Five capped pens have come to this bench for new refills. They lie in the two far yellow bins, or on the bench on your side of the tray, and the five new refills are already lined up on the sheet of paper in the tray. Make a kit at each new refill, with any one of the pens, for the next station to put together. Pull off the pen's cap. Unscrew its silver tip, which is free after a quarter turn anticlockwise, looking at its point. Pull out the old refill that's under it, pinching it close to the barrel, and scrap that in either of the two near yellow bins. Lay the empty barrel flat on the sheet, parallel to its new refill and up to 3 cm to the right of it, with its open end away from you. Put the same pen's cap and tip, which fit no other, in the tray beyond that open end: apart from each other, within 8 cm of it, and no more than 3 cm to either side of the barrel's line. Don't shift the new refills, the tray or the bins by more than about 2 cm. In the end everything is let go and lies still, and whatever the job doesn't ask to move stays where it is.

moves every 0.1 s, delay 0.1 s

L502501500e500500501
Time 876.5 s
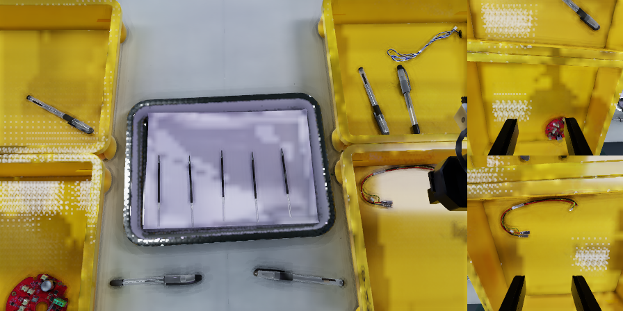C573 R582623273502600495600498499045e600572217 L407614277507600505599493508045e397569212

L508502502500503500500e501501503
L517505503499507500500e502503507
L525507505499511500500e503504510
L533508505499514500500e504505512
L539509505500517500500e505505514
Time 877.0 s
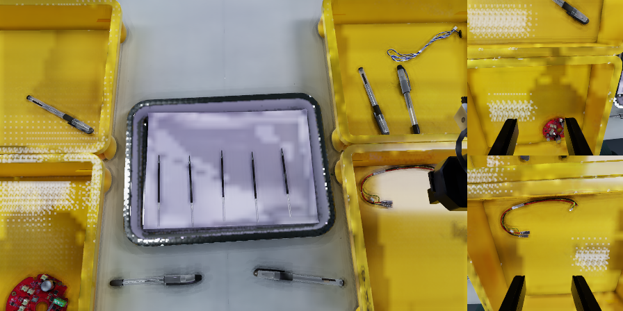C573 R582623273502600495600498499045e600572217 L414616277507600503600493498045e398570215

L545510504500519500500e506506516
L549510501500521500500e507506518
L552509498500523500500e508506519
L553508494501525500500e509505520
L554507490501526500500e509505521
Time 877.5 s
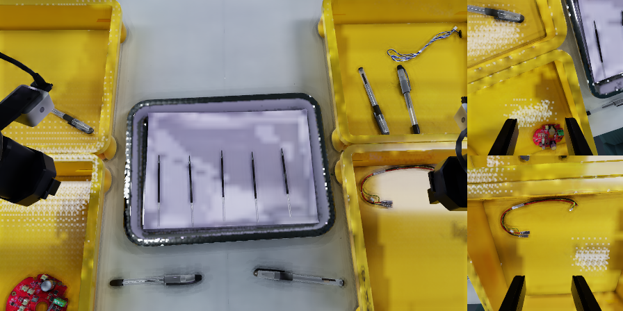C573 R582623273502600495600498499045e600572217 L440622277507600499591494458045e402572225

L552507485501527501500e510504521
L550506482502527501500e510503521
L546505478502527500500e510502520
L541505475502527501500e509501520
L535505472502527501500e509500520
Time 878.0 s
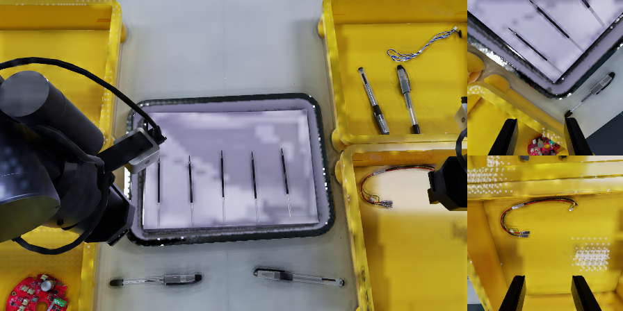C573 R582623273502600495600498499045e600572217 L462625268504600499565496424045e406574234

L530504471502526501500e509499518
L523503471501524501500e508499517
L518503472501522501500e508498516
L514503474501520501500e507498514
L510503476501518501500e506498512
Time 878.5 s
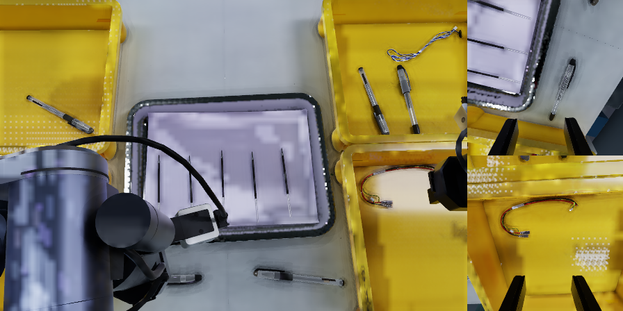C573 R582623273502600495600498499045e600572217 L474628253502600499528499404045e410573242

L507502479501515501500e505498510
L504501483501512501500e504498508
L502501488500509500500e502498506
L501500493500506500500e501499503
L500500498e501499502
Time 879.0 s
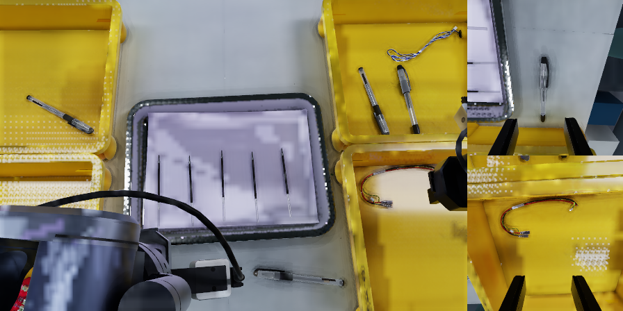C573 R582623273502600495600498499045e600572217 L476629244500600500506500400045e412573246

hold
hold
hold
hold
L503505500500500499477
L505510500500500498477
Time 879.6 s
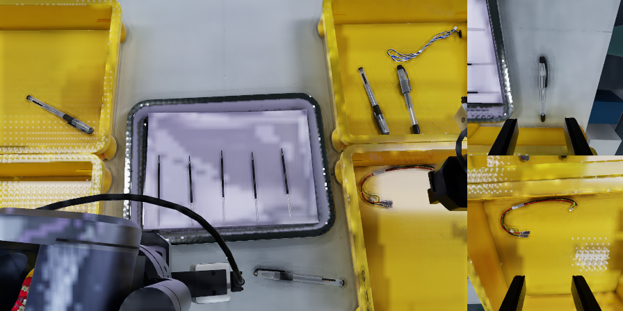C573 R582623273502600495600498499045e600572217 L476629244500600500505500400041e412572246

L505514499500500497487
L504514498e497495506
L502514498500499498500e498494508
L503513502501500498500
L503514501500500498500
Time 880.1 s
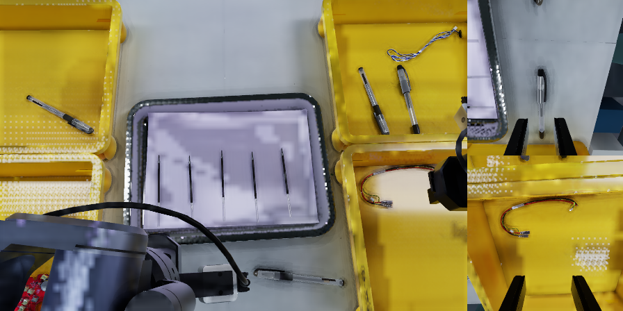C573 R582623273502600495600498499045e600572217 L479636244506600501506500400023e411571247

L504514500500500498500
L504514498500500498500
L505514498500500497500
L505514498499500497500
L504514498499500498500
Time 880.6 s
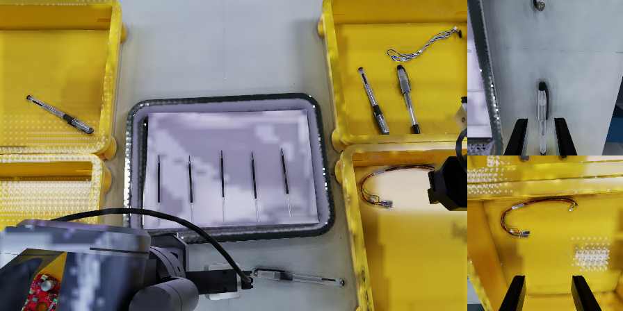C573 R582623273502600495600498499045e600572217 L482642245511599501505501400023e411572246

L503514499500499498500
L504515498
L502515498500500499500
L501515498
L499512498
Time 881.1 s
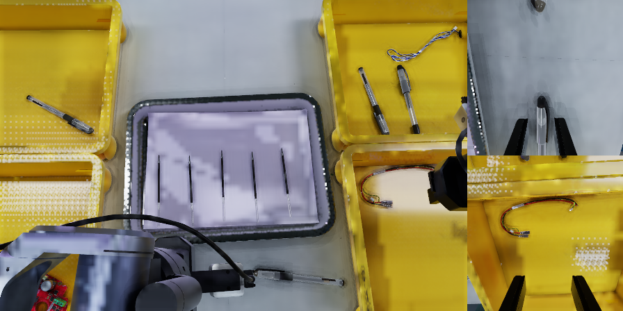C573 R582623273502600495600498499045e600572217 L484649245514599502506501400023e412573244

L499508498
L500504499499500500477
L500502499499500500477
L500501499500500500485
L500501499500500500485
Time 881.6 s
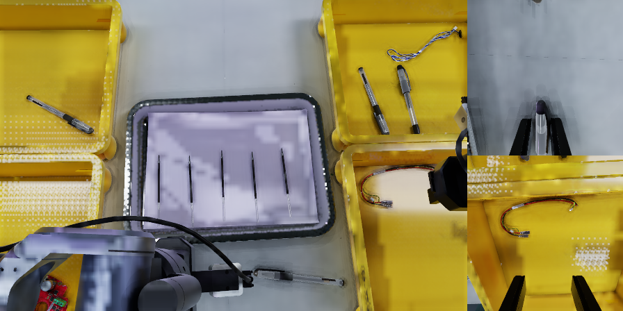C573 R582623273502600495600498499045e600572217 L484651244514599501506500400016e412574243

L500501499500500500485
L500495499
L500490499
L500486500
L500486502
L500486502500494500490
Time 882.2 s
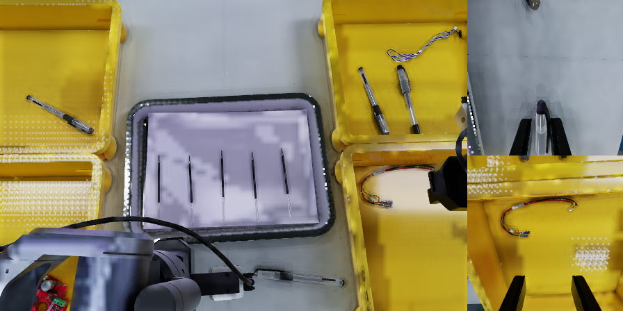C573 R582623273502600495600498499045e600572217 L484648244514599501505500400016e411573243

L500486502500488500490
L499487500500484500490
L500487499500482500490
L501487499500482500490
L501487500500482499490
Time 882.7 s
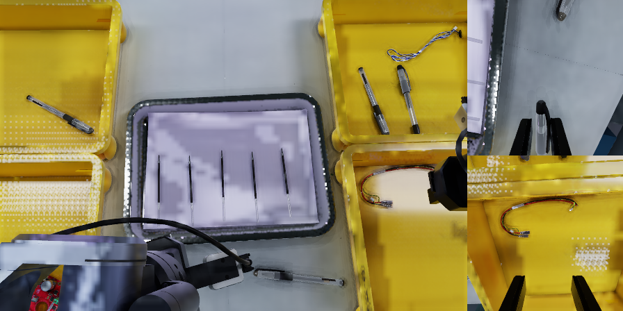C573 R582623273502600495600498499045e600572217 L483641244513599505530501405016e411574240

L501487499500482499490
L500487499500481500490
L501486499499481500490
L501486499500482499490e505504496
L501487500500482499490e505504498
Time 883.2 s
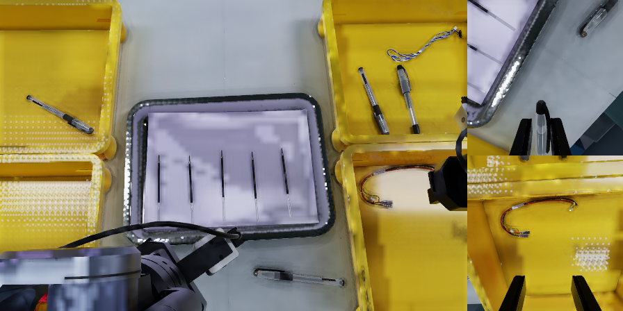C573 R582623273502600495600498499045e600572217 L483635244511599509561500420016e413577235

L501487500500482500490
L501492501500489500490
L501497499
hold
hold
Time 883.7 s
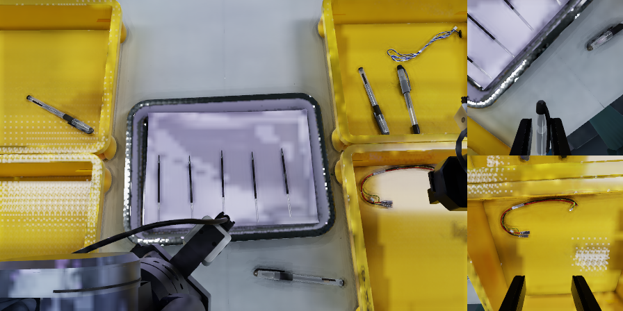C573 R582623273502600495600498499045e600572217 L484631245509599511575500434016e415579234

hold
L500500501500499500490e500500500
L500500505500495500490e500500502
L499501511500489500490e501499505
L499502518501484500490e502499508
L499502523501481499490e502498510
L499501527501477499490e503498512
L498501531502473499490e504497514
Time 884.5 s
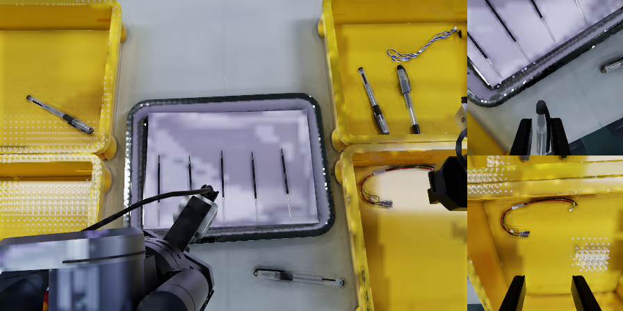C573 R582623273502600495600498499045e600572217 L483632253507599513592499460016e416578237

L499500534502471498490e504497515
L499498535502470497490e504496515
L499496536502469496490e504496515
L500495536502469496490e505495515
L500494535502469495490e505495515
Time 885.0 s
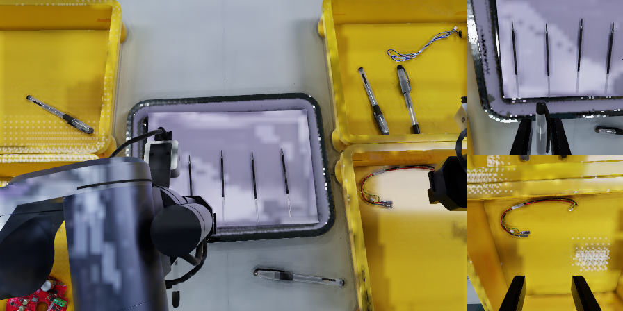C573 R582623273502600495600498499045e600572217 L482631270503598518599494516016e418576244

L500493533502470495490e505495514
L500493531502472495490e504495513
L500493529502475495490e504495513
L500493525501478495490e503495511
L500494520501482496490e503496509
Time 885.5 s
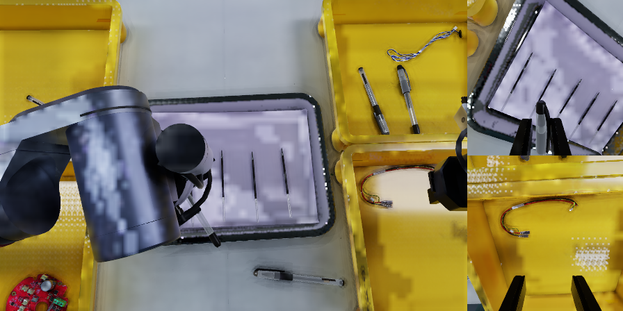C573 R582623273502600495600498499045e600572217 L481628284502598521579485560016e419574250

L501495515501487497490e503497507
L501496509500493498490e502498504
L501498505500497499490e501499502
L501499502
hold
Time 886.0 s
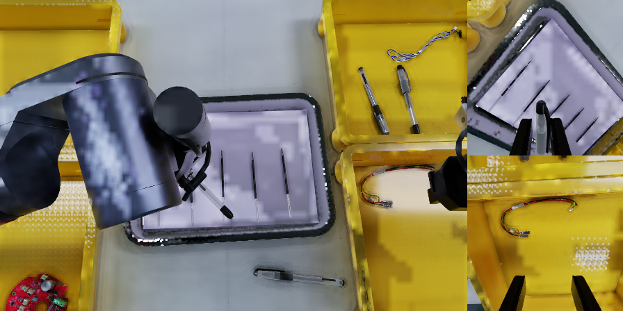C573 R582623273502600495600498499045e600572217 L482626288502598522570483569016e420573252

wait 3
R489503501500497504500e498502501
R459511503500489515500e492506503
R419517505502481528500e484512505
R389513503504476538500e478515507
R374500500506476544500e474516509
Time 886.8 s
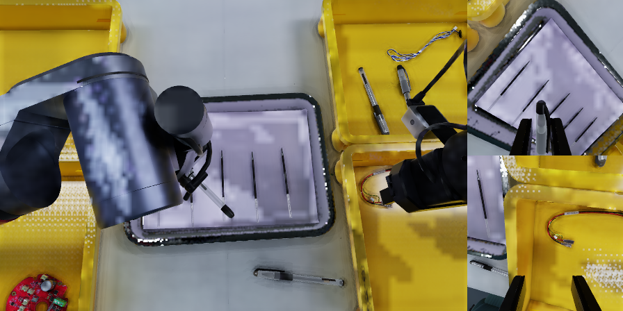C573 R559628274475597495595526519045e596575218 L482626288502598522570483570016e420573252

R376486498507480544500e473516510
R391475496507486540500e474513509
R416473496506491532500e478510507
R450481498503495519500e486506505
R480492500501498507500e494502503
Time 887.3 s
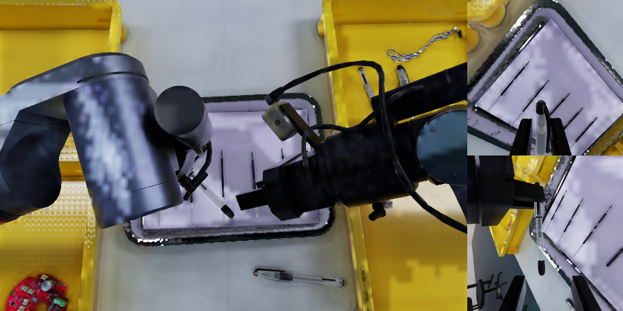C573 R504619273420559490548574547045e584581221 L482626288502598522570483570016e420573252

R496498501
hold
hold
hold
R498504498500500500476
R496508496500499500476
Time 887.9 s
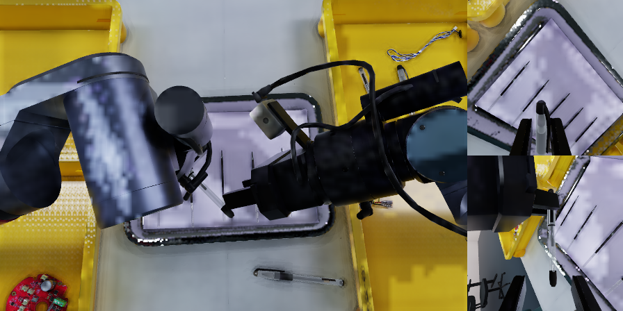C573 R503618273419558490547574548036e583582222 L482626288502598522570483570016e420573253

R496511495499499500486
R497512495 Le496492509
R496510495 Le495490511
R496509494499499499500 L498500502
R495508494
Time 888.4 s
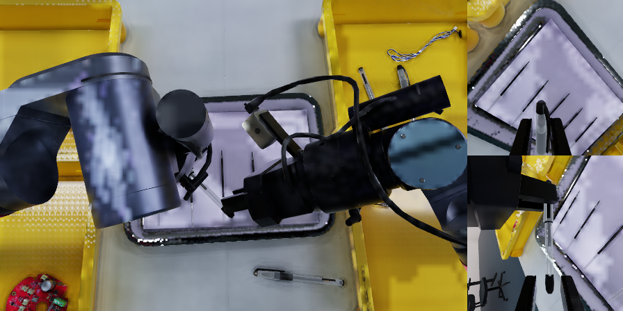C573 R501623271420558488547574548022e581582221 L482626288502597522570483569016e419571255

R495508495
R497504497500500500477 Le496492508
R500502498500500500477 Le496492508
R501501499500500500489
R501501499500500500489
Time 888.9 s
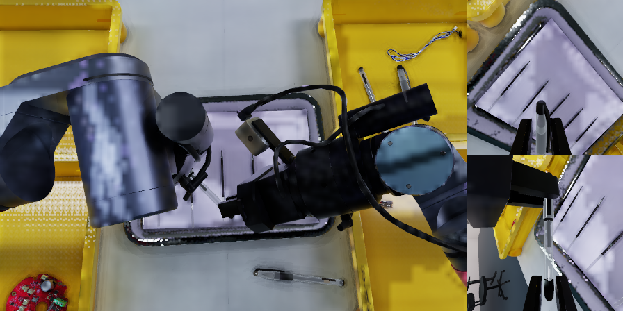C573 R499625270420558488547574548011e580583221 L482626288502598522570483569016e418570256

R501501499500500500489
L496500504
L492500508
L489499511
L490499510e490488507
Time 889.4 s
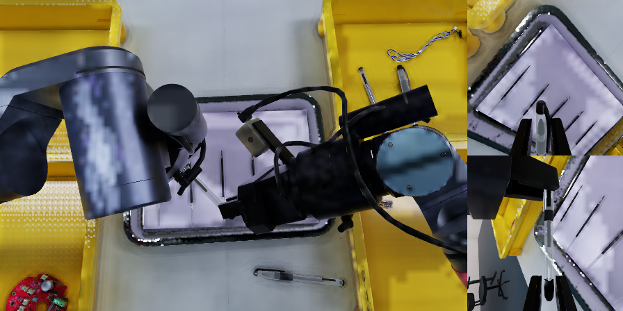C573 R499625269420558488547574548011e581583220 L479627290502598522570483569016e416568257

L490500510e490487508
L489500511
L489500510
L489500510
L489500510
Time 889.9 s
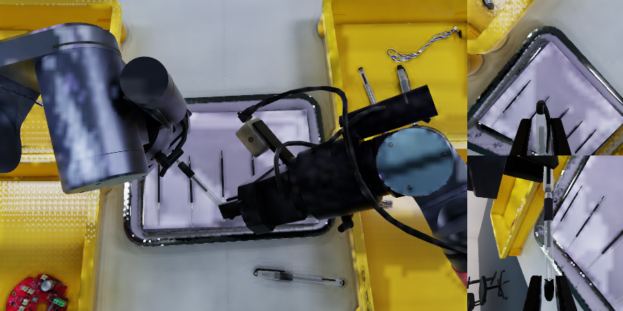C573 R499625269420558488546574548011e581583220 L475627295502598522570483569016e413564258

L489500510
L491503510500504501490
L494507509499507502490
L497510507499510502490
L500512506499512502490
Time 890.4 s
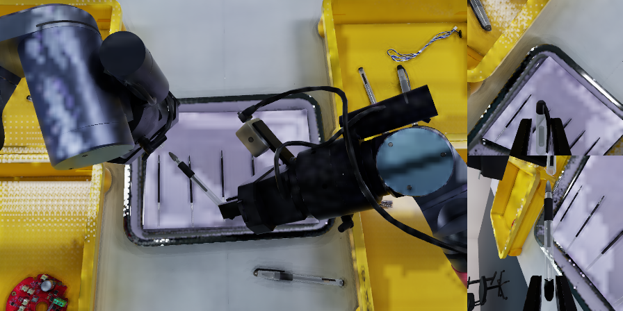C573 R499625270420558488547574548011e581583220 L471628300502598521575484564016e411562259

L500513505499512503490
L501513505498513503490
L502513504498513503490
L502513505499512503490
L502513504499513503490
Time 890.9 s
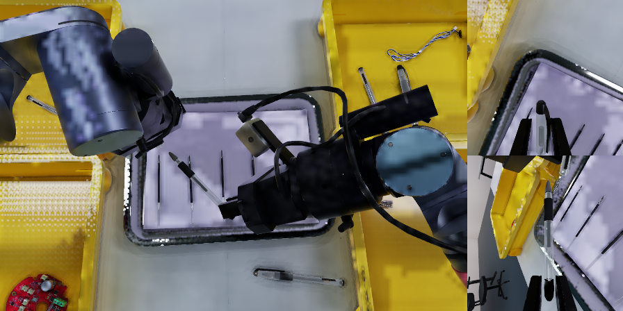C573 R499625270420558488547574548011e581583220 L470636303501598519590491543016e413561262

L502513504498513503490
L502512505498513503490
L502512505499513502490
R500502500499500501490 L502513505499513502490
R500504500 L501513504498513503490
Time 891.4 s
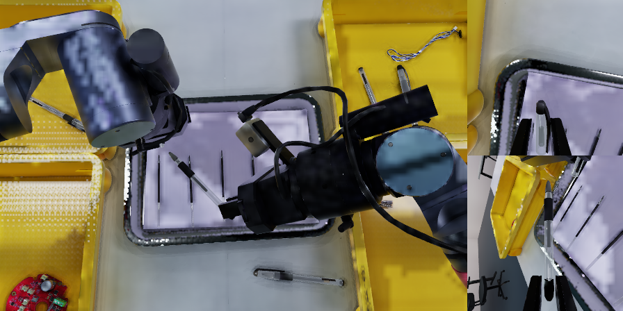C573 R500626269420558487546574548011e580583220 L471641306501599517598496522016e416561264

R499505500498501502490 L502513505499512503490
R498504500498501502490 L502513505499511502490
R498505501498501502490 L502513502499507502490
R498505501 L501512501
R498504501499500502490 L502508500
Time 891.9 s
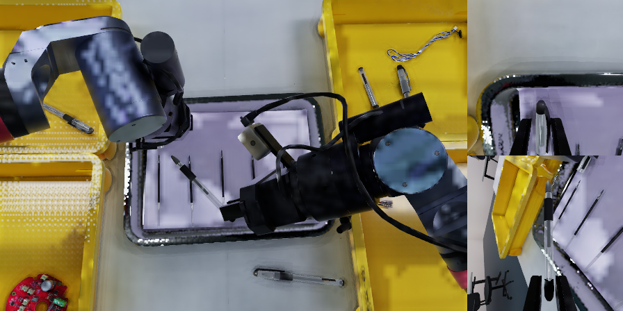C573 R500629269418556486545577545011e580583220 L471648308499599515600500504016e420561266

R498503501499500503490 L501505499
R499501502 L501503498500500500514
R499500502 L500502498500500500506
R498498502 L500502498
R498498502 L500501498
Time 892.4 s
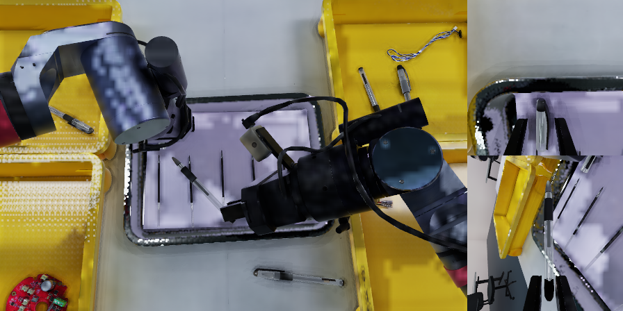C573 R500630269417554485543579544011e579583221 L471649308499599515600500504023e421562266

R498498502 L500501498
R498499501 L500501498
R499499501
R499501500499500501490 L500495499
R500504500 L500490499
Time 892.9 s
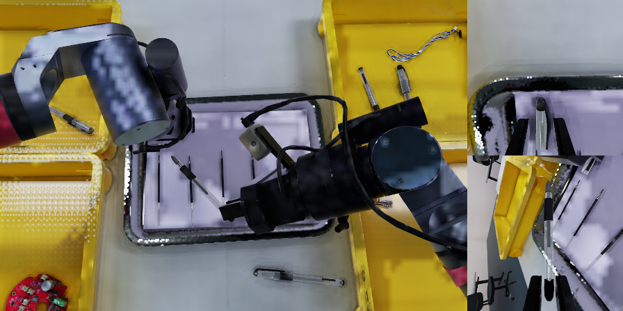C573 R499630269417553486543579544011e579583221 L471649307499599515600500504022e421562265

R500506500498500501490 L501487498500497495500
R500506500498501502490 L503486498501494491500
R500505500 L501489494502491488500
R500506500498500502490e503499505 L502491491502489486500
R500506500498500502490e503499506 L501492490502489486500
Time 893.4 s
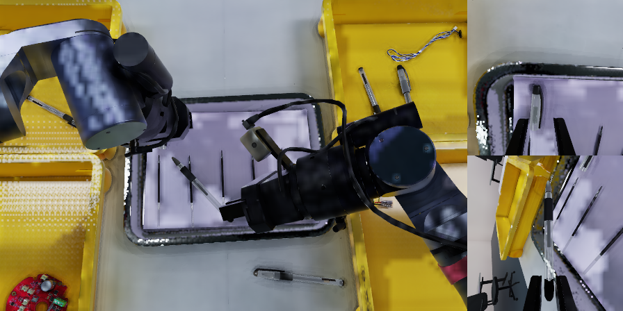C573 R499632269415550485541581541011e578584222 L473644305512598517598486514022e413561262

R501507500498500501490 L501492490502489486500
R500506499 L501492490502489486500
R500506499499500502490 L501492491502489487500
R500503500 L500495494501493492500
R500503500499500501490 L500496495501494493500
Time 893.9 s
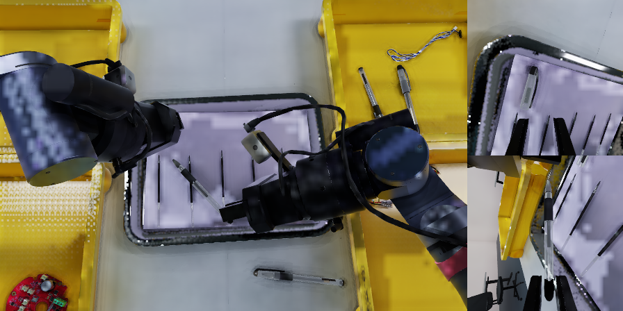C573 R499635269414547484539584539011e578583223 L474640301530592524588463530022e403561251

R499503500499500501490 L502494495502493491500
R500504500 L501495494502493491500
R500499500 L501494493502492489500
R500494500 L501492492502490487500
R501492500e508497501 L500492489501489486500
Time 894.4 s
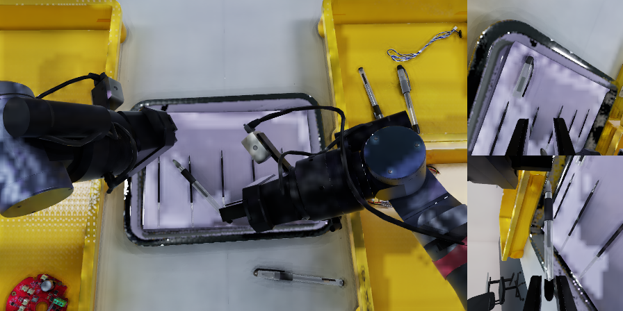C573 R499635269413546483537585538011e577583224 L476636298543584533575447540022e398562242

R502494499e509497501 L501492489502489486500
R501494498 L501492490502488486500
R500493499 L502492489502488486500
R501497499 L501495493501493492500
R502500498 L500500496499498498500
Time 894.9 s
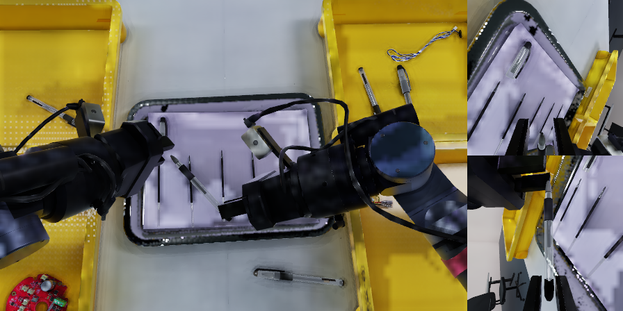C573 R498632270413546484537584538011e580583224 L477632293554571545551430550022e394564227

R502502498 L500499502
R502502498 L501499502
R501501498
R501501498
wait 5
L503500497
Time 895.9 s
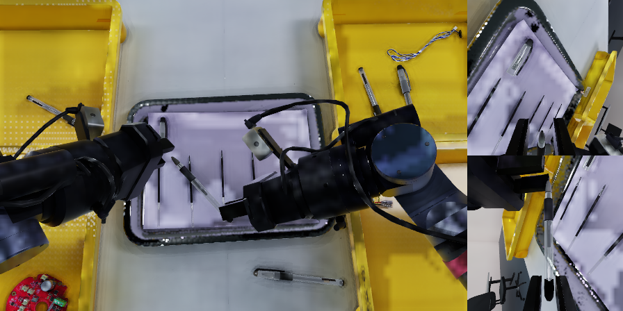C573 R499632269413546483538584538011e580583224 L477632293554571545550430551022e395565226

L507500494501501500500
L510500491
L509501491
L506500494500500500479
L502500497500500500479
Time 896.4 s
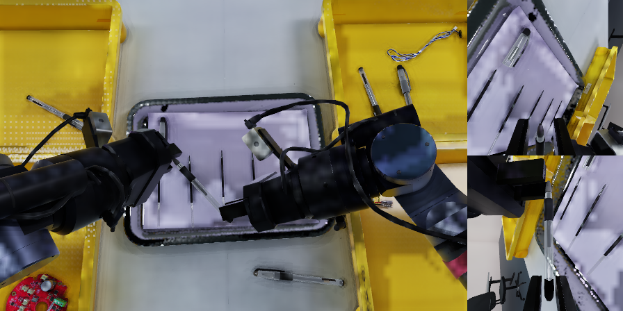C573 R499632269413546483538584538011e580583224 L480632291554571545551429549016e396567224

L500500498499500500491
L500499499499500499493
L501499499500500499493
L501499500500501500493
R500500501505501495490 L501500499494500506493
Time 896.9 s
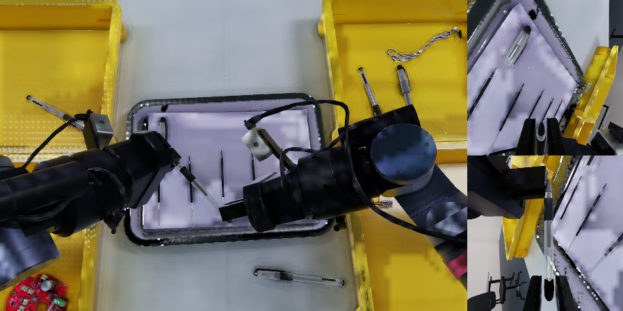C573 R499632269413546483538584538011e580583223 L480632290554571545551429549008e397567225

R500500501510501490490 L500500499488500512493
R501500501513500488490 L502498501487501513493
R501500501513500487490 L503497501487501513493
R501500501513500487490 L503497501487500513493
R501500501513500487490 L503498502487500513493
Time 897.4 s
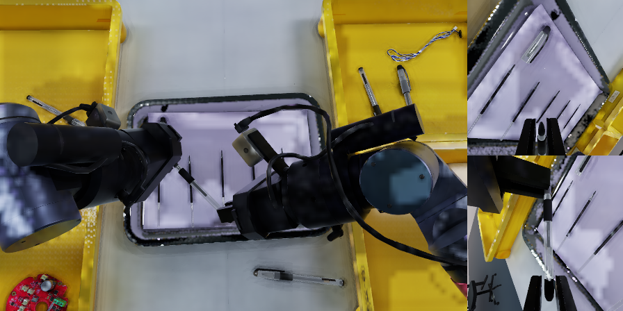C573 R499632269424564494552568552011e583582220 L479633289537589528563454563008e401568238

R501500501513500487490 L504498502487501513493
R501500500513500487490 L503498501487501514493
R500500500513500487490 L503498501486500514493
R500500500513500487490 L503498501486500513493
R500500500513500487490 L503498501486501513493
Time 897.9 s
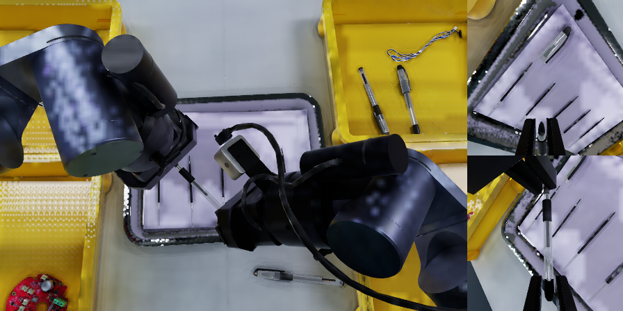C573 R499632270443581513566536566011e581582215 L479633290510599502570492571008e416568256

R499500499513500487490 L503498500486501514493
R499500499507500493490 L499498504492500508493
L496498508e500487513
L491499511e491485510
L487499514
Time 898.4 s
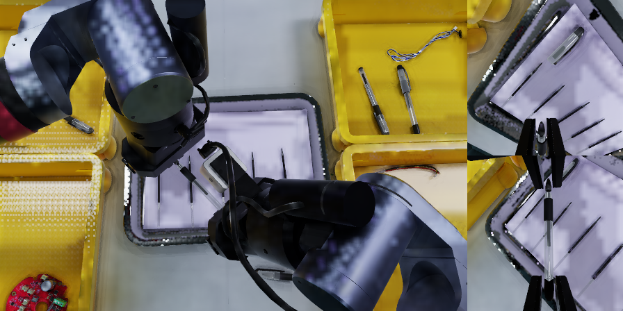C573 R499632269452585522569521569011e578583213 L478632292498599489571509570008e424565265

L488500512
L489500511
L493503512501506499493
L497507511501511498493e500492507
L501510508501514499493e503493507
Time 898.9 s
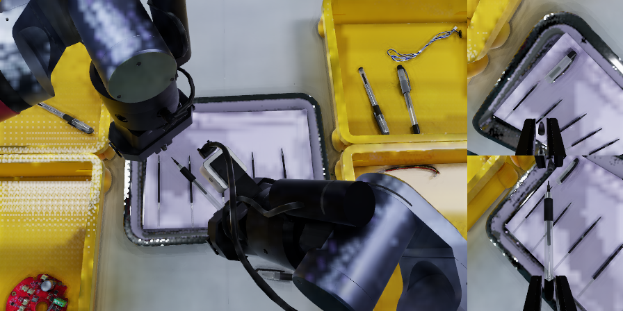C573 R499632269452585522569521569011e578583213 L474634296499599490575508565008e422562266

L502510507501515499493
L505511506501516498493
L505512506500516498493
L506512506500516498493
Re504499504 L506511505501516498493
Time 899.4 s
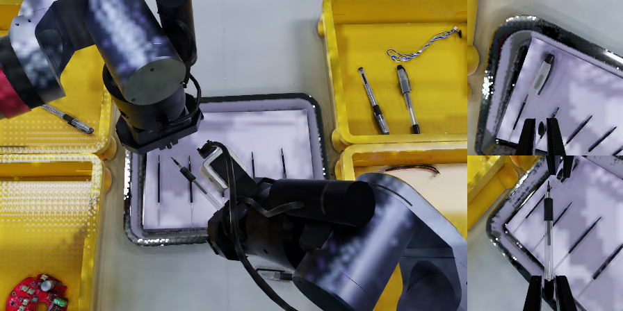C573 R499632269452585522569521569011e578583213 L476640299499600491591504541008e425561269

Re504499504 L506511505501516498493
L505512505501516499493
L505512505501515499493
L505512505501514498493
L503512504500509499493
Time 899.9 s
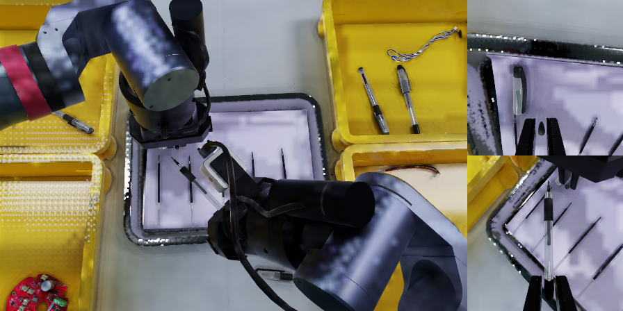C573 R499632269452585522569521569011e579583213 L479646302500600493600500509008e430562269

L501511502500504500493
L501508501
L500505501
L500503500500499500514
L499502500500499500506
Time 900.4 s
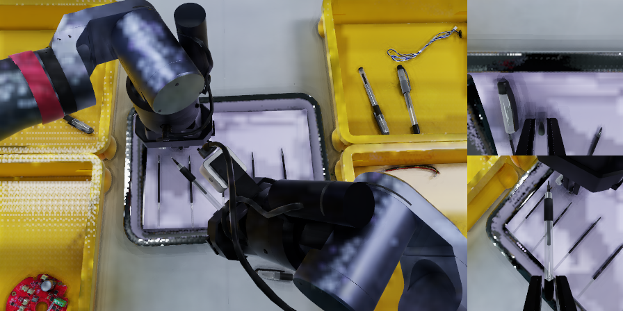C573 R499632269452585522569521569011e579583214 L480650302500600493600500506009e432563269

hold
hold
hold
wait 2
L500494500
L500489500
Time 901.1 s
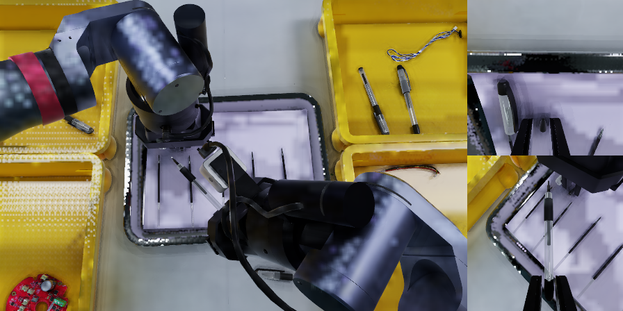C573 R499632269452585522569521569011e579583214 L479650302500600493600500507014e431562269

L500486499501497498504
L500485499501493497500
L497487496501490497500
L497488494502488496500
L497488493502488496500
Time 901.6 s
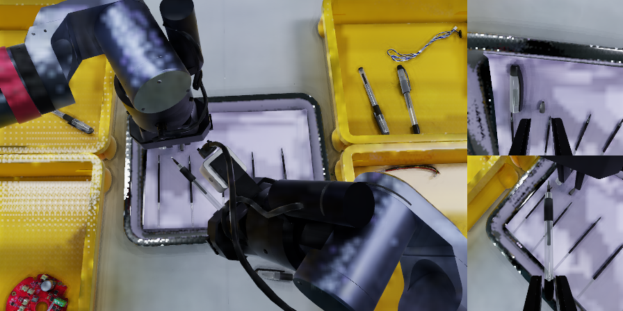C573 R499632269452585522569521569011e579583214 L479643301505600495598496518017e426561268

L497488494502488495500
L498488495502488495500
L497489494502488496500
L499493496501493498500
L498494497501494498500
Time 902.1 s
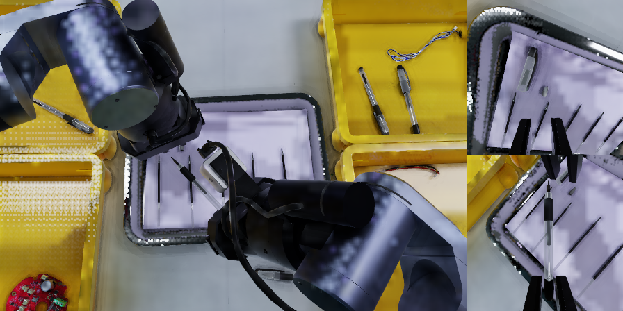C573 R499632269452585522569521569011e579583214 L478638298512599500592488538017e417561264

L499492497502492497500
L498492496502492497500
R500497500 L498491495502491496500
R500494500 L498489495502489496500
R500492501 L497488494502488496500
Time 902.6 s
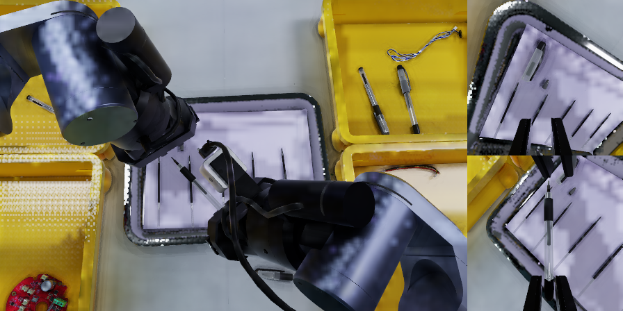C573 R499631269452585522569521569011e579583214 L478634296518598506583481553017e411561259

R500492501 L497488494502488496500
R501491501 L497488494502487495500
R501491501 L498488494502487495500
R500495501 L498493496501493498500
R500498501 L499498498
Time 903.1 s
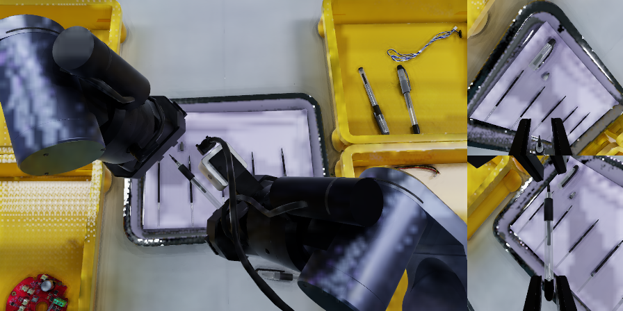C573 R499628269452585522569521569011e579583214 L477628293523596513569474568017e406562255

hold
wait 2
L504499496
L508499492
L511500488501501500500
L510501488
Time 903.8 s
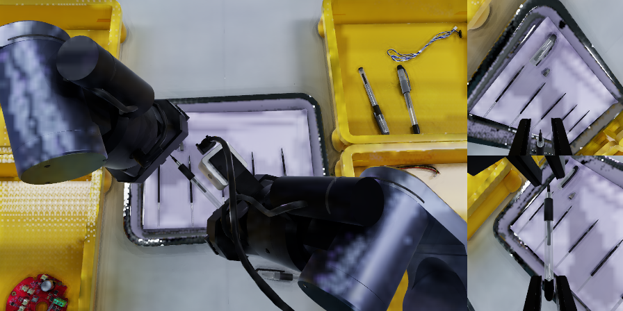C573 R499628269452585522569521569011e579583214 L478628291522596514569474568017e406562254

L506501492500500500483
L503500497500500500483
L501500499500500500494
hold
hold
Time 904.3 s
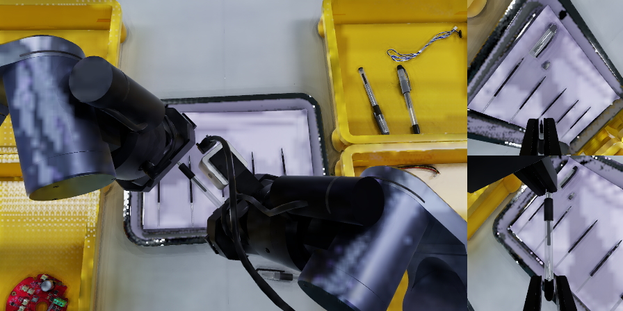C573 R499627269452585522569521569011e579583214 L480628289522596515569474568002e407563254

hold
L497500503
L492500507
L488500512
L488500512
L488499512
L488499513
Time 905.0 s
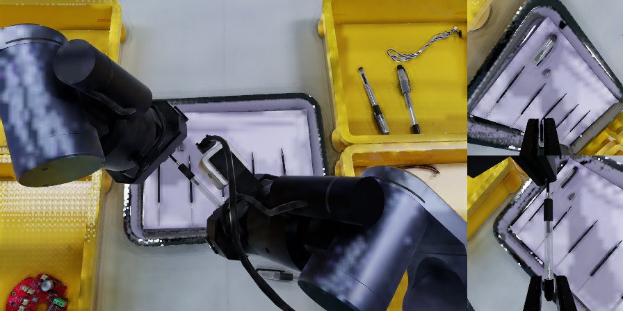C573 R499627269452585522569521569011e579583214 L477628292523596514569474567002e405561254

L487499514
L488499513
L488499513
L488499513
L488498514
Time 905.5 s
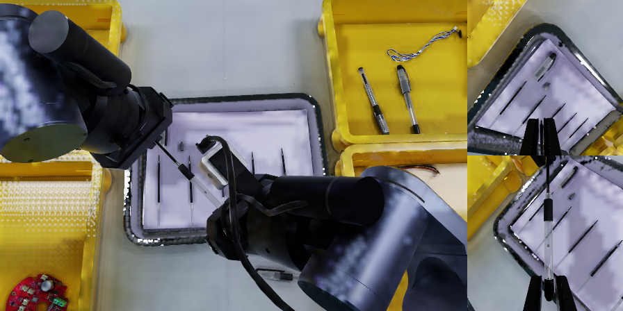C573 R499627269452585522569521569011e579583214 L472628297522596514569474567002e403559254

L488498513
L488498513
L488499513
L488499514
L488498513
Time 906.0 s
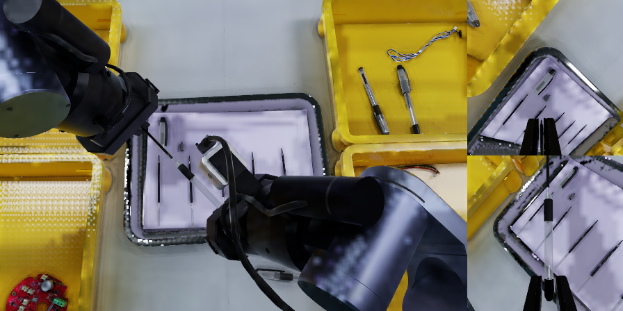C573 R499627269452585522569521569011e579583214 L467628302522596514569474567002e401557255

L488498513
L489498513
L492498509
L493498508
L493499509
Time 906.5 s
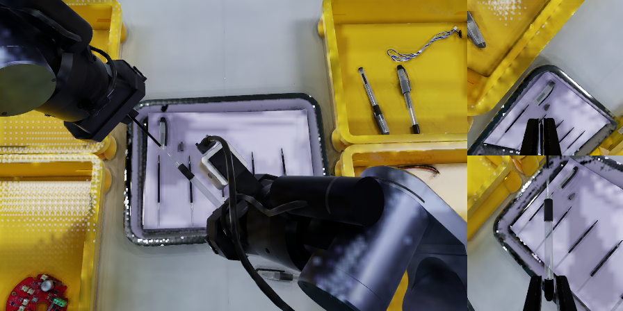C573 R499627269452585522569521569011e579583214 L463628307522596514569474567002e401555255

L492499510
L493496509
L493493508
L494490506
L495488503
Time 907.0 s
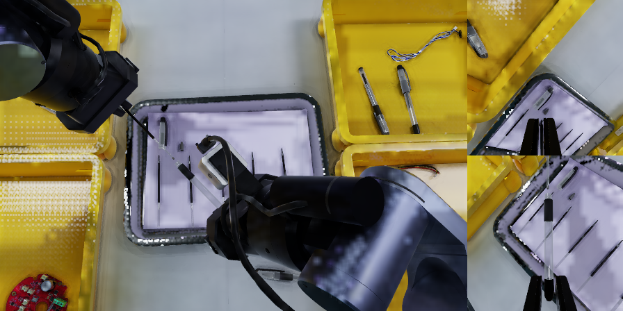C573 R499627269452585522569521569011e579583214 L459626310522596514569474568002e400554256

L496488500
L496488500
L495489499
L495489499
L496493499
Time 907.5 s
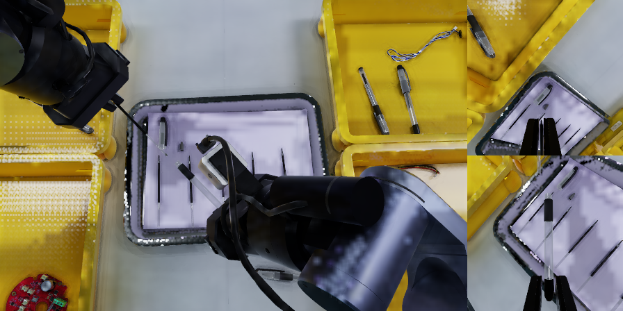C573 R499627269452585522569521569011e579583214 L458621309522596515569474567002e398551255

L498497500
hold
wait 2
L499500500e500501499
L498502496499498499499e500506494
L496505491498496498499e499513487
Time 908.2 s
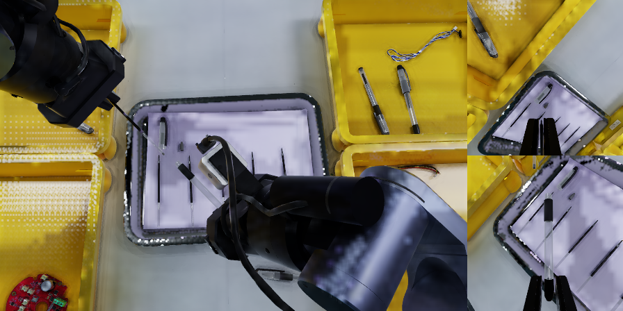C573 R499627269452585522569521569011e579583214 L457620309522596515568474568002e397551254

L493508487497494497499e499520479
L487509483497492497499e498523471
L480511480496489497499e498524464
L470513476495486498499e498524457
L461514473495483500499e498521452
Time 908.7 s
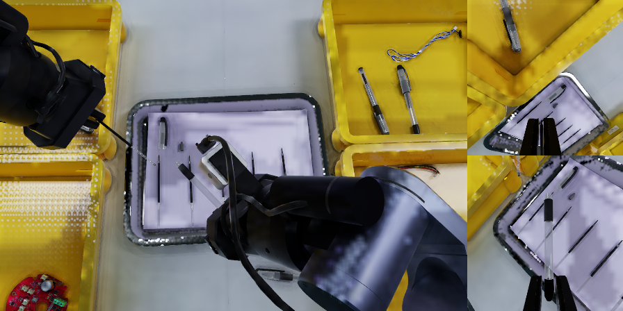C573 R499627269452585522569521569011e579583214 L448624301524596513555475580002e396561239

L452514468494481501499e499517448
L447513464494481503499e500512447
L443512460494481505499e501507448
L446510459494482506499e502503453
L452507462494485505499e503500460
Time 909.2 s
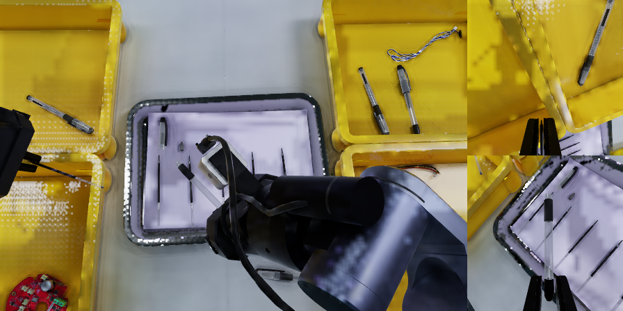C573 R499627269452585522569521569011e579583214 L425630285515598511530485594002e396567218

L463503469496489504499e503499470
L477501480498493503499e502498481
L491501491499497502499e501499492
L498501498
hold
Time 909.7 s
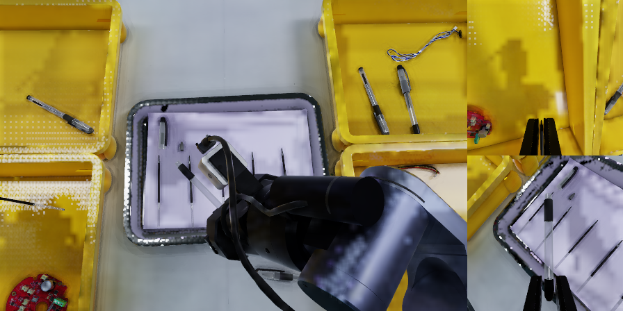C573 R499627269452585522569521569011e578583214 L412631275508599508517491598002e396567206

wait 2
R496503501500504499490
R492507501501508498490
R488508498500509498490
R488508497499509499490
R488508498500509499490e487503499
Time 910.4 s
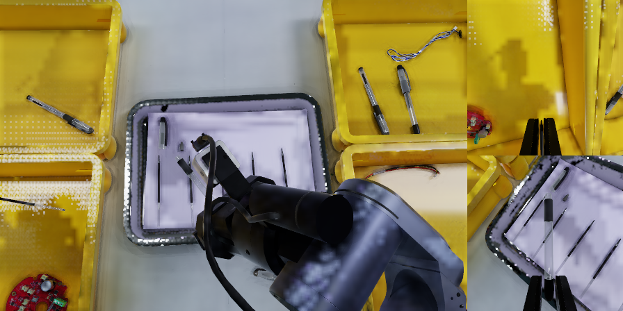C573 R497630271458586529577518561011e573585212 L412631274508599508517491598002e396566206

R488509498500509498490e490502503 Le495495502
R487508499501508498490 Le494494502
R487507500500508498490
R488507498500508498490
R488508498500509498490e490502508
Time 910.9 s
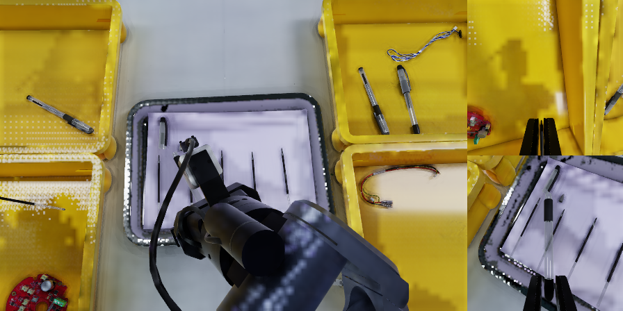C573 R491634271466587536587514547011e565586211 L412631275508599508517491598002e395566206

R488509498500509499490e492502513 L500505500
R489507501501507498490 L500511500
R488507500500508498490 L500514500
R487507499500509498490e485501511 L501513500
R488508499500509498490e488501516 L500512501
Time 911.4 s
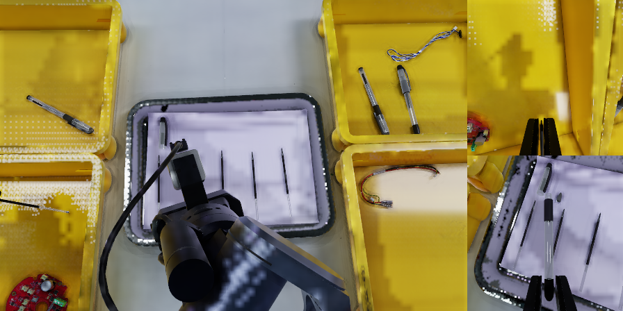C573 R485638271477588541595511529011e557587214 L412636274508599507517491598002e396567206

R488506501502507498490 L500513501
R488506500501508498490 L500513502
R488507499500509498490e483499513 L501513502
R488508500500509498490e487498528 L501513502
R488507502501507498490 L501513501
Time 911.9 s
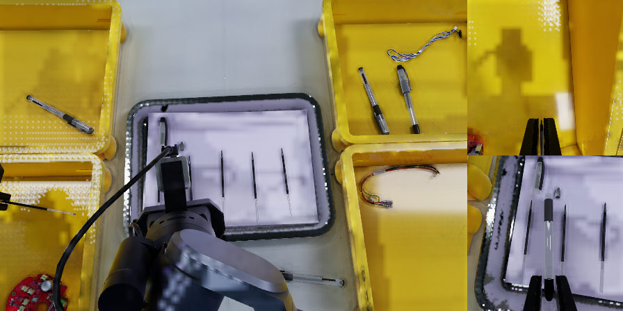C573 R481642272488588545599507513011e550586221 L412642274508599507517491598002e398568206

R489507501501505498490 L500513501
R492508500501504498490e491493534 L500513501
R495509501 L501508501500500500525
R499510502 L501502502500500500525
R500508499 L500500502500500500518
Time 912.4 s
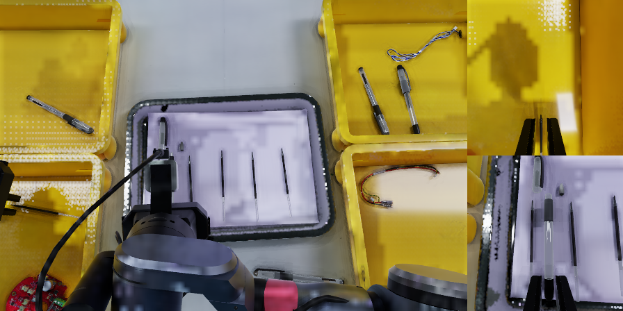C573 R478647272493588547600505506011e546584234 L412647274508599507517491598023e400570207

R499505499e500497511
R499502499500500500514e500496514 L500494501
L500489501
L499486502501493500500
R500501499499500500492 L498486500500487500500
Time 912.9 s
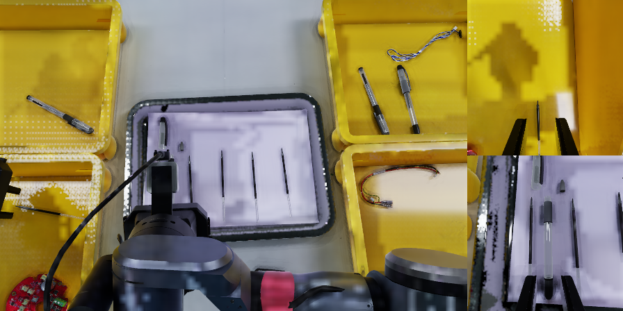C573 R477648272493588547600505506023e546583237 L412644275508599507513492599026e400570206

R500498499499500500491e501497510 L499486500500484500500
R500494500500500500494e502496513 L499487501501482500500
R500492501 L500487500501482500500
R500493499 L500487500500482500500
R503494498500499502509 L499488500500484500500
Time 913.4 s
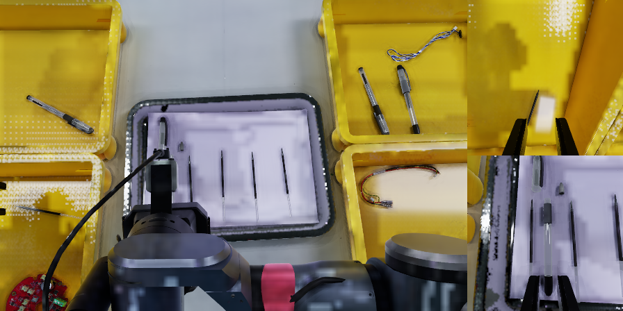C573 R477646272493588547600505506015e547582240 L412638274506599509485492598026e401571204

R506495497499498504509 L499490501501486500500
R508497496499499504506e519499509 L500491502501488500500
R504496497e510497510 L500490500500486500500e498498500
R500493500 L500488501500483500500e496497501
R499492500 L499487500500483501500
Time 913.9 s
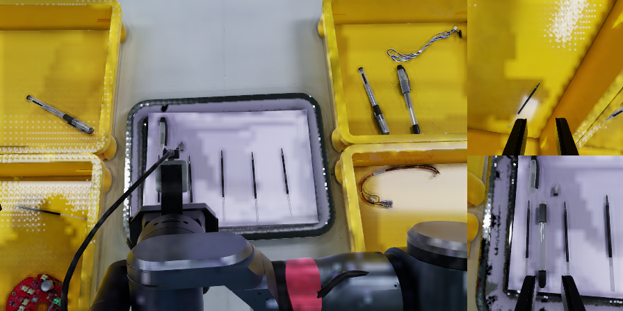C573 R480643271488588546599510507023e552582242 L412632274503599511458492590026e403572204

R500493499 L499487501500482501500
R500493500 L500486502501482500500
R500493500 L500486503501482500500e494495503
R500495500e501496509 L500491502501474498500e495496502
R500498500e501496510 L499497501501468497500
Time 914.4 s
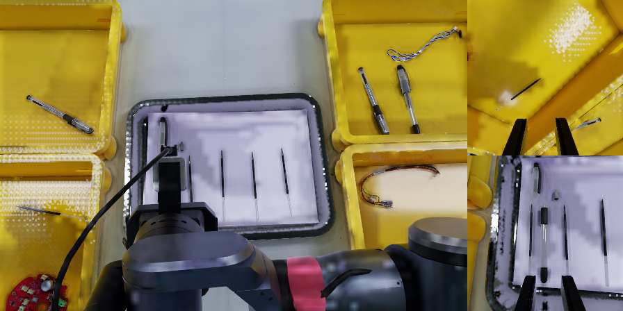C573 R480640271488588546599510507023e552581244 L412626274499599511425492566026e404573204

L500500501501465496500
L501499502501465496500e507506502
L501499502500480498500e499499502
L500499501500496500500
hold
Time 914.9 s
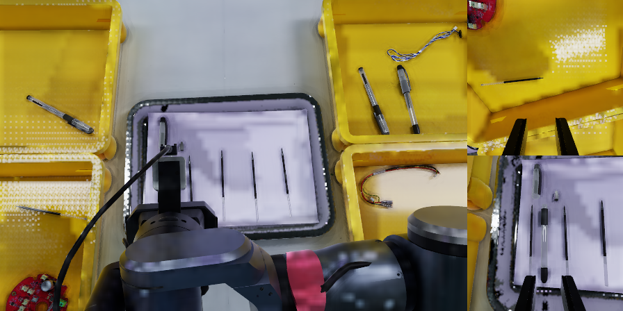C573 R480640271488588546599510507023e552581246 L412626274499599511404496528026e406575205

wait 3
L499500503500499500500e499500502
L499502507500495499500e500502508
L499506514499489497500e501504516
L500508520497483495500e502505524
L502509526497479495500e504506532
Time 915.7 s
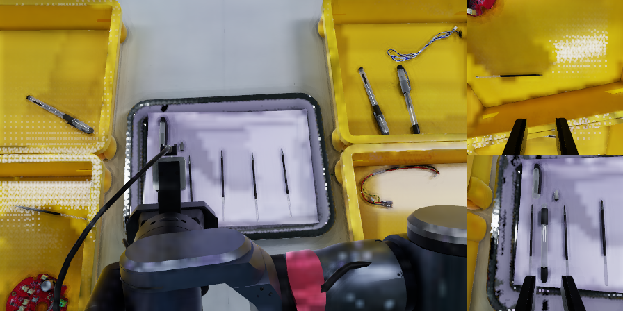C573 R480640271488588546599510507023e552581246 L411628278500600509401499516026e406575209

L503508531496476495500e505505537
L505508534495474494500e506503542
L508505536494472493500e508500545
L510503537493471494500e509497547
L513499538493471494500e510494548
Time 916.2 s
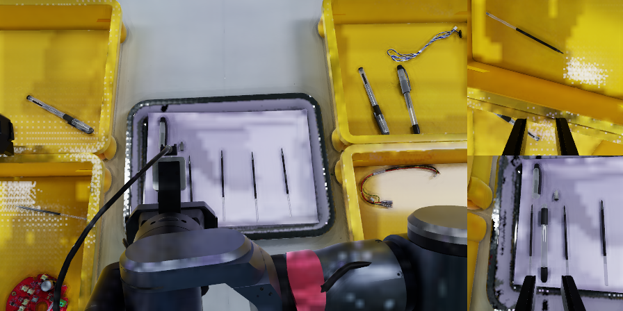C573 R480640271488588546599510507023e552581246 L413632295509600501408508462026e410576230

L515496536492472495500e511491547
L516493534491473495500e512488544
L516491531492475496500e512486541
L516489527492477497500e511485535
L515489522492481497500e510485531
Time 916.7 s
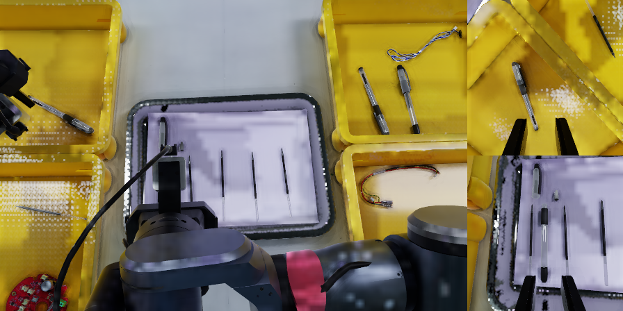C573 R480640271488588546599510507023e552581246 L420629310518598492438505422026e415571250

L513489518494485498500e509486525
L510491513496489499500e506490517
L506495507497494499500e504494510
L503498502e502497505
hold
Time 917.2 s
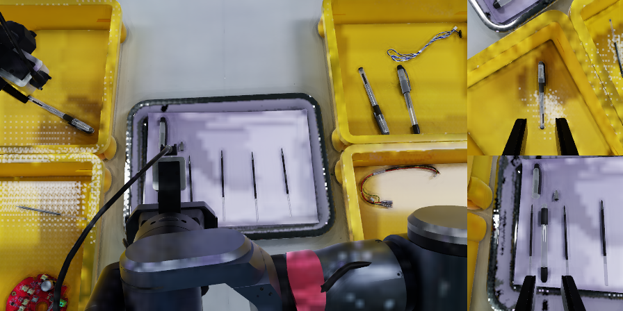C573 R480640271488588546599510507023e552581246 L424626316521597489452500412026e418566259

hold
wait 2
L503505499
L505511498499500498500
L505514496
L505514496498500498500
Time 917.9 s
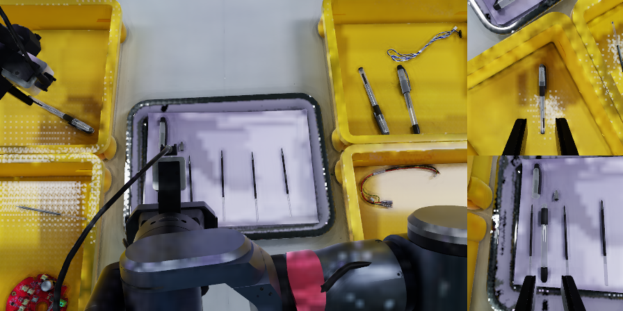C573 R480640271488588546599510507023e552581246 L425628316523597488452500412026e418567260

R505498498499499503500 L505514496498500498500
R509496497499498506500e523498507 L505514497499500498500
R512497496499498507500e528497506 L506513498499500498500
R511496496499498507500 L506513497499500497500
R512496496499499508500 L506513497
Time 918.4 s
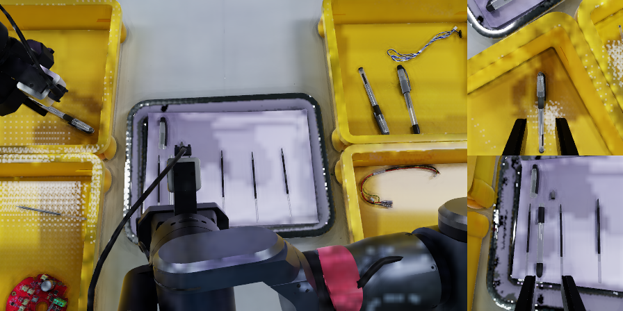C573 R483638270478587545598519510023e562580247 L428635314527595485452500412026e421567260

R512496495499499507500 L505513497499500498500e509502503
R512497495499498507500 L505514496498500498500e509501504
R511496495499498507500 L507513498498499497500
R513497495499499507500 L505512498499500497500
R512496495499499507500 L505512497
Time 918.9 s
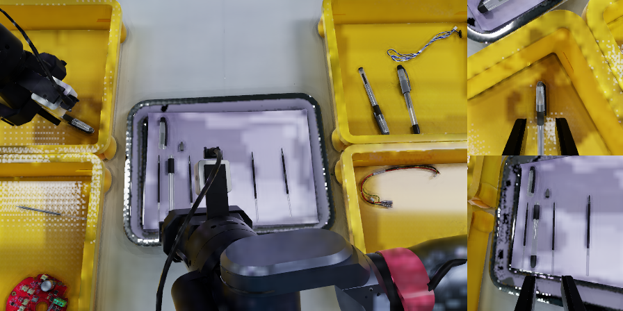C573 R489636268467584543594531512023e574578247 L430641312530594484453500412026e423568261

R513497495499498507500 L505513498499500498500
R512496495499498507500 L505514498
R513496495499499507500 L503513499
R512496495499499507500 L502514499
R512497495499498507500 L501511500
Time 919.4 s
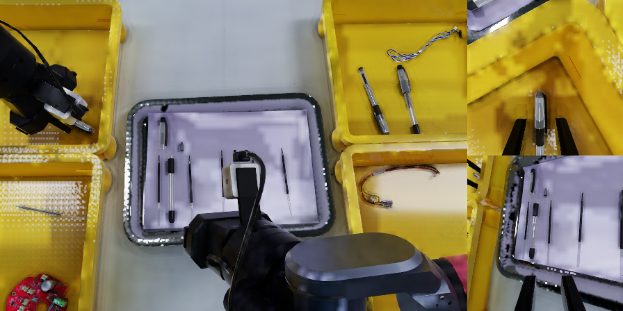C573 R495633266454579540588545514023e588573244 L432649311532593483453500412026e425566264

R512496495499498507500 L501507500
R513496495499499507500 L500503501500500499474
R512496496499499507500 L500501500500500499474e502496504
R512496496499499507500 L499500501500499500486
R512496496499499507500 L500500500500500500486
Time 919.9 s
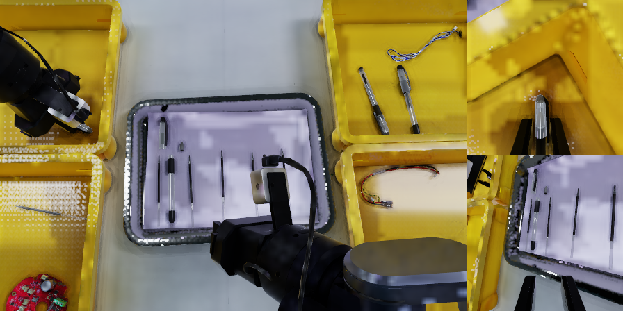C573 R500631264444574537582555515023e599567241 L432651311533593482453500412015e426564266

R513496496499498506500 L500500500500500500486
R513496496499498506500
R512495497499499507500e517488483 L500495500
R512496496499499507500e516489481 L500490500
R513497496500499507500 L499490499
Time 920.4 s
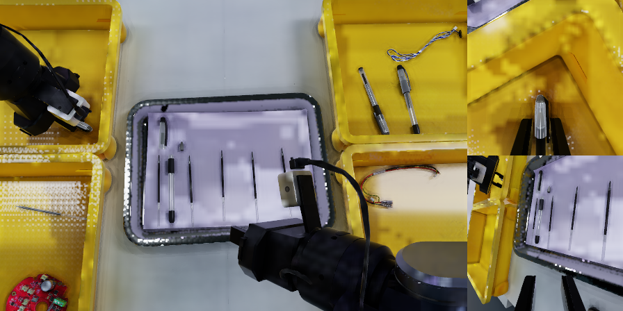C573 R506628262433566534574566517023e608561235 L432649312533593483453500412015e426565265

R513498496499499506500 L499490498
R509499497499499503500 L500493499
R508498499500499503500 L500495499
R508497498500499505500 L500494499
R510499498499500504500 L500493499
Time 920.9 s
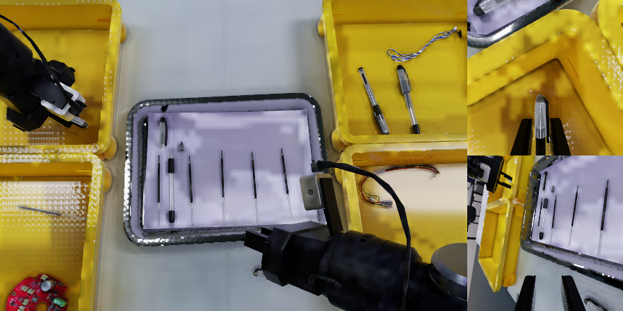C573 R510626260426560532567573518023e613556230 L432645312533593483453500412015e425567263

R505497498 L499491498
R502495500 L499489498
R500493500 L499489499
R500493500 L499489499
R500493500 L498488499
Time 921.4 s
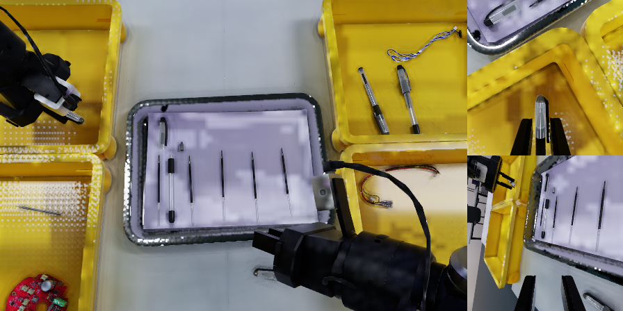C573 R512623260425558531565574517023e615554228 L433639312533593482453500412015e424569261

R500493500 L498488499e503502499
R500496500 L498493500e504502500
hold
hold
hold
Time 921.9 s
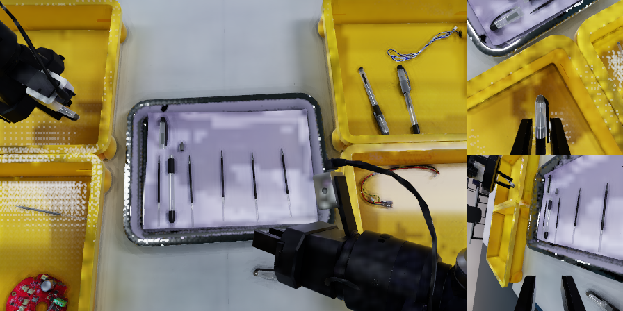C573 R512622260425558531565574517023e616553228 L432636312533593483453500412015e425569260

hold
L500500501500502501490e500500500
L499498504503506503490e501499501
L497496510506511505490e500499501
L497494515509517507490e501498502
L498490520511523510490e501497503
L501486525513528512490e501497504
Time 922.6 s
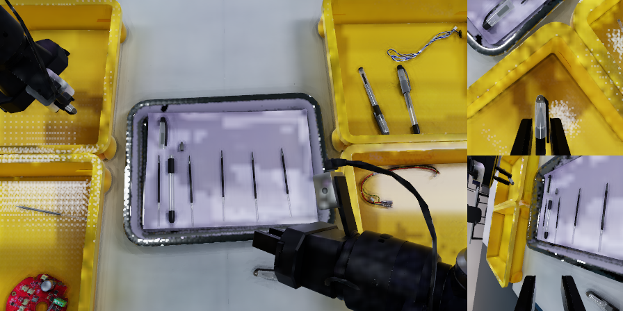C573 R512622260425558531565574517023e616553228 L432633317520597487433504426015e425569261

L505484527514533513490e501497504
L510482529515538515490e501497504
L516480529515543516490e501496504
L524479528514546517490e501496504
L532479524513549518490e501496504
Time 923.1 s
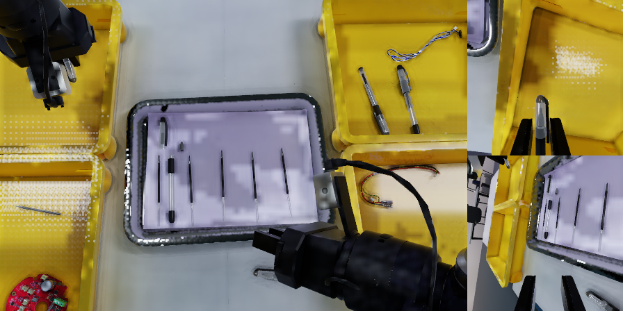C573 R512622260425558531565574517023e616553228 L438624331492599509401493489015e426567263

L540481519512552519490e501497504
L547483512511553519490e500497503
L553487503510554520490e499497503
L556491493508555520490e498497503
L557496483507556520490e498497502
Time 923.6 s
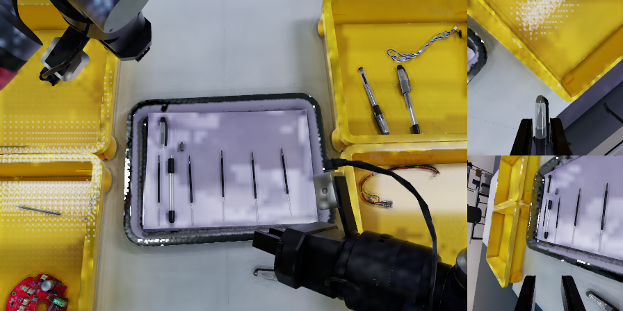C573 R512622260425558531565574517023e616553228 L460617336483591538433461563015e427565265

L556501474506554520490e498497502
L554506463504552519490e498497502
L549509456503551518490e498497502
L542512450503548517490e496497501
L534514446502545515490e496498501
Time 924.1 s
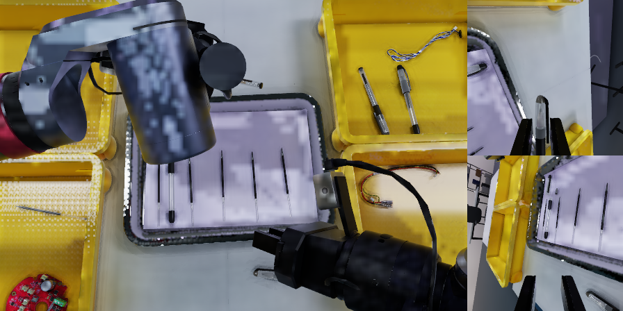C573 R512622260425558531565574517023e616553228 L488618319500583555527447580015e426564266

L528514444501541513490e496498500
L520514446500536512490e497498501
L515513449500533510490e497498501
L509510456500527508490e496498500
L505508463499521506490e497498500
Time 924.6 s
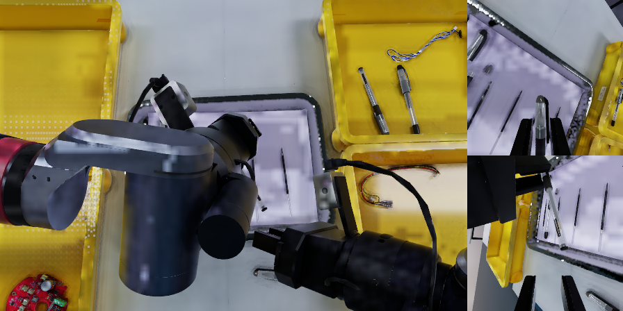C573 R512622260425558531565574517023e616553228 L500625292519585550580458542015e424563266

L503506472499516504490e498498501
L500504484500509502490e498499500
L499502494500503501490e499499500
L499501498
hold
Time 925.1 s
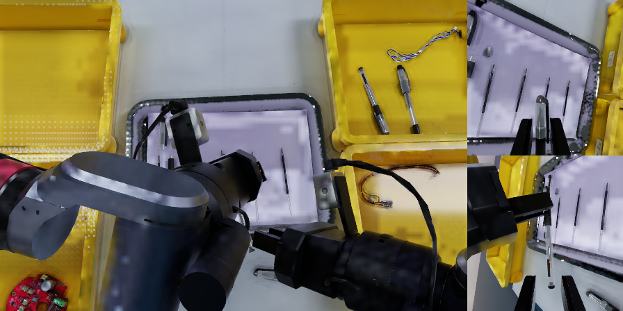C573 R512622260425558531565574517023e615553228 L502627283524586545589462526015e424563266

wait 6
R497504499502499500500
R494509499503498501500
R491510497
R492509498501499501500
R491507498
R492507497
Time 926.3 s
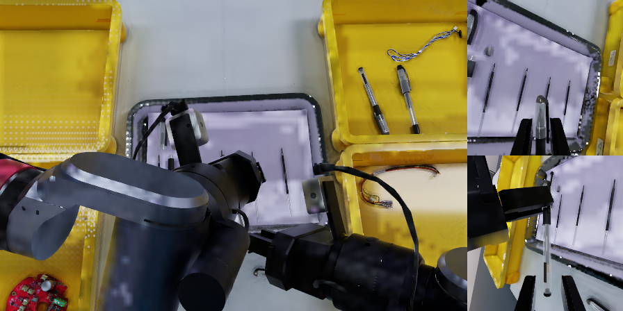C573 R509626259424557532564574521023e613557227 L501627283523586545589462526015e424563266

R494503498501500500476
R497501500501500500476
R499500499500500500488
R499499499500500500491
R499500499500500500491
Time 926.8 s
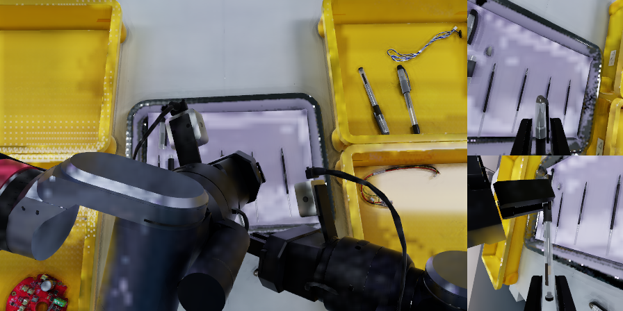C573 R508627259424557532564574521009e612559226 L501627283523586545589462526015e423563266

R499500500500500501491
L499500506
L497499511
L495499516
L494499518
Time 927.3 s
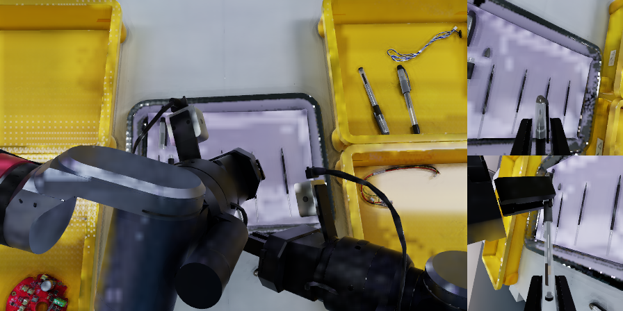C573 R508627259424556532564574522009e612559226 L501627286524586545589462525015e423561267

L496499515
L496499515
L495499515
L495500515
L495502514500500502490
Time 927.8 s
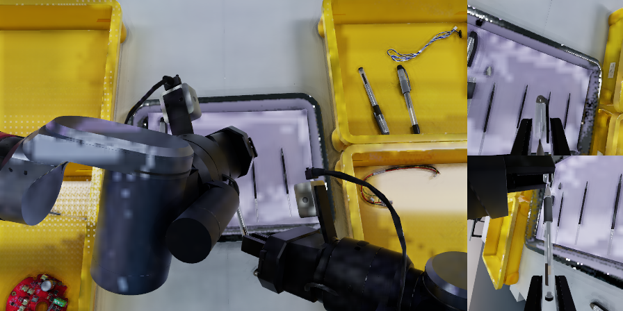C573 R507627259424556532563574521009e612559226 L499627292524586545589462525015e421558268

L494504513500501503490
L494506511499502503490
L492509510499502504490
L492510509499502505490
L492511507498502506490
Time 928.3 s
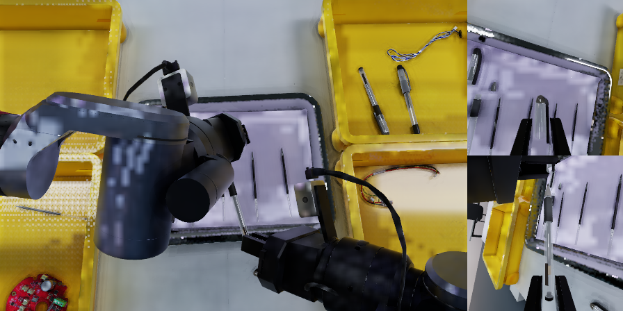C573 R507627259424556532563574522009e612559226 L495630297519588543592469523015e421556270

L494510507498503506490
L495510507499503505490
L494510506499502505490
L494511505498502506490
L494510506498503505490
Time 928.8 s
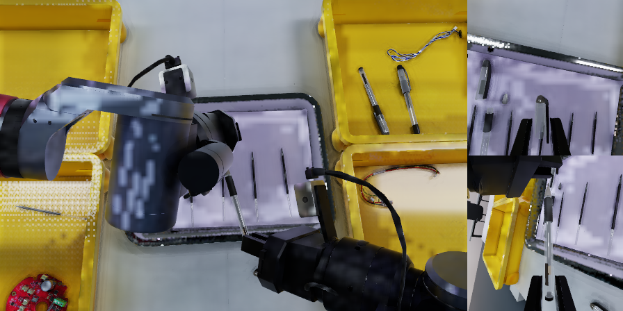C573 R507627259424556532563574522009e612559226 L492635300513591540596478519015e423555272

L494510507499503505490
L493511507499502506490
L494511506499502506490
L494510506498503505490
L494510506498503505490
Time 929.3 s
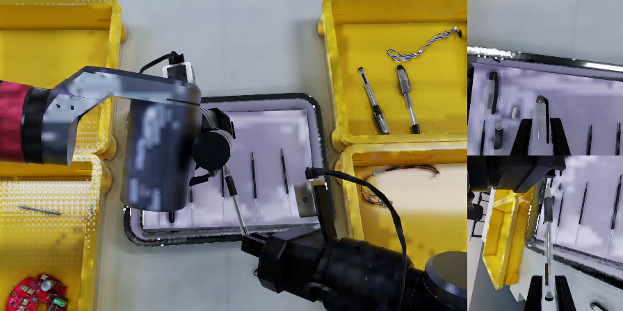C573 R507627259424556532563574522009e612559226 L488641304505593536598489514015e426555273

R500501500 L494510507499502505490
R500503500499500501491 L494511506499502505490
R500504500498500502491 L494511506498503505490
R500505500 L495511506498503505490
R500505500499500502491 L498511504500501503490
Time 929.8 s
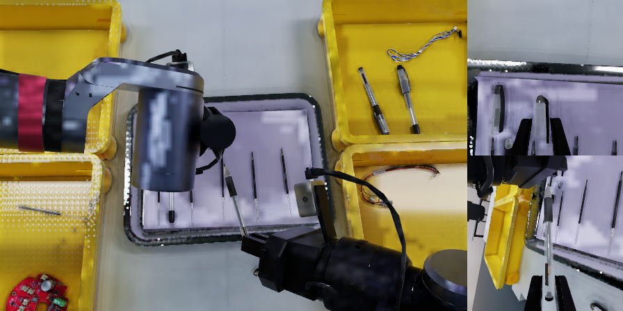C573 R507629259423555531562576520009e611560225 L484646307498594534600499509015e429555274

R500504499 L500512501
R500504500499501502491 L500510499
R499504500 L499507498
R500503500 L500504498499500500514
L500503498499500500507
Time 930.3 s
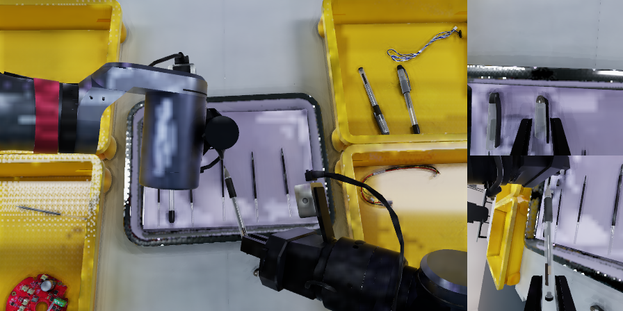C573 R507630259421553531560578519009e610561223 L484649308497594534600500509016e431556274

L500502498499500500505
hold
hold
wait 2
R500502500499500501491 L500495500
R500504500 L500489500
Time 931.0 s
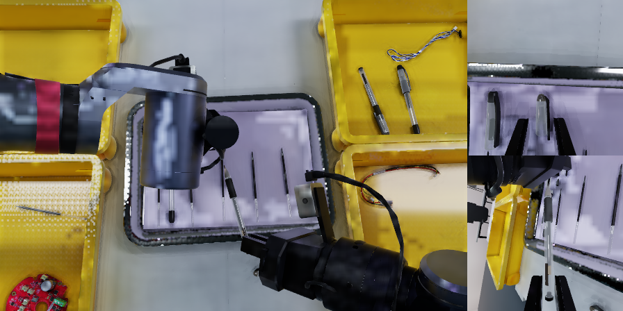C573 R507630258421553531560578519009e610562223 L484649307497594533600500509022e431556274

R501505500499500502491 L503487499500500496500
R500504500 L505488497499500492500
R501505500499501502491 L506491493497500490500
R500504500 L506494491496499489500
R500505500499501502491 L507495491497500489500
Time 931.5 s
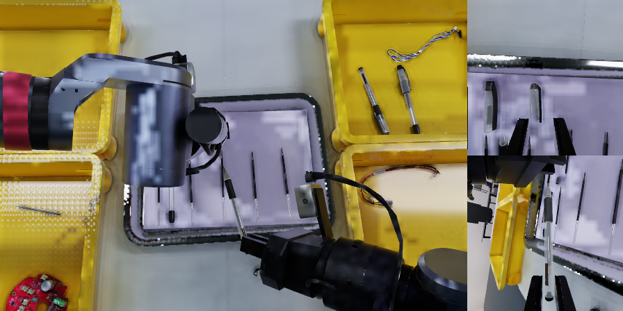C573 R507632258419551530557580518009e609563221 L487645305508595530599489509022e426554273

R500504500 L506495491497500489500
R501505500499500502491 L506495490496500488500
R500505500 L506495490496499488500
R500505501499501501491 L506494491497499489500
R500504500498501502491 L507494490497500489500
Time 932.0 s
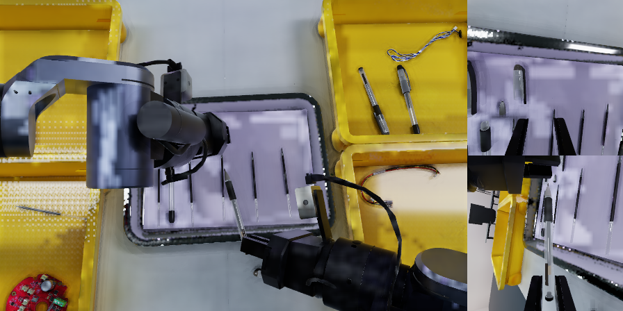C573 R507635258418548530554582516009e607565218 L491642300528593525594469511022e417553270

R500505500 L507495490496500489500
R500505500499500502491 L506495491496500489500
R500503500 L503496495498500493500
R501503500 L502496496498500494500
R500503500499500501491 L505495494498500492500
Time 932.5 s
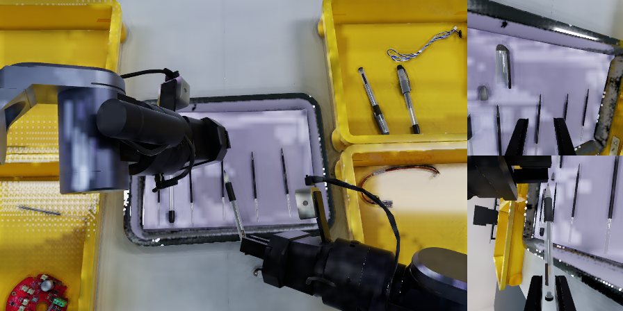C573 R507636258416547529552584515009e606566217 L495640295545587519587453512022e411553267

R500503500 L503495495498499493500
R500498501 L503494494497500492500
R500494501 L505491494497500489500
R500493500 L504492492497500489500
R500493500 L504492491496500489500
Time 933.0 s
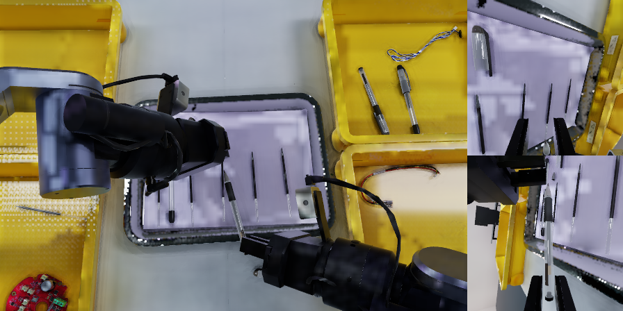C573 R507636258416546529551585514009e606566217 L498636292558580516579440515022e408552265

R500492500 L505491491496500489500
R501492501 L504491494497499489500
R501496500 L502495498499500494500
hold
L499499502
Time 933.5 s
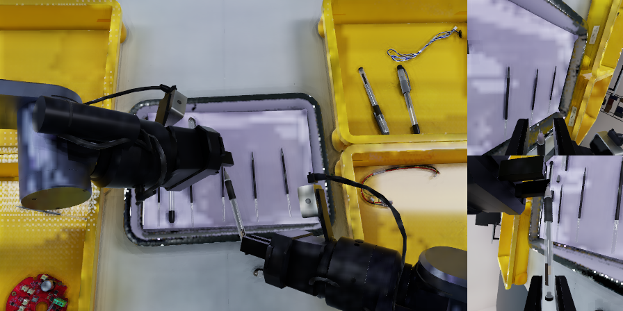C573 R507633258416546529551585514009e608564218 L500633288570570511568429519022e405550264

hold
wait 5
L501501496500499500500
L502502492499498500500
L502503488498498500500
L503503488499498499500
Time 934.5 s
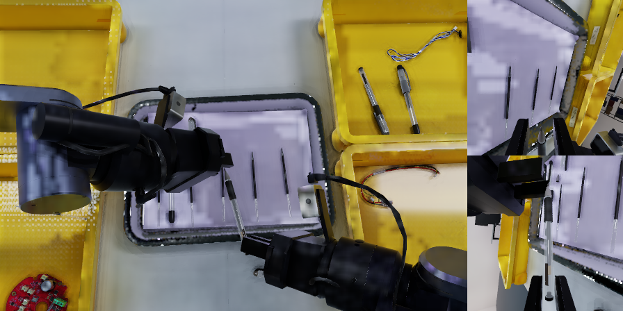C573 R507633258416546529551585514009e608564218 L500633287569571513568430519022e404551262

L503502492499499499478
L501502495499499500478
L501500499500500500491
L501500499499500500494
L501500499499500500494
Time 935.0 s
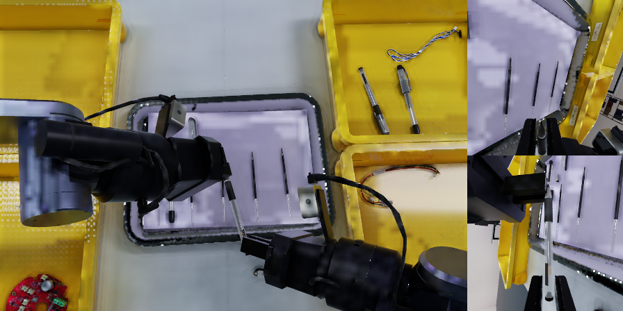C573 R507633258416546529551585514009e608564219 L500634285570571513568429521007e404554260

L501500499500500500494
R500500501502500493491 L500500499498500508494
R500500501505500486491 L500501499495500516494
R500499502506500483491 L502498500495501518494
R500499501506499482491 L502498500494501518494
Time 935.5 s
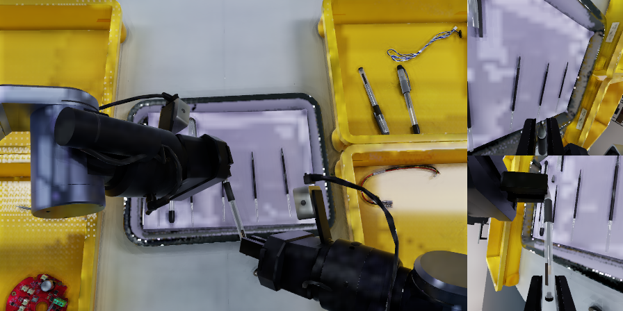C573 R507633258425558532564575517009e608563225 L500635285555583509579444525007e409553264

R500499501506499482491 L502498500494501518494
R500499501506500483491 L502498500495501519494
R499500501505500483491 L502499499495501519494
R500500501505500483491 L502499499494501519494
R500500501505500483491 L502499500494501519494
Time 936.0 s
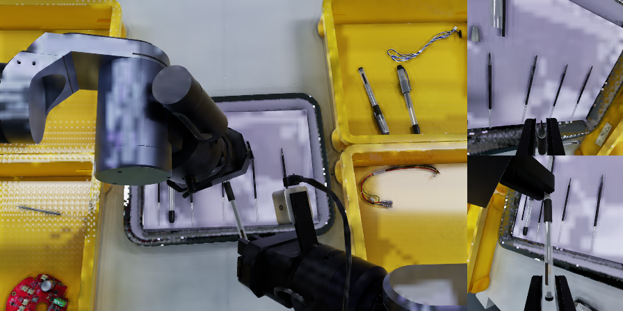C573 R507633258446575538584548524009e603566235 L499635285524597499593477529007e424551274

R499500501505500482491 L502499499495501519494
R499500501505500482491e473522499 L502499499495501519494
R499500501505500483491e472521496 L502499498494501519494
R499499501503501491491 L501499503496500510494
L500499509
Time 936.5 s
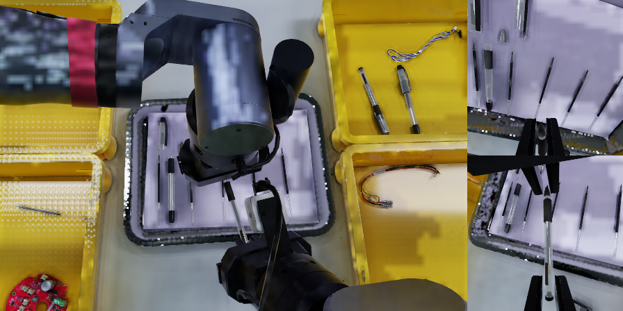C573 R507633258468584543594522527009e593574236 L499635285495599491596507529007e442549280

L497499513
L495499516
L496499516
L496499516
L496502514500501500494
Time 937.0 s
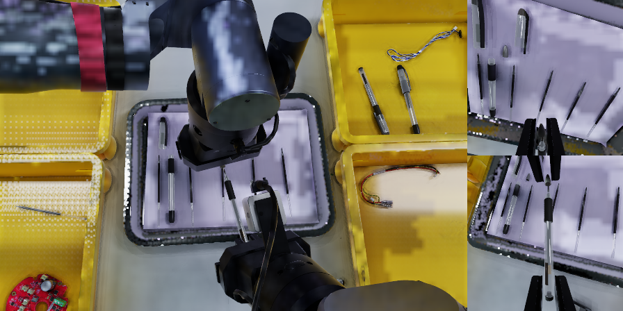C573 R507633258469584544594521527009e591575236 L498635291494599490596509528007e443549280

L496504514501502499494
L496507511501503499494
L495510509501504498494
L495511508500505498494
L494512508500505499494
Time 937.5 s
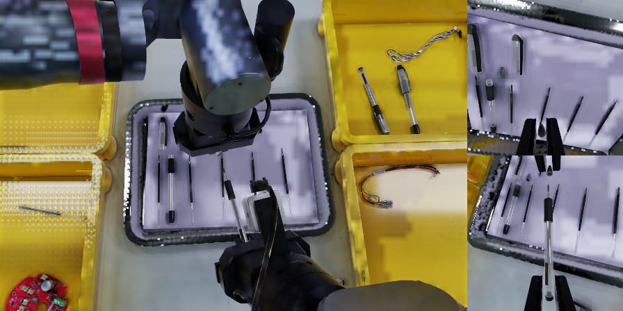C573 R507633258469584544594521527009e591575236 L496638296496600491597505522007e443549280

L494512508501504499494
L495512507501504498494
L495511508500504498494
L494511508500504499494
L496511507500504498494
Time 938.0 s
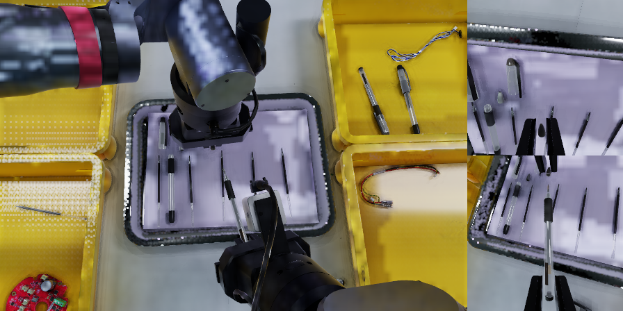C573 R507633258469584544594521527009e591575236 L494643301499600493599502513007e443551278

L496512506501504498494
L497513503
L498513501500501500494
L499509500
L499506500
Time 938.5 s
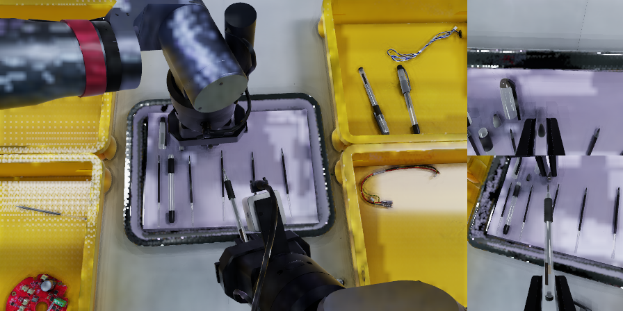C573 R507633258469584544594521527009e591575236 L493649303501600493600500508007e444554277

L500503499500500500514
L499501499500500500507
hold
hold
hold
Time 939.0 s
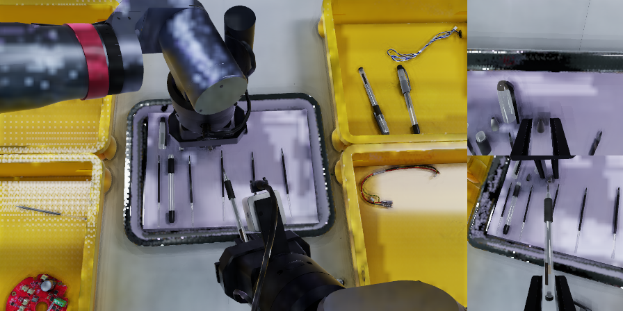C573 R507633258469584544594521527009e591575236 L493650303501600493600500508014e444554277

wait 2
L500495500
L500489500
L501486499500499499504
L503485498500498497500
L504487495501497496500
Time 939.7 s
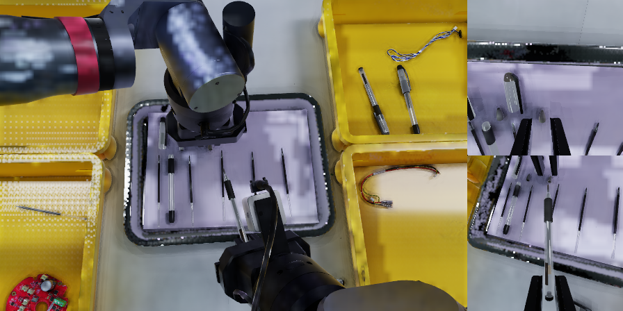C573 R507633258469584544594521527009e591575236 L493646302502600493599498510017e441553278

L504488493501497495500
L504489492501497495500
L503489492500496495500
L504489493500497495500
L504490493501497496500
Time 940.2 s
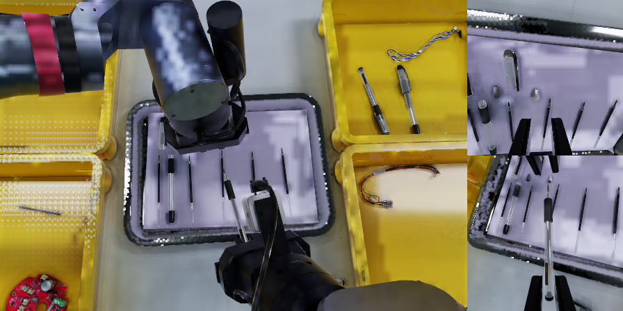C573 R507633258469584544594521527009e591575236 L495641298510599495598491516017e434551278

L503493496501498497500
L503493496500498497500
L503492495500497497500
L503493495501498497500
R500497500 L503492495501498496500
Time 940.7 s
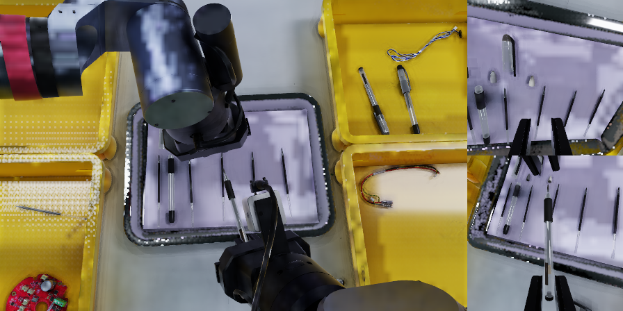C573 R507633258469584544594521527009e591575236 L496637295516599496597485520017e429550277

R500494500 L503490493501497495500
R500492500 L504489492501496495500
R500492500 L504490492501496495500
R501492500 L504489493501496495500
R500492500 L504489493500497495500
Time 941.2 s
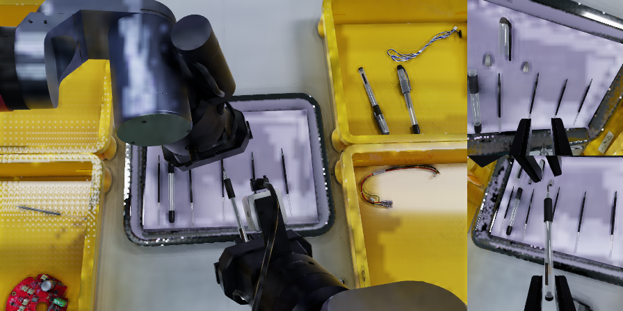C573 R507630258469584544594521527009e591575237 L498632291524597499594477526017e424549275

R500496500 L503493496500498497500
R500499500 L501497499
hold
hold
hold
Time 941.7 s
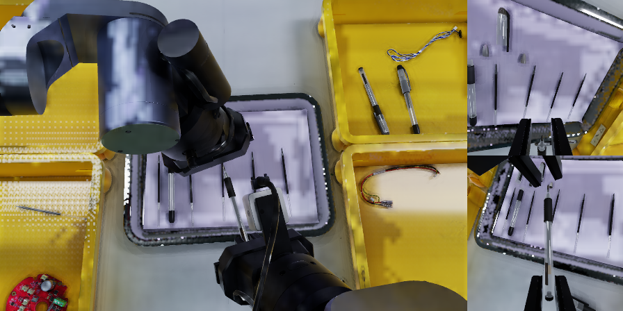C573 R507628258469584545594521527009e591574237 L498630290527596500592474528017e421549275

L501500496
L502500491499500500500
L503501487
L503501487498501500500
L503501491499501500483
L501501496499500500483
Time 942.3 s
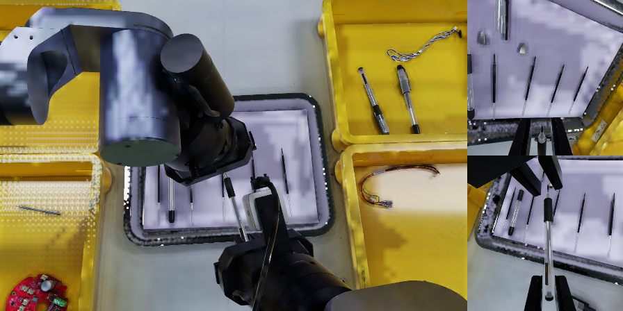C573 R507628258469584544594521527009e591574237 L500630286527596499592474529007e421550274

L501501498500500500494
hold
hold
hold
L498500504
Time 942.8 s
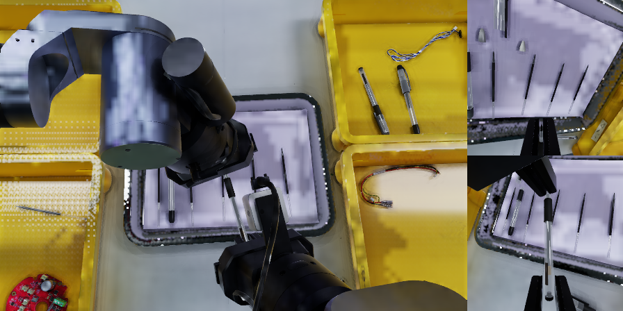C573 R507628258469584544594521527009e591574237 L500630286527596499592474529001e421550274

L497501510
L495500515
L495499518
L495499518
L496499517
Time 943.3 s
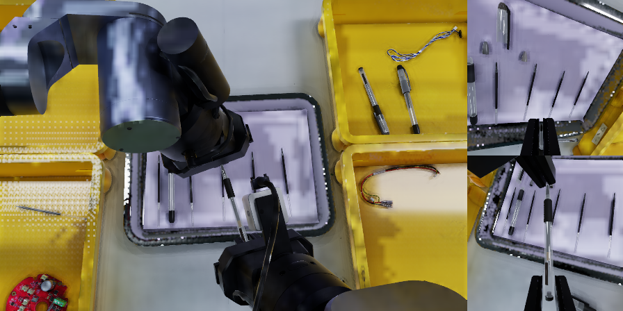C573 R507628258468584544594521527009e591574237 L498631291527596498593475528001e421549275

L496499517
L496499518
L496499517
L497498517
L497498517
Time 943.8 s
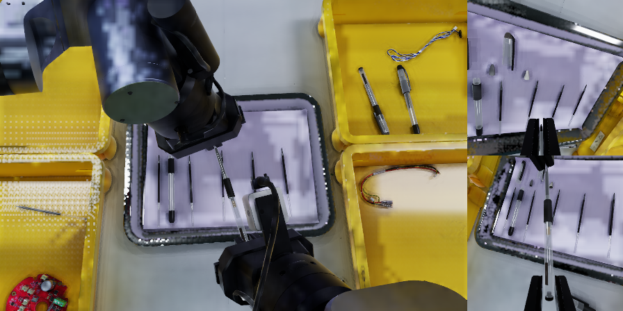C573 R507628258469584544594521527009e591574237 L496631297527596498592475528001e422548275

L497498517
L497499516
L498498516
L498498517
L497498517
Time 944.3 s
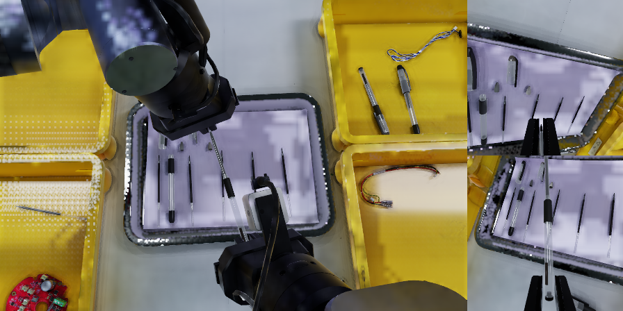C573 R507628258469584544594521527009e591574237 L494632304527596498592475528001e423548276

L497498516
L497498515
L499498510
L499499510
L499499511
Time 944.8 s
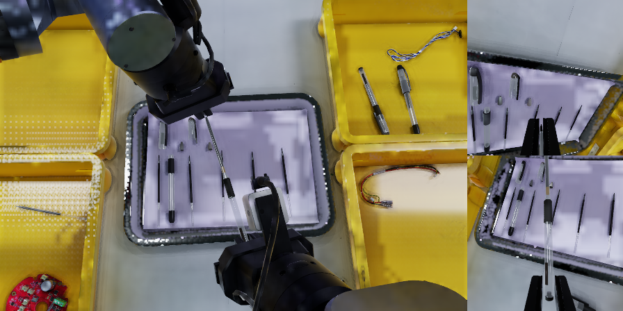C573 R507628258469584544594521527009e591574237 L492632310527596498592475529001e424548277

L498498512
L499495510
L499493509
L499490506
L499488503
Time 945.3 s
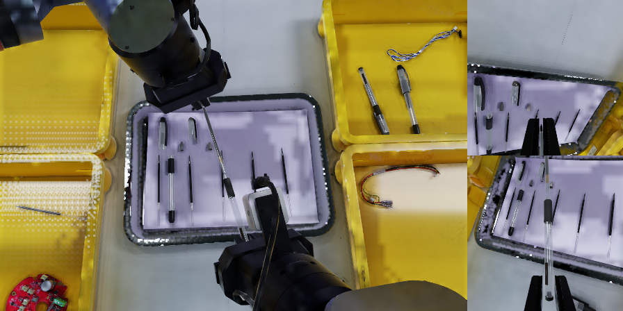C573 R507628258469584544594521527009e591574237 L491630314527596498592475529001e425547277

L498487501
L497488500
L496488500
L496488500
L498491502
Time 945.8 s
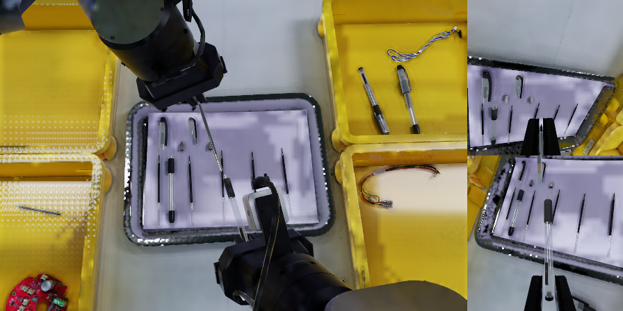C573 R507628258469584544594521527009e591574237 L489626313527596498592475529001e423545277

L499496502
L500498502
L500498502
L500498502
L500498502
L500498502
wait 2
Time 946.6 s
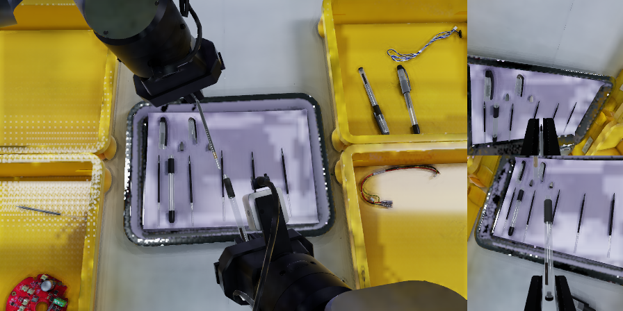C573 R507628258469584544594521527009e591574237 L489624313527596498592474529001e421544277

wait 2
L500501497499501499500e499502499
L498503491499504499500e496508495
L495507482498506499500e491517489
L491510474497508498500e487524482
L486511470497509498500e483528476
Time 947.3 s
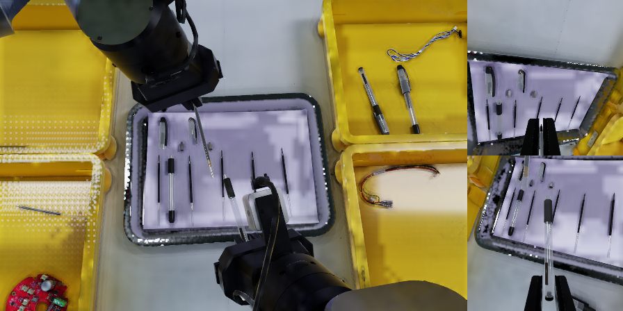C573 R507628258469584544594521527009e591574237 L488625309529596495594473522001e419548274

L479511470498509498500e480530469
L472511471500508499500e478530463
L461511473501507501500e476529457
L452510473501506502500e476525453
L445509475502504504500e477520451
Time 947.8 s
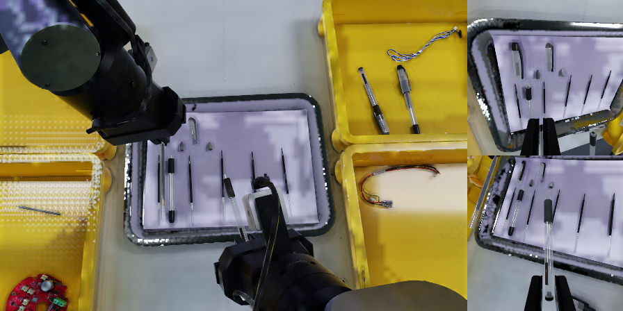C573 R507628258469584544594521527009e591574237 L471629295527596491596473504001e408562255

L440508475502502507500e479515451
L439505475501501509500e482511453
L441503475500500510500e485506458
L449502477500500509500e487502464
L460501481500500507500e490500472
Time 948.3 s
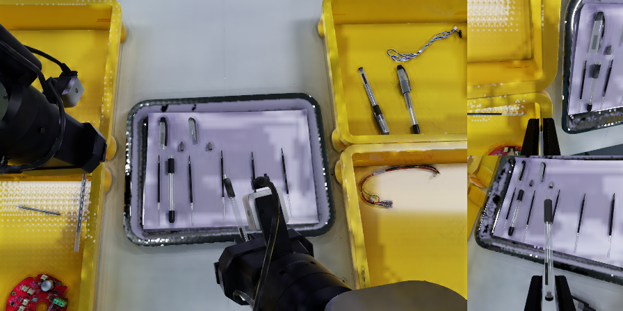C573 R507628258469584544594521527009e591574237 L445631285514599493599486500001e400568236

L475500487500500504500e495500482
L490500494e498500492
L498501498
hold
hold
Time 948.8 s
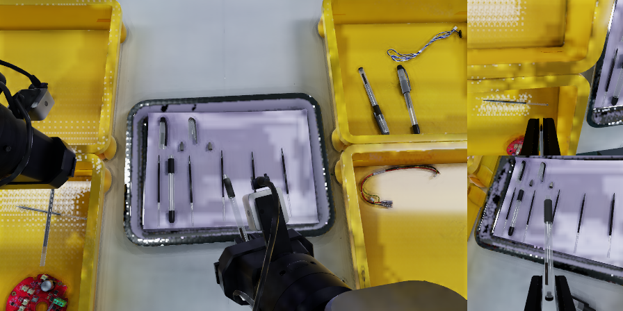C573 R507628258469584544594521527009e591575237 L436631281509599494600491500001e398567229

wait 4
R497503503500501499491
R494506506501502498491
R491507508502503497491
R491507509502503497491 Le491489506
R490506509502503497491 Le490487507
R491506509502503497491 L497499501
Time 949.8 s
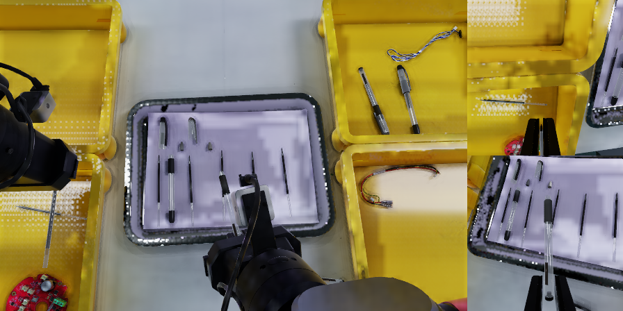C573 R504632261474585546596516523009e585578237 L436631280509599493600491500001e397566230

R490506508502503498491 L500505500
R491507509501503497491 L500510500
R491507509501503497491 L501514499e497496504
R491506509502503497491 L501514498e497495504
R491507508502503497491 L499513499
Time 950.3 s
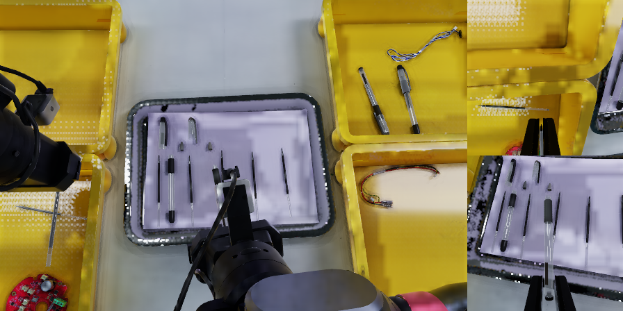C573 R500636264482585549598511518009e576581237 L436635281509599494600491500001e396566230

R490506509502503497491 L499513500
R491506509502503497491 L500513500
R491506509502503498491 L500513500
R491507509502503498491 L501513500
R491506509502503497491 L501513500
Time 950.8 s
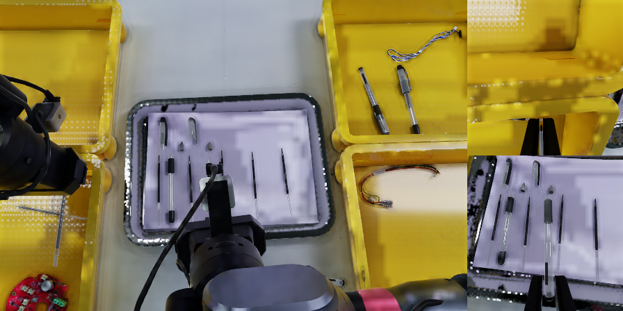C573 R496640267489585552599505513009e568583237 L436641281509599493600491500001e397567230

R490506508501503497491 L500513500
R491506508501503497491 L500513500
R493508507501502498491 L500508500500499500524
R494508506501502499491 L500503500500499500524
R496509505 L500500501500500500517
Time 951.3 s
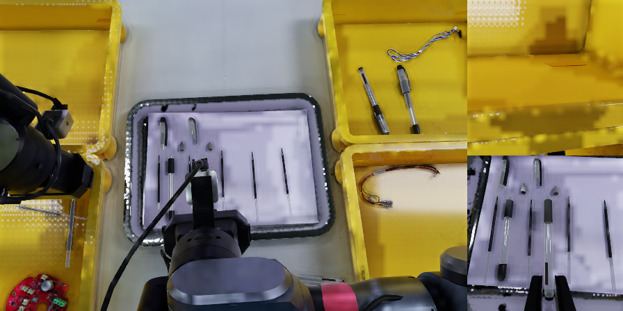C573 R492645270495585553600500509009e560584237 L436647280509599493600491500014e399569230

R497509503
R499506502 L500495500
R498503500 L499490500
R498501500501500500514 L499486500
L499486501
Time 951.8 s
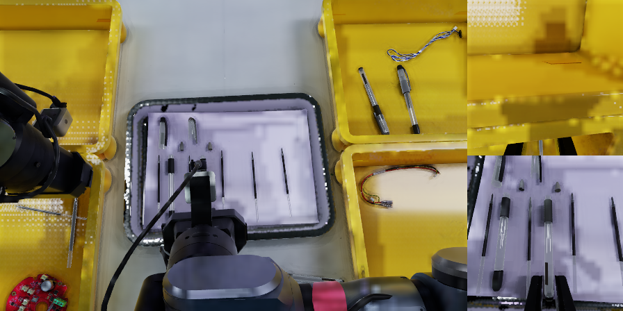C573 R492648271496584554600500508010e558584237 L436644280509599493600491500024e398568231

L499487500
R500500500500500500492 L499487500
R500495500500500500491 L499486500
R500489500500500500494 L499487500
R500487500e502497508 L499487500
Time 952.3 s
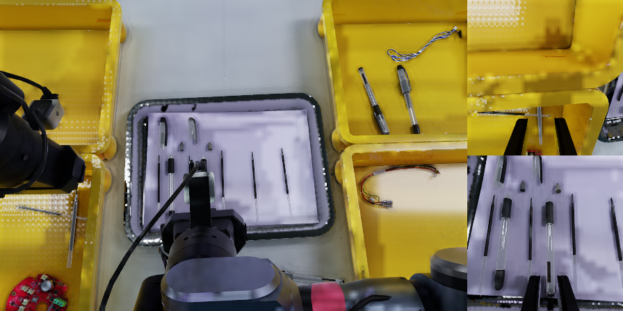C573 R491647271496584554600500508014e558584237 L436638281509599493600491500024e396565231

R501487502500499500500e502497509 L499486500
R501487501501495500512 L500486500
R503488499501492499512 L500487500
R504489498500490499508 L500486501
R504488499500489500500 L499486501e491486506
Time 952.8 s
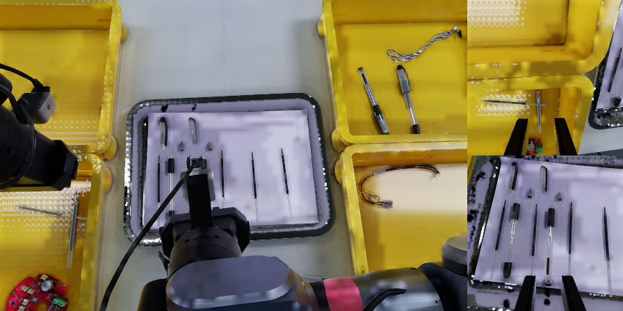C573 R492640270491584553599500517025e562583240 L436631280509599493600491500024e394563232

R505488499501489500500 L500486501e490485507
R504488498501489500500 L499486500
R502493499500493500500 L500492500
R501497501 L499497501
hold
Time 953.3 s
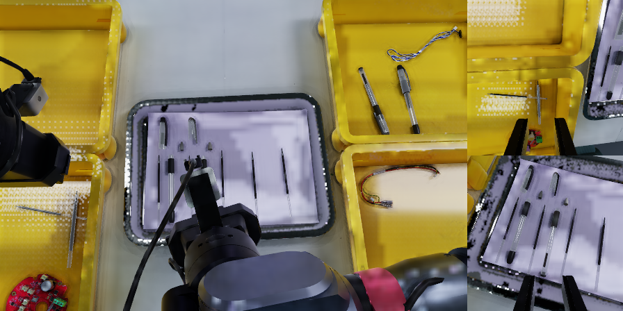C573 R494636269484584551595500530025e568581244 L436626280509599493600491500024e392559233

hold
hold
hold
hold
hold
hold
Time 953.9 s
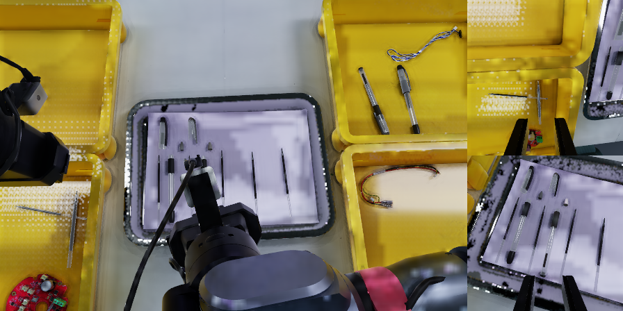C573 R494636269483584552595500530025e568581244 L436626281509599493600491500024e391559234

R501501500500499499500e500500500
R504501498499497497500e502499501
R509502495497494494500e505498503
R513502493495490492500e509496504
R516502491494486490500e512495505
R519501489493483489500e513494506
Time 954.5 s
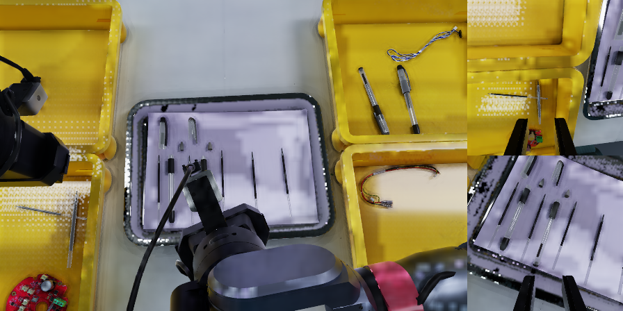C573 R499637266486589543589492545025e572579245 L436626281509599493600491500024e391559234

R522500486492481488500e515493507
R523498485491479488500e516492507
R523496483490477489500e516491507
R524494483490476490500e517490507
R524492482490475491500e516490506
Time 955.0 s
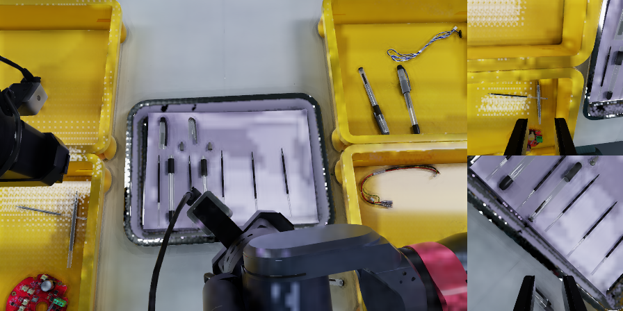C573 R510636257492597523561486578025e579575249 L436626281509599493600491500024e391559234

R523491482490475492500e515490506
R522490483491476493500e513491505
R520490484492478494500e512491505
R517490485493481496500e510492504
R514491489494485497500e509493503
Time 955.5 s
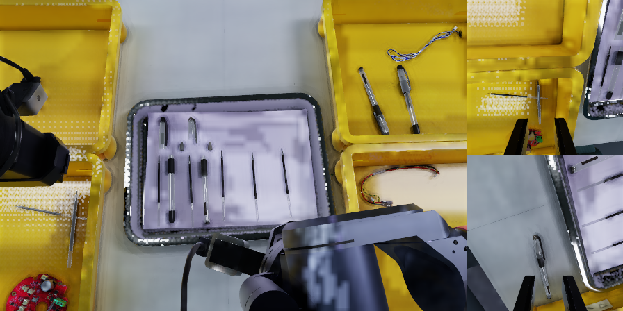C573 R520632248498600506525495597025e585571251 L436626281509599493600491500024e391559234

R511494492495489498500e507495502
R506496496497493499500e504497502
R503498498499497499500e501499501
hold
hold
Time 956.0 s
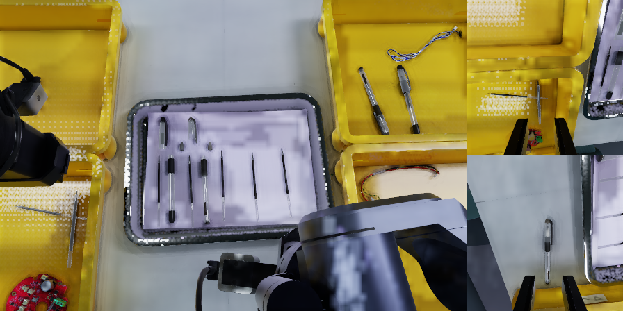C573 R524629246500600500511500599025e588569252 L436626281509599493600491500024e391559234

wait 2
R497505500500500502500
R496511500501500503500
R498514500500500502500
R498514499500500502500e502496504
R498513500500501502500e503495504
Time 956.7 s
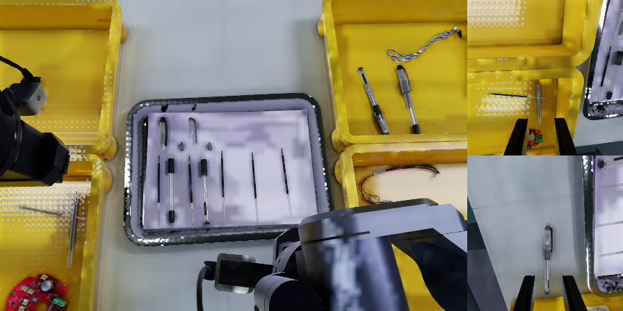C573 R522634245496600500510500599025e589569251 L436626281509599493600491500024e391559234

R498513502501500502500
R498513502500501503500
R499514499500501502500
R499514500500500502500
R497513499500500503500
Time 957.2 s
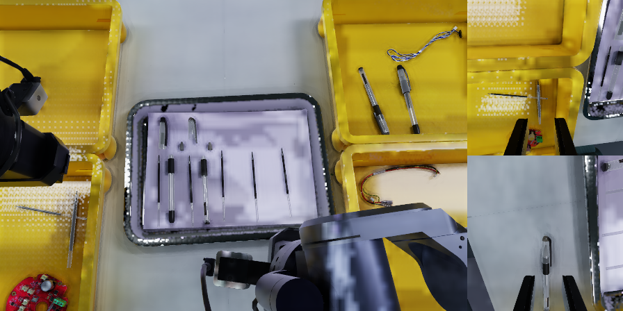C573 R520640246491600501511500599025e590569251 L436626281509599493600491500024e391559234

R497513500
R498514499500500502500
R497513499
R499514499500501502500
R499514499
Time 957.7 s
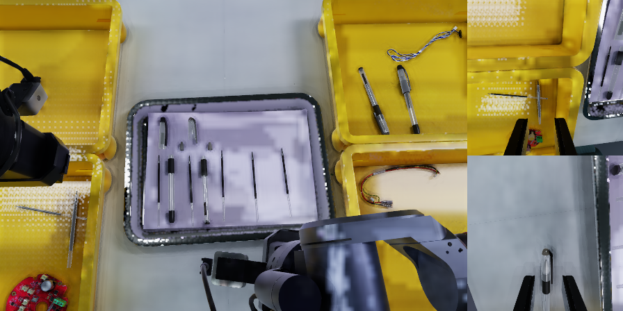C573 R518646247487599502511499599025e590570249 L436626281509599493600491500024e391559234

R501513498
R500510498
R500508498
R500504498499499500475
R501502498499499500475
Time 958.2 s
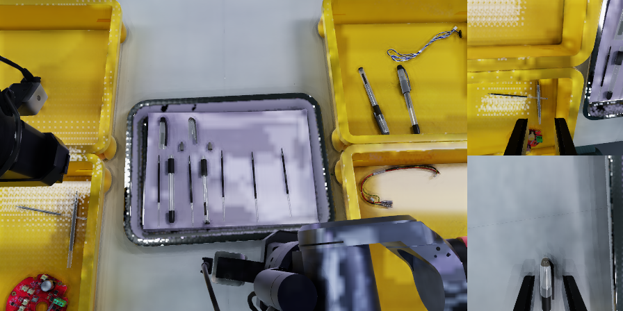C573 R518651247486599502511500599014e590571247 L436626281509599493600491500024e391559234

R501501499500500500486
R501501500500500500486
R501501500500500499486
R501496500
R501490500
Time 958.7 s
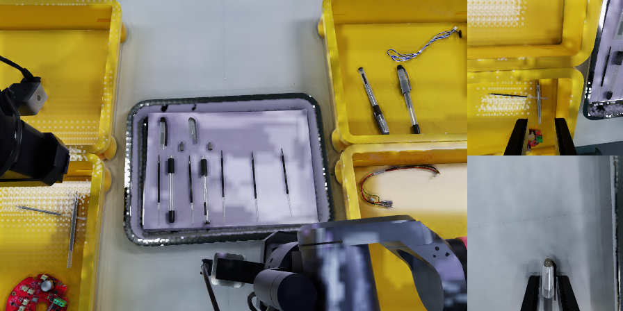C573 R518650246487599501511500599014e590571248 L436626281509599493600491500024e391559234

R500486500
R500486502
R500487502500506501490
R499487502500511501490
R500488500500515500490
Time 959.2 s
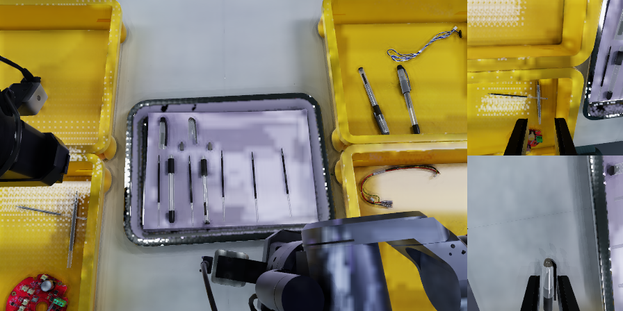C573 R518644247486599502516500599014e591570248 L436626281509599493600491500024e391559234

R500487500500517500490
R499487499500518500490
R498487500500518500490
R498487499500517501490
R499488499500517501490
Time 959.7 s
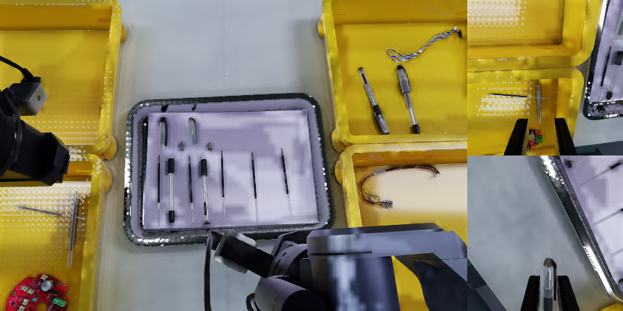C573 R519638247488599506546500589014e590572244 L436626281509599493600491500024e391559234

R499488499500518500490
R498487500500518500490
R498492500500511501490
R499498500500503501490e500499502
Re501498504
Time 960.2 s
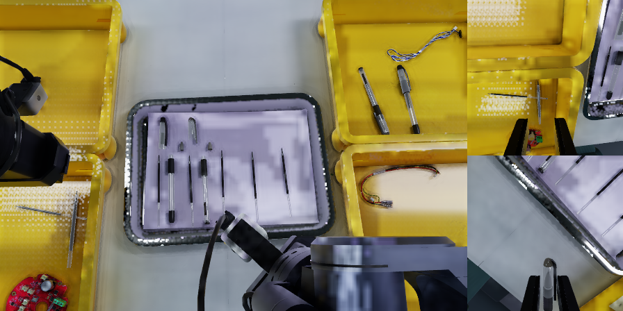C573 R519633247490599509567500574014e589575240 L436626281509599493600491500024e391559234

hold
hold
hold
R497500506501504500490e497501501
R491500522502513501490e490503505
R483499543503524503490e482505510
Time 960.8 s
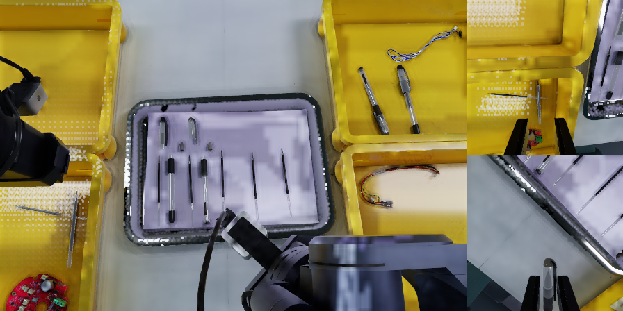C573 R518633249490599510571500571014e588575241 L436626281509599493600491500024e391559234

R477497558503534505490e474506514
R474493564502540507490e469506516
R473489564500542508490e466504517
R475487558498542509490e466502516
R478487547496537510490e470501513
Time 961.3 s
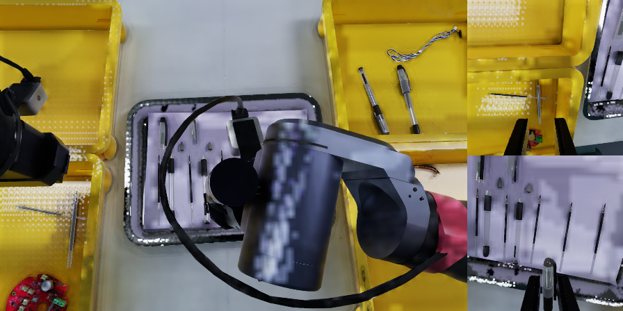C573 R506630277490598519599508512014e575577247 L436626281509599493600491500024e391559234

R483489534495529508490e476500510
R489493520497518505490e484499506
R494497508499506502490e493500503
R498499502
hold
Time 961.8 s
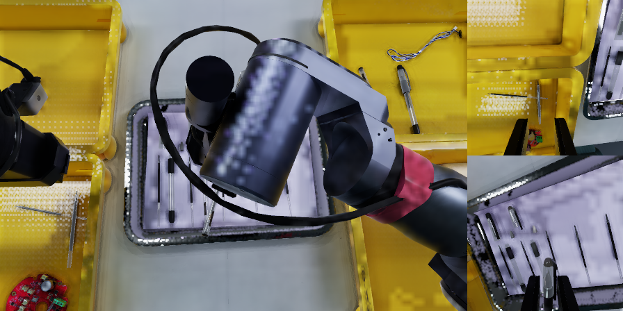C573 R500627289487598518596517476014e566577251 L436626281509599493600491500024e392559233

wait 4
L509502496500501497500e501503496
L531508486501504488500e504512484
L558511472504507476500e509521466
L576506464507506468500e514526449
L582493463510503465500e520525438
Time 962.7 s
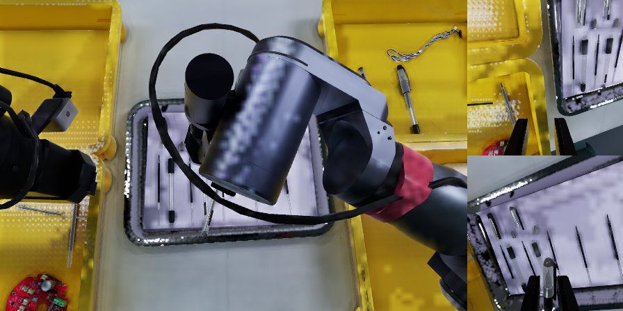C573 R500627290487597518596517476014e566577251 L452628275531595497595469491024e394564224

L576477472513497465500e524519432
L559466484515492468500e526511431
L538463495516488475500e526503437
L520468501513487483500e523497449
L508480502508490491500e516496468
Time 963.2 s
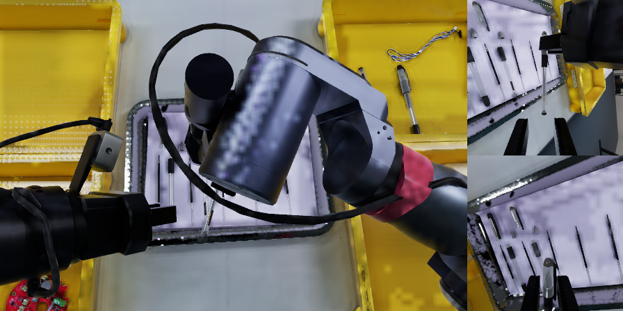C573 R500627290487598518596517476014e566577251 L483614267573563525568429482024e405571195

L501492501503495497500e507498486
hold
hold
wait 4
L503505499
L505509499
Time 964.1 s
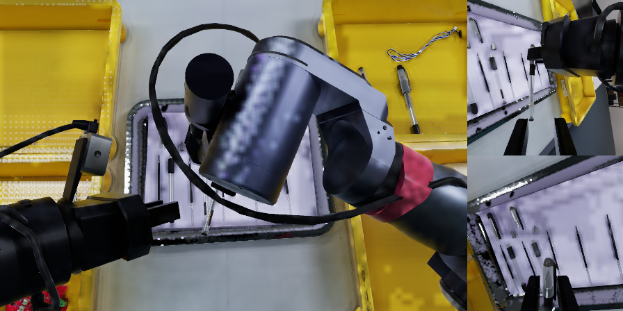C573 R500627290487598518596517476014e566577252 L484611267575558533565426483024e409570188

L507512498
Re506493510 L507511498
Re507492512 L508511498
R502501501 L508511499
L508511499
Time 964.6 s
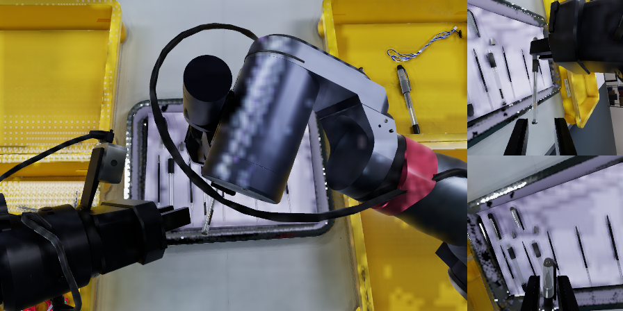C573 R500627290487597518596517477014e567575254 L487616266574558532565426483024e412572187

L507511499
Re506492510 L507511498
Re506491512 L507511498
R501499502 L508511499
L508511499501501499500
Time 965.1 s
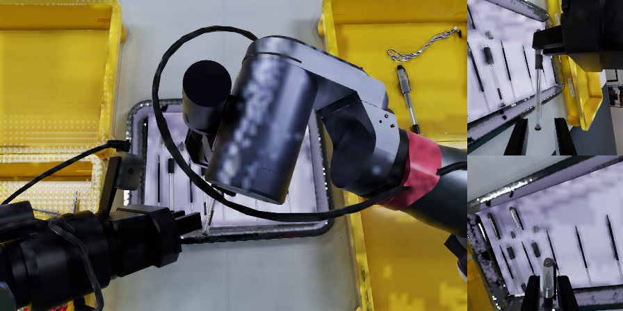C573 R500627290487597518596517477014e568574256 L490622265574558532565426483024e415574187

L508510499
L508510498
Re504493509 L508508498
Re505492509 L508507498
L506504499500500500476
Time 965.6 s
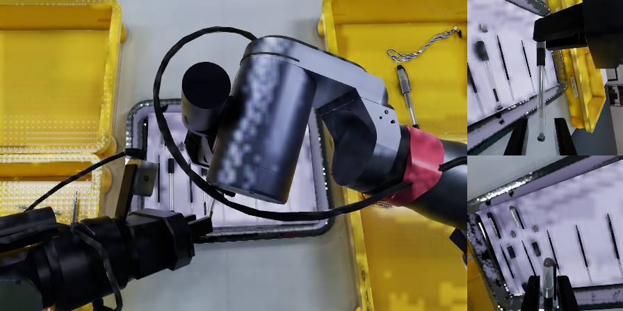C573 R500627289487598518596517476014e569573257 L493627265575557532565426482024e417575187

L503501500500500500476
L501500500500500500489
L501500500500500500491
L501500500500500500491
L501500500499500500491
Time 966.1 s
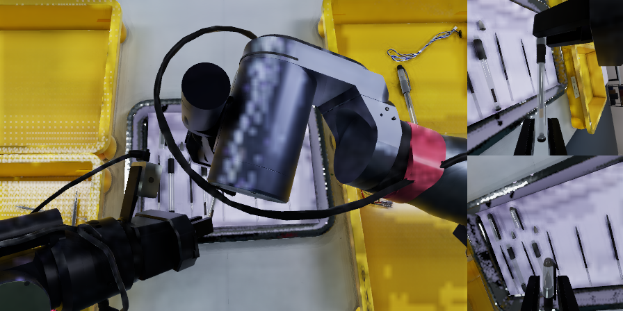C573 R500627290487598518596517476014e569572259 L494627264575558533565426482010e418575187

R501500505
R503500510
R504499515
R505499517
R504499515
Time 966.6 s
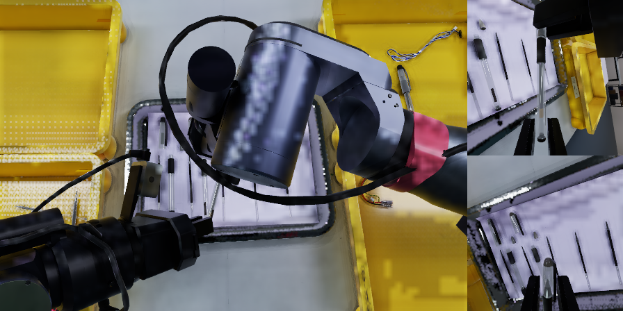C573 R501627293487598517596517477014e570571260 L494627265575558532565426482010e418575187

R504499515e503491509
R504499515e503491510
R505500515
R504503513500499499490
R502505513500498498490
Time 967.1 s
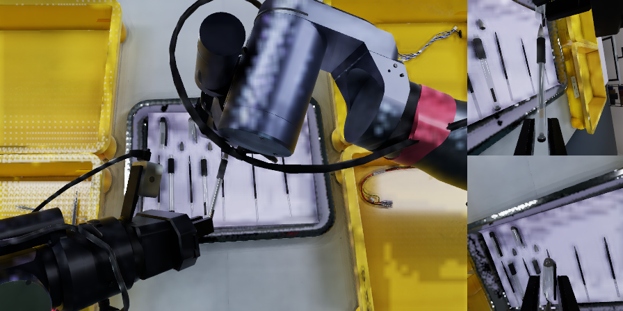C573 R503627300487598517596517477014e570568264 L494627264575558532565426482010e418575187

R499508510500496498490
R497511507500495497490
R497513505499495497490
R496512505500494497490
R497511505500494497490
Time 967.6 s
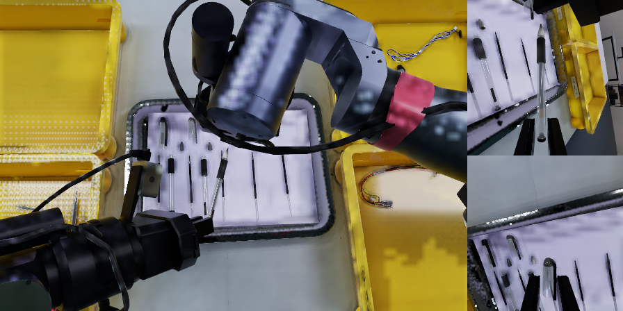C573 R502633304490598516598512485014e566566266 L494627264575558532565426482010e418575187

R497512505500494497490
R497512506499495497490
R496512505499495496490
R496511505500494496490
R496512505500494497490
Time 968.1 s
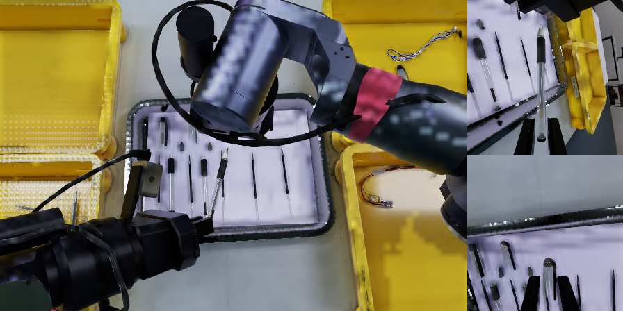C573 R501638307494599514600506494014e561566267 L494627264575558532565426482010e418576187

R497512505499495497490 L500502500501500503491
R497512505499495497490 L500504500502500506491
R496512505500495497490 L500505500502500508491
R497512504500495497490 L499505499502500509491
R498511503500496498490 L500505499502500508491
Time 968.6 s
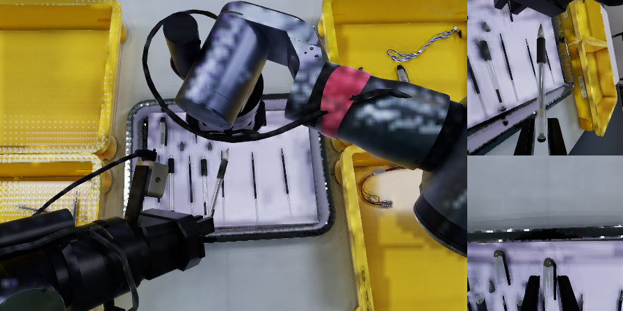C573 R500645309498599513600501503014e554565268 L494629265569564534571433480010e421576186

R499511502 L500505499502499508491
R499508500 L500505499502499508491
R500505500e499496504 L500505498502500508491
R500502500500500500514e500495504 L500504498501500505491
R502500502501500499507
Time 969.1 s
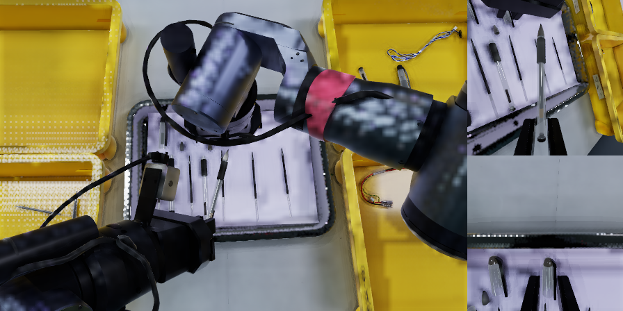C573 R499649309499599512600500506016e551564268 L495631265559572537580445478010e427577184

R501500501500500500505 Le495499502
Le495499502
hold
hold
hold
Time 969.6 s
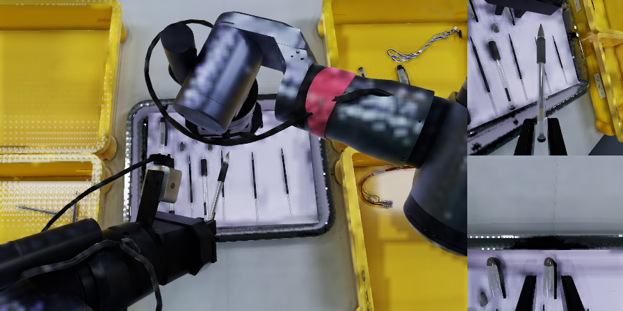C573 R499649309499599512600500506022e551564269 L495631264559572536580445478010e428577184

R500495501 L499502501501500503491
R500490500 L499504500502500507491
R500487497499502500500 L501504499501500508491
R500488495498503500500 L502504498501500508491e505502501
R500490493497504500500 L502504499502500508491e501502503
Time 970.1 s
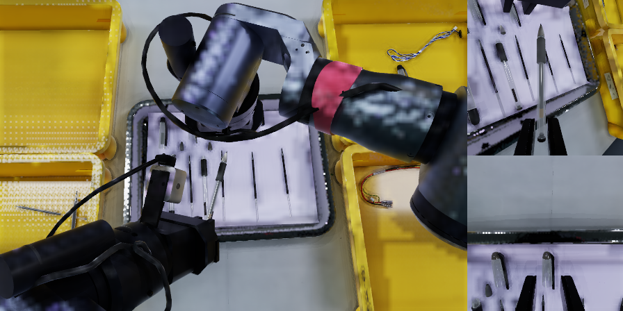C573 R500645309500599512600500504022e553563269 L494633265552577538586454477010e431578183

R501491491497505501500 L502504499502501508491
R501491490497506501500 L501504499502500508491
R502493489496506500500e506496503 L502504499502500507491
R501493489496506500500e505496504 L502506497501500507491e500503505
R502492491497505500500 L501506497501500508491e496504508
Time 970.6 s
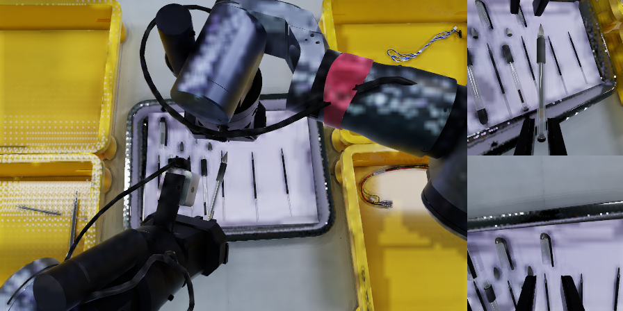C573 R500641304500600506600501494022e555562270 L494635265540582542591467476010e434579183

R501495493498503501500 L501503499501501506491
R501496494498503501500 L501503499501501504491
R502496492497504500500 L501504500501500505491
R501495492497503500500 L501504499501500505491e496503508
R501495491497504500500 L502499498e489503511
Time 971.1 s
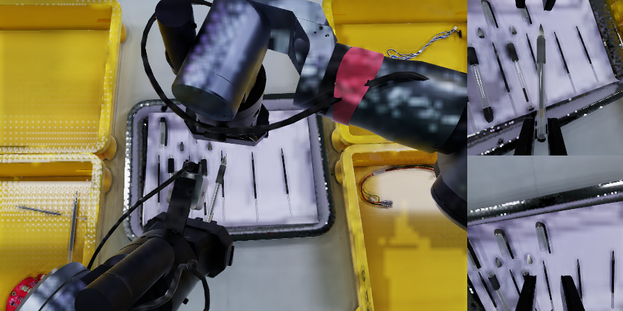C573 R501637301499600502599501488022e557562271 L494637265531584544594478476010e435580185

R501493489496505500500 L500495499
R501493488496506501500 L500493500
R502493489496506501500 L500493500
R503493489496506500500 L500493500e491502508
R502492489496506500500 L501493500e490502510
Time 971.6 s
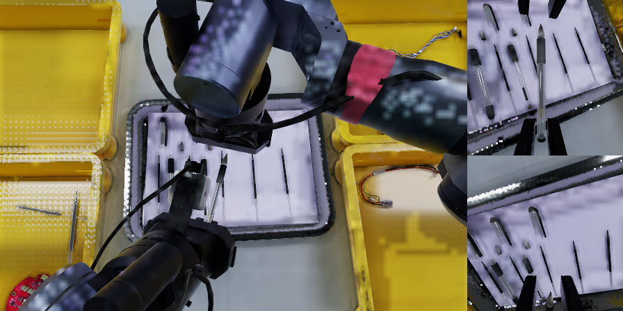C573 R501634297499600496598500478022e559562271 L494634264530585544595479476010e432581188

R500496493497503500500 L500495500
R500500497e502496503
Re502496503
hold
hold
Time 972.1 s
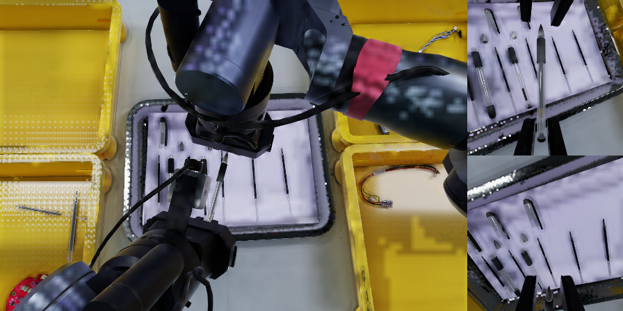C573 R501632295499600493597500474022e560561271 L494633265530585544595479475010e430581190

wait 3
R499501495
R498501492
R499502490
R499503490
R500503493500499500478 Le494501506
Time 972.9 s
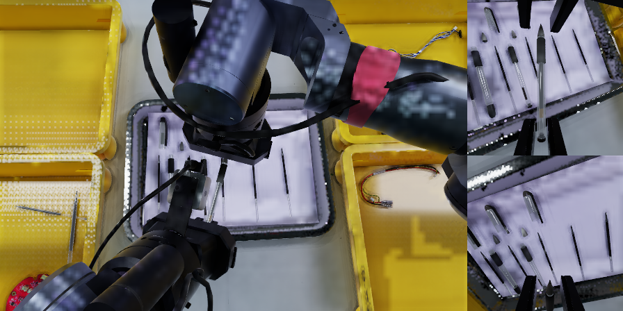C573 R500632292498600493597500474022e560562271 L494633264530585544595479475010e430581190

R501502497500499500478 Le494501506
R501501500500500500490
R501501500500500500493
R501501500500500500493
R501501500500500500493
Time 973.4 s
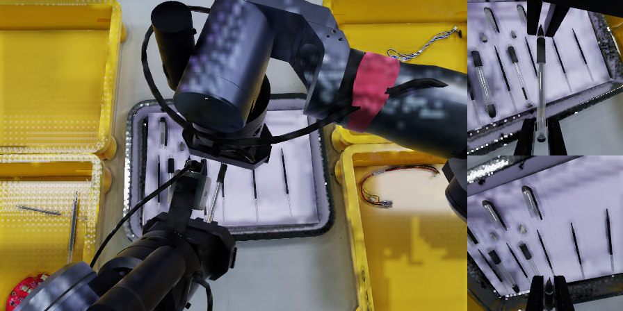C573 R500633291498600493597500475007e562562270 L494633264530585544595479475010e428581191

R500500500502500508493 L501500500498500492491
R500500500504500516493 L501500500496500485491
R499500500505500519493 L499500501496500482491
R499500499505500519493 L498500500496500482491
R499500499505500519493 L498501500495501482491
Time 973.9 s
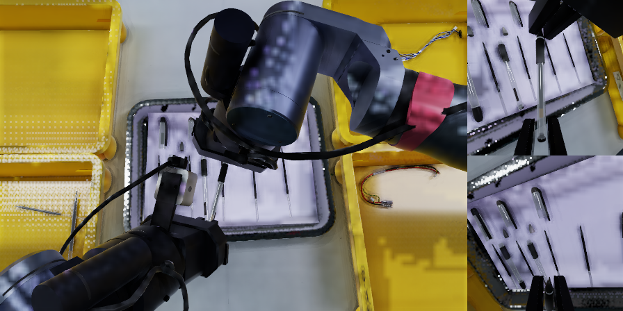C573 R500633291474597500594525476007e575565264 L494633264550577539586455477010e417578194

R499499499505500519493 L498501500495501482491
R499499500505501519493 L498501501496500483491
R499499499504501519493 L498501500495500483491
R500500498504500519493 L499501499495501482491
R500499499504500519493 L498501500496501483491
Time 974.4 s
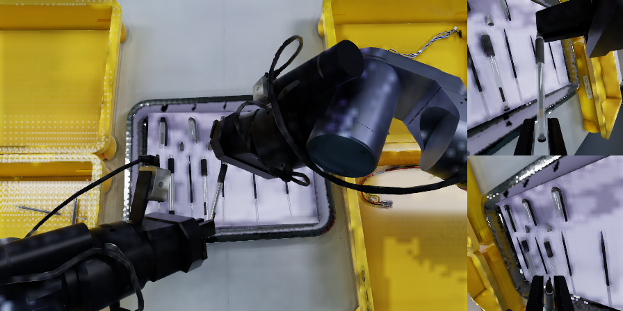C573 R500633291443582508579558481007e589568252 L495632264574559533566427483010e403571206

R500500499504501519493 L505498498496502483491
R500501499502501511493 L498502502497501491491
R501501499501501511493 L496505504498501494491
R499499500502500508493 L495502504499500493491
R503503504 L495501503501502497491
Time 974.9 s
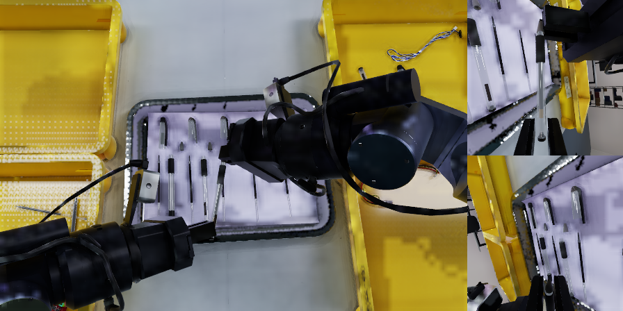C573 R500632291425565512564576484007e594568246 L495632263585543530548413489010e393562231

R503500510 L496501503
R503500514 L498500502
R502499515 L498500502
R501498515
R502497515
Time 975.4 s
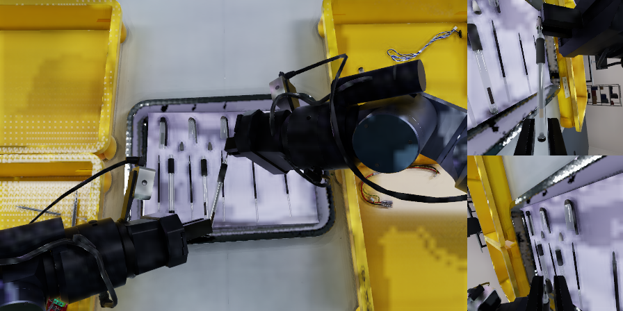C573 R502633296426566512564575484007e594568248 L494632265585543529548414486010e394560237

R502500514499499496493
R502503512499497491493
R501505509499495487493 L500501500501500505491
R501507505499495484493 L507499498502500507491
R499503504500496490493 L501498498500498506491
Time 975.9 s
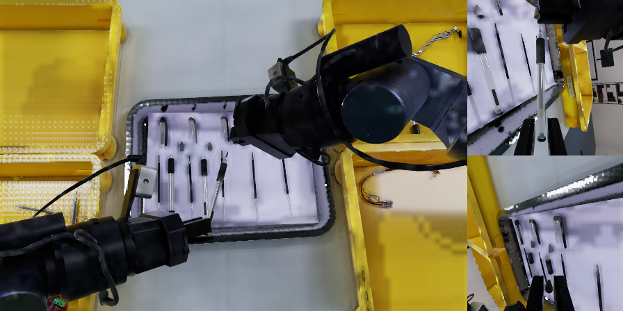C573 R504636301436577508575564485007e590565255 L495633265583547529553417483010e394561232

R499503503500496490493 L495500498500497508491
R502507502498495486493 L494502501502497512491e523518440
R499507503498494484493 L500499500502497512491
R501507505499494483493 L500498501503498512491
R500507504499494483493 L500498500503499512491
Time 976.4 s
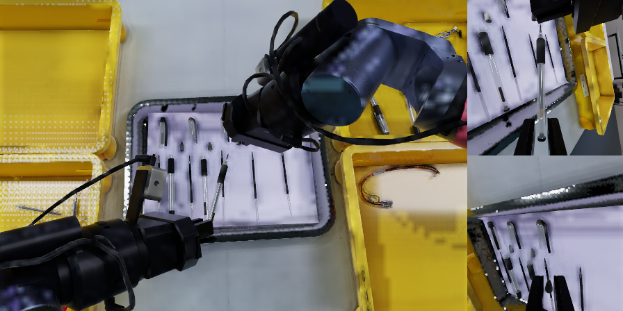C573 R505640301457590500590543491007e582563264 L494633264572561532568429481010e403572203

R501507504499494483493 L501499500503499512491
R501507504499494483493 L501499500503499511491
R501507504498494482493 L501498501503499511491
R500508504498494483493 L501498501504499512491
R499509504499494485493 L502498499503499512491
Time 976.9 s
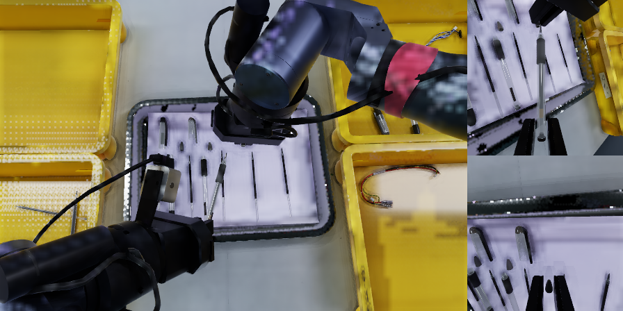C573 R507645303491599493600509501007e565560272 L493633265554575538584451477010e415577194

R500509503500496490493 L502499498503499512491
R498508502500498496493 L503499499503500512491
R500506502 L503499498503500512491
R498504501 L503498499503500512491
R498501501501500500514 L503498499501499506491
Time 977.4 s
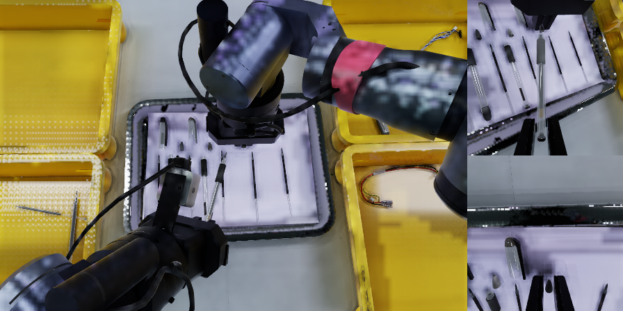C573 R508649303500600493600500504007e555559273 L493633265535584542593474475010e425580190

R498500500501500500506 L503499499
hold
hold
hold
hold
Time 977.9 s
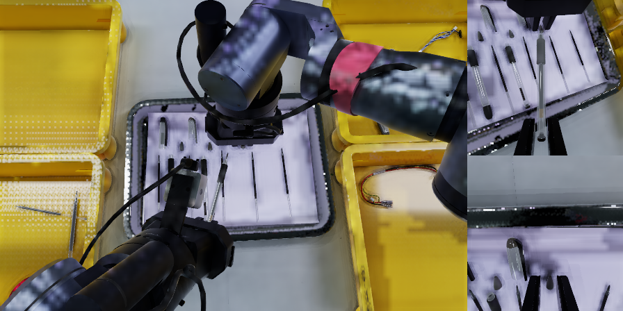C573 R508649303500600493600500504013e555559273 L494633264534584543593474475010e428580190

hold
R500494500
R500489500
R498486500500502502504
R496485499500503503500
R496485497500505504500 Le494501505
R496487495500506505500 Le493501506
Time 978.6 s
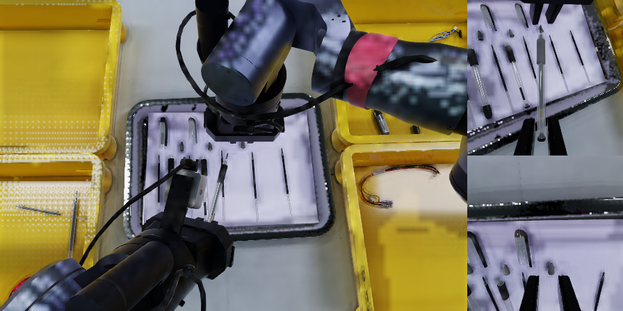C573 R507644303497600494600503501016e559558273 L494633264534584543594474476010e428580189

R496488494500506506500
R496488494501505506500
R498492497501503503500
R498493498500503503500
R497492497500504504500
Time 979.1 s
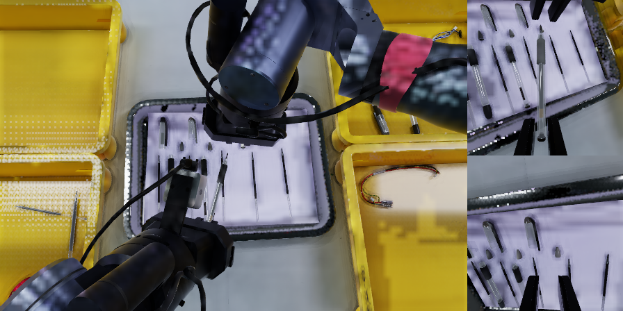C573 R505639300489599495599511492016e567558273 L494633264534584543593474476010e427581191

R497492497500504504500
R497493497500504503500
R497493498501504503500
R498493498501503503500 Le495500504
R498494498500502503500 Le495500505
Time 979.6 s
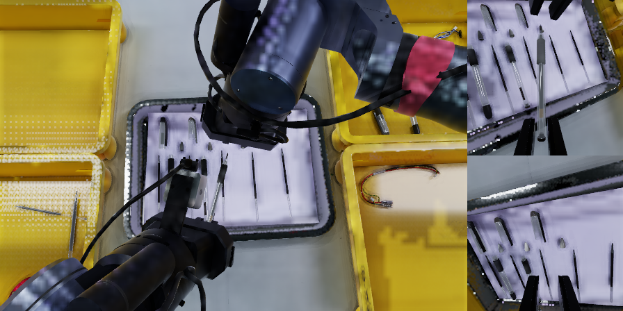C573 R504635299483598497598516485016e571558272 L494633264534584543593474476010e427581191

R497491497500504504500 L500496501
R496488495500506505500 L500493500
R496487495501506505500 L501491501
R496488496501506505500 L501491501
R497493498501503504500 L501494500
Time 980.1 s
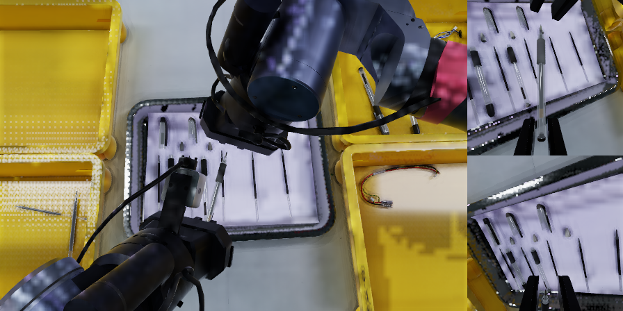C573 R502629296475597500594525476016e576559270 L493630264534584542594475476010e426581192

R499497500 L502497500
hold
hold
hold
hold
hold
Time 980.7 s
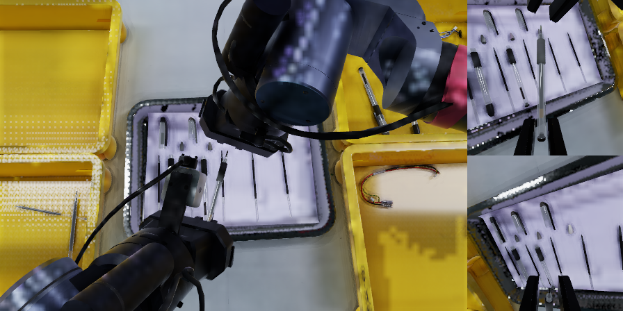C573 R502629296473596500593526476016e577559269 L494630264534584542593474476010e426581192

hold
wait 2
R499502495
R497504489
R496506486
R495505486
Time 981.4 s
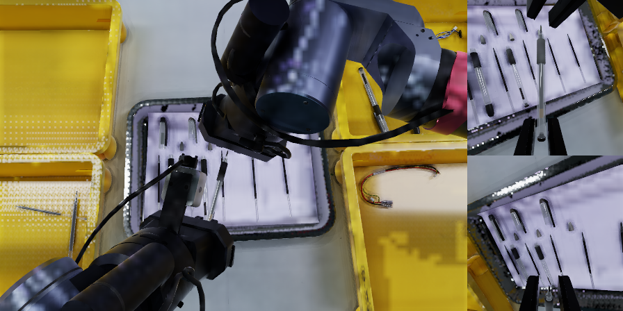C573 R501629294473596501593526476016e577560269 L494630264534584543593474476010e426581192

R497503491499500500483
R499502496499499500483
R499501498499500500493
hold
hold
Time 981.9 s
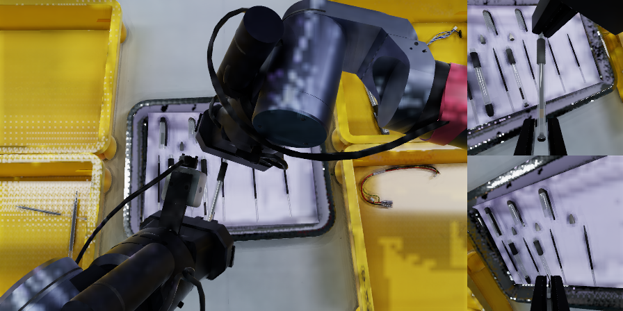C573 R500630292473596500593526476001e577561268 L494630264534584542593474476010e426581192

hold
R501500505
R502500510
R503499515
R503499516
R503499516
R503498516
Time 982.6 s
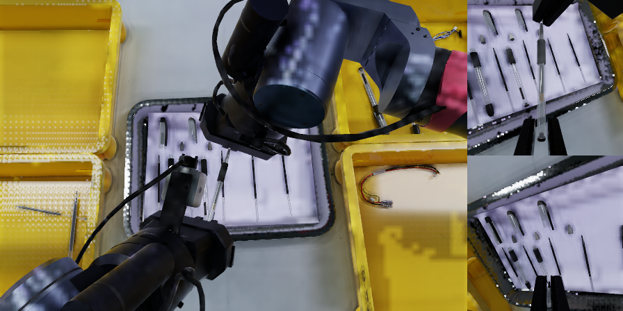C573 R502631297473596499593526475001e576559269 L494630264534584542593474476010e426581192

R503498516
R502498516
R502498515
R502498515
R503499516
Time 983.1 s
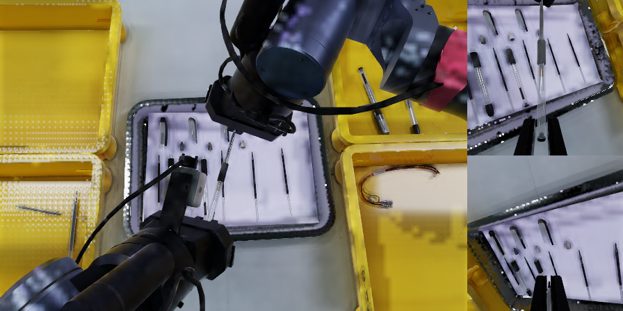C573 R504631303473596499593526475001e575558271 L494630264534584542593474476010e426581192

R503498516
R502498516
R502498516
R502498515
R503498515
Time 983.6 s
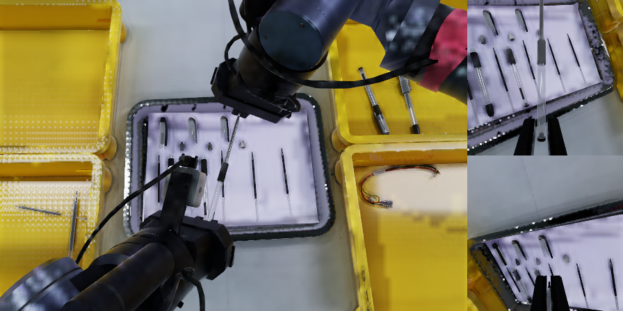C573 R506631311473596499593526475001e573557272 L494630264534584542593474476010e426581192

R502498515
R502498516
R500498510
R501498510
R501498511
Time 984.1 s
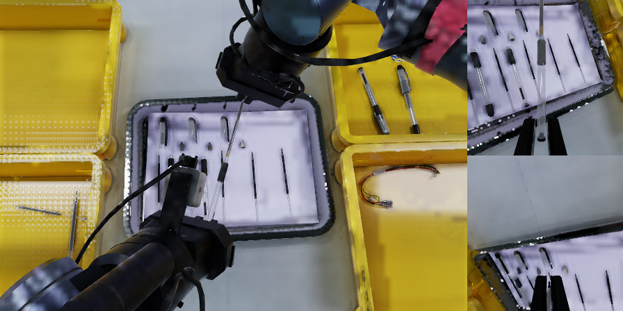C573 R507631317473596499593526475001e570555274 L494630264534584543593474476010e426581192

R501498511
R500496508
R501493508
R503489505
R504488501
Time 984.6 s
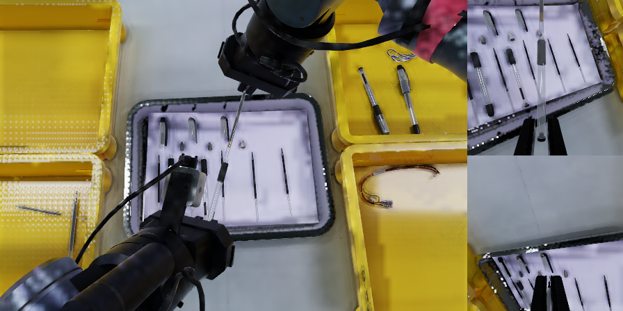C573 R508629320473596499593526475001e570554275 L494630264534584543593474476010e426581192

R507488499
R509490497
R511491496
R510491495
R506494498
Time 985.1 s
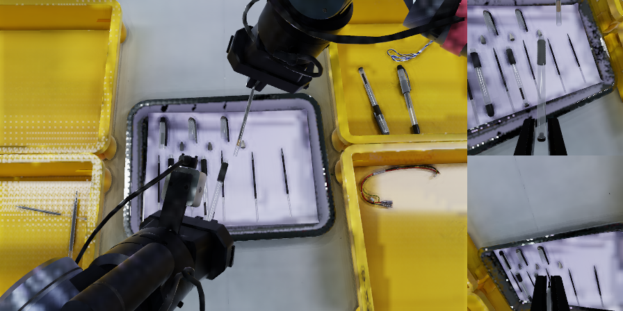C573 R512624318473596500593526476001e575552275 L494630264534584543593474476010e426581192

R503498500
hold
hold
R501500498e501502498
R502502493499500501500e504508494
R505505487498500503500e508516487
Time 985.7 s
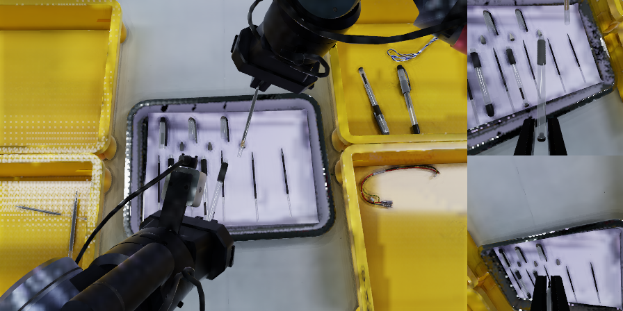C573 R513623317473596499593526475001e578554272 L494630264534584543593474476010e426581192

R509507482497500504500e511523479
R516507479497502504500e514528471
R525508478497505504500e517530464
R537509478498508503500e519530457
R551510478498510501500e519528451
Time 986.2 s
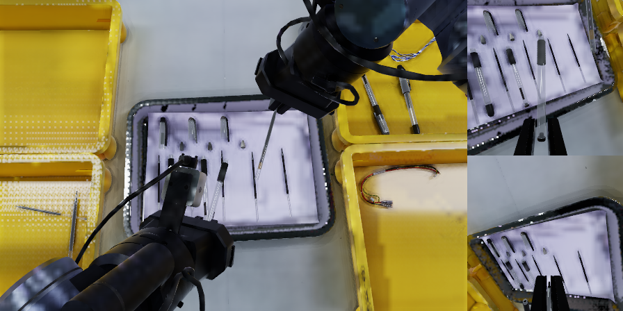C573 R522626308467594497590531470001e583564260 L494630264534584543593474476010e426581192

R563510477498512498500e519524447
R573511473498515495500e518519444
R578510468498515492500e516514443
R580507464498515490500e513509445
R575504462497514489500e511504451
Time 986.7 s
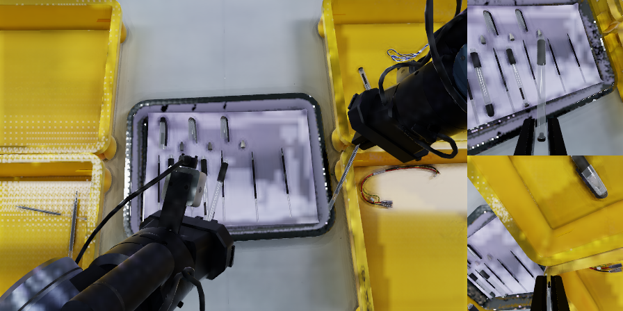C573 R557630295475597501584522450001e592574234 L494630264534584543593474476010e426581192

R565501464497512490500e508500459
R549499470498509492500e506499469
R529499481498506495500e503499481
R511500492e501500493
hold
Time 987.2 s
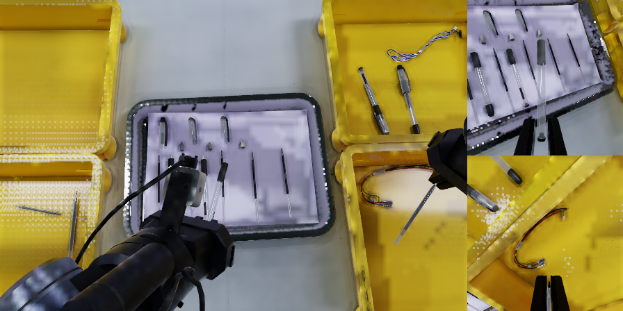C573 R582631281489599500576509436001e596575218 L494630264534584543593474476010e426581192

hold
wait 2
L503504503500498502491
L505508505501496504491
Re514490500 L509509505501495505491
Re518487500 L509510504500495505491
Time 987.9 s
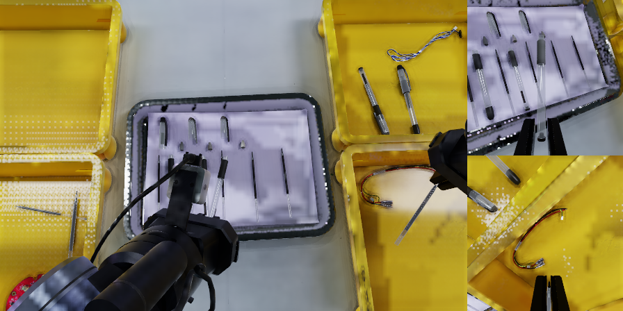C573 R582631281488599500576509435001e596574218 L495632266528585545596479480010e431582193

R501506499 L510509505500495504491e513507513
R499511499 L508510505500495504491e509507516
R499514499 L508509506501496505491
R499514499e511491500 L508509505500495505491
R499514499e513490501 L509509505500495505491e513506517
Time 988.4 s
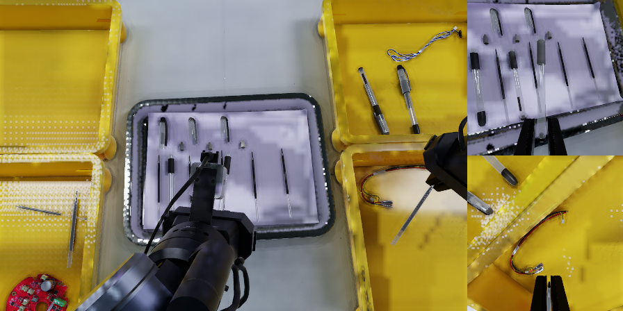C573 R582635281489599500576509436001e599573217 L499637269516586548599487490010e439585198

R502513499 L509510506500495505491e509507523
R500513498 L508509508501496505491
R500513499 L509509506501495505491
R499514500 L509509505500495505491e512504520
R500514500 L509509505500495504491e509504526
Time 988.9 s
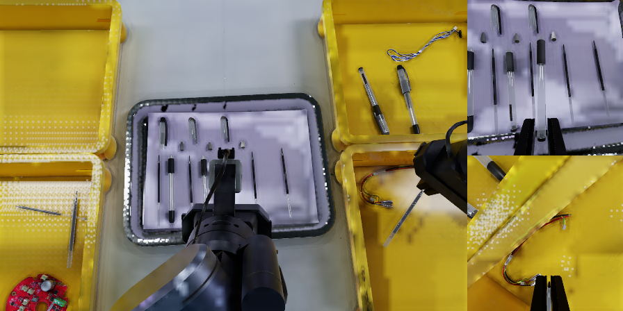C573 R582641281489599500577508436001e600572218 L502642271505587549600495499010e445587204

R499513501 L506509507501497504491
R500512501 L505510504501498504491
R500507501501500500526 L503511502e500501517
R500502501501500500526 L502511501e493502520
R500500500500500500518 L499508502
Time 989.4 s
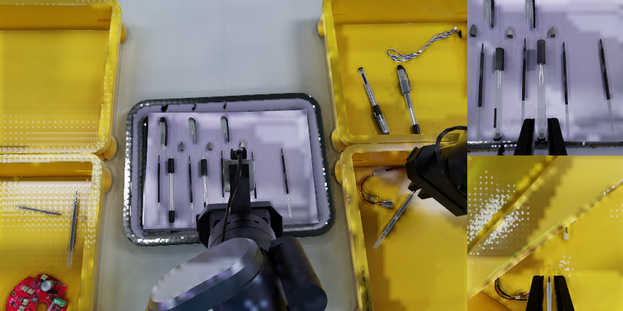C573 R582646281489599500577508437022e598573218 L505647273498587549600500504010e448589213

L499505500
R500495500 L500503499500500500514
R500489501500502501500 L499502500500500500505e493500516
R500486502500509500500 L500501500e492500519
R501486503500515500500 L498499503
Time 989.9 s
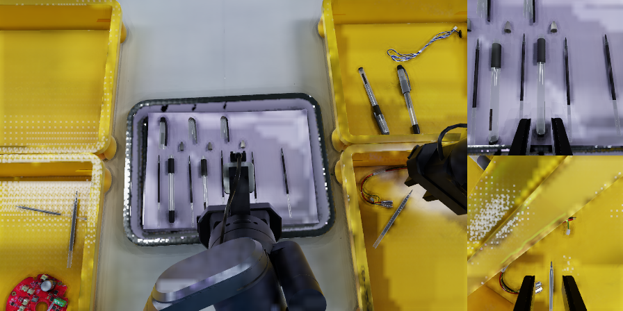C573 R582644281489599500575509434025e599573218 L505648273498587549600499505016e447589217

R499487505500517500500 L499497500
R499487505500519500500 L499495499
R498487506501520500500e502499500 L500493499e495499514
R498487507501520500500e503498501 L500493500e495499516
R499487505500519500500 L498491503499505495510
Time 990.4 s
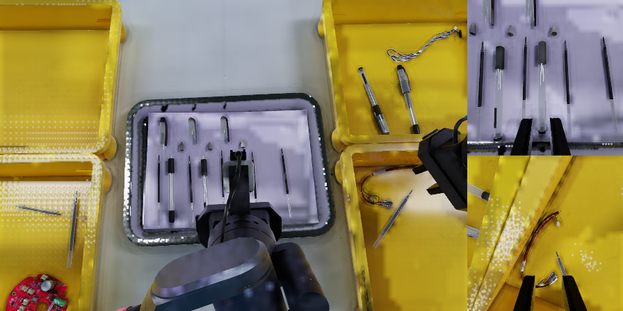C573 R581637283490599504549509413025e598573217 L505646273498587549600500505015e444589221

R499487506500519500500 L496491501497509488510
R498487508501519500500 L493492502498506492506
R498487507501519500500e504497504 L494493500
R498486507501519500500e508495505 L499492499
R499486507500518500500 L499493500e497498510
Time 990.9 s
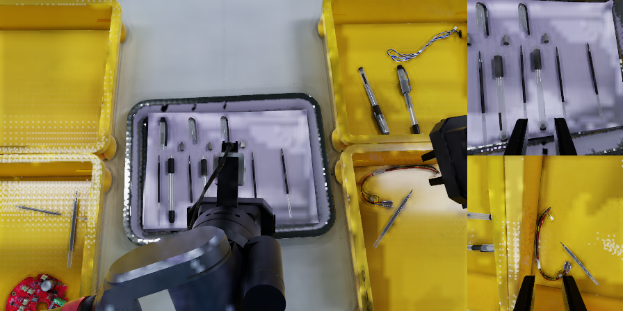C573 R581630286492599508511509401025e597574219 L504641274511588547599490496024e436588224

R498487507500519500500 L499493500e497498511
R498486507501520500500 L500492500
R498491505501511500500e508494504 L500495499
R499497503e511492503
hold
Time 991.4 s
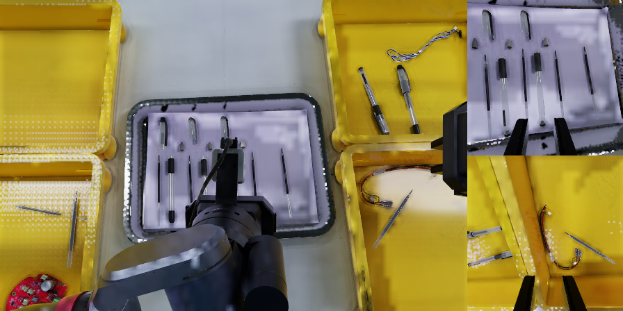C573 R580626289495599510487509401025e597574221 L504639274511588547599489496024e435587226

hold
hold
hold
hold
hold
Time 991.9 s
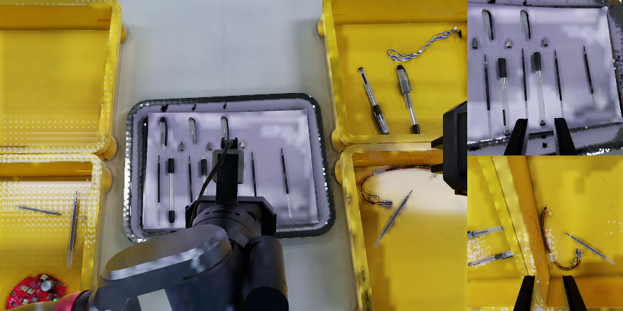C573 R580626289495599510488509401025e598573221 L504639273511588547599490496024e435587226

hold
R499500501500501501500e500500501
R498501504499504501500e499500505
R497503508499509501500e498500510
R495503513498512501500e497500515
R494504517498516502500e496500520
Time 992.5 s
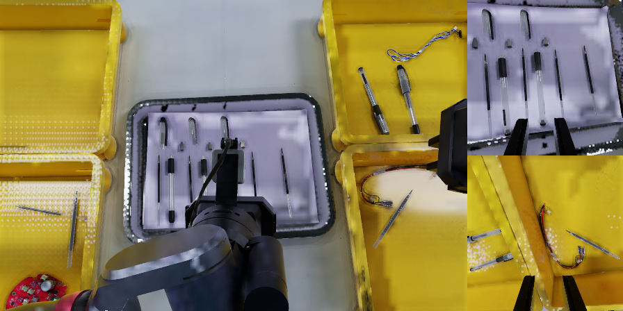C573 R579627291494599508476506403025e598573225 L504639273511588547599490496024e435587226

R493504521498519502500e495500523
R492504522497521501500e494499526
R491503524497522501500e493497528
R491503525497524501500e493496529
R492502526497525500500e492495529
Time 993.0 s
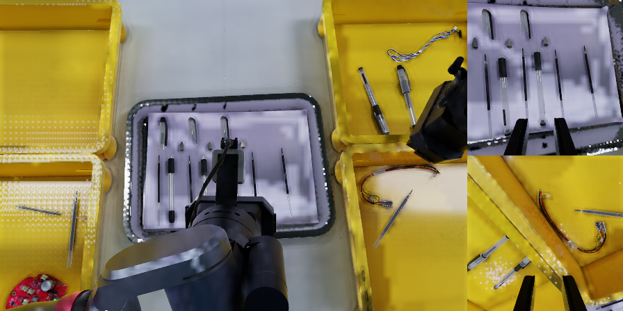C573 R575630301494600504438499421025e595572236 L504639273511588547599490496024e435587226

R492500526497525499500e491493530
R493498525497524499500e491492528
R494497524498523499500e492492526
R495497523499522498500e492491524
R496496520499520498500e492491522
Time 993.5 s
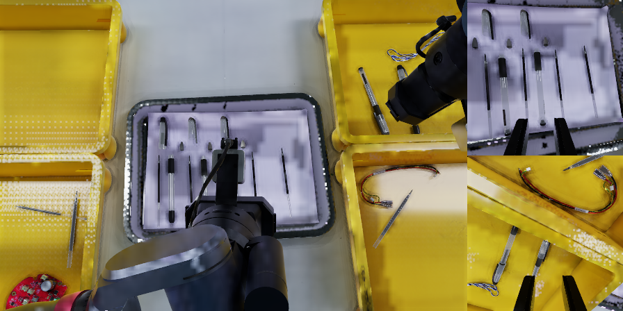C573 R572630312497600501410498457025e591569249 L504639273511588547599490496024e435587226

R497495518499517498500e493492519
R498495515499514498500e494493516
R498496511500510498500e496494511
R498497507501506499500e497497506
R500498504e499499503
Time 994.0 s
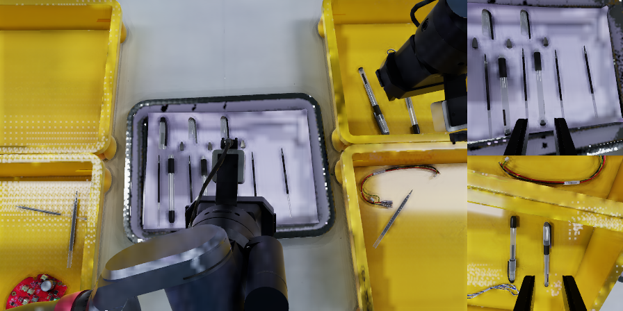C573 R572629318500600500403500478025e588566256 L504639273511588547599490496024e435587226

R500499503
R499499502
R499498502
R499498502
R499499502
hold
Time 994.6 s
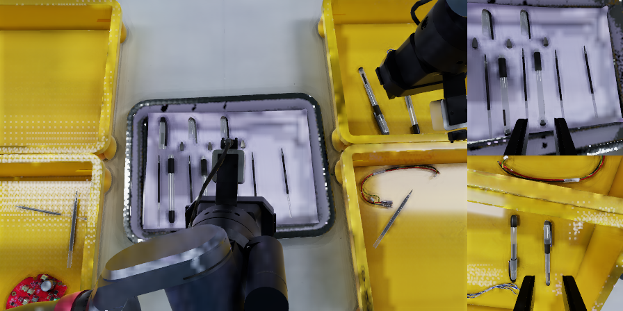C573 R572629318500600500402500479025e588566256 L504639273511588547599490496024e435587226

hold
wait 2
R500505498498500500500
R501510497
R501513496497499499500
R501513495497499499500
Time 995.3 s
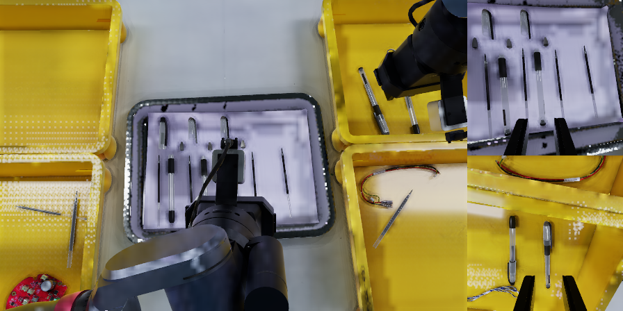C573 R572631318500600498402500479025e587566257 L504639273511588547599490496024e435587226

R500513495497499499500e500496504
R500513496497499499500e501495505
R502512496497500499500
R502512496497500499500 Le499499507
R501513495497499499500 Le499499508
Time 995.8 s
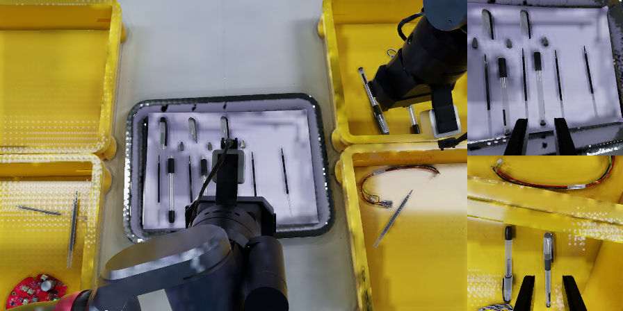C573 R572638316502600493402500479025e586565259 L504639273511588546599489497024e435587226

R500512496497499499500
R500512496497500500500
R500512496497500500500
R501513496497499499500
R500513497
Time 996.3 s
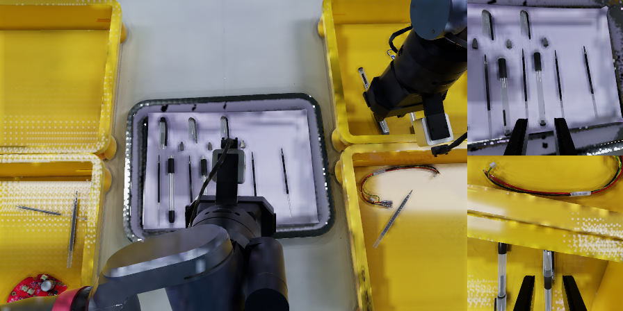C573 R573644314502599488402500478025e583565260 L504639274511588547599490496024e435587228

R500513498
R500513498
R500510499
R500507500
R500503500499500500475 Le499499506
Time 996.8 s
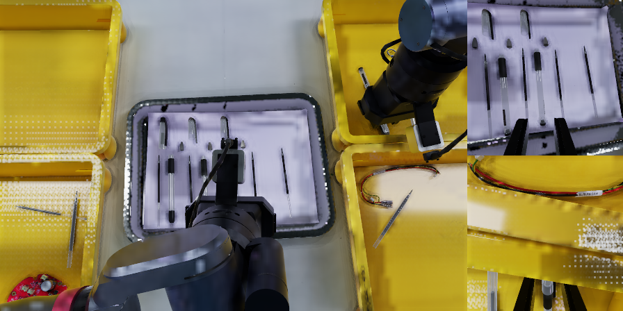C573 R573650313503599487402500478025e580566261 L504639273511588547599490496024e434587228

R500501500499500500475 Le499499506
R499500500500499500486
R499500499500499500486
R500501498499500500486
R501502497 L498498500498504494500
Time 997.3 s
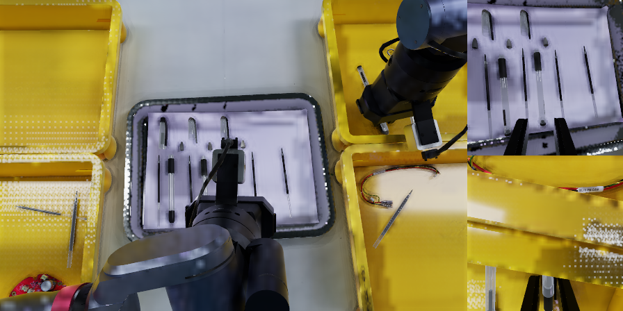C573 R573650314503599487403500478014e580566262 L504639273511588547599490496024e433586229

L496495501496508488500
L490494503496509487500
L491494502497510487500
R500495500 L491495502497510487500
R500489500 L491495501496509487500
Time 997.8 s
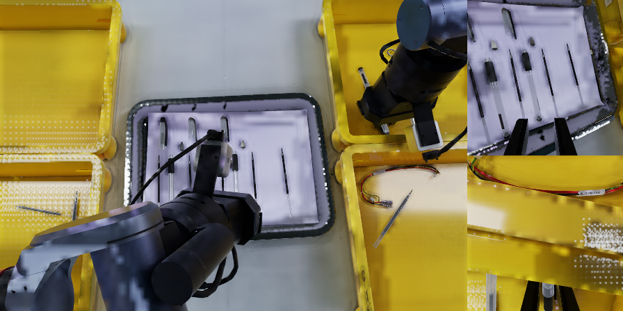C573 R573650313503599486403500478015e580565262 L503636274537585537593468482024e418581231

R502487501 L490494502496509487500
R503487500 L491494503496510487500
R502487500501498500490 L491494505496510487500
R503487500501496500490 L490494505497509487500
R503487500500494500490 L490495504497509488500e480471521
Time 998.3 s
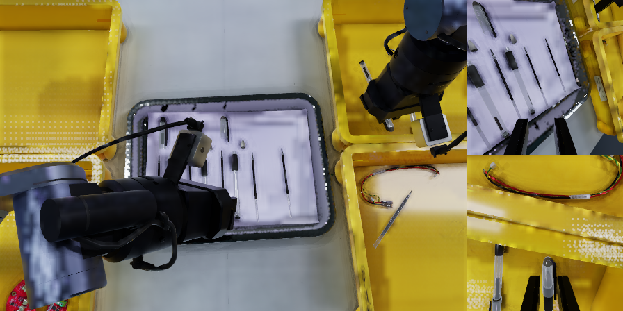C573 R572644313503599487403500475015e583565261 L500632273563574522577444469024e402568237

R503488500500493500490 L490496503496509489500
R502492501500496499490 L493498505498505493500
R502493500500496499490e508493502 L493498505499505494500
R502491500500495500490e510491502 L500495497497507492500
R504493503501497499490 L492499507499504496500
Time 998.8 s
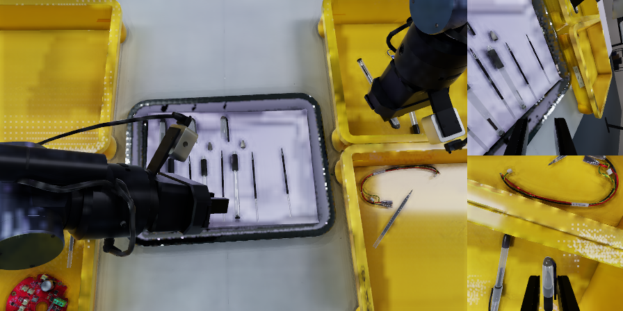C573 R572639313504599486406499465015e586563261 L499630272579561508559428463024e397555250

R502495502501498499490 L492499510500503497500
R502491502500495500490 L494496508500503498500e519472533
R503488501500492500490 L498493503502504500500
R502486502501492499490 L499493502
R501486501501492499490 L499493501
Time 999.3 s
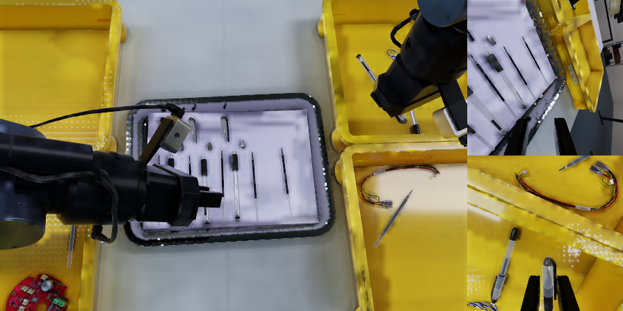C573 R572635313506599487410500456015e588561261 L497628274581558504555426461024e403541267

R502487501500492500490e511488503 L499492501
R503487501500492500490e512486504 L499492501
R503490503501495499490 L500495502
R501496502 L500498502e497502496
R502499501 Le497502497
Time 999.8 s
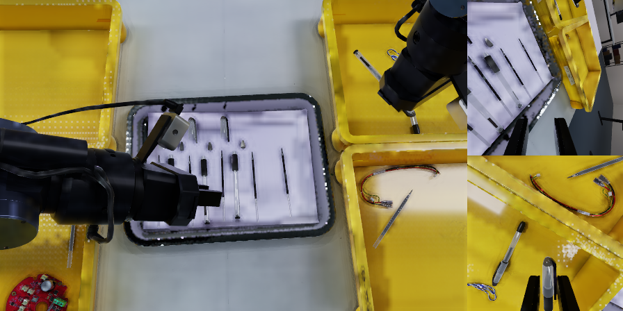C573 R572629313507599488416500445015e592558262 L497625274581558504555426461024e401539266

R502499501
R502499501
hold
hold
hold
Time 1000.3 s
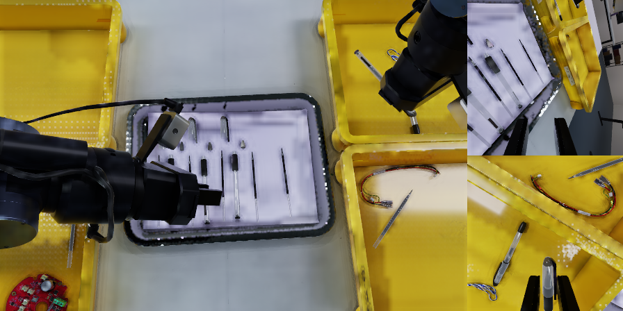C573 R573629313508599488416500446015e592557262 L497625274581558505555426461024e401540266

hold
R496500502501497500490e499500501
R485499505503486500490e497499503
R470499507505472499490e493499506
R455499507506460498490e490498509
R441499503507450498490e488498511
R433499495507443498490e487497511
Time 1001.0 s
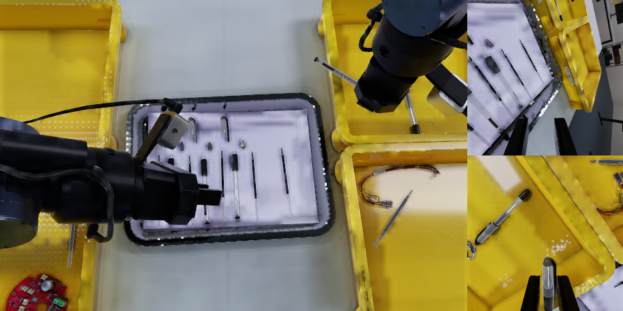C573 R559629316512599501449507414014e589557264 L497625274581558505555426462024e401540266

R429500484507440498490e487497511
R429501473506439499490e487496510
R435502463504441499490e488496510
R446503458503447498490e489496509
R457503457502455499490e490496508
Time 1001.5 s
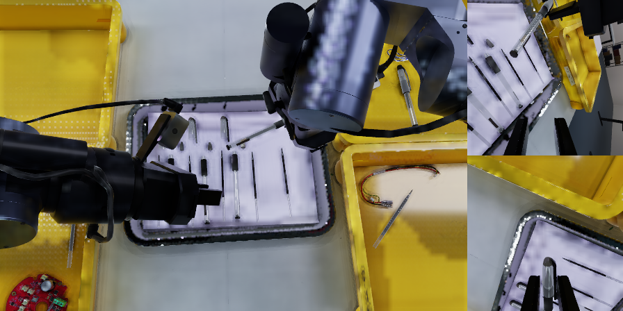C573 R525629304502598520550517415014e584555269 L497625274581558505555426462024e401540266

R470502464501466499490e493497505
R484501477501480499490e496498503
R493500491501492500490e498499501
R498500498
hold
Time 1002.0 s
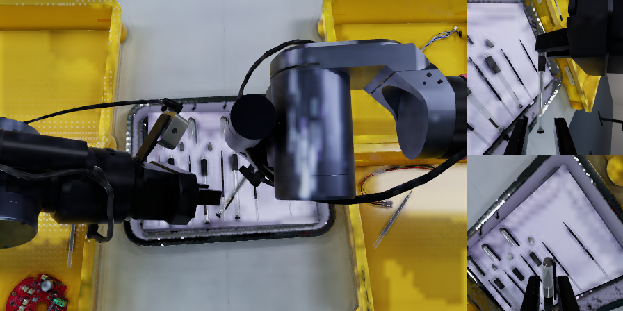C573 R514630292494598521580517443014e581554272 L497625274581558505555426462024e401540265

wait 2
L503504497
L505508495501500499500
L507510493
L507510493501500499500
L508509494
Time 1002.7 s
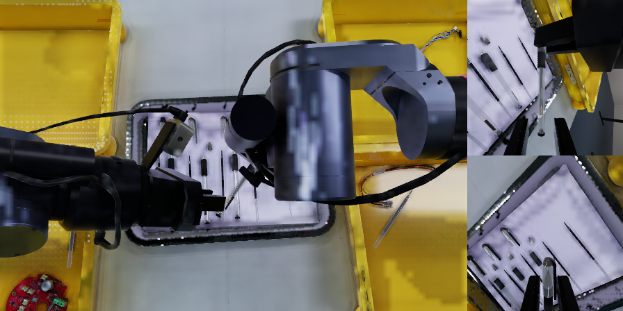C573 R514630292494597521581517444014e581554271 L499628272582557505554426459024e401545263

L507509495
L505505497499500499476
L502502499499500499476
L501500501500500500489e499502498
L501500501501500500491e498504495
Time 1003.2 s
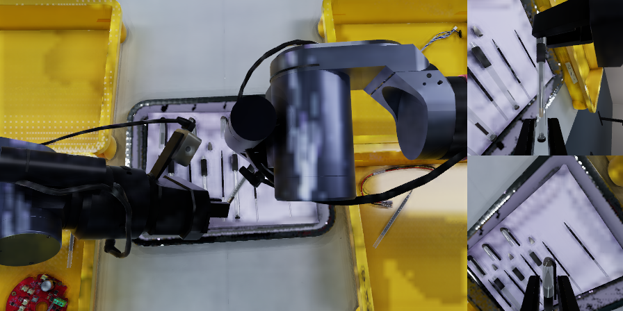C573 R514630292494597522581517444014e581554271 L500630270582557505554426460010e402548262

L500500501501500500491
L500499501500499500491
R503500504
R506500509 Le500500501
R509500512 Le501499502
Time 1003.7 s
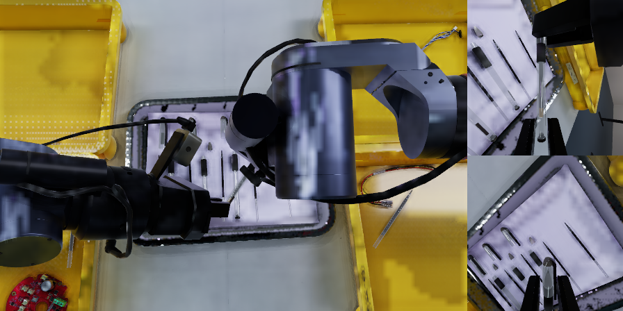C573 R514629293493598521581518444014e582553272 L500630271582557506554426460010e401549260

R512500514
R510499513
R509499513
R509499513
R509499513
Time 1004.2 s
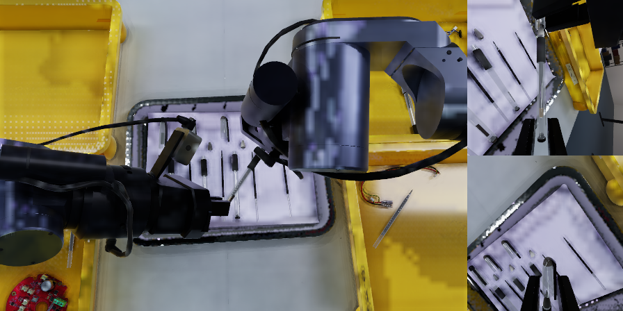C573 R519630298494598521581517444014e584551272 L501630271582557506554426460010e401549261

R507501513500498499490
R504504512500495499490
R500507510499492498490
R497510506499490497490
R494510505499488497490
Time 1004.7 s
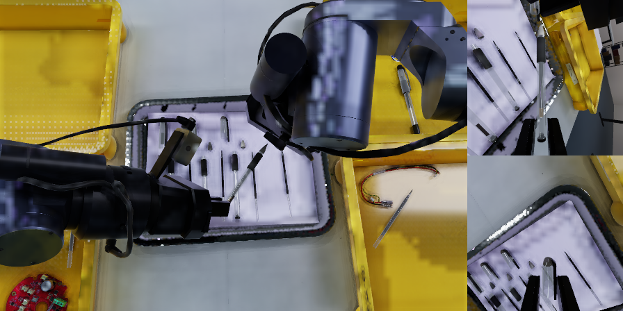C573 R520632304494598519587515454014e583550273 L501630271582557506554426460010e401549261

R495511504498488496490
R495511505499489496490
R494511505499488497490
R494511504499488497490
R494510505499488497490
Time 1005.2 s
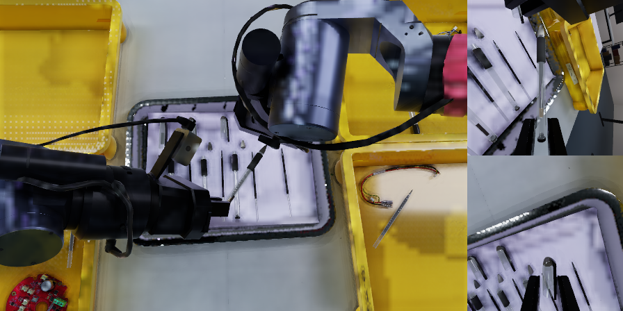C573 R517638305496599516596508474014e576551275 L501630271582557506554426460010e401550260

R494510504499488497490
R494510505499489497490
R494511505499488497490 L500503500502500504491
R494511505499488497490 L500506501505500507491
R495511504499490497490 L499507500505498508491e493529461
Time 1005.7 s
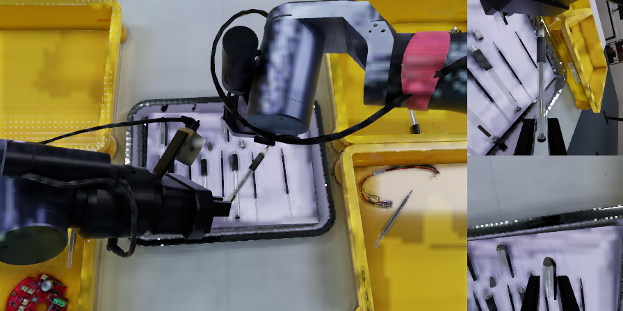C573 R514643307497599513600503494014e570552276 L501631271580560506556430457010e400553256

R495511504499491497490 L500507499505498508491e500520475
R498511503499494498490 L502505500506500508491
R499510502 L502505500505499508491
R501508500 L502505500505499508491
R501506498 L502505500506499508491
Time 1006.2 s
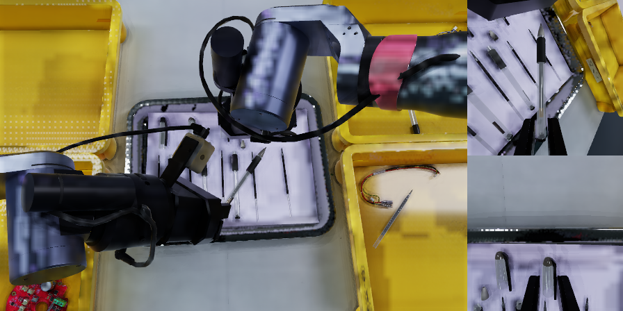C573 R512648309499599512600501505014e564553276 L500635271568572514568446451010e399564243

R501503499500500499514 L502502500504500505491
R501502500500500499507 L502499500
hold
hold
hold
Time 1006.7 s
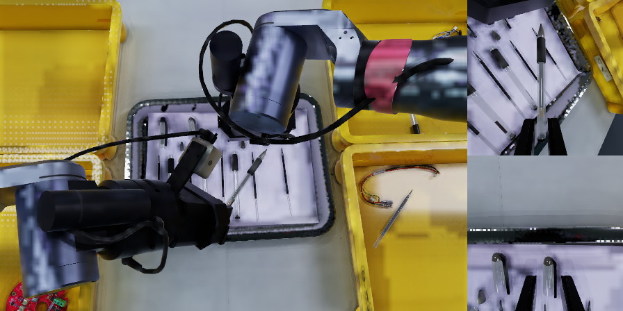C573 R513649309499599512600500505021e564554276 L500636271564575517571450450010e401567241

hold
hold
R500494500 L500503501502500503491
R500489499 L500505500505499507491
R501486498499506501500 L502506498505499508491
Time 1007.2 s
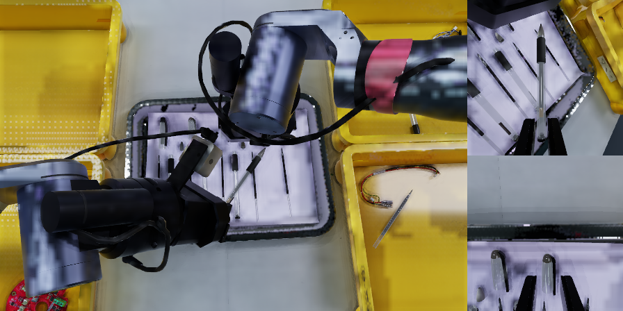C573 R513648308500599511600499506021e564554276 L500636272561577519573455448010e402568240

R503486496498510502500 L502506497505500508491
R504488494497513502500 L501506499505500509491
R504490493496515501500 L502506498505500508491
R502495495497509501500 L502504497503500505491
R502495496498508501500 L501504496502500504491
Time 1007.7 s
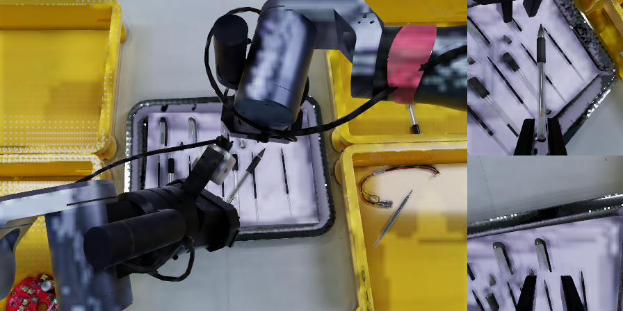C573 R514642305500600507599501487021e568552277 L500639272549583527578471445010e407573238

R504494494497511501500 L500504498503500506491
R503494494497510501500 L501504497503500505491
R504493493497512501500 L502499497
R504492491496515502500 L501496497
R505491491495516502500 L501493498
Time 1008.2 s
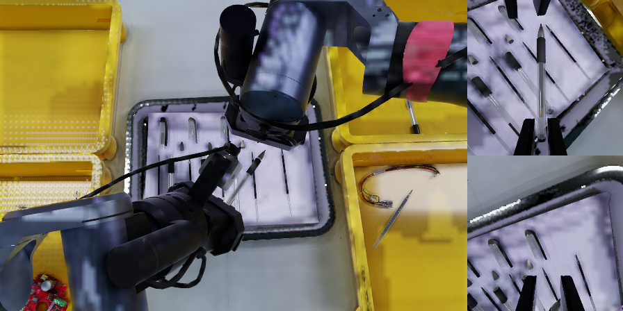C573 R516639301499600501594502465021e571551276 L500639272544584531580479444010e410575237

R505491491495516501500 L500493499
R505491491496516501500 L499492501
R504491490496515502500 L499492501
R503494494497509501500 L499495501e501502497
R501498499 Le501502496
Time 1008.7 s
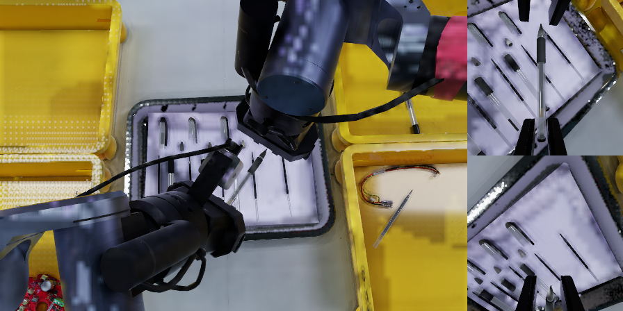C573 R518635297496600494583500444021e576551275 L500636272544585531580479444010e410575237

L500501498
L501501498
hold
hold
hold
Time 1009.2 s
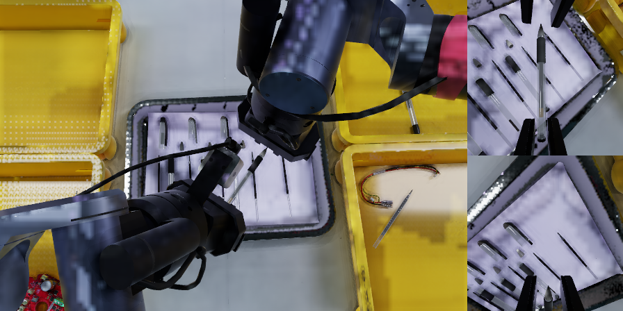C573 R518635297496600494582500443021e576551275 L501636272544584531580479444010e410575237

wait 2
R498500497
R496501494
R495502492
R496503490
R498502493500500500478
R500502497500500500478
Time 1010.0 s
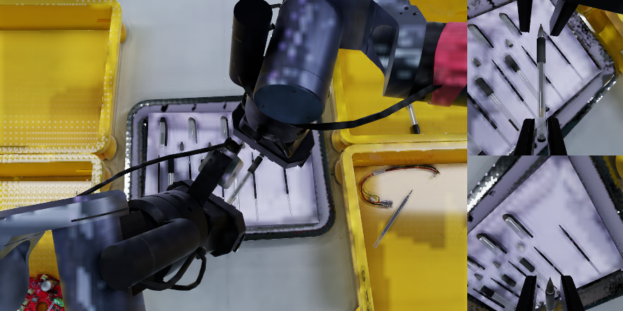C573 R516635294496600494582500442016e576552275 L500636272544585531580479444010e410575236

R501501500500500500490
R501501500500500500493
R501501500500500500493
R501501500500500500493
R501501500505499506493 L500499500496500494491
R501500500510499513493 L500499500491500487491
R501500500511500516493 L500499501489500484491
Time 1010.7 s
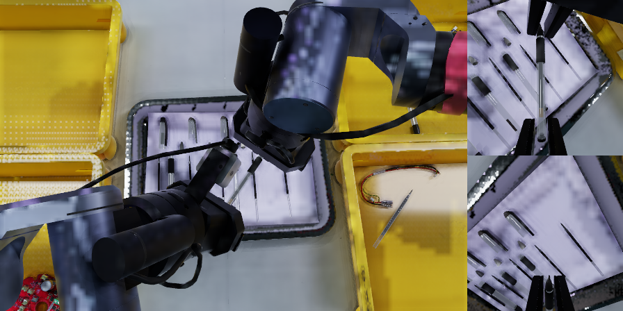C573 R516636294487599501582511444007e581552272 L501636271551582525578468446010e407573237

R501499501511501516493 L499499502489500485491
R500499502511501516493 L499499502490500485491
R500499501511501516493 L499500501490500485491
R500499500511501516493 L499500501489500485491
R501499501511500516493 L500499500490500486491
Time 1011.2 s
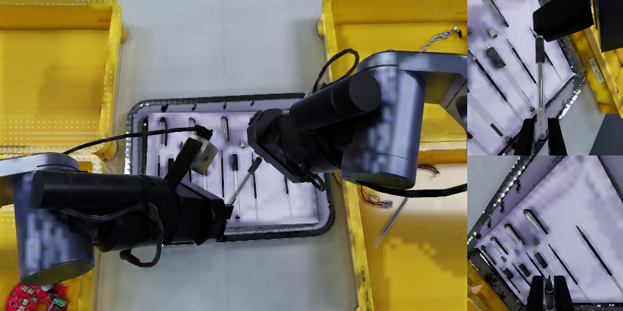C573 R515636294459589520573545449007e597554261 L501636271573567510564437456010e400564243

R501499501507500509493 L498500502495500492491e500483523
R501499501507500509493 L498501501496501496491
R499499500505500507493 L499499504495500494491
R501501499506501509493 L499501504495500493491e500520473
R500499501504501507493 L500498504494498490491e499528461
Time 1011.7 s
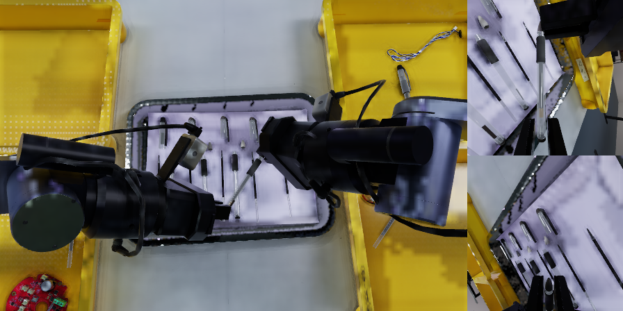C573 R515635294445578530565562455007e603556252 L501636271580560503556427460010e401559251

R502501498505501509493 L500498499490497486491
R501500501509500513493 L500498502489497484491
R505502503506500509493 L501500500492498490491
R508502507 L500500502497498497491
R508500511 L500499503
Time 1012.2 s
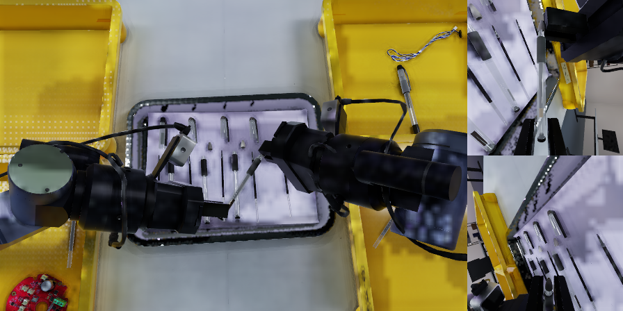C573 R516635295434565537553576462007e606559244 L501636270590543498541413472010e404570237

R508500512 L500499502
R508499512 L500499502
R508499512 L500499502
R506501511499496495493
R505504509497493490493
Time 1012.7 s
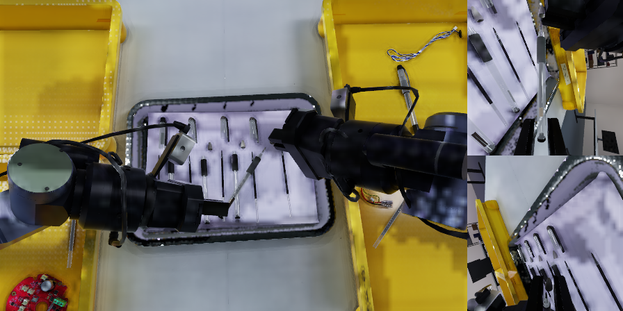C573 R520636300435567535556574462007e605553252 L501635271590543498541413472010e403570238

R502503509498490487493 L500500501503500504491
R501504506497489485493 L500500501506500509491
R500504505497488485493 L500499499508502510491
R498504504497488486493 L499499499508502510491
R499504503497489485493 L499499499508501510491
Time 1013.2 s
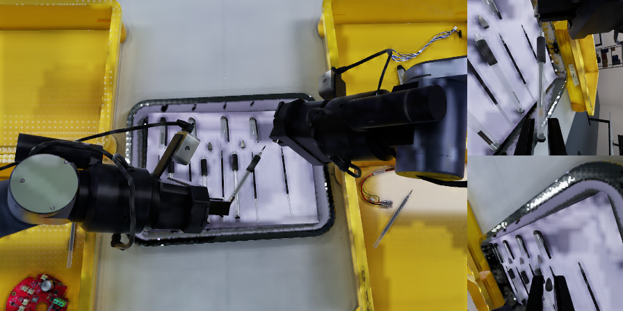C573 R521639302447582521576557469007e597541269 L501636271585553503551421467010e401566242

R499504504497488485493 L500498499508502510491
R499504504497488485493 L501498497506504507491e499496505
R499501505499493491493e489501505 L500499500506502506491
R499502503499493492493e498511498 L500499500506500507491
R502507500496493489493 L500500499507500509491
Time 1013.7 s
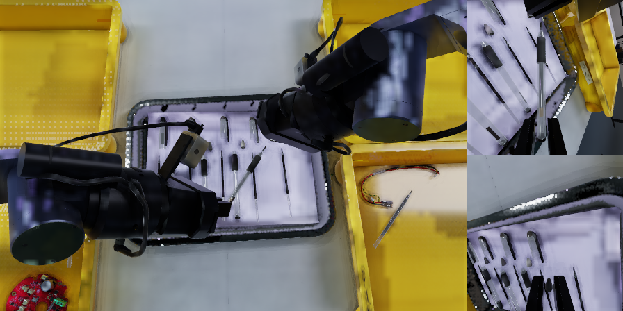C573 R521641303465593508591536482007e581532281 L500636272576565508561433458010e400561247

R497505501496490486493 L502499498507500509491
R497504503496489486493 L501500498506500509491
R498505502496489486493e478515502 L501499498506500509491
R498506502496489486493e478520499 L501499498507500509491
R497508500496490487493 L502499498507500509491
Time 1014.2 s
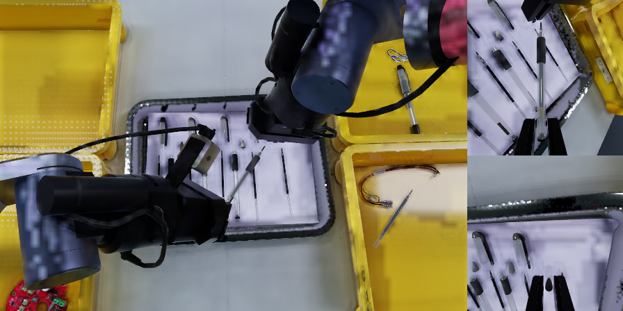C573 R522645304492600496600508500007e570537282 L500636272562576518572453450010e402569239

R497509500497494491493 L502499498507500509491
R498509501499497495493 L502499499507500509491
R500507501e498512496 L501499499506500509491
R501506498e503511495 L502500498506500509491
R499503498500500501514 L502500497504501505491
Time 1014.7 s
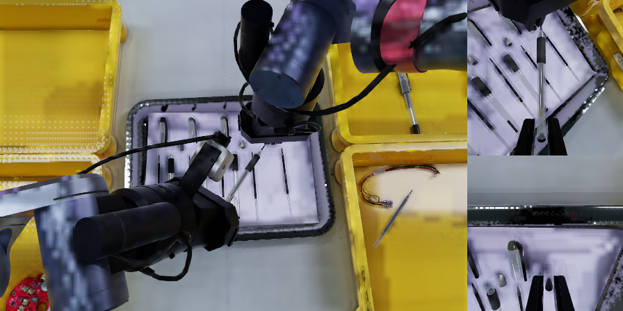C573 R521649304501600493600499506007e562543282 L500636272549583527579471446010e407573236

R500500499500499500506 L502500496
R499499500
hold
hold
hold
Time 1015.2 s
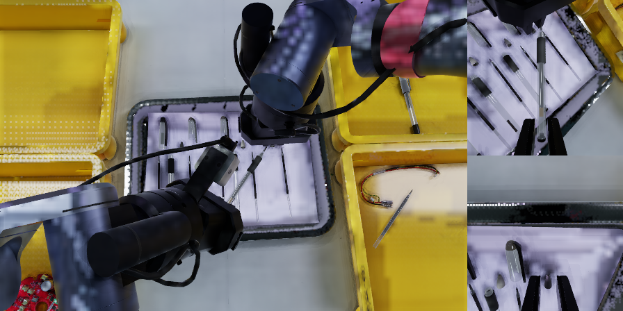C573 R521649304501600493600500506013e563544281 L500636272547583528579474445010e408575235

hold
R499494500
R500489500500501501500
R500487501501505502504
R500487500501509503500
R499487498502512505500
R500487498502514506500
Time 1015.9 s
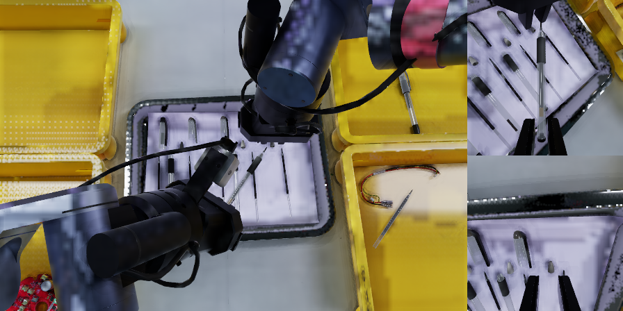C573 R520643303495600494600504494016e568540282 L500636271547583528579474444010e408575235

R500492498501509504500
R500493499501508503500
R499492498501511504500
R501492498501510504500e516499496
R500491497502512505500e518499495 L500497500
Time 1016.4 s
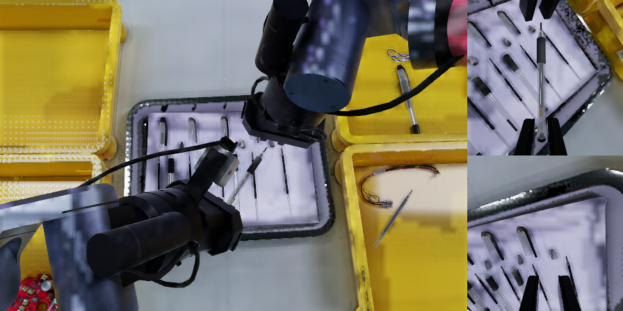C573 R520639302488599498597511478016e575537281 L500636271547583528579474444010e408575235

R500491495501515506500 L500494500
R500489495501516506500 L500492501
R500489495502516506500 L500491502
R499488495502516506500 L500491503
R500489494501516506500 L500492502
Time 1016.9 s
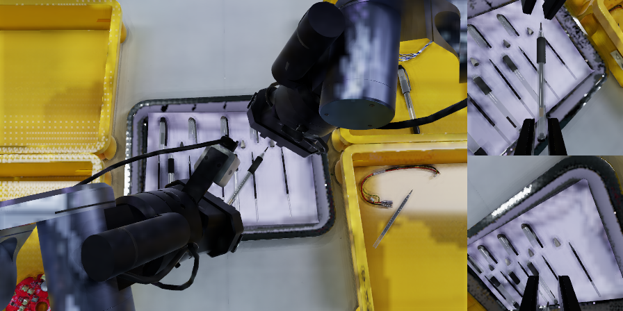C573 R519634300478597505586522453016e584536279 L500633271547584528579474444010e408574235

R500494497501509504500 L500495503
R501499498 L500497503
L500499502
L500499502
L500499502
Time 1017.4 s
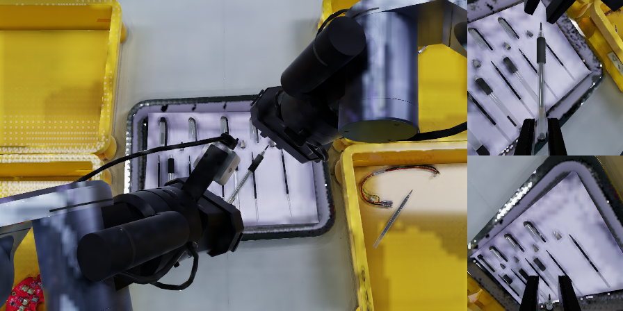C573 R519631299475596509579526444016e588535277 L500631271547583528579474444010e408574236

hold
hold
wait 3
R497500496
R494499491501499499500
R492499488
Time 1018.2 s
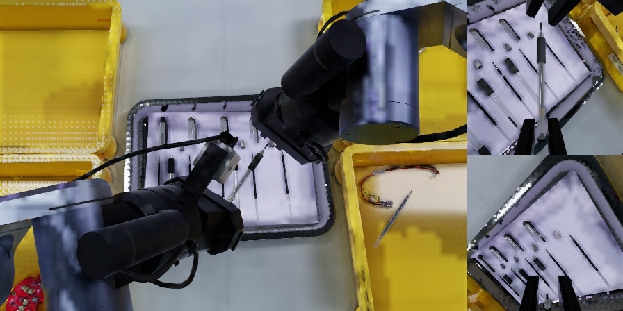C573 R518631297475596510579526444016e587536277 L500631271547583528579474444010e408574236

R491499488501499499500
R495500493501500499483
R497501496500499500483
R500501499500500500494
hold
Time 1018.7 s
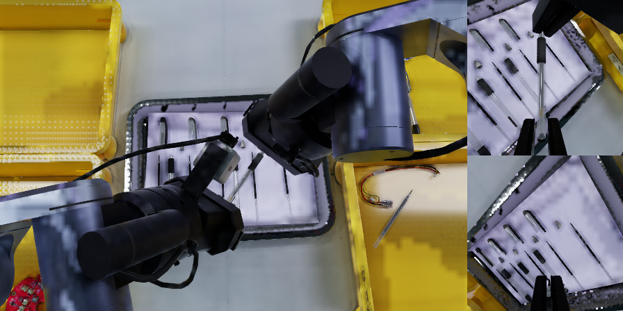C573 R516631294476596511579526445001e586536277 L500631271547583528579474444010e408574236

hold
hold
R503500505
R507500509
R509499513
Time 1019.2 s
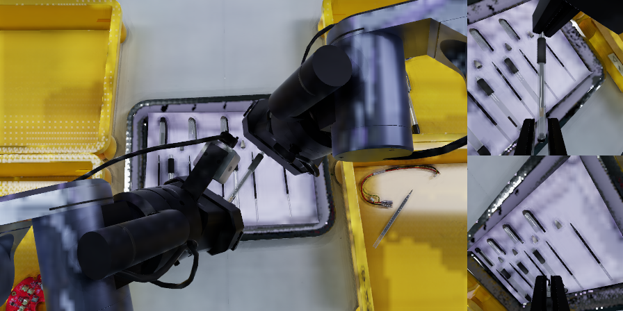C573 R517631295476596510579526445001e587536277 L500631271547583528579474444010e408574236

R509499514
R509499514
R509499514
R509499514
R508499514
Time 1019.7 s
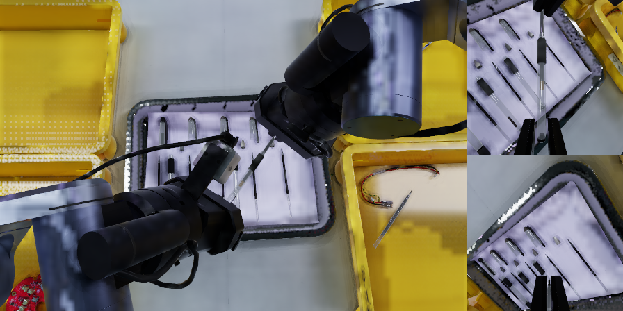C573 R521631301476596510579526445001e588534277 L500631271547583528579474444010e408574236

R509499514
R509498514
R509498514
R508499514
R508499514
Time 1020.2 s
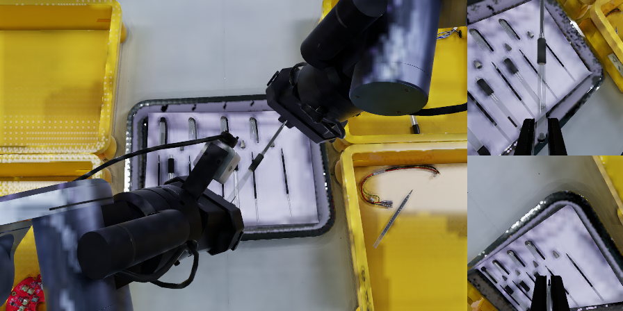C573 R525631307476597510580526445001e589533277 L500631271547583528579474444010e408574236

R508498514
R508497514
R508498514
R508498515
R508498515
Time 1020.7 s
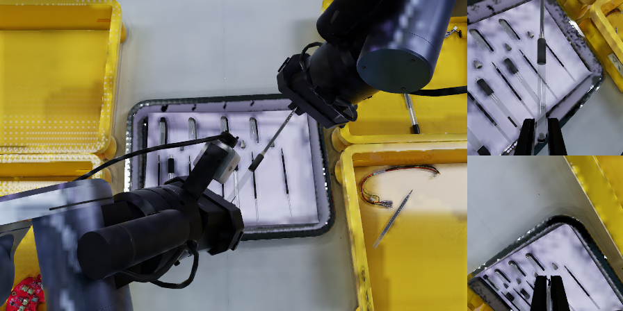C573 R529631313476597510580526445001e589533277 L500631271547583528579474444010e408574236

R505498510
R504498508
R505498510
R505498510
R504496507
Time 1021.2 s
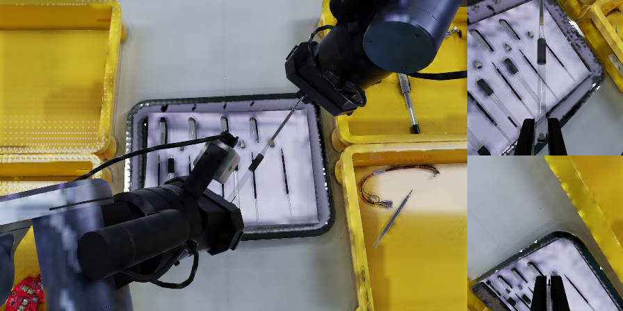C573 R532630318476596511579526445001e590532277 L500631271547583528579474444010e408574236

R504494506
R505491504
R504488501
R505488497
R507488496
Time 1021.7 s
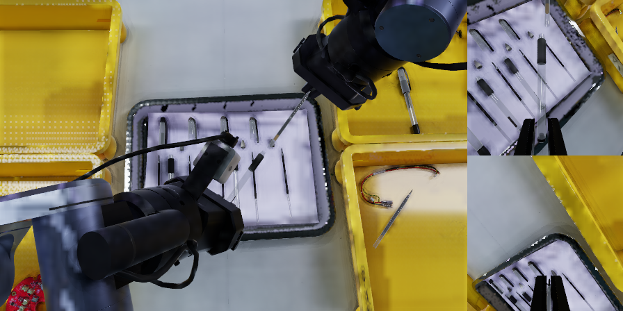C573 R535627317476596510579526445001e592530276 L500631271547583528579474444010e408574236

R508489496
R507489496
R504493498
R501497501
R500498502
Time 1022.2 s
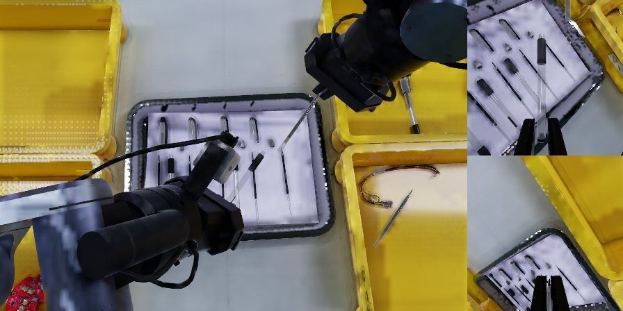C573 R537623315476596510579526445001e595527274 L500631271547583528579474444010e408574236

R500498502
R500498502
R500498502
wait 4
R499501498500499500499e500501500
R498503493499496500499e502506498
R497506486498493500499e504513494
R496510479498490500499e507519491
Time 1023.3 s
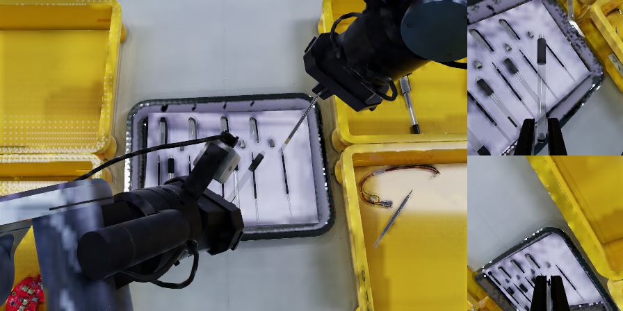C573 R537623314476597510582526448001e596529273 L500631271547583528579474444010e408574236

R496511474498488501499e509524487
R499511472497486501500e511527483
R504511472497486501499e512529479
R508510473498486501499e514529474
R515509474499487500499e515529469
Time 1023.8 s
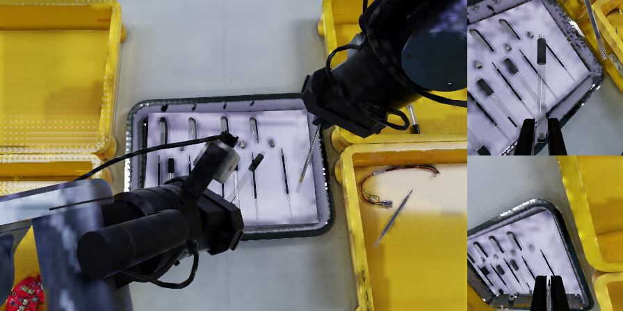C573 R538628301474597500593525472001e602541264 L500631271547583528579474444010e408574236

R523508475500488499499e516526466
R530507476500489498499e516523463
R537506478500491497499e515520461
R542505478500492496499e514516461
R545505477499493494499e512512462
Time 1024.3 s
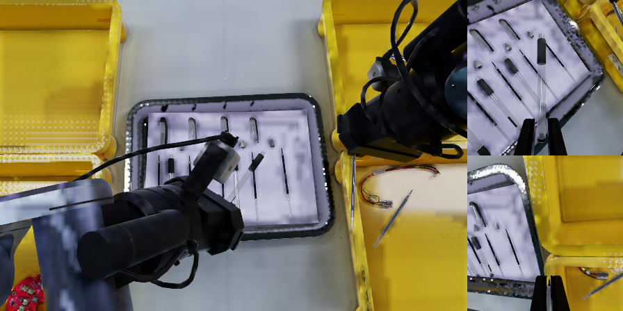C573 R552630292479598497597521490001e608551249 L500631271547583528579474444010e408574236

R545503478499494494499e510509464
R541502479499496494499e508506468
R536501481498497495499e507503473
R527500485498498496499e504502480
R517500490e502501487
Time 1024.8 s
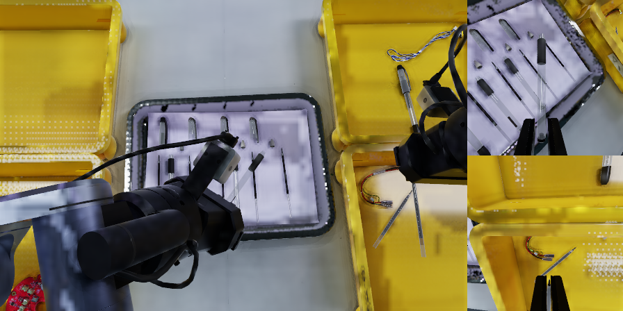C573 R575630282491599493600509500001e613555233 L500631271547583528579474444010e408574236

R506501494e501501494
R501502497
hold
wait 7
L504503500500495502491
L509506501500491504491
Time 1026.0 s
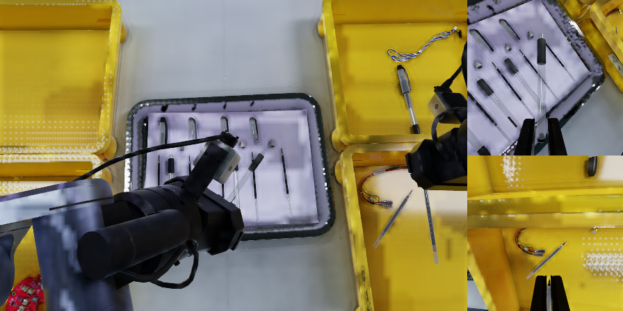C573 R576631281491599493600509500001e614555230 L500631272546584529580475446010e409575236

L513508498500490504491
L513508498500490504491
L513508497500490503491
L513508497501490503491
L512509497500489504491
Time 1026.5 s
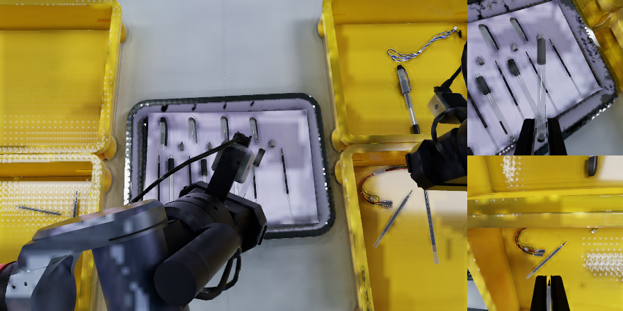C573 R576631281491599493600509500001e614555230 L506635273532586539591483463010e423583232

L513508497500489504491
R500505500 L513507498500490504491
R500510500 L513508498500490504491
R500513500 L512508499500490504491
R500513500 L513508498500490504491
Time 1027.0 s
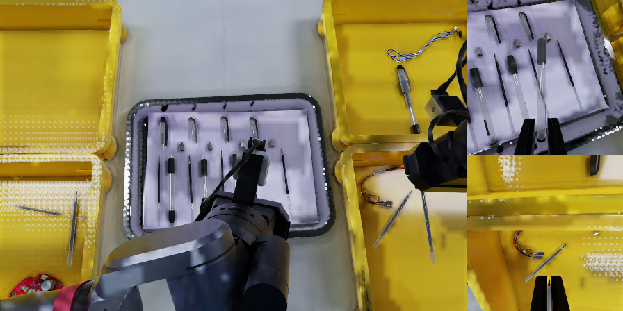C573 R576633281491599493600509500001e613556230 L511639273519588544597490479010e436587229

R499512501 L513508498501490504491
R499512501 L513507498501490504491
R499512502 L512507498501490504491e528499505
R499512502 L513507499501490504491e528497509
R499512502 L511507501501493504491
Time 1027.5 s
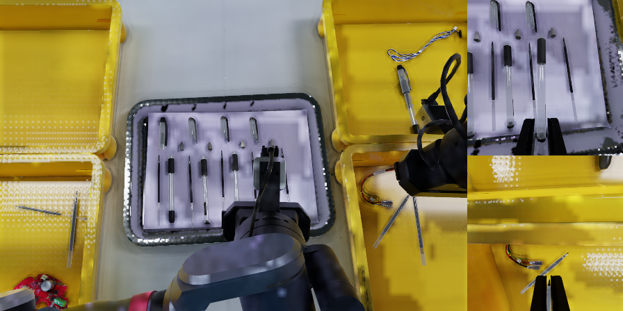C573 R576640280491599493600509500001e611559230 L516643272503588547600497499010e450588228

R499512501 L509508501501494503491
R499512501 L505510500500496501491
R499512502 L503510500
R500506502500499500526 L500507500e499498512
R500501502500499500526 L500505500e499497515
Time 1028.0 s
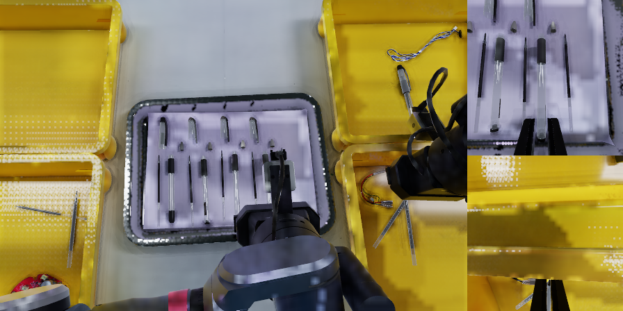C573 R576647280491599493600509500004e609562230 L519648272497588548600500506010e458587229

R499499502501500500518 L500502503501501501514
L500501501501501501505
hold
hold
hold
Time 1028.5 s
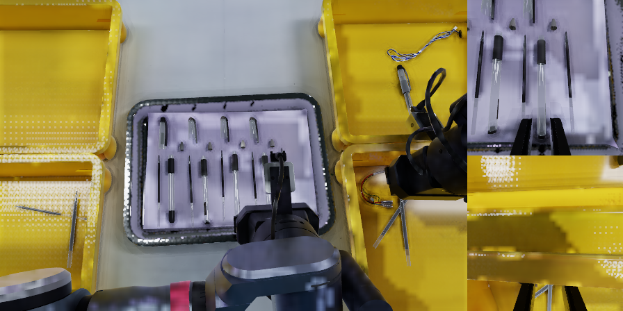C573 R576647281491599493600509500025e609562230 L519648273497588548600500506015e457586232

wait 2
R501494501
R501489501
R501486502 L500497500
R501487503 L500494500
R502487505 L500492500e498498511
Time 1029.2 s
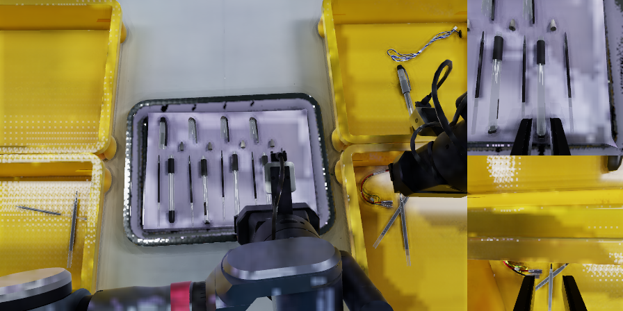C573 R576643281491599493600509500025e610560230 L519648273497587548600500506015e457586233

R502487507 L499492500e498497513
R501486507 L495491502499503496510
R501486507 L491492501497506491510
R501487507 L491493501498504494506
R502487507 L495494500
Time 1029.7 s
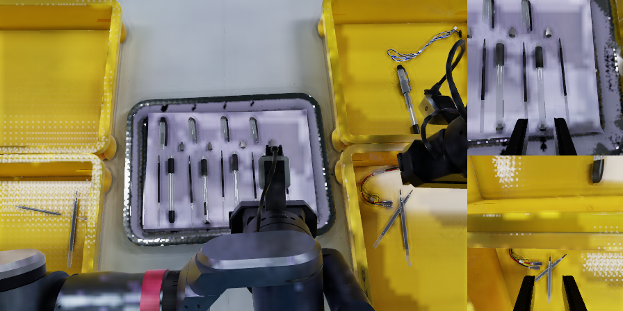C573 R577636283491599493600509500025e611558232 L518643273506588547600493501023e451586237

R501487507 L499493499
R501486508 L499492499e499497509
R501486507 L499492500e499497510
R502486507 L499492501
R501492505 L499496500
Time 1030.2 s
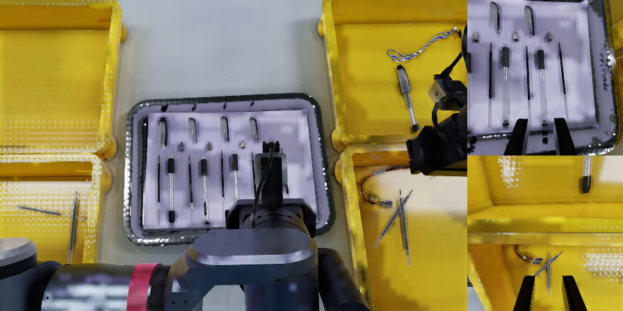C573 R577630286491599493600509500025e612556234 L517640273507588546600492500024e449585239

R500497503
hold
hold
R502499508501500499500e498501504
R507499526504500498500e493505510
R513499548509499498500e486510518
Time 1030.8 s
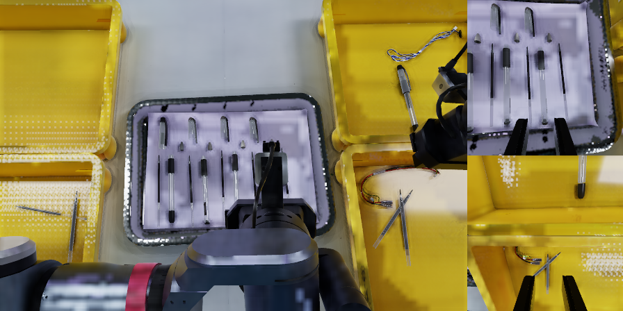C573 R578629289492600494600508500025e611556236 L517639272507588546600492500024e449585239

R517498564511499497500e480512525
R517497568511498497500e475512531
R513496564509497497500e472510533
R509497554506497498500e471507533
R503499542503497499500e472504530
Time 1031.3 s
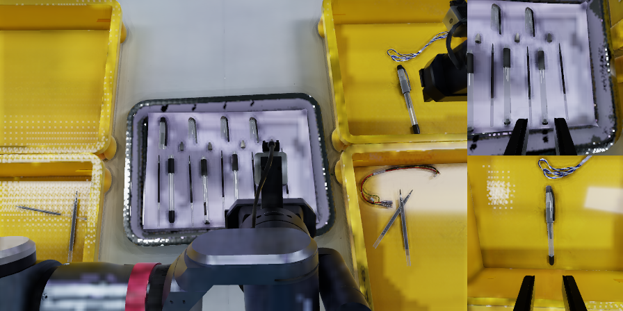C573 R587628319498599510600501506025e601561249 L517639273507588546600492500024e449585239

R499500529502497499500e477501523
R497500517e486500514
R498500507e494500506
R499500502
hold
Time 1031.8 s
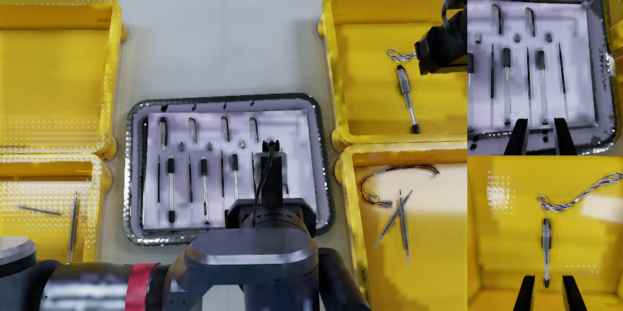C573 R587628329499599512600500509025e593562257 L517639273507588546600492500024e449585239

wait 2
R500505503
R500510506502499500500
R499512506503499500500
R498513505503500500500
R499514503
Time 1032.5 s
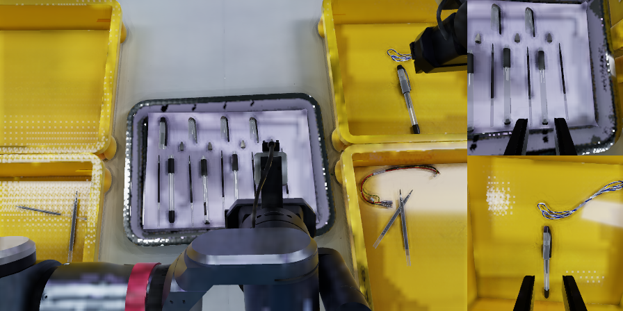C573 R587632332499599517600500509025e591562258 L517639273507588546600492500024e449585240

R500515503502500500500
R499513506 Le500497508
R499513505502500501500 Le500497509
R499512505503500501500
R499512505503500500500
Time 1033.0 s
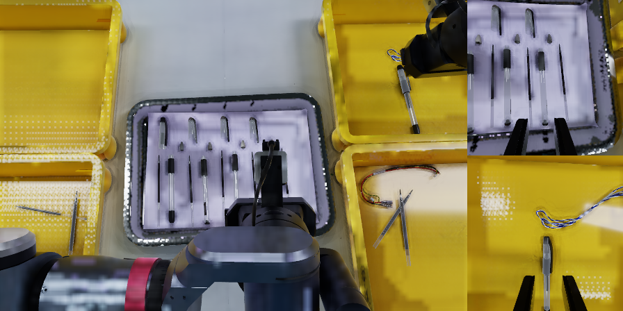C573 R587639335498598521600500509025e588564258 L517639273507588546600492500024e447584241

R499514504502500500500 L496496499499503496500
R499514504502500500500 L492492499498506492500
R499512505503499500500 L488492501497506491500
R499513504 L489492501497506491500
R499513502 L489491500498506491500
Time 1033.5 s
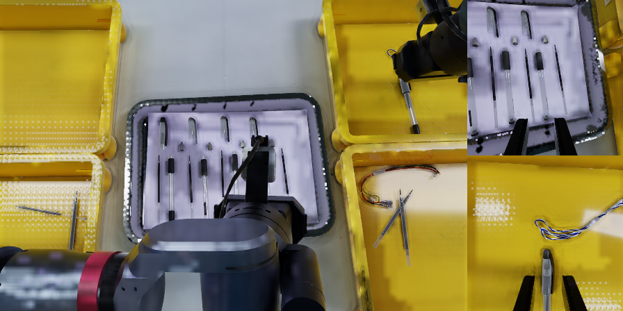C573 R587645337498597525600500510025e586565259 L515636273520588543598482492024e438583242

R499513502 L489491500498507491500
R499510501 L489492500497507491500
R499507500 L488491501497506491500
R499503500501500500474 L488491500497506491500
R499501500501500500474 L488491500497506491500
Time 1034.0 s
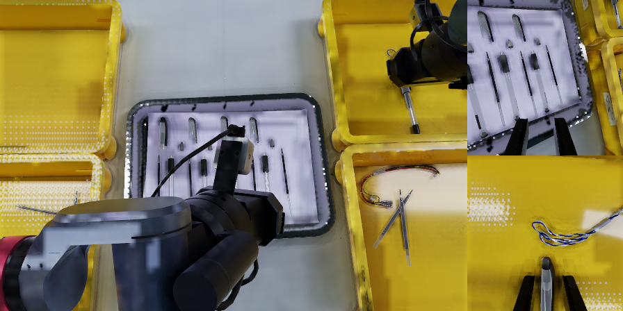C573 R587650338498597526599500510020e583564261 L510631273540584536592465481024e420578244

R500501499500500500485 L488492500497506492500
R501501498499500500485 L488492501497507492500
R500501499500500500485 L489491501497507491500
L488490502497506491500
R500496499 L488490502497506491500
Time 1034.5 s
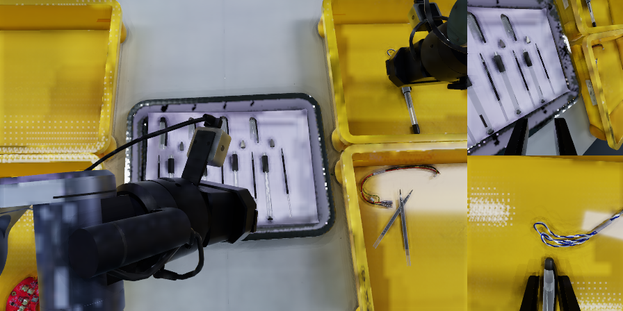C573 R586650338498596526599500510016e583565261 L505625272559577524580447471024e404567245

R501491499 L488490502498506492500
R502487500 L488491503498506492500
R502487499 L488492501497506492500
R502487500500503500490 L487492503497506492500
R502488500500506500490 L488492503497506492500
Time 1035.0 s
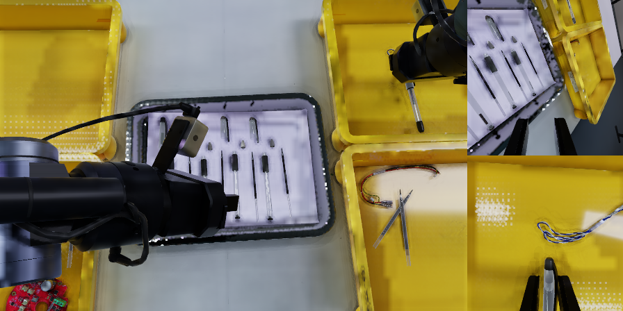C573 R586644337498597526600500509016e586565259 L501620272574566513565433464024e396553250

R502487500500509500490 L487492504497506492500
R502487500500511500490 L487491504497506492500
R502487500500512500490 L490492506499503496500
R501487500500512500490 L494493508
R502487500500512500490 L498493504
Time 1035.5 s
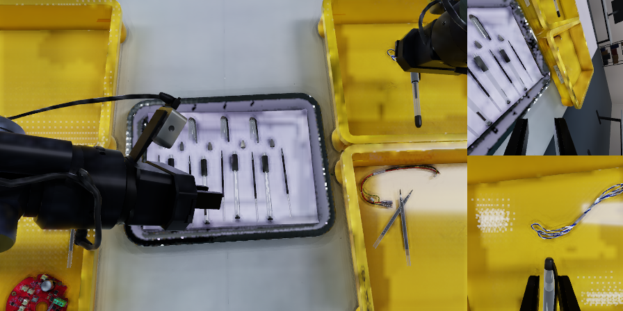C573 R586638337503597525599500489015e587565258 L497616272582557504554426460024e395537261

R501487501500512500490 L499492501
R501487500500512500490 L499492502
R499486501501511500490 L499492502
R499491502501506500490 L499496502
R499498501 L500498503
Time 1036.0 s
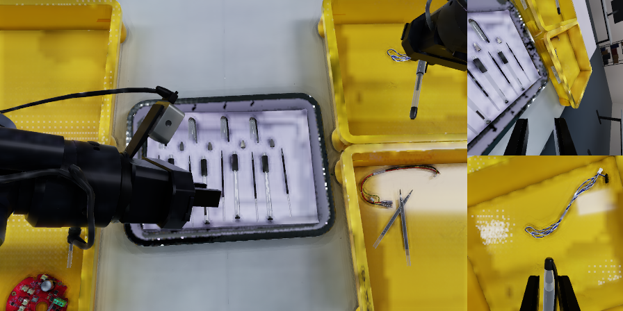C573 R587632337507597525596500471015e587565258 L497613272582558504554426461024e394535260

L500499502
L499499502
hold
hold
hold
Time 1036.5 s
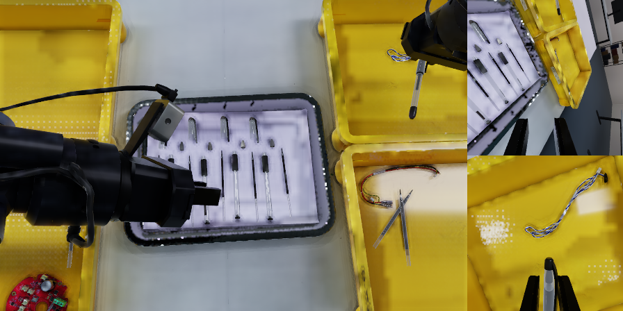C573 R587632337508597525596500470015e587565258 L497612272582558504555426461024e394535260

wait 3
R499499500e500500500
R494499499500501499490e499501500
R486498499501502499490e498502499
R477498497e497503499
R472498495501502499490e497504498
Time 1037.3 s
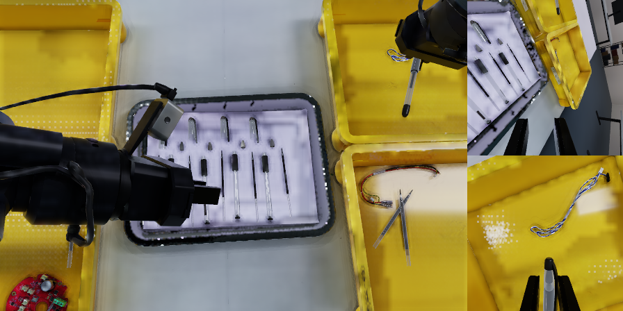C573 R583631338509596526595500468015e586566258 L496612273581558504555426461024e394535260

R467498492501503499490e496504497
R461498489502503499490e496505497
R457498485502504500490e496506496
R452499480502503501490e495506496
R450498476503503502490e495506495
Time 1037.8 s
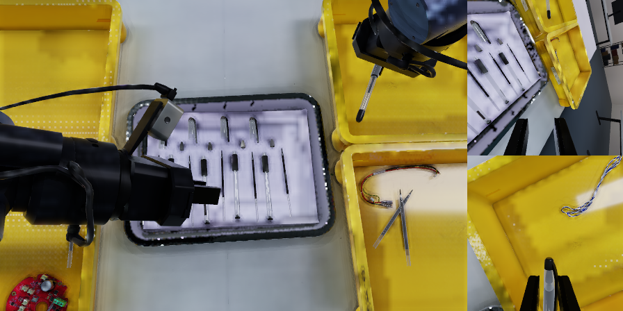C573 R563629333511595529592501460016e584568256 L496612273581558504555426461024e394535260

R449499471503504502490e495507495
R449499467503504503490e494506495
R449498464503503505490e495506495
R452498461502503506490e495506494
R456497458501504506490e495506495
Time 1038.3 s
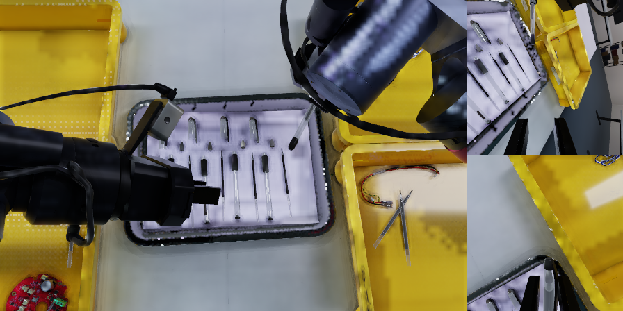C573 R538627318507594534587510453016e581571254 L496612273581558504555426461024e394535260

R460496457501504506490e496505495
R465496459501503506490e497505495
R471497461500502506490e497505494
R476497465499502506490e498504495
R482497471499502505490e499503496
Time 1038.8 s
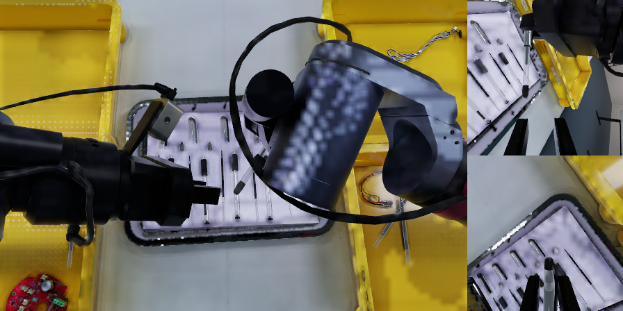C573 R518624297498594535581522446016e579573252 L496612273581558504555426461024e394535260

R488498478499502504490e499502497
R493499486e500502497
R498500493e500501498
R500501497
R500502498
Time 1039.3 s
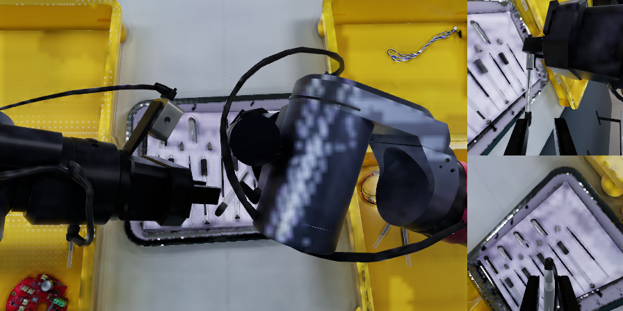C573 R515623292495594535579525444016e579574251 L496612273581558504555426461024e394535260

R501502498
R500501498
R500501498
R500501498
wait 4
L502505499
L503511498
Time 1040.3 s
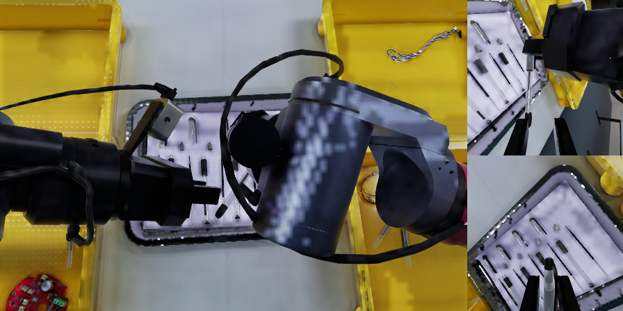C573 R515623291495594535579524444016e579574251 L497612273582558505555426462024e395536260

L503514496
L503514496500501500500
Re504494507 L504513497
Re504493508 L504514496
R501499503 L504513496500501499500
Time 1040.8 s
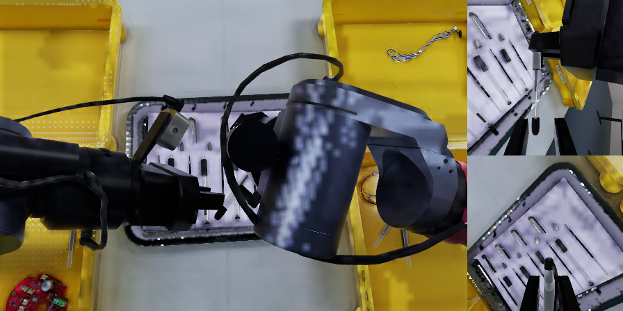C573 R515624291495594534579524444016e579573252 L498619272581558504555426461024e396540260

L505512495
L506510495
L507508495
Re504493507 L504505497500500500476
Re503494507 L501502498500500500476
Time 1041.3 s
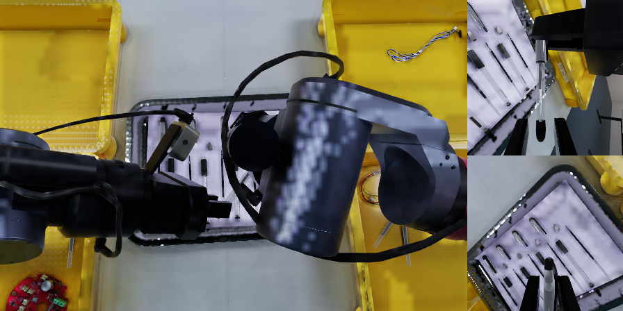C573 R515624291495594534579525444016e579572253 L500623270582557504554425461012e398546260

L500501499501500500488
L500501499500501501490
L500501499500500500490
L501500499500500500490
R503500504
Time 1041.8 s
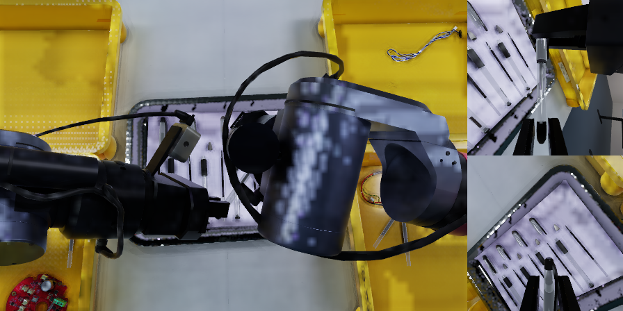C573 R515623291495594535579525444016e580571255 L500624270582557504554426460011e398546259

R507500509
R509499512
R508499512
R508499511e509490508
R509499512e509489509
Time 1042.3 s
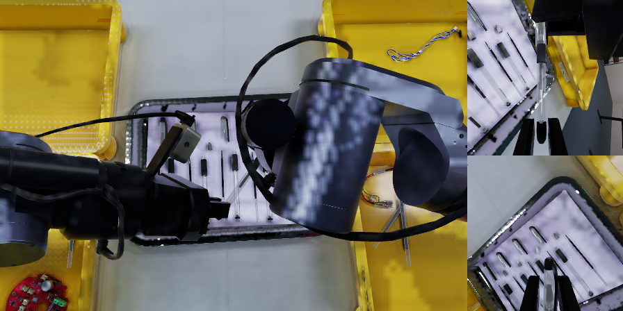C573 R518623296495594534579525444016e583569256 L500624269582557504554426460011e398547259

R509500512
R508500511
R508499511
R508499512
R508503511500498499490
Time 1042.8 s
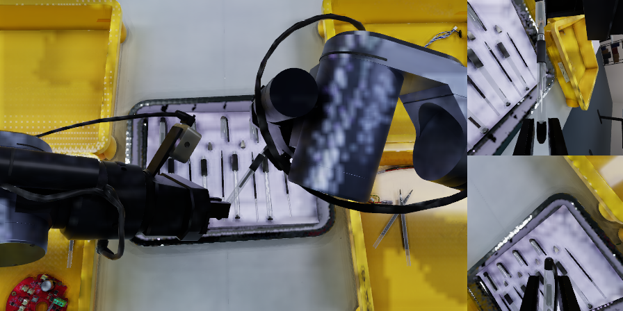C573 R522623301495594534579524444016e586566258 L500624269582557504554426460011e398547259

R507505511500495498490
R504509508499492497490
R502511505499490497490
R501513504498489496490
R501513504498489496490
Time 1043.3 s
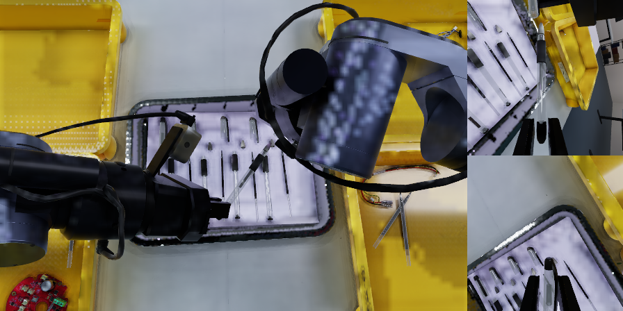C573 R524627305495594533587520455016e587564260 L500624269582557504554426460011e398547259

R500513504499489496490
R499513503499488496490
R499513503498488496490
R499512504498489496490
R500513504499489496490
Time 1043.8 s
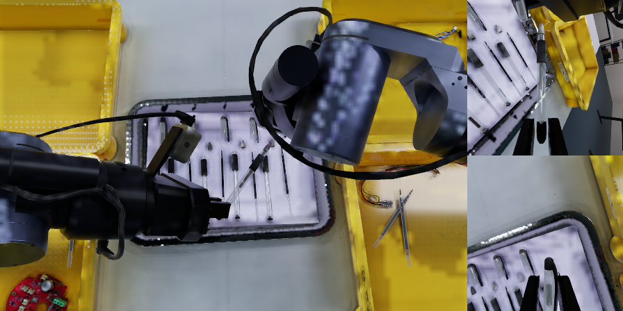C573 R525635308496596529596512476016e585562262 L500624269582557504554426460011e398547259

R499513504499489496490
R499513503498489496490
R499512504498488497490
R500513504498489496490 L500503500502500503490
R500513504499489496490 L500505501504500506490
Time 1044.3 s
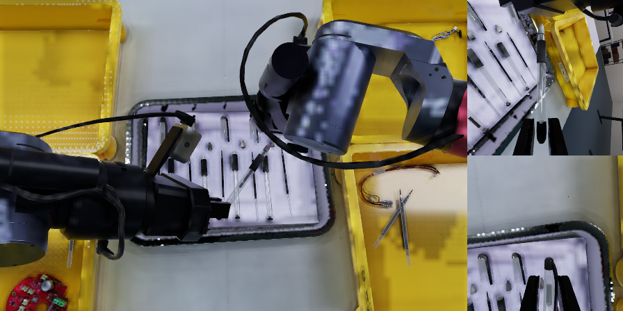C573 R525641310497596526600505494016e582562265 L500624269581558504555427460011e398548258

R498512503499489497490 L500506499504499506490
R499513503499491497490 L500506499505499506490
R499512501499494498490 L500507499505500507490
R499512500499497499490 L501506499504500507490
R499508499 L501506499504499506490
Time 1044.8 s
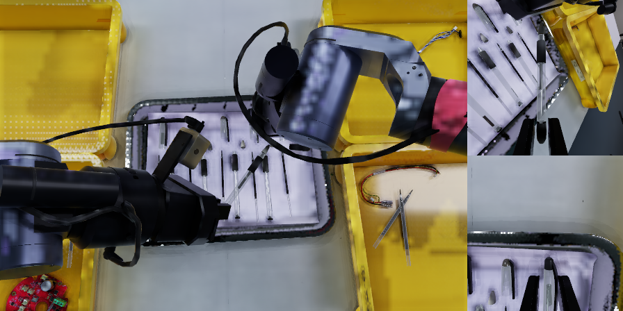C573 R525647312498597524600500509016e579562266 L500627270573568510563438454011e396556249

R499505499 L501506499505499506490
R499503499500500500514 L501504499502500504490
R499502499500500500506
R499501498
R500501498
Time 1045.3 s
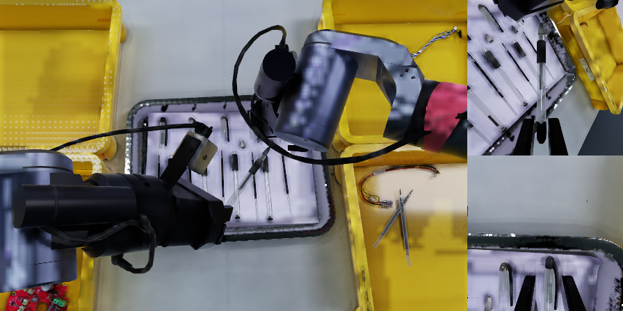C573 R525649312498597524600500510023e578562266 L501629270568572513568444452011e398560246

R500501498
R500501498
hold
R500495499 L500503500502500503490
R500490499 L500505500505500506490
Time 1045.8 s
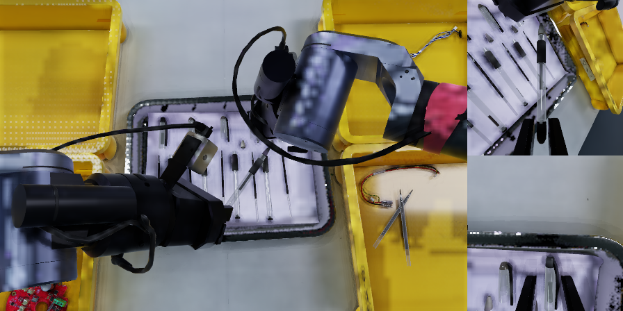C573 R524649311498597524600500510022e578562266 L500630270567573513568446451011e398560246

R500487498498504500500 L502505499505499506490
R498487498497507501500 L502505499504499506490
R496488496496510502500 L502505499504500506490
R496489493495512502500 L502505499505500506490
R495489492495512502500 L501505499505499506490e509514491
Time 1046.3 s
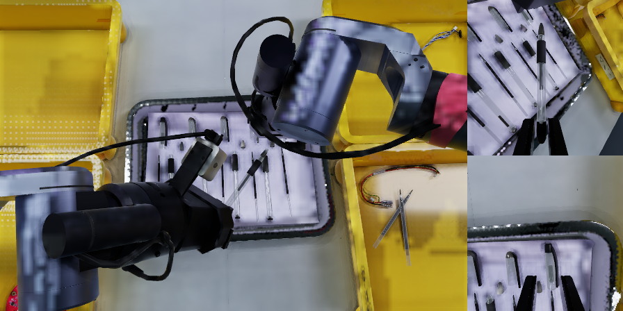C573 R524643308499598518600501495022e578561267 L500633270557580521575461447011e402566244

R494490492495512502500 L501505498504499506490
R494490492495512502500 L502505499504500506490
R494491492495511502500 L502505499505500506490
R496494495497507501500 L502503498503500504490
R497495495497507501500 L501504497502500504490
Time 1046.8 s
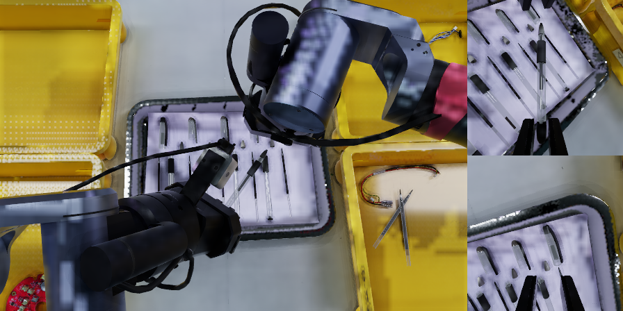C573 R522639305500599511597503477022e577562267 L500636270548583528579473445011e406571242

R496494493496508501500 L500504499503500505490
R496494494496507501500 L501504499503500504490
R495493493496509502500 L501499499
R495491492495512502500 L500495499
R495491490494512502500 L500492499
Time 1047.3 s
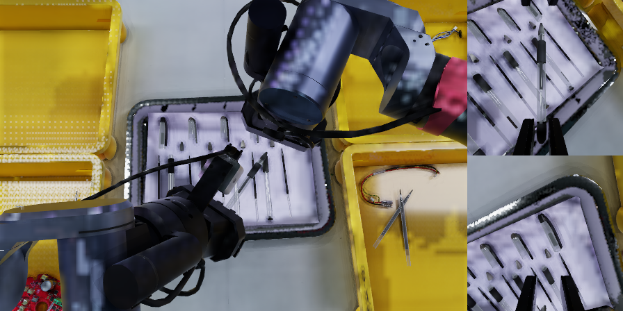C573 R521636301499600504592502462022e577562267 L500636270543585531580480444011e409573241

R495491490494512502500 L500492501
R495491490494512502500 L500492502
R495491490494512502500 L500491502
R496495494497507501500 L499494501
R498498498 L500497501
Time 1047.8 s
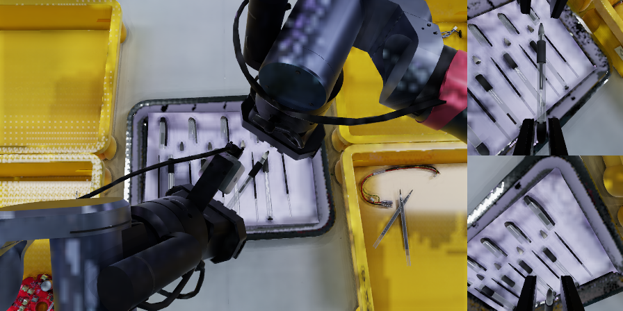C573 R519632297496600495582500443022e576563266 L501633269543585531580480444011e409572242

hold
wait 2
R498501497
R497501494
R496502492
R496502492
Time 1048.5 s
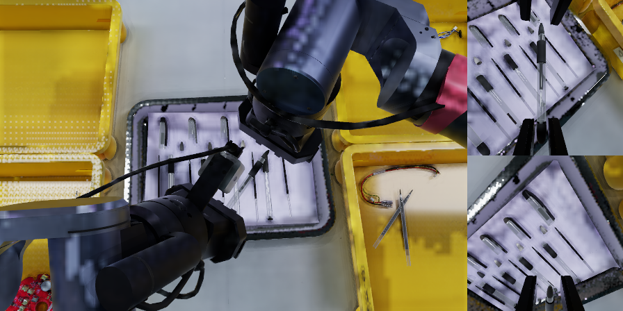C573 R518632295496600495582500442022e576563266 L501633270543585531580479444011e409572242

R495502491
R495501491499500500500
R497501495499500500478e501497502
R499501498500500500478e502496503
R501499501500500500490
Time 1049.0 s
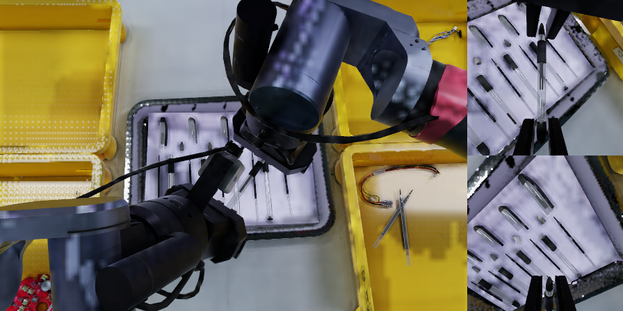C573 R516633292496600494582500442008e575564266 L501633270543585531580479444011e409572242

R501499500500500500493
R501500500500500500493
R501500501500500500493
R500500501505500507493 L499501500495499494490
R500500501509500513493 L500501500490499487490
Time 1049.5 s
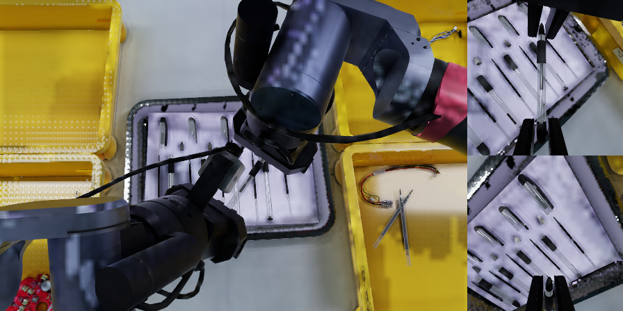C573 R516633292494600495582502442008e577564265 L501632270545584530580477444011e408571242

R500500499511500516492 L499501499488500485490
R500500499511500516492 L498501500489500485490
R500500499511501516492 L498501500489500485490
R500500500511501516493 L498501500489500485490
R501500499511500516492 L499501500489500485490
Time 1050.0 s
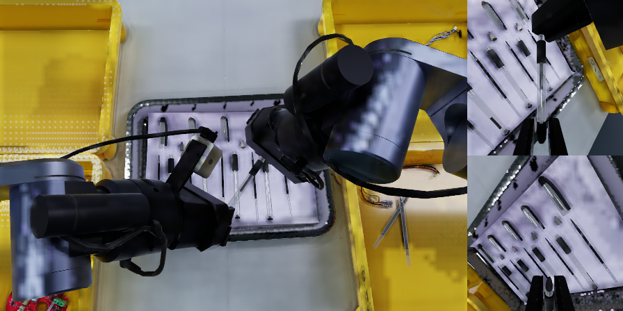C573 R515633292464592516575539446008e594565251 L501632270569571513568443453011e400561247

R501500499511500516492 L499501500489500485490
R501500499511501516493 L502501497490501486490
R501500499507501509492 L498501501494500492490
R501500500507500509492 L497501503495501492490
R500499501509500513492 L499501503491500488490
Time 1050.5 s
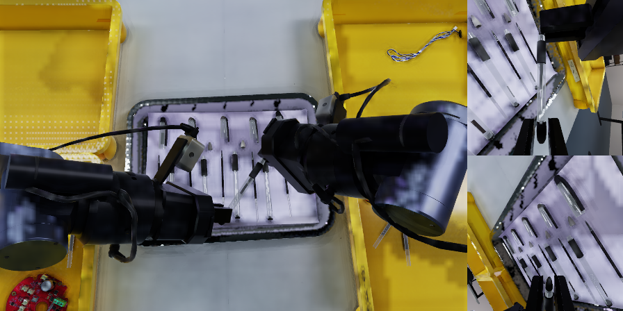C573 R515632292446578530564562455008e602565239 L501632269583556504553423464011e402551260

R502501498510501516492 L498502501490502486490
R505501502506501509492 L498502501495502492490e507507501
R507503505 L499503499
R508501511 L499502500
R509500513 L499502500
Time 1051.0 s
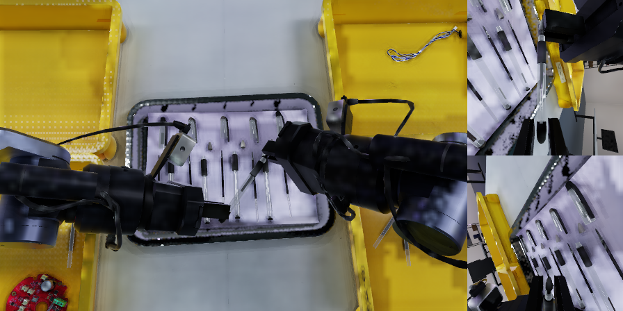C573 R517633295435566538553575461008e606563235 L501632270590543498541413472011e410549268

R509499512 Le493505492
R508499513 Le491506490
R508502511499496496492
R509504510498493492492
R508505509498490488492 L500500500503500504490
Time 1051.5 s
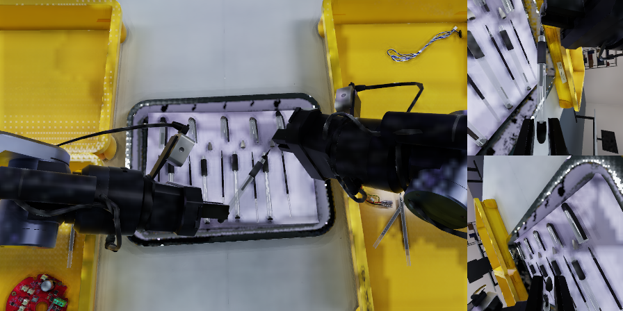C573 R522634300437570533559571462008e607557244 L501632269590544498541413472011e407550265

R507506506497489486492 L500500500506500509490
R506506506497488485492 L500498500506500510490e483502484
R507506506497488485492 L500498500506499509490e483506481
R505505506497488486492 L499499502508499509490
R504506505496488486492 L499499501507499509490
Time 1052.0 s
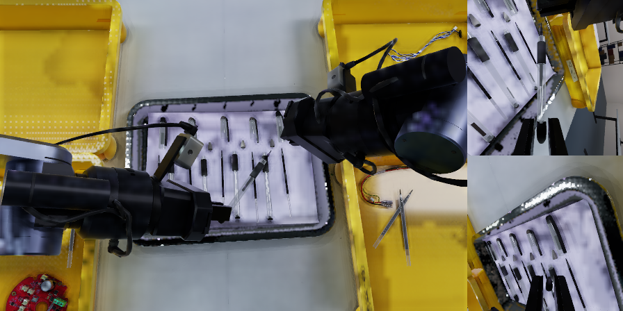C573 R526638302451585518580552472008e603551257 L501633269582557502553424463011e403551261

R504506505496488486492 L499498503507499509490
R505506505497488486492 L498499503507498509490
R505506505497488486492 L498499504508498510490
R504506505497489486492 L499499503508498509490
R504506505497489486492 L500498504508498509490
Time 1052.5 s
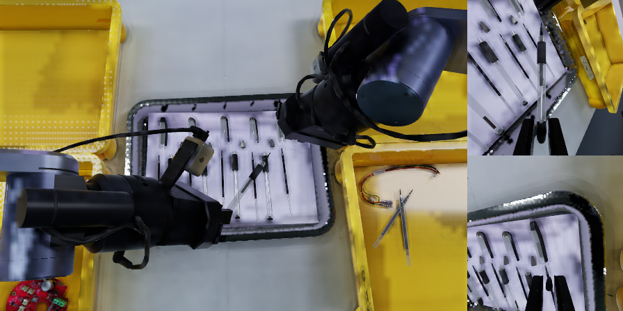C573 R530642304476597502596525489008e591549268 L501633269570570511566441453011e400557253

R505506505496488486492 L498499505508498510490
R505507505496488486492 L499498506508498509490
R504508505497489486492 L499498506508498509490
R502509502498493491492 L499498506508498509490
R500510502499496496492 L499497507509498509490
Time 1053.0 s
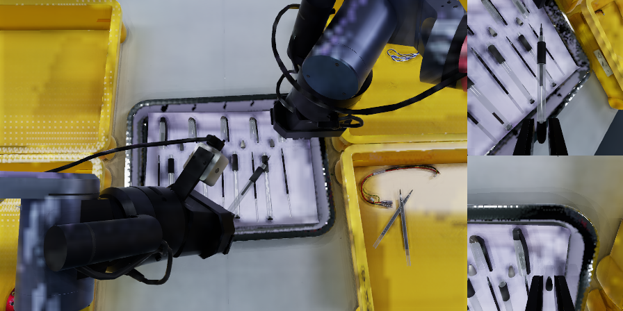C573 R533646305498600494600503506008e580550274 L501633268558579518574458447011e402562250

R501508501 L499497508509497509490e510515493
R499505500 L499497507508497509490e512515493
R499502500500500500514 L499497507505497505490
R499501499500500500505 L499497508503497501490
L497498509503496500490
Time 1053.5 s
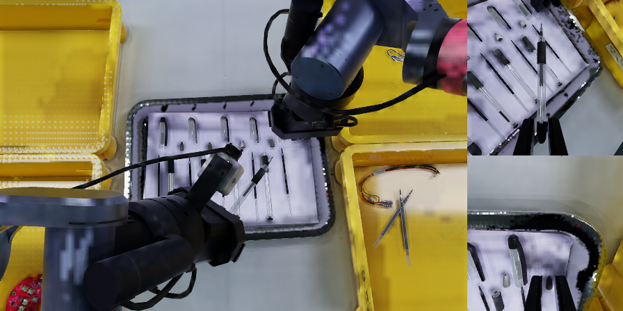C573 R534648306500600493600500508013e576551275 L501633268547584525578473443011e407567249

L497498509502496500490
L497498508502497500490
L497498509502497500490
L497499506
R499495500 L497499504
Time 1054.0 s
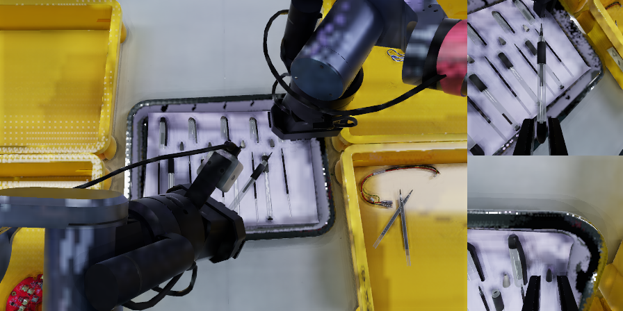C573 R533648306501600493600500508013e577551275 L501633269547584527579474444011e407567249

R499490500 L498499502
R498487500501503501505 L500500501
R496486500501507503505
R494487498501509504500
R493489496501510504500
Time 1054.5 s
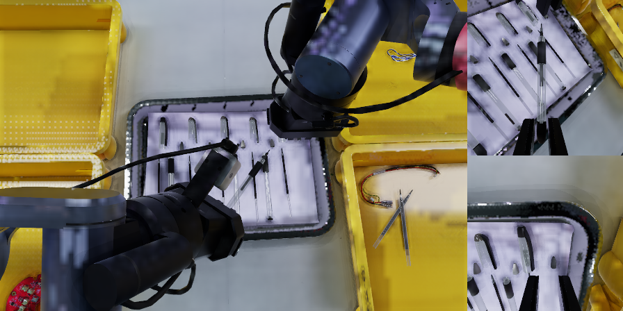C573 R532643304497600494600503500017e580549275 L500633270547584528579474445011e407567249

R492491495501510504500
R493491496501511504500
R493490496501511504500
R493490496502511504500
R493490496502511504500
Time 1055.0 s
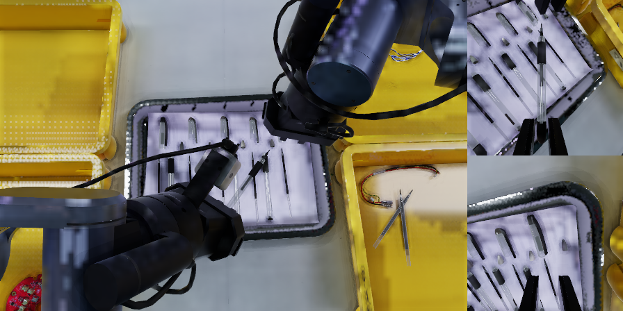C573 R528639302490599496598509482017e584548273 L501633270547584528579474445011e407567249

R493491496501510504500
R496494498501506503500
R496495498501506503500
R496494498501508503500
R496493498501507503500
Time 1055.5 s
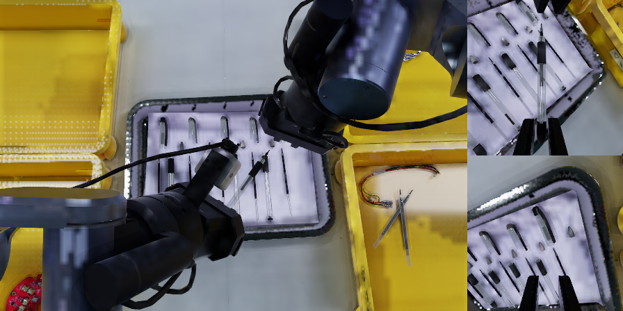C573 R525635299484599500593515468017e588548271 L501633270547584528579474445011e407567249

R495492497501508503500 L500497500
R493491496501510504500 L500494500
R492491496501510504500 L500491500
R493491496501510504500 L500491501
R493490496501511504500 L500491501
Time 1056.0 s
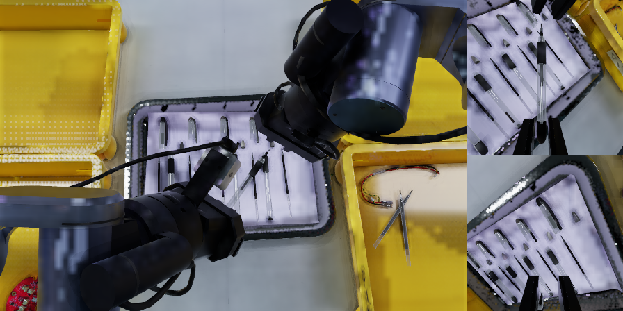C573 R521631297478597505586521453017e591548269 L500631269546584528579474445011e407567249

R493490496502511504500 L500491501
R496494498501506502500 L500494501
L500497501
Re501503497
Re501503497
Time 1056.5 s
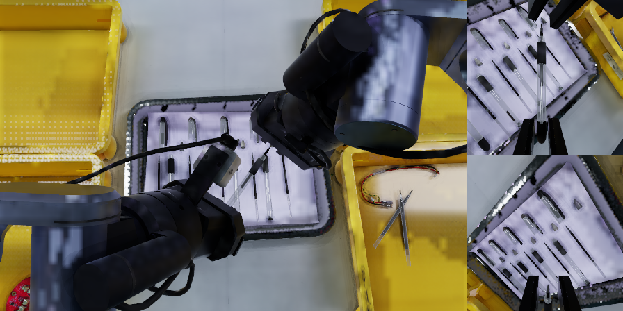C573 R519629296475596508579525444017e593549268 L500628270546584528579474445011e406566250

hold
hold
hold
hold
hold
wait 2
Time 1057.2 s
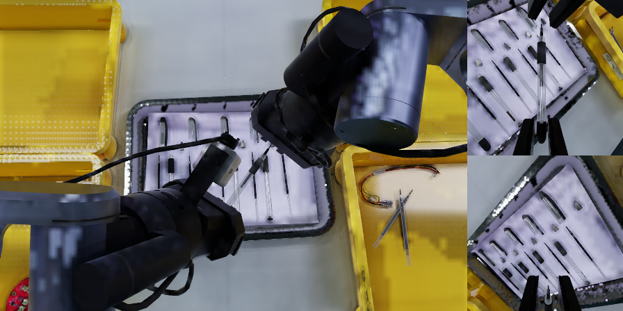C573 R519628296475596508579525444017e593550267 L500628270547584528579475445011e406566250

hold
R497501496
R494502492
R492502489
R493502489499500501500
R496501493499500501482
R498501497500500500482
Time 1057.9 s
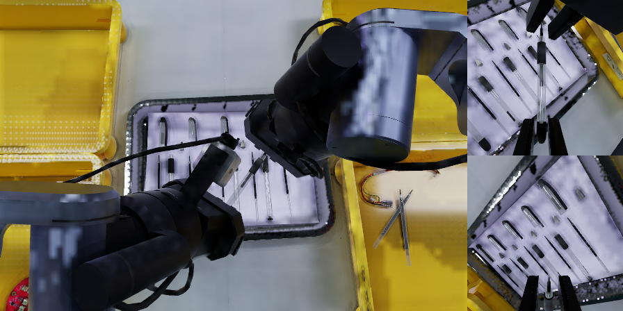C573 R516629293474596508579526444012e592552267 L500628270547584528579475445011e406566250

R499501498500500500493
hold
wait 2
R504500504
R507500509
R510500514
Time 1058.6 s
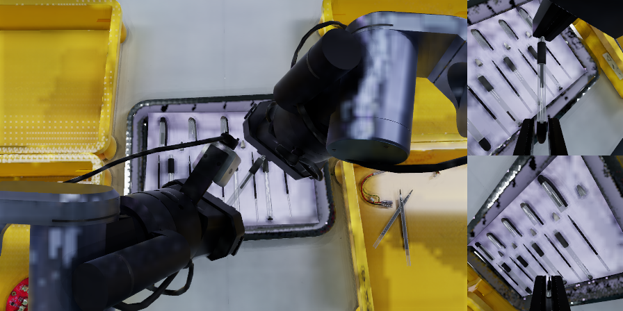C573 R516629292474596508579526444002e592552267 L500628270547584528579474445011e406566250

R510499514
R510499514
R509499514
R509499515
R509499515
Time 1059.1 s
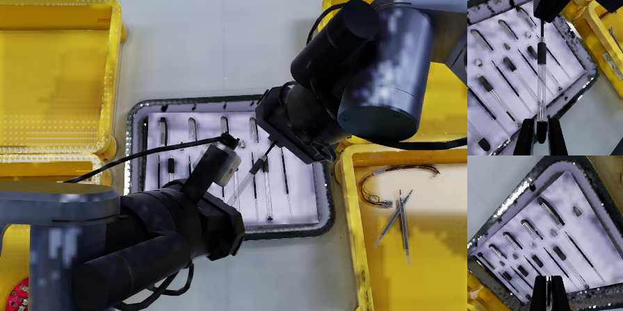C573 R521630299474596507579526444002e593549267 L500628270547584528579474445011e406566250

R510499515
R509499514
R509499514
R509499514
R510498515
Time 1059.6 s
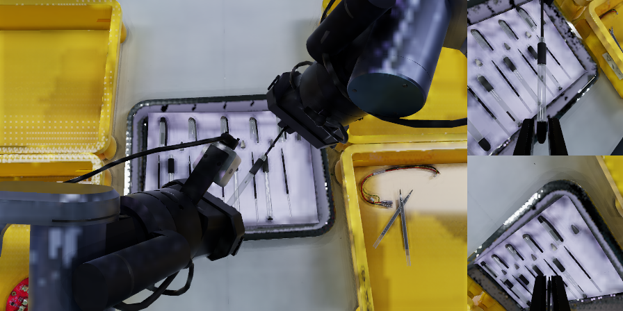C573 R525630304474596507579526444002e594548267 L500628270547584528579474445011e406566250

R510498515
R509499515
R509499514
R509499514
R509498514
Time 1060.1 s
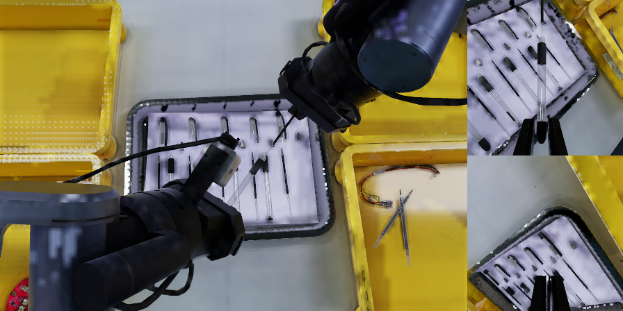C573 R529630311474596508579526444002e594547268 L500628270547584528579474445011e406566250

R506498510
R505498509
R505498510
R506499510
R504496508
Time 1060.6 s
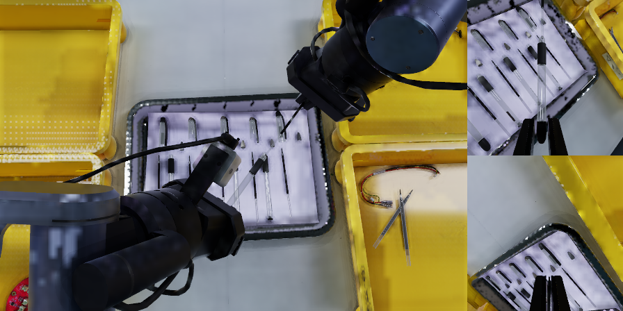C573 R532630314474596508579525444002e594546269 L500628270547584528579474445011e406566250

R503493508
R503490506
R503488503
R502487501
R503488500
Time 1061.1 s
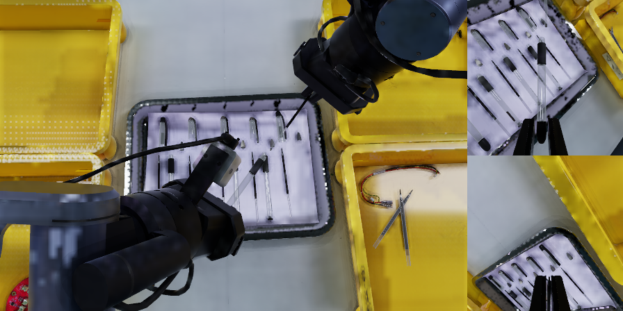C573 R534626316474596508579525444002e595544269 L500628270547584528579474445011e406566250

R504489499
R504488499
R503492501
R501496502
R500498502
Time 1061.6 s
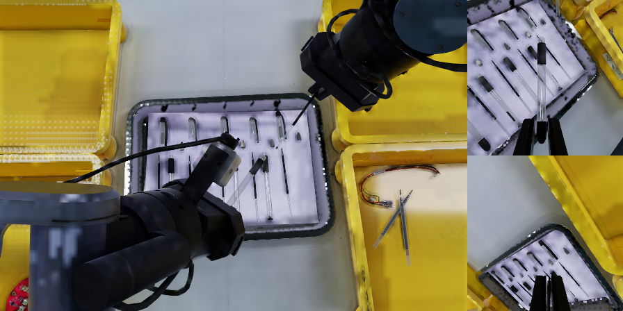C573 R535623315474596508579525444002e597542268 L500628270547584528579474445011e406566250

R500498502
R500498502
R500498502
R500498501
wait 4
R500501498500499500499e500502499
R501503493499497500499e502507494
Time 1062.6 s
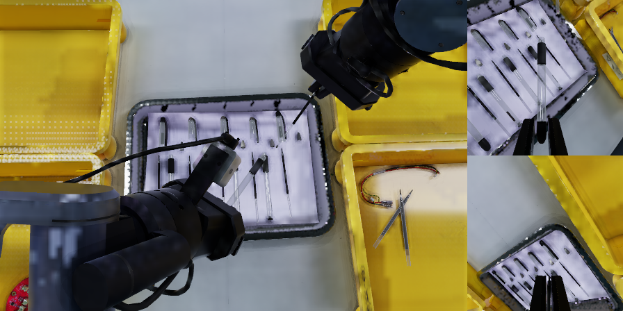C573 R535622315474596508579526444002e598543267 L500628270547584528579474445011e406566250

R504507485499494501499e505515487
R507510478498492501499e508521480
R513512473498491500499e510525474
R519512472499491500499e512526468
R528512470499492499499e513526462
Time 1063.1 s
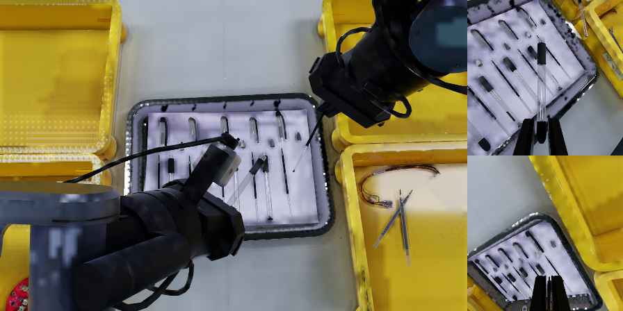C573 R540625307473596504585525455002e601550259 L500628270547584528579474445011e406566250

R537512470499494498499e513524457
R544511468499495496499e512521454
R550509467498496494499e511516453
R552507467498497494499e509512454
R551506468498498493499e508507457
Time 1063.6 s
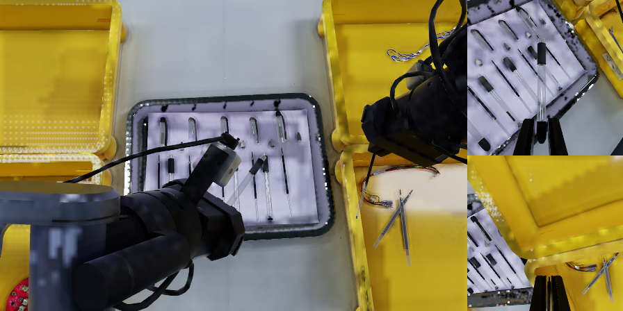C573 R561629292480598500592518465002e607560238 L500628270547584528579474445011e406566250

R546504470497499493499e506504463
R535502476498500495499e504502472
R521501484499500497499e503500482
R508501492e501500492
R502501497
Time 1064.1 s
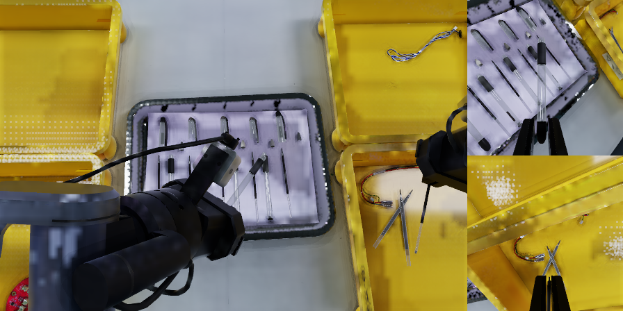C573 R579630281489599497594509466002e610562224 L500628270547584528579474445011e407566250

hold
R500501499
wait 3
L505502501500497500490
L510505502500493500490
L514506501500492499490
L514506500500493499490
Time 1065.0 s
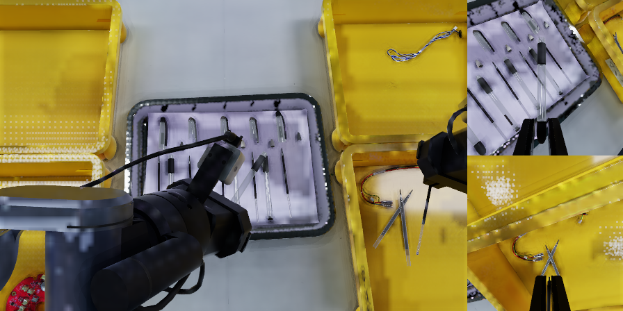C573 R579630281489599497594509466002e610562224 L503629271545584532583475450011e410569249

L514506500500493500490
Re504495502 L514506501499492500490
Re505494503 L514505501499492499490
L513506501500493499490
L513506500500493500490
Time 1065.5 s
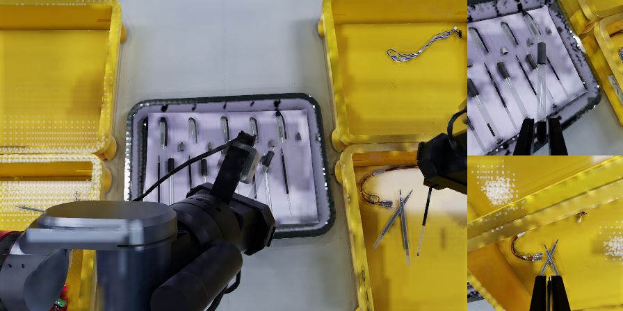C573 R579631281490599496594509466002e611561224 L509632272540583537589474461011e419576246

L513506500499492500490
L514506500499492499490
L514506501500493500490
L513506501500493500490
L514506500500493500490e521510488
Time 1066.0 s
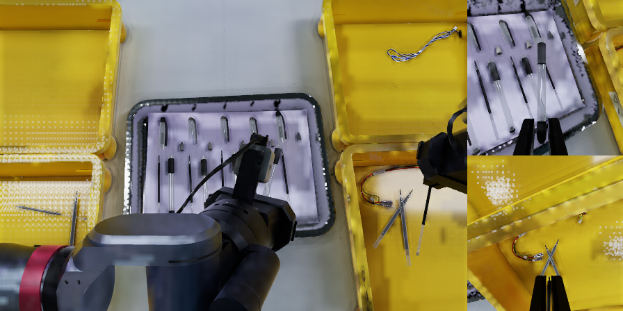C573 R579630281489599497594509466002e611560224 L516635273535583543593475473011e429581243

L513507500500492500490e521509487
L514506500499492499490
L513506501499492500490
L513506501500493500490
L513506500500493500490
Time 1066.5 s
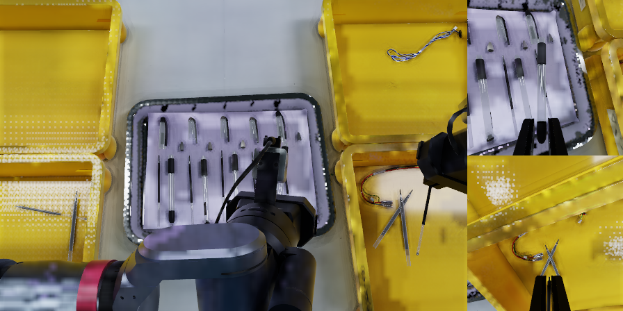C573 R579630281489599497594509466002e611560224 L523638275528583548596475488011e440585239

Re503496502 L513506500500492500490
R500506500e501498502 L514506500499492499490
R501511500 L514506501499493499490
R499514499 L513506501500493500490e521498503
R499513499 L513505501500492500490e522497505
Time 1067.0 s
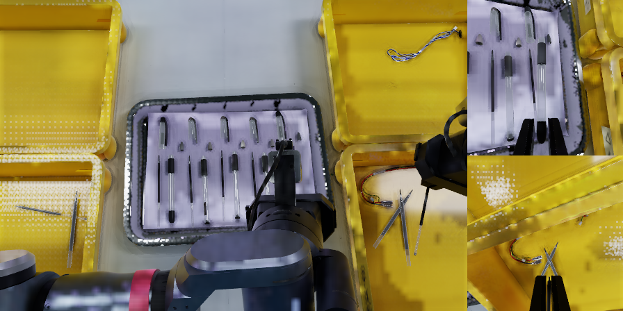C573 R579633281490599497594509466002e611560225 L528641275522583551597474500011e449586236

R499513500 L512505502501494500490
R499513500 L511507501500495500490
R499514500 L507510500
R499514500 L504511500
R499513500 L501508501e501497509
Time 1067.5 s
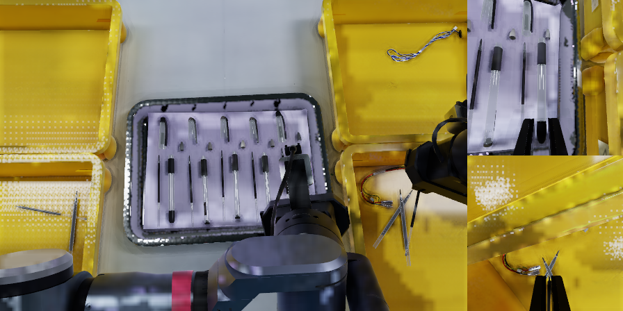C573 R579640281490599497594509466002e609563224 L532645276517583552596474509011e457585237

R499513500 L501505499e501496511
R499513500 L500502501501501500514
R499513500
R499508500500500500523
R500503500500500500523 L500500500500500500492
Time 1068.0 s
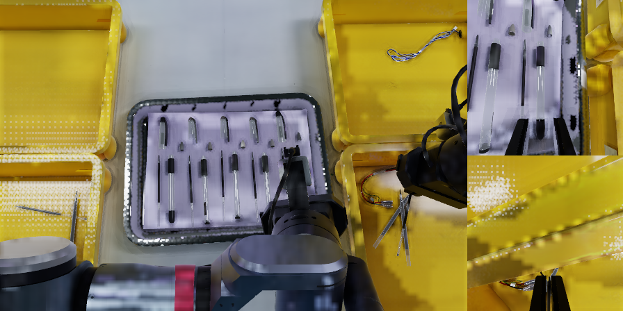C573 R579646281490599496594509466004e607565225 L533647276518583552596474509023e457584239

R500500500500500500516 L500500500500500500491
L500500500500500500494
hold
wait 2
L500495500
L500489500
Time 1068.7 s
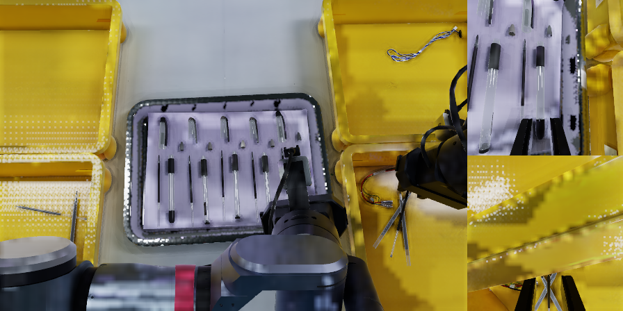C573 R579646281490599496594509466023e607565225 L533647276518583552596474509015e457584239

R500495500500500500522 L500486500e499496511
R500489500500500500522 L499486500e498496512
R501486500500500500513 L497487499501501500531
R501486499 L496488497500501500531
R501486499 L494489497500500500519
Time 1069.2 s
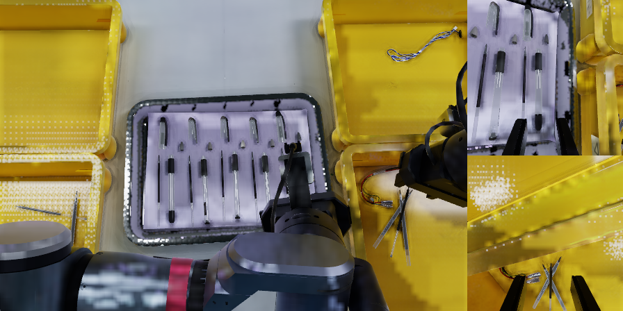C573 R579642281489599496594509467044e608564225 L532641275518583553596474509034e456583243

R501486500 L494488497
R502486500 L494488497
R502486499 L494489497e496497508
R501487499 L494489497e496497509
R501487499 L495488498
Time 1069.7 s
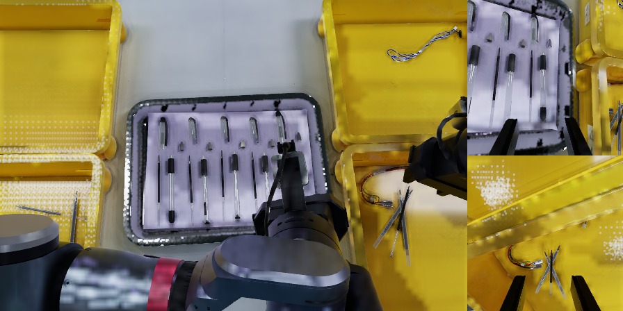C573 R579635281489599496594509467044e610561225 L529635274518583553596474509045e453583244

R501486500 L495488497
R502486500 L494489497
R501486499 L494488497
R501486499 L494488497
R501492499 L497493498
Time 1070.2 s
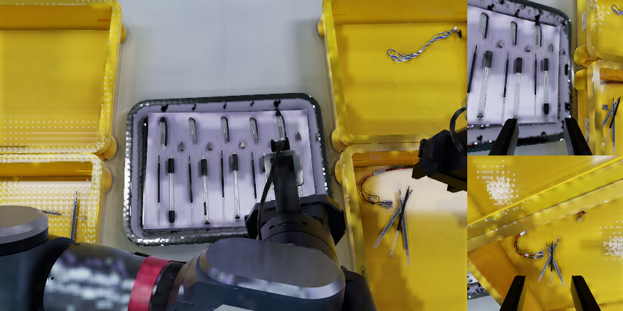C573 R579627281489599496594509467044e612558225 L525629272518583553596474509045e451582246

R502498500 L499498500
hold
hold
hold
hold
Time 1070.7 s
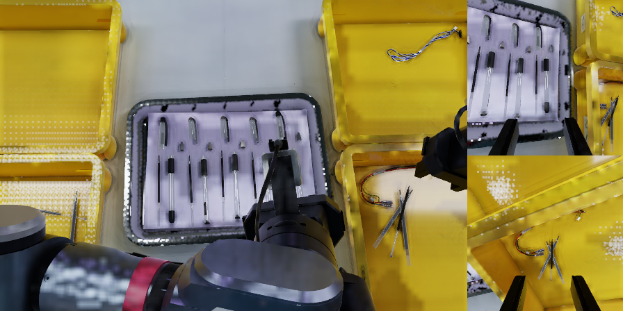C573 R579627281489599496594509466044e613558225 L525628272518583553596474509045e450582246

hold
hold
hold
hold
hold
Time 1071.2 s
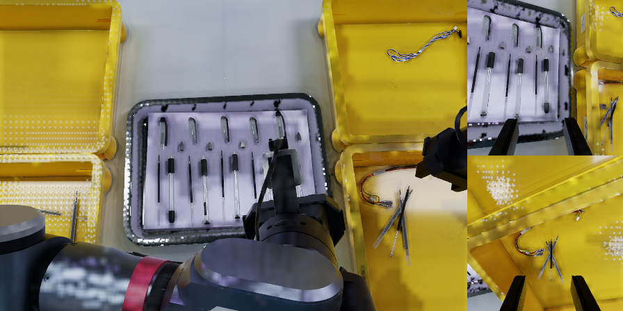C573 R579627281489599496594509466044e613558225 L525628272518583553596474509045e450582246

hold
hold
hold
hold
hold
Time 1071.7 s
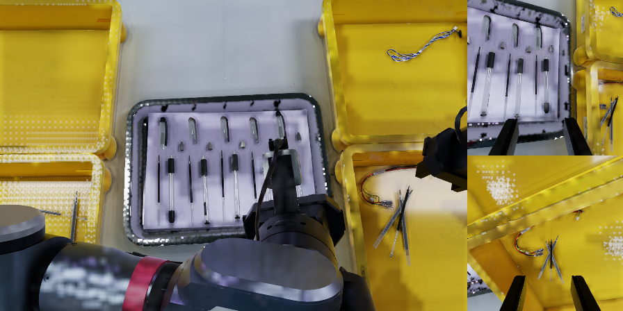C573 R579627281490599496594509466044e613558225 L525628272518583553596474509045e450582246

done
